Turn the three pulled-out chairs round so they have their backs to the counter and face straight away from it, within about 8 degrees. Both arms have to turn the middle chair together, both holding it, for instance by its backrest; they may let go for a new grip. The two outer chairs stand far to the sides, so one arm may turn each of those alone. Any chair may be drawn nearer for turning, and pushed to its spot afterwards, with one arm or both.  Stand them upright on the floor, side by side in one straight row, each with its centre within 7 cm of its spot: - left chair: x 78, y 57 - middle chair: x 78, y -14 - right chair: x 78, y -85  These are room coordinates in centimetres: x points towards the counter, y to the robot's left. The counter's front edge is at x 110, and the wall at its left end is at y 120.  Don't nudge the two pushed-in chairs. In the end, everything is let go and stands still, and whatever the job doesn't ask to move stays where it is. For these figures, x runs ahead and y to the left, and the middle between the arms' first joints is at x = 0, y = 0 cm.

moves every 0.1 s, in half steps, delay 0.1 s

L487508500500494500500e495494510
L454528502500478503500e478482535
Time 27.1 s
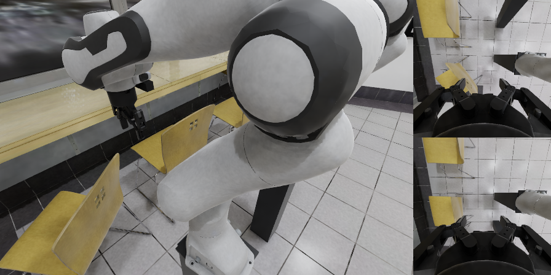C538 R546601497502600499575498433085e632516418 L443602385501600499575498434085e530516308

L408558497501456504500e449466570
L364598486502436506500e413450607
L334636466501420504500e374446630
L327662449500414503500e342452636
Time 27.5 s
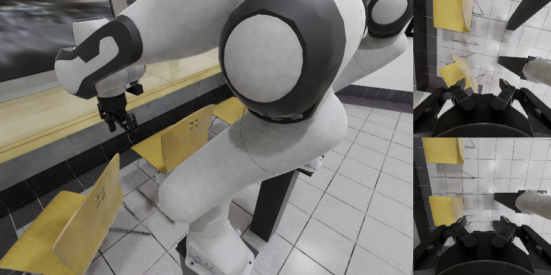C538 R546601497502600499575498433085e632516418 L434605385497600502585504447085e528514312

L339668436498416501500e326466623
L369654436500426500500e334482598
L406616452499446498500e369494568
L444570475499466498500e413500540
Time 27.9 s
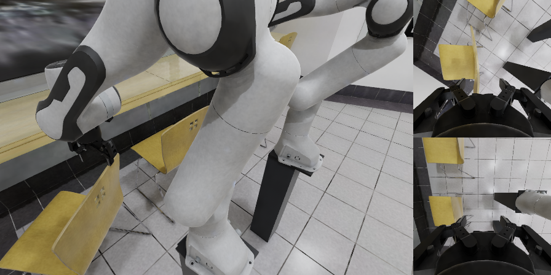C538 R546601497502600499575498433085e632516418 L410626376493600503599508486085e509508329

L468532493499482498500
L484510503497492500500
L491502502
L496502501
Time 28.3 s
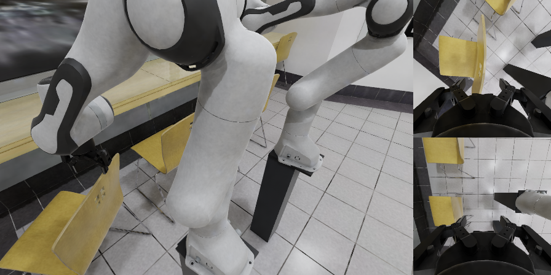C538 R546601497502600499575498433085e632516418 L404635373493600502600507499085e499508333

L497504500
L500506500
L500506500
L498506501
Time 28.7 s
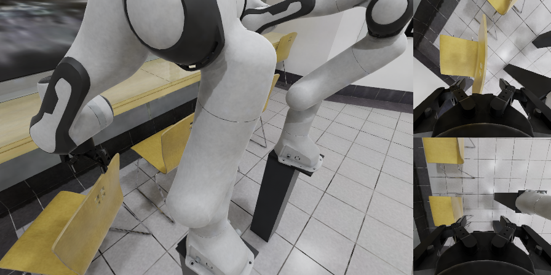C538 R546601497502600499575498433085e632516418 L403634373493600501600507500085e499508333

L498504501
hold
hold
hold
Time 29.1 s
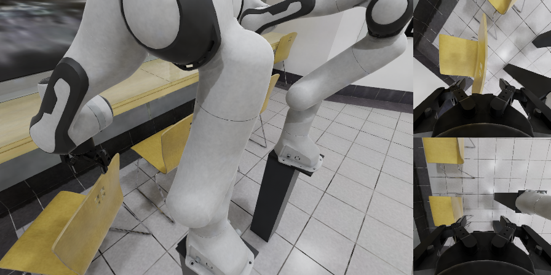C538 R546601497502600499575498433085e632516418 L403635373493600501600507500085e498508334

hold
hold
L505528490500500500462
L507554483500498500462
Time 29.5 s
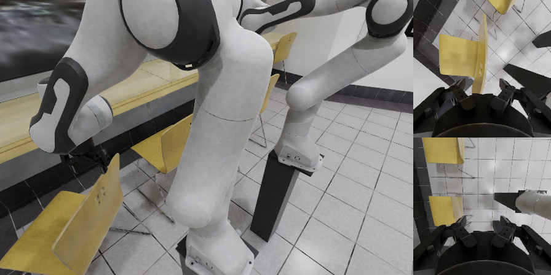C538 R546601497502600499575498433085e632516418 L403635373493600501600507500083e497508334

L507574478500498500465
L504582480501498502475
L503576485501500502485
L499564490503500503495
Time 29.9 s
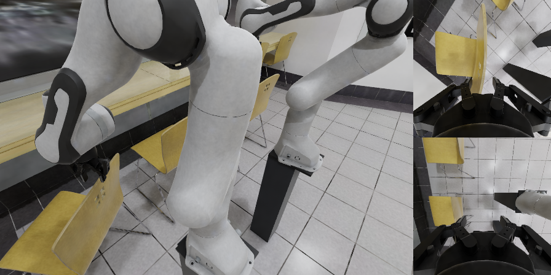C538 R546601497502600499575498433085e632516418 L404642372494600500600506501052e493508336

L496550493
L496538493
L496530493
L498526491
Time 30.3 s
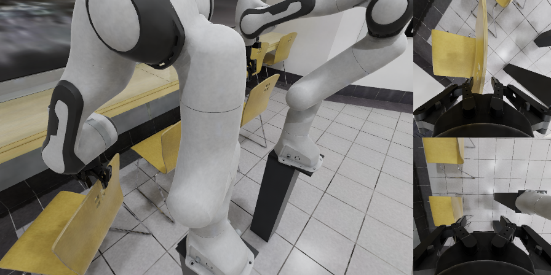C538 R546601497502600499575498433085e632516418 L404651371495600500600505501047e486510339

L496524490
L496518490
L496518490
L498518491
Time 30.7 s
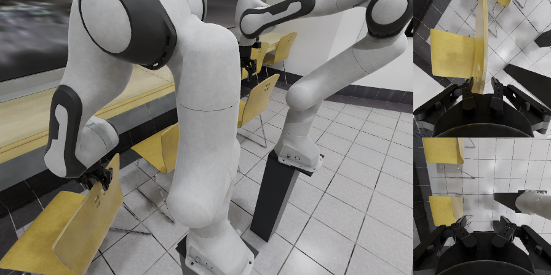C538 R546601497502600499575498433085e632516418 L404654371495600500600505501047e483511340

L498514491503500503460
L498510491503500503460
L496506493503500503460
L496502493501500504467
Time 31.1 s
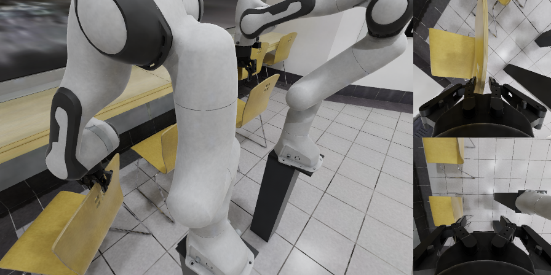C538 R546601497502600499575498433085e632516418 L404655371495600500600505501029e481511340

L498502491503500503476
L506504492500500500484
L506504492500498500485
L506504492500498500485
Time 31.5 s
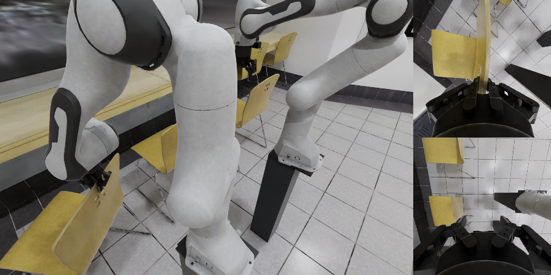C538 R546601497502600499575498433085e632516418 L403655371493600501600507500015e481511340

L506504492500498500485
L506504492
L506504492
L506504492
L506504492
L506504492
L506504492
L506504492
L506504492
L506504492
L506504492
L506504492
L506504492
L506504492
L506504492
L506504492
L506504492
L506504492
L498498494
L489490494500498497490
L476480497500498494490
L463470497499498493490
L449460499499498490490
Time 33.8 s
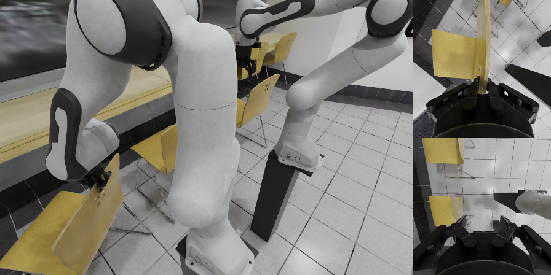C538 R546601497502600499575498433085e632516418 L403655371493600501600507500015e481511340

L436450502501498492490
L440448507500492494490
L447448509502488496490
L466456513503482497490
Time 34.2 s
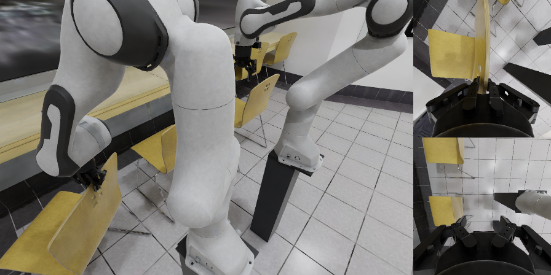C538 R546601497502600499575498433085e632516418 L399654371498600500600502499015e480512341

L482458516503476500490
L499460520503466500490
L511460525503460500490
L527460532503454500490
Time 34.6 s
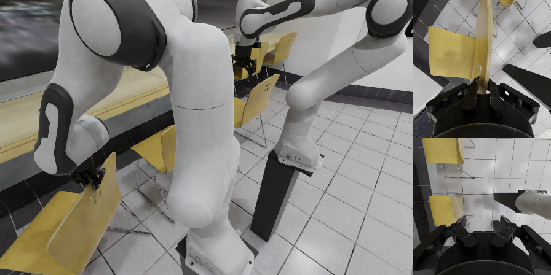C538 R546601497502600499575498433085e632516418 L399654372499600500600501505016e479512341

L538456538501450502490
L548452543503446503490
L555446545503444503490
L565446544503444503490
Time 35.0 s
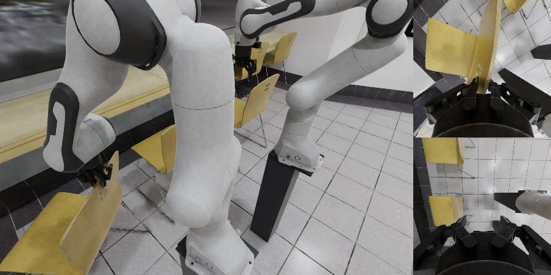C538 R546601497502600499575498433085e632516418 L404655376500600499597500522019e480512342

L571446542501444504490
L575446544501444504490
L578448544501446504490
L577448547501446504490
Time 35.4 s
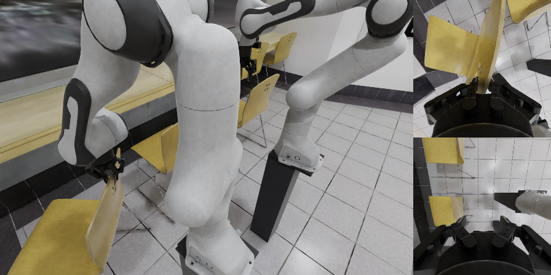C538 R546601497502600499575498433085e632516418 L414655382500600499591500542020e485510342

L579446548501446504490
L577446552502446506490
L578448557502446506490
L578448562502446506490
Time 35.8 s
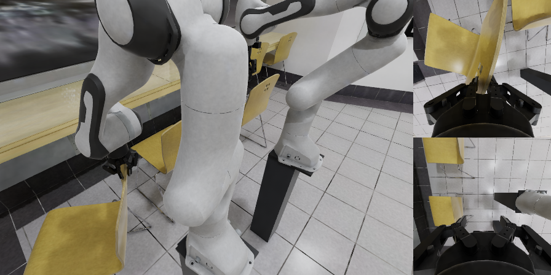C538 R546601497502600499575498433085e632516418 L423655388501600498582501558021e489509342

L576448567502446506490
L571448571502446506490
L568448573502448506490
L564448577502448506490
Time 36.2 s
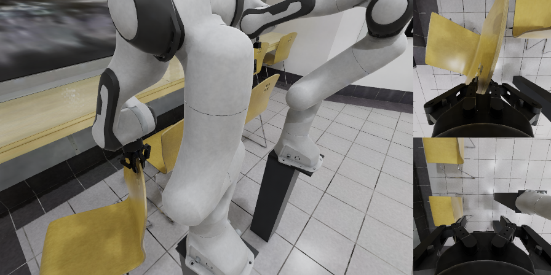C538 R546601497502600499575498433085e632516418 L436655397501600497566502575021e494509343

L558448582502448506490
L544448591504448505490
L531448600504448505490
L503450608504448505490
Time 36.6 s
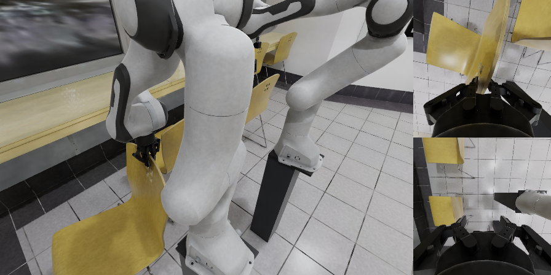C538 R546601497502600499575498433085e632516418 L444654405500600497552502585021e496509345

L477450617504446505490
L445450614504448505490
L421452608504450505490
L405452592504452505490
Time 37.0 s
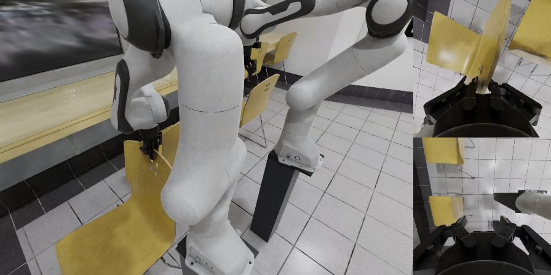C538 R546601497502600499575498433085e632516418 L445654416501600497533503594022e491510349

L402450576504456505490
L409450563504462505490
L420448551502466506490
L434448546502470506490
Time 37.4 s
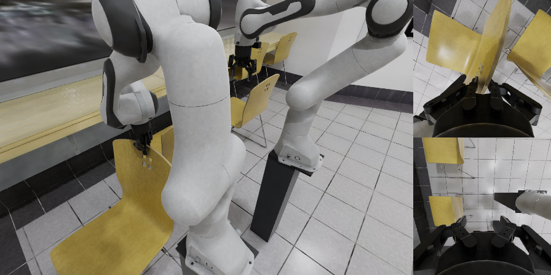C538 R546601497502600499575498433085e632516418 L435654423502600497519503598022e483513353

L444448543504474507490
L452448539504476507490
L459448535504480507490
L459448535504480507490
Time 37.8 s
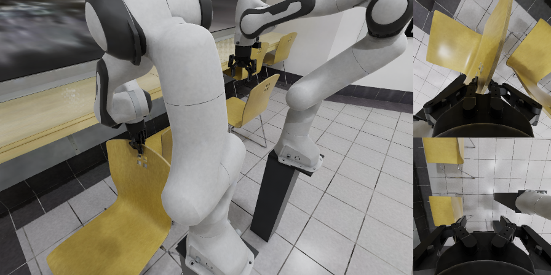C538 R546601497502600499575498433085e632516418 L430654425502600497512503599022e479515355

L458448534504480507490
L456448532504480507490
L456446532504480507490
L462448530502482506490
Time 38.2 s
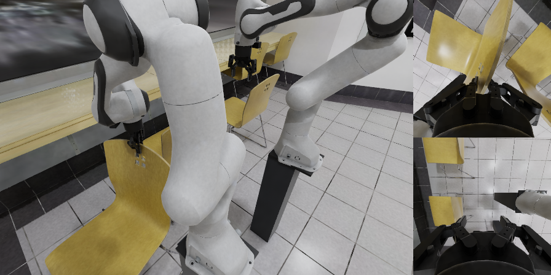C538 R546601497502600499575498433085e632516418 L428654425502600496509503600022e478515355

L468446530502484506490
L472446529502486506490
L475446527504486507490
L477446525504486507490
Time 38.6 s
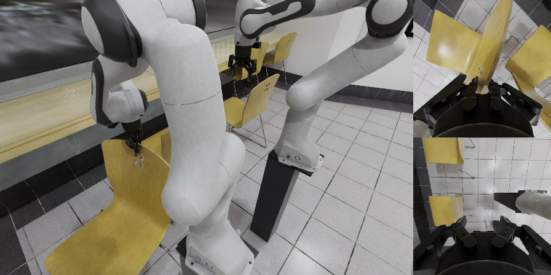C538 R546601497502600499575498433085e632516418 L426654426502600496508503600022e477516356

L477446525504486507490
L480448525502488506490
L486452523504492505490
L493460519504498505490
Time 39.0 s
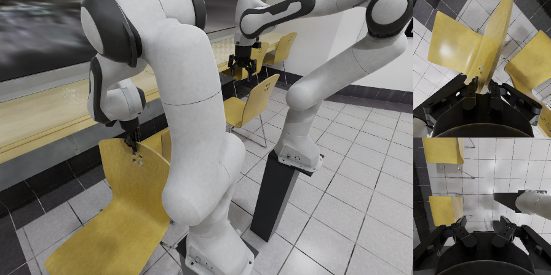C538 R546601497502600499575498433085e632516418 L424653427502600496503503600022e477516355

L500470513
L505480506
L507488502
L504496499
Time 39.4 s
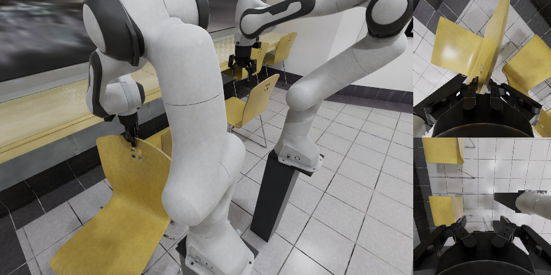C538 R546601497502600499575498433085e632516418 L423648429500600497500503600021e478515355

L502502496
L503504495
L503506495
L502506496
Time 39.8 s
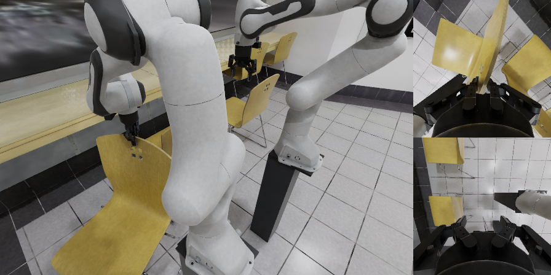C538 R546601497502600499575498433085e632516418 L423647430500600497501503600020e479515354

L502506496
L500506497
L500506497
L499508498
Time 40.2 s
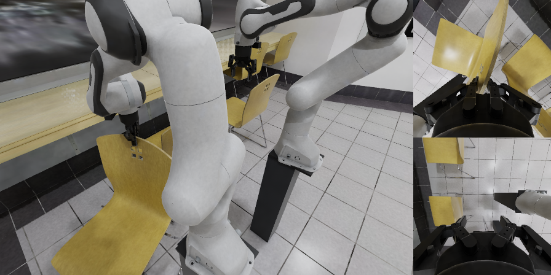C538 R546601497502600499575498433085e632516418 L423647429500600498501502600020e480514354

L499508498
L499508498
L499508498
L497508497
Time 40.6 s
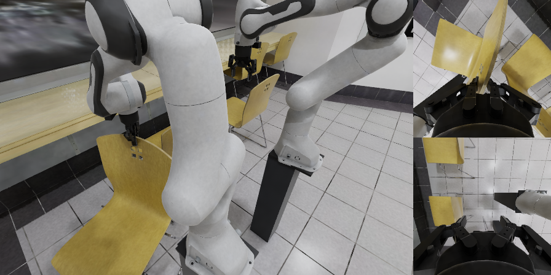C538 R546601497502600499575498433085e632516418 L423647429499600498502502600020e480514354

L490508498500496500490
L483506499
L467506499499490498490
L456506501499486498490
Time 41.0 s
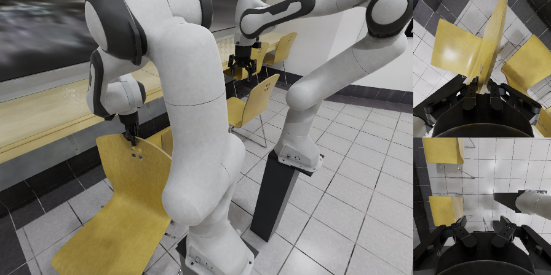C538 R546601497502600499575498433085e632516418 L423647429499600499502501600020e480514354

L440506504499482498490
L429508506499478498490
L416508509497472497490
L406510510497468497490
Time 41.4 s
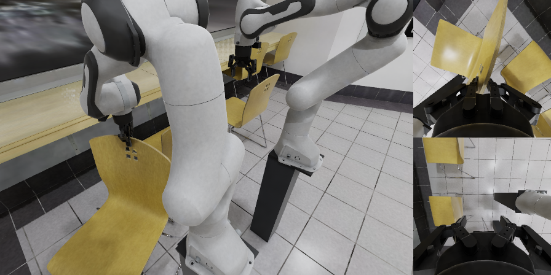C538 R546601497502600499575498433085e632516418 L418646428498600500497500600020e478515354

L401510511495466497490
L399508511495466497490
L400508510495466497490
L402506508495466497490
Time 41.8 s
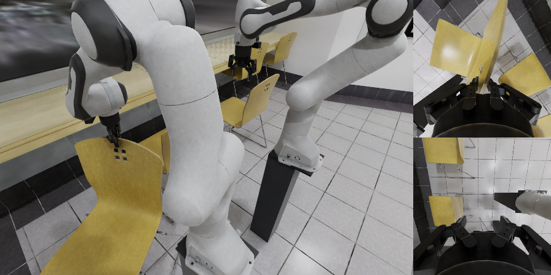C538 R546601497502600499575498433085e632516418 L403646426499600500484500599020e472518355

L403504504495464497490
L403502501495464497490
L402502497495464497490
L403502494495466497490
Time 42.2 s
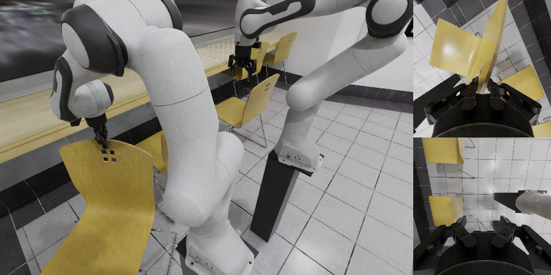C538 R546601497502600499575498433085e632516418 L391647424499600500471500596020e466521356

L403502491496466495490
L404502490496466495490
L406502489496466495490
L405502487496466495490
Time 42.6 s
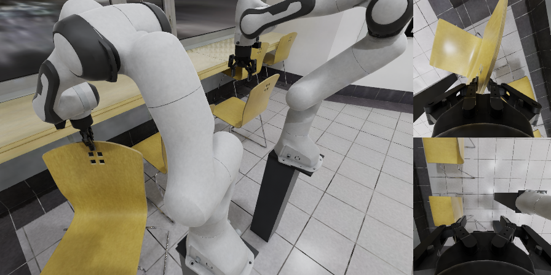C538 R546601497502600499575498433085e632516418 L380646421498600500461499592021e461524357

L406502486496466495490
L406504483495468494490
L408504482495468494490
L409504478495468494490
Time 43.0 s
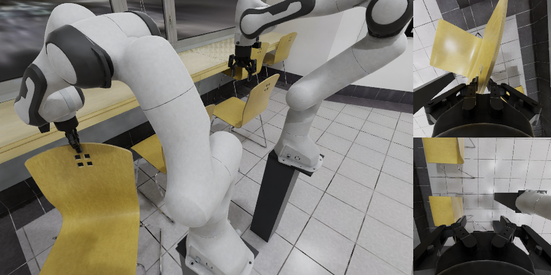C538 R546601497502600499575498433085e632516418 L366646415498600500448499585020e455528357

L410506475495468494490
L410508469495468494490
L412508465495468494490
L413510464495468494490
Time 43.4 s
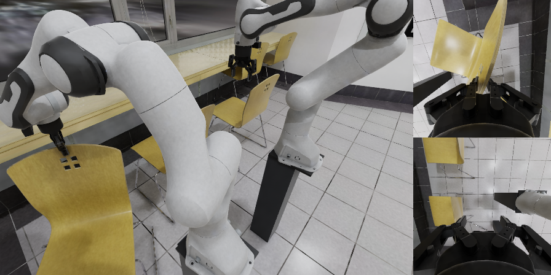C538 R546601497502600499575498433085e632516418 L354645410499600500438499578020e450533357

L414512461495468494490
L415512460495468494490
L423512463495470494490
L433512465495474494490
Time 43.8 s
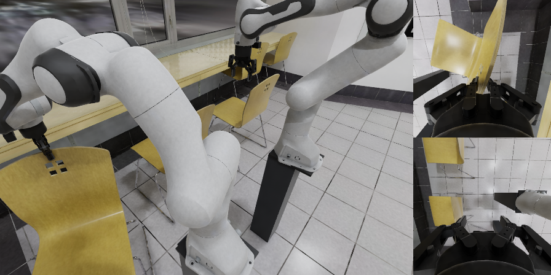C538 R546601497502600499575498433085e632516418 L345645404499600501430499571020e446537356

L459512483495484494490
L486512499493492495490
L491520521493498495490
L490530535492502494490
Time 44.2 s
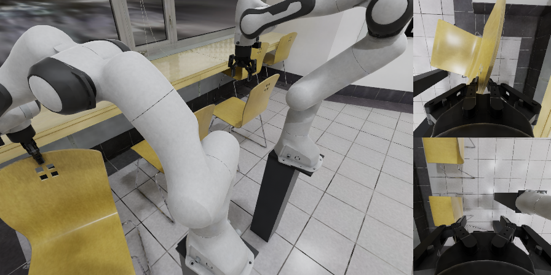C538 R546601497502600499575498433085e632516418 L338645398500600501425499566020e442541356

L483540544489506494490
L478550551488508492490
L476554549488510492490
L475556545486510493490
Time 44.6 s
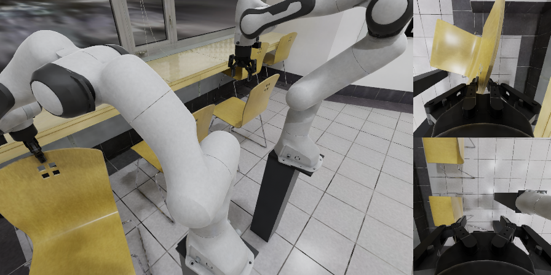C538 R546601497502600499575498433085e632516418 L336647403501600500426500568020e440544358

L481546530486508493540
L486536515488504495540
L490520504488504495540
L502520487485502492540
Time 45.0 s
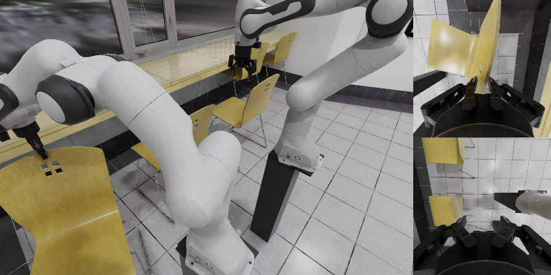C538 R546601497502600499575498433085e632516418 L333647410499600502429498570033e438550360

L512496474482500489540
L517472474483500486534
L527446467483502486528
L536428459483502486519
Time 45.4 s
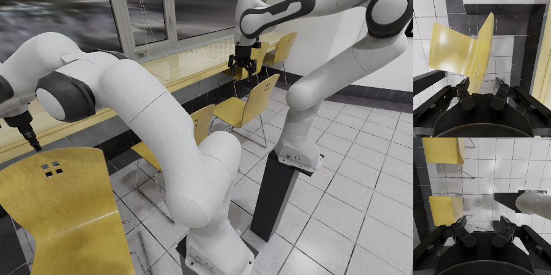C538 R546601497502600499575498433085e632516418 L330634410498600502429497570071e440547360

L551434430483502486510
L567448406483502486500
L570490400484502485500
L571528405484504485500
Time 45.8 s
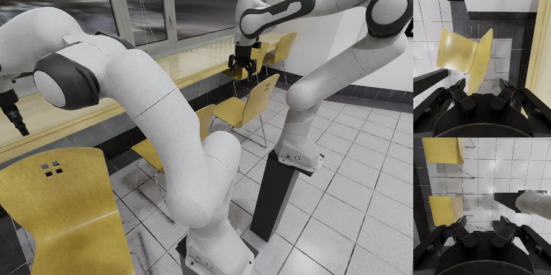C538 R546601497502600499575498433085e632516418 L333612405496600501428496569085e445538357

L568556420486506483500
L561572436486506483500
L549576450487506485500
L541576459488506486500
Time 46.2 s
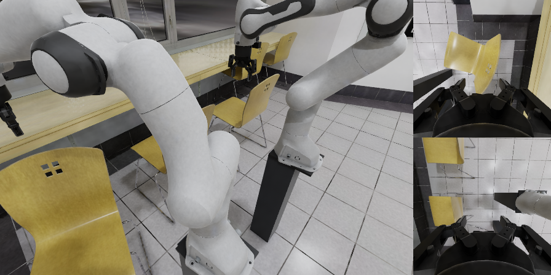C538 R546601497502600499575498433085e632516418 L339607395498600500427498569085e451530352

L534572463488506486500
L531570465490506488500
L528568465488506489500
L528568465488506489500
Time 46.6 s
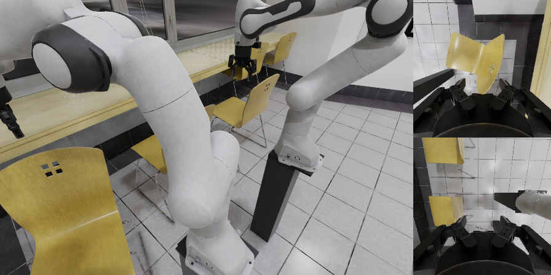C538 R546601497502600499575498433085e632516418 L341607392498600500427499569085e454527351

L526570469490506488500
L523572472490504488500
L520574477490504488500
L517574480490506488500
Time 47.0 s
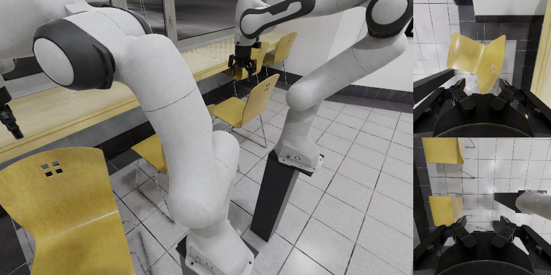C538 R546601497502600499575498433085e632516418 L343606390498600500427499569085e456525350

L517574483488506486500
L515574484488506486500
L511568485490504488500
L502550490491504492500
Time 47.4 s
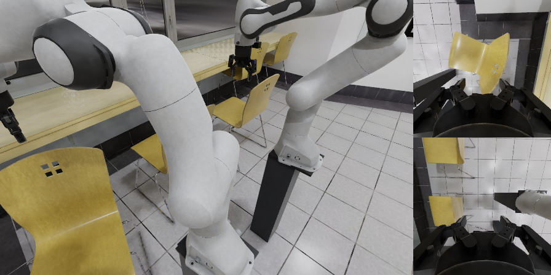C538 R546601497502600499575498433085e632516418 L345610389501600498428502570085e456525350

L496528495492502497500
L494506500
L493490504
L493484504
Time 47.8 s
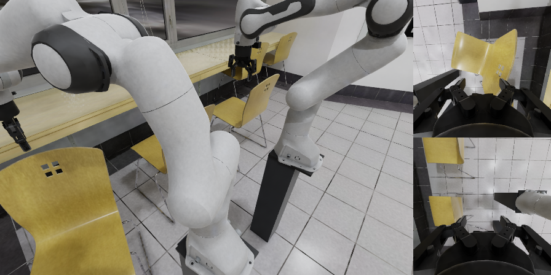C538 R546601497502600499575498433085e632516418 L346617388504600495429507570085e453528351

L496486501
L499494498
hold
L502504499
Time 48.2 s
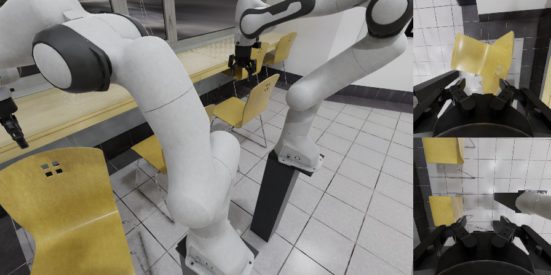C538 R546601497502600499575498433085e632516418 L345615388503600494430506571085e453528351

L503504500
L501504502
hold
hold
hold
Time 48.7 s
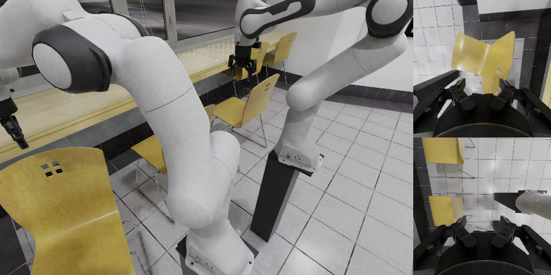C538 R546601497502600499575498433085e632516418 L345615388503600494429507570085e453528351

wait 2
L500502500e500500497
L498512494502504499500e497502497
L494526487502508499500e493504495
L489546475503514500500e489508494
L484566461503522500500e484510490
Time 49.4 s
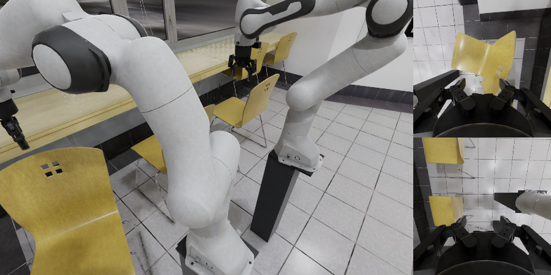C538 R546601497502600499575498433085e632516418 L345617388504600494429507570085e453528351

L481584448504528502500e480512486
L482600436506534500500e476516481
L484612427506538500500e473518478
L490622418506542500500e472520477
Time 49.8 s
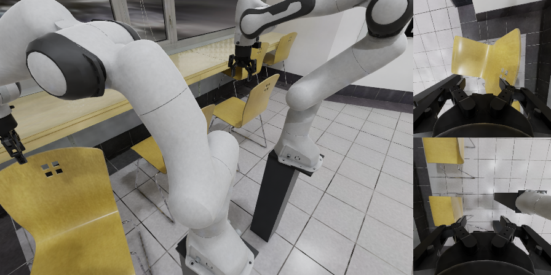C538 R546601497502600499575498433085e632516418 L342628381504600494438507578085e449531350

L495632412506546500500e469522474
L504640407506550500500e470524471
L513646402507552499500e468526466
L522648397508554501500e469528464
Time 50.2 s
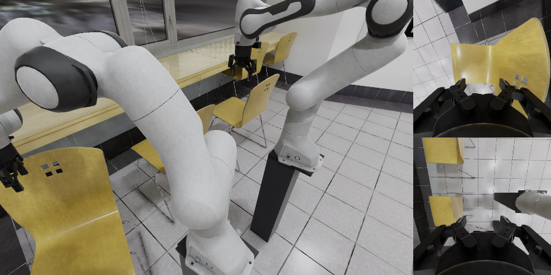C538 R546601497502600499575498433085e632516418 L341648368504600494455507589085e444535347

L532650393508556501500e469528461
L544650391508558501500e469530458
L556650391508558501500e469532455
L569648393508560503500e471532451
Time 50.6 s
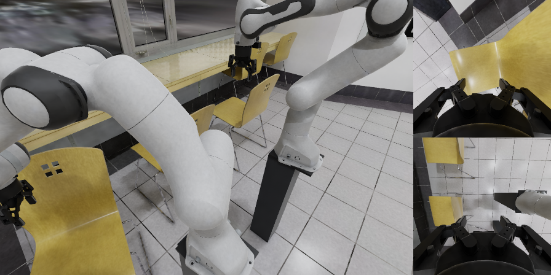C538 R546601497502600499575498433085e632516418 L346671351505600495480506598085e439541342

L580642394508560503500e473534450
L591636398508560503500e474534446
L601628403508560503500e476534444
L607620410508560503500e479536442
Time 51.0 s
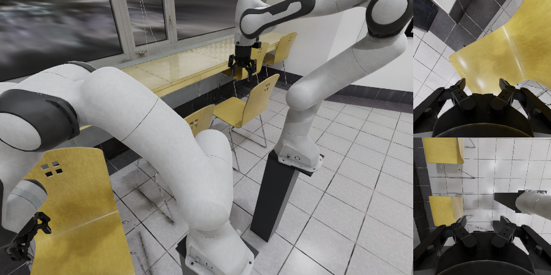C538 R546601497502600499575498433085e632516418 L357694335504600496508504600085e434547335

L615610416508560503500e482536442
L620600425508558503500e483536441
L623590434507558505500e486534441
L623578441507556505500e489534441
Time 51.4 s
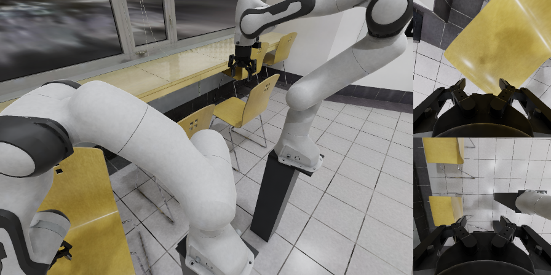C538 R546601497502600499575498433085e632516418 L374712321504600497535501593085e430554328

L623568450507554505500e493532443
L621558456507552505500e494532444
L615548465505548506500e497530444
L610540471505544506500e500528448
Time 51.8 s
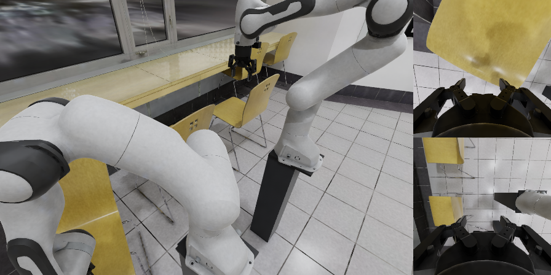C538 R546601497502600499575498433085e632516418 L392724312504600498558499581085e428560321

L602532478505540506500e501526452
L595524479502538506500e502522456
L585516479502534506500e503520463
L573510484502530506500e504516468
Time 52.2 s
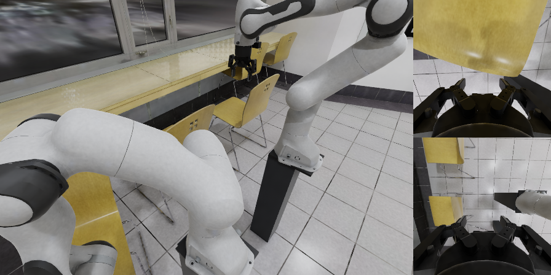C538 R546601497502600499575498433085e632516418 L407730309503600500572498569085e427565315

L560504487500526506500e504512470
L546500489500520506500e503508476
L532496494500514506500e504502480
L518494500501510504500e505498485
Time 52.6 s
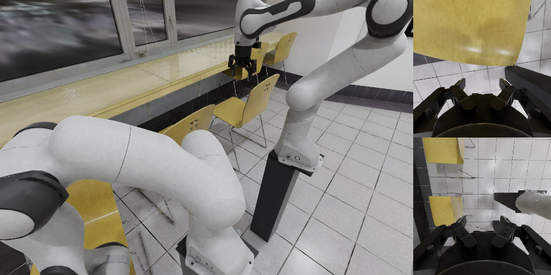C538 R546601497502600499575498433085e632516418 L415732307502600500579499561085e427567312

L509492498501506504500
L504490499
L504490499
L504490499
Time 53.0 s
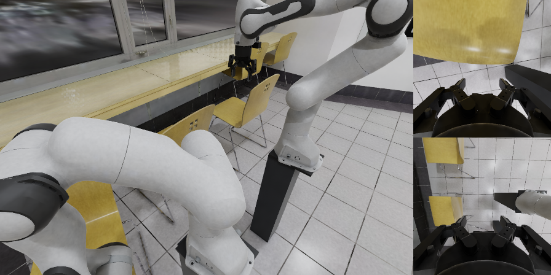C538 R546601497502600499575498433085e632516418 L416732307502600500581499558085e427568311

L506492498
L506492498
L504494499
L500494500
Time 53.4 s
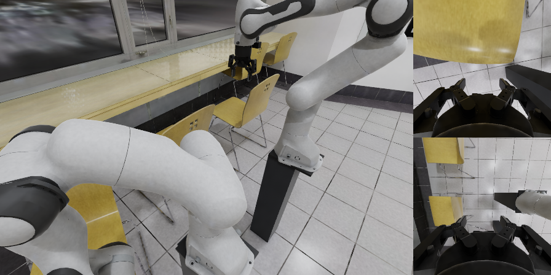C538 R546601497502600499575498433085e632516418 L417732307500600500582500558085e428568310

L498494501
L497496503
L497496500
L499496498
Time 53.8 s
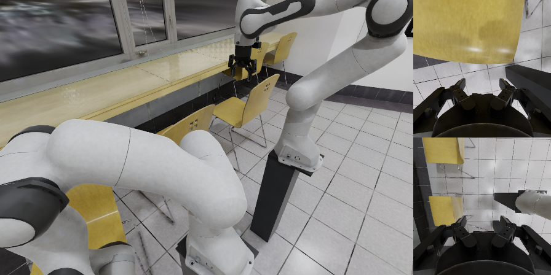C538 R546601497502600499575498433085e632516418 L417732307500600500582500558085e428568309

hold
hold
hold
hold
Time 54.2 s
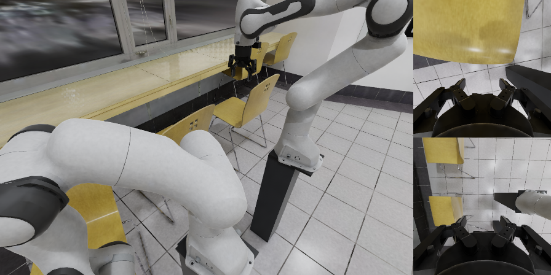C538 R546601497502600499575498433085e632516418 L417731307500600500582500558085e428568309

hold
L495530494
L487558488499502498500
L484566487
L478592484499506498500
L477610486499508498500
L480604486499506498500
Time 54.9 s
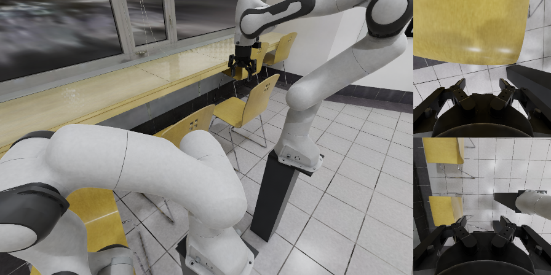C538 R546601497502600499575498433085e632516418 L415736306500600501582499557085e427572309

L479610497
L480616507
L481602509
L481580514
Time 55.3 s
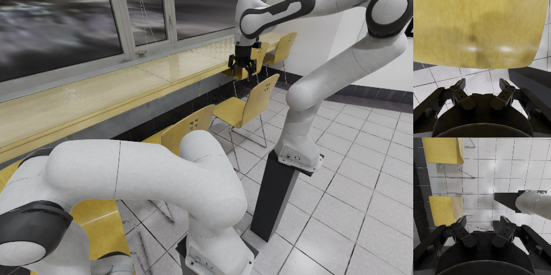C538 R546601497502600499575498433085e632516418 L413748306501600501583499556085e425582309

L482554518
L480536520
L480524523
L479518531
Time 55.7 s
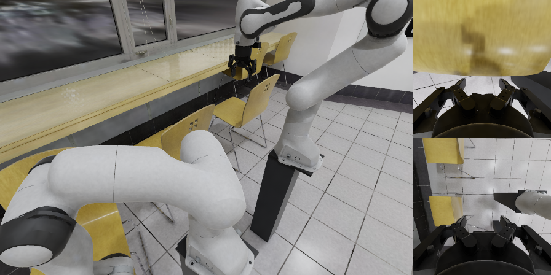C538 R546601497502600499575498433085e632516418 L412753308501600500584499554085e424589311

L480518538
L479516552501494502500
L472514569504494502500
L463512592507494505500
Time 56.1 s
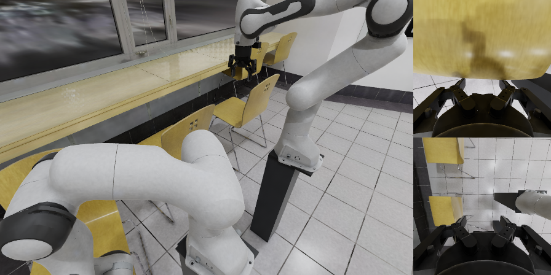C538 R546601497502600499575498433085e632516418 L411753310501600499583500556085e424589314

L456508609508494506500
L447506622509492508500
L442504629511492509500
L437504629512492511500
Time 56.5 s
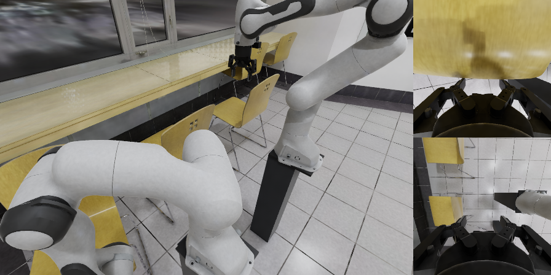C538 R546601497502600499575498433085e632516418 L409753319501600501581499559085e423589319

L434506628513490512500
L433506621512488514500
L433508618512488514500
L430510615510488515500
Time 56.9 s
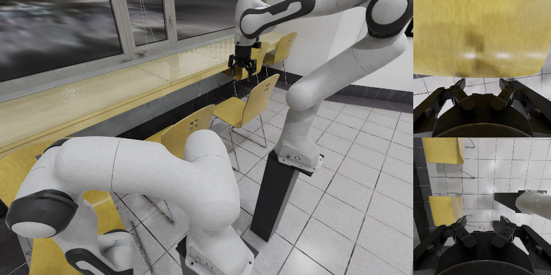C538 R546601497502600499575498433085e632516418 L404752334498600506578497562085e422589324

L430510615512488516500
L425510615510486518500
L423512616510486518500
L451510566509490516500
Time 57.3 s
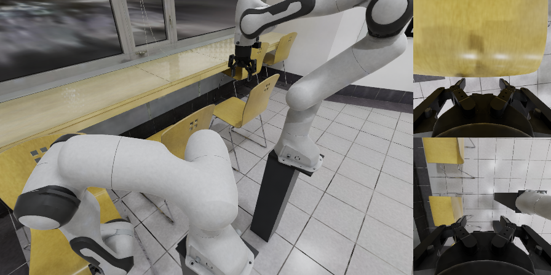C538 R546601497502600499575498433085e632516418 L400752346495599510576497565085e422589328

L483510517506492513500
L504510478505494512500
L520482459504494507500
L530454455504496505500
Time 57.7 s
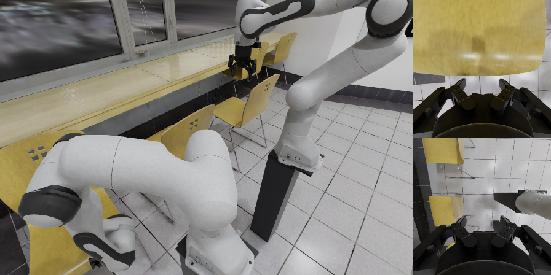C538 R546601497502600499575498433085e632516418 L397751351490599512573499568085e422590329

L526422469504498505500
L517394486
L509376498
L507368502
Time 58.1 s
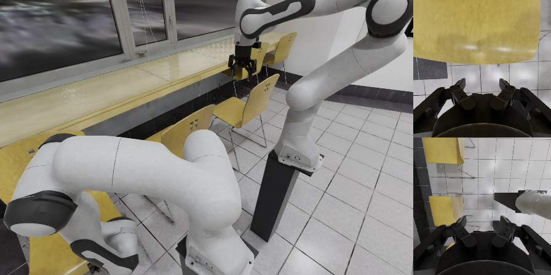C538 R546601497502600499575498433085e632516418 L400746345489599512572500570085e422586323

L507400502
L511436501
L513470500
L513492502
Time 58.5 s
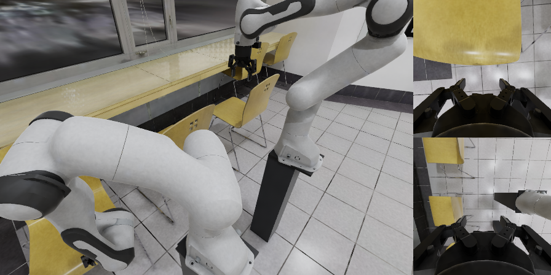C538 R546601497502600499575498433085e632516418 L399729345487598512573502568085e425570322

L508502503
L504504505
L501504504
L498504504
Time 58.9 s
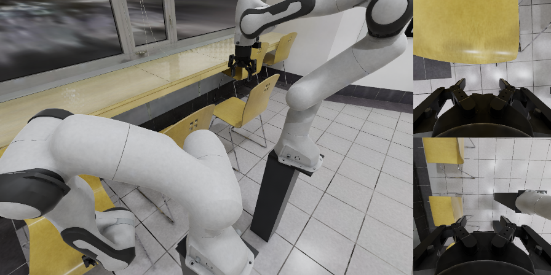C538 R546601497502600499575498433085e632516418 L401729345488598512573501568085e425569322

L498504504
L498504504
L498504504
L498504501
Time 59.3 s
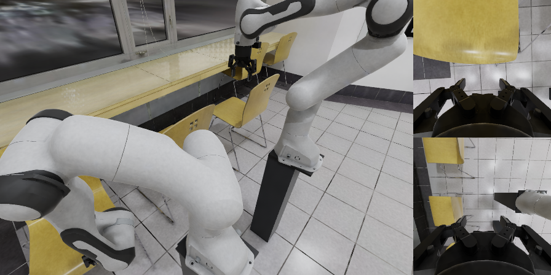C538 R546601497502600499575498433085e632516418 L401729345488598513572500569085e425569321

L498504501
L500504500
L499504498
L499504498
L499504498
L496502498
L496502498
L496502498
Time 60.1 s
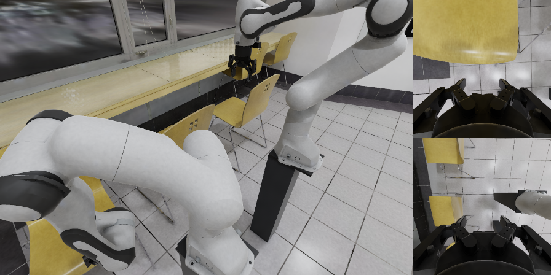C538 R546601497502600499575498433085e632516418 L401729345488598513572499569085e425569321

hold
hold
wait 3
L488526492
L475552487498502501500
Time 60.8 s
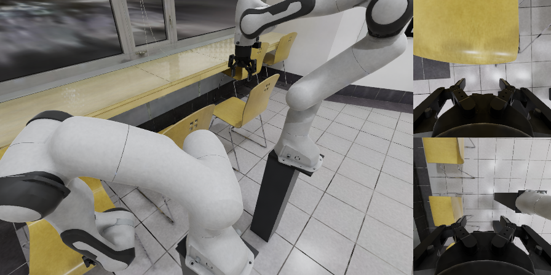C538 R546601497502600499575498433085e632516418 L400729345488598514572499569085e425570321

L470568484
L466586485500504500500
L465598488
L465592490500506500500
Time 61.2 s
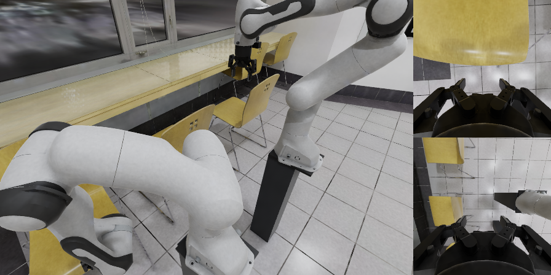C538 R546601497502600499575498433085e632516418 L397735344487598513572500569085e424576321

L466596497500506500500
L467598507498506501500
L469592513498506501500
L473568518498506501500
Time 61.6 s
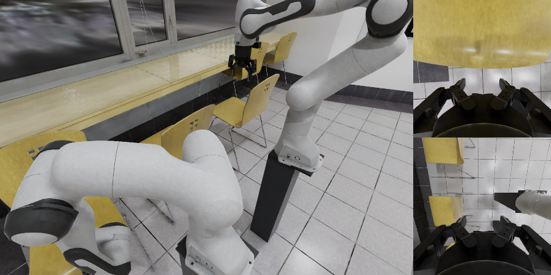C538 R546601497502600499575498433085e632516418 L393749343487598514572499569085e423589320

L474542522497506500500
L474520522497506500500
L473504524
L472498529498502501500
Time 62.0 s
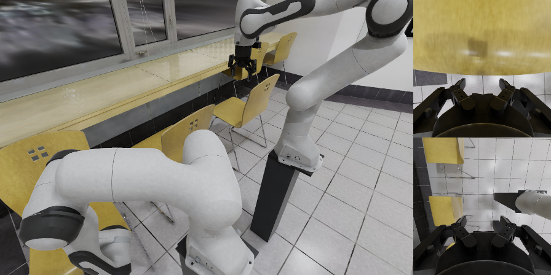C538 R546601497502600499575498433085e632516418 L390756346487598515573499568085e423597322

L473496533
L473494545501498502500
L464492560503498503500
L451490581504496505500
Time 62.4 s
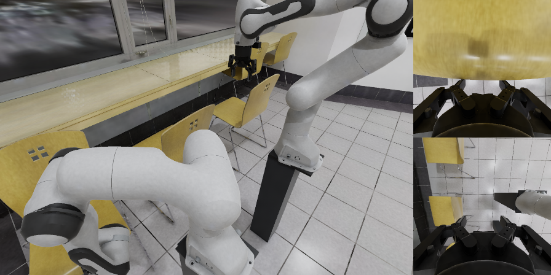C538 R546601497502600499575498433085e632516418 L389756347486598514573500569085e423597324

L442486601505496506500
L430484618508494509500
L422482628509494511500
L418482629510494512500
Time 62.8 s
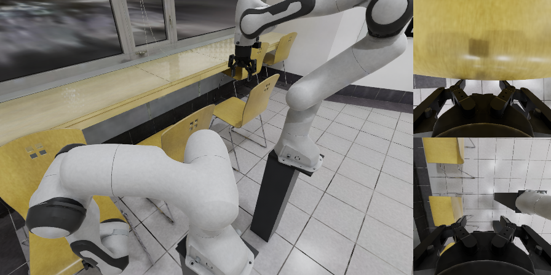C538 R546601497502600499575498433085e632516418 L385756355485598515571500571085e422598329

L417484624512492514500
L416484620510490515500
L418486616510490515500
L418486613509490513500
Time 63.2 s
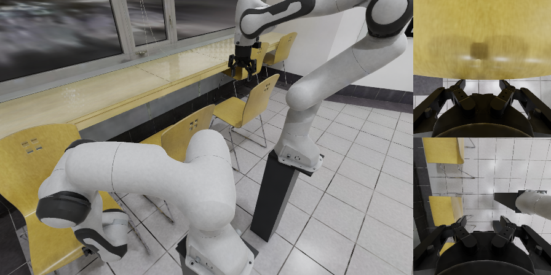C538 R546601497502600499575498433085e632516418 L379755367482596519569499573085e423600335

L418486616509490513500
L452484573506492510500
L489482530505496509500
L515482495504498507500
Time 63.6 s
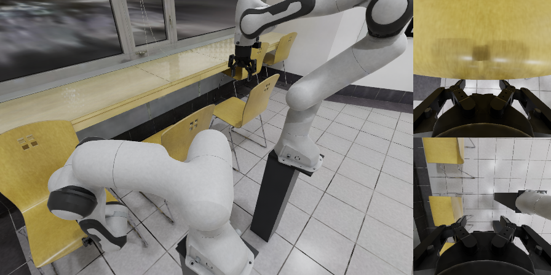C538 R546601497502600499575498433085e632516418 L372756379477595521565499576085e424603342

L526454475502498506500
L531422471
L527392482
L525368492
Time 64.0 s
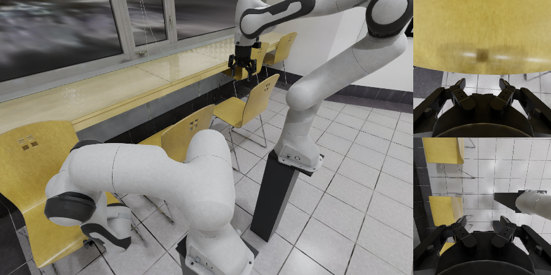C538 R546601497502600499575498433085e632516418 L374754376473594521563500578085e423603338

L523352499499506498500
L524346500499508498500
L526382499497506497500
L527418495
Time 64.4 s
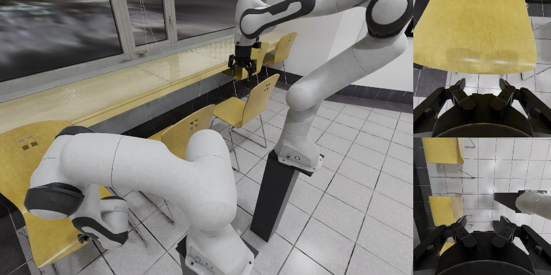C538 R546601497502600499575498433085e632516418 L374739375472593522563501577085e422589334

L529452494
L527474498
L523484499
L518484500
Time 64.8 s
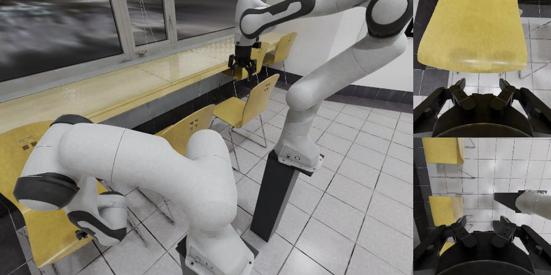C538 R546601497502600499575498433085e632516418 L376731374473594522564501577085e422581334

L511482501
L504484502
L501488502
L500496500
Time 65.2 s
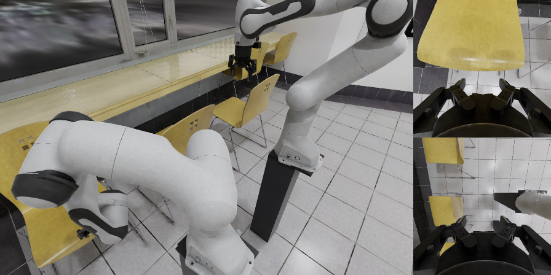C538 R546601497502600499575498433085e632516418 L378729374474594522564500577085e422579334

hold
L500506500
L500506500
L498506501
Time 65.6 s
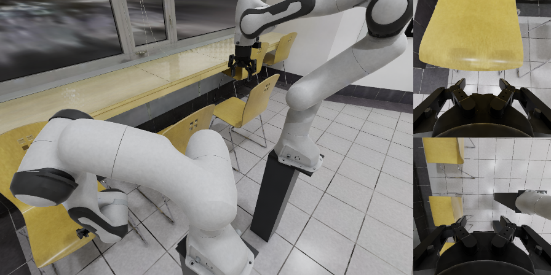C538 R546601497502600499575498433085e632516418 L378728374474594522564501577085e423578334

L498506501
L497504500
L497504500
L497504500
L497504500
L495502504e500504503
L496496514498508501500e502494514
L496484530496518501500e505480530
L498468549493530504500e510460555
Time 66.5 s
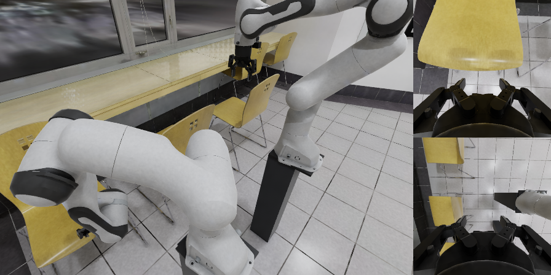C538 R546601497502600499575498433085e632516418 L378729375474594522566500575085e423577335

L499448569488542505500e521438580
L501426584483552504500e532414602
L507406597480558504500e550394616
L516384608476566505500e566378623
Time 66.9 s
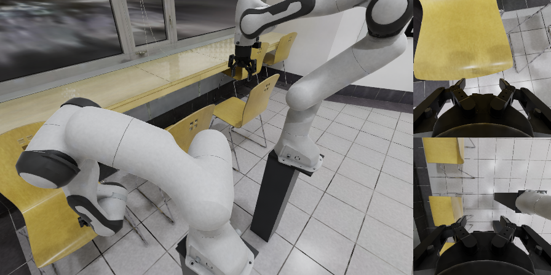C538 R546601497502600499575498433085e632516418 L378724385477595523580505560085e425572344

L530366614474568507500e587364623
L545352614472568508500e609356617
L561336619471568509500e628350606
L579324622471572512500e649350590
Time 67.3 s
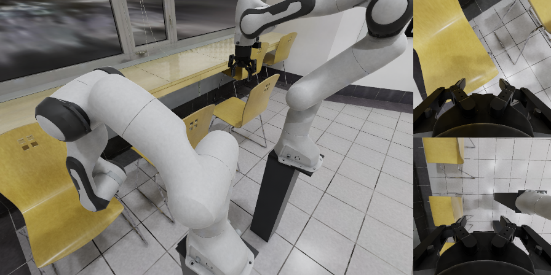C538 R546601497502600499575498433085e632516418 L380708405481596520595513528085e436556361

L592314619469572513500e665350569
L608308610471570515500e674354540
L622304598473566515500e677360509
L635304587476562515500e675368479
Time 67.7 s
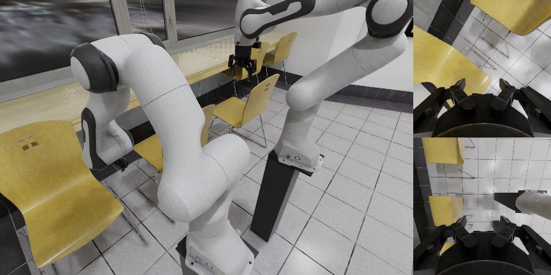C538 R546601497502600499575498433085e632516418 L391683428481597514597521488085e457538373

L649310572479558513500e665380450
L656320556482556513500e650392426
L662332537485552510500e631404403
L660350520488550508500e607418389
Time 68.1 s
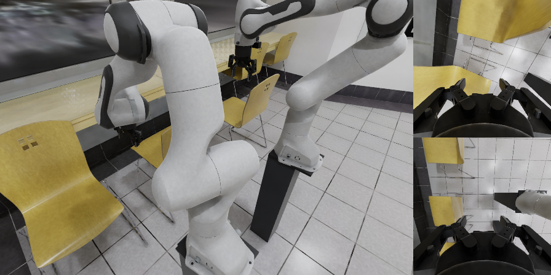C538 R546601497502600499575498433085e632516418 L412656445478597511587524457085e479522371

L657368505488546505500e584432380
L648386491491542502500e562446376
L636404480493538501500e540456378
L620420473494534500500e524468384
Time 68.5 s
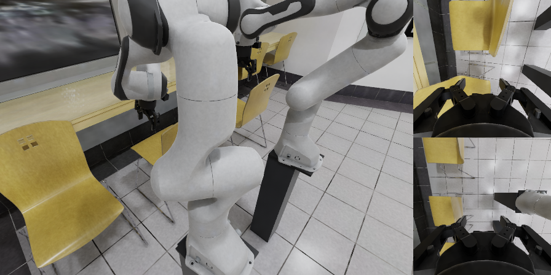C538 R546601497502600499575498433085e632516418 L435636451479597511574523436085e492513357

L603436467494530500500e511476396
L586452468496526498500e498484409
L568468468496520498500e491490426
L545482472499514498500e489494444
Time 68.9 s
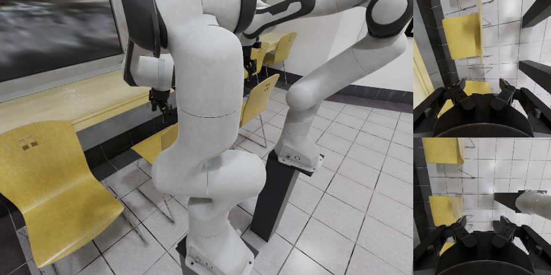C538 R546601497502600499575498433085e632516418 L450626450481598511563521426085e495509346

L524492476500508500500e490496461
L511498480
L503500482
L503500485
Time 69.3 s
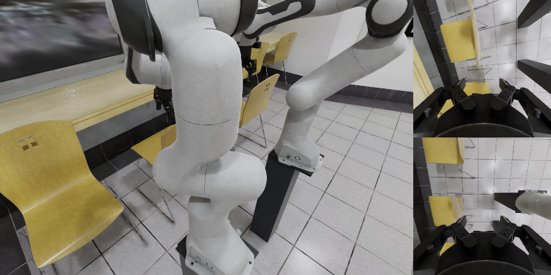C538 R546601497502600499575498433085e632516418 L454624449482598512560520423085e494509341

L501500486
L502500487
L504500489
L503500492
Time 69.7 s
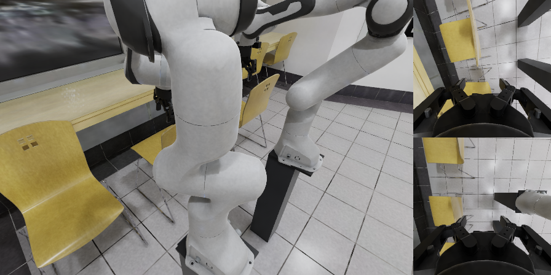C538 R546601497502600499575498433085e632516418 L454624447482598511559520422085e494508340

L502498496
hold
hold
hold
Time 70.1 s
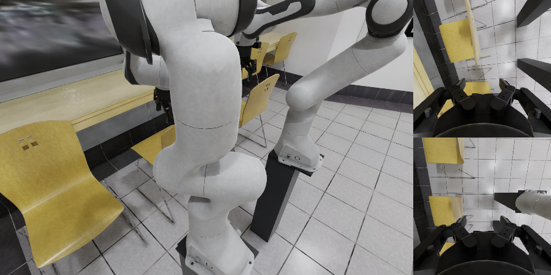C538 R546601497502600499575498433085e632516418 L455624446482598512559520422085e494508339

hold
hold
hold
hold
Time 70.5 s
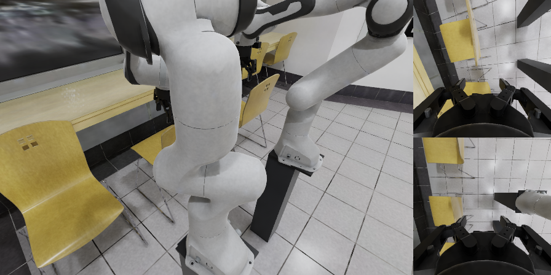C538 R546601497502600499575498433085e632516418 L455624446482598512560521423085e494508338

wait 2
R498498507e494498502
R496494530e478490508
R491488563500502503500e452478521
R489484610500504503500e419464538
R490482659500504506500e389454564
R495488705500504506500e364448596
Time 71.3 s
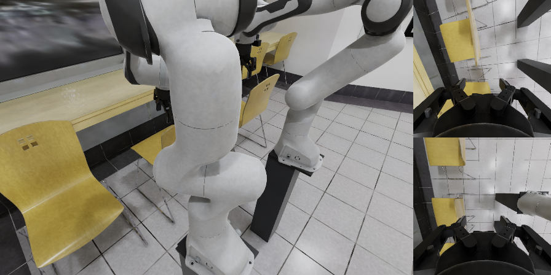C538 R546599504501600500573500432085e628514420 L455624446482598512560521423085e494508338

R508502742498506507500e353452632
R528518772498506507500e353462669
R519522706495504504500e390476642
R541538719497502505500e404492664
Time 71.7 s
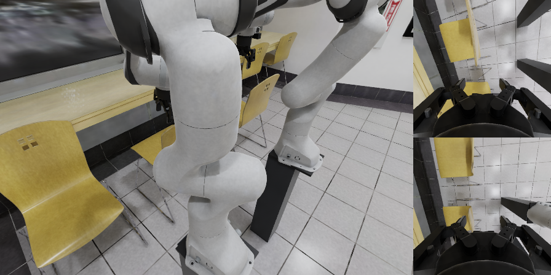C538 R551598535498600502570503429085e612509432 L455624446482598512560520423085e494508339

R568552735498502507500e423510683
R612566768502504511500e442528706
R594556710501504510500e461528666
R626574714502504509500e481546677
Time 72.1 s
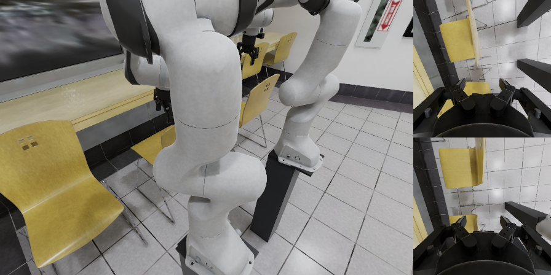C538 R564604566496600503567505426085e602509454 L455624446482598512560521423085e494508339

R649588707504504507500e505562678
R607566658504500507500e511552636
R636582658505502509500e529566641
R653592650508502509500e544576637
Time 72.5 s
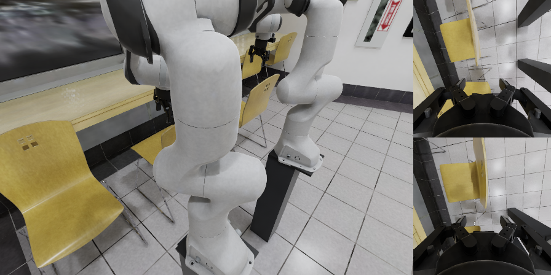C538 R587616591494600504564506424085e602515475 L454624447482598512560521423085e494508339

R669598644509504511500e558584632
R673600628508504509500e566588620
R647588603507502508500e562580600
R595564577507500508500e546564571
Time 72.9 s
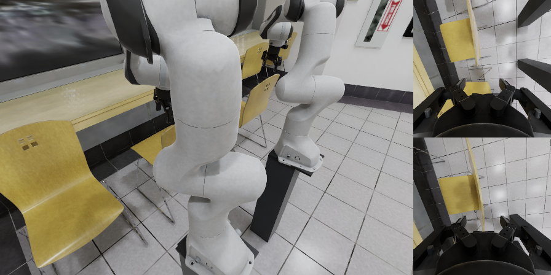C538 R610627606493600506562509422085e608523490 L454624447482598512560521423085e494508339

R537534555507498508500e525542544
R498510541507496505500
R482498531507496505500
R481494524505496503500
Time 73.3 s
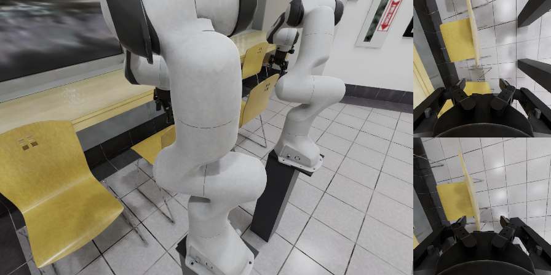C538 R624636613492599507560511421085e613530498 L454624447482598512560521423085e494508339

R487496519505498503500
R493500517
R496502514
R496504511
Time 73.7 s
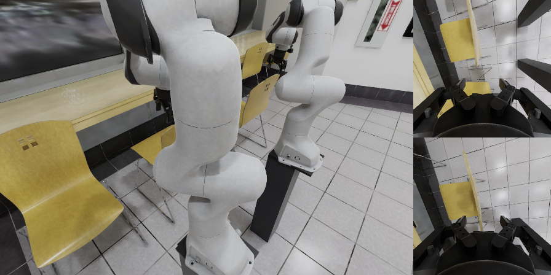C538 R622635614491599509561512421085e613530498 L454624447482598512560521423085e494508339

R498504507
R498504504
hold
hold
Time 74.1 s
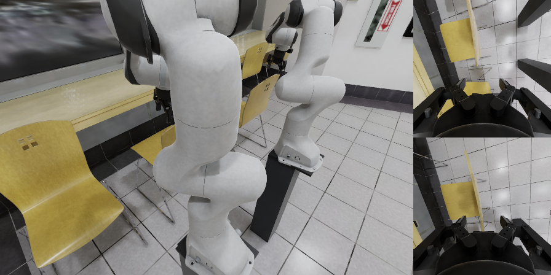C538 R622635615490599509561514422085e613531499 L454624447482598512560521423085e494508339

hold
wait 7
R494526505498500501462
R489554512498498501462
R486574517498498501465
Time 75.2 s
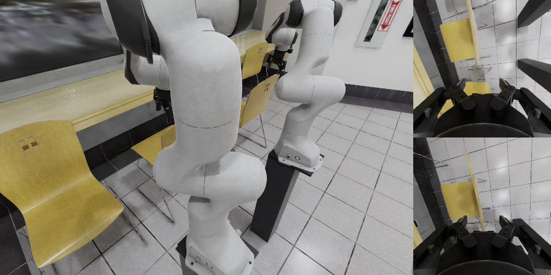C538 R622636616490599509561514422077e613532499 L454624447482598512560521423085e494508339

R487582519500500500475
R490574519500500500485
R493560517500500500494
R495544515
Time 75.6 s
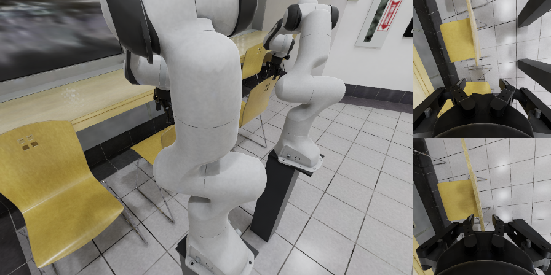C538 R620647617489599509561513422047e614536503 L454624447482598512560521423085e494508339

R495532515
R496524514
R495522512
R496522511
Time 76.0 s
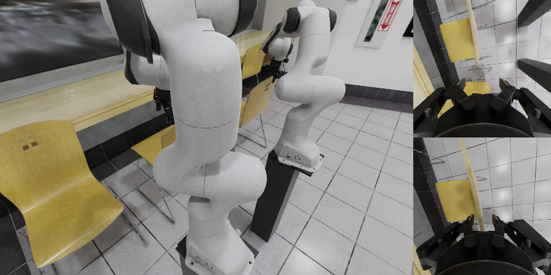C538 R620652617489599508561513422047e614538505 L454624447482598512560521423085e494508339

R495518510
R495518510
R495518510
R497514508502500499460
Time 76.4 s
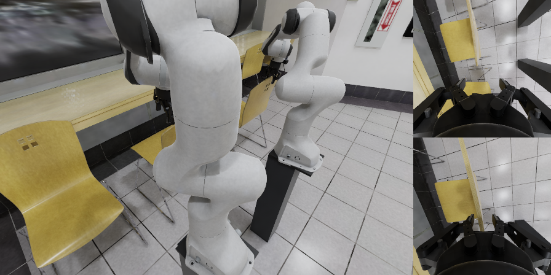C538 R619654618489599508561513422047e614540507 L454624447482598512560521423085e494508339

R497510508502500499460
R498506507502500499460
R498504507502500499466
R500504506500500500476
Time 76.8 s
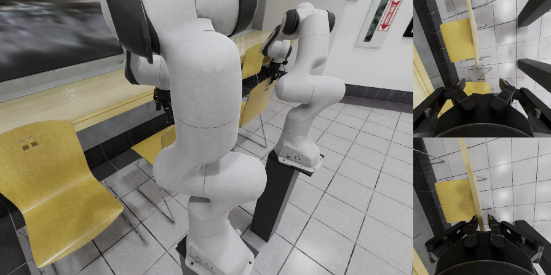C538 R619655619489599509561514422019e614540507 L454624447482598512560521423085e494508339

R504506499497500497485
R506506498496502498487
R506506498496502498487
R506506498496502498487
R506506498
R506506498
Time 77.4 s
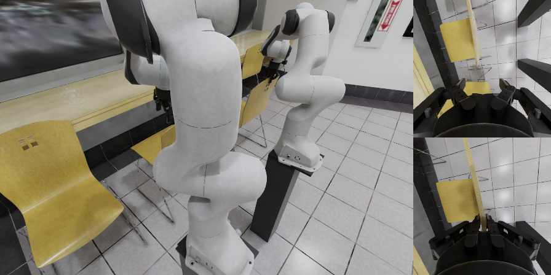C538 R618655619489599510562515423013e614541507 L454624447482598512560521423085e494508339

R504506499
R504506499
R504506499
R504506499
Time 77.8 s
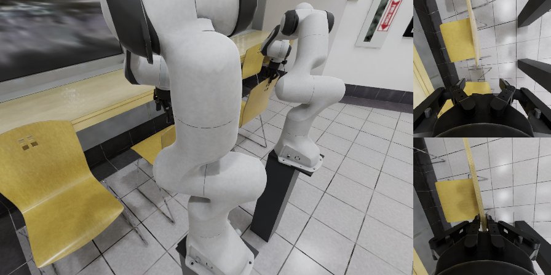C538 R618655619489599509562514423013e613541508 L454624447482598512560521423085e494508339

R504506499
R504506499
R504506499
R504506499
R504506499
R504504499
R504504499
R504506499
R504506499
R504506499
R504504499
R498496504
R492488509
R482474518499504496490
R472460529498504494490
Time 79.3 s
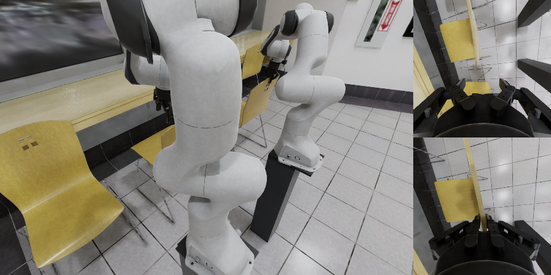C538 R618655619489599508563513423014e613542508 L454624447482598512560521423085e494508339

R463446537498504494490
R455434546499504493490
R460428548502506496490
R468426546505508496490
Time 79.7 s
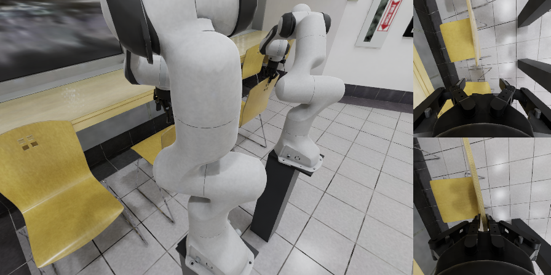C538 R617655620492600503563507422015e611544510 L454624447482598512560521423085e494508339

R490432535506512498490
R512438526507516499490
R536440517509522498490
R553440515509526498490
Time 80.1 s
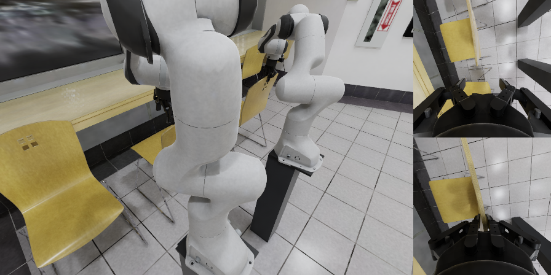C538 R616654621492600501561505421015e610545511 L454624447482598512560521423085e494508339

R567434511510530499490
R579428509511532501490
R591426501511534498490
R607426492511534498490
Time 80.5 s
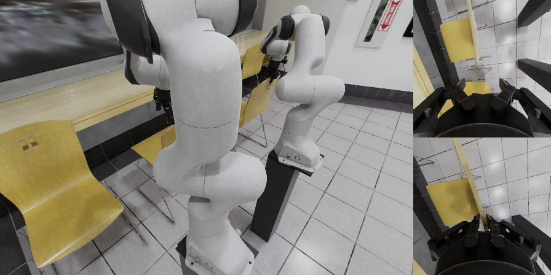C538 R620655620492600500555504417017e612546511 L454624447482598512560521423085e494508339

R617426486512534495490
R622426479512534495490
R620426471512532495490
R616426466512532495490
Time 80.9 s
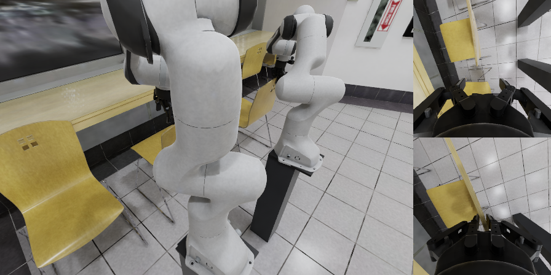C538 R631655618492600500547504412019e615545510 L454624447482598512560521423085e494508339

R611426460512530495490
R604426455512530495490
R600428451512530495490
R500500500500500500490
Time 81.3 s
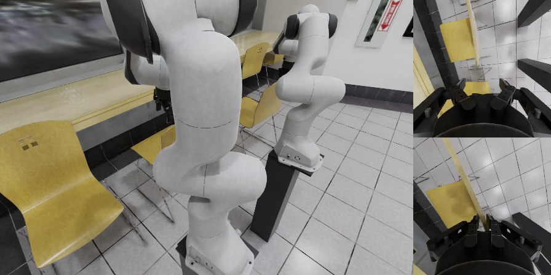C538 R643656615492600500540503408020e619544509 L454624447482598512560521423085e494508339

R500500500
R485498510
R485498510
R487498509
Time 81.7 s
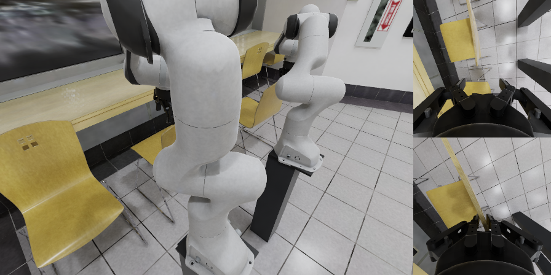C538 R644656614491600500538503408020e619544509 L454624447482598512560521423085e494508339

R487498509
R487498509
R487498509
R487498509
R487498509
R487498509
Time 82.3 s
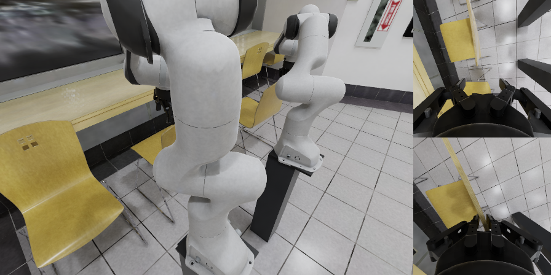C538 R644656614492600499539503408020e619545509 L454624447482598512560521423085e494508339

R487498509
R487498509
R482490516504498499490
R476482521
R468470530509498498490
R460456540511498498490
R452444549514496498490
R446432557516498497490
R455428555517500498490
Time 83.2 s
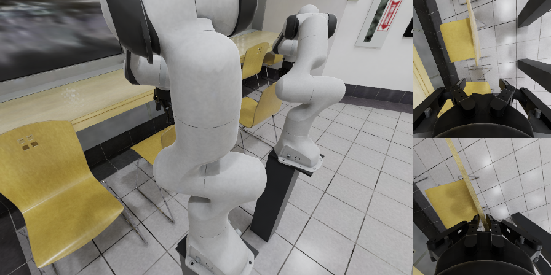C538 R642655615493600499541502409019e618545509 L454624447482598512560521423085e494508339

R469424550517502498490
R491428539517506498490
R511430528516510500490
R527432519516512500490
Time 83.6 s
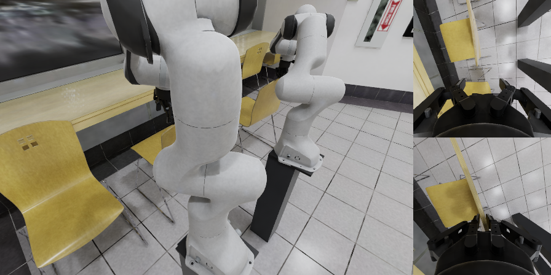C538 R638655617493600500542503409018e616545510 L454624447482598512560521423085e494508339

R542432512516516500490
R558432500516520500490
R572430491517524498490
R582428482516526497490
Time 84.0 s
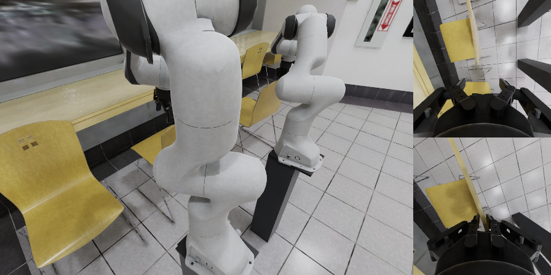C538 R640655616493600500541503409019e617545510 L454624447482598512560521423085e494508339

R594428469516528497490
R601428458515530495490
R605428447515532495490
R500500500500500500490
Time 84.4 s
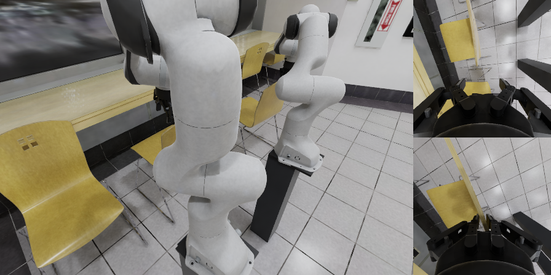C538 R645655615492600501537504407019e619544509 L454624447482598512560521423085e494508339

R500500500
R488500510
R488498510
R488498510
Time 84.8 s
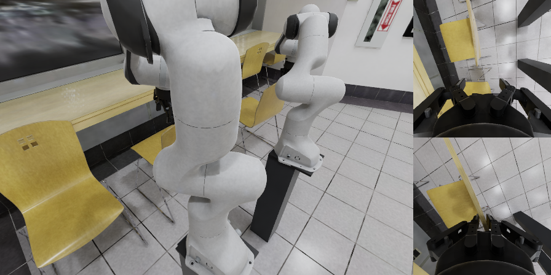C538 R645655614492600501536504407020e618544509 L454624447482598512560521423085e494508339

R488498510
R488498510
R488498510
R488498510
R488498510
R488498510
R488498510
R488498510
R488498510
R483490517504498499490
R477482522506498498490
R469470532509498498490
R462458541511496498490
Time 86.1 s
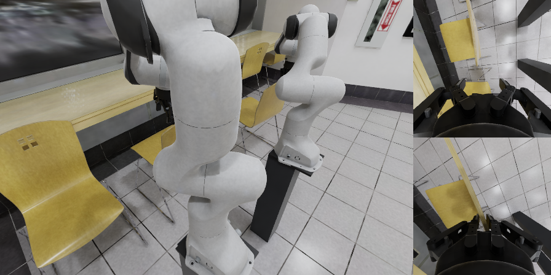C538 R645655614492600500536503407020e618544509 L454624447482598512560521423085e494508339

R455444549513496497490
R452432557516496497490
R460428555517500498490
R474426549517504498490
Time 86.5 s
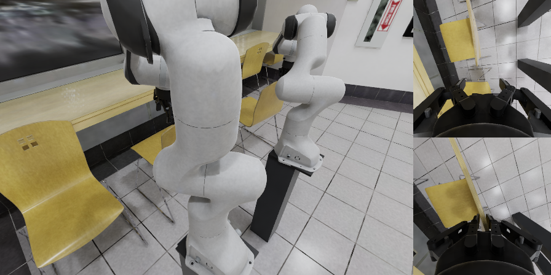C538 R642655616493600500539503408018e617545510 L454624447482598512560521423085e494508339

R496430535517508498490
R515432524517512498490
R533432511517516498490
R548432501517520498490
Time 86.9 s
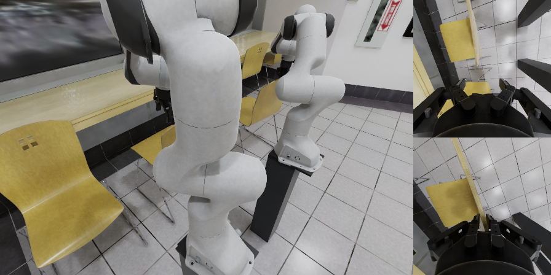C538 R640655616494600500539503408018e616545510 L454624447482598512560521423085e494508339

R568432487517526498490
R578428475517530498490
R591428459516532497490
R603430445515534495490
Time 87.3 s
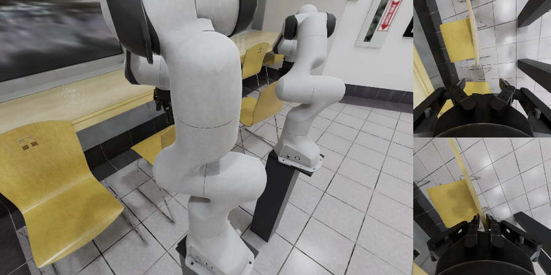C538 R644655615493600502535504406019e617544509 L454624447482598512560521423085e494508339

R607430431512536495490
R606432424512538495490
R598432418512540495490
R589432413512540495490
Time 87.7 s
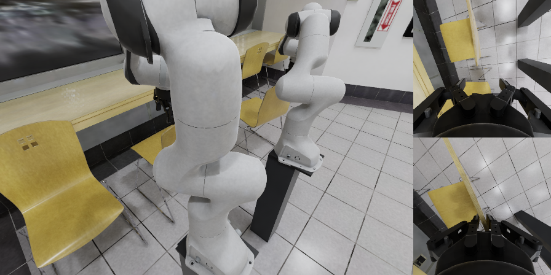C538 R654655609493600503526505403020e619541506 L454624447482598512560521423085e494508339

R578434409512538495490
R569434406510538496490
R561436402510538496490
R556436399511538498490
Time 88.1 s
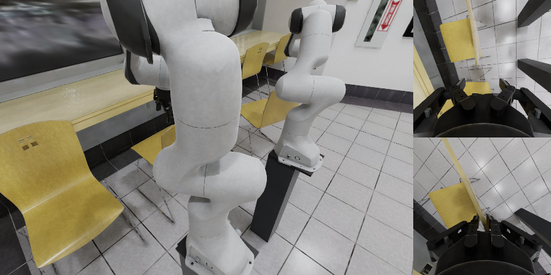C538 R662655599495600504513505401020e621536502 L454624447482598512560521423085e494508339

R547438396511540498490
R541438391511542498490
R532440388511544498490
R523440385511544498490
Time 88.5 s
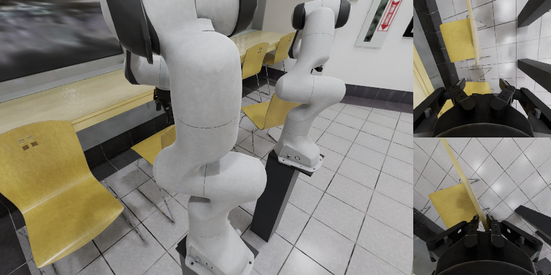C538 R667655589496600505501505400020e621531497 L454624447482598512560521423085e494508339

R510442383511544498490
R500442384510544499490
R487444384509544498490
R476444386509542498490
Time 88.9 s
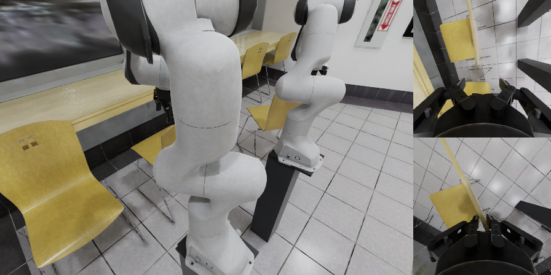C538 R669655579498600506486505401021e620526492 L454624447482598512560521423085e494508339

R463446389509542498490
R453446393510542499490
R441448398510542499490
R435448403510542499490
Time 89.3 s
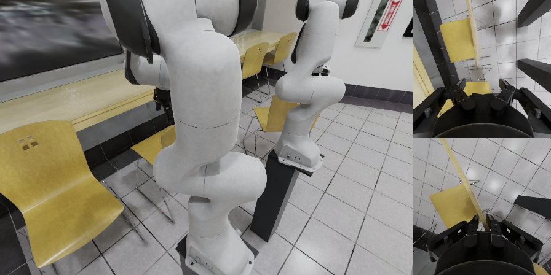C538 R666655566500600506468505405021e617521485 L454624447482598512560521423085e494508339

R427450407510540499490
R420450413508540501490
R412452420510542502490
R408452427511542504490
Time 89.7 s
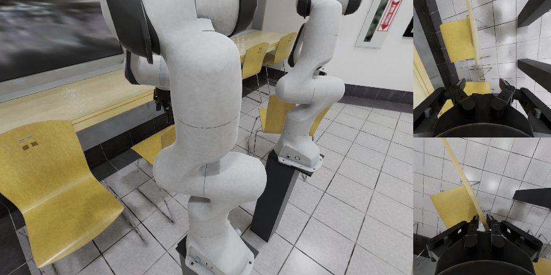C538 R659655556503600505453506412020e615516477 L454624447482598512560521423085e494508339

R403452436513542502490
R399452442513542502490
R396452450513542502490
R396452455514542504490
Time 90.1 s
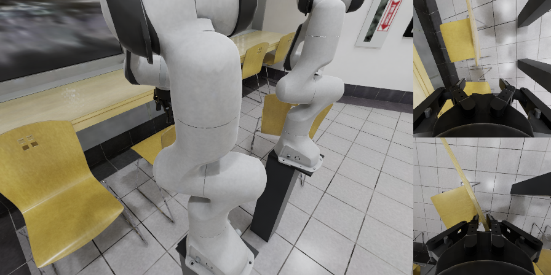C538 R650655550505600504441506420020e613513471 L454624447482598512560521423085e494508339

R500500500500500500490
hold
hold
hold
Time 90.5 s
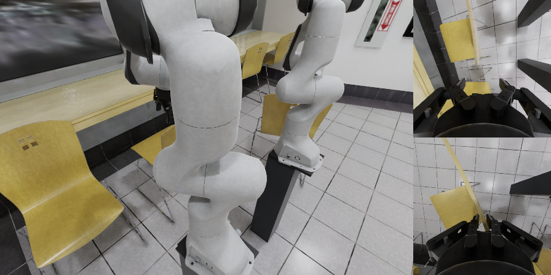C538 R649655550505600503440505420020e612513471 L454624447482598512560521423085e494508339

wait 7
R504494507
R506488516504498502490
R509478526505498503490
R511468538508498503490
R516460549511498504490
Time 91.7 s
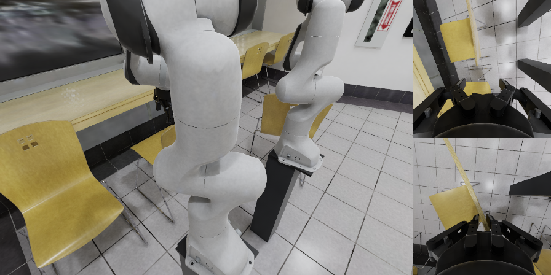C538 R649655550505600502441505419020e612513471 L454624447482598512560521423085e494508339

R518450558514500504490
R513446555515502503490
R508444546515504503490
R496448530515506503490
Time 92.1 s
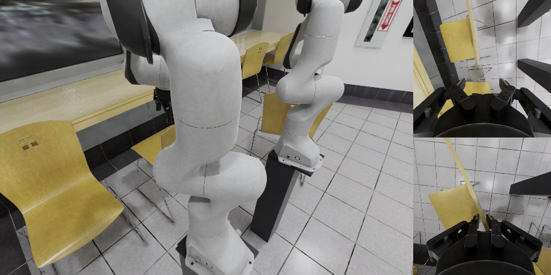C538 R650655553503600502441504419020e612514473 L454624447482598512560521423085e494508339

R486450517515510503490
R473450505515516503490
R459450496515522503490
R442450484514528501490
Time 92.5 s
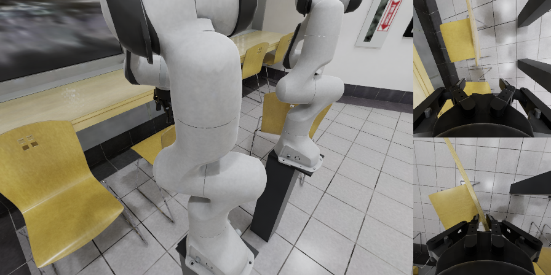C538 R649655553503600502440504420020e612514473 L454624447482598512560521423085e494508339

R431446475514534501490
R419446467514538501490
R411446461515540503490
R406446462514540504490
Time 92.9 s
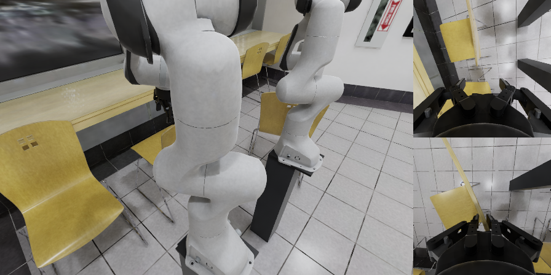C538 R643655552505600503432506427020e611513472 L454624447482598512560521423085e494508339

R404446462514538504490
R410446466512534505490
R417446471512532505490
R427448476512526505490
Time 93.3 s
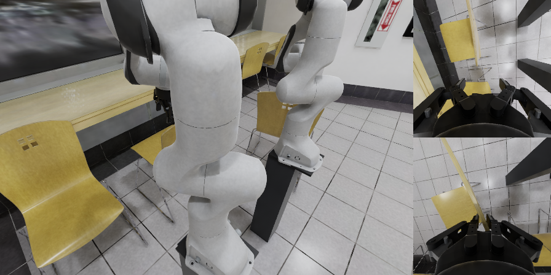C538 R634655549506600502423507437020e610512468 L454624447482598512560521423085e494508339

R435448480513522502490
R442456473514514501490
R446464465514506501490
R500500500500500500490
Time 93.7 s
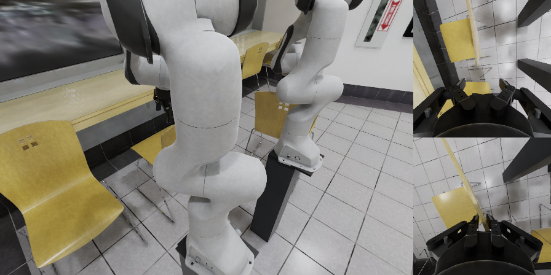C538 R628655548507600502418507443021e609511466 L454624447482598512560521423085e494508339

hold
hold
hold
hold
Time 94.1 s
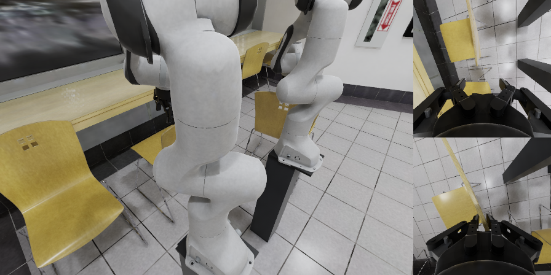C538 R628655548507600502418507443020e608511467 L454624447482598512560521423085e494508339

hold
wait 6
R500500500501500502531
R500500500501500502531
R500500500501500502530
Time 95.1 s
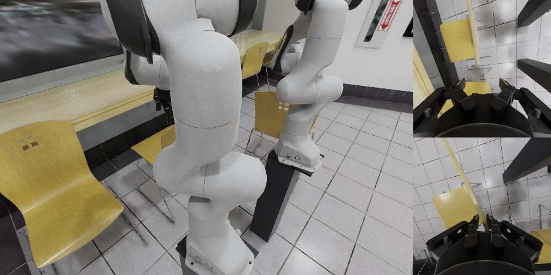C538 R628655548507600502418507443025e608511467 L454624447482598512560521423085e494508339

R496500498500496500521
R492500497500494500512
R489500496
R489498496
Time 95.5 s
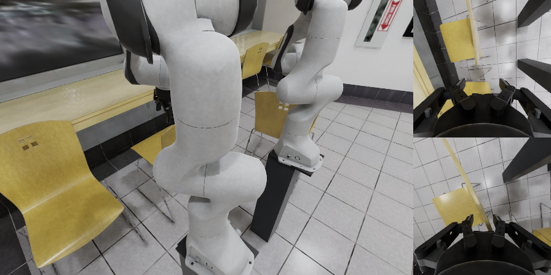C538 R629655549507600501417507445051e609512467 L454624447482598512560521423085e494508339

R489498496
R490498495
R495498494
R498498494
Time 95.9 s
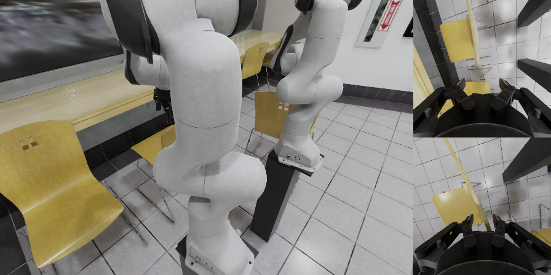C538 R628655549507600502418506443051e608512467 L454624447482598512560521423085e494508339

R500498494
R502496496
R500496497
R502496499
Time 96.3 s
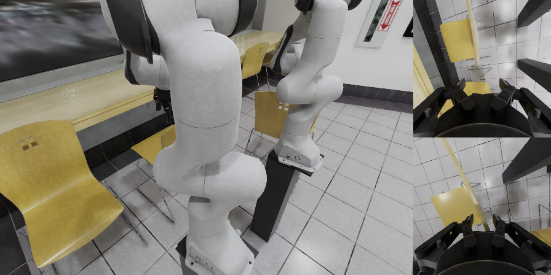C538 R628655548507600501418506443051e608512467 L454624447482598512560521423085e494508339

R502496499
R502496499
R503496500
hold
hold
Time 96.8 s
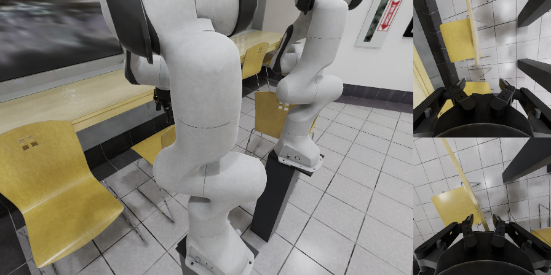C538 R627655548507600502418506443051e608511467 L454624447482598512560521423085e494508339

hold
hold
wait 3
R502478499500500500530
R499456498500500500530
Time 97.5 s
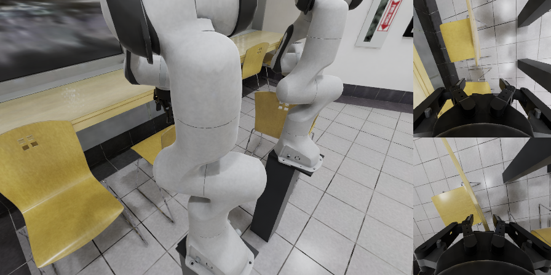C538 R628655548507600502418507443052e609511466 L454624447482598512560521423085e494508339

R496434498500500500527
R492420494497502500518
R492412491497504500508
R492412491
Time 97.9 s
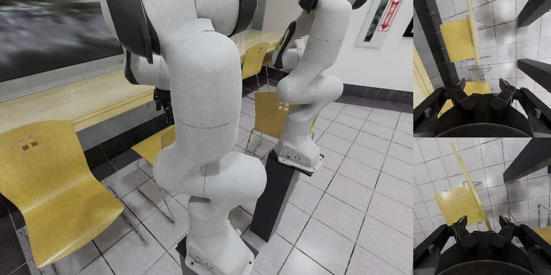C538 R627648549507600503419507441081e609510460 L454624447482598512560521423085e494508339

R493434492494464500500
R493458495490424498500
R495480497489390496500
R495494497486374496500
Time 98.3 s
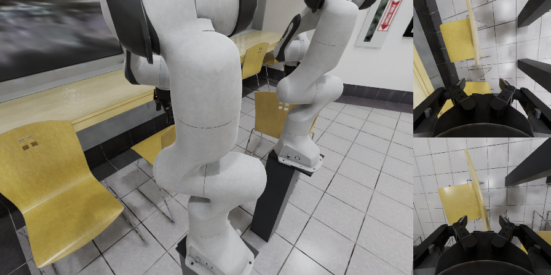C538 R627638548507600504433508426080e610508451 L454624447482598512560521423085e494508339

R495500497485366495500
R493500495483362496500
R492500497483360496500
R492500497483360496500
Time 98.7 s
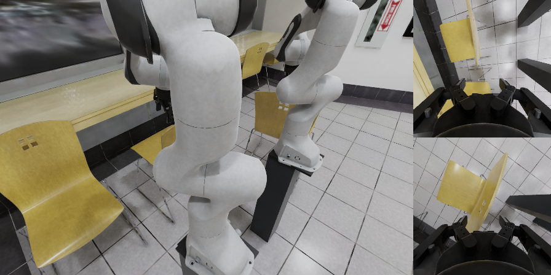C538 R627638548507600504494505400080e610508450 L454624447482598512560521423085e494508339

R493498498485360497500
R493498498486360496500
R493498498486360496500
R493496498486360496500
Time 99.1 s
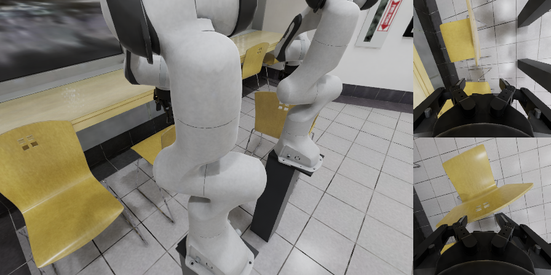C538 R627638548507600504561499421080e611508451 L454624447482598512560521423085e494508339

R492496499486360496500
R492496499486360496500
R492496499486360496500
R492494499486360496500
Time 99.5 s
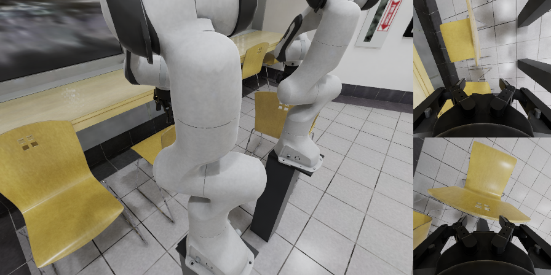C538 R627639548507600504598494480080e612508451 L454624447482598512560521423085e494508339

R492494499486360496500
R494494500486360496500
R487484500493388498500
R483472502498414501500
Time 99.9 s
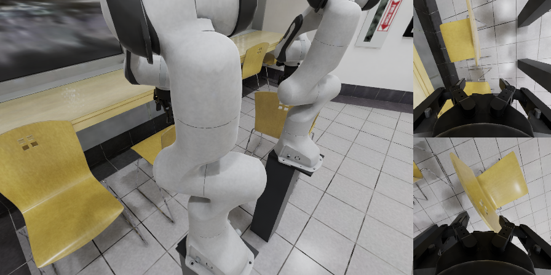C538 R627639548507600504587492548080e612508450 L454624447482598512560521423085e494508339

R484504503501448504467
R489538502501470504467
R490570501500486503470
R491566502497494503480
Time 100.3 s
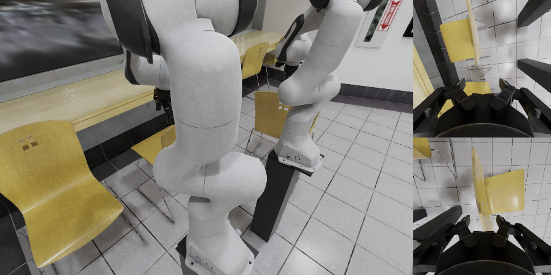C538 R627638548506600506571491570067e613508449 L454624447482598512560521423085e494508339

R494568508497498503489
R496562514
R497558515
R497554515
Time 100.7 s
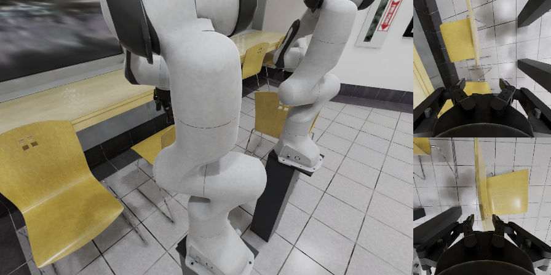C538 R626646547505600507569492572047e611509456 L454624447482598512560521423085e494508339

R498548513
R496542514
R496536514
R496534514
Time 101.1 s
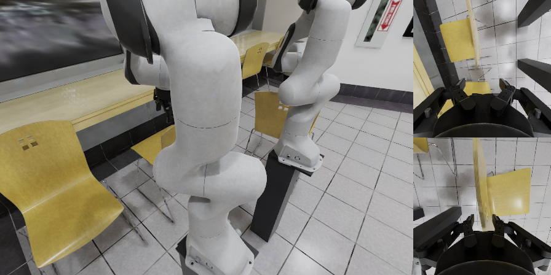C538 R627653548504600507569492572047e609510463 L454624447482598512560521423085e494508339

R495528515
R493528514
R492528515
R490522516497500500460
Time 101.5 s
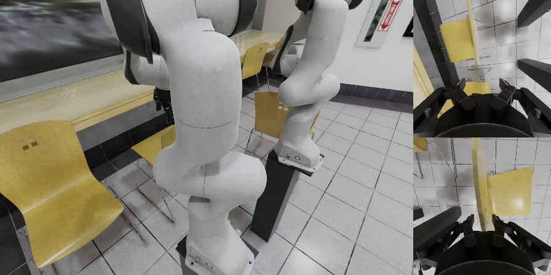C538 R627655547504600506569492572047e608511465 L454624447482598512560521423085e494508339

R490518516497500500460
R490514516499500498460
R492512518500502500466
R492510518500502500476
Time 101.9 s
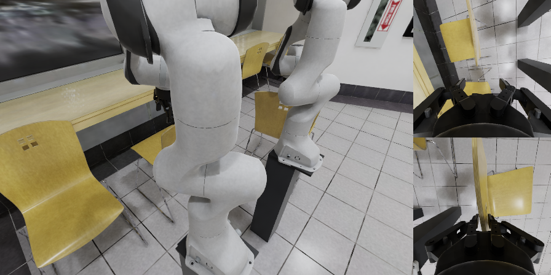C538 R627656548505600507569492572020e607511467 L454624447482598512560521423085e494508339

R488512510496502501485
R487510509496504501485e490506519
R488512508496504501485
R488510508
R488512508
R488512508
R488512508
R488510508
R488512508
R488512508
R488512508
R488512508
R488510508
R488510508
R488512508
R488510508
R488510508
R488512508
R488512508
R488510508
R493504517496504501490
R498498523494504502490
R506488534493504504490
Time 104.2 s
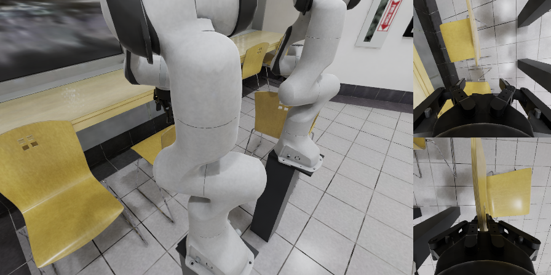C538 R628656548505600507567491573015e607511467 L454624447482598512560521423085e494508339

R514478544493506504490
R521468555494508505490
R529458565494510505490
R529454562497514505490
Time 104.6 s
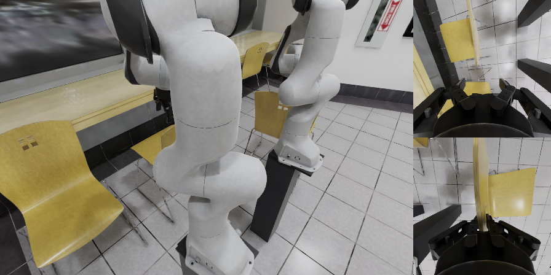C538 R627656549504600503566495575015e607512469 L454624447482598512560521423085e494508339

R529452555500518506490
R517456538501524504490
R507460526501528504490
R492462518502536506490
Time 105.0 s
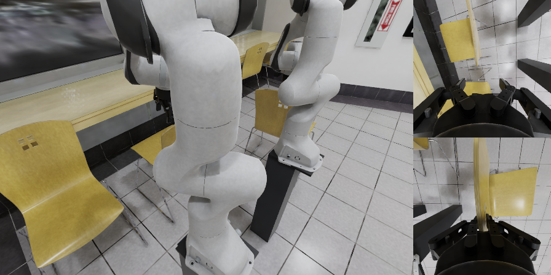C538 R628655553504600501567497574015e606513471 L454624447482598512560521423085e494508339

R478462511502542506490
R461462507504550505490
R444460503504552505490
R432456503505556503483
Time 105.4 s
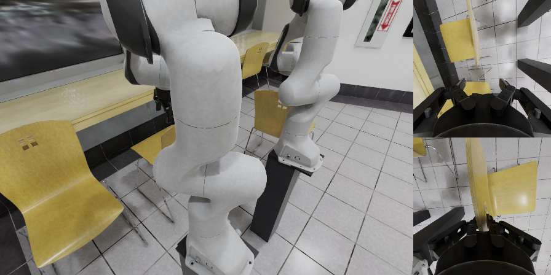C538 R626656552504600500575497566017e605513471 L454624447482598512560521423085e494508339

R423454506505556503482
R413454504505556506482
R408454503505556506490
R406454507505558506490
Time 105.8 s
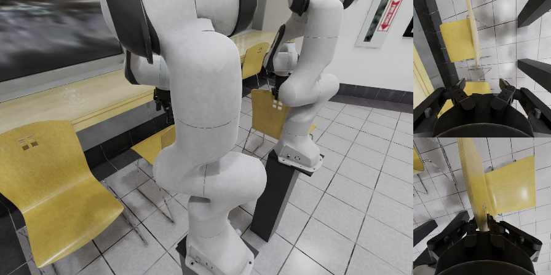C538 R617656552505600500586496551019e604512470 L454624447482598512560521423085e494508339

R404454511505558506490
R404454520504556507490
R500500500500500500490
R500500500
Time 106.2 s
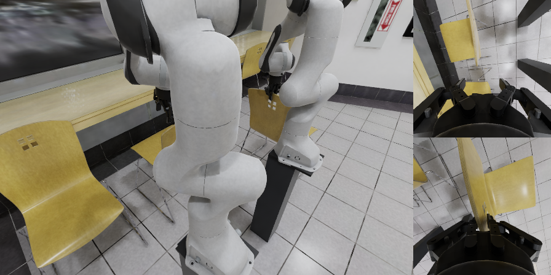C538 R609656552505600500591495542019e602512470 L454624447482598512560521423085e494508339

R512500495
R512500495
R512500495
R512500495
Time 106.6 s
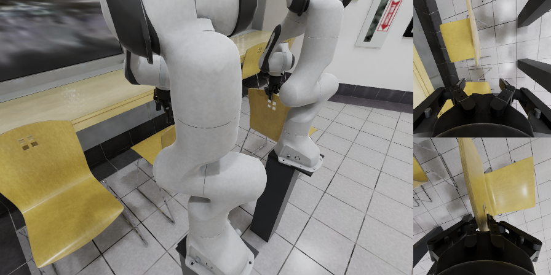C538 R609656553505600500590495543019e602512470 L454624447482598512560521423085e494508339

R512500495
R512500495
R512500495
R512500495
R512500495
R516494500500502500490
R520490504
R528482511500500503490
R536476517
R541468523501500504490
R545460530502502506490
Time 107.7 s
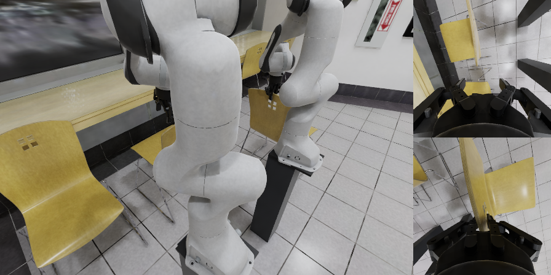C538 R609656552505600500590495544019e602512470 L454624447482598512560521423085e494508339

R533458532502506506490
R520456533502508506490
R498456531504514507490
R481456527504518507490
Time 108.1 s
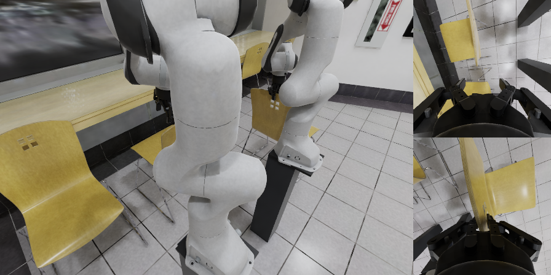C538 R614656552505600500589496545018e603512470 L454624447482598512560521423085e494508339

R463456524504526507490
R447456522504532507490
R426456521504540507490
R409456523504544507490
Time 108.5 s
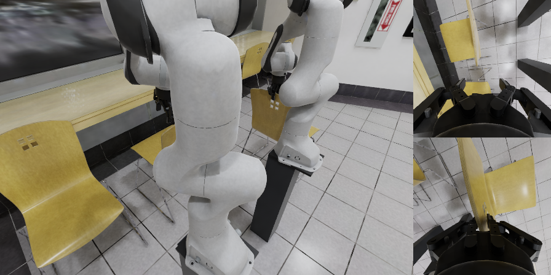C538 R613656552505600500590496543019e603512470 L454624447482598512560521423085e494508339

R396456526502546506490
R390456529502548506490
R390456534502546506490
R392456543502544506490
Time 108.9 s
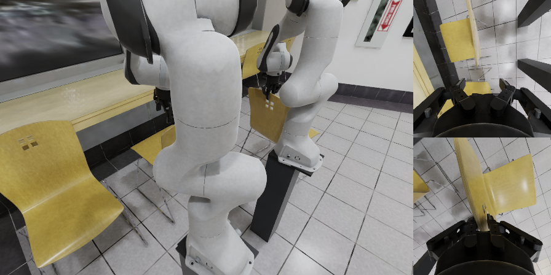C538 R605656553505600500596496528020e601512470 L454624447482598512560521423085e494508339

R397456552502544506490
R399456561502544506490
R401454569502544506490
R402454574501544507490
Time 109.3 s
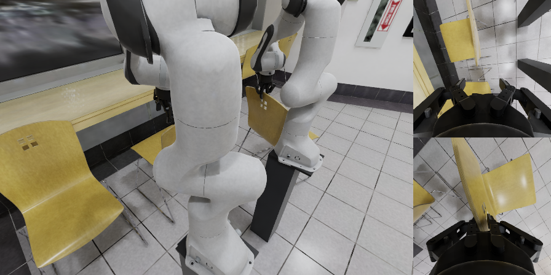C538 R595656556505600500599495512021e597513472 L454624447482598512560521423085e494508339

R403454581501544507490
R406454584501544507490
R410452588501544507490
R414452590501544507490
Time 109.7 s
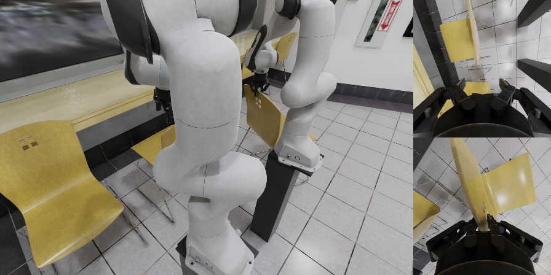C538 R587656563506600500600494498021e593516476 L454624447482598512560521423085e494508339

R418452592502544509490
R500500500500500500490
hold
R504500483
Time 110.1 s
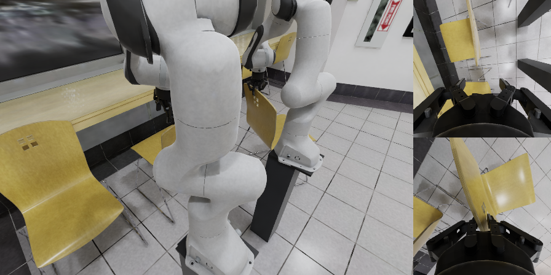C538 R585656567506600500600494493021e591517479 L454624447482598512560521423085e494508339

R504500483
R504500483
R504500483
R504500483
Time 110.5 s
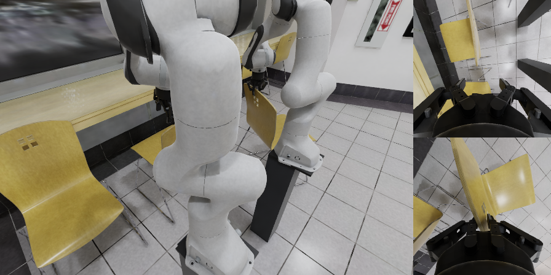C538 R585656567506600500600494494021e591517478 L454624447482598512560521423085e494508339

R504500483
R504500483
R504500483
R511496485
R515490487498498501490
R525482489498498504490
R533474493
R541468496498498507490
R544460502498500507490
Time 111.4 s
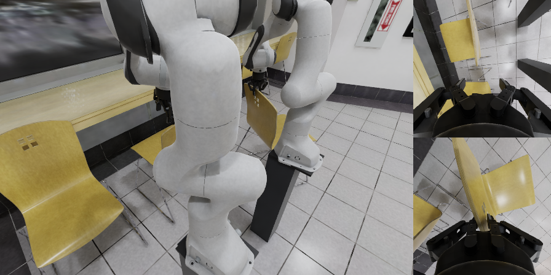C538 R587656566506600500600494497020e592517478 L454624447482598512560521423085e494508339

R534458505499504508490
R518454508499506508490
R494456511501510507490
R472456514501514507490
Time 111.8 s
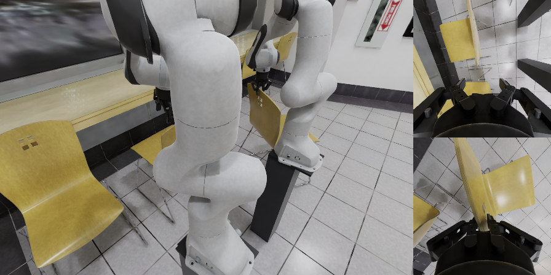C538 R592655566506600499600494497020e593517478 L454624447482598512560521423085e494508339

R453456519501518507490
R437456528501524507490
R422454541501532507490
R411452553501538507490
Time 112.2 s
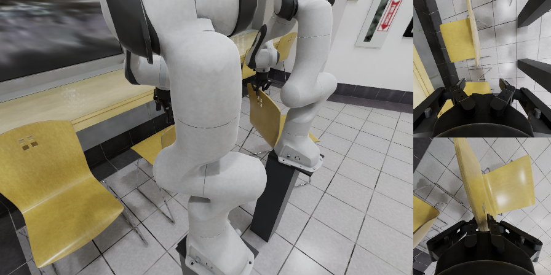C538 R591656567506600499600494496020e593517479 L454624447482598512560521423085e494508339

R403452565501540507490
R400452573502542509490
R402452582501542510490
R407450588501542510490
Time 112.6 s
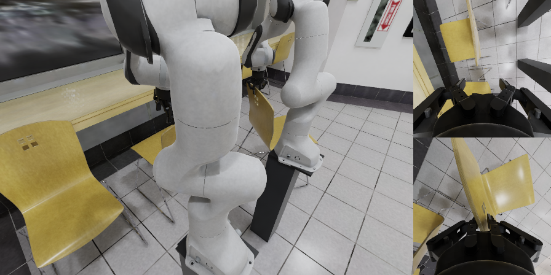C538 R586656572507600499598493484020e589519482 L454624447482598512560521423085e494508339

R415450592502542509490
R422450596502544509490
R430450597502542509490
R436448597502542509490
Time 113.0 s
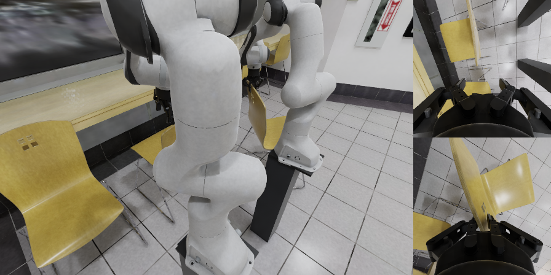C538 R581656581507600498595493471021e586523487 L454624447482598512560521423085e494508339

R500500500500500500490
R500500500
R500500494
R500500494
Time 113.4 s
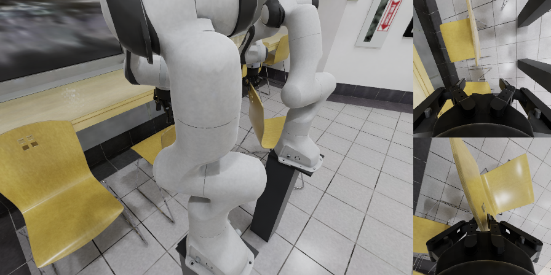C538 R581656584507600498595493469021e585525489 L454624447482598512560521423085e494508339

R500500494
R500500494
R500500494
R500500494
R500500494
R500500494
R506494495
R512488495500500503490
R520480496501498504490
R527472495502498506490
R536464496502498509490
R540458497504500510490
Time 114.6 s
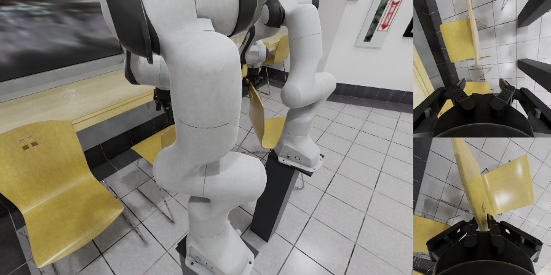C538 R582656584507600498595493471020e585525489 L454624447482598512560521423085e494508339

R528454499504502510490
R513452502504506510490
R487454509504510510490
R466456513504512510490
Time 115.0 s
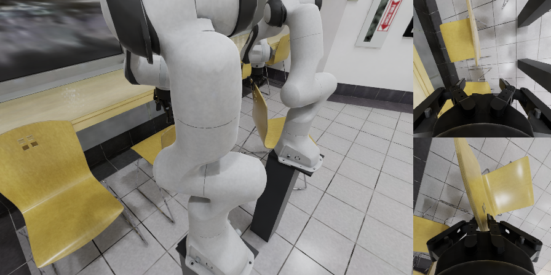C538 R588655584506600499596494471020e587524489 L454624447482598512560521423085e494508339

R449456523502516509490
R438454535502522509490
R427454553502530509490
R418450568504536510490
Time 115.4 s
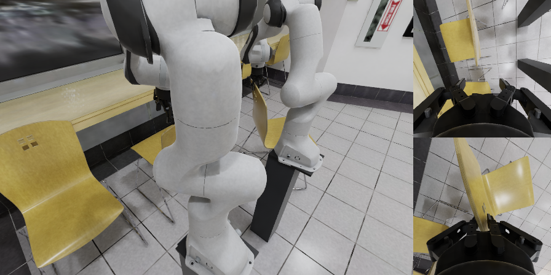C538 R587655585506600499595493470020e587525489 L454624447482598512560521423085e494508339

R417448582504540510490
R417446590504542510490
R422446596504542510490
R429444598504542510490
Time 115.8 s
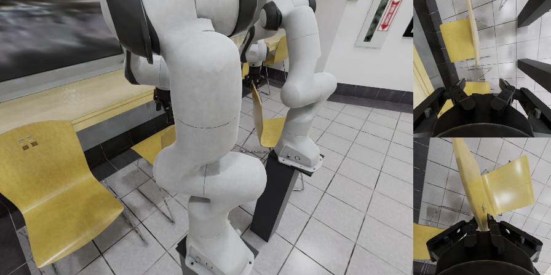C538 R585656592507600498591493459020e584529493 L454624447482598512560521423085e494508339

R442444601504542510490
R451444603504542510490
R463444604504542510490
R471442601505542512490
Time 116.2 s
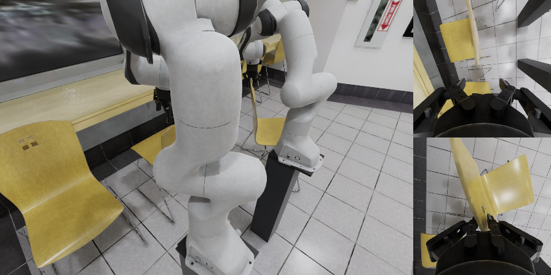C538 R583656602507600498585493448021e582535499 L454624447482598512560521423085e494508339

R479442598505540512490
R483442597505540512490
R481440588505538512490
R478440582505536512490
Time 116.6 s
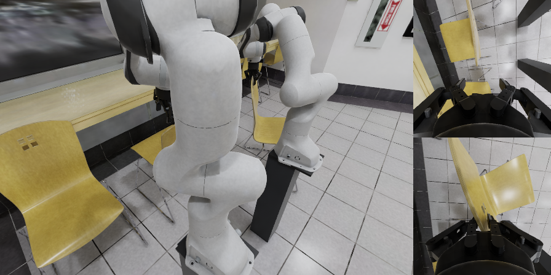C538 R587656611507600498578493438021e582541504 L454624447482598512560521423085e494508339

R500500500500500500490
hold
R496500495
R496500495
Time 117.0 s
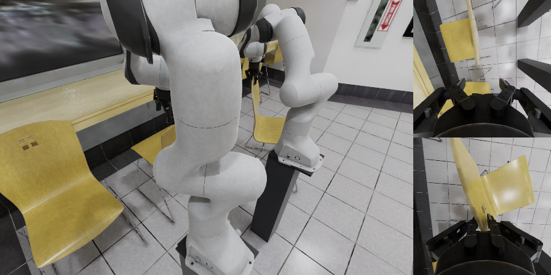C538 R588656612507600498578493438021e583542505 L454624447482598512560521423085e494508339

R496500495
R496500495
R496500495
R496500495
R496500495
R496500495
R496500495
R502494493
R506488492500498503490
R514478488501498504490
R521470487501498507490
R528460484501498510490
R530452482501500510490
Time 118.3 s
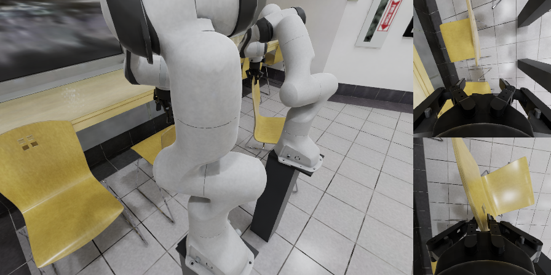C538 R589655613507600498579493439020e583542505 L454624447482598512560521423085e494508339

R522448486501502510490
R512448492501504510490
R501450504501506510490
R493454514501508510490
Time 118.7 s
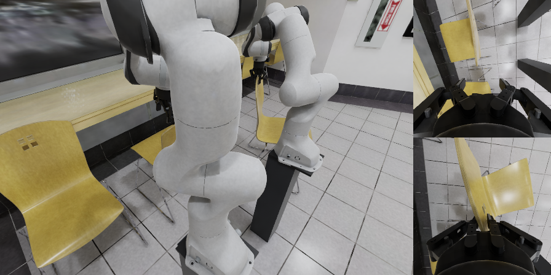C538 R597654612506600499579494439020e586541505 L454624447482598512560521423085e494508339

R482454528501514510490
R474454543501518510490
R451456550501522510490
R426454556501528510490
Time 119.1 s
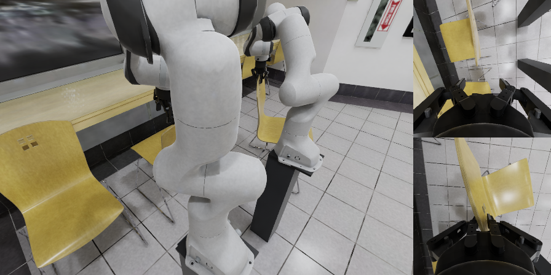C538 R599654614506600499578495437020e587542506 L454624447482598512560521423085e494508339

R411452553501530510490
R399446548501530510490
R396442542502530511490
R397442536502526511490
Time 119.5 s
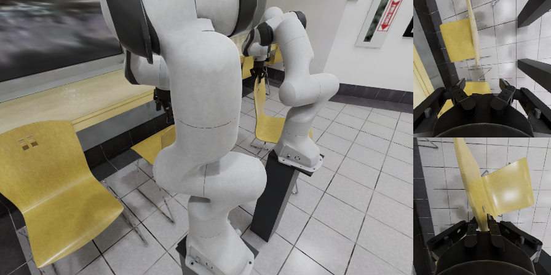C538 R597655619507600498573493432020e586547509 L454624447482598512560521423085e494508339

R393452535502518511490
R388462536501510510490
R385472538499504508490
R379484541499500508490
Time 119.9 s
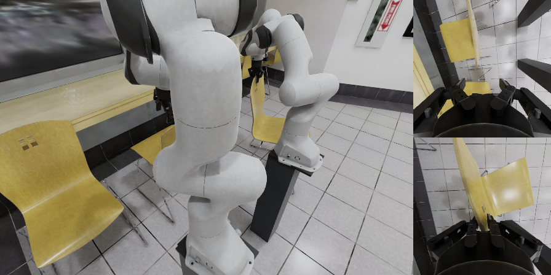C538 R595655621508600497570492429020e585549511 L454624447482598512560521423085e494508339

R376492540501498507490
R376502540501496507490
R386498533501498507540
R397496528501500507540
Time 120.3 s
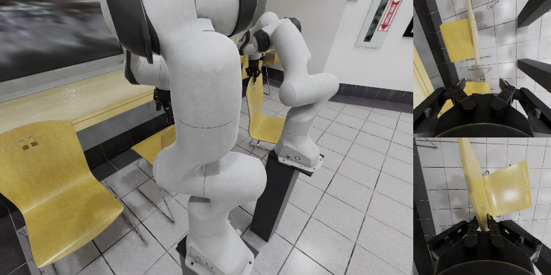C538 R590655624509600495572491431018e584554513 L454624447482598512560521423085e494508339

R406486523504502507540
R415478515501502507540
R417436511499500508540
R417396508499500508535
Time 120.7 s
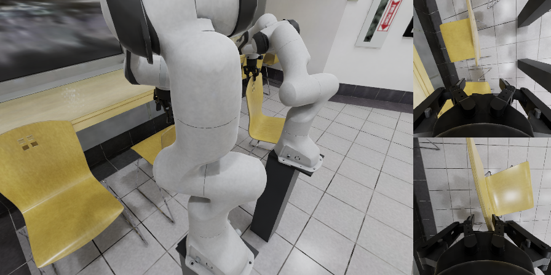C538 R587655626509600497572491431045e583556514 L454624447482598512560521423085e494508339

R428358499499500508531
R441332487499500508521
R483338462497500505513
R520358441495500504500
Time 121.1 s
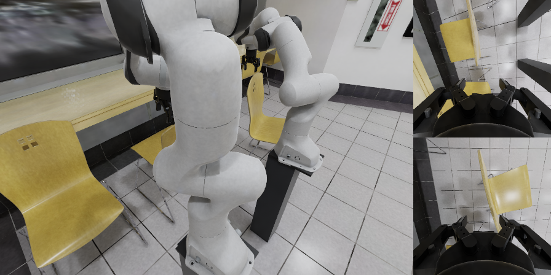C538 R584636629507600499572495431083e585551511 L454624447482598512560521423085e494508339

R535408433493500501500
R528452431491496502500e520430453
R513484436490494501500e514446461
R497498444491492502500
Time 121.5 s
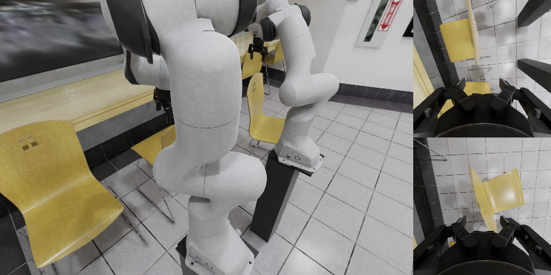C538 R594619624506600500569495428085e588540505 L454624447482598512560521423085e494508339

R485502455493492504500
R477500464495490504500
R475496471497490503500
R476494476498490504500
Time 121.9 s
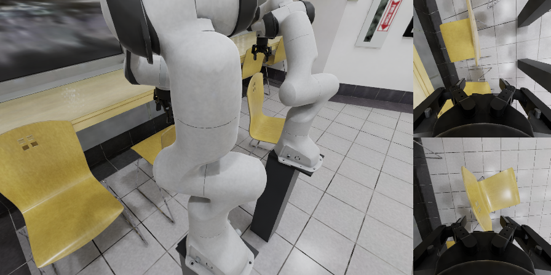C538 R598619620507600497569493428085e590537503 L454624447482598512560521423085e494508339

R478494477498490504500
R479494479500490503500
R476496481500492503500
R471498485498492501500
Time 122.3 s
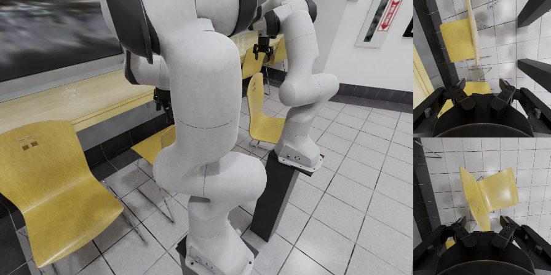C538 R600617618506600497569493428085e591535501 L454624447482598512560521423085e494508339

R467500486498492501500
R465502490498490501500
R465504490498490501500
R464502492498490501500
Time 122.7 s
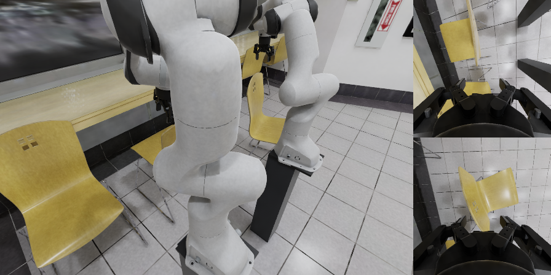C538 R601617617506600496569493428085e591534501 L454624447482598512560521423085e494508339

R467502492500492503500
R476500494
R489498496
hold
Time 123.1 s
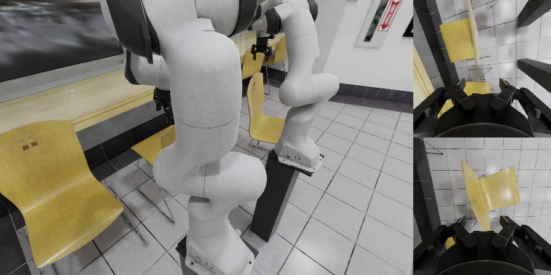C538 R597618616505600496572494431085e590534500 L454624447482598512560521423085e494508339

hold
hold
hold
hold
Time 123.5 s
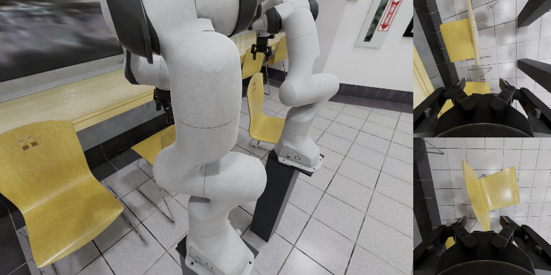C538 R596617616505600497572494431085e591533500 L454624447482598512560521423085e494508339

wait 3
R504504502e498504504
R514512504499498498500e502506506
R527528503499494498500e505508509
R542546506499488498500e510512515
R562564507499482498500e515518521
R579584509497476497500e524524527
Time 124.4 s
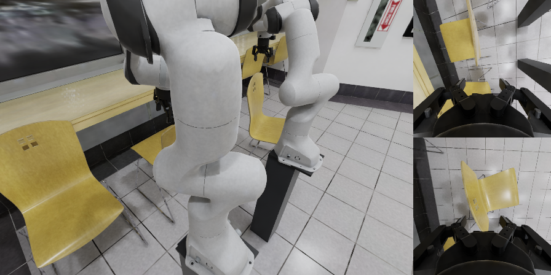C538 R598619616505600497574494433085e591533500 L454624447482598512560521423085e494508339

R593600507497472497500e529530533
R602614505496468498500e534534537
R609626498496462498500e541538538
R616634490494458500500e547540539
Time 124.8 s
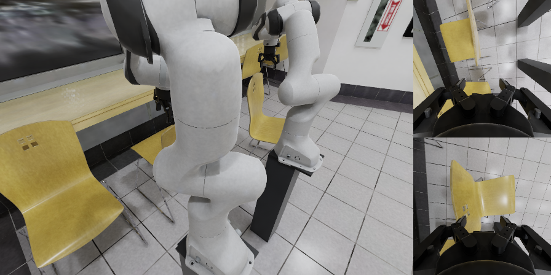C538 R614633615508600496583491445085e595536503 L454624447482598512560521423085e494508339

R622642479494456500500e551542538
R627646470493452501500e557544538
R628652458494450502500e563546536
R627654448494448502500e568548533
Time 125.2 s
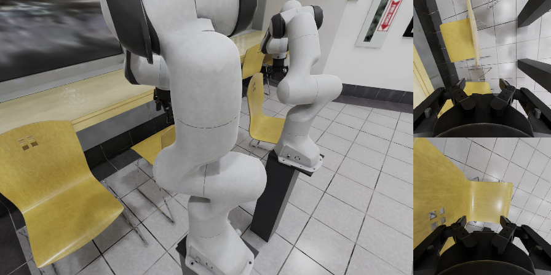C538 R633653611510599495593489466085e602541508 L454624447482598512560521423085e494508339

R624658435493446504500e573550530
R618658425493444504500e576552527
R611656415492442507500e581552523
R602654407494442508500e582554519
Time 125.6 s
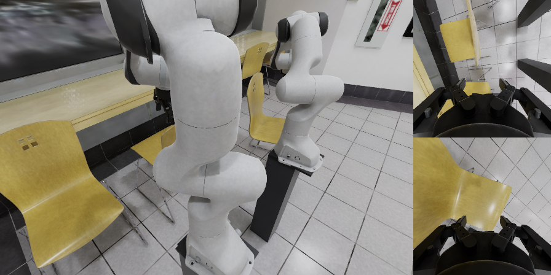C538 R653675599511599494599489494085e612547511 L454624447482598512560521423085e494508339

R594650401495442510500e586554513
R583644394495442510500e586554508
R570638392498444510500e588554504
R558630389499446511500e587554499
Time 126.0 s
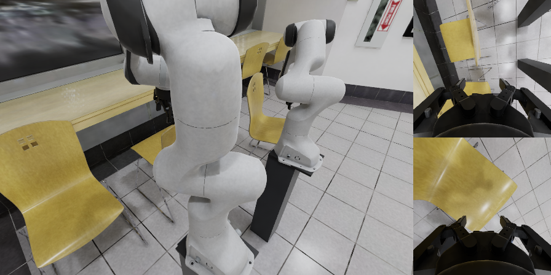C538 R668696582510599493597492524085e623553513 L454624447482598512560521423085e494508339

R545622390499446511500e585552495
R535614393500448513500e582552490
R526604398502452511500e580552486
R516596405504454510500e576550484
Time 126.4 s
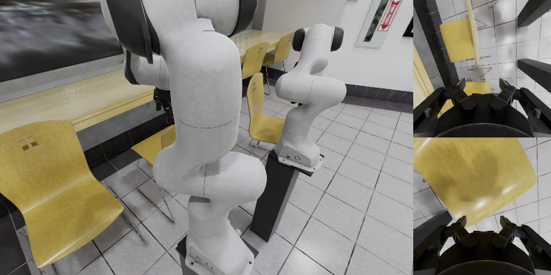C538 R675711566508600494588496547085e633558513 L454624447482598512560521423085e494508339

R508586411505458512500e574548481
R500578421505462512500e570546480
R498568430506466510500e564542479
R494560441507470508500e557540480
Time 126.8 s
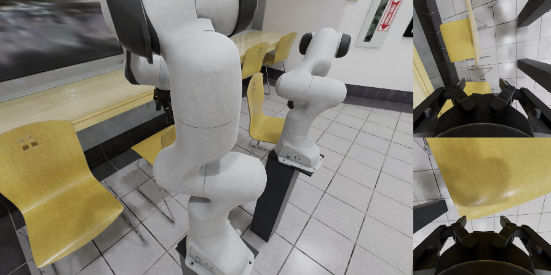C538 R676724549504600496573500569085e643564510 L454624447482598512560521423085e494508339

R495552451507476508500e550536481
R493544461505480506500e542532482
R493536474505486506500e537528484
R497528487504492505500e529524488
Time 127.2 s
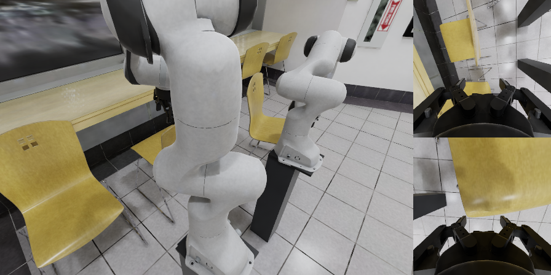C538 R675730540502600498562500579085e648567508 L454624447482598512560521423085e494508339

R500522497504498505500e523520490
R503518503
R502516506
R504516505
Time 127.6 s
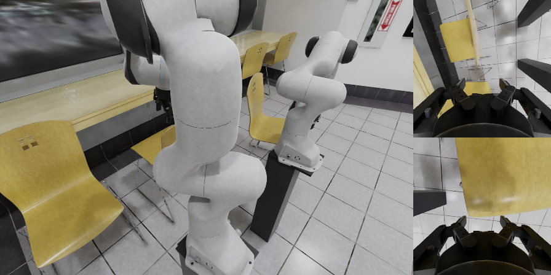C538 R675731539501600499559500581085e650568507 L454624447482598512560521423085e494508339

R504516505503504503500
R507516505
R507514505
R507510508
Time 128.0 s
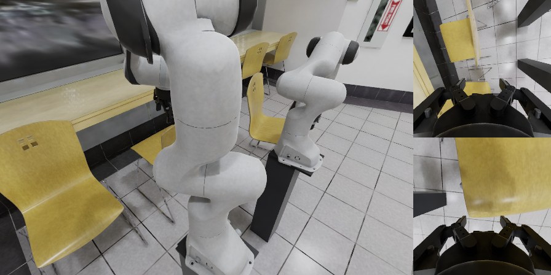C538 R674732538500600499559500580085e651569506 L454624447482598512560521423085e494508339

R504506507
R500502506
hold
hold
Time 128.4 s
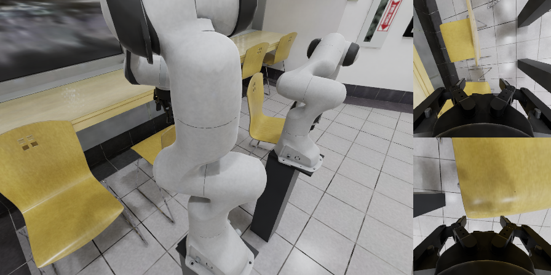C538 R675733539500600500560500580085e652571506 L454624447482598512560521423085e494508339

hold
hold
hold
hold
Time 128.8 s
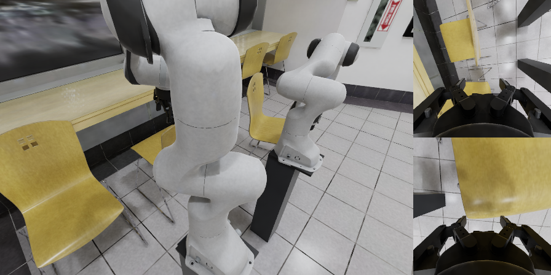C538 R675733540500600500560500580085e652571506 L454624447482598512560521423085e494508339

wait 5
R502498496
R502498496
R502498496
R502498496
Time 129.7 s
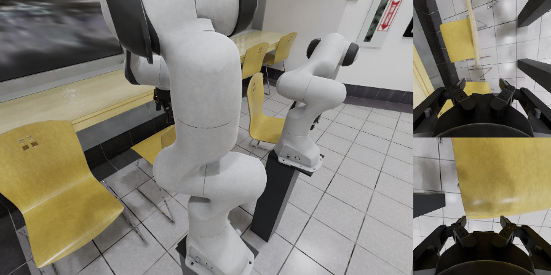C538 R675733540500600500560500580085e652571506 L454624447482598512560521423085e494508339

R500498497
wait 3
R525512505500498500500
R550528509500494500500
R556534513500494500500
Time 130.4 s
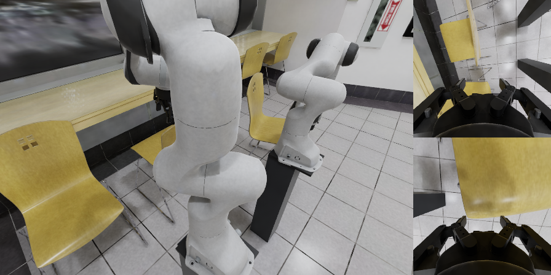C538 R675734539500600500560500580085e651571507 L454624447482598512560521423085e494508339

R571550518500492503500
R579564521500490503500
R571562518500492503500
R572574522501492502500
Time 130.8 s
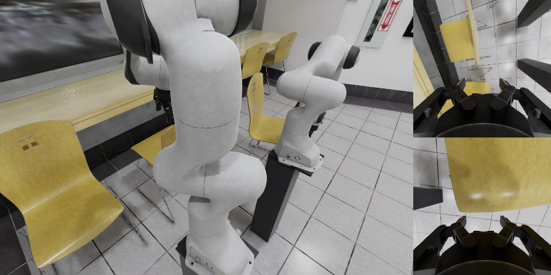C538 R684736541501600499557501582085e654575506 L454624447482598512560521423085e494508339

R571584524501490502500
R558576521501490502500
R535590522501492502500
R514602522
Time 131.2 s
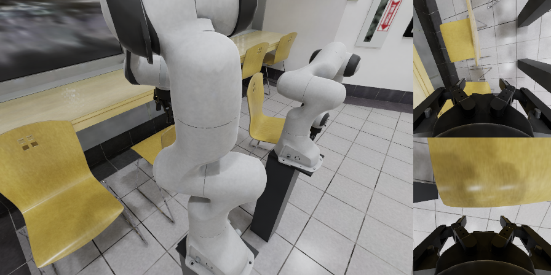C538 R693744543501600498555501584085e657584504 L454624447482598512560521423085e494508339

R501594520
R493574522
R488550523
R485528526
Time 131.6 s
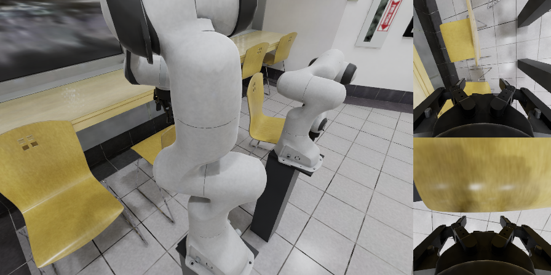C538 R693753543501600498554501584085e658593504 L454624447482598512560521423085e494508339

R483516526
R480510525
R474510525501504502500
R464510529
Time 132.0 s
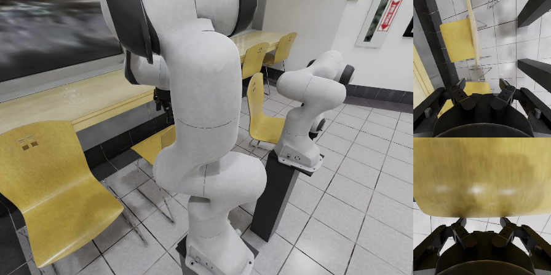C538 R691755545501600498552501585085e656595505 L454624447482598512560521423085e494508339

R453508535
R442506540
R430506547
R418504552504502505500
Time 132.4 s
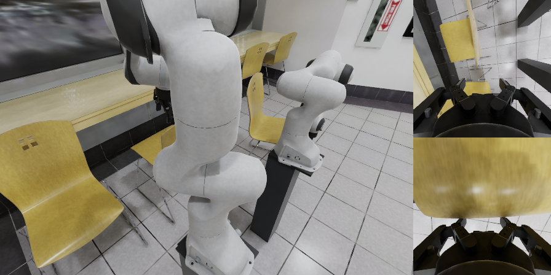C538 R690755546502600498554501584085e655595506 L454624447482598512560521423085e494508339

R411502553504502505500
R407502551504504505500
R408500550504504505500
R409498547504504505500
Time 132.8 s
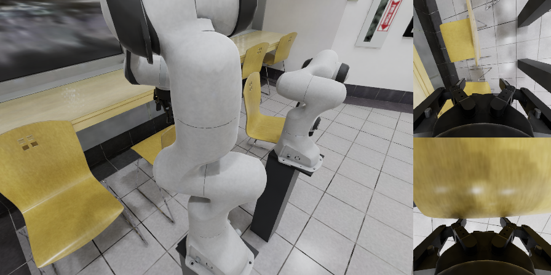C538 R684755550502600498554501584085e651595509 L454624447482598512560521423085e494508339

R410498546504504505500
R412496545504504505500
R412496545504504505500
R413496546504504505500
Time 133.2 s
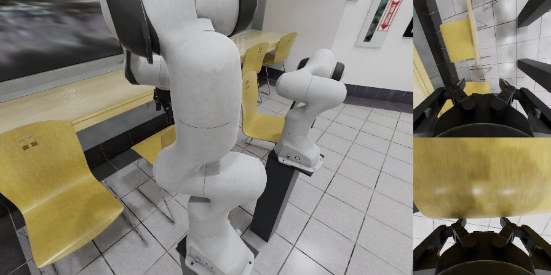C538 R678755553502600498555501583085e648595511 L454624447482598512560521423085e494508339

R411496547504504505500
R411494547504504505500
R411494547504506505500
R413494549504506505500
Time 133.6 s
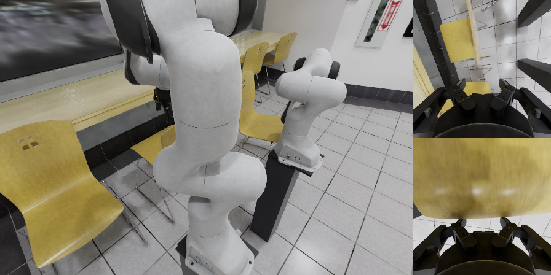C538 R671755557502600498556501583085e643594514 L454624447482598512560521423085e494508339

R414494548504506505500
R416494549504506505500
R417494551504506505500
R417494551504506505500
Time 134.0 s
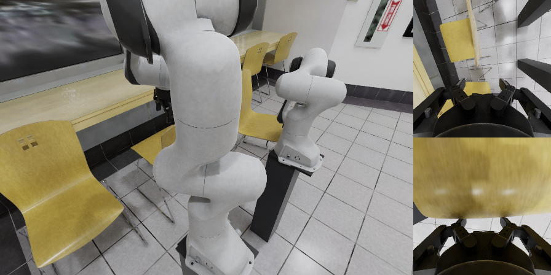C538 R664755560502600498557501582085e638594516 L454624447482598512560521423085e494508339

R417494553504506505500
R417494553503506503500
R418494555503506503500
R419494556503506503500
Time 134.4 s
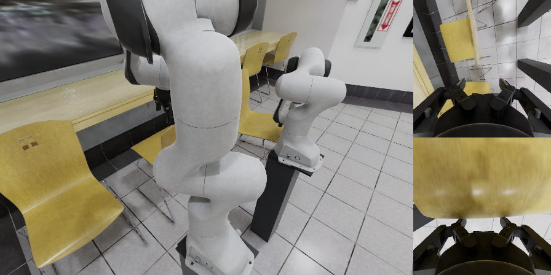C538 R658755563502600498559501581085e634594518 L454624447482598512560521423085e494508339

R421494558504504505500
R422494559504504505500
R423494561504504505500
R423496561505506506500
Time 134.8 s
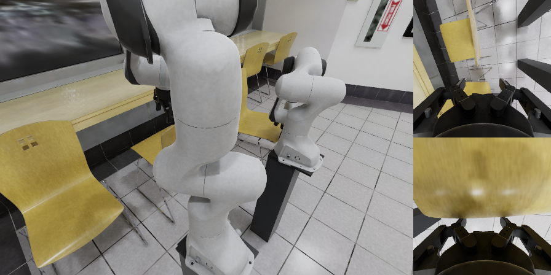C538 R650754567502600498560501580085e629594520 L454624447482598512560521423085e494508339

R423496561505506506500
R423496564507506508500
R421498565508506509500
R420498566509506511500
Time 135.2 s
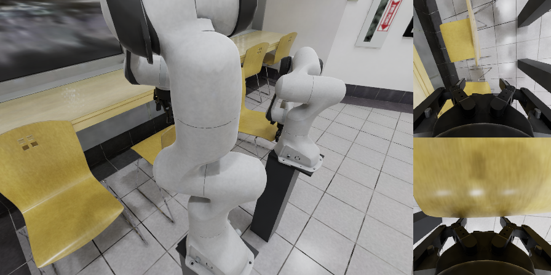C538 R644754570502600498561501579085e625594521 L454624447482598512560521423085e494508339

R418500568509506511500
R420500569510506512500
R420500569510506512500
R421502571512506511500
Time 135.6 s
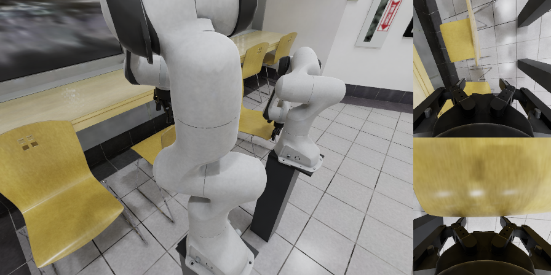C538 R638753574499600499562501578085e623594522 L454624447482598512560521423085e494508339

R421502571512506511500
R458502547511506509500
R494504521509504508500
R530504498508504506500
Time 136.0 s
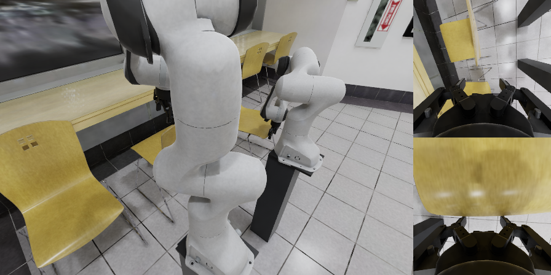C538 R633753577496600501563501577085e622595522 L454624447482598512560521423085e494508339

R536504493508504506500
R545476482507504505500
R543446476505502506500
R528414481504500505500
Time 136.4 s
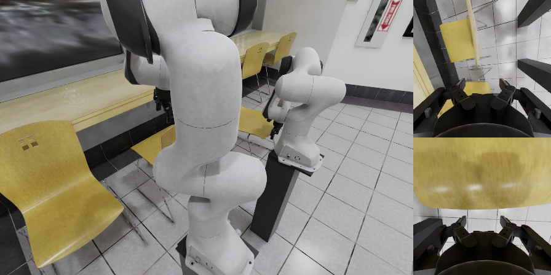C538 R638752576496600503565500576085e626593521 L454624447482598512560521423085e494508339

R512386487504500505500
R502370490
R495364491
R491398487
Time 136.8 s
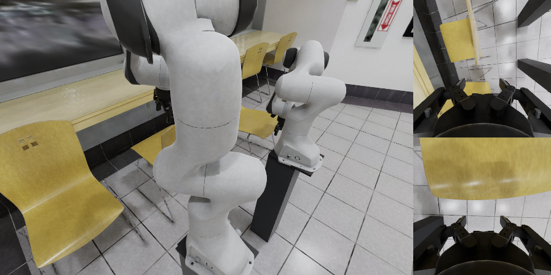C538 R642740576496600504565499576085e629582520 L454624447482598512560521423085e494508339

R493434482
R494468481
R496490483500500506500
R495498488
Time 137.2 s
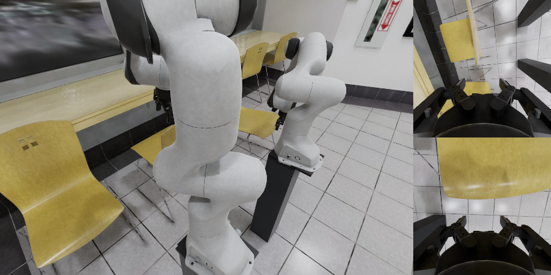C538 R642730575496600505565499576085e629572518 L454624447482598512560521423085e494508339

R498500494
hold
R503496503
R503496503
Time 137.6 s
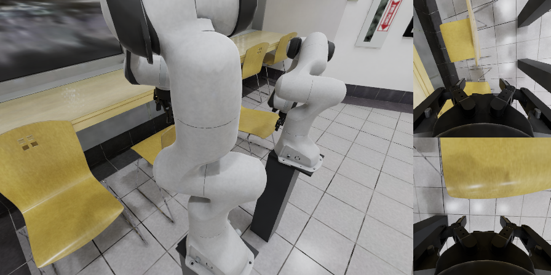C538 R641730573494600504565500576085e630572518 L454624447482598512560521423085e494508339

R500496503
hold
hold
hold
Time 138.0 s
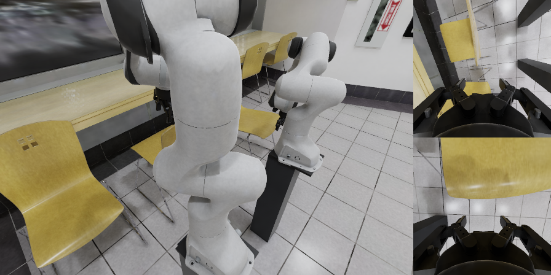C538 R641729574493600505565500576085e632571517 L454624447482598512560521423085e494508339

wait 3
R496530501
R490560501
R486576502
R482600507
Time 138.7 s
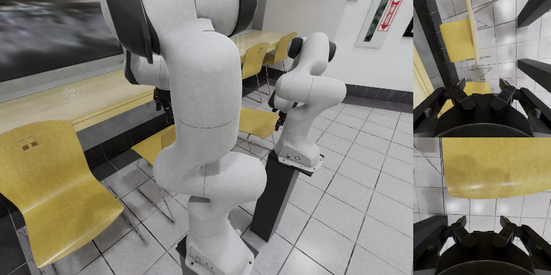C538 R641730573493600505565501576085e632572517 L454624447482598512560521423085e494508339

R481614514
R483610520
R483616526
R482618531
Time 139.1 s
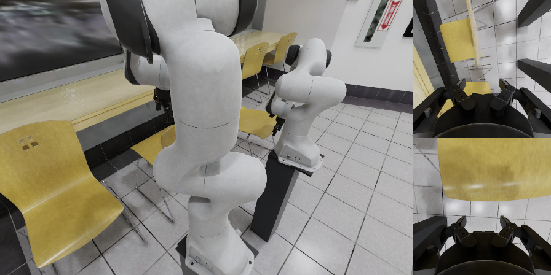C538 R637742572493600504564502577085e630582519 L454624447482598512560521423085e494508339

R483608533
R483582533502504496500
R483558533502506496500
R483536533500506497500
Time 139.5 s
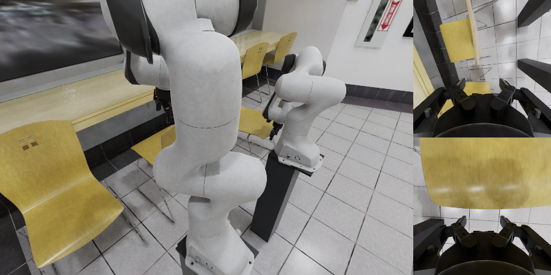C538 R634752573493600504563501578085e629593520 L454624447482598512560521423085e494508339

R485524531500506497500
R485518529500506497500
R483518526499506498500
R474518531500506500500
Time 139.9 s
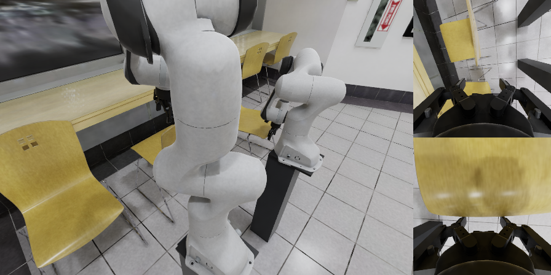C538 R631754576493600505563500577085e626596521 L454624447482598512560521423085e494508339

R463516537501506502500
R453516543503506503500
R442514550503504503500
R432512559504504505500
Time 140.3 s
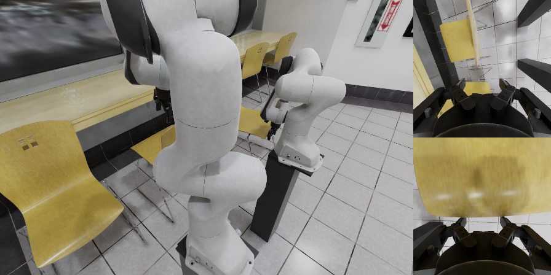C538 R631754576494600505565500576085e626596521 L454624447482598512560521423085e494508339

R421512565504504505500
R416510567505504506500
R413510567505504506500
R416508567507504508500
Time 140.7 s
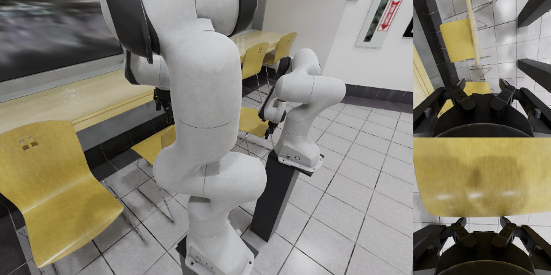C538 R626754580493600506565500576085e623596521 L454624447482598512560521423085e494508339

R417508566507506508500
R420506566506506510500
R421506568506508510500
R421506568508508509500
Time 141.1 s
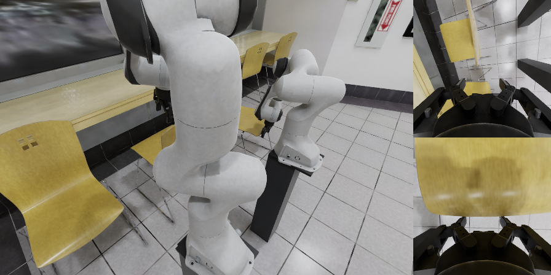C538 R620754584492599507566500575085e619598522 L454624447482598512560521423085e494508339

R421508568508508509500
R420506569509508511500
R418506571509506511500
R500500500500500500500
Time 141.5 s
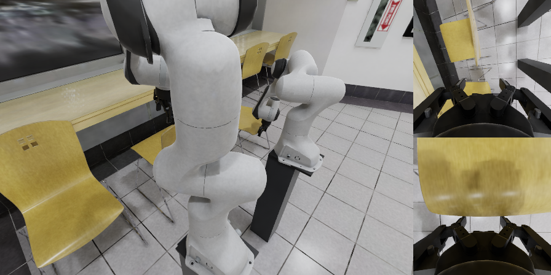C538 R615754588490599509567500574085e617599522 L454624447482598512560521423085e494508339

R500500500
hold
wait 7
R527494482
R551490467501500502500
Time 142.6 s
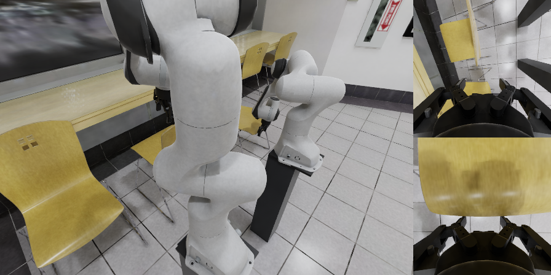C538 R615754588490599509567500574085e618599522 L454624447482598512560521423085e494508339

R561468461
R561446461
R535420473501502507500
R508400485501502507500
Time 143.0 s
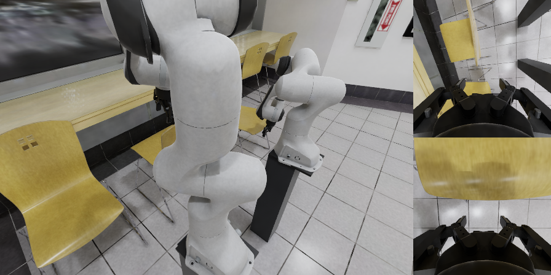C538 R624751583492599510567498574085e623594521 L454624447482598512560521423085e494508339

R489388494502502509500
R482384494501502507500
R482416492500500506500
R488448489
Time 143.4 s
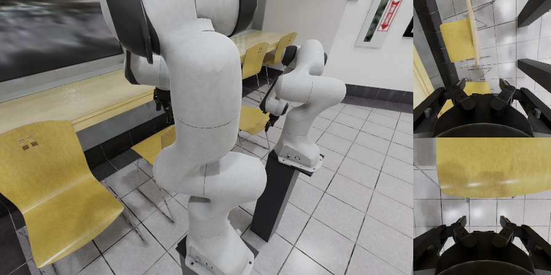C538 R625737584490599512567498574085e627582520 L454624447482598512560521423085e494508339

R491478487
R492498488
R495504494500504506500
R494504500
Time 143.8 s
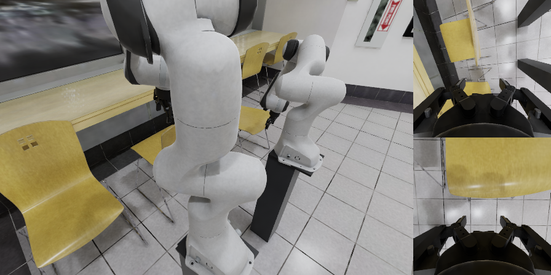C538 R624731582489599511567499574085e627575520 L454624447482598512560521423085e494508339

R497502505
R498504507
R498504504
R498506504
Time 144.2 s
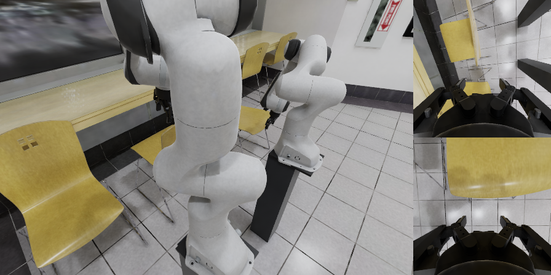C538 R624731582488599511568500573085e628575519 L454624447482598512560521423085e494508339

R498506504
R498506504
R500506503
R500506503
R501506504
R501504504
R501504504
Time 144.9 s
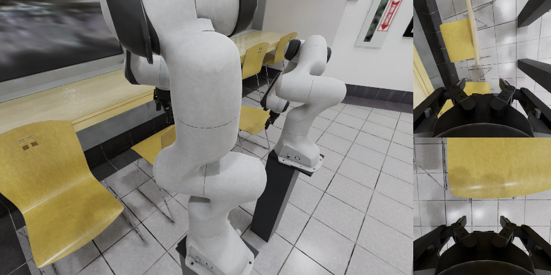C538 R624732582487599511568500573085e628576519 L454624447482598512560521423085e494508339

hold
hold
hold
hold
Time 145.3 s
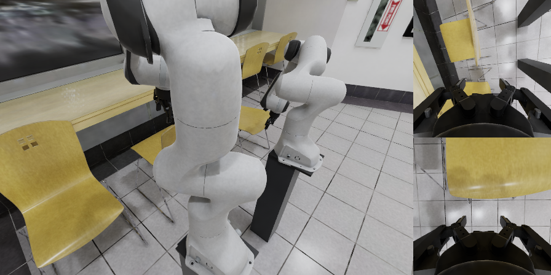C538 R624732582487599512568500573085e628577519 L454624447482598512560521423085e494508339

hold
R492526507
R486554515
R485562516
R480582520
R481592524
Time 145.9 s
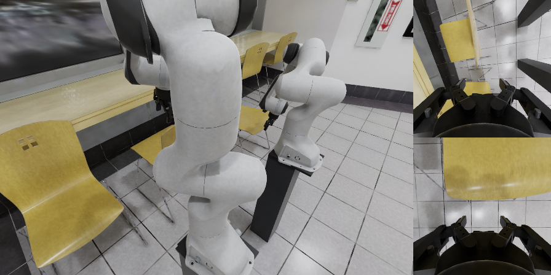C538 R622737583487598512568501573085e628582520 L454624447482598512560521423085e494508339

R486580523
R485584526
R484588527
R487574525
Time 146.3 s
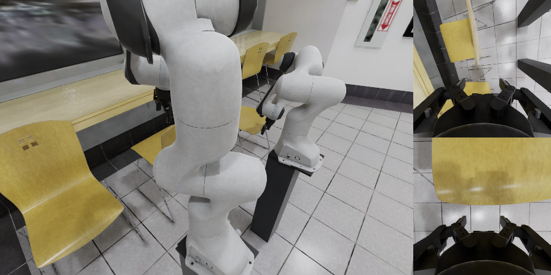C538 R619749585486598512568500573085e625593521 L454624447482598512560521423085e494508339

R487552525
R488530523
R488512523
R487500522
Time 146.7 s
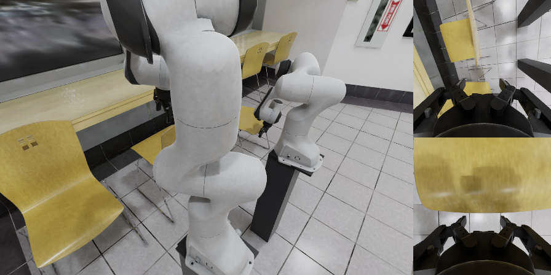C538 R616756588486598513567500574085e623602521 L454624447482598512560521423085e494508339

R484496522
R482496518
R476496521497504500500
R467496529
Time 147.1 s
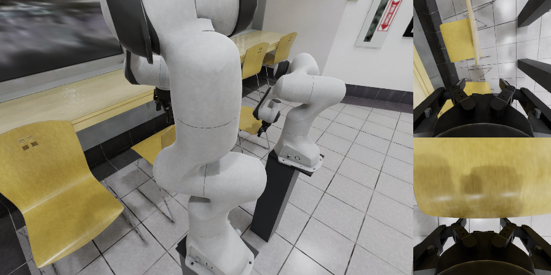C538 R615756590486598513568500574085e621603521 L454624447482598512560521423085e494508339

R456494535
R447492543501502502500
R437490549
R428488554503502503500
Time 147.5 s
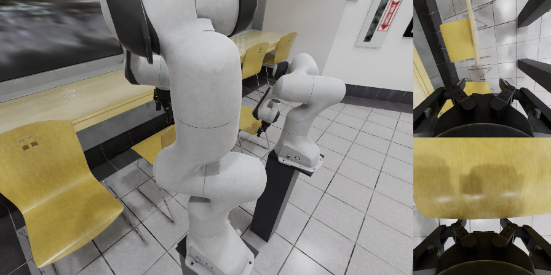C538 R614757591486598513569500573085e620604521 L454624447482598512560521423085e494508339

R423486558504502505500
R422484559504502505500
R422484559504502505500
R423484558504502505500
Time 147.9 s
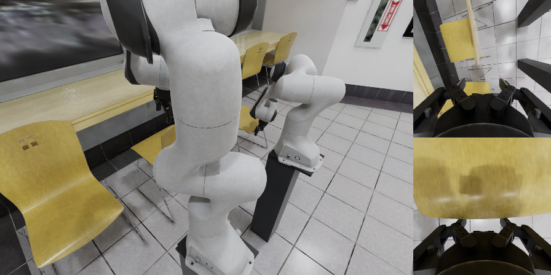C538 R609757594486598514569500572085e617605521 L454624447482598512560521423085e494508339

R500500500500500500500
R500500500
R505500496
R505498496
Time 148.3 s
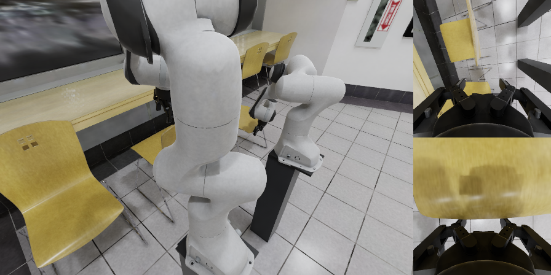C538 R608757595485598514570500572085e616606521 L454624447482598512560521423085e494508339

R506498498
R506498498
R506498498
R506498498
R506498498
R506498498
R503498497
R502498499
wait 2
R521484482
R544470465
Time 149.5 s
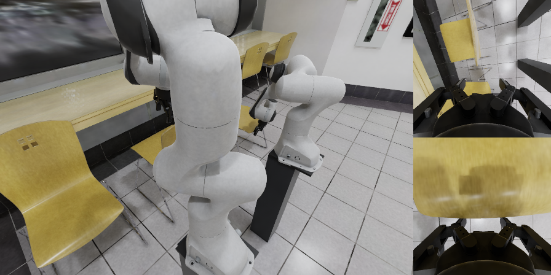C538 R608757595485598514570500572085e616606521 L454624447482598512560521423085e494508339

R541470465
R541446462
R532422464
R515398474
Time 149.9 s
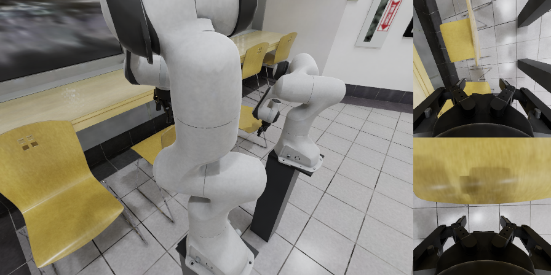C538 R616755591487598515570498572085e621602521 L454624447482598512560521423085e494508339

R501380480498498504500
R491370484
R486368483
R486400481
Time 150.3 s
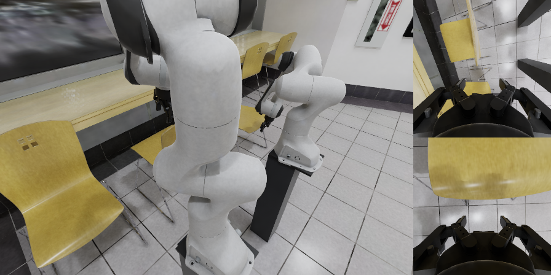C538 R618742590487598516570498572085e624589521 L454624447482598512560521423085e494508339

R487434479
R490464479497500505500
R491484481497502505500
R493490485497502505500
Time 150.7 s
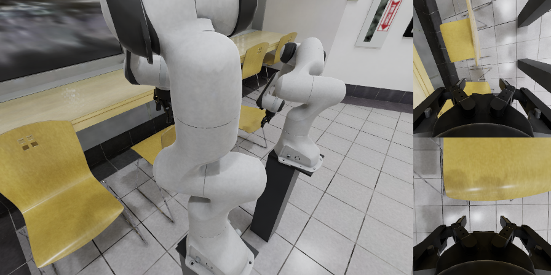C538 R618733589487598515569498573085e624579521 L454624447482598512560521423085e494508339

R493490492
R495490497
R496490501
R497492500
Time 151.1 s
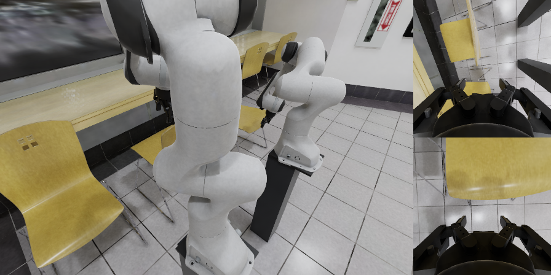C538 R617732588485598515570500572085e626579520 L454624447482598512560521423085e494508339

R499496498
hold
hold
hold
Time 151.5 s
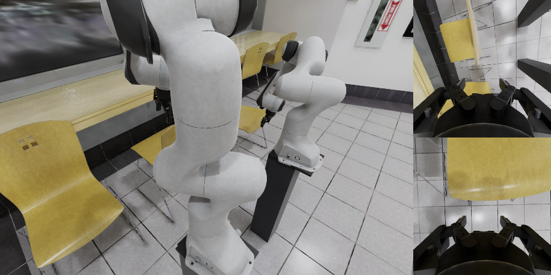C538 R617731588485598515569500572085e626578520 L454624447482598512560521423085e494508339

hold
hold
hold
hold
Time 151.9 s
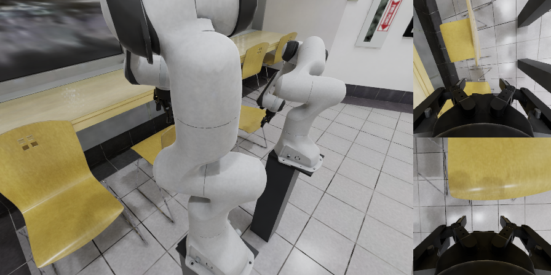C538 R617731587485598514569500572085e626578520 L454624447482598512560521423085e494508339

R501502504
R501502504
R494530508
R485558513
R483568514
R477592520
R473606524
R474598525
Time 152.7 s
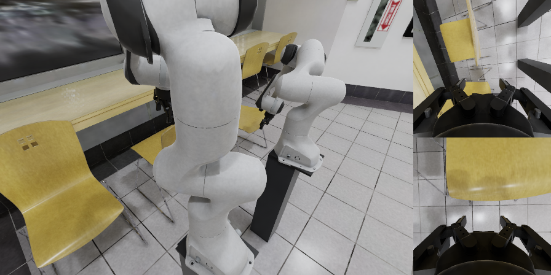C538 R615738587483598513569502572085e625583521 L454624447482598512560521423085e494508339

R475604529505502496500
R475608532505502496500
R481596533505504496500
R482574531503504495500
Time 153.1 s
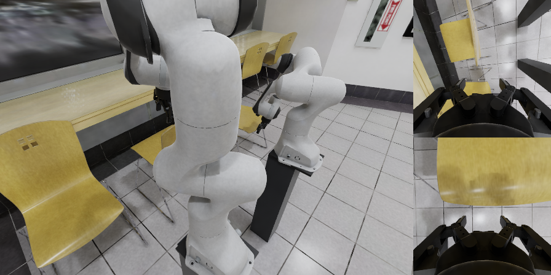C538 R611749589483598513568502573085e622595522 L454624447482598512560521423085e494508339

R485550531503504495500
R485530531502504496500
R482518531502506496500
R479514528502506496500
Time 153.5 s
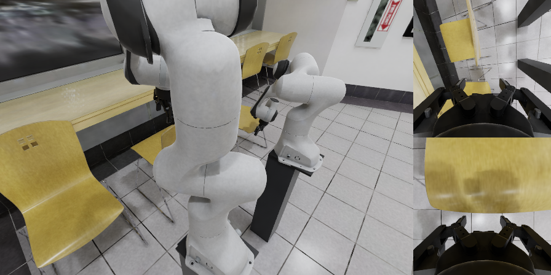C538 R608755592483597514568501574085e620602521 L454624447482598512560521423085e494508339

R475514527503508497500
R469516529503508497500
R461514534504508499500
R450512543506506500500
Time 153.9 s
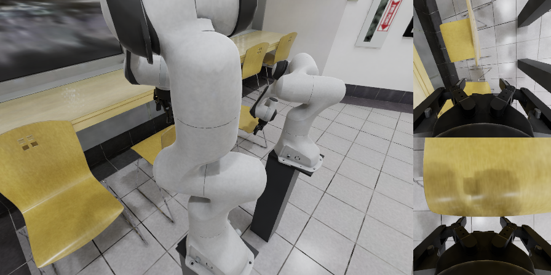C538 R607755593483598514569502572085e618603521 L454624447482598512560521423085e494508339

R440508549508506501500
R429506556508506501500
R422502562510506502500
R416500565510506502500
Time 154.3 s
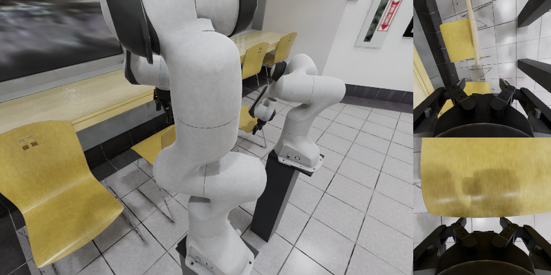C538 R606755595483598514570502571085e617604521 L454624447482598512560521423085e494508339

R417500566511506504500
R417500566511506504500
R420500566511506504500
R423500567512508505500
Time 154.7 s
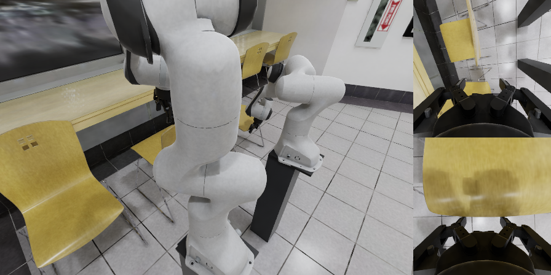C538 R598755600482597516570501571085e612607521 L454624447482598512560521423085e494508339

R423498567512510505500
R423498567514510507500
R421498568512510508500
R420496569512510508500
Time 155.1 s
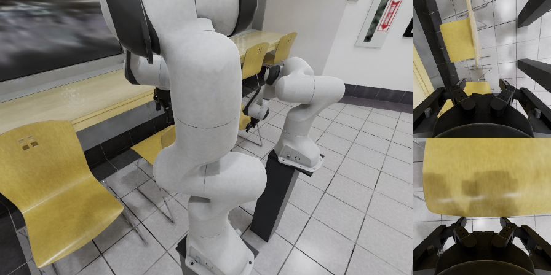C538 R593755604481597518571501570085e609610521 L454624447482598512560521423085e494508339

R418496571513510510500
R417496569515510508500
R417496569515510508500
R452494539514508507500
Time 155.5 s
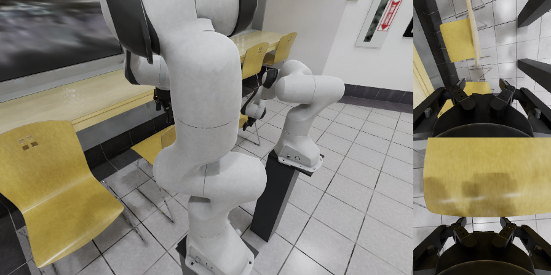C538 R587755609480596520573501568085e606614520 L454624447482598512560521423085e494508339

R485490507512508505500
R518488482510506505500
R524488476508506503500
R532462464505504503500
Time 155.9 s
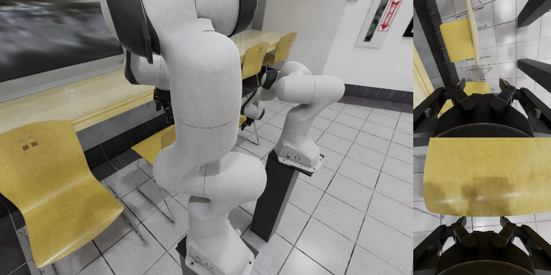C538 R586755610478595524574500567085e606614520 L454624447482598512560521423085e494508339

R534432460
R521402463e534370524
R510382465e524352522
R501370467
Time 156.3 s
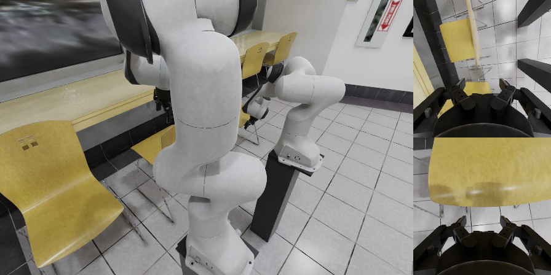C538 R591748608477594526575499566085e612606521 L454624447482598512560521423085e494508339

R498366467
R498404464
R503442463
R504476465
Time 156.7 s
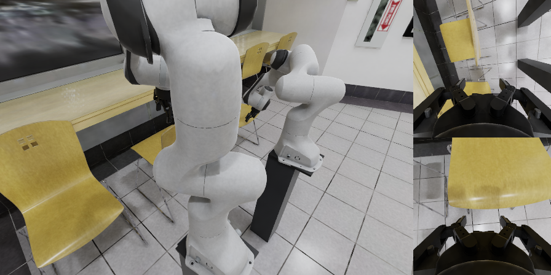C538 R591731608477594526574500567085e614589523 L454624447482598512560521423085e494508339

R504496470
R503504479
R501502489
hold
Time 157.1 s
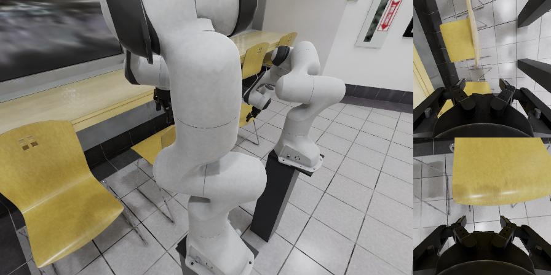C538 R591730604477594525575500567085e615585523 L454624447482598512560521423085e494508339

R497494505
R498492507
R498494507
hold
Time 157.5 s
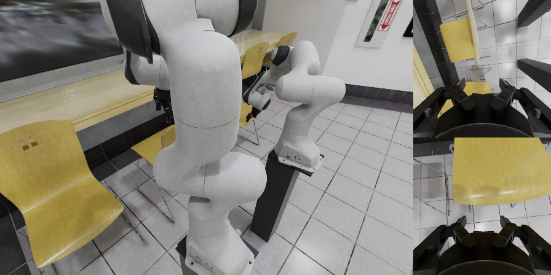C538 R591730604478594526575500566085e615585523 L454624447482598512560521423085e494508339

hold
R499504498
R499506498
R499504498
R500504500
hold
R493496501499496498500e490496501
R471478504500490497500e482480500
R440448507500478497500e465454499
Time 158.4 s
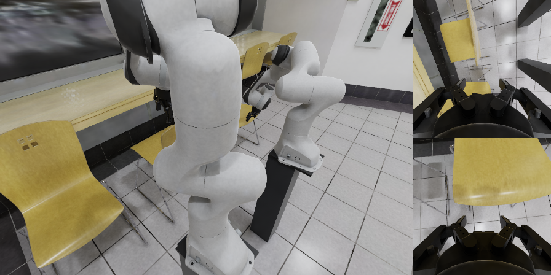C538 R591729604477594526575500566085e614583523 L454624447482598512560521423085e494508339

R403408507500464494500e447422493
R367368496499450493500e430386484
R341334478500438487500e416352470
R326308452500428484500e406328449
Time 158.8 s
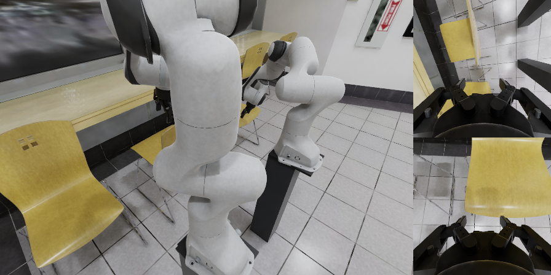C538 R575718607474593524563497578085e607576522 L454624447482598512560521423085e494508339

R323292417500422479500e403310425
R388346422499442480500e433352434
R397340399499440477500e437348414
R404334374501434473500e443346391
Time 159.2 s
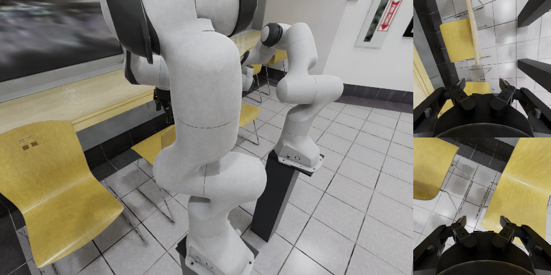C538 R545691600472594517532492594085e593554515 L454624447482598512560521423085e494508339

R393316342502424469500e445334360
R426354371502442475500e460370384
R432344350505442475500e471368359
R450344335508438472500e488372342
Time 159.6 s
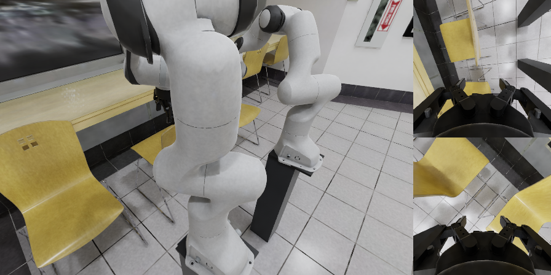C538 R526668582476597510499490599085e585535499 L454624447482598512560521423085e494508339

R461340311509430468500e505374319
R471336292511428467500e525380302
R491342291514432467500e548394298
R515360303515438471500e568414307
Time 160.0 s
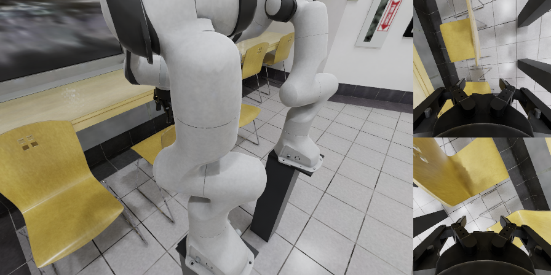C538 R514647556485599506464489593085e583519478 L454624447482598512560521423085e494508339

R537382325515446474500e584436328
R549406352514454477500e590456354
R554428385514462480500e584470380
R550448417513470484500e572482409
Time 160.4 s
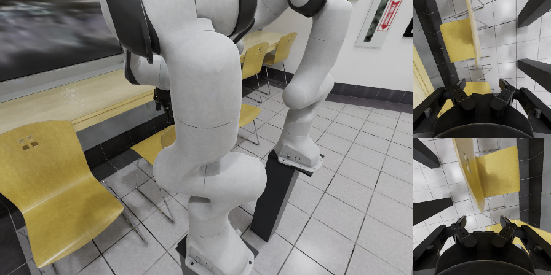C538 R513630529494599508439489579085e592510454 L454624447482598512560521423085e494508339

R541466449511478488500e553490439
R530480477509488492500e534496463
R523488496506494495500
R518492506506496495500
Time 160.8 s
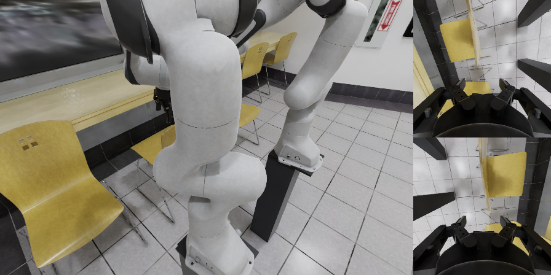C538 R517625519496599511431489572085e599508444 L454624447482598512560521423085e494508339

R515494511505498496500
R513494512505498496500
R512492514505498496500
R509492511505498496500
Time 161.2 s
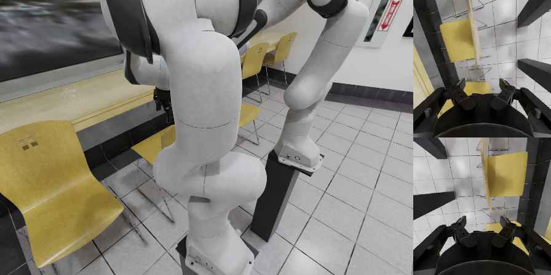C538 R518625519497599512431489571085e600508444 L454624447482598512560521423085e494508339

R507494508
R503496503
hold
hold
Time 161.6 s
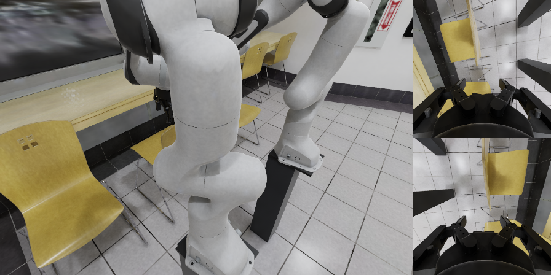C538 R519624520498599513430489570085e600508443 L454624447482598512560521423085e494508339

hold
hold
R487524503499496498462 L503524519500500500462
R478550508499490498462 L506550534500500500462
R471572512500484497466 L508570552500500500465
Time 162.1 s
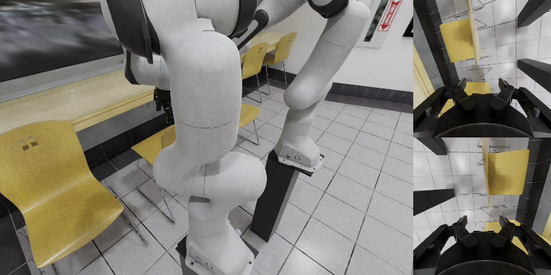C538 R519624520499599513429489569076e600508444 L455625447482598512560521423077e494509340

R460592518499480498475 L506590566498500501475
R454602524499476498485 L502598572498502501485
R451604526499474498494 L499598575497504503495
R451602529498478501500 L495600573
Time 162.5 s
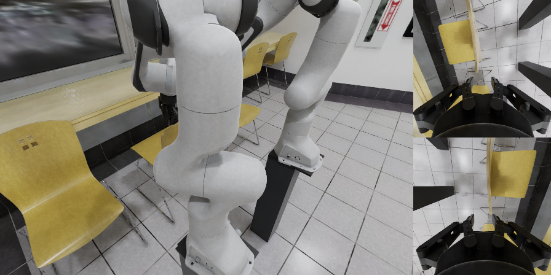C538 R517634520500599514423491564047e594509450 L457634453483598512561520424047e497511352

R450602530498482501500 L495600573
R451598529498486501500 L495596571
R461574525498490501500 L492574555
R468568525498494504500 L484570540
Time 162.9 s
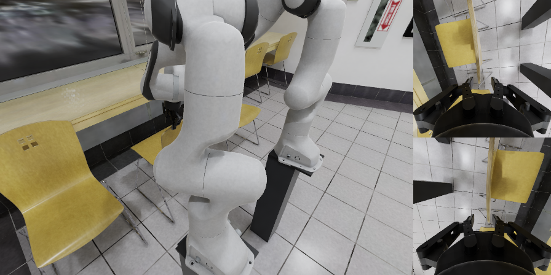C538 R514645522500599513419493558046e586511458 L458645461482598511561520423047e501515366

R473560524 L478564530
R476556521 L477560522
R479554518 L479556518
R479550515 L483550517
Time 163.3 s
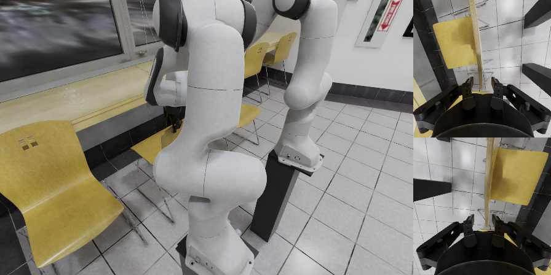C538 R512653524500599513417493556046e581514465 L457654465481598510561520423047e502520375

R479544513 L486544517
R479540513 L487540516
R479536513 L489536515
R479532513 L488534513
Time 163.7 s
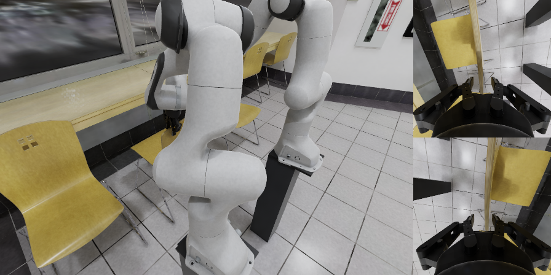C538 R512658524500599512417493555046e578516467 L456658466481598510561520423047e502523379

R481532511 L489532512
R481532511 L488532510
R481528511501502504460 L488528510503504497460
R482524510501502504460 L489522509503504497460
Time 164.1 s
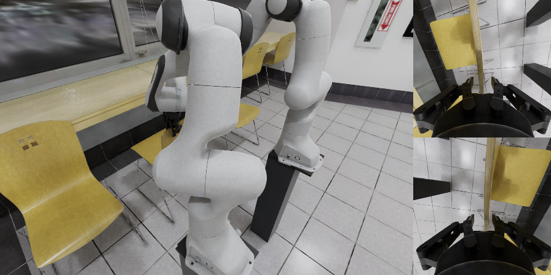C538 R511660525500599512417493555045e577517469 L456660466481598510561520423045e502524381

R482520510501502504460 L489518509502504499460
R482518507501502504467 L491516508502504499467
R491520502500502503476 L492516509502504499476
R499522498498502501486 L492516507502504499487
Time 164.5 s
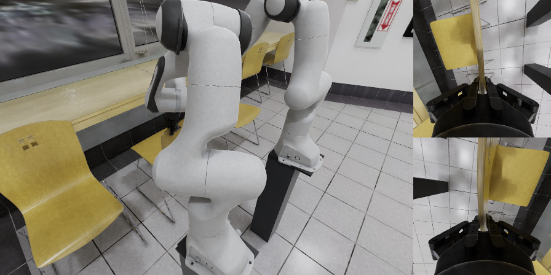C538 R509660526499599514416492554014e576518470 L456661466481598510561520423014e501524381

R500522497497502500488 L494518505502506499489
R500522497497502500488 L494518505500506500489
R500522497497502500488 L494518505500506500489
R500522497 L494518505500506500490
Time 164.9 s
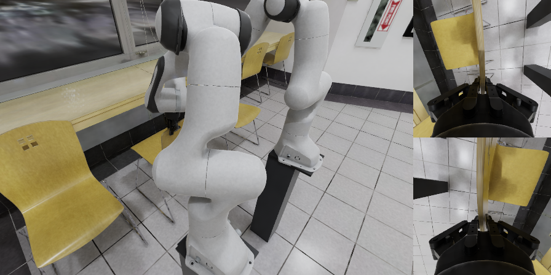C538 R509660526499599514417491555013e576518470 L456661467482598510562520424011e501524381

R500522497 L494518505500506500490
R500522497 L494518505500506500490
R500522497 L494518505500506500490
R500522497 L494518505500506500490
R500522497 L494518505500506500490
R500522497 L494518505500506500490
R500522497 L494518505500506500490
R500522497 L494518505500506500490
R500522497 L494518505500506500490
R500522497 L494518505500506500490
R500522497 L494518505500506500490
R500522497 L494518505500506500490
R500522497 L494518505500506500490
R500522497 L494518505500506500490
R500522497 L494518505501506502490
R500522497 L494518505501506502490
R496516501497508500490 L489512509498512501490
R491512505497514500490 L485506513497518500490
R484504512496524501490 L477500520494528500490
R477498520494532500490 L470492526493536501490
R471490525493540501490 L466484532493540501490
R466484534493544501490 L468476536490542501490
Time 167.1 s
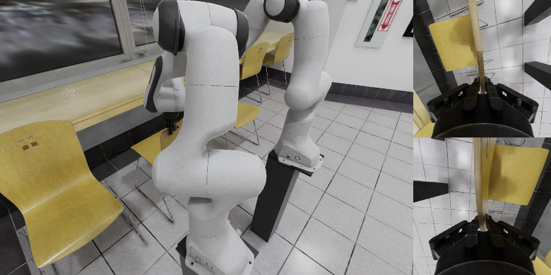C538 R508660526500599513420492559013e575518470 L454661467483598510556518419012e499525382

R471482530494546502490 L474474531490544501490
R478480527495546504490 L481472527490544501490
R487482516498546504490 L489476518493544501490
R495484504498548504490 L495478510493546501490
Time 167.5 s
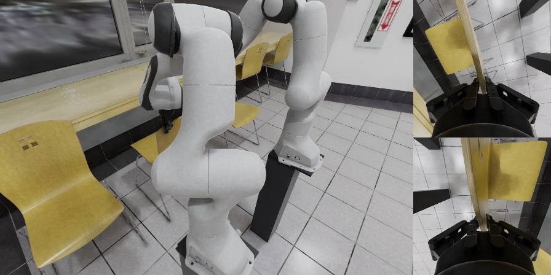C538 R506659527501599512427493568015e574519470 L449660470483598509545516412015e497526383

R503484492498548504490 L497478503494546500490
R508484482498548504490 L497476500496548501490
R514482470498546504490 L495474497497546500490
R520478462498544504490 L495472497498544501490
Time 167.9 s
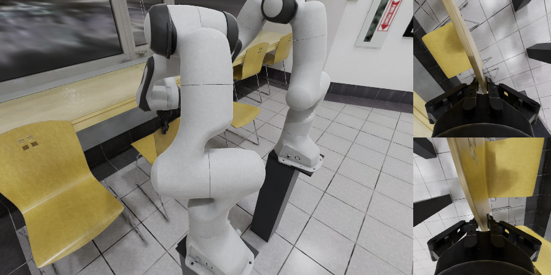C538 R505660524503599511438493578018e573519469 L446661469484598509533514406017e494527383

R524480448498544504490 L493472492500542500490
R529480438498544504490 L494472490500542500490
R529480433498544504490 L495472488499542498490
R500500500500500500490 L500500500500500500490
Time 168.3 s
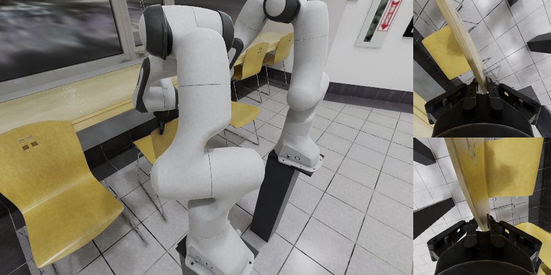C538 R506660519504599511446493584018e574518467 L443661469485598510519513403019e492527383

R500500500500500500490 L500500500500500500490
R498500513 L505500503
R498500513 L505500503
R498500513 L505500503
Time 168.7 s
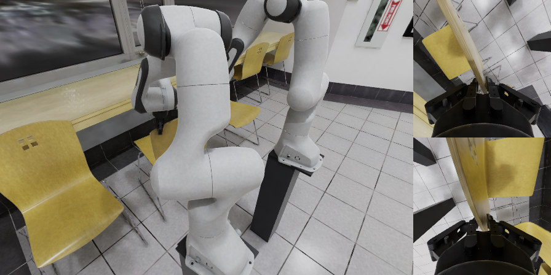C538 R506660517504599511446493584018e574517466 L442661469485598511519513403018e491527382

R498500513 L505500503
R498500513 L505500503
R498500513 L505500503
R498500513 L505500503
R498500513 L505500503
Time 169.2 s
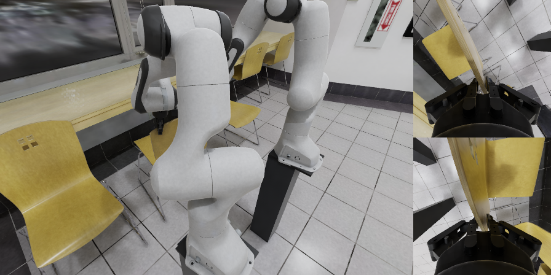C538 R506660517504599511446493584018e574517466 L442661469485598511519513403018e491527383

R496500511 L504500502
R497500508
R497500508
R495500507
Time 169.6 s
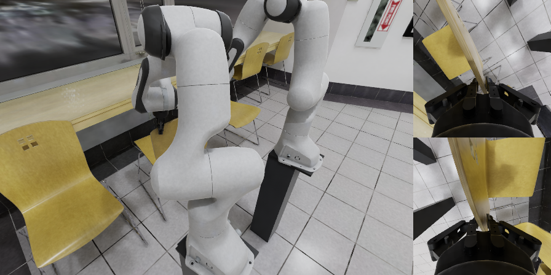C538 R507660518504599511445493583018e574518466 L442661469485598511519513403018e491527383

R495500507
R492498509 L500496503
R491496511 L497492505
R487492516498506504490 L494488508502500499490
R484488519498506504490 L492482512
R481484521498506504490 L487476516502498499490
R477482522498508504490 L485472516502496496490
R479482515498512504490 L483472514502500496490
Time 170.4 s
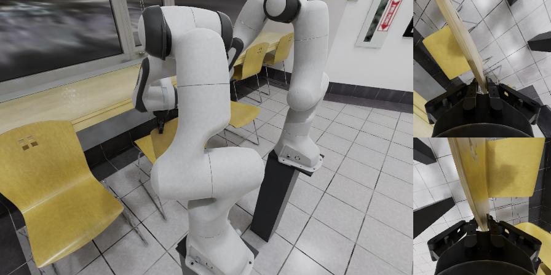C538 R506660519504599511445493583018e574518466 L442660470485598511519514403018e491527383

R481484509500516506490 L482472510502504496490
R483486496500524506490 L481474506502512499490
R488486486500530506490 L480476501502518499490
R492488475500538506490 L479476497500528500490
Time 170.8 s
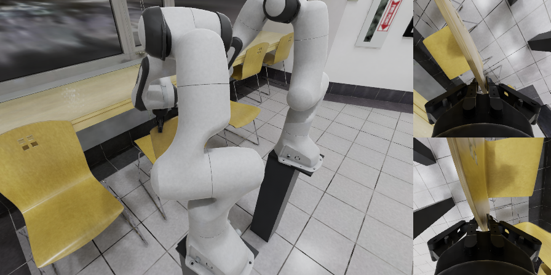C538 R506659521504599511446493584018e573518467 L441660472485598511518513403018e491527384

R496488464500544506490 L479476494499534498490
R502488453500544506490 L482476492499534498490
R507486444500542506490 L484476490500532497490
R513484436501540504490 L487474488500532497490
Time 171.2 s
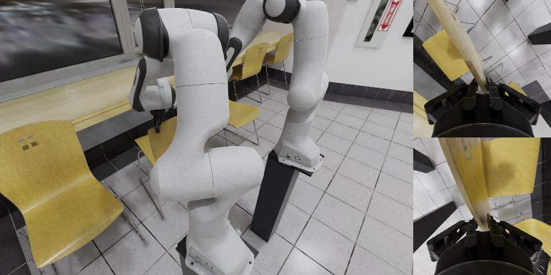C538 R504660518504599510456493589020e573518466 L438660471485598511509513401020e489528384

R518482429501540504490 L490472488500532497490
R523480425501540504490 L494468490500532497490
R523480422500540503490 L495468488500532497490
R521480421500540503490 L496468490502532496490
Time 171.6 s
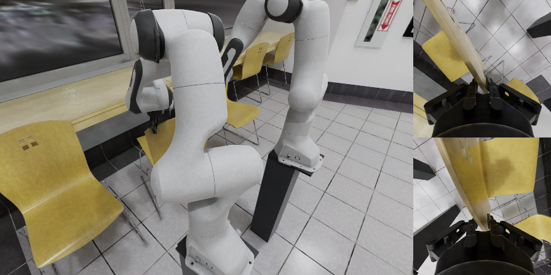C538 R505660512505599509466493594020e573517464 L435661471486598512498512401020e486528383

R520480419501538504490 L496468490502532496490
R519480418501538504490 L496468490500530494490
R516480418501538504490 L496468490502530496490
R516480418501536504490 L496468493502530496490
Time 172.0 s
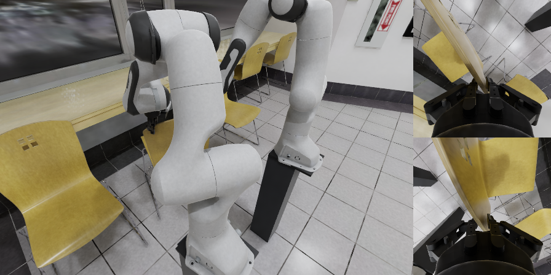C538 R506660504506599509476493597021e575516461 L433661470488598514488512402021e484528382

R515480419500536503490 L498468494502530496490
R500500500500500500490 L500500500500500500490
R500500500 L500500500500500500490
R500500506
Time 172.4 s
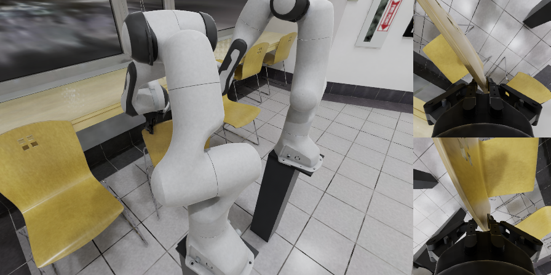C538 R506660502506599509478493597020e575515460 L432661470489598515482512402022e482528382

R500500506
hold
hold
hold
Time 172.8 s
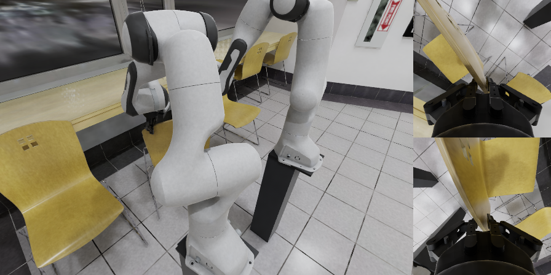C538 R506660502506599509477493597020e575515460 L432661470489598515482512402022e482528382

hold
hold
hold
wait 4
R497498505 L498496501500496500490
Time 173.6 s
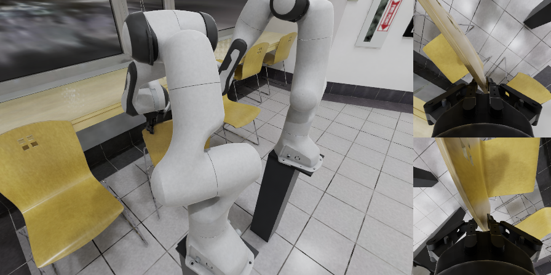C538 R506660502506599509476493597020e575515460 L432661470489598515483513402021e482528382

R495496510500498500490 L498492504502492499490
R492492512501496502490 L495488510500488497490
R490488516501494502490 L493482514502484496490
R487484519501492502490 L490476519502482496490
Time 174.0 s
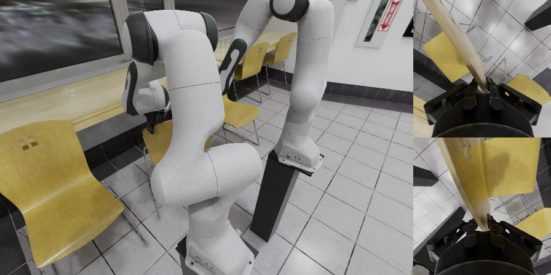C538 R507660503507599509475493597020e575515460 L433661471489598514486513402021e483528382

R484482522500492503490 L487472522502480496490
R482480516501496504490 L483470520503486497490
R481480509501502504490 L479470518503492497490
R480482496501512504490 L478472514503504500490
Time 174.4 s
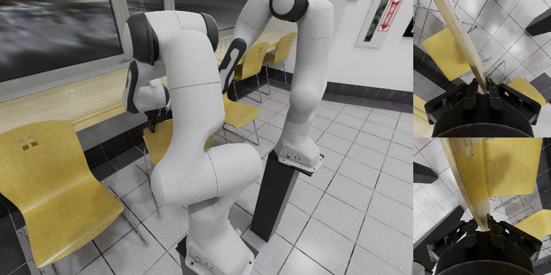C538 R507660505507599509471494596019e575515461 L433660472490599513494513401019e483529383

R483484486502518506490 L477472510503512500490
R485484476502528506490 L475474508501522502490
R486484465502536506490 L474474507501530502490
R489484454502538506490 L474474507501534502490
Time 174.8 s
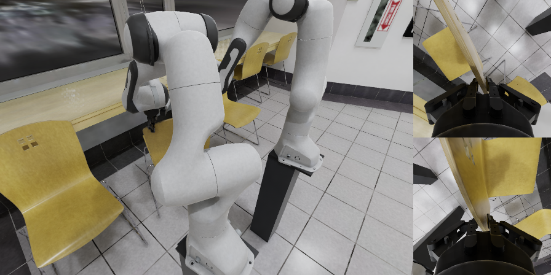C538 R506659505507599509474493596019e575515461 L432660473490599513492513401019e482529383

R496484446502538506490 L479474503501532502490
R500484439501538504490 L484472500502532499490
R503482434501538504490 L489472499502534499490
R505480429501538504490 L490470501502534499490
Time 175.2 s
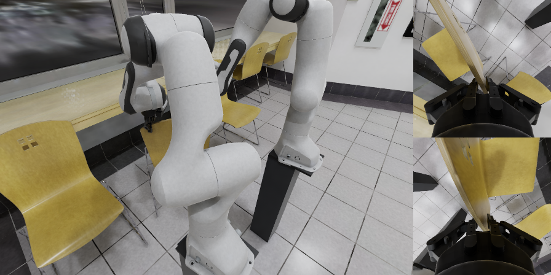C538 R505660500507599509483492598020e574515460 L429661473489598514483513402020e481530383

R500500500500500500490 L500500500500500500490
R500500500 L500500500500500500490
R501500504
hold
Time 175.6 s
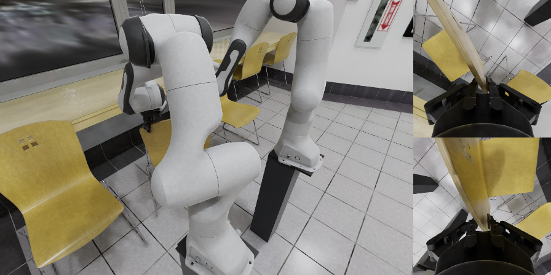C538 R505660499507599509484492598020e574515459 L428661473490598515480513403020e480530383

hold
hold
hold
hold
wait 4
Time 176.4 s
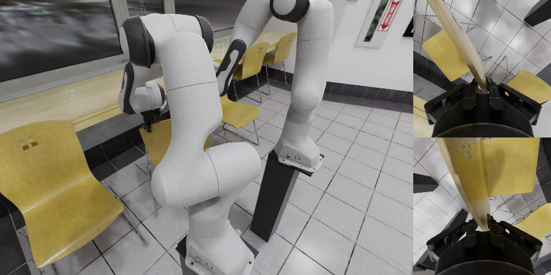C538 R505660499507599509484492598020e574515459 L428661473490598515480513403020e480530383

R498498504 L500496503502498499490
R497496508500498500490 L500492506502496499490
R495492512500494500490 L498488510502492496490
R493488517498492501490 L495482515502490496490
R490486519500492503490 L493478519502486496490
R487482522500492503490 L490472522502486496490
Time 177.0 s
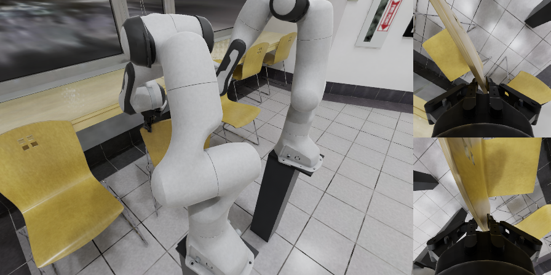C538 R505660500508599509481493598019e574515459 L429661474490598515483513402020e480531384

R485480516501498504490 L486470523503490497490
R482480510500504506490 L481468521503496497490
R482482497501512507490 L480470517503504500490
R484482490501518507490 L479472513503510500490
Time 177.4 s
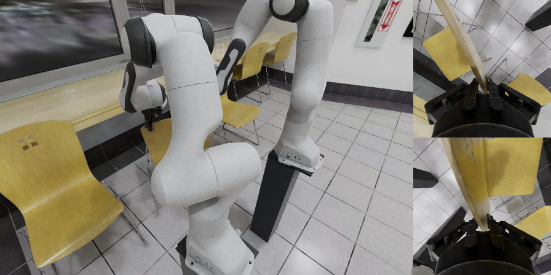C538 R505660502508599509478493597019e574515460 L429660475491599514486513402019e481531384

R485484479502526506490 L479472513501520502490
R487484469502536506490 L478472511503528503490
R490484458502538506490 L478472508501532502490
R494484450502538506490 L483472504501532502490
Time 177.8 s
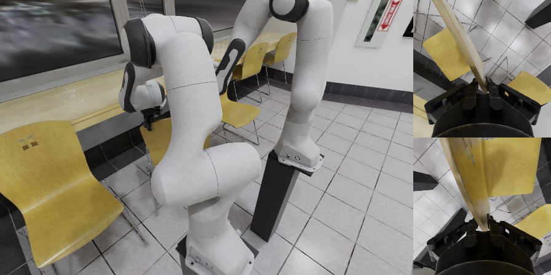C538 R505659501508599509482493598019e574516460 L428660476491599514483513402019e480532385

R497484444501536504490 L486472502500532500490
R500482439501536504490 L490470501500532500490
R503480436501536504490 L494470502502532499490
R507480431501536504490 L497468503500532497490
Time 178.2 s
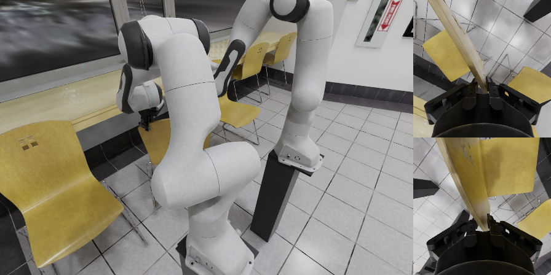C538 R503660496508599509492492599020e574515458 L425661476491598516473513405020e478533385

R508480427501536504490 L498468501500532497490
R507480425500536503490 L500468503500532497490
R507480425500536503490 L503468503500530497490
R507480425500536503490 L504468505500530497490
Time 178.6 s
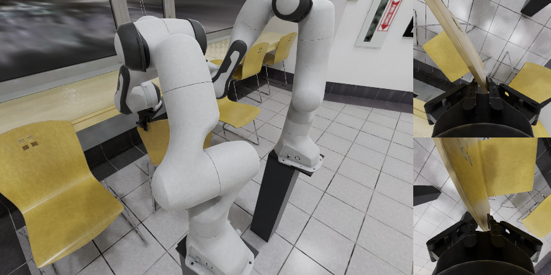C538 R503660491509599509500491600020e574515456 L424661477493598517465513407020e476533384

R500500500500500500490 L500500500500500500490
R500500500 L500500500500500500490
R501500504
R501500504
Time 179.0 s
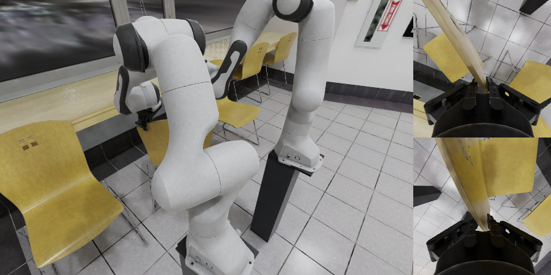C538 R503660490509599509501491600020e574515456 L423661477493598517462513408021e475533384

R501500504
R501500504
R501500504
R501500504
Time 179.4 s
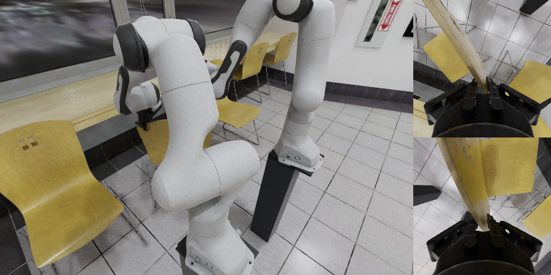C538 R503660490509599509500491600020e574515456 L423661477493598517462513408021e475533384

R501500504
R501500504
R501500504
R499498508 L500496503500498500490
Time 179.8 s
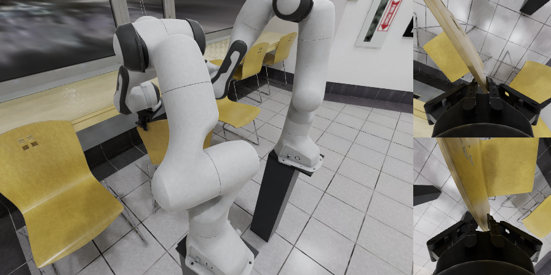C538 R503660490509599509500491600020e574515456 L423661477493598517463513408020e475533384

R499496511500498500490 L500492506502494499490
R497492515498496501490 L501488510500492497490
R496490520498494501490 L499482514500488497490
R494486521500494503490 L496476517500486497490
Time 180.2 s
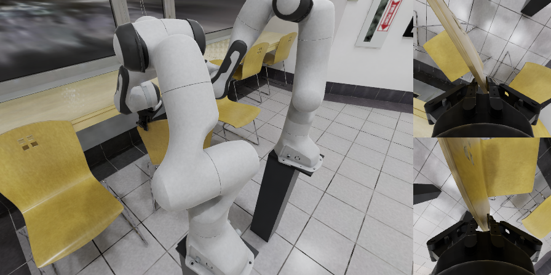C538 R503660491509599508498492600019e574515456 L424661477493598517466514407020e475533384

R500500500500500500490 L500500500500500500490
R500500500 L500500500500500500490
hold
hold
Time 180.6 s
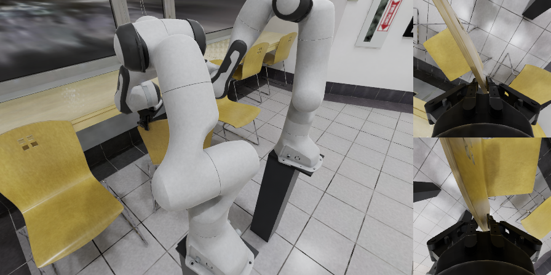C538 R504660491510599508496492600019e574515456 L424661477493598517469514406019e476533384

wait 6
R499502493 L499502496
R501506489 L501504492
R501510483 L501508486
R503512479 L501510483
R503516473 L503512479
R503516473500502500532 L503512479500502500532
R503516473500502500532 L503512479500502500532
R503516473500502500532 L503512479499502498532
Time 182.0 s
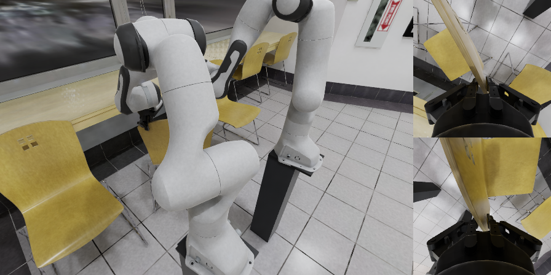C538 R504660491510599508496492600024e574515456 L425661477493598517468514406024e476533384

R502514475500500500523 L496506483500496500523
R501510473501500502514 L488500489502494499514
R499508474501500502505 L484496490503494500500
R502506477 L485496492503494500500
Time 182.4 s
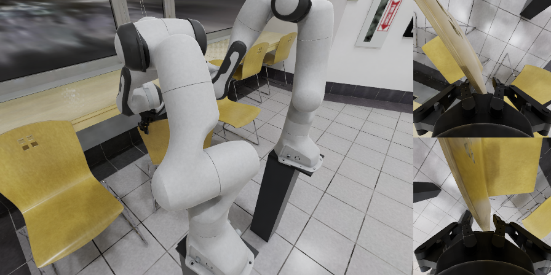C538 R504661490510599508497492600051e573515457 L427662476494599516466513407052e476533384

R503502485 L489498494
R505500493 L495498497
R504498502
R503496503
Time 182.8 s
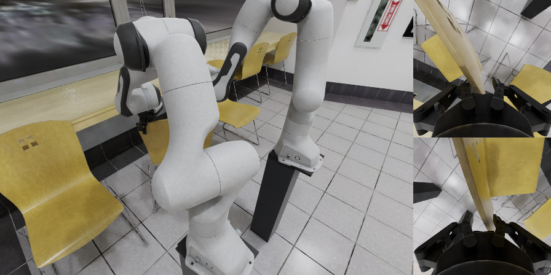C538 R504662487510599508497492600051e573515456 L425662474493598516468513406052e476532384

R503494503
R503494503
R503494503
R503494503
R503494503
R503496503
R503496503
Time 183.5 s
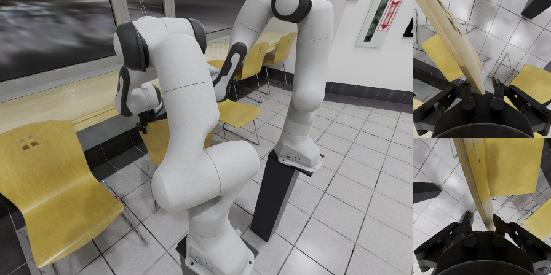C538 R504662487510599509497492600051e573515456 L425662475493598517468514406052e476532383

R504498502
R504500502
hold
hold
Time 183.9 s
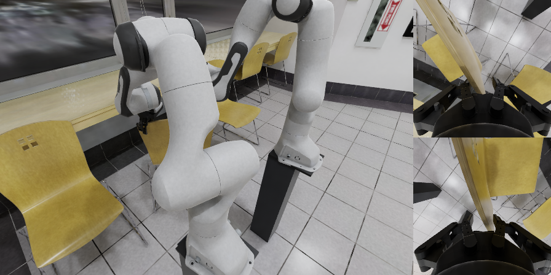C538 R504662488510599509497492600051e573515456 L425662475493598517468514406052e476532383

hold
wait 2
R498500504500488500483 L500502506502488499482
R498502507500476500483 L498504510505476496482
R498502510500466500486 L499504514506466495486
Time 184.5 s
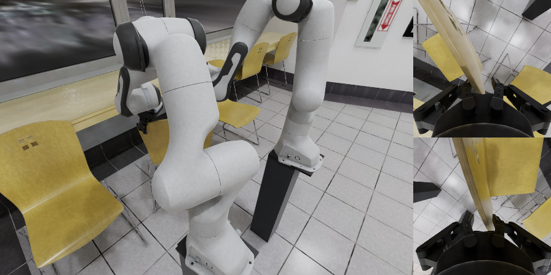C538 R505662488510599509495491599043e573515456 L425662475493598517471515405043e476532383

R497506505497460500500 L499506517506462492500
R494510502497458500500 L495510515505460493500
R494510505497456500500 L494512518506460495500
R494508505497468500466 L494512518503470497466
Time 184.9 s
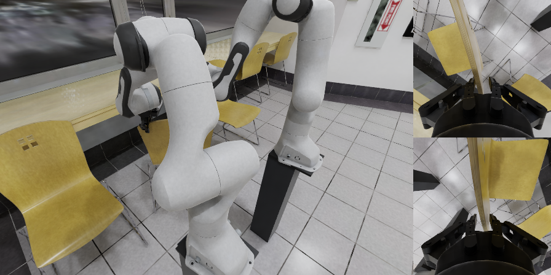C538 R505661490508599511478491597034e574515456 L425661476495598520490519402034e476532384

R494508502497480500466 L495512515502482499466
R494508500498488501470 L494512511498492501469
R495508497498492501479 L491510511500496503479
R496510493497494500487 L490512506497500503488
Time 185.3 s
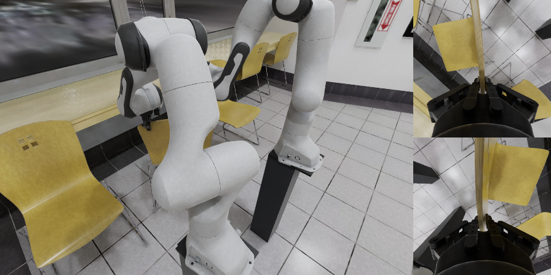C538 R504661491507599512469491595013e574515457 L426661477495598521500521402012e476533384

R496510493497496500488 L490512506498502504490
R496510493497496500488 L490512506498502504490
R496510493 L490512506497502503490
R496510493 L490512506
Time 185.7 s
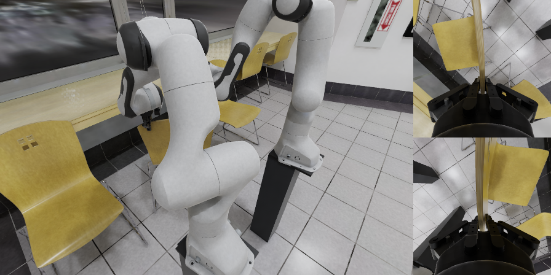C538 R504661491507599512469491595012e574515457 L426661477494598521501521402011e477533385

R496510493 L490512506
R496510493 L490512506
R496510493 L490512506
R496504498497504500490 L489506512498510501490
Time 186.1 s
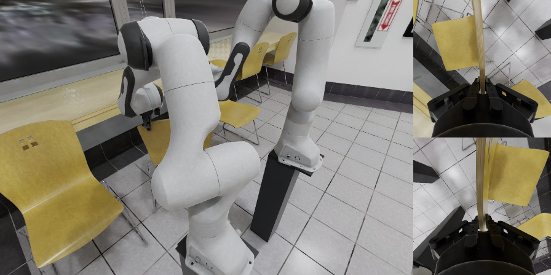C538 R504661491507599512468491594013e574515457 L426661477494598520501520402011e478533385

R494500505497510500490 L487502519497516503490
R492494515496520501490 L487492527495526507490
R491486523496530501490 L484484537494536508490
R492480533496538501490 L485476544494542508490
R494474542496544501490 L489468549494546508490
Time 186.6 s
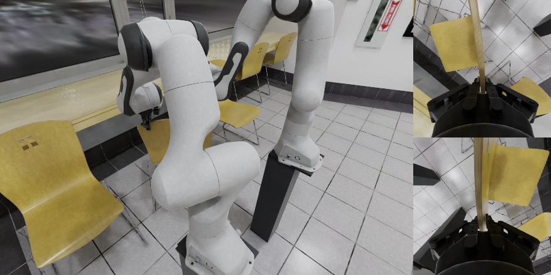C538 R503661491506599510472492596013e574515457 L424661479493598519496519402012e477534386

R500500500500500500490 L500500500500500500490
R500500500500500500490 L500500500500500500490
L505500493502494499490
R504500499 L505500493
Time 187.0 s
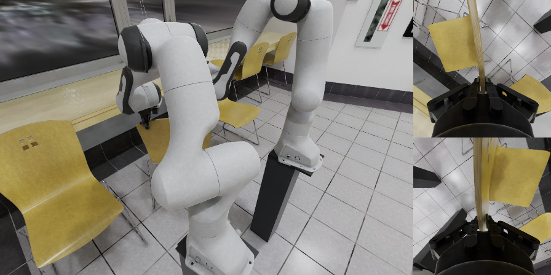C538 R502661492506599509473493596013e573515458 L423661480493598519493518402012e477535387

R504500499500506500490 L505500493
R504500499500508500490 L505500493
R504500499500508500490 L505500493
R504500499500508500490 L505500493
R504500499500508500490 L505500493
R504500499500506500490 L505500493
R504500499500506500490 L505500493
R503496503500512500490 L505496496500506500490
R502492509502518499490 L504490502498512501490
R503488516502526499490 L502484509497520503490
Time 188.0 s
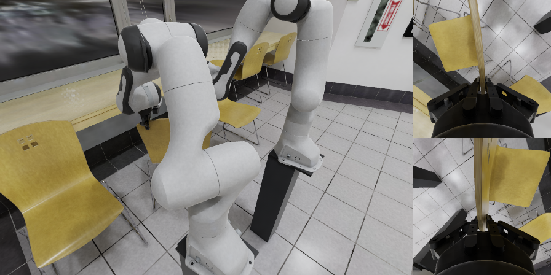C538 R502661492506599509472493596013e573515458 L423661480493598519494518402012e477535387

R501482523502534499490 L500478516495528504490
R502476530502538499490 L498470523495536504490
R502472536500542497490 L499464527494540505490
R503470534500542497490 L501462526494540505490
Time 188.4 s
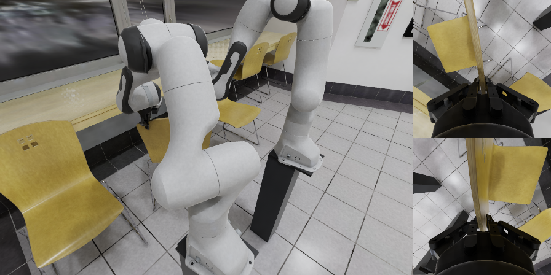C538 R502661492505599508482493598014e573515458 L423661482493598518488517402013e476536387

R505468533502540496490 L501460520495540504490
R507468526502540496490 L505460512496540501490
R509468519502540496490 L507460505496538501490
R508468509502544496490 L507462499496542501490
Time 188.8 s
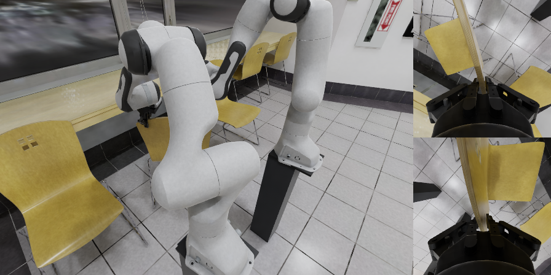C538 R501661492505600508492493599016e573516458 L422661484492598518477516404015e476537388

R508468501502546496490 L509462495494544502490
R511468491500544494490 L509460492496544501490
R511468482500542494490 L511460491494540500490
R513468475500540494490 L513460491494538500490
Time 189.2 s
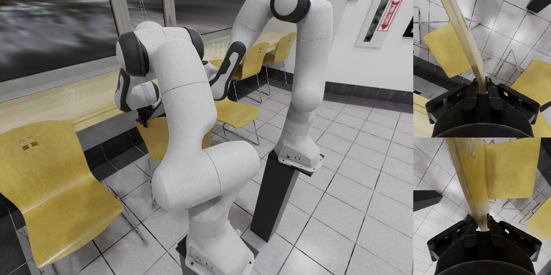C538 R501661490505600508505492600018e573516457 L421661485493598519465515408017e474538388

R515468471500540494490 L515460490494538500490
R515468469500538494490 L518460490494536500490
R500500500500500500490 L500500500500500500490
R500500500 L500500500500500500490
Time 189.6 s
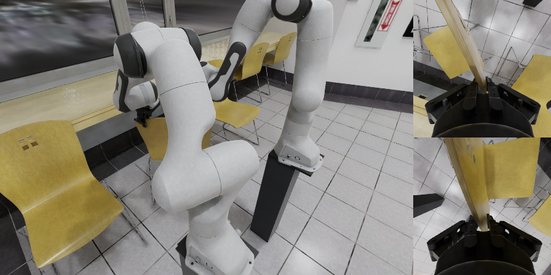C538 R500661486505600507511492599018e573515456 L420661486494598520457515411017e473539388

R502500517
R502500517
R502500517
R502500517
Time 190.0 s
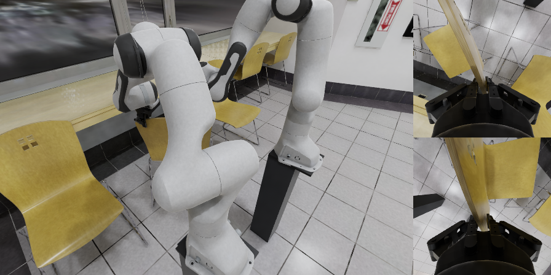C538 R500661485505600507510492599018e573515456 L420661486494598520458515410017e472539388

R502500517
R502500517
R502500517
R502500517
R502500517
R503496521 L501496504
R501492526500500497490 L501490510
R502488533 L502484517499502498490
R503482540500500494490 L501478523497502497490
R502478546499498493490 L502470530
R503472553499500493490 L502464536497504497490
R503470550499504493490 L503462534497508497490
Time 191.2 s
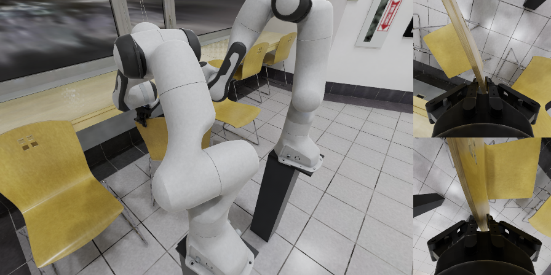C538 R500661486505600507509492599018e573515456 L420661486495598519460515410017e472539388

R504468547499508493490 L503460531499512498490
R504470536499512493490 L504460523499518498490
R505470527500518494490 L506462516498522501490
R506470516500524494490 L508462512498530501490
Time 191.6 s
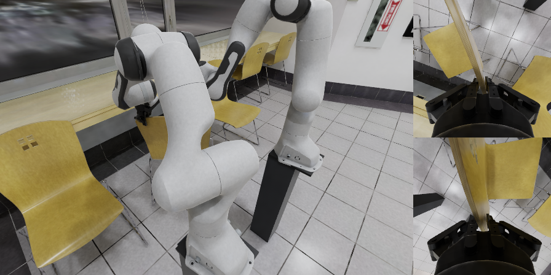C538 R499661487506600507509493599017e572516457 L419661489496598518459514410016e472541390

R507470508502532493490 L508462509500536503490
R507470499502536493490 L508460503498540501490
R508470491503538495490 L510460499497540503490
R508470485500538494490 L510460494497538503490
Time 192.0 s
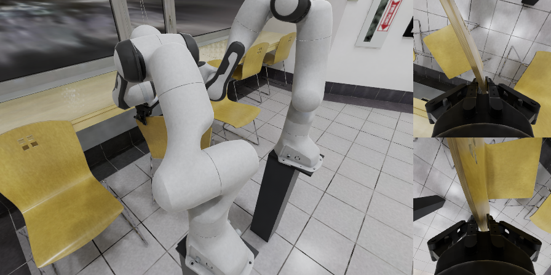C538 R499661486506600506515493599018e572516457 L419661491496598519453515413017e471542390

R510470478500536494490 L512460492496536501490
R512470474500536494490 L515460490496536501490
R512470471500534494490 L516460488497534500490
R512470468500534494490 L518460487497534500490
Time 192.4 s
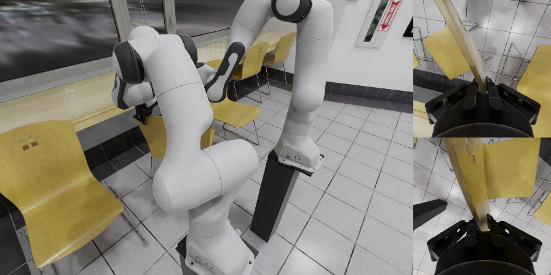C538 R498661482507600506523493597018e572516456 L418661492497598519446514417018e470543390

R500500500500500500490 L500500500500500500490
R500500500 L500500500500500500490
R502500517
R502500517
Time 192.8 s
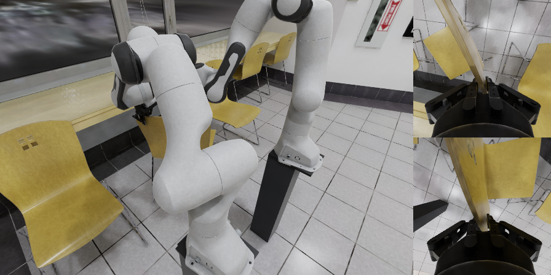C538 R498661480506600506524493597018e572516455 L418661492497598520444515419018e469543390

R502500517
R502500517
R502500517
R502500517
R502500517
R502500517
R502500517
R503496521 L501494504
R504494526500500497490 L502490509
R505488533 L503484516499500498490
R504484539 L504476523
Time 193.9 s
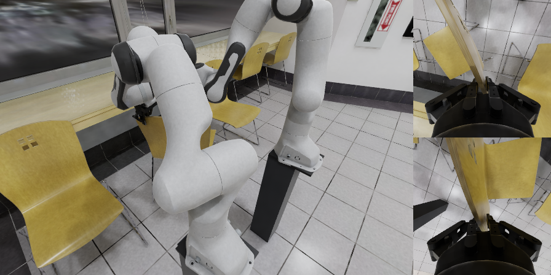C538 R498661480506600506524493597018e572516455 L418661492497598520444515418018e469543390

R507478544500500494490 L505470530497498497490
R508474552499500493490 L506464534
R508472549499504493490 L506462534499504498490
R508470546499508493490 L506458532500508500490
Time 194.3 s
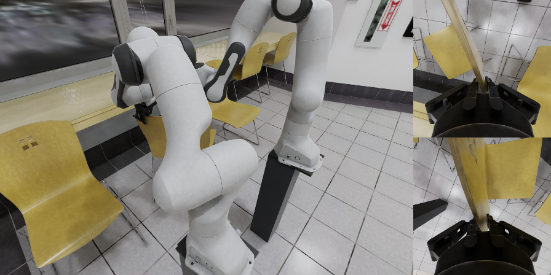C538 R498661481507600506523493597018e572516455 L418661493498598518446515417017e469544390

R506470534500514494490 L505460524498512501490
R505470524500518494490 L504460517498518501490
R505470515500524494490 L505460512500524503490
R505470506500530494490 L507460508500530503490
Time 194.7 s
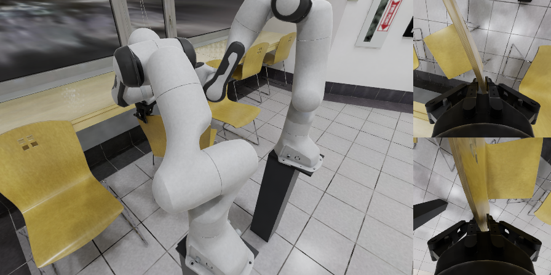C538 R498661482507600506524493597017e572516456 L419661495499598518446515417017e469546392

R505470496500536494490 L508460503498536504490
R505470488502540496490 L510460499498540504490
R506470479500538494490 L510460494498538504490
R506470474500536494490 L512460490497536503490
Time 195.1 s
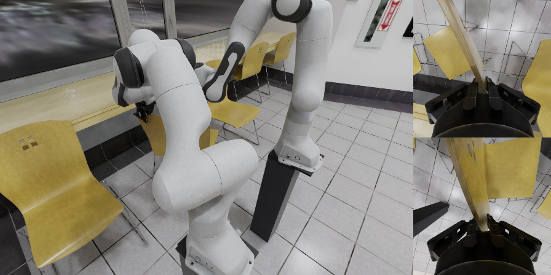C538 R497661480507600505531493595018e572516455 L419661497499598519439514422018e468547392

R506470471500534494490 L515460487498534501490
R508470469500534494490 L517460486498532501490
R509470468500532494490 L518460484497532500490
R511470467500532494490 L520460483496532501490
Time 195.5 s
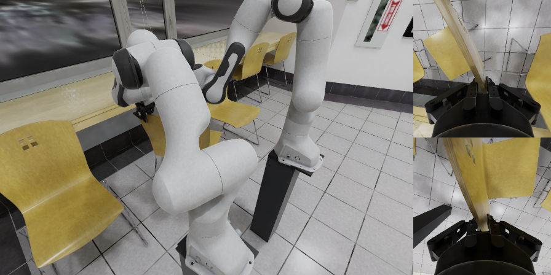C538 R497661475507600505538493592019e572516454 L419661497500598519433514427018e468547392

R500500500500500500490 L500500500500500500490
R500500500 L500500500500500500490
R500500506
R500500506
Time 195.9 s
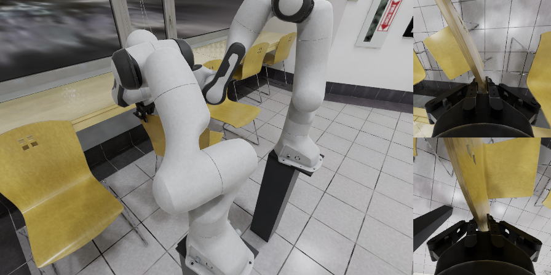C538 R496661474507600505540493591018e571516454 L420661497501598519432515428018e467547391

R500500506
R500500506
R500500506
R500500506
R500500506
R500500506
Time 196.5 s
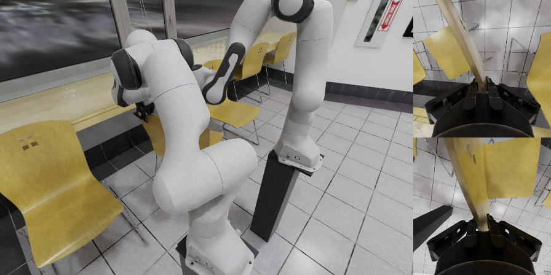C538 R496661474507600505540493591018e571516454 L420661497501598519432515428018e467547391

R500500506
R500500506
R500500506
R500500506
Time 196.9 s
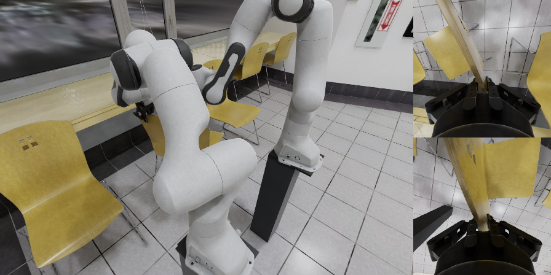C538 R496661474507600505540493591018e571516454 L420661497501598519432515428018e467547391

R502496509 L501496504
R503494513 L502490509
R504488520500498497490 L505484515499500498490
R507484526499496496490 L505476522
R509478532499496496490 L508470528497498497490
R510474539498498494490 L510464533
R511472538499502493490 L512462532
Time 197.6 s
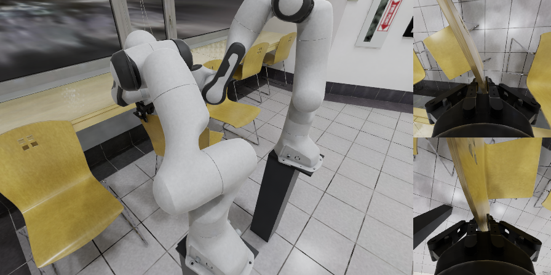C538 R496661474507600505538493592018e572516454 L420661498501598519432514428018e466547391

R512472535499504493490 L512458529499502498490
R511472525499510493490 L511458522499506498490
R510472518500512494490 L512458516500510500490
R508472509500518494490 L512460511500514500490
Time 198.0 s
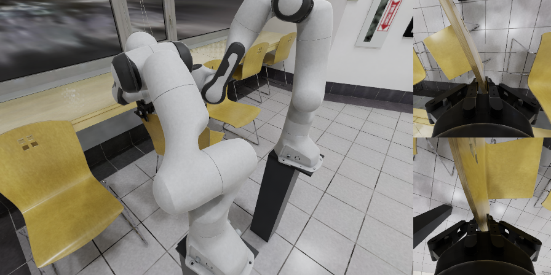C538 R497661475508600504538493592018e572516454 L420661500502598518432514428017e466549392

R508472501500524494490 L512460508498520501490
R508472491500532494490 L514460504500528503490
R506472482502538496490 L516460500500532503490
R506472474500536494490 L515460493498532501490
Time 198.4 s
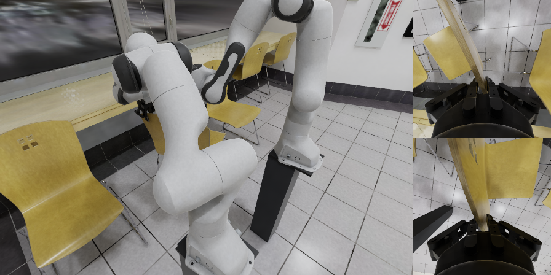C538 R497661474508600504541493591018e572516454 L421661501502598518430514430018e466550393

R507472468500534494490 L515460487498528501490
R507472468500532494490 L517460483497526500490
R508472467500530494490 L517460480497524500490
R500500500500500500490 L500500500500500500490
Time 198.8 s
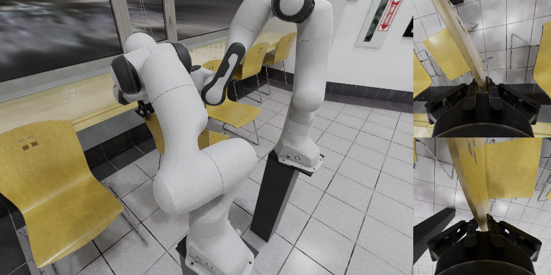C538 R496661470508600503548493588018e571516453 L422661502503598519423514438018e466550393

R500500500 L500500500500500500490
R502500506
R502500506
R502500506
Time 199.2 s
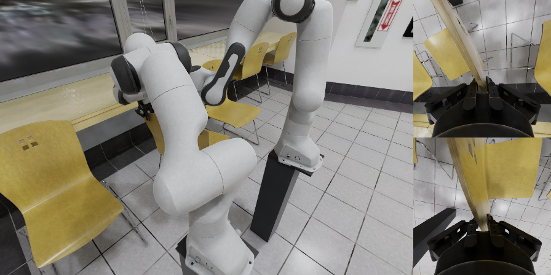C538 R495661469508600503549493587018e571516453 L422661502503598519422514439018e465550392

R502500506
R502500506
R502500506
R502500506
R502500506
R498502501 L496502495
R497506497 L495506491
R496508493 L494508487
R496508493500498500533 L494508487500498500533
R496508493500498500533 L494508487500498500533
R496508493500498500533 L494508487500498500532
R493504498500500500524 L496502490502498499523
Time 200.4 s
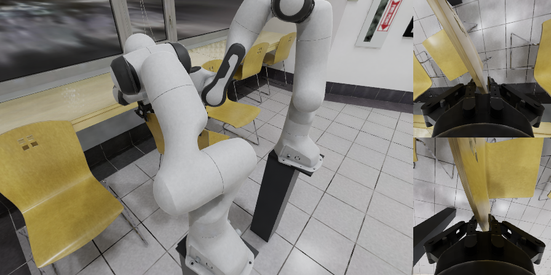C538 R496662468508600503548494587032e571516453 L421662501503598519422514439033e465550392

R488496505501500502515 L500494494502498499514
R488492508501500502506 L506488498502498499505
R488490508 L507486499
R491492508 L509486498
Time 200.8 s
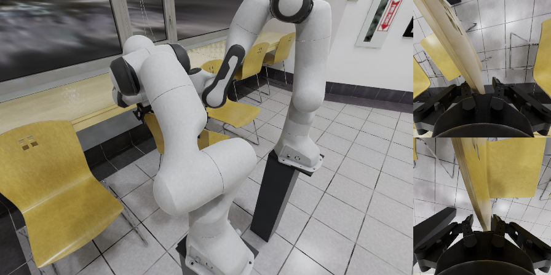C538 R496663467508600503548494588051e570516453 L420664500502598519422514439051e465551392

R494494505 L507488496
R500496503 L507492496
L505496496
R506500500 L503500497
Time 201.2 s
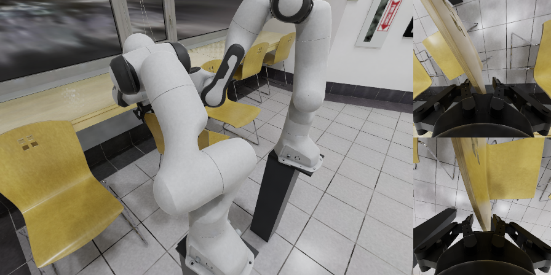C538 R494662468507600503548494587051e570516453 L421662500503598520423515439051e465550392

R506500500
R506500500
R503500500
R503498500
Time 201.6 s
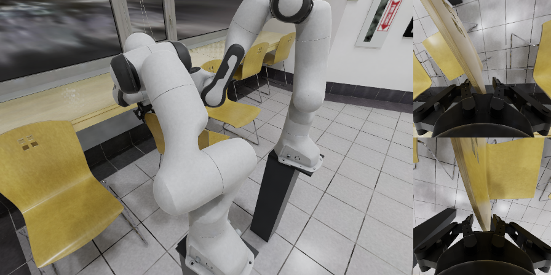C538 R495662468507600503548494587051e570516453 L421662500503598520422514439051e465549392

hold
hold
hold
hold
L500500506499488496483
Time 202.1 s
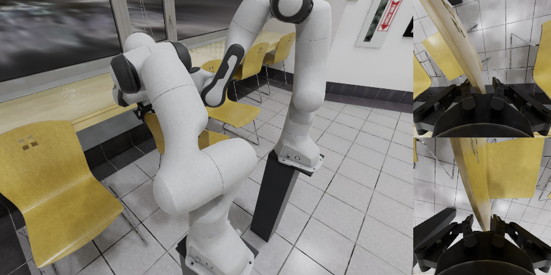C538 R495662468508600503548493587051e570516453 L421662500503598520422514439051e465549392

L501502510499478493483
R498500501500486497483 L499502514499468490486
R496500501500472494483 L499502517498462489500
R493500504501460492487 L499504520498458486500
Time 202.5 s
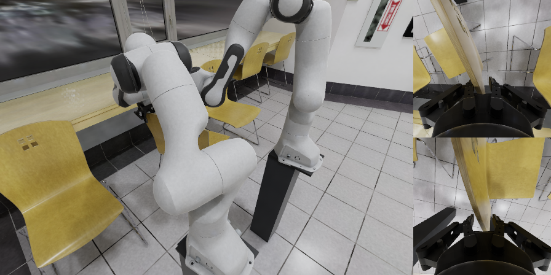C538 R495662468508600503546493589043e570516453 L421662500504598520428517432034e466549392

R488502505502454490500 L497506524498456486500
R490506506502466493466 L496508520496468490466
R491508502500478494466 L494510518498480494466
R494512502502488496470 L495512515497488497469
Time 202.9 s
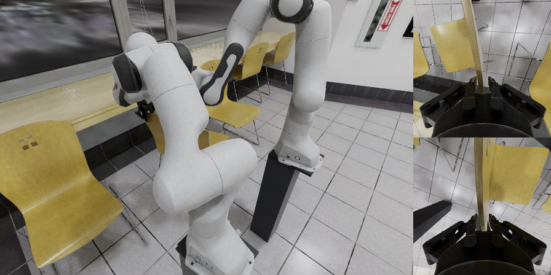C538 R494661469511599505531492595025e570516453 L422661501506598521441520422026e466550393

R494514502500490497479 L495512515497490497479
R493514498502494499487 L494512511499492498488
R495514497500496500488 L494512511499496498489
R495514497500496500488 L494512511500498500489
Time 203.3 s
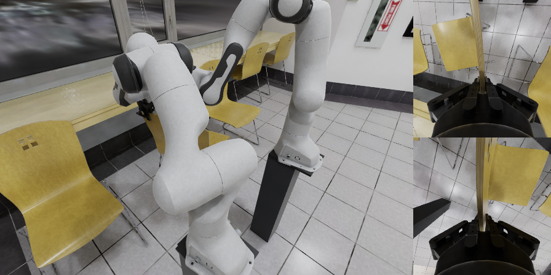C538 R494661469513599506528491596012e570516453 L422661502506598521445520419011e466550393

R493514498500496500488 L494512511
R493514498 L494512511
R493514498 L494512511
R493514498 L494512511
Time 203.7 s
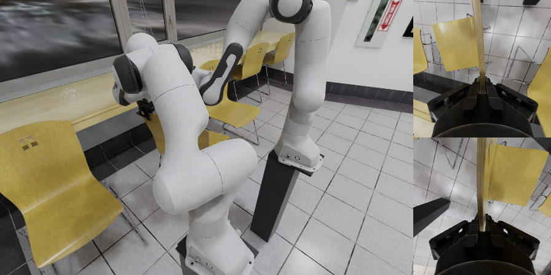C538 R494661469513599506527491596012e569516453 L422661502507598520446520419011e466551393

R493514498 L494512511
R497510503498504501490 L496506517501508504490
R499504508500512503490 L498500523501514504490
R503498519500522503490 L503492531501524507490
R507490526498530504490 L506484540501534510490
R513484534498538504490 L511474546500542513490
R520478538500546506490 L516466547500546513490
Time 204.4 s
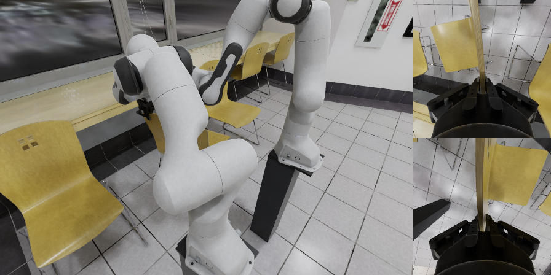C538 R494661470513599506530491595013e569517453 L422661504507598519441519422012e466553395

R523474533500546506490 L517462538499542511490
R522472526500546506490 L515460527498540510490
R520472514500542506490 L512460511499534508490
R520472504501540504490 L509460498498532507490
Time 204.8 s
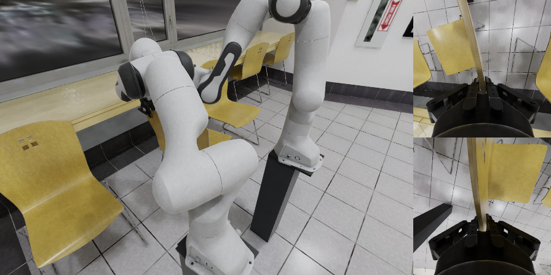C538 R494660472513599504541491591014e569517454 L423661509505598518430517430014e467556397

R518474493501540504490 L508460488498532507490
R517472486501540504490 L508460482498534507490
R516472473501542504490 L510460475498538507490
R516472463501544504490 L514460470500540506490
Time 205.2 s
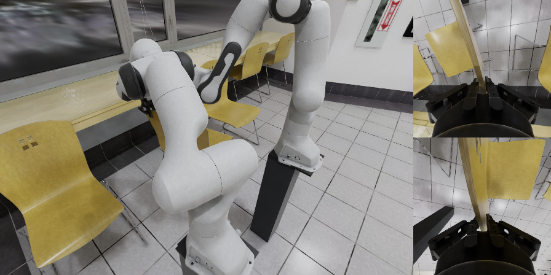C538 R494661472513599504548491587016e569517454 L424661510505598518425516436016e467557397

R515472453501544504490 L514460461500538506490
R500500500500500500490 L500500500500500500490
R500500500 L500500500500500500490
R502500514
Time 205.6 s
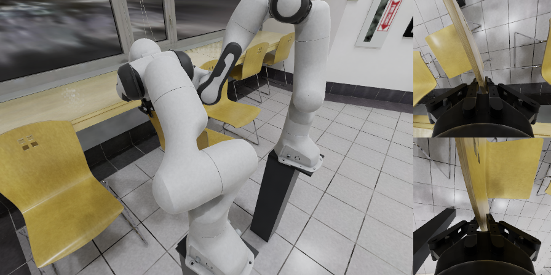C538 R494661469513599503553490584016e569517453 L425661510506598519421516442016e466557397

R502500514
R502500514
R502500514
R502500514
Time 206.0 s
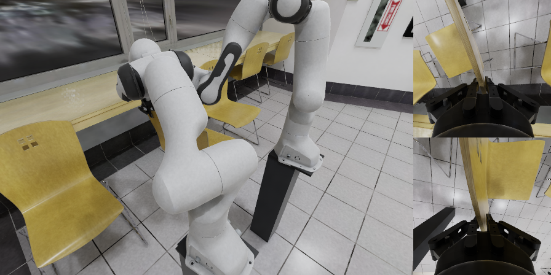C538 R494661469513599503550491586015e569517453 L425661510506598518421516440016e466557397

R502500514
R502500514
R502500514
R502500514
R502500514
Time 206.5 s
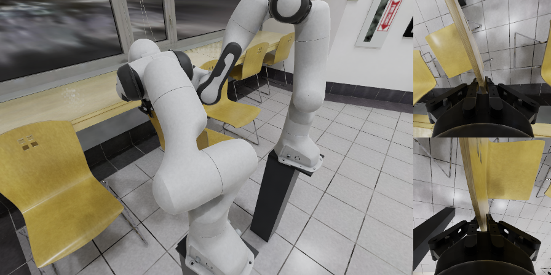C538 R494661469513599503550491586015e569517453 L425661510506598519421516441016e466557397

R503500513
R503500513
R503500513
R501502507 L498502494
R498506504 L495504491
R494510500 L494508487
R495510497 L493508485
R495510497500504500536 L493508485500502500535
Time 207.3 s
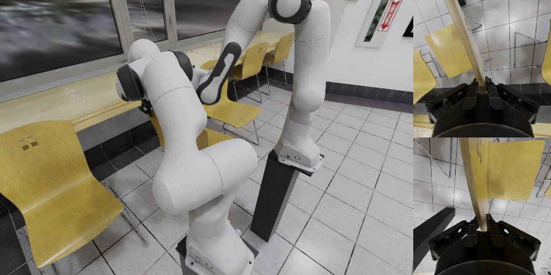C538 R494661469513599503550491586015e569517454 L425661510506598519421516441016e466557397

R495510497500504500536 L493508485500502500535
R495510497500504500536 L493508485500500500535
R493508492500502500527 L495506488502498499526
R493506485501500502518 L498500491502498499516
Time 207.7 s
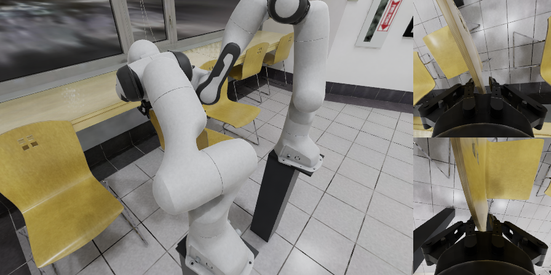C538 R494662471513599503552490585038e568517454 L424662509505598518420515442039e465558397

R493502482501500502508 L502498493502498499507
R494498481 L503496495
R496496483 L505496496
R498496489 L505494496
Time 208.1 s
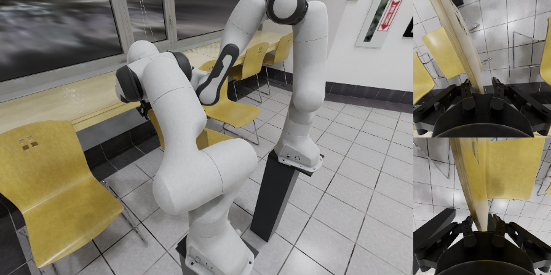C538 R493662470513599503553490584051e567518454 L423663509505598518420515442051e465558396

R500496494 L505492496
R503496500 L505492496
R504496505 L502492496
R504496505 L500496497
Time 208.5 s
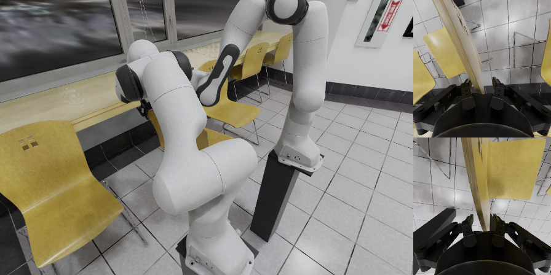C538 R492662469513599503552490585051e567518454 L424663509506598519421516441051e465557396

R504496505
R504496505
R504496505
R504496505
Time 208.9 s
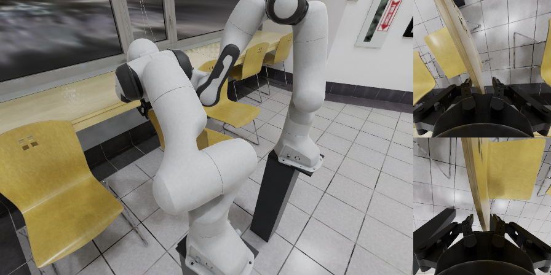C538 R492662469513599504552490585051e567518454 L424662508506598519421516441051e465556396

R504496505
R505498503
R504498502
R506500500
R504500499
hold
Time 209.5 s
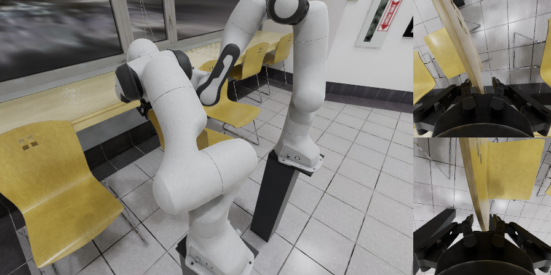C538 R493662469513599504552490585051e567518454 L424662508506598518421516441051e465556396

hold
hold
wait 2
R497488500500498500530 L500488500500500500530
R496476498500498500530 L500478497500500500530
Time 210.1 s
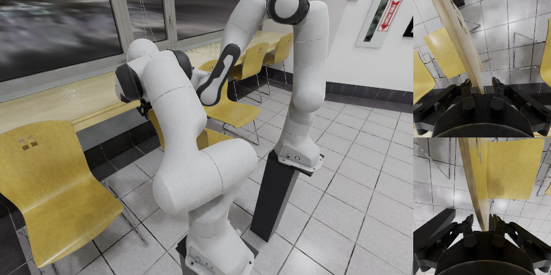C538 R493662469513599504552490585052e568517454 L424662508506598518421516441053e465556396

R492438497500498500526 L496440490500500500526
R490404495499498498518 L494404481500500500517
R488376492497498497508 L494374471499500498508
R485360486 L496360461
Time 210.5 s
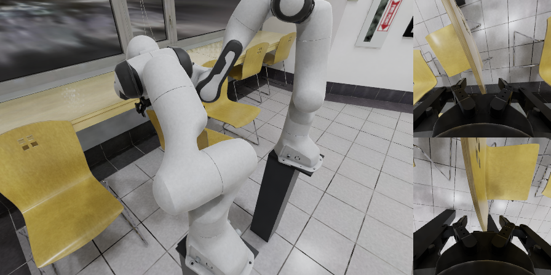C538 R492655470512599506553489584081e572515452 L423656509505598520421516441081e466553395

R488394484493498498500 L500396460
R494436484493498498500 L504440465
R500476484492498497500 L509482471
R503500485490498495500 L510506478
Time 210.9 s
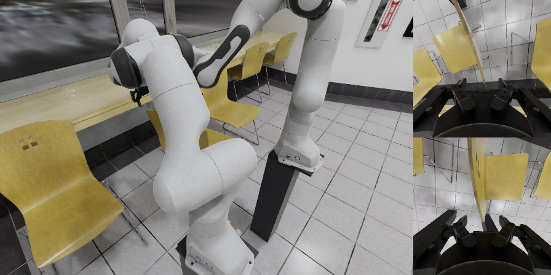C538 R490639470510599507553488584081e581511448 L421639506505598520421516441080e468545390

R503508485489498494500 L508512482
R501506483490498495500 L507506486
R498506486493498495500 L502500490
R495504491495498497500 L502494493
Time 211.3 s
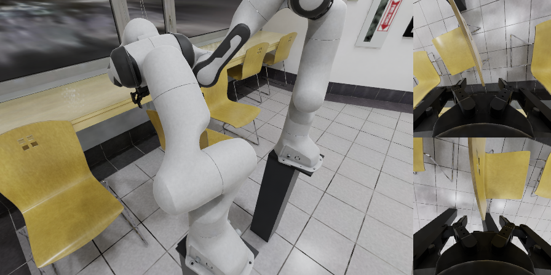C538 R491639469512599505553489584081e581511448 L422641504506598518421516441080e468544390

R493502495 L503492497
R492500499 L504492499
R491500502 L503496500
R494500502
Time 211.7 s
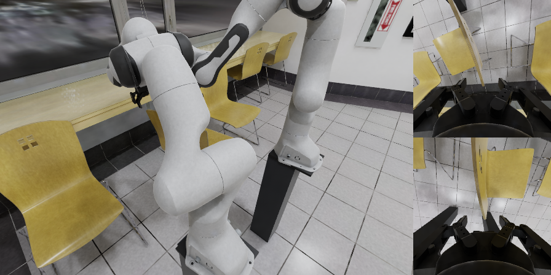C538 R490640468513599503552491585081e580511448 L422640504506598519421516441080e467544389

hold
hold
hold
hold
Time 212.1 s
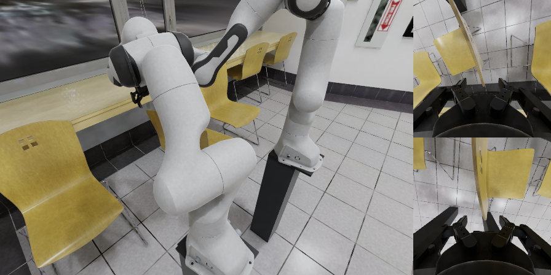C538 R490640468513599503552491585081e580512448 L423640504506598519421516441080e468543389

hold
L497528515502496499466
L498554528500490497466
L496554530500490497470
R504528502503498500466 L497566539502488496480
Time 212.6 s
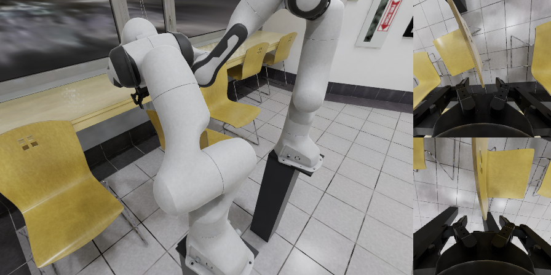C538 R490640468513599503552491585081e579512448 L423642503507598518421516441062e467544389

R505558506503496500466 L495568549505486496489
R507582508503494500470 L496566554506486498500
R504574510504494502479 L495552549504488499500
R505572512504494502489 L495548546506490500500
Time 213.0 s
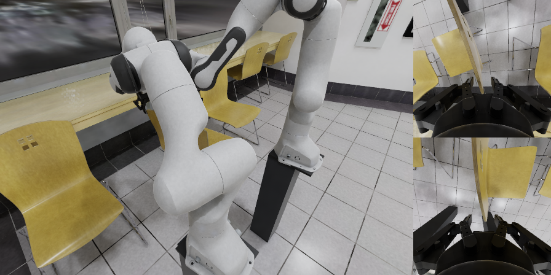C538 R491645468514599503551491586053e577513450 L423651505509598517424518438047e466549392

R503562513505496503500 L494540542504492502500
R502556514505498506500 L494538539504492502500
R502550511505498506500 L496536538504492502500
R503544513505500506500 L494534536505492503500
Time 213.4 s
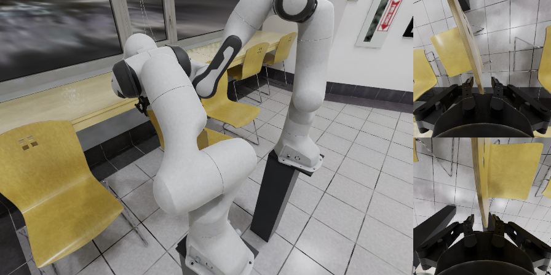C538 R491654468515599502549491587046e572515452 L424656507510598518424519437047e465554394

R502536511505500503500 L496530535505492503500
R502532511507500505500 L496526532504494505500
R500528513507500505500 L495524531503494503500
R499526511507502505500 L495522531503494503500
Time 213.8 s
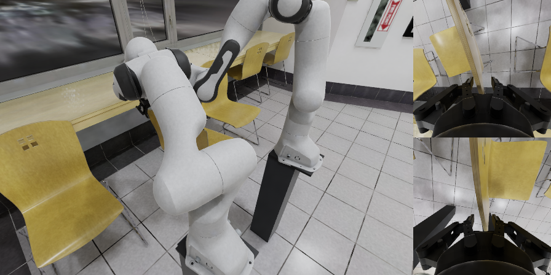C538 R492658468515599502548491587046e569517453 L424659508510598518425519437047e465556395

R501524510507502505500 L492522531503494503500
R501524510507502505500 L494524529503494503500
R499520508507502505460 L492522528503494503460
R499516508507502505460 L494518526504494505460
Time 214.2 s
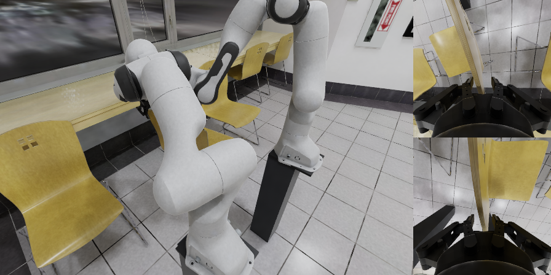C538 R492661469515599502548491587045e568517454 L424661508510598518425519437045e464557396

R499512508507502505460 L494514526504494505460
R499508508507504505467 L494510526504494505467
R498508507505504506476 L491512523501494504476
R496508501505504506485 L486514517501494504486
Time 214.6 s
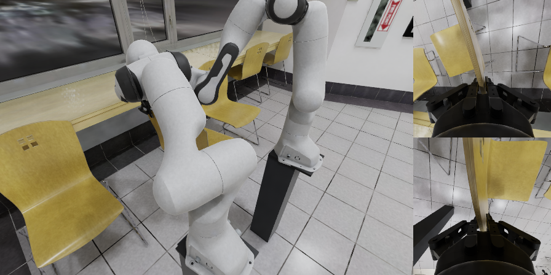C538 R493661470515599503547490588015e567518454 L425661510510598519425520437014e465558396

R496508501505504506486 L485514516501498504486
R496508501505504506486 L485514516502500506487
R497508500502506506490 L486514515
R497508500502506506490 L486514515
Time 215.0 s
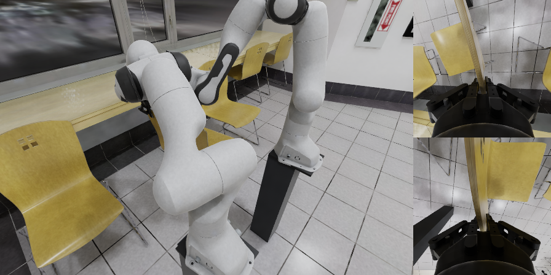C538 R492661470515599504547489588014e567518454 L425661510510598519427520435014e465558396

R497508500502506506490 L486514515
R497508500502506506490 L486514515
R497508500502506506490 L486514515
R497508500502506506490 L486514515
R497508500502506506490 L486514515
R497508500502506506490 L486514515
R497508500502506506490 L486514515
R497508500502506506490 L486514515
R497508500502506506490 L486514515
R497508500502506506490 L486514515
R497508500502506506490 L486514515
R497508500502506506490 L486514515
R497508500502506506490 L486514515
R497508500502506506490 L486514515
R497508500502506506490 L486514515
R502504506502508506490 L491508521501504507490
R505500512501512507490 L494502526501506507490
R509492519501516507490 L497494534499512508490
R515486527501520507490 L504484541499516511490
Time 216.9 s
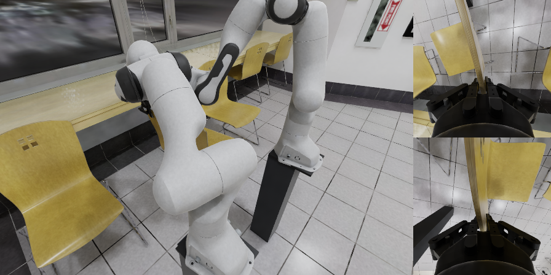C538 R492661470514599504547489587014e567518454 L425661510510598519427520435014e465559397

R522478534498524507490 L509476547499520511490
R528472539498526507490 L515468548498524513490
R530470535498526507490 L514464541499524511490
R532468528498524504490 L512462529499524511490
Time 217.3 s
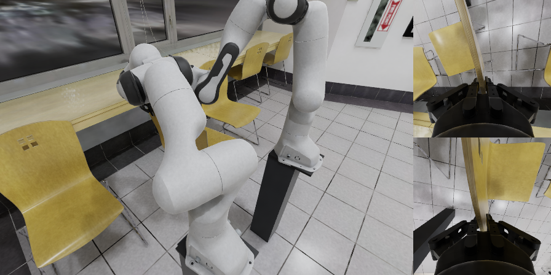C538 R492661472513599503552491585015e568518455 L426661515509598518424518438014e466562399

R527470516498522504490 L506464516498522510490
R524472506500520503490 L500466503498520510490
R521472497500522503490 L498466494497520508490
R522472492500522503490 L498468489497520508490
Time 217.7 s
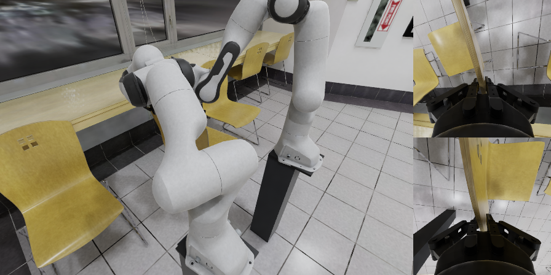C538 R493661474512599503555491583015e569517455 L428660517508598518422518440014e467564400

R521472485500524503490 L500466482498522510490
R522472476500524503490 L500466476498524510490
R522472468500524503490 L502466469498526510490
R521472460498524501490 L501466462498526510490
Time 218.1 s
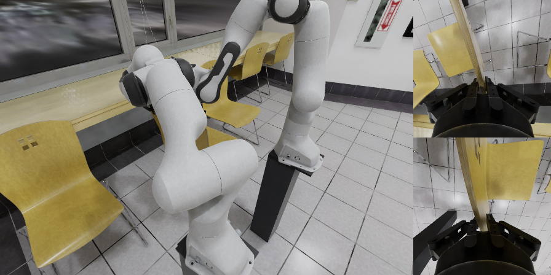C538 R493661473511599503557491581016e569517455 L428661517508598518420517442015e467564400

R522470455498524501490 L502464456498526507490
R520468453498526501490 L501462455498526507490
R521468450500526500490 L501462452498526507490
R522468449500526500490 L501462449498524507490
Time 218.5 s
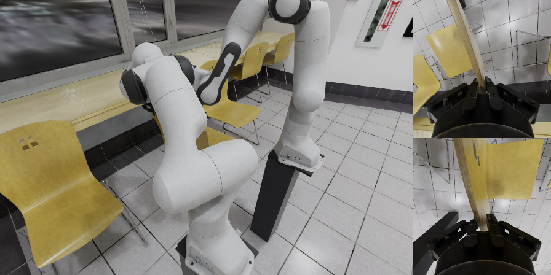C538 R493661469511599502561491579017e569517454 L429661515508598518417517446016e467561399

R524468451500526500490 L500462448498524507490
R524468451500524500490 L500462445499524508490
R525468452500524500490 L500462445499524508490
R525468452500524500490 L500462445499526508490
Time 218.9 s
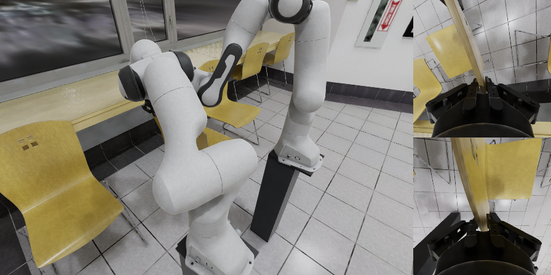C538 R493661465511599503564491576017e569517452 L430661512509598518415517449016e466558397

R525468452499524498490 L498462446497524508490
R525468452499524498490 L498462446497524508490
R526468454499522498490 L497462444497522508490
R526468454499522498490 L497462444498522507490
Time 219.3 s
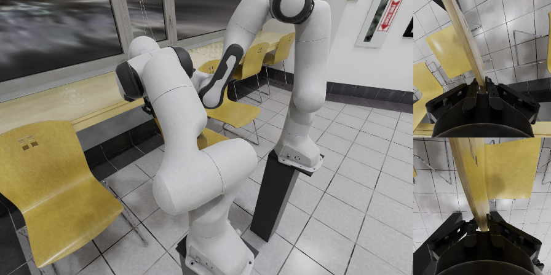C538 R493661460510599502567491573018e569516451 L431661508509598518413516453016e466554395

R526468454499520498490 L497462444499522508490
R526468454499520498490 L497462444499520508490
R526468454499520498490 L497462444498520507490
R526468454499520498490 L497462444498520507490
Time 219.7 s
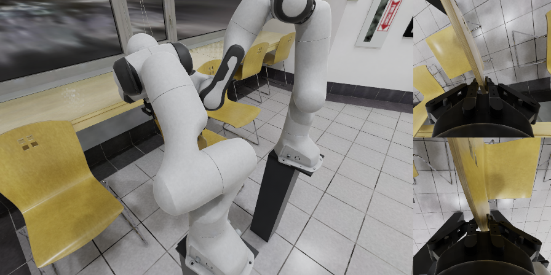C538 R493661455510599502569491572018e569516450 L431661504509598517412516455017e466551393

R526470454499520498490 L497462444498520507490
R526470454499518498490 L497462444498520507490
R526470454499518498490 L497462444499520508490
R526470454499518498490 L497462444499518508490
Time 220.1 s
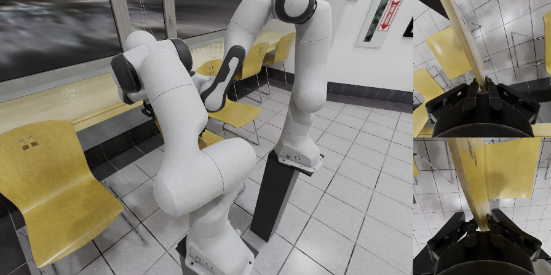C538 R493661450510599502571491570018e569516449 L432661501510598517411516457017e466548391

R525470455499518498490 L497462447499518508490
R524470458499518498490 L497464450498518507490
R523470462499518498490 L495464454500518506490
R524470466499518498490 L496464459501518507490
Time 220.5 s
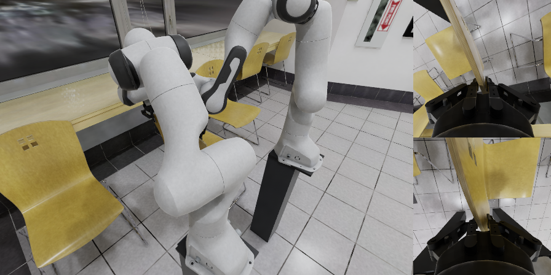C538 R493661446510599502572491569018e569516448 L433661497510598516411516458017e466545390

R518476469499508498490 L488470458501508504490
R512480468500498497490 L482476458501498502490
R505488466499488496490 L476484454500488500490
R500494463499478496490 L471490451500480497490
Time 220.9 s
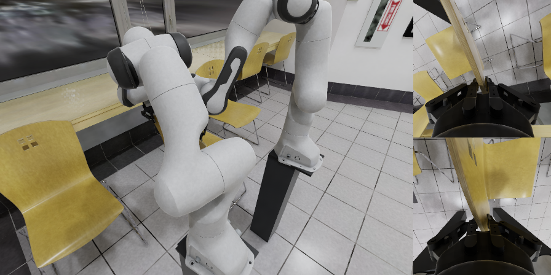C538 R493661444510599501571492570018e569516447 L433661495510598517411517457017e466544388

R497498463500472494490 L467496452500476497490
R493504461500470494490 L464502452499474498490
R495500467499478493540 L468498456498482501540
R499498472499486493540 L472494461500490503540
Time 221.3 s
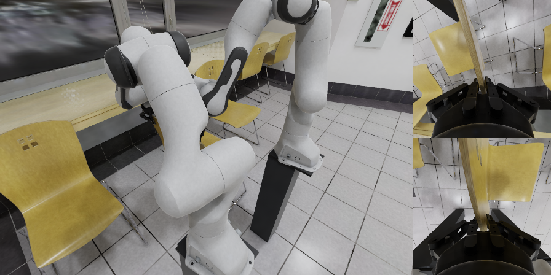C538 R492661442510599503564491577016e568516446 L431661492512598518417520448014e465543387

R502488477499492493540 L476486466500494506540
R500478484500492494540 L480474467498496504540
R494440487499494496540 L480434462498498504540
R490402488499494496538 L485398458498498501538
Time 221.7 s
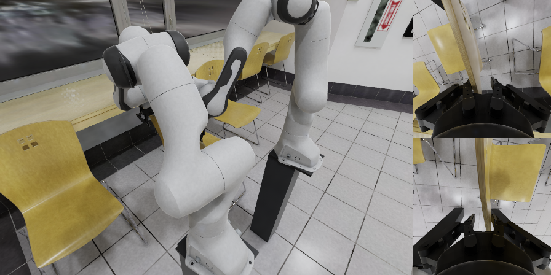C538 R491661440511599503561491578047e569516446 L428661491511598519419520445047e465541386

R488370489499496496529 L494370453498500501529
R488348492499494498520 L502356448497500500520
R498380494499494498511 L512392453496502498510
R506420495499494498500 L520434459
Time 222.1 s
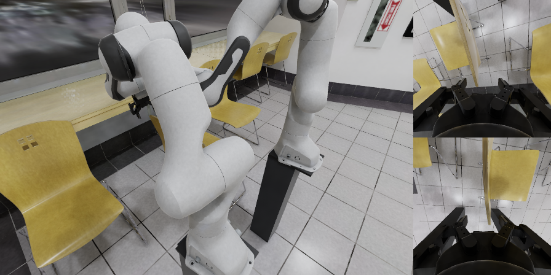C538 R488647439512599504561490578080e575513444 L423645488508598520419518444081e467535381

R515462495497494497500 L522474468
R516486494496494495500 L523500475
R516494494495494494500 L521506479
R516494494495494494500 L517500483
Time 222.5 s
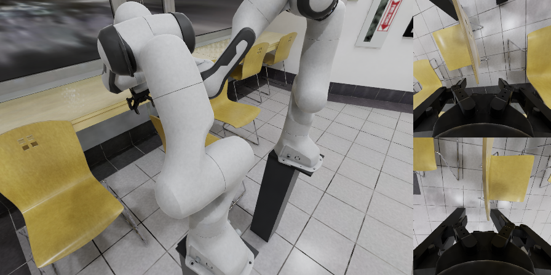C538 R487640439511599504561490579081e580511442 L424640486509598518419518444081e469531378

R513494497497496497500 L509492489
R507492499 L502486493
R504492499 L500488497
R503492500 L499492498
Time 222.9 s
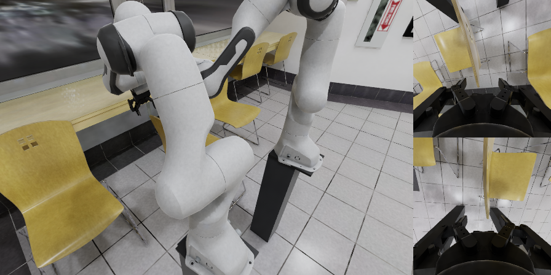C538 R489640438513599503559490580081e580511442 L426640484510598518419518445081e470530377

R503494500
R503496500 L500504503
L500506503
L500506503
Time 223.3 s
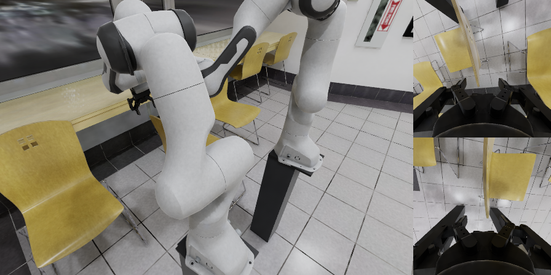C538 R489639438512599503559490580081e581511442 L426639483510598518418518445081e470529376

L498504504
L498504504
L498504504
L498504504
L498504504
R505502530 L496504480500486497500
R510502560500504500500 L495504454499472496500
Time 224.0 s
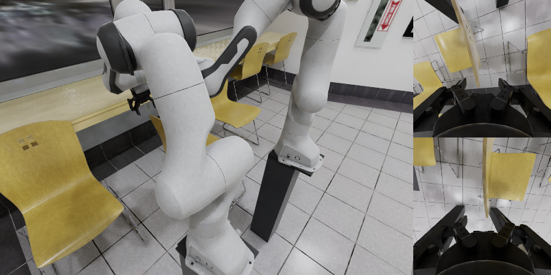C538 R489639438513599503559490580081e581511442 L426639483510598518419518445081e470529376

R512502566 L494502450499468496500
R515500582498504501500 L492498433497460497500
R516500589500504503500 L495490420497456497500
R513500573 L497486429496460498500
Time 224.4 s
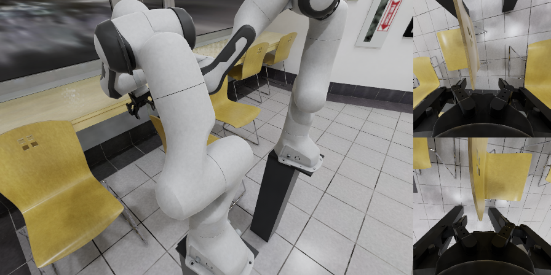C538 R491639447513599502561490578081e582511443 L425641478512598518427521435081e470528374

R514500578498502504500 L500486421496458498500
R512500582500502506500 L502486416496454498500
R508502570500502506500 L503488426497460500500
R504502578500502506500 L509488421496456498500
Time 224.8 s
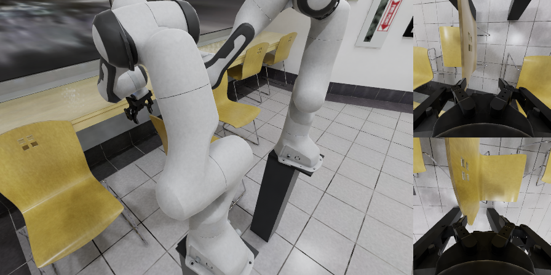C538 R494639459514599502563490577081e584510445 L425641468512598518441522422081e473523369

R501504584500502506500 L515488419496454498500
R497504574500502506500 L515488429497458500500
R490504580500502506500 L524488427499456498500
R479504586500502506500 L533488424497454497500
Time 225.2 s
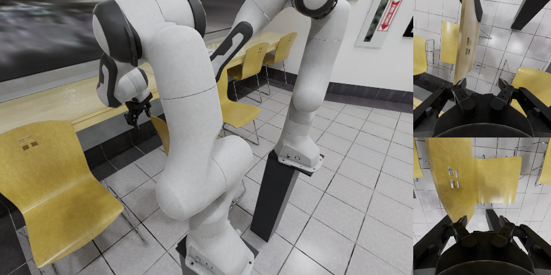C538 R495639470512599501565491576081e584510447 L427641459512598518457521412081e477519365

R476506573 L530490434499460498500
R461508581501502504500 L538490433496458498500
R448512584500502503500 L543488434496454498500
R448516574 L540488445497458500500
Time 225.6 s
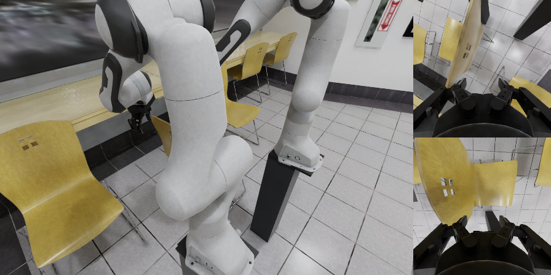C538 R495638479511599500566493575081e584510449 L431642452512598518472521406081e480516360

R436520579500502500500 L548488445497456500500
R430522581500502500500 L556488446499454498500
R437520570 L550488454499460498500
R428520573500502497500 L557488453499458498500
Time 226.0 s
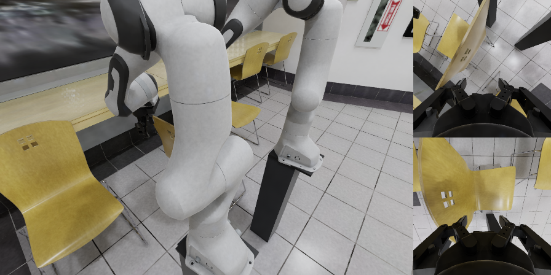C538 R488637489508600500568495573081e579513453 L438642444512598518493519402081e486513355

R422520572500502497500 L561488455497454497500
R430518563 L552488463497460500500
R420520561500502497500 L559488465497458500500
R413522559 L565488468499454498500
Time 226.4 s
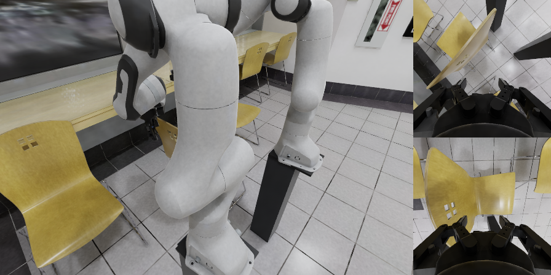C538 R480637497506600499570496571081e572516458 L446642439512598518512516402081e491511351

R421520549 L559490473499458498500
R413522543499502496500 L565490478499458498500
R404522538499504496500 L571490481499454498500
R414522532 L560490487499460498500
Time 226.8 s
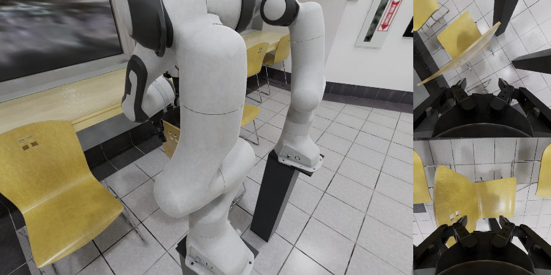C538 R470637502506600498571497571081e565521462 L455642436512598517530513406081e496509347

R405524519502506496500 L567490492500458497500
R397524507502506496500 L570490498500454497500
R409524499502506496500 L558490500500460497500
R403524491502508496500 L565490505499458498500
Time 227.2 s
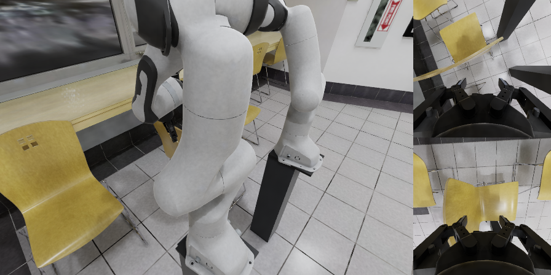C538 R459638504505600498571498570081e558526465 L465642436512598518547510413081e500509345

R399524487502510496500 L566490509499454498500
R411524489502510496500 L556490510499460498500
R409524486500510497500 L560492512500458497500
R413526485500508497500 L556492513500460497500
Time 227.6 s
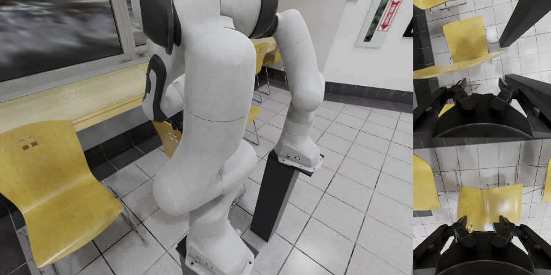C538 R449638501505600497572499569081e552532466 L473642438511598517561507421081e502508344

R416524485500508497500 L553492512502460499500
R434524491503508497500 L539492509500470500500
R441524493503508497500 L532492507501474502500
R448524495502508496500 L527492503501476502500
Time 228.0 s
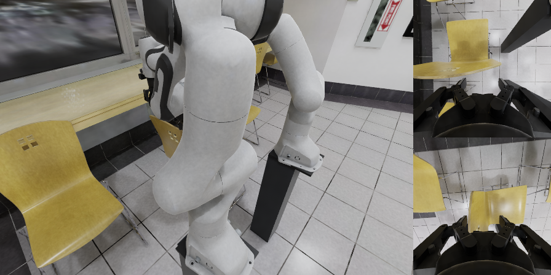C538 R439638498504600496573499568081e546538466 L481642440511598517573504432081e504508344

R454524495502508496500 L525492505501476502500
R456524495502508496500 L524492503501478502500
R459524496503508497500 L521492503501482502500
R462524496503508497500 L518492503503484503500
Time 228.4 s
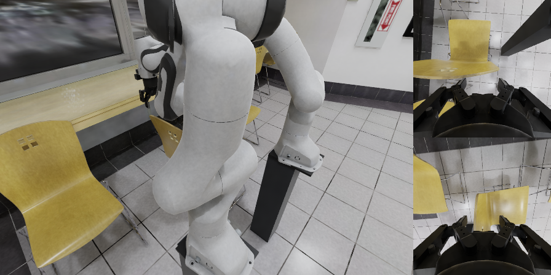C538 R434638497504600496574500568081e543542466 L485642441511598517579502439081e505508344

R465524496503508497500 L515492503503484503500
R468522496502506496500 L515492503503484503500
R470522496502506496500 L515494503503486503500
R476524500502506496500 L511494501498444494500
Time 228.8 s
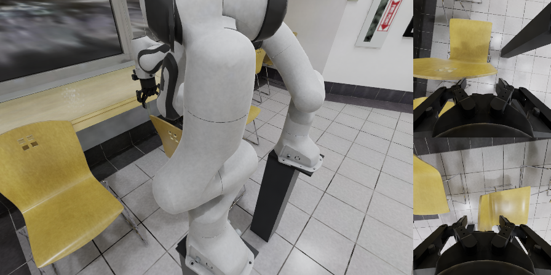C538 R430638496504600496574500567081e540545466 L488642442511598518582501443081e505508344

R482524500503506497500 L506494500494400487500
R484524500505506496500 L502494499490368479500
R487524500505506496500 L499494498489352478500
R487522500505506496500 L495494497488344476500
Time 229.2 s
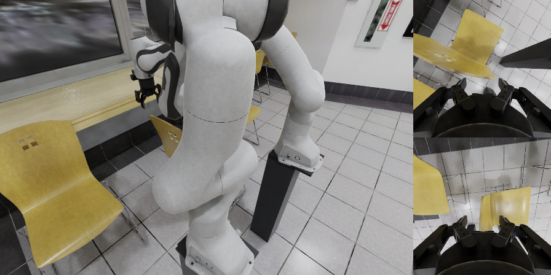C538 R429638496503600496574500567081e539547466 L490642442511598518598492484081e506508344

R490522501503506495500 L493494498488342476500
R493520504505506496500 L493492498488338474500
R494516508 L493492498488338474500
R497508508 L493492498493382482500
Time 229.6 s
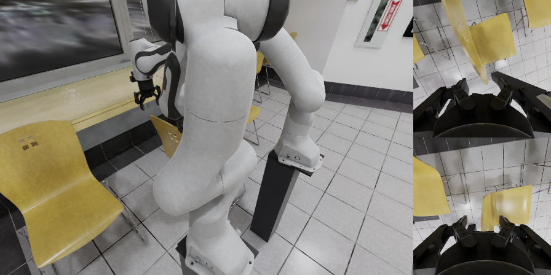C538 R428640495505600496576499565081e538549466 L490642442511598517580481557081e506509345

R499500508 L493492498496428493500
R502494506 L493490498500462497500
R504492505 L493490498501480502500
R505494503 L493490498503486503500
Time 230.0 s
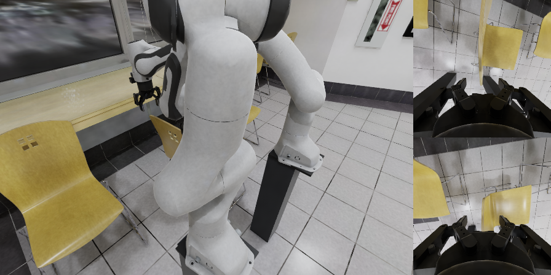C538 R427641496505600497577498564081e537551465 L490642442511598518553479582081e506509345

R506498500 L493490498503490503500
R504498499 L495492497503494503500
R506498498 L496496495
R506498498 L499498496
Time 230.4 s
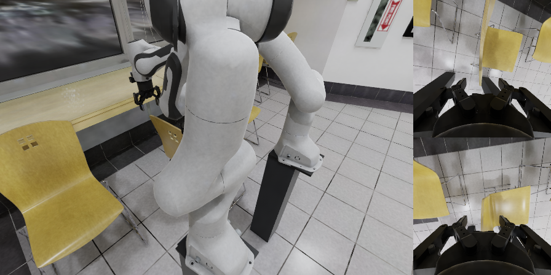C538 R427641496505600498576498564081e537551465 L489641442510598519549479585081e507508344

R504498499
R504498499
R504498499
R504498499
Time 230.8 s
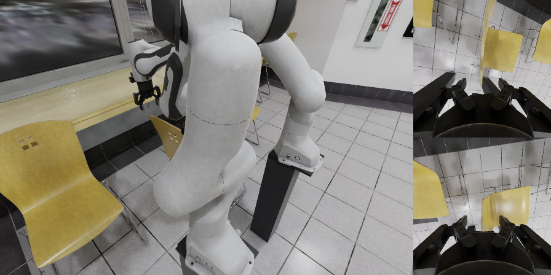C538 R427641496505600498576498564081e537551465 L489641442509598519549479585081e508508343

R504498499
R504498499
R510528494497498500466 L505530503500502500466
R513558491497498500466 L511560506498502501466
R514578488498498501470 L514582507497502500469
R506566492498498504479 L514572507496502498479
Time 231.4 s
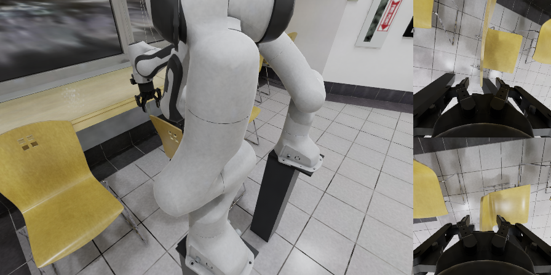C538 R429644495507600497576497565063e537550465 L489643442507598520549479584063e507509345

R499562496500498506489 L512570511496502495489
R492554499500500506500 L509562516
R489552502500500506500 L509556519
R484550503500500506500 L507552520
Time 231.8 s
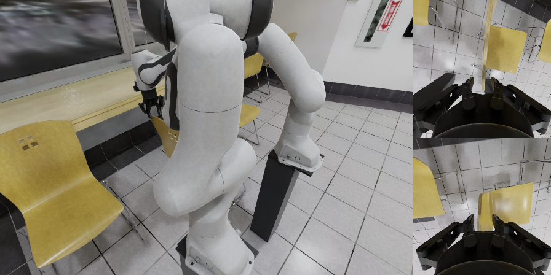C538 R432652494508600497576496565047e537550465 L490652441508598519550480584046e501510352

R483548504501500507500 L505546522
R481544506501500507500 L505540522
R481540506501500507500 L503536521
R481538506500500506500 L503534521
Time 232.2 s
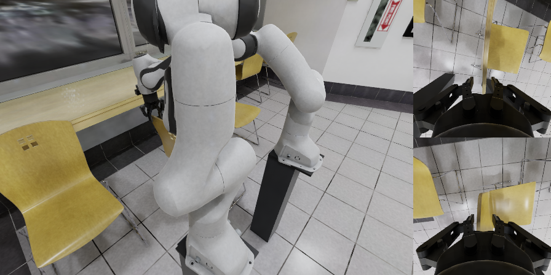C538 R433657493508600496576496565047e536552466 L491657442508598519550480584046e497512357

R480532507500500506500 L503528519
R480532507501500507500 L503528519
R477532507501500507500 L502528517
R478528505501500507460 L502524517499500498460
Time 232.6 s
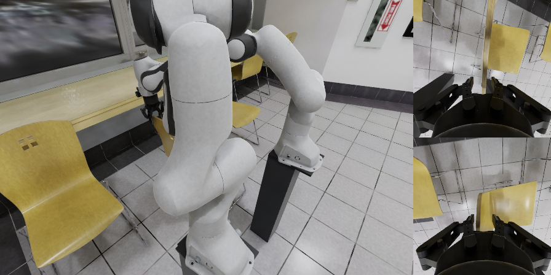C538 R433659493508600496576496565047e536552466 L491660442508598519550480584046e495513360

R480524507500500506460 L502520514499500498460
R480520507500500506460 L502516514499500498460
R480518507501500507466 L502514514499500498467
R481516509500500506476 L500512513499502498477
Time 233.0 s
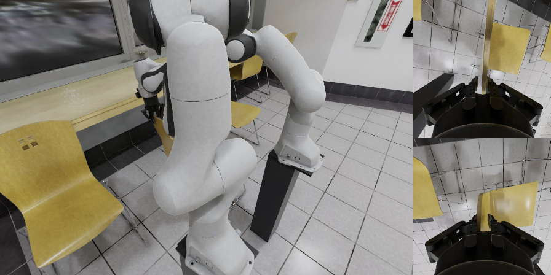C538 R432661493507600496576497565019e536553466 L492661443508598519549479584019e495514362

R484516509501500504485 L498514510497500500487
R485516510501500504487 L497514508499500498490
R485516510501500504487 L497514508499500498490
R485516510501500504487 L497514508499500498490
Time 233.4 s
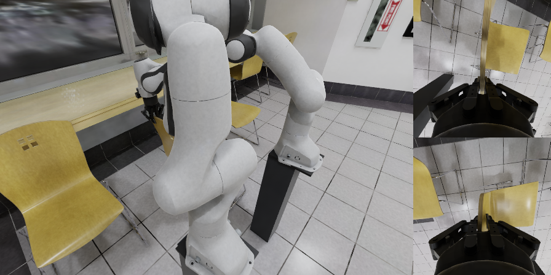C538 R432661493507600497576497565014e536553466 L492661444508598519550479584011e495514362

R485516510 L497514508
R485516510 L497514508
R485516510 L497514508
R485516510 L497514508
R485516510 L497514508
R485516510 L497514508
R485516510 L497514508
R485516510 L497514508
R485516510 L497514508
R485516510 L497514508
R485516510 L497514508
R485516510 L497514508
R485516510 L497514508
R485516510 L497514508
R485516510 L497514508
R485516510 L497514508
R485516510 L497514508
R489510515500506506490 L500510513497506500490
R493504519500512506490 L504504517498512501490
R499496527500522506490 L511498525498522504490
R505488533497532505490 L519490531497532505490
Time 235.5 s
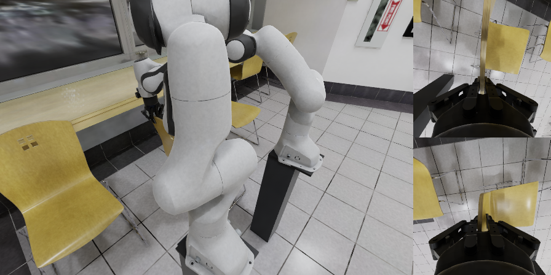C538 R432661493507600497577497564014e536553466 L492661444508598519551480583011e495514362

R510480536497540505490 L526484536497538508490
R516470534495544507490 L534478539497544508490
R515468527492544507490 L536476535497544508490
R513466518492542507490 L536474530498542507490
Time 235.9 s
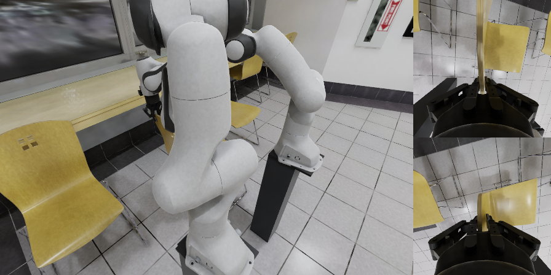C538 R434660498506600498583496555015e536553467 L491661447506598518560482578012e494514363

R505468509492538507490 L531476521497540505490
R500470500492536507490 L525480513498538504490
R495472497492536507490 L517482507498540504490
R492472497492538507490 L512482505498542504490
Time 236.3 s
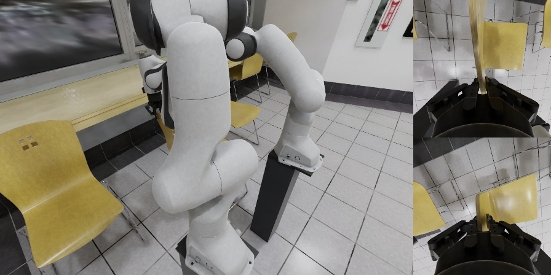C538 R436660502506600497588496547016e537552467 L492660449506598517567483572014e494515364

R489472499494542508490 L505482503498542504490
R486472499494542508490 L501480502498542504490
R483470499492540507490 L497480500498540504490
R480470499492536507490 L494480500497536503490
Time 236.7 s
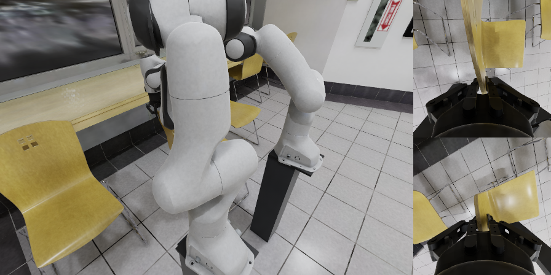C538 R437660505506600497593495536018e537552468 L490660449507598517576484563016e493515364

R477470498491534508490 L493478498497534503490
R475468498491532508490 L490478501498534501490
R473468499492532509490 L487476500498532501490
R472466501492532509490 L486476502498532501490
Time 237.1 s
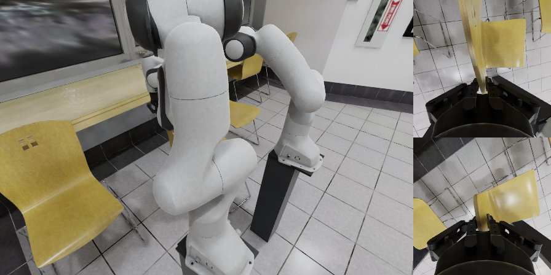C538 R437660507506600497596495528018e537552468 L487661447508598516581485557016e492515364

R470466502492530509490 L485474505498532501490
R470464505492530509490 L485474505498532501490
R468464506492530509490 L484474506498532501490
R467464507492528509490 L482472507498532501490
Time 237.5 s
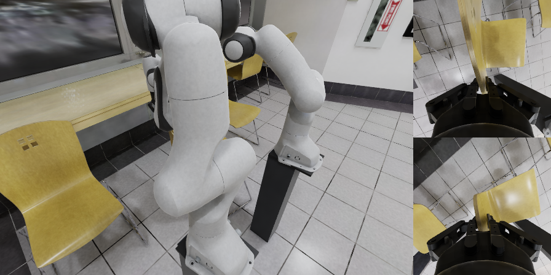C538 R438661509506600497598495521019e537552469 L484661447509598515585485551016e491515363

R468464509492528509490 L482472507500530500490
R468464509492528509490 L482472507500530500490
R468464509492528509490 L481472506500532500490
R469464511492528509490 L481472506498532501490
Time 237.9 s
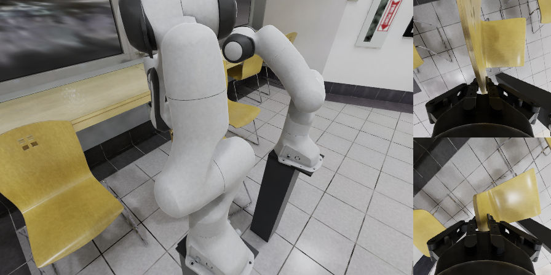C538 R438661512505600497599495514019e537553470 L480661446510598514588485545016e489515363

R471464512492528509490 L480472507498532501490
R471464512494528508490 L482472507498532501490
R472464514494530508490 L480472507498532501490
R472464514494530508490 L480472507498532501490
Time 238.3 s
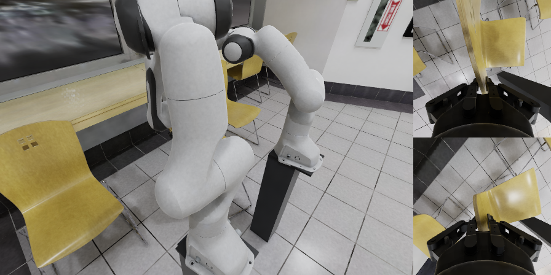C538 R438661514505600497600496508019e537553470 L477661447510598514590485540017e488516363

R472464514492530509490 L478472505498532501490
R473464515492530509490 L478472505498532501490
R473464515492530509490 L478472505498532501490
R475464517492530509490 L478472505498532501490
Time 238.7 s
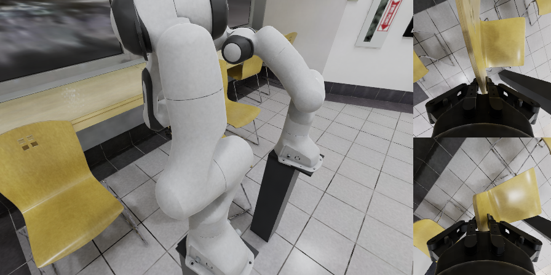C538 R439661517505600497600495501019e537554471 L473661447512598513593485534017e486516364

R476464515492530509490 L476472505498532501490
R477464517494530508490 L476472505498532501490
R477464517494530508490 L474472504498532501490
R477464517494530508490 L474472504498532501490
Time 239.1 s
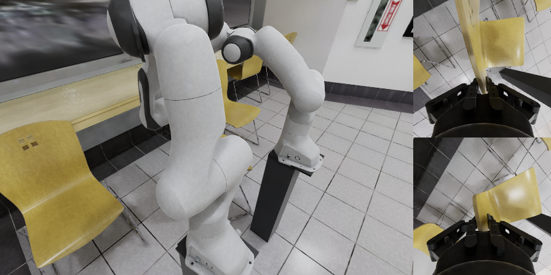C538 R440661520504600496600496494019e537554472 L469661448513598513595484526017e484517364

R478464514494528508490 L479472503497530503490
R478464514494528508490 L479472503497530503490
R478464514494526508490 L480472501497528503490
R477464510494524511490 L484472500497526503490
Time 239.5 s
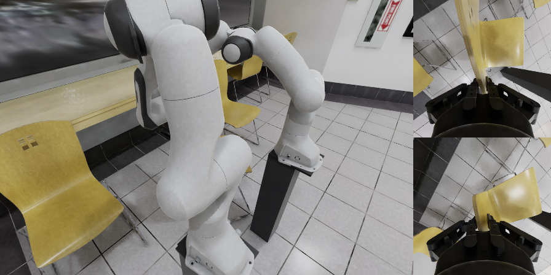C538 R441661523504600496599495488019e537554473 L466661449514598512597484520017e482518365

R475464508494524511490 L484472500497526503490
R476464505494524511490 L485472497497526503490
R474464504495522510490 L487472498497524503490
R473464502495520510490 L490472495497522503490
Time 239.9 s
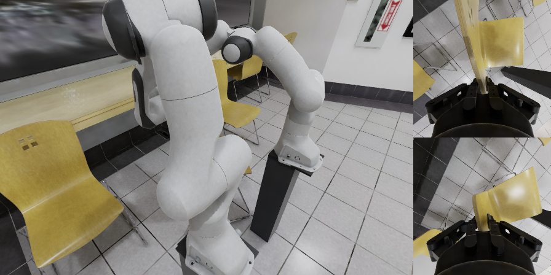C538 R442661524504600496599495485019e538555473 L464661450515598512597484517017e481518365

R472464498495518510490 L493472495498520504490
R472462498494518511490 L495472494498520504490
R472464498494518511490 L495472494498520504490
R472464498494518511490 L495472494498520504490
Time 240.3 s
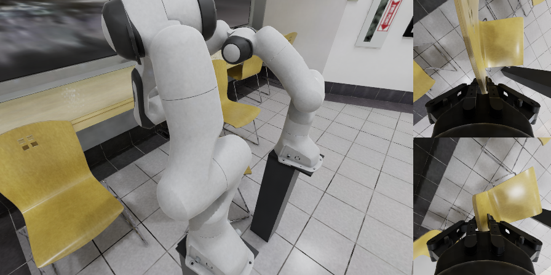C538 R442661525504600496599495484019e538555473 L464661450515598512597483516017e480518365

R470464496495516510490 L496472493497518503490
R472464495495514510490 L499474493497516503490
R472466495495512510490 L502474493497516503490
R474466494497510508490 L505476493497514503490
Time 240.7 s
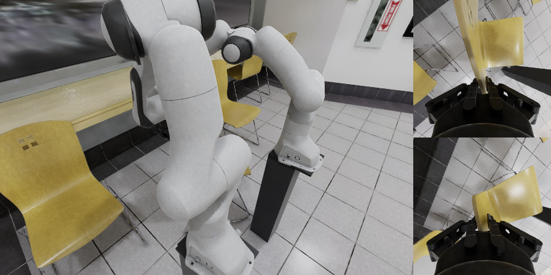C538 R442660525503600495598496480020e538555473 L463660450514598512598484514017e480518365

R472468492497508508490 L509476492497512503490
R474470491498506507490 L513478491497510503490
R477472491498504507490 L516482491496510501490
R477474491498502507490 L518482493497510500490
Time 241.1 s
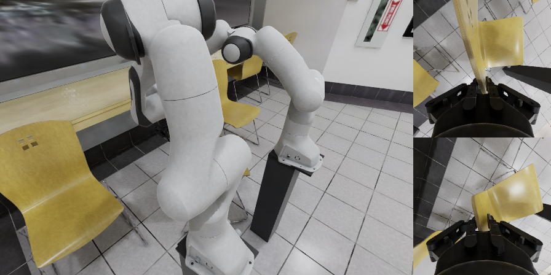C538 R441659525502600494597497477020e538555474 L461659450514598511598485512017e480518365

R478476493500502506490 L520484493497510500490
R478476493 L522484495497508500490
R479478491 L522486495497508500490
R478478493 L522486495497508500490
R478478493 L522486495497508500490
R478478493 L522486495497508500490
R478478493 L522486495497508500490
R478478493 L522486495497508500490
R478478493 L522486495497508500490
R478478493 L522486495497508500490
R479478494 L519486494497510500490
R480478496500502506490 L517486496497510500490
R483478499500506506490 L513486497497512500490
R486478502500508506490 L509486498497514500490
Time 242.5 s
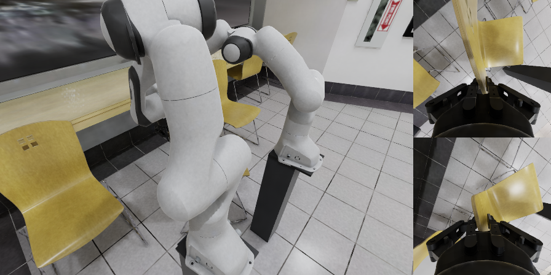C538 R441659525502600493597497476021e538555474 L461659450514598511598485511017e480518364

R487478506500510506490 L503486500497518500490
R491480511500512506490 L498488501497520500490
R496482514500514506490 L493488504497522500490
R500484518501516504490 L488492505497522500490
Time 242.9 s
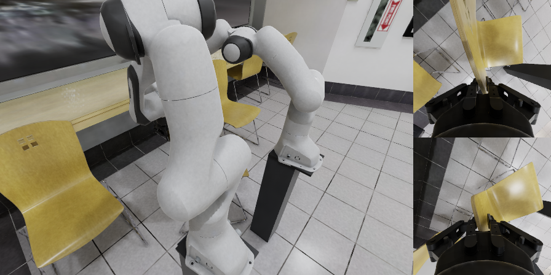C538 R441658526501600493596497473021e538554474 L459658451514598511599486507018e480518364

R505486522501518504490 L485494507497524500490
R511490525501522504490 L482496510496526498490
R518492530501524504490 L479498513497528497490
R523494530503524503490 L475500514497530497490
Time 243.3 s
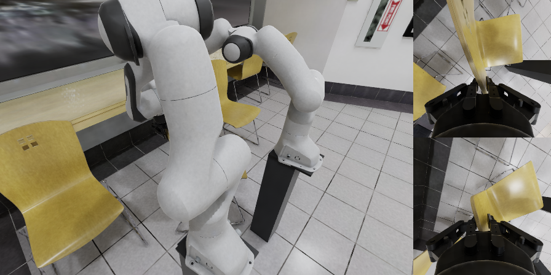C538 R442657529500600493594497465022e539554475 L456657452514599510599486499018e479519365

R529496531501526502490 L475502514497530497490
R535498531501526502490 L475504514497530497490
R540498531503526503490 L475504517497530497490
R545500530503526503490 L476504518497532497490
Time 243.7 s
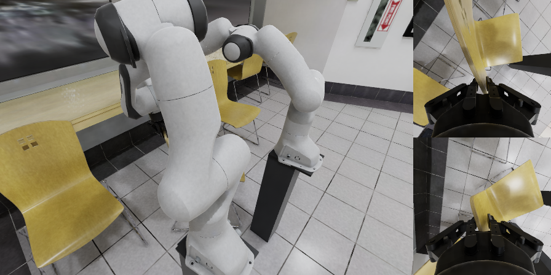C538 R444657533499600492589497455022e540553476 L451657455514599508598487488019e476520366

R547500530504526502490 L477506520495532497490
R549500529504528502490 L476506521495532497490
R550500528504526502490 L476506521496530495490
R553502525504526502490 L476506521496530495490
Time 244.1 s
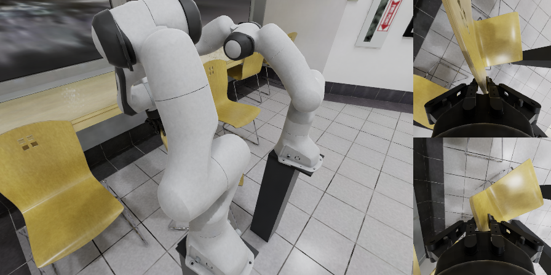C538 R449656537498600492583497445022e541551476 L447656459515599506596487476019e473523368

R555502524504526502490 L476506521497530497490
R556502523504526502490 L476506521497530497490
R558502521504526502490 L476504524497530497490
R559500520506526500490 L476504524497530497490
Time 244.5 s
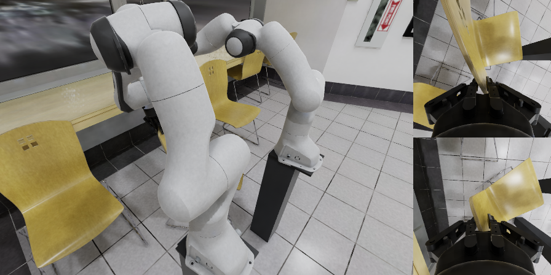C538 R454657540497600492576497435023e543548476 L444656462516599504593487465019e470526371

R561500519504526499490 L477504528497530497490
R564500519504526499490 L479504528497530497490
R565500518506524500490 L481504530497530497490
R567500516506524500490 L482502531497530497490
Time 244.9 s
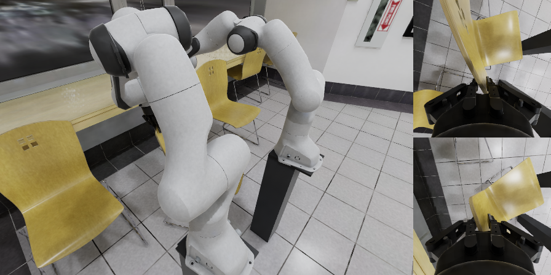C538 R459657542496600493568497427023e545545476 L441657466516599502588487454020e467529373

R570500514506524500490 L482502531496530498490
R570500511506524500490 L483502533496530498490
R572500510504524499490 L483502533497530497490
R572500507504524499490 L485502534497530497490
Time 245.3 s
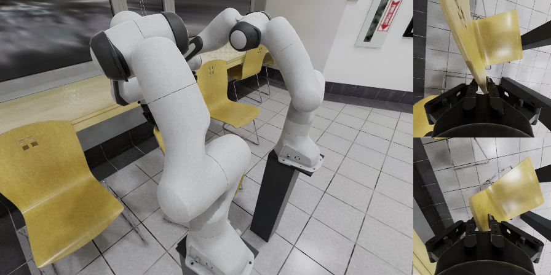C538 R466657544496600493559497419023e547542476 L439656471516599500582487444020e465532376

R572502504504524499490 L486504533497530497490
R574502503504524499490 L486502533497530497490
R571502500504522499490 L488502532497528497490
R567502498504520499490 L488502529497526497490
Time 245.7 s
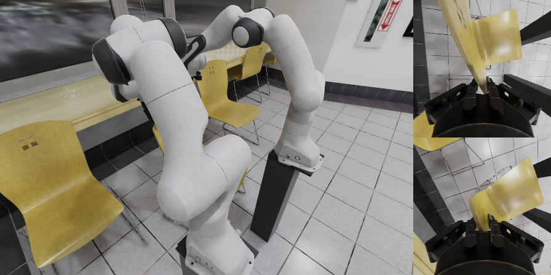C538 R473657546495600494549497413024e550538475 L438657476516599498575486435020e464536379

R560502496504516499490 L491502523497522497490
R553500494504514499490 L490502519497518497490
R533506498504498499490 L485508516495504497490
R515512503506484498490 L478514514493490495490
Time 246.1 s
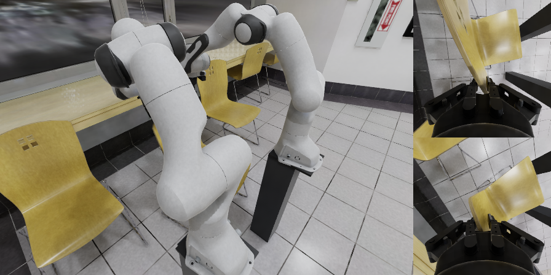C538 R478657546495600494542497409024e552536474 L438657479516599496569486429020e463538381

R501520507505472496490 L471520515492478497490
R489526512505460496490 L463526516490466498490
R485530516505454496490 L460532518490462498490
R484532519503450495490 L462534520492462497490
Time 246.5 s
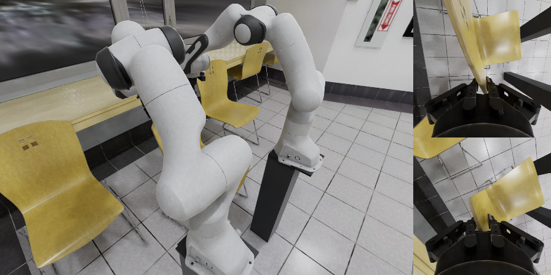C538 R476658547494600494545498411023e551537475 L436658480516598494573484434018e462541383

R496524517502458493540 L470526518493470495540
R508516512502466493540 L480518517496478495540
R518502511502472490540 L488504513498484494540
R527494501501474489540 L495502512498486494540
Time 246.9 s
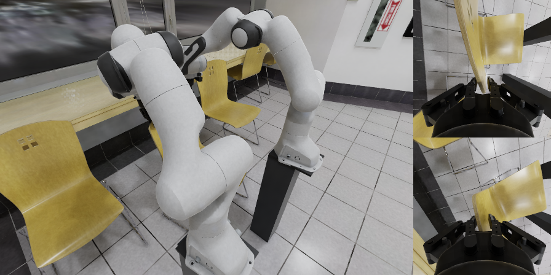C538 R471659550492600495553500415033e549540477 L431657481516598493579482441031e462544385

R539462493500474487540 L492472512499486496540
R549432489498474486534 L486442515499486496535
R562400481497474484529 L498408504500486494530
R573378471498476483521 L512388495500486494521
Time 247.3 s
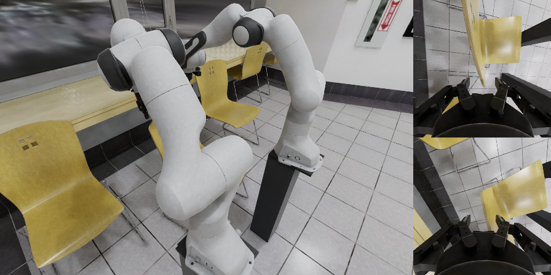C538 R469649552490599496553502415069e552538476 L430648482516598492579482442069e463541384

R602384449498476483512 L544394475500488494512
R626398431500478482500 L571406457500490494500
R617452431499480480500 L564456461500490494500
R615490428499480480500 L561492458498488494500
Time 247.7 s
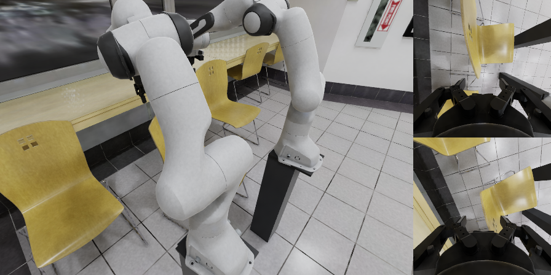C538 R474626550489599496555503416085e560527472 L434626480516598493579483442085e469532378

R606520433499480480500 L550520460498486494500
R599534441499480480500 L544534465499486493500
R592536447500480482500 L539536475499486493500
R584532454501480483500 L532534483500486494500
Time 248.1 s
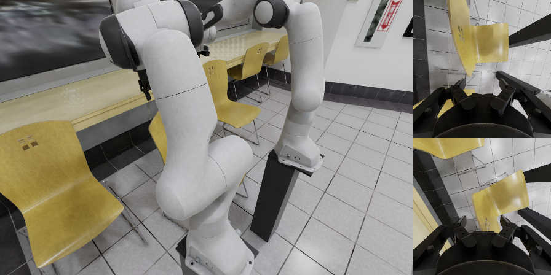C538 R482621545490599494555501416085e568521467 L442621474516598491579481441085e474525372

R577530460503480485500 L525532489503484495500
R571530463503480485500 L522532495505484496500
R568532465504480486500 L519532497505484496500
R565532465505480485500 L517532498505484496500
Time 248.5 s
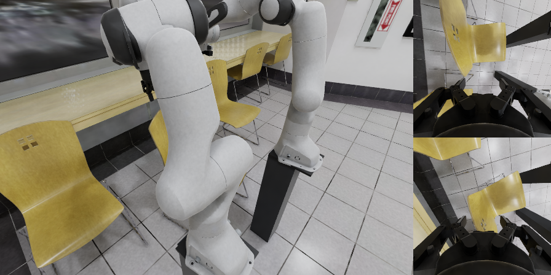C538 R486619542491599493555499416085e572518465 L445620471517598490578481441085e477522370

R563532466505480485500 L517532498505484496500
R560534469505480485500 L514534501505484496500
R553536473504480486500 L510536505505484496500
R551538477504480486500 L507536508503484495500
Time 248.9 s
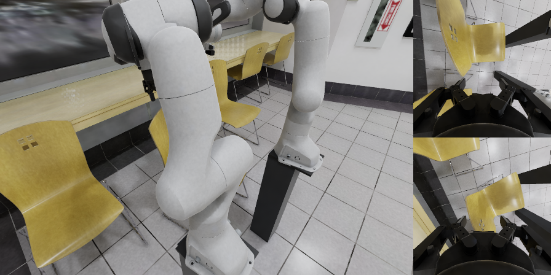C538 R488618540491599493555500416085e574517464 L447619469517598490579481441085e479521368

R548540479504480486500 L504538510503484495500
R547540481504480486500 L502538511503484495500
R545540482504480486500 L499536511505488496500
R540536482502482487500 L494528511503492497500
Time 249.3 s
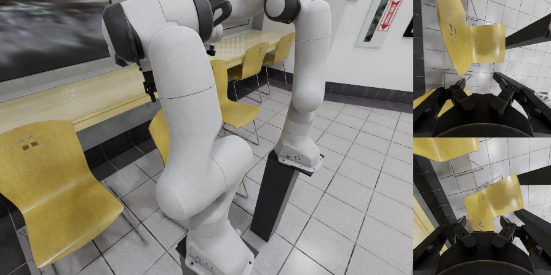C538 R490619539492599494555499417085e575516463 L449620469518598491580481443085e479520368

R531528487502484490500 L492518509
R520516493500490494500 L494508508
R510506499500494497500 L495500507
L498494507
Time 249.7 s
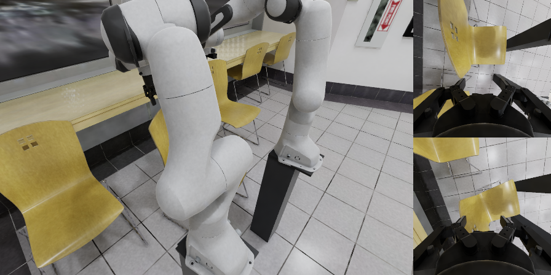C538 R494624537498600495561497421085e575516462 L448624470519598493582480446085e478521369

R500496503 L498492507
R497496503 L498494504
L500496503
hold
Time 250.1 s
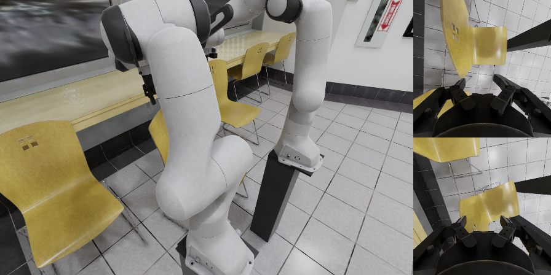C538 R495623537498600495562497422085e576516462 L448624470519598494582481446085e478521369

hold
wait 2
L510508502499504498500e500504506
L530530516502512499500e502510517
L563566533504524499500e504518536
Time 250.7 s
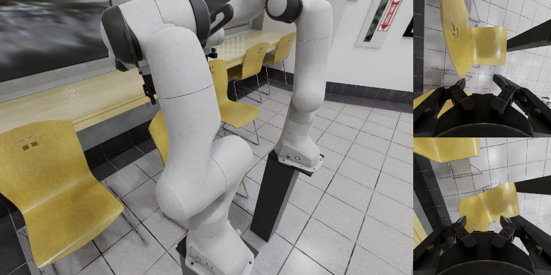C538 R495623537498600495562497422085e576516462 L448624471519598494582481446085e478521369

L601608550507538499500e511530556
L642654560510552499500e520544575
L679692554513564500500e534556592
L634650533510550502500e529542567
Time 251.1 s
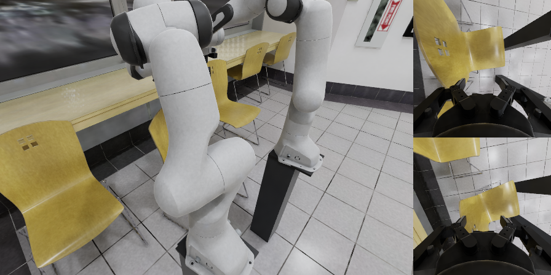C538 R495623537498600495562498422085e576516462 L464638478519598493571481432085e479526377

L648664518513556502500e543548571
L663676499515566505500e560554575
L697706478518582506500e586568584
L654658473514564507500e570552563
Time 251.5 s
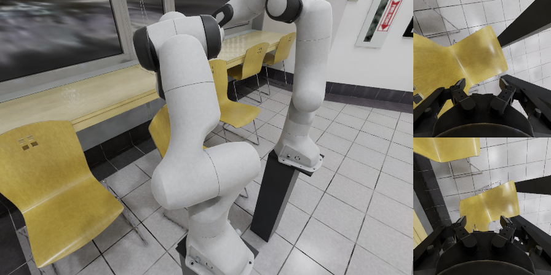C538 R495623537498600495562497422085e576516462 L491664482518598492548484414085e486535390

L667670449514570507500e589562563
L663674426515578508500e604568556
L668688395519590510500e627580552
L621640414515568508500e598560534
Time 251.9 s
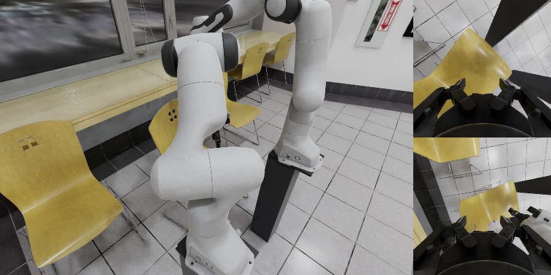C538 R495623537498600495562497422085e575516463 L520692474513599491514489402085e500545400

L613638398515570508500e607566526
L594626392516574510500e610566514
L586622379518580508500e617568504
L578616370516580510500e621570496
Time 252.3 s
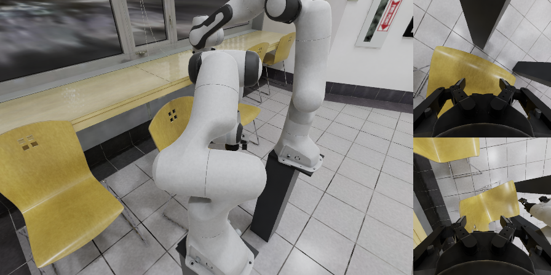C538 R494623537498600495562497421085e575516463 L541715457506600493479494402085e518557405

L560598380515572508500e611564488
L537570408514558507500e588550485
L514540443511542504500e555530487
L499512477510526502500e525510492
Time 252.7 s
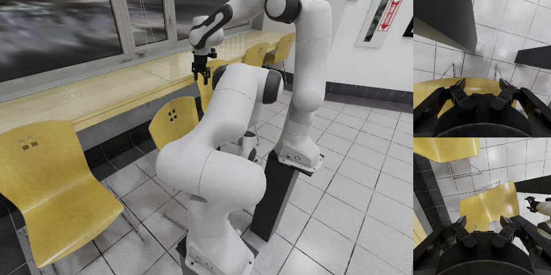C538 R494623537498600495562497421085e575516463 L552731438500600496448497414085e534567404

L489494499508514501500
L487486506507508499500
L488484505506504498500
L496484501506504498500
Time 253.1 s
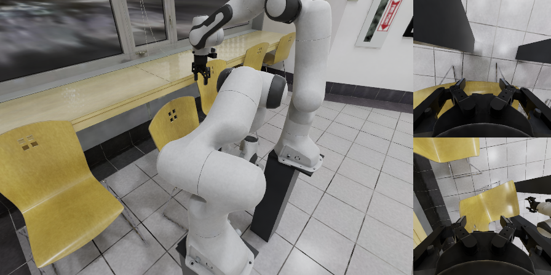C538 R494623537498600495562497421085e575516463 L552733437499600498443497418085e537569403

L499484498505504496500
L496486495
L495486494
L495488497
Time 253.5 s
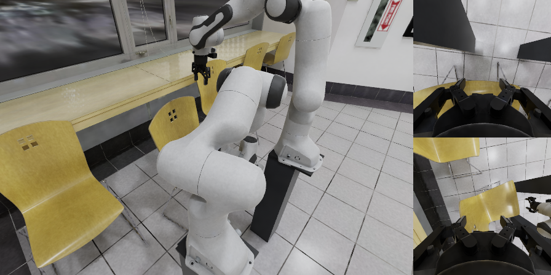C538 R494623537498600495562497421085e575516463 L552733437500600500441500419085e537569403

L497490500
L500492500
L504498499
L506500498
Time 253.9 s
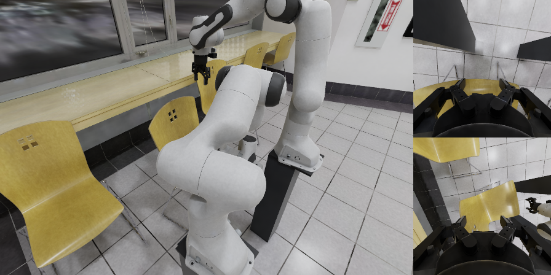C538 R494623537498600495562497421085e575516463 L551731437500600500441500419085e536568403

L506504498
L503504497
L502504499
L500504500
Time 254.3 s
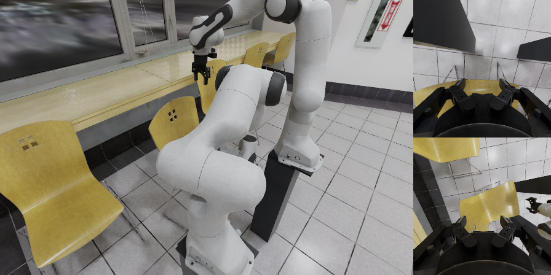C538 R494623537498600495562497421085e575516463 L552731437500600500441500419085e536568403

L500504500
L500504500
L500504500
L500504500
L503534503
L505564503498498501500
L507572505
L506592510
L506604516501496502500
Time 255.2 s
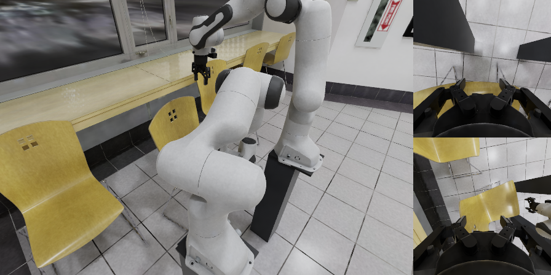C538 R494623537498600495562497421085e575516463 L551736436500600499441499419085e536572404

L506592519
L498596523
L489600528
L488586529
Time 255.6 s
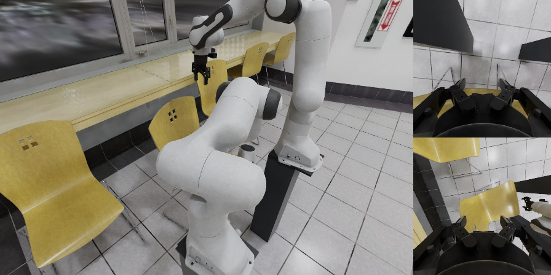C538 R494623537498600495562497421085e575516463 L551746436500600498441498419085e537582406

L484564530
L482540531
L481520533
L479510531
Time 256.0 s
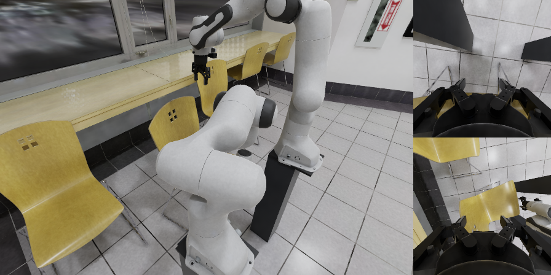C538 R494623537498600495562497421085e575516463 L549755438500600498443498418085e535591407

L475506529
L473506526
L464504531
L453502538501500502500
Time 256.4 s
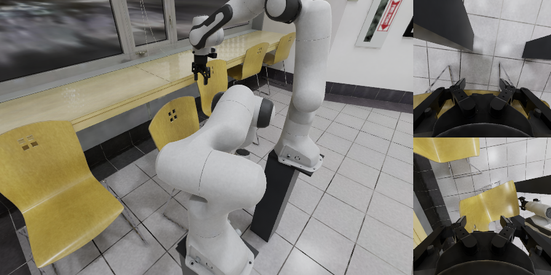C538 R494623537498600495562497421085e575516463 L548755439501600498442499419085e533591408

L444502543
L433500547503500503500
L422500554504500505500
L419498556505500506500
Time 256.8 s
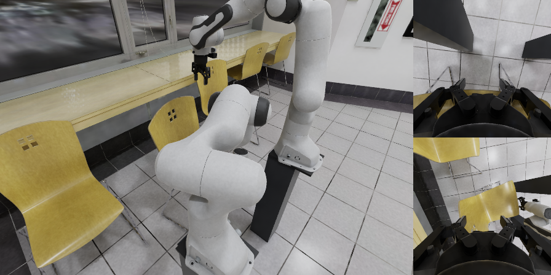C538 R494623537498600495562497421085e575516463 L546755440502600497441499419085e530591409

L419498556505500506500
L422496557505500506500
L425496557505500506500
L426494556504498507500
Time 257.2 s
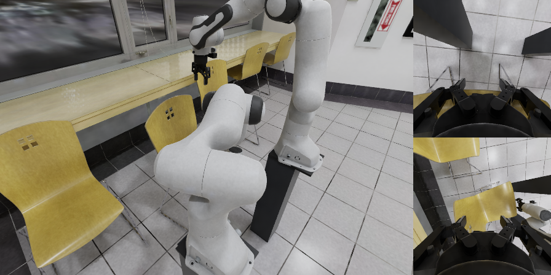C538 R494623537498600495562497421085e575516463 L540755443502600497440499420085e525591410

L426494556504498507500
L426494558505500506500
L423494558507500508500
L423494558508500509500
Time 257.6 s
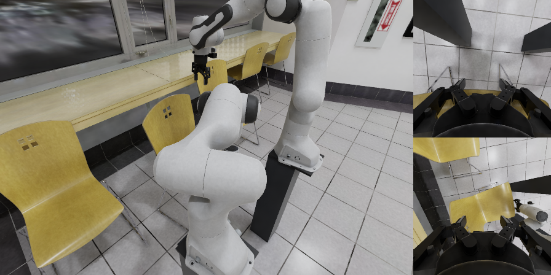C538 R494623537498600495562497421085e575516463 L535755445502600497439499421085e521591411

L422494559508500509500
L423494561509500511500
L425494560509500511500
L426494561510500512500
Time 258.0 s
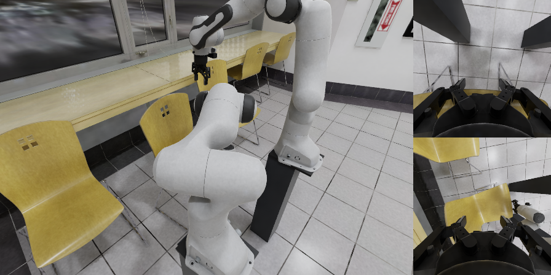C538 R494623537498600495562497421085e575516463 L529755448501600498438499421085e518591412

L424494562510500512500
L426496564510502512500
L426496564512502511500
L426496564512502511500
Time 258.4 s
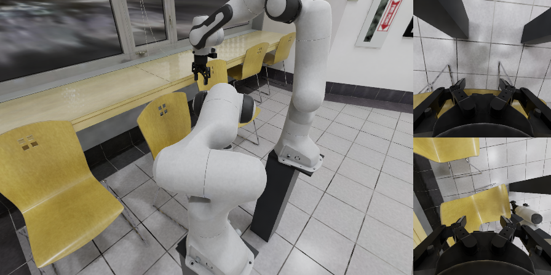C538 R494623537498600495562497421085e575516463 L524754451498600499437498422085e517591412

L426496567512500511500
L426496567512500511500
L426496567512500511500
L427496568512502511500
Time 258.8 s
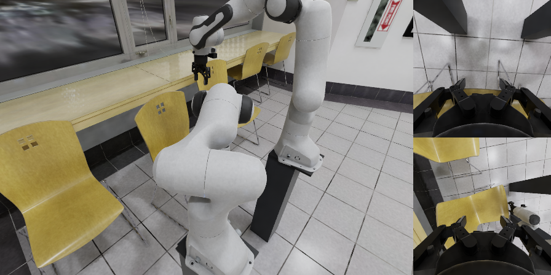C538 R495623537498600495562497421085e575516463 L520754453496600500437498423085e516592412

L427496568512502511500
L427496568513502510500
L427496568513502510500
L424496568513502510500
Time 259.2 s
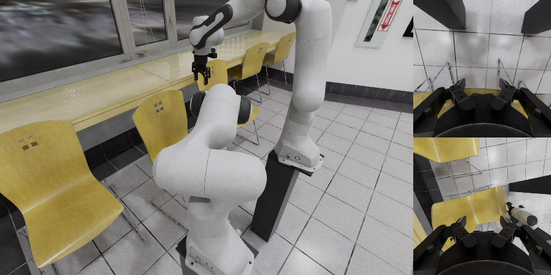C538 R495623537498600495562497421085e575516463 L514754457494600502435498424085e515592412

L425496570513502510500
L425496570513502510500
L427496568513502510500
L428496570515502511500
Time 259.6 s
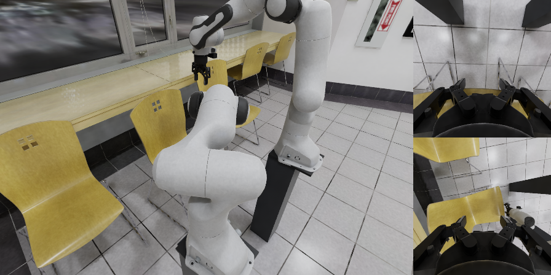C538 R495623537498600495562497421085e575516463 L509754460492600504434498425085e513593413

L452494552513500510500
L476494537512500508500
L494494524511500506500
L504494517511500506500
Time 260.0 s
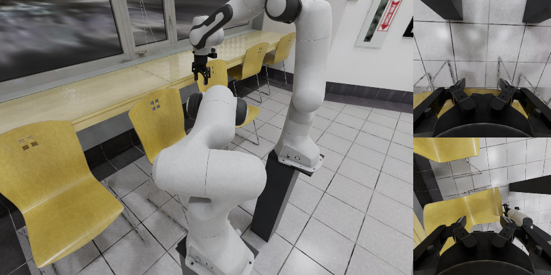C538 R495623537498600495562497421085e575516463 L505754462491599505434498425085e512594413

L509494513511498506500
L515494508510498505500
L517496501508498506500
L516496497507496505500
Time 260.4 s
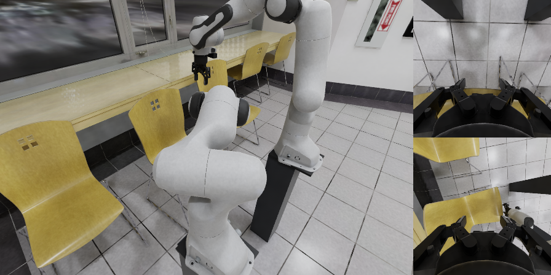C538 R495623537498600495562497421085e575516463 L506754463490599507433499426085e514594412

L513496494507496505500
L513494494507496505500
L506494498507496505500
L501494502505496506500
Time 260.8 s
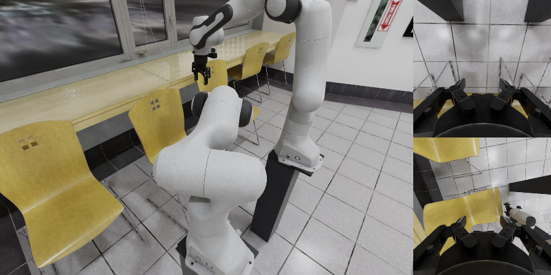C538 R495623537498600495562497421085e575516463 L509754461490599508433499426085e516594412

L500492506505496506500
L498492507505496503500
L498492507505496503500
L498492507505496503500
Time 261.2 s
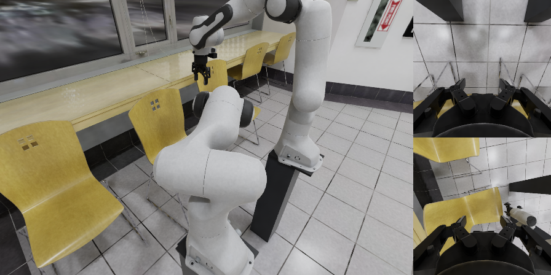C538 R495623537498600495562497421085e575516463 L509754461489599508433499426085e517594412

L497494505504496505500
L500496503
hold
hold
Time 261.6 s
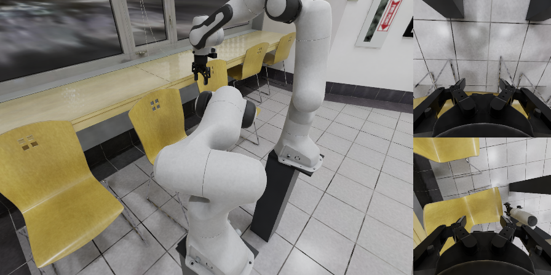C538 R495623537498600495562497421085e575516463 L509753462487599509434499425085e519594412

hold
hold
hold
hold
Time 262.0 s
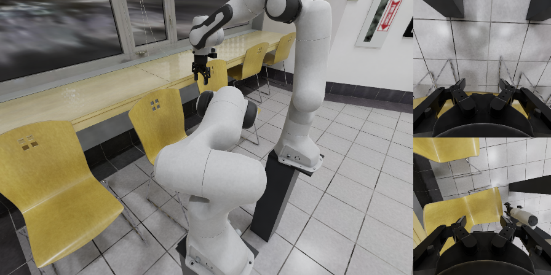C538 R495623537498600495562497421085e575516463 L509753462487599510434499425085e520594411

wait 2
L503510516500500497500
L502522530502502496500
L497522534
L493522535
L488522529
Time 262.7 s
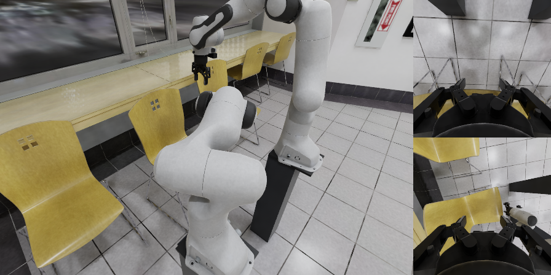C538 R495623537498600495562497421085e575516463 L508753464487599511435500424085e519594412

L485520526
L481518527
L474514531
L463514537501506502500
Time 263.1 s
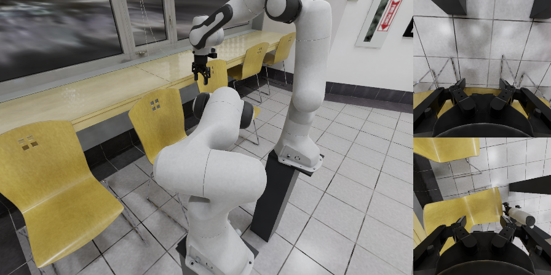C538 R495623537498600495562497421085e575516463 L508754465488599511435501424085e517595412

L454512545503506503500
L444510551504504505500
L436508558504504505500
L430506560505504506500
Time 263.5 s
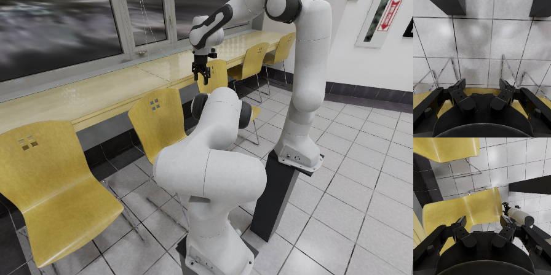C538 R495623537498600495562497421085e575516463 L507754467489599511434501425085e515596412

L426504561505504506500
L424504562505504506500
L424502562507504508500
L424502562507504508500
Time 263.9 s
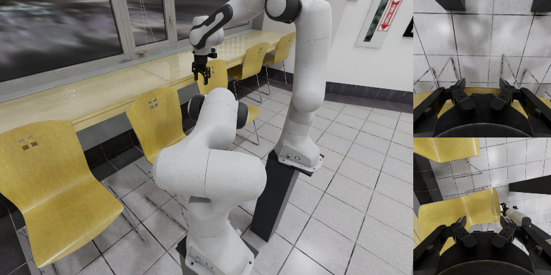C538 R495623537498600495562497421085e575516463 L502754470488599512433501426085e513597412

L426500564505504509500
L429500564505504509500
L429500564505504509500
L429500564508506509500
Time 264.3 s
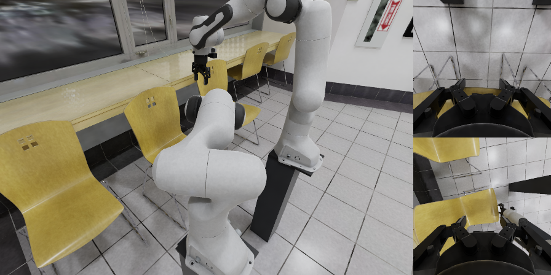C538 R495623537498600495562497421085e575516463 L497754473487598513433501426085e510598413

L429500564508506509500
L429500564508506509500
L429500564508506509500
L427498566508506509500
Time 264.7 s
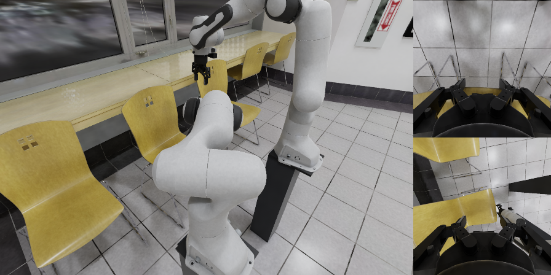C538 R495623537498600495562497421085e575516463 L492754478485598515432501426085e508600412

L427498566509506511500
L427498566509506511500
L427498566509506511500
L429498564508506509500
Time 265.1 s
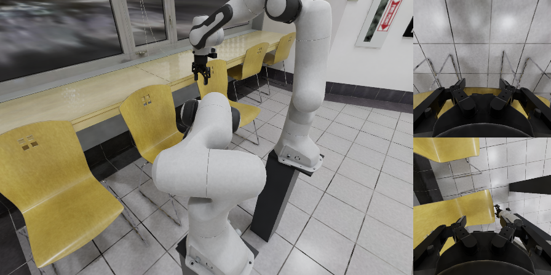C538 R495623537498600495562497421085e575516463 L487754481483597517432501427085e506602412

L429498564508506509500
L427496566508506509500
L427496566509506511500
L427496566509506511500
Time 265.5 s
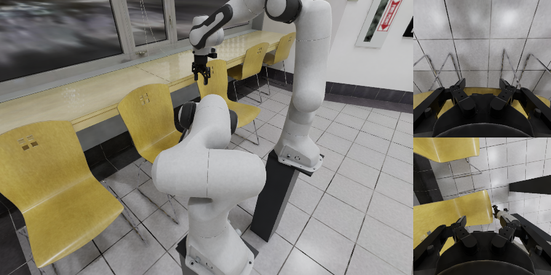C538 R495623537498600495562497421085e575516463 L483754485482597519431501427085e504604412

L429496564509506511500
L430496566508506509500
L430494566508508509500
L460494537507506508500
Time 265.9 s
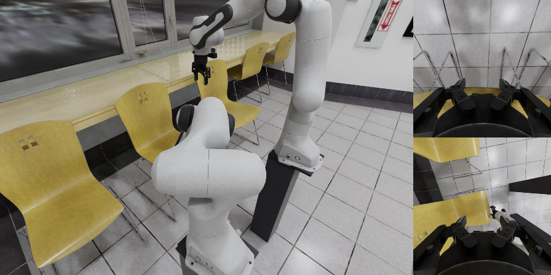C538 R495623537498600495562497421085e575516463 L477754489480596521431501428085e502607411

L494492508507506508500
L524490482505506506500
L527490482504506507500
L533464471
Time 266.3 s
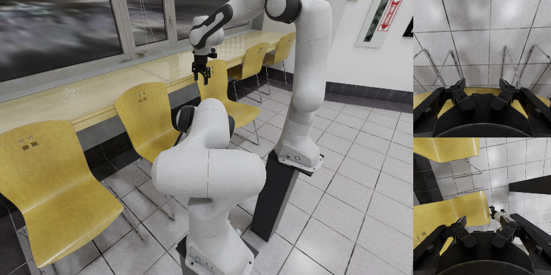C538 R495623537498600495562497421085e575516463 L476754490479595524429502429085e503608411

L535434467
L523400472
L513378475
L506366476
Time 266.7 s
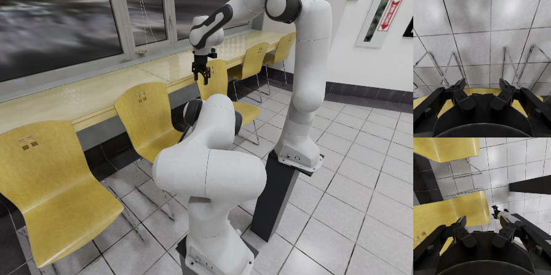C538 R495623537498600495562497421085e575516463 L481748488478594526428502431085e509601412

L503364473
L502400472
L505438472
L505472472494502500500
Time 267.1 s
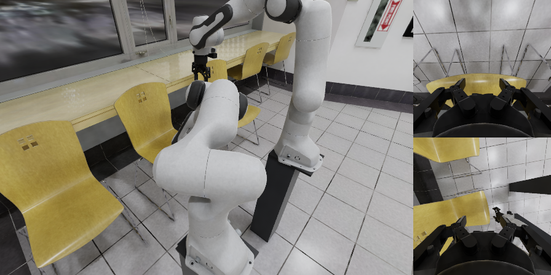C538 R495623537498600495562497421085e575516463 L481731488477594526429502429085e511585413

L503492476496504501500
L504500483496504501500
L505500490496506501500
L505498496
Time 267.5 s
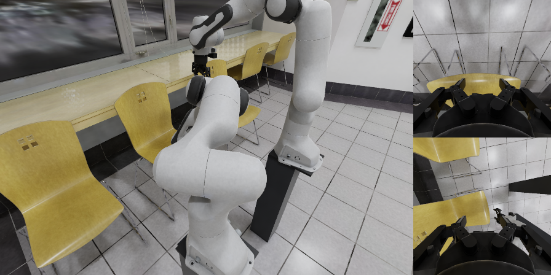C538 R495623537498600495562497421085e575516463 L481729485477594525430502429085e512582413

L503496500
L501496502
hold
hold
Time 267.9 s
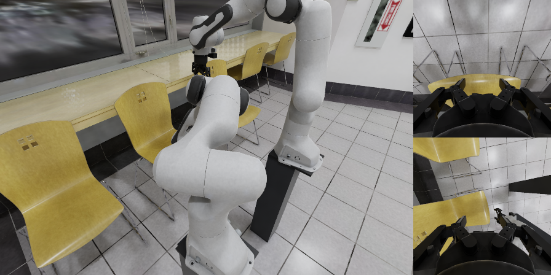C538 R495623537498600495562497421085e575516463 L482729485477594525428501430085e512581412

hold
hold
hold
hold
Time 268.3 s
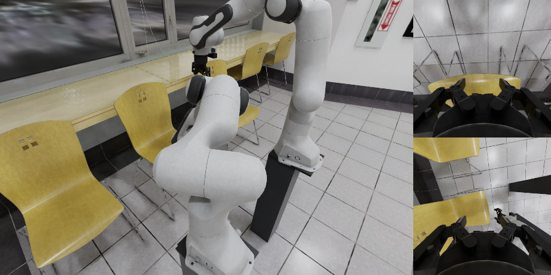C538 R495623537498600495562497421085e575516463 L482729485477594524428500430085e512581412

hold
hold
hold
hold
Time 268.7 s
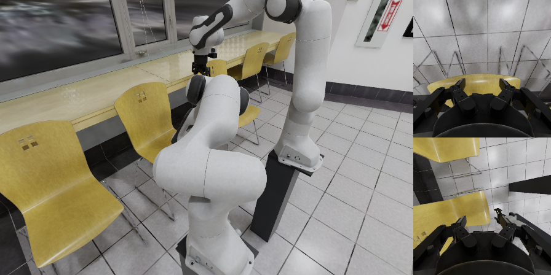C538 R495623537498600495562497421085e575516463 L482729484477594524428500430085e512581412

hold
hold
hold
hold
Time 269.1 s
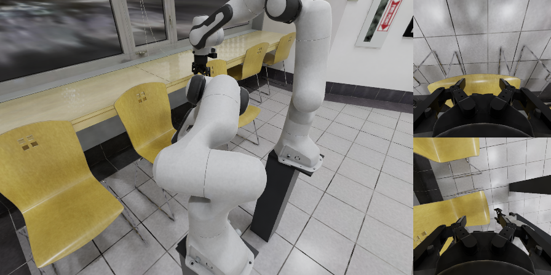C538 R495623537498600495562497421085e575516463 L482729485477594524428500430085e512581412

hold
hold
hold
hold
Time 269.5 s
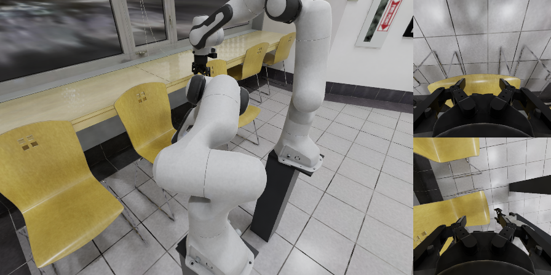C538 R495623537498600495562497421085e575516463 L482729485477594524428500430085e512581412

hold
hold
hold
hold
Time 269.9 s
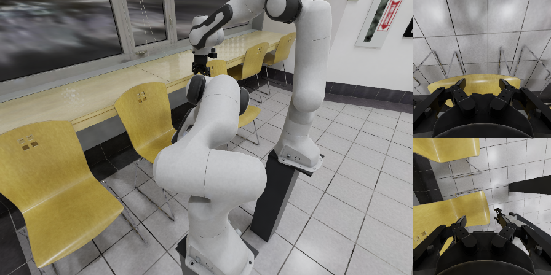C538 R495623537498600495562497421085e575516463 L482729485477594524428500430085e512581412

done
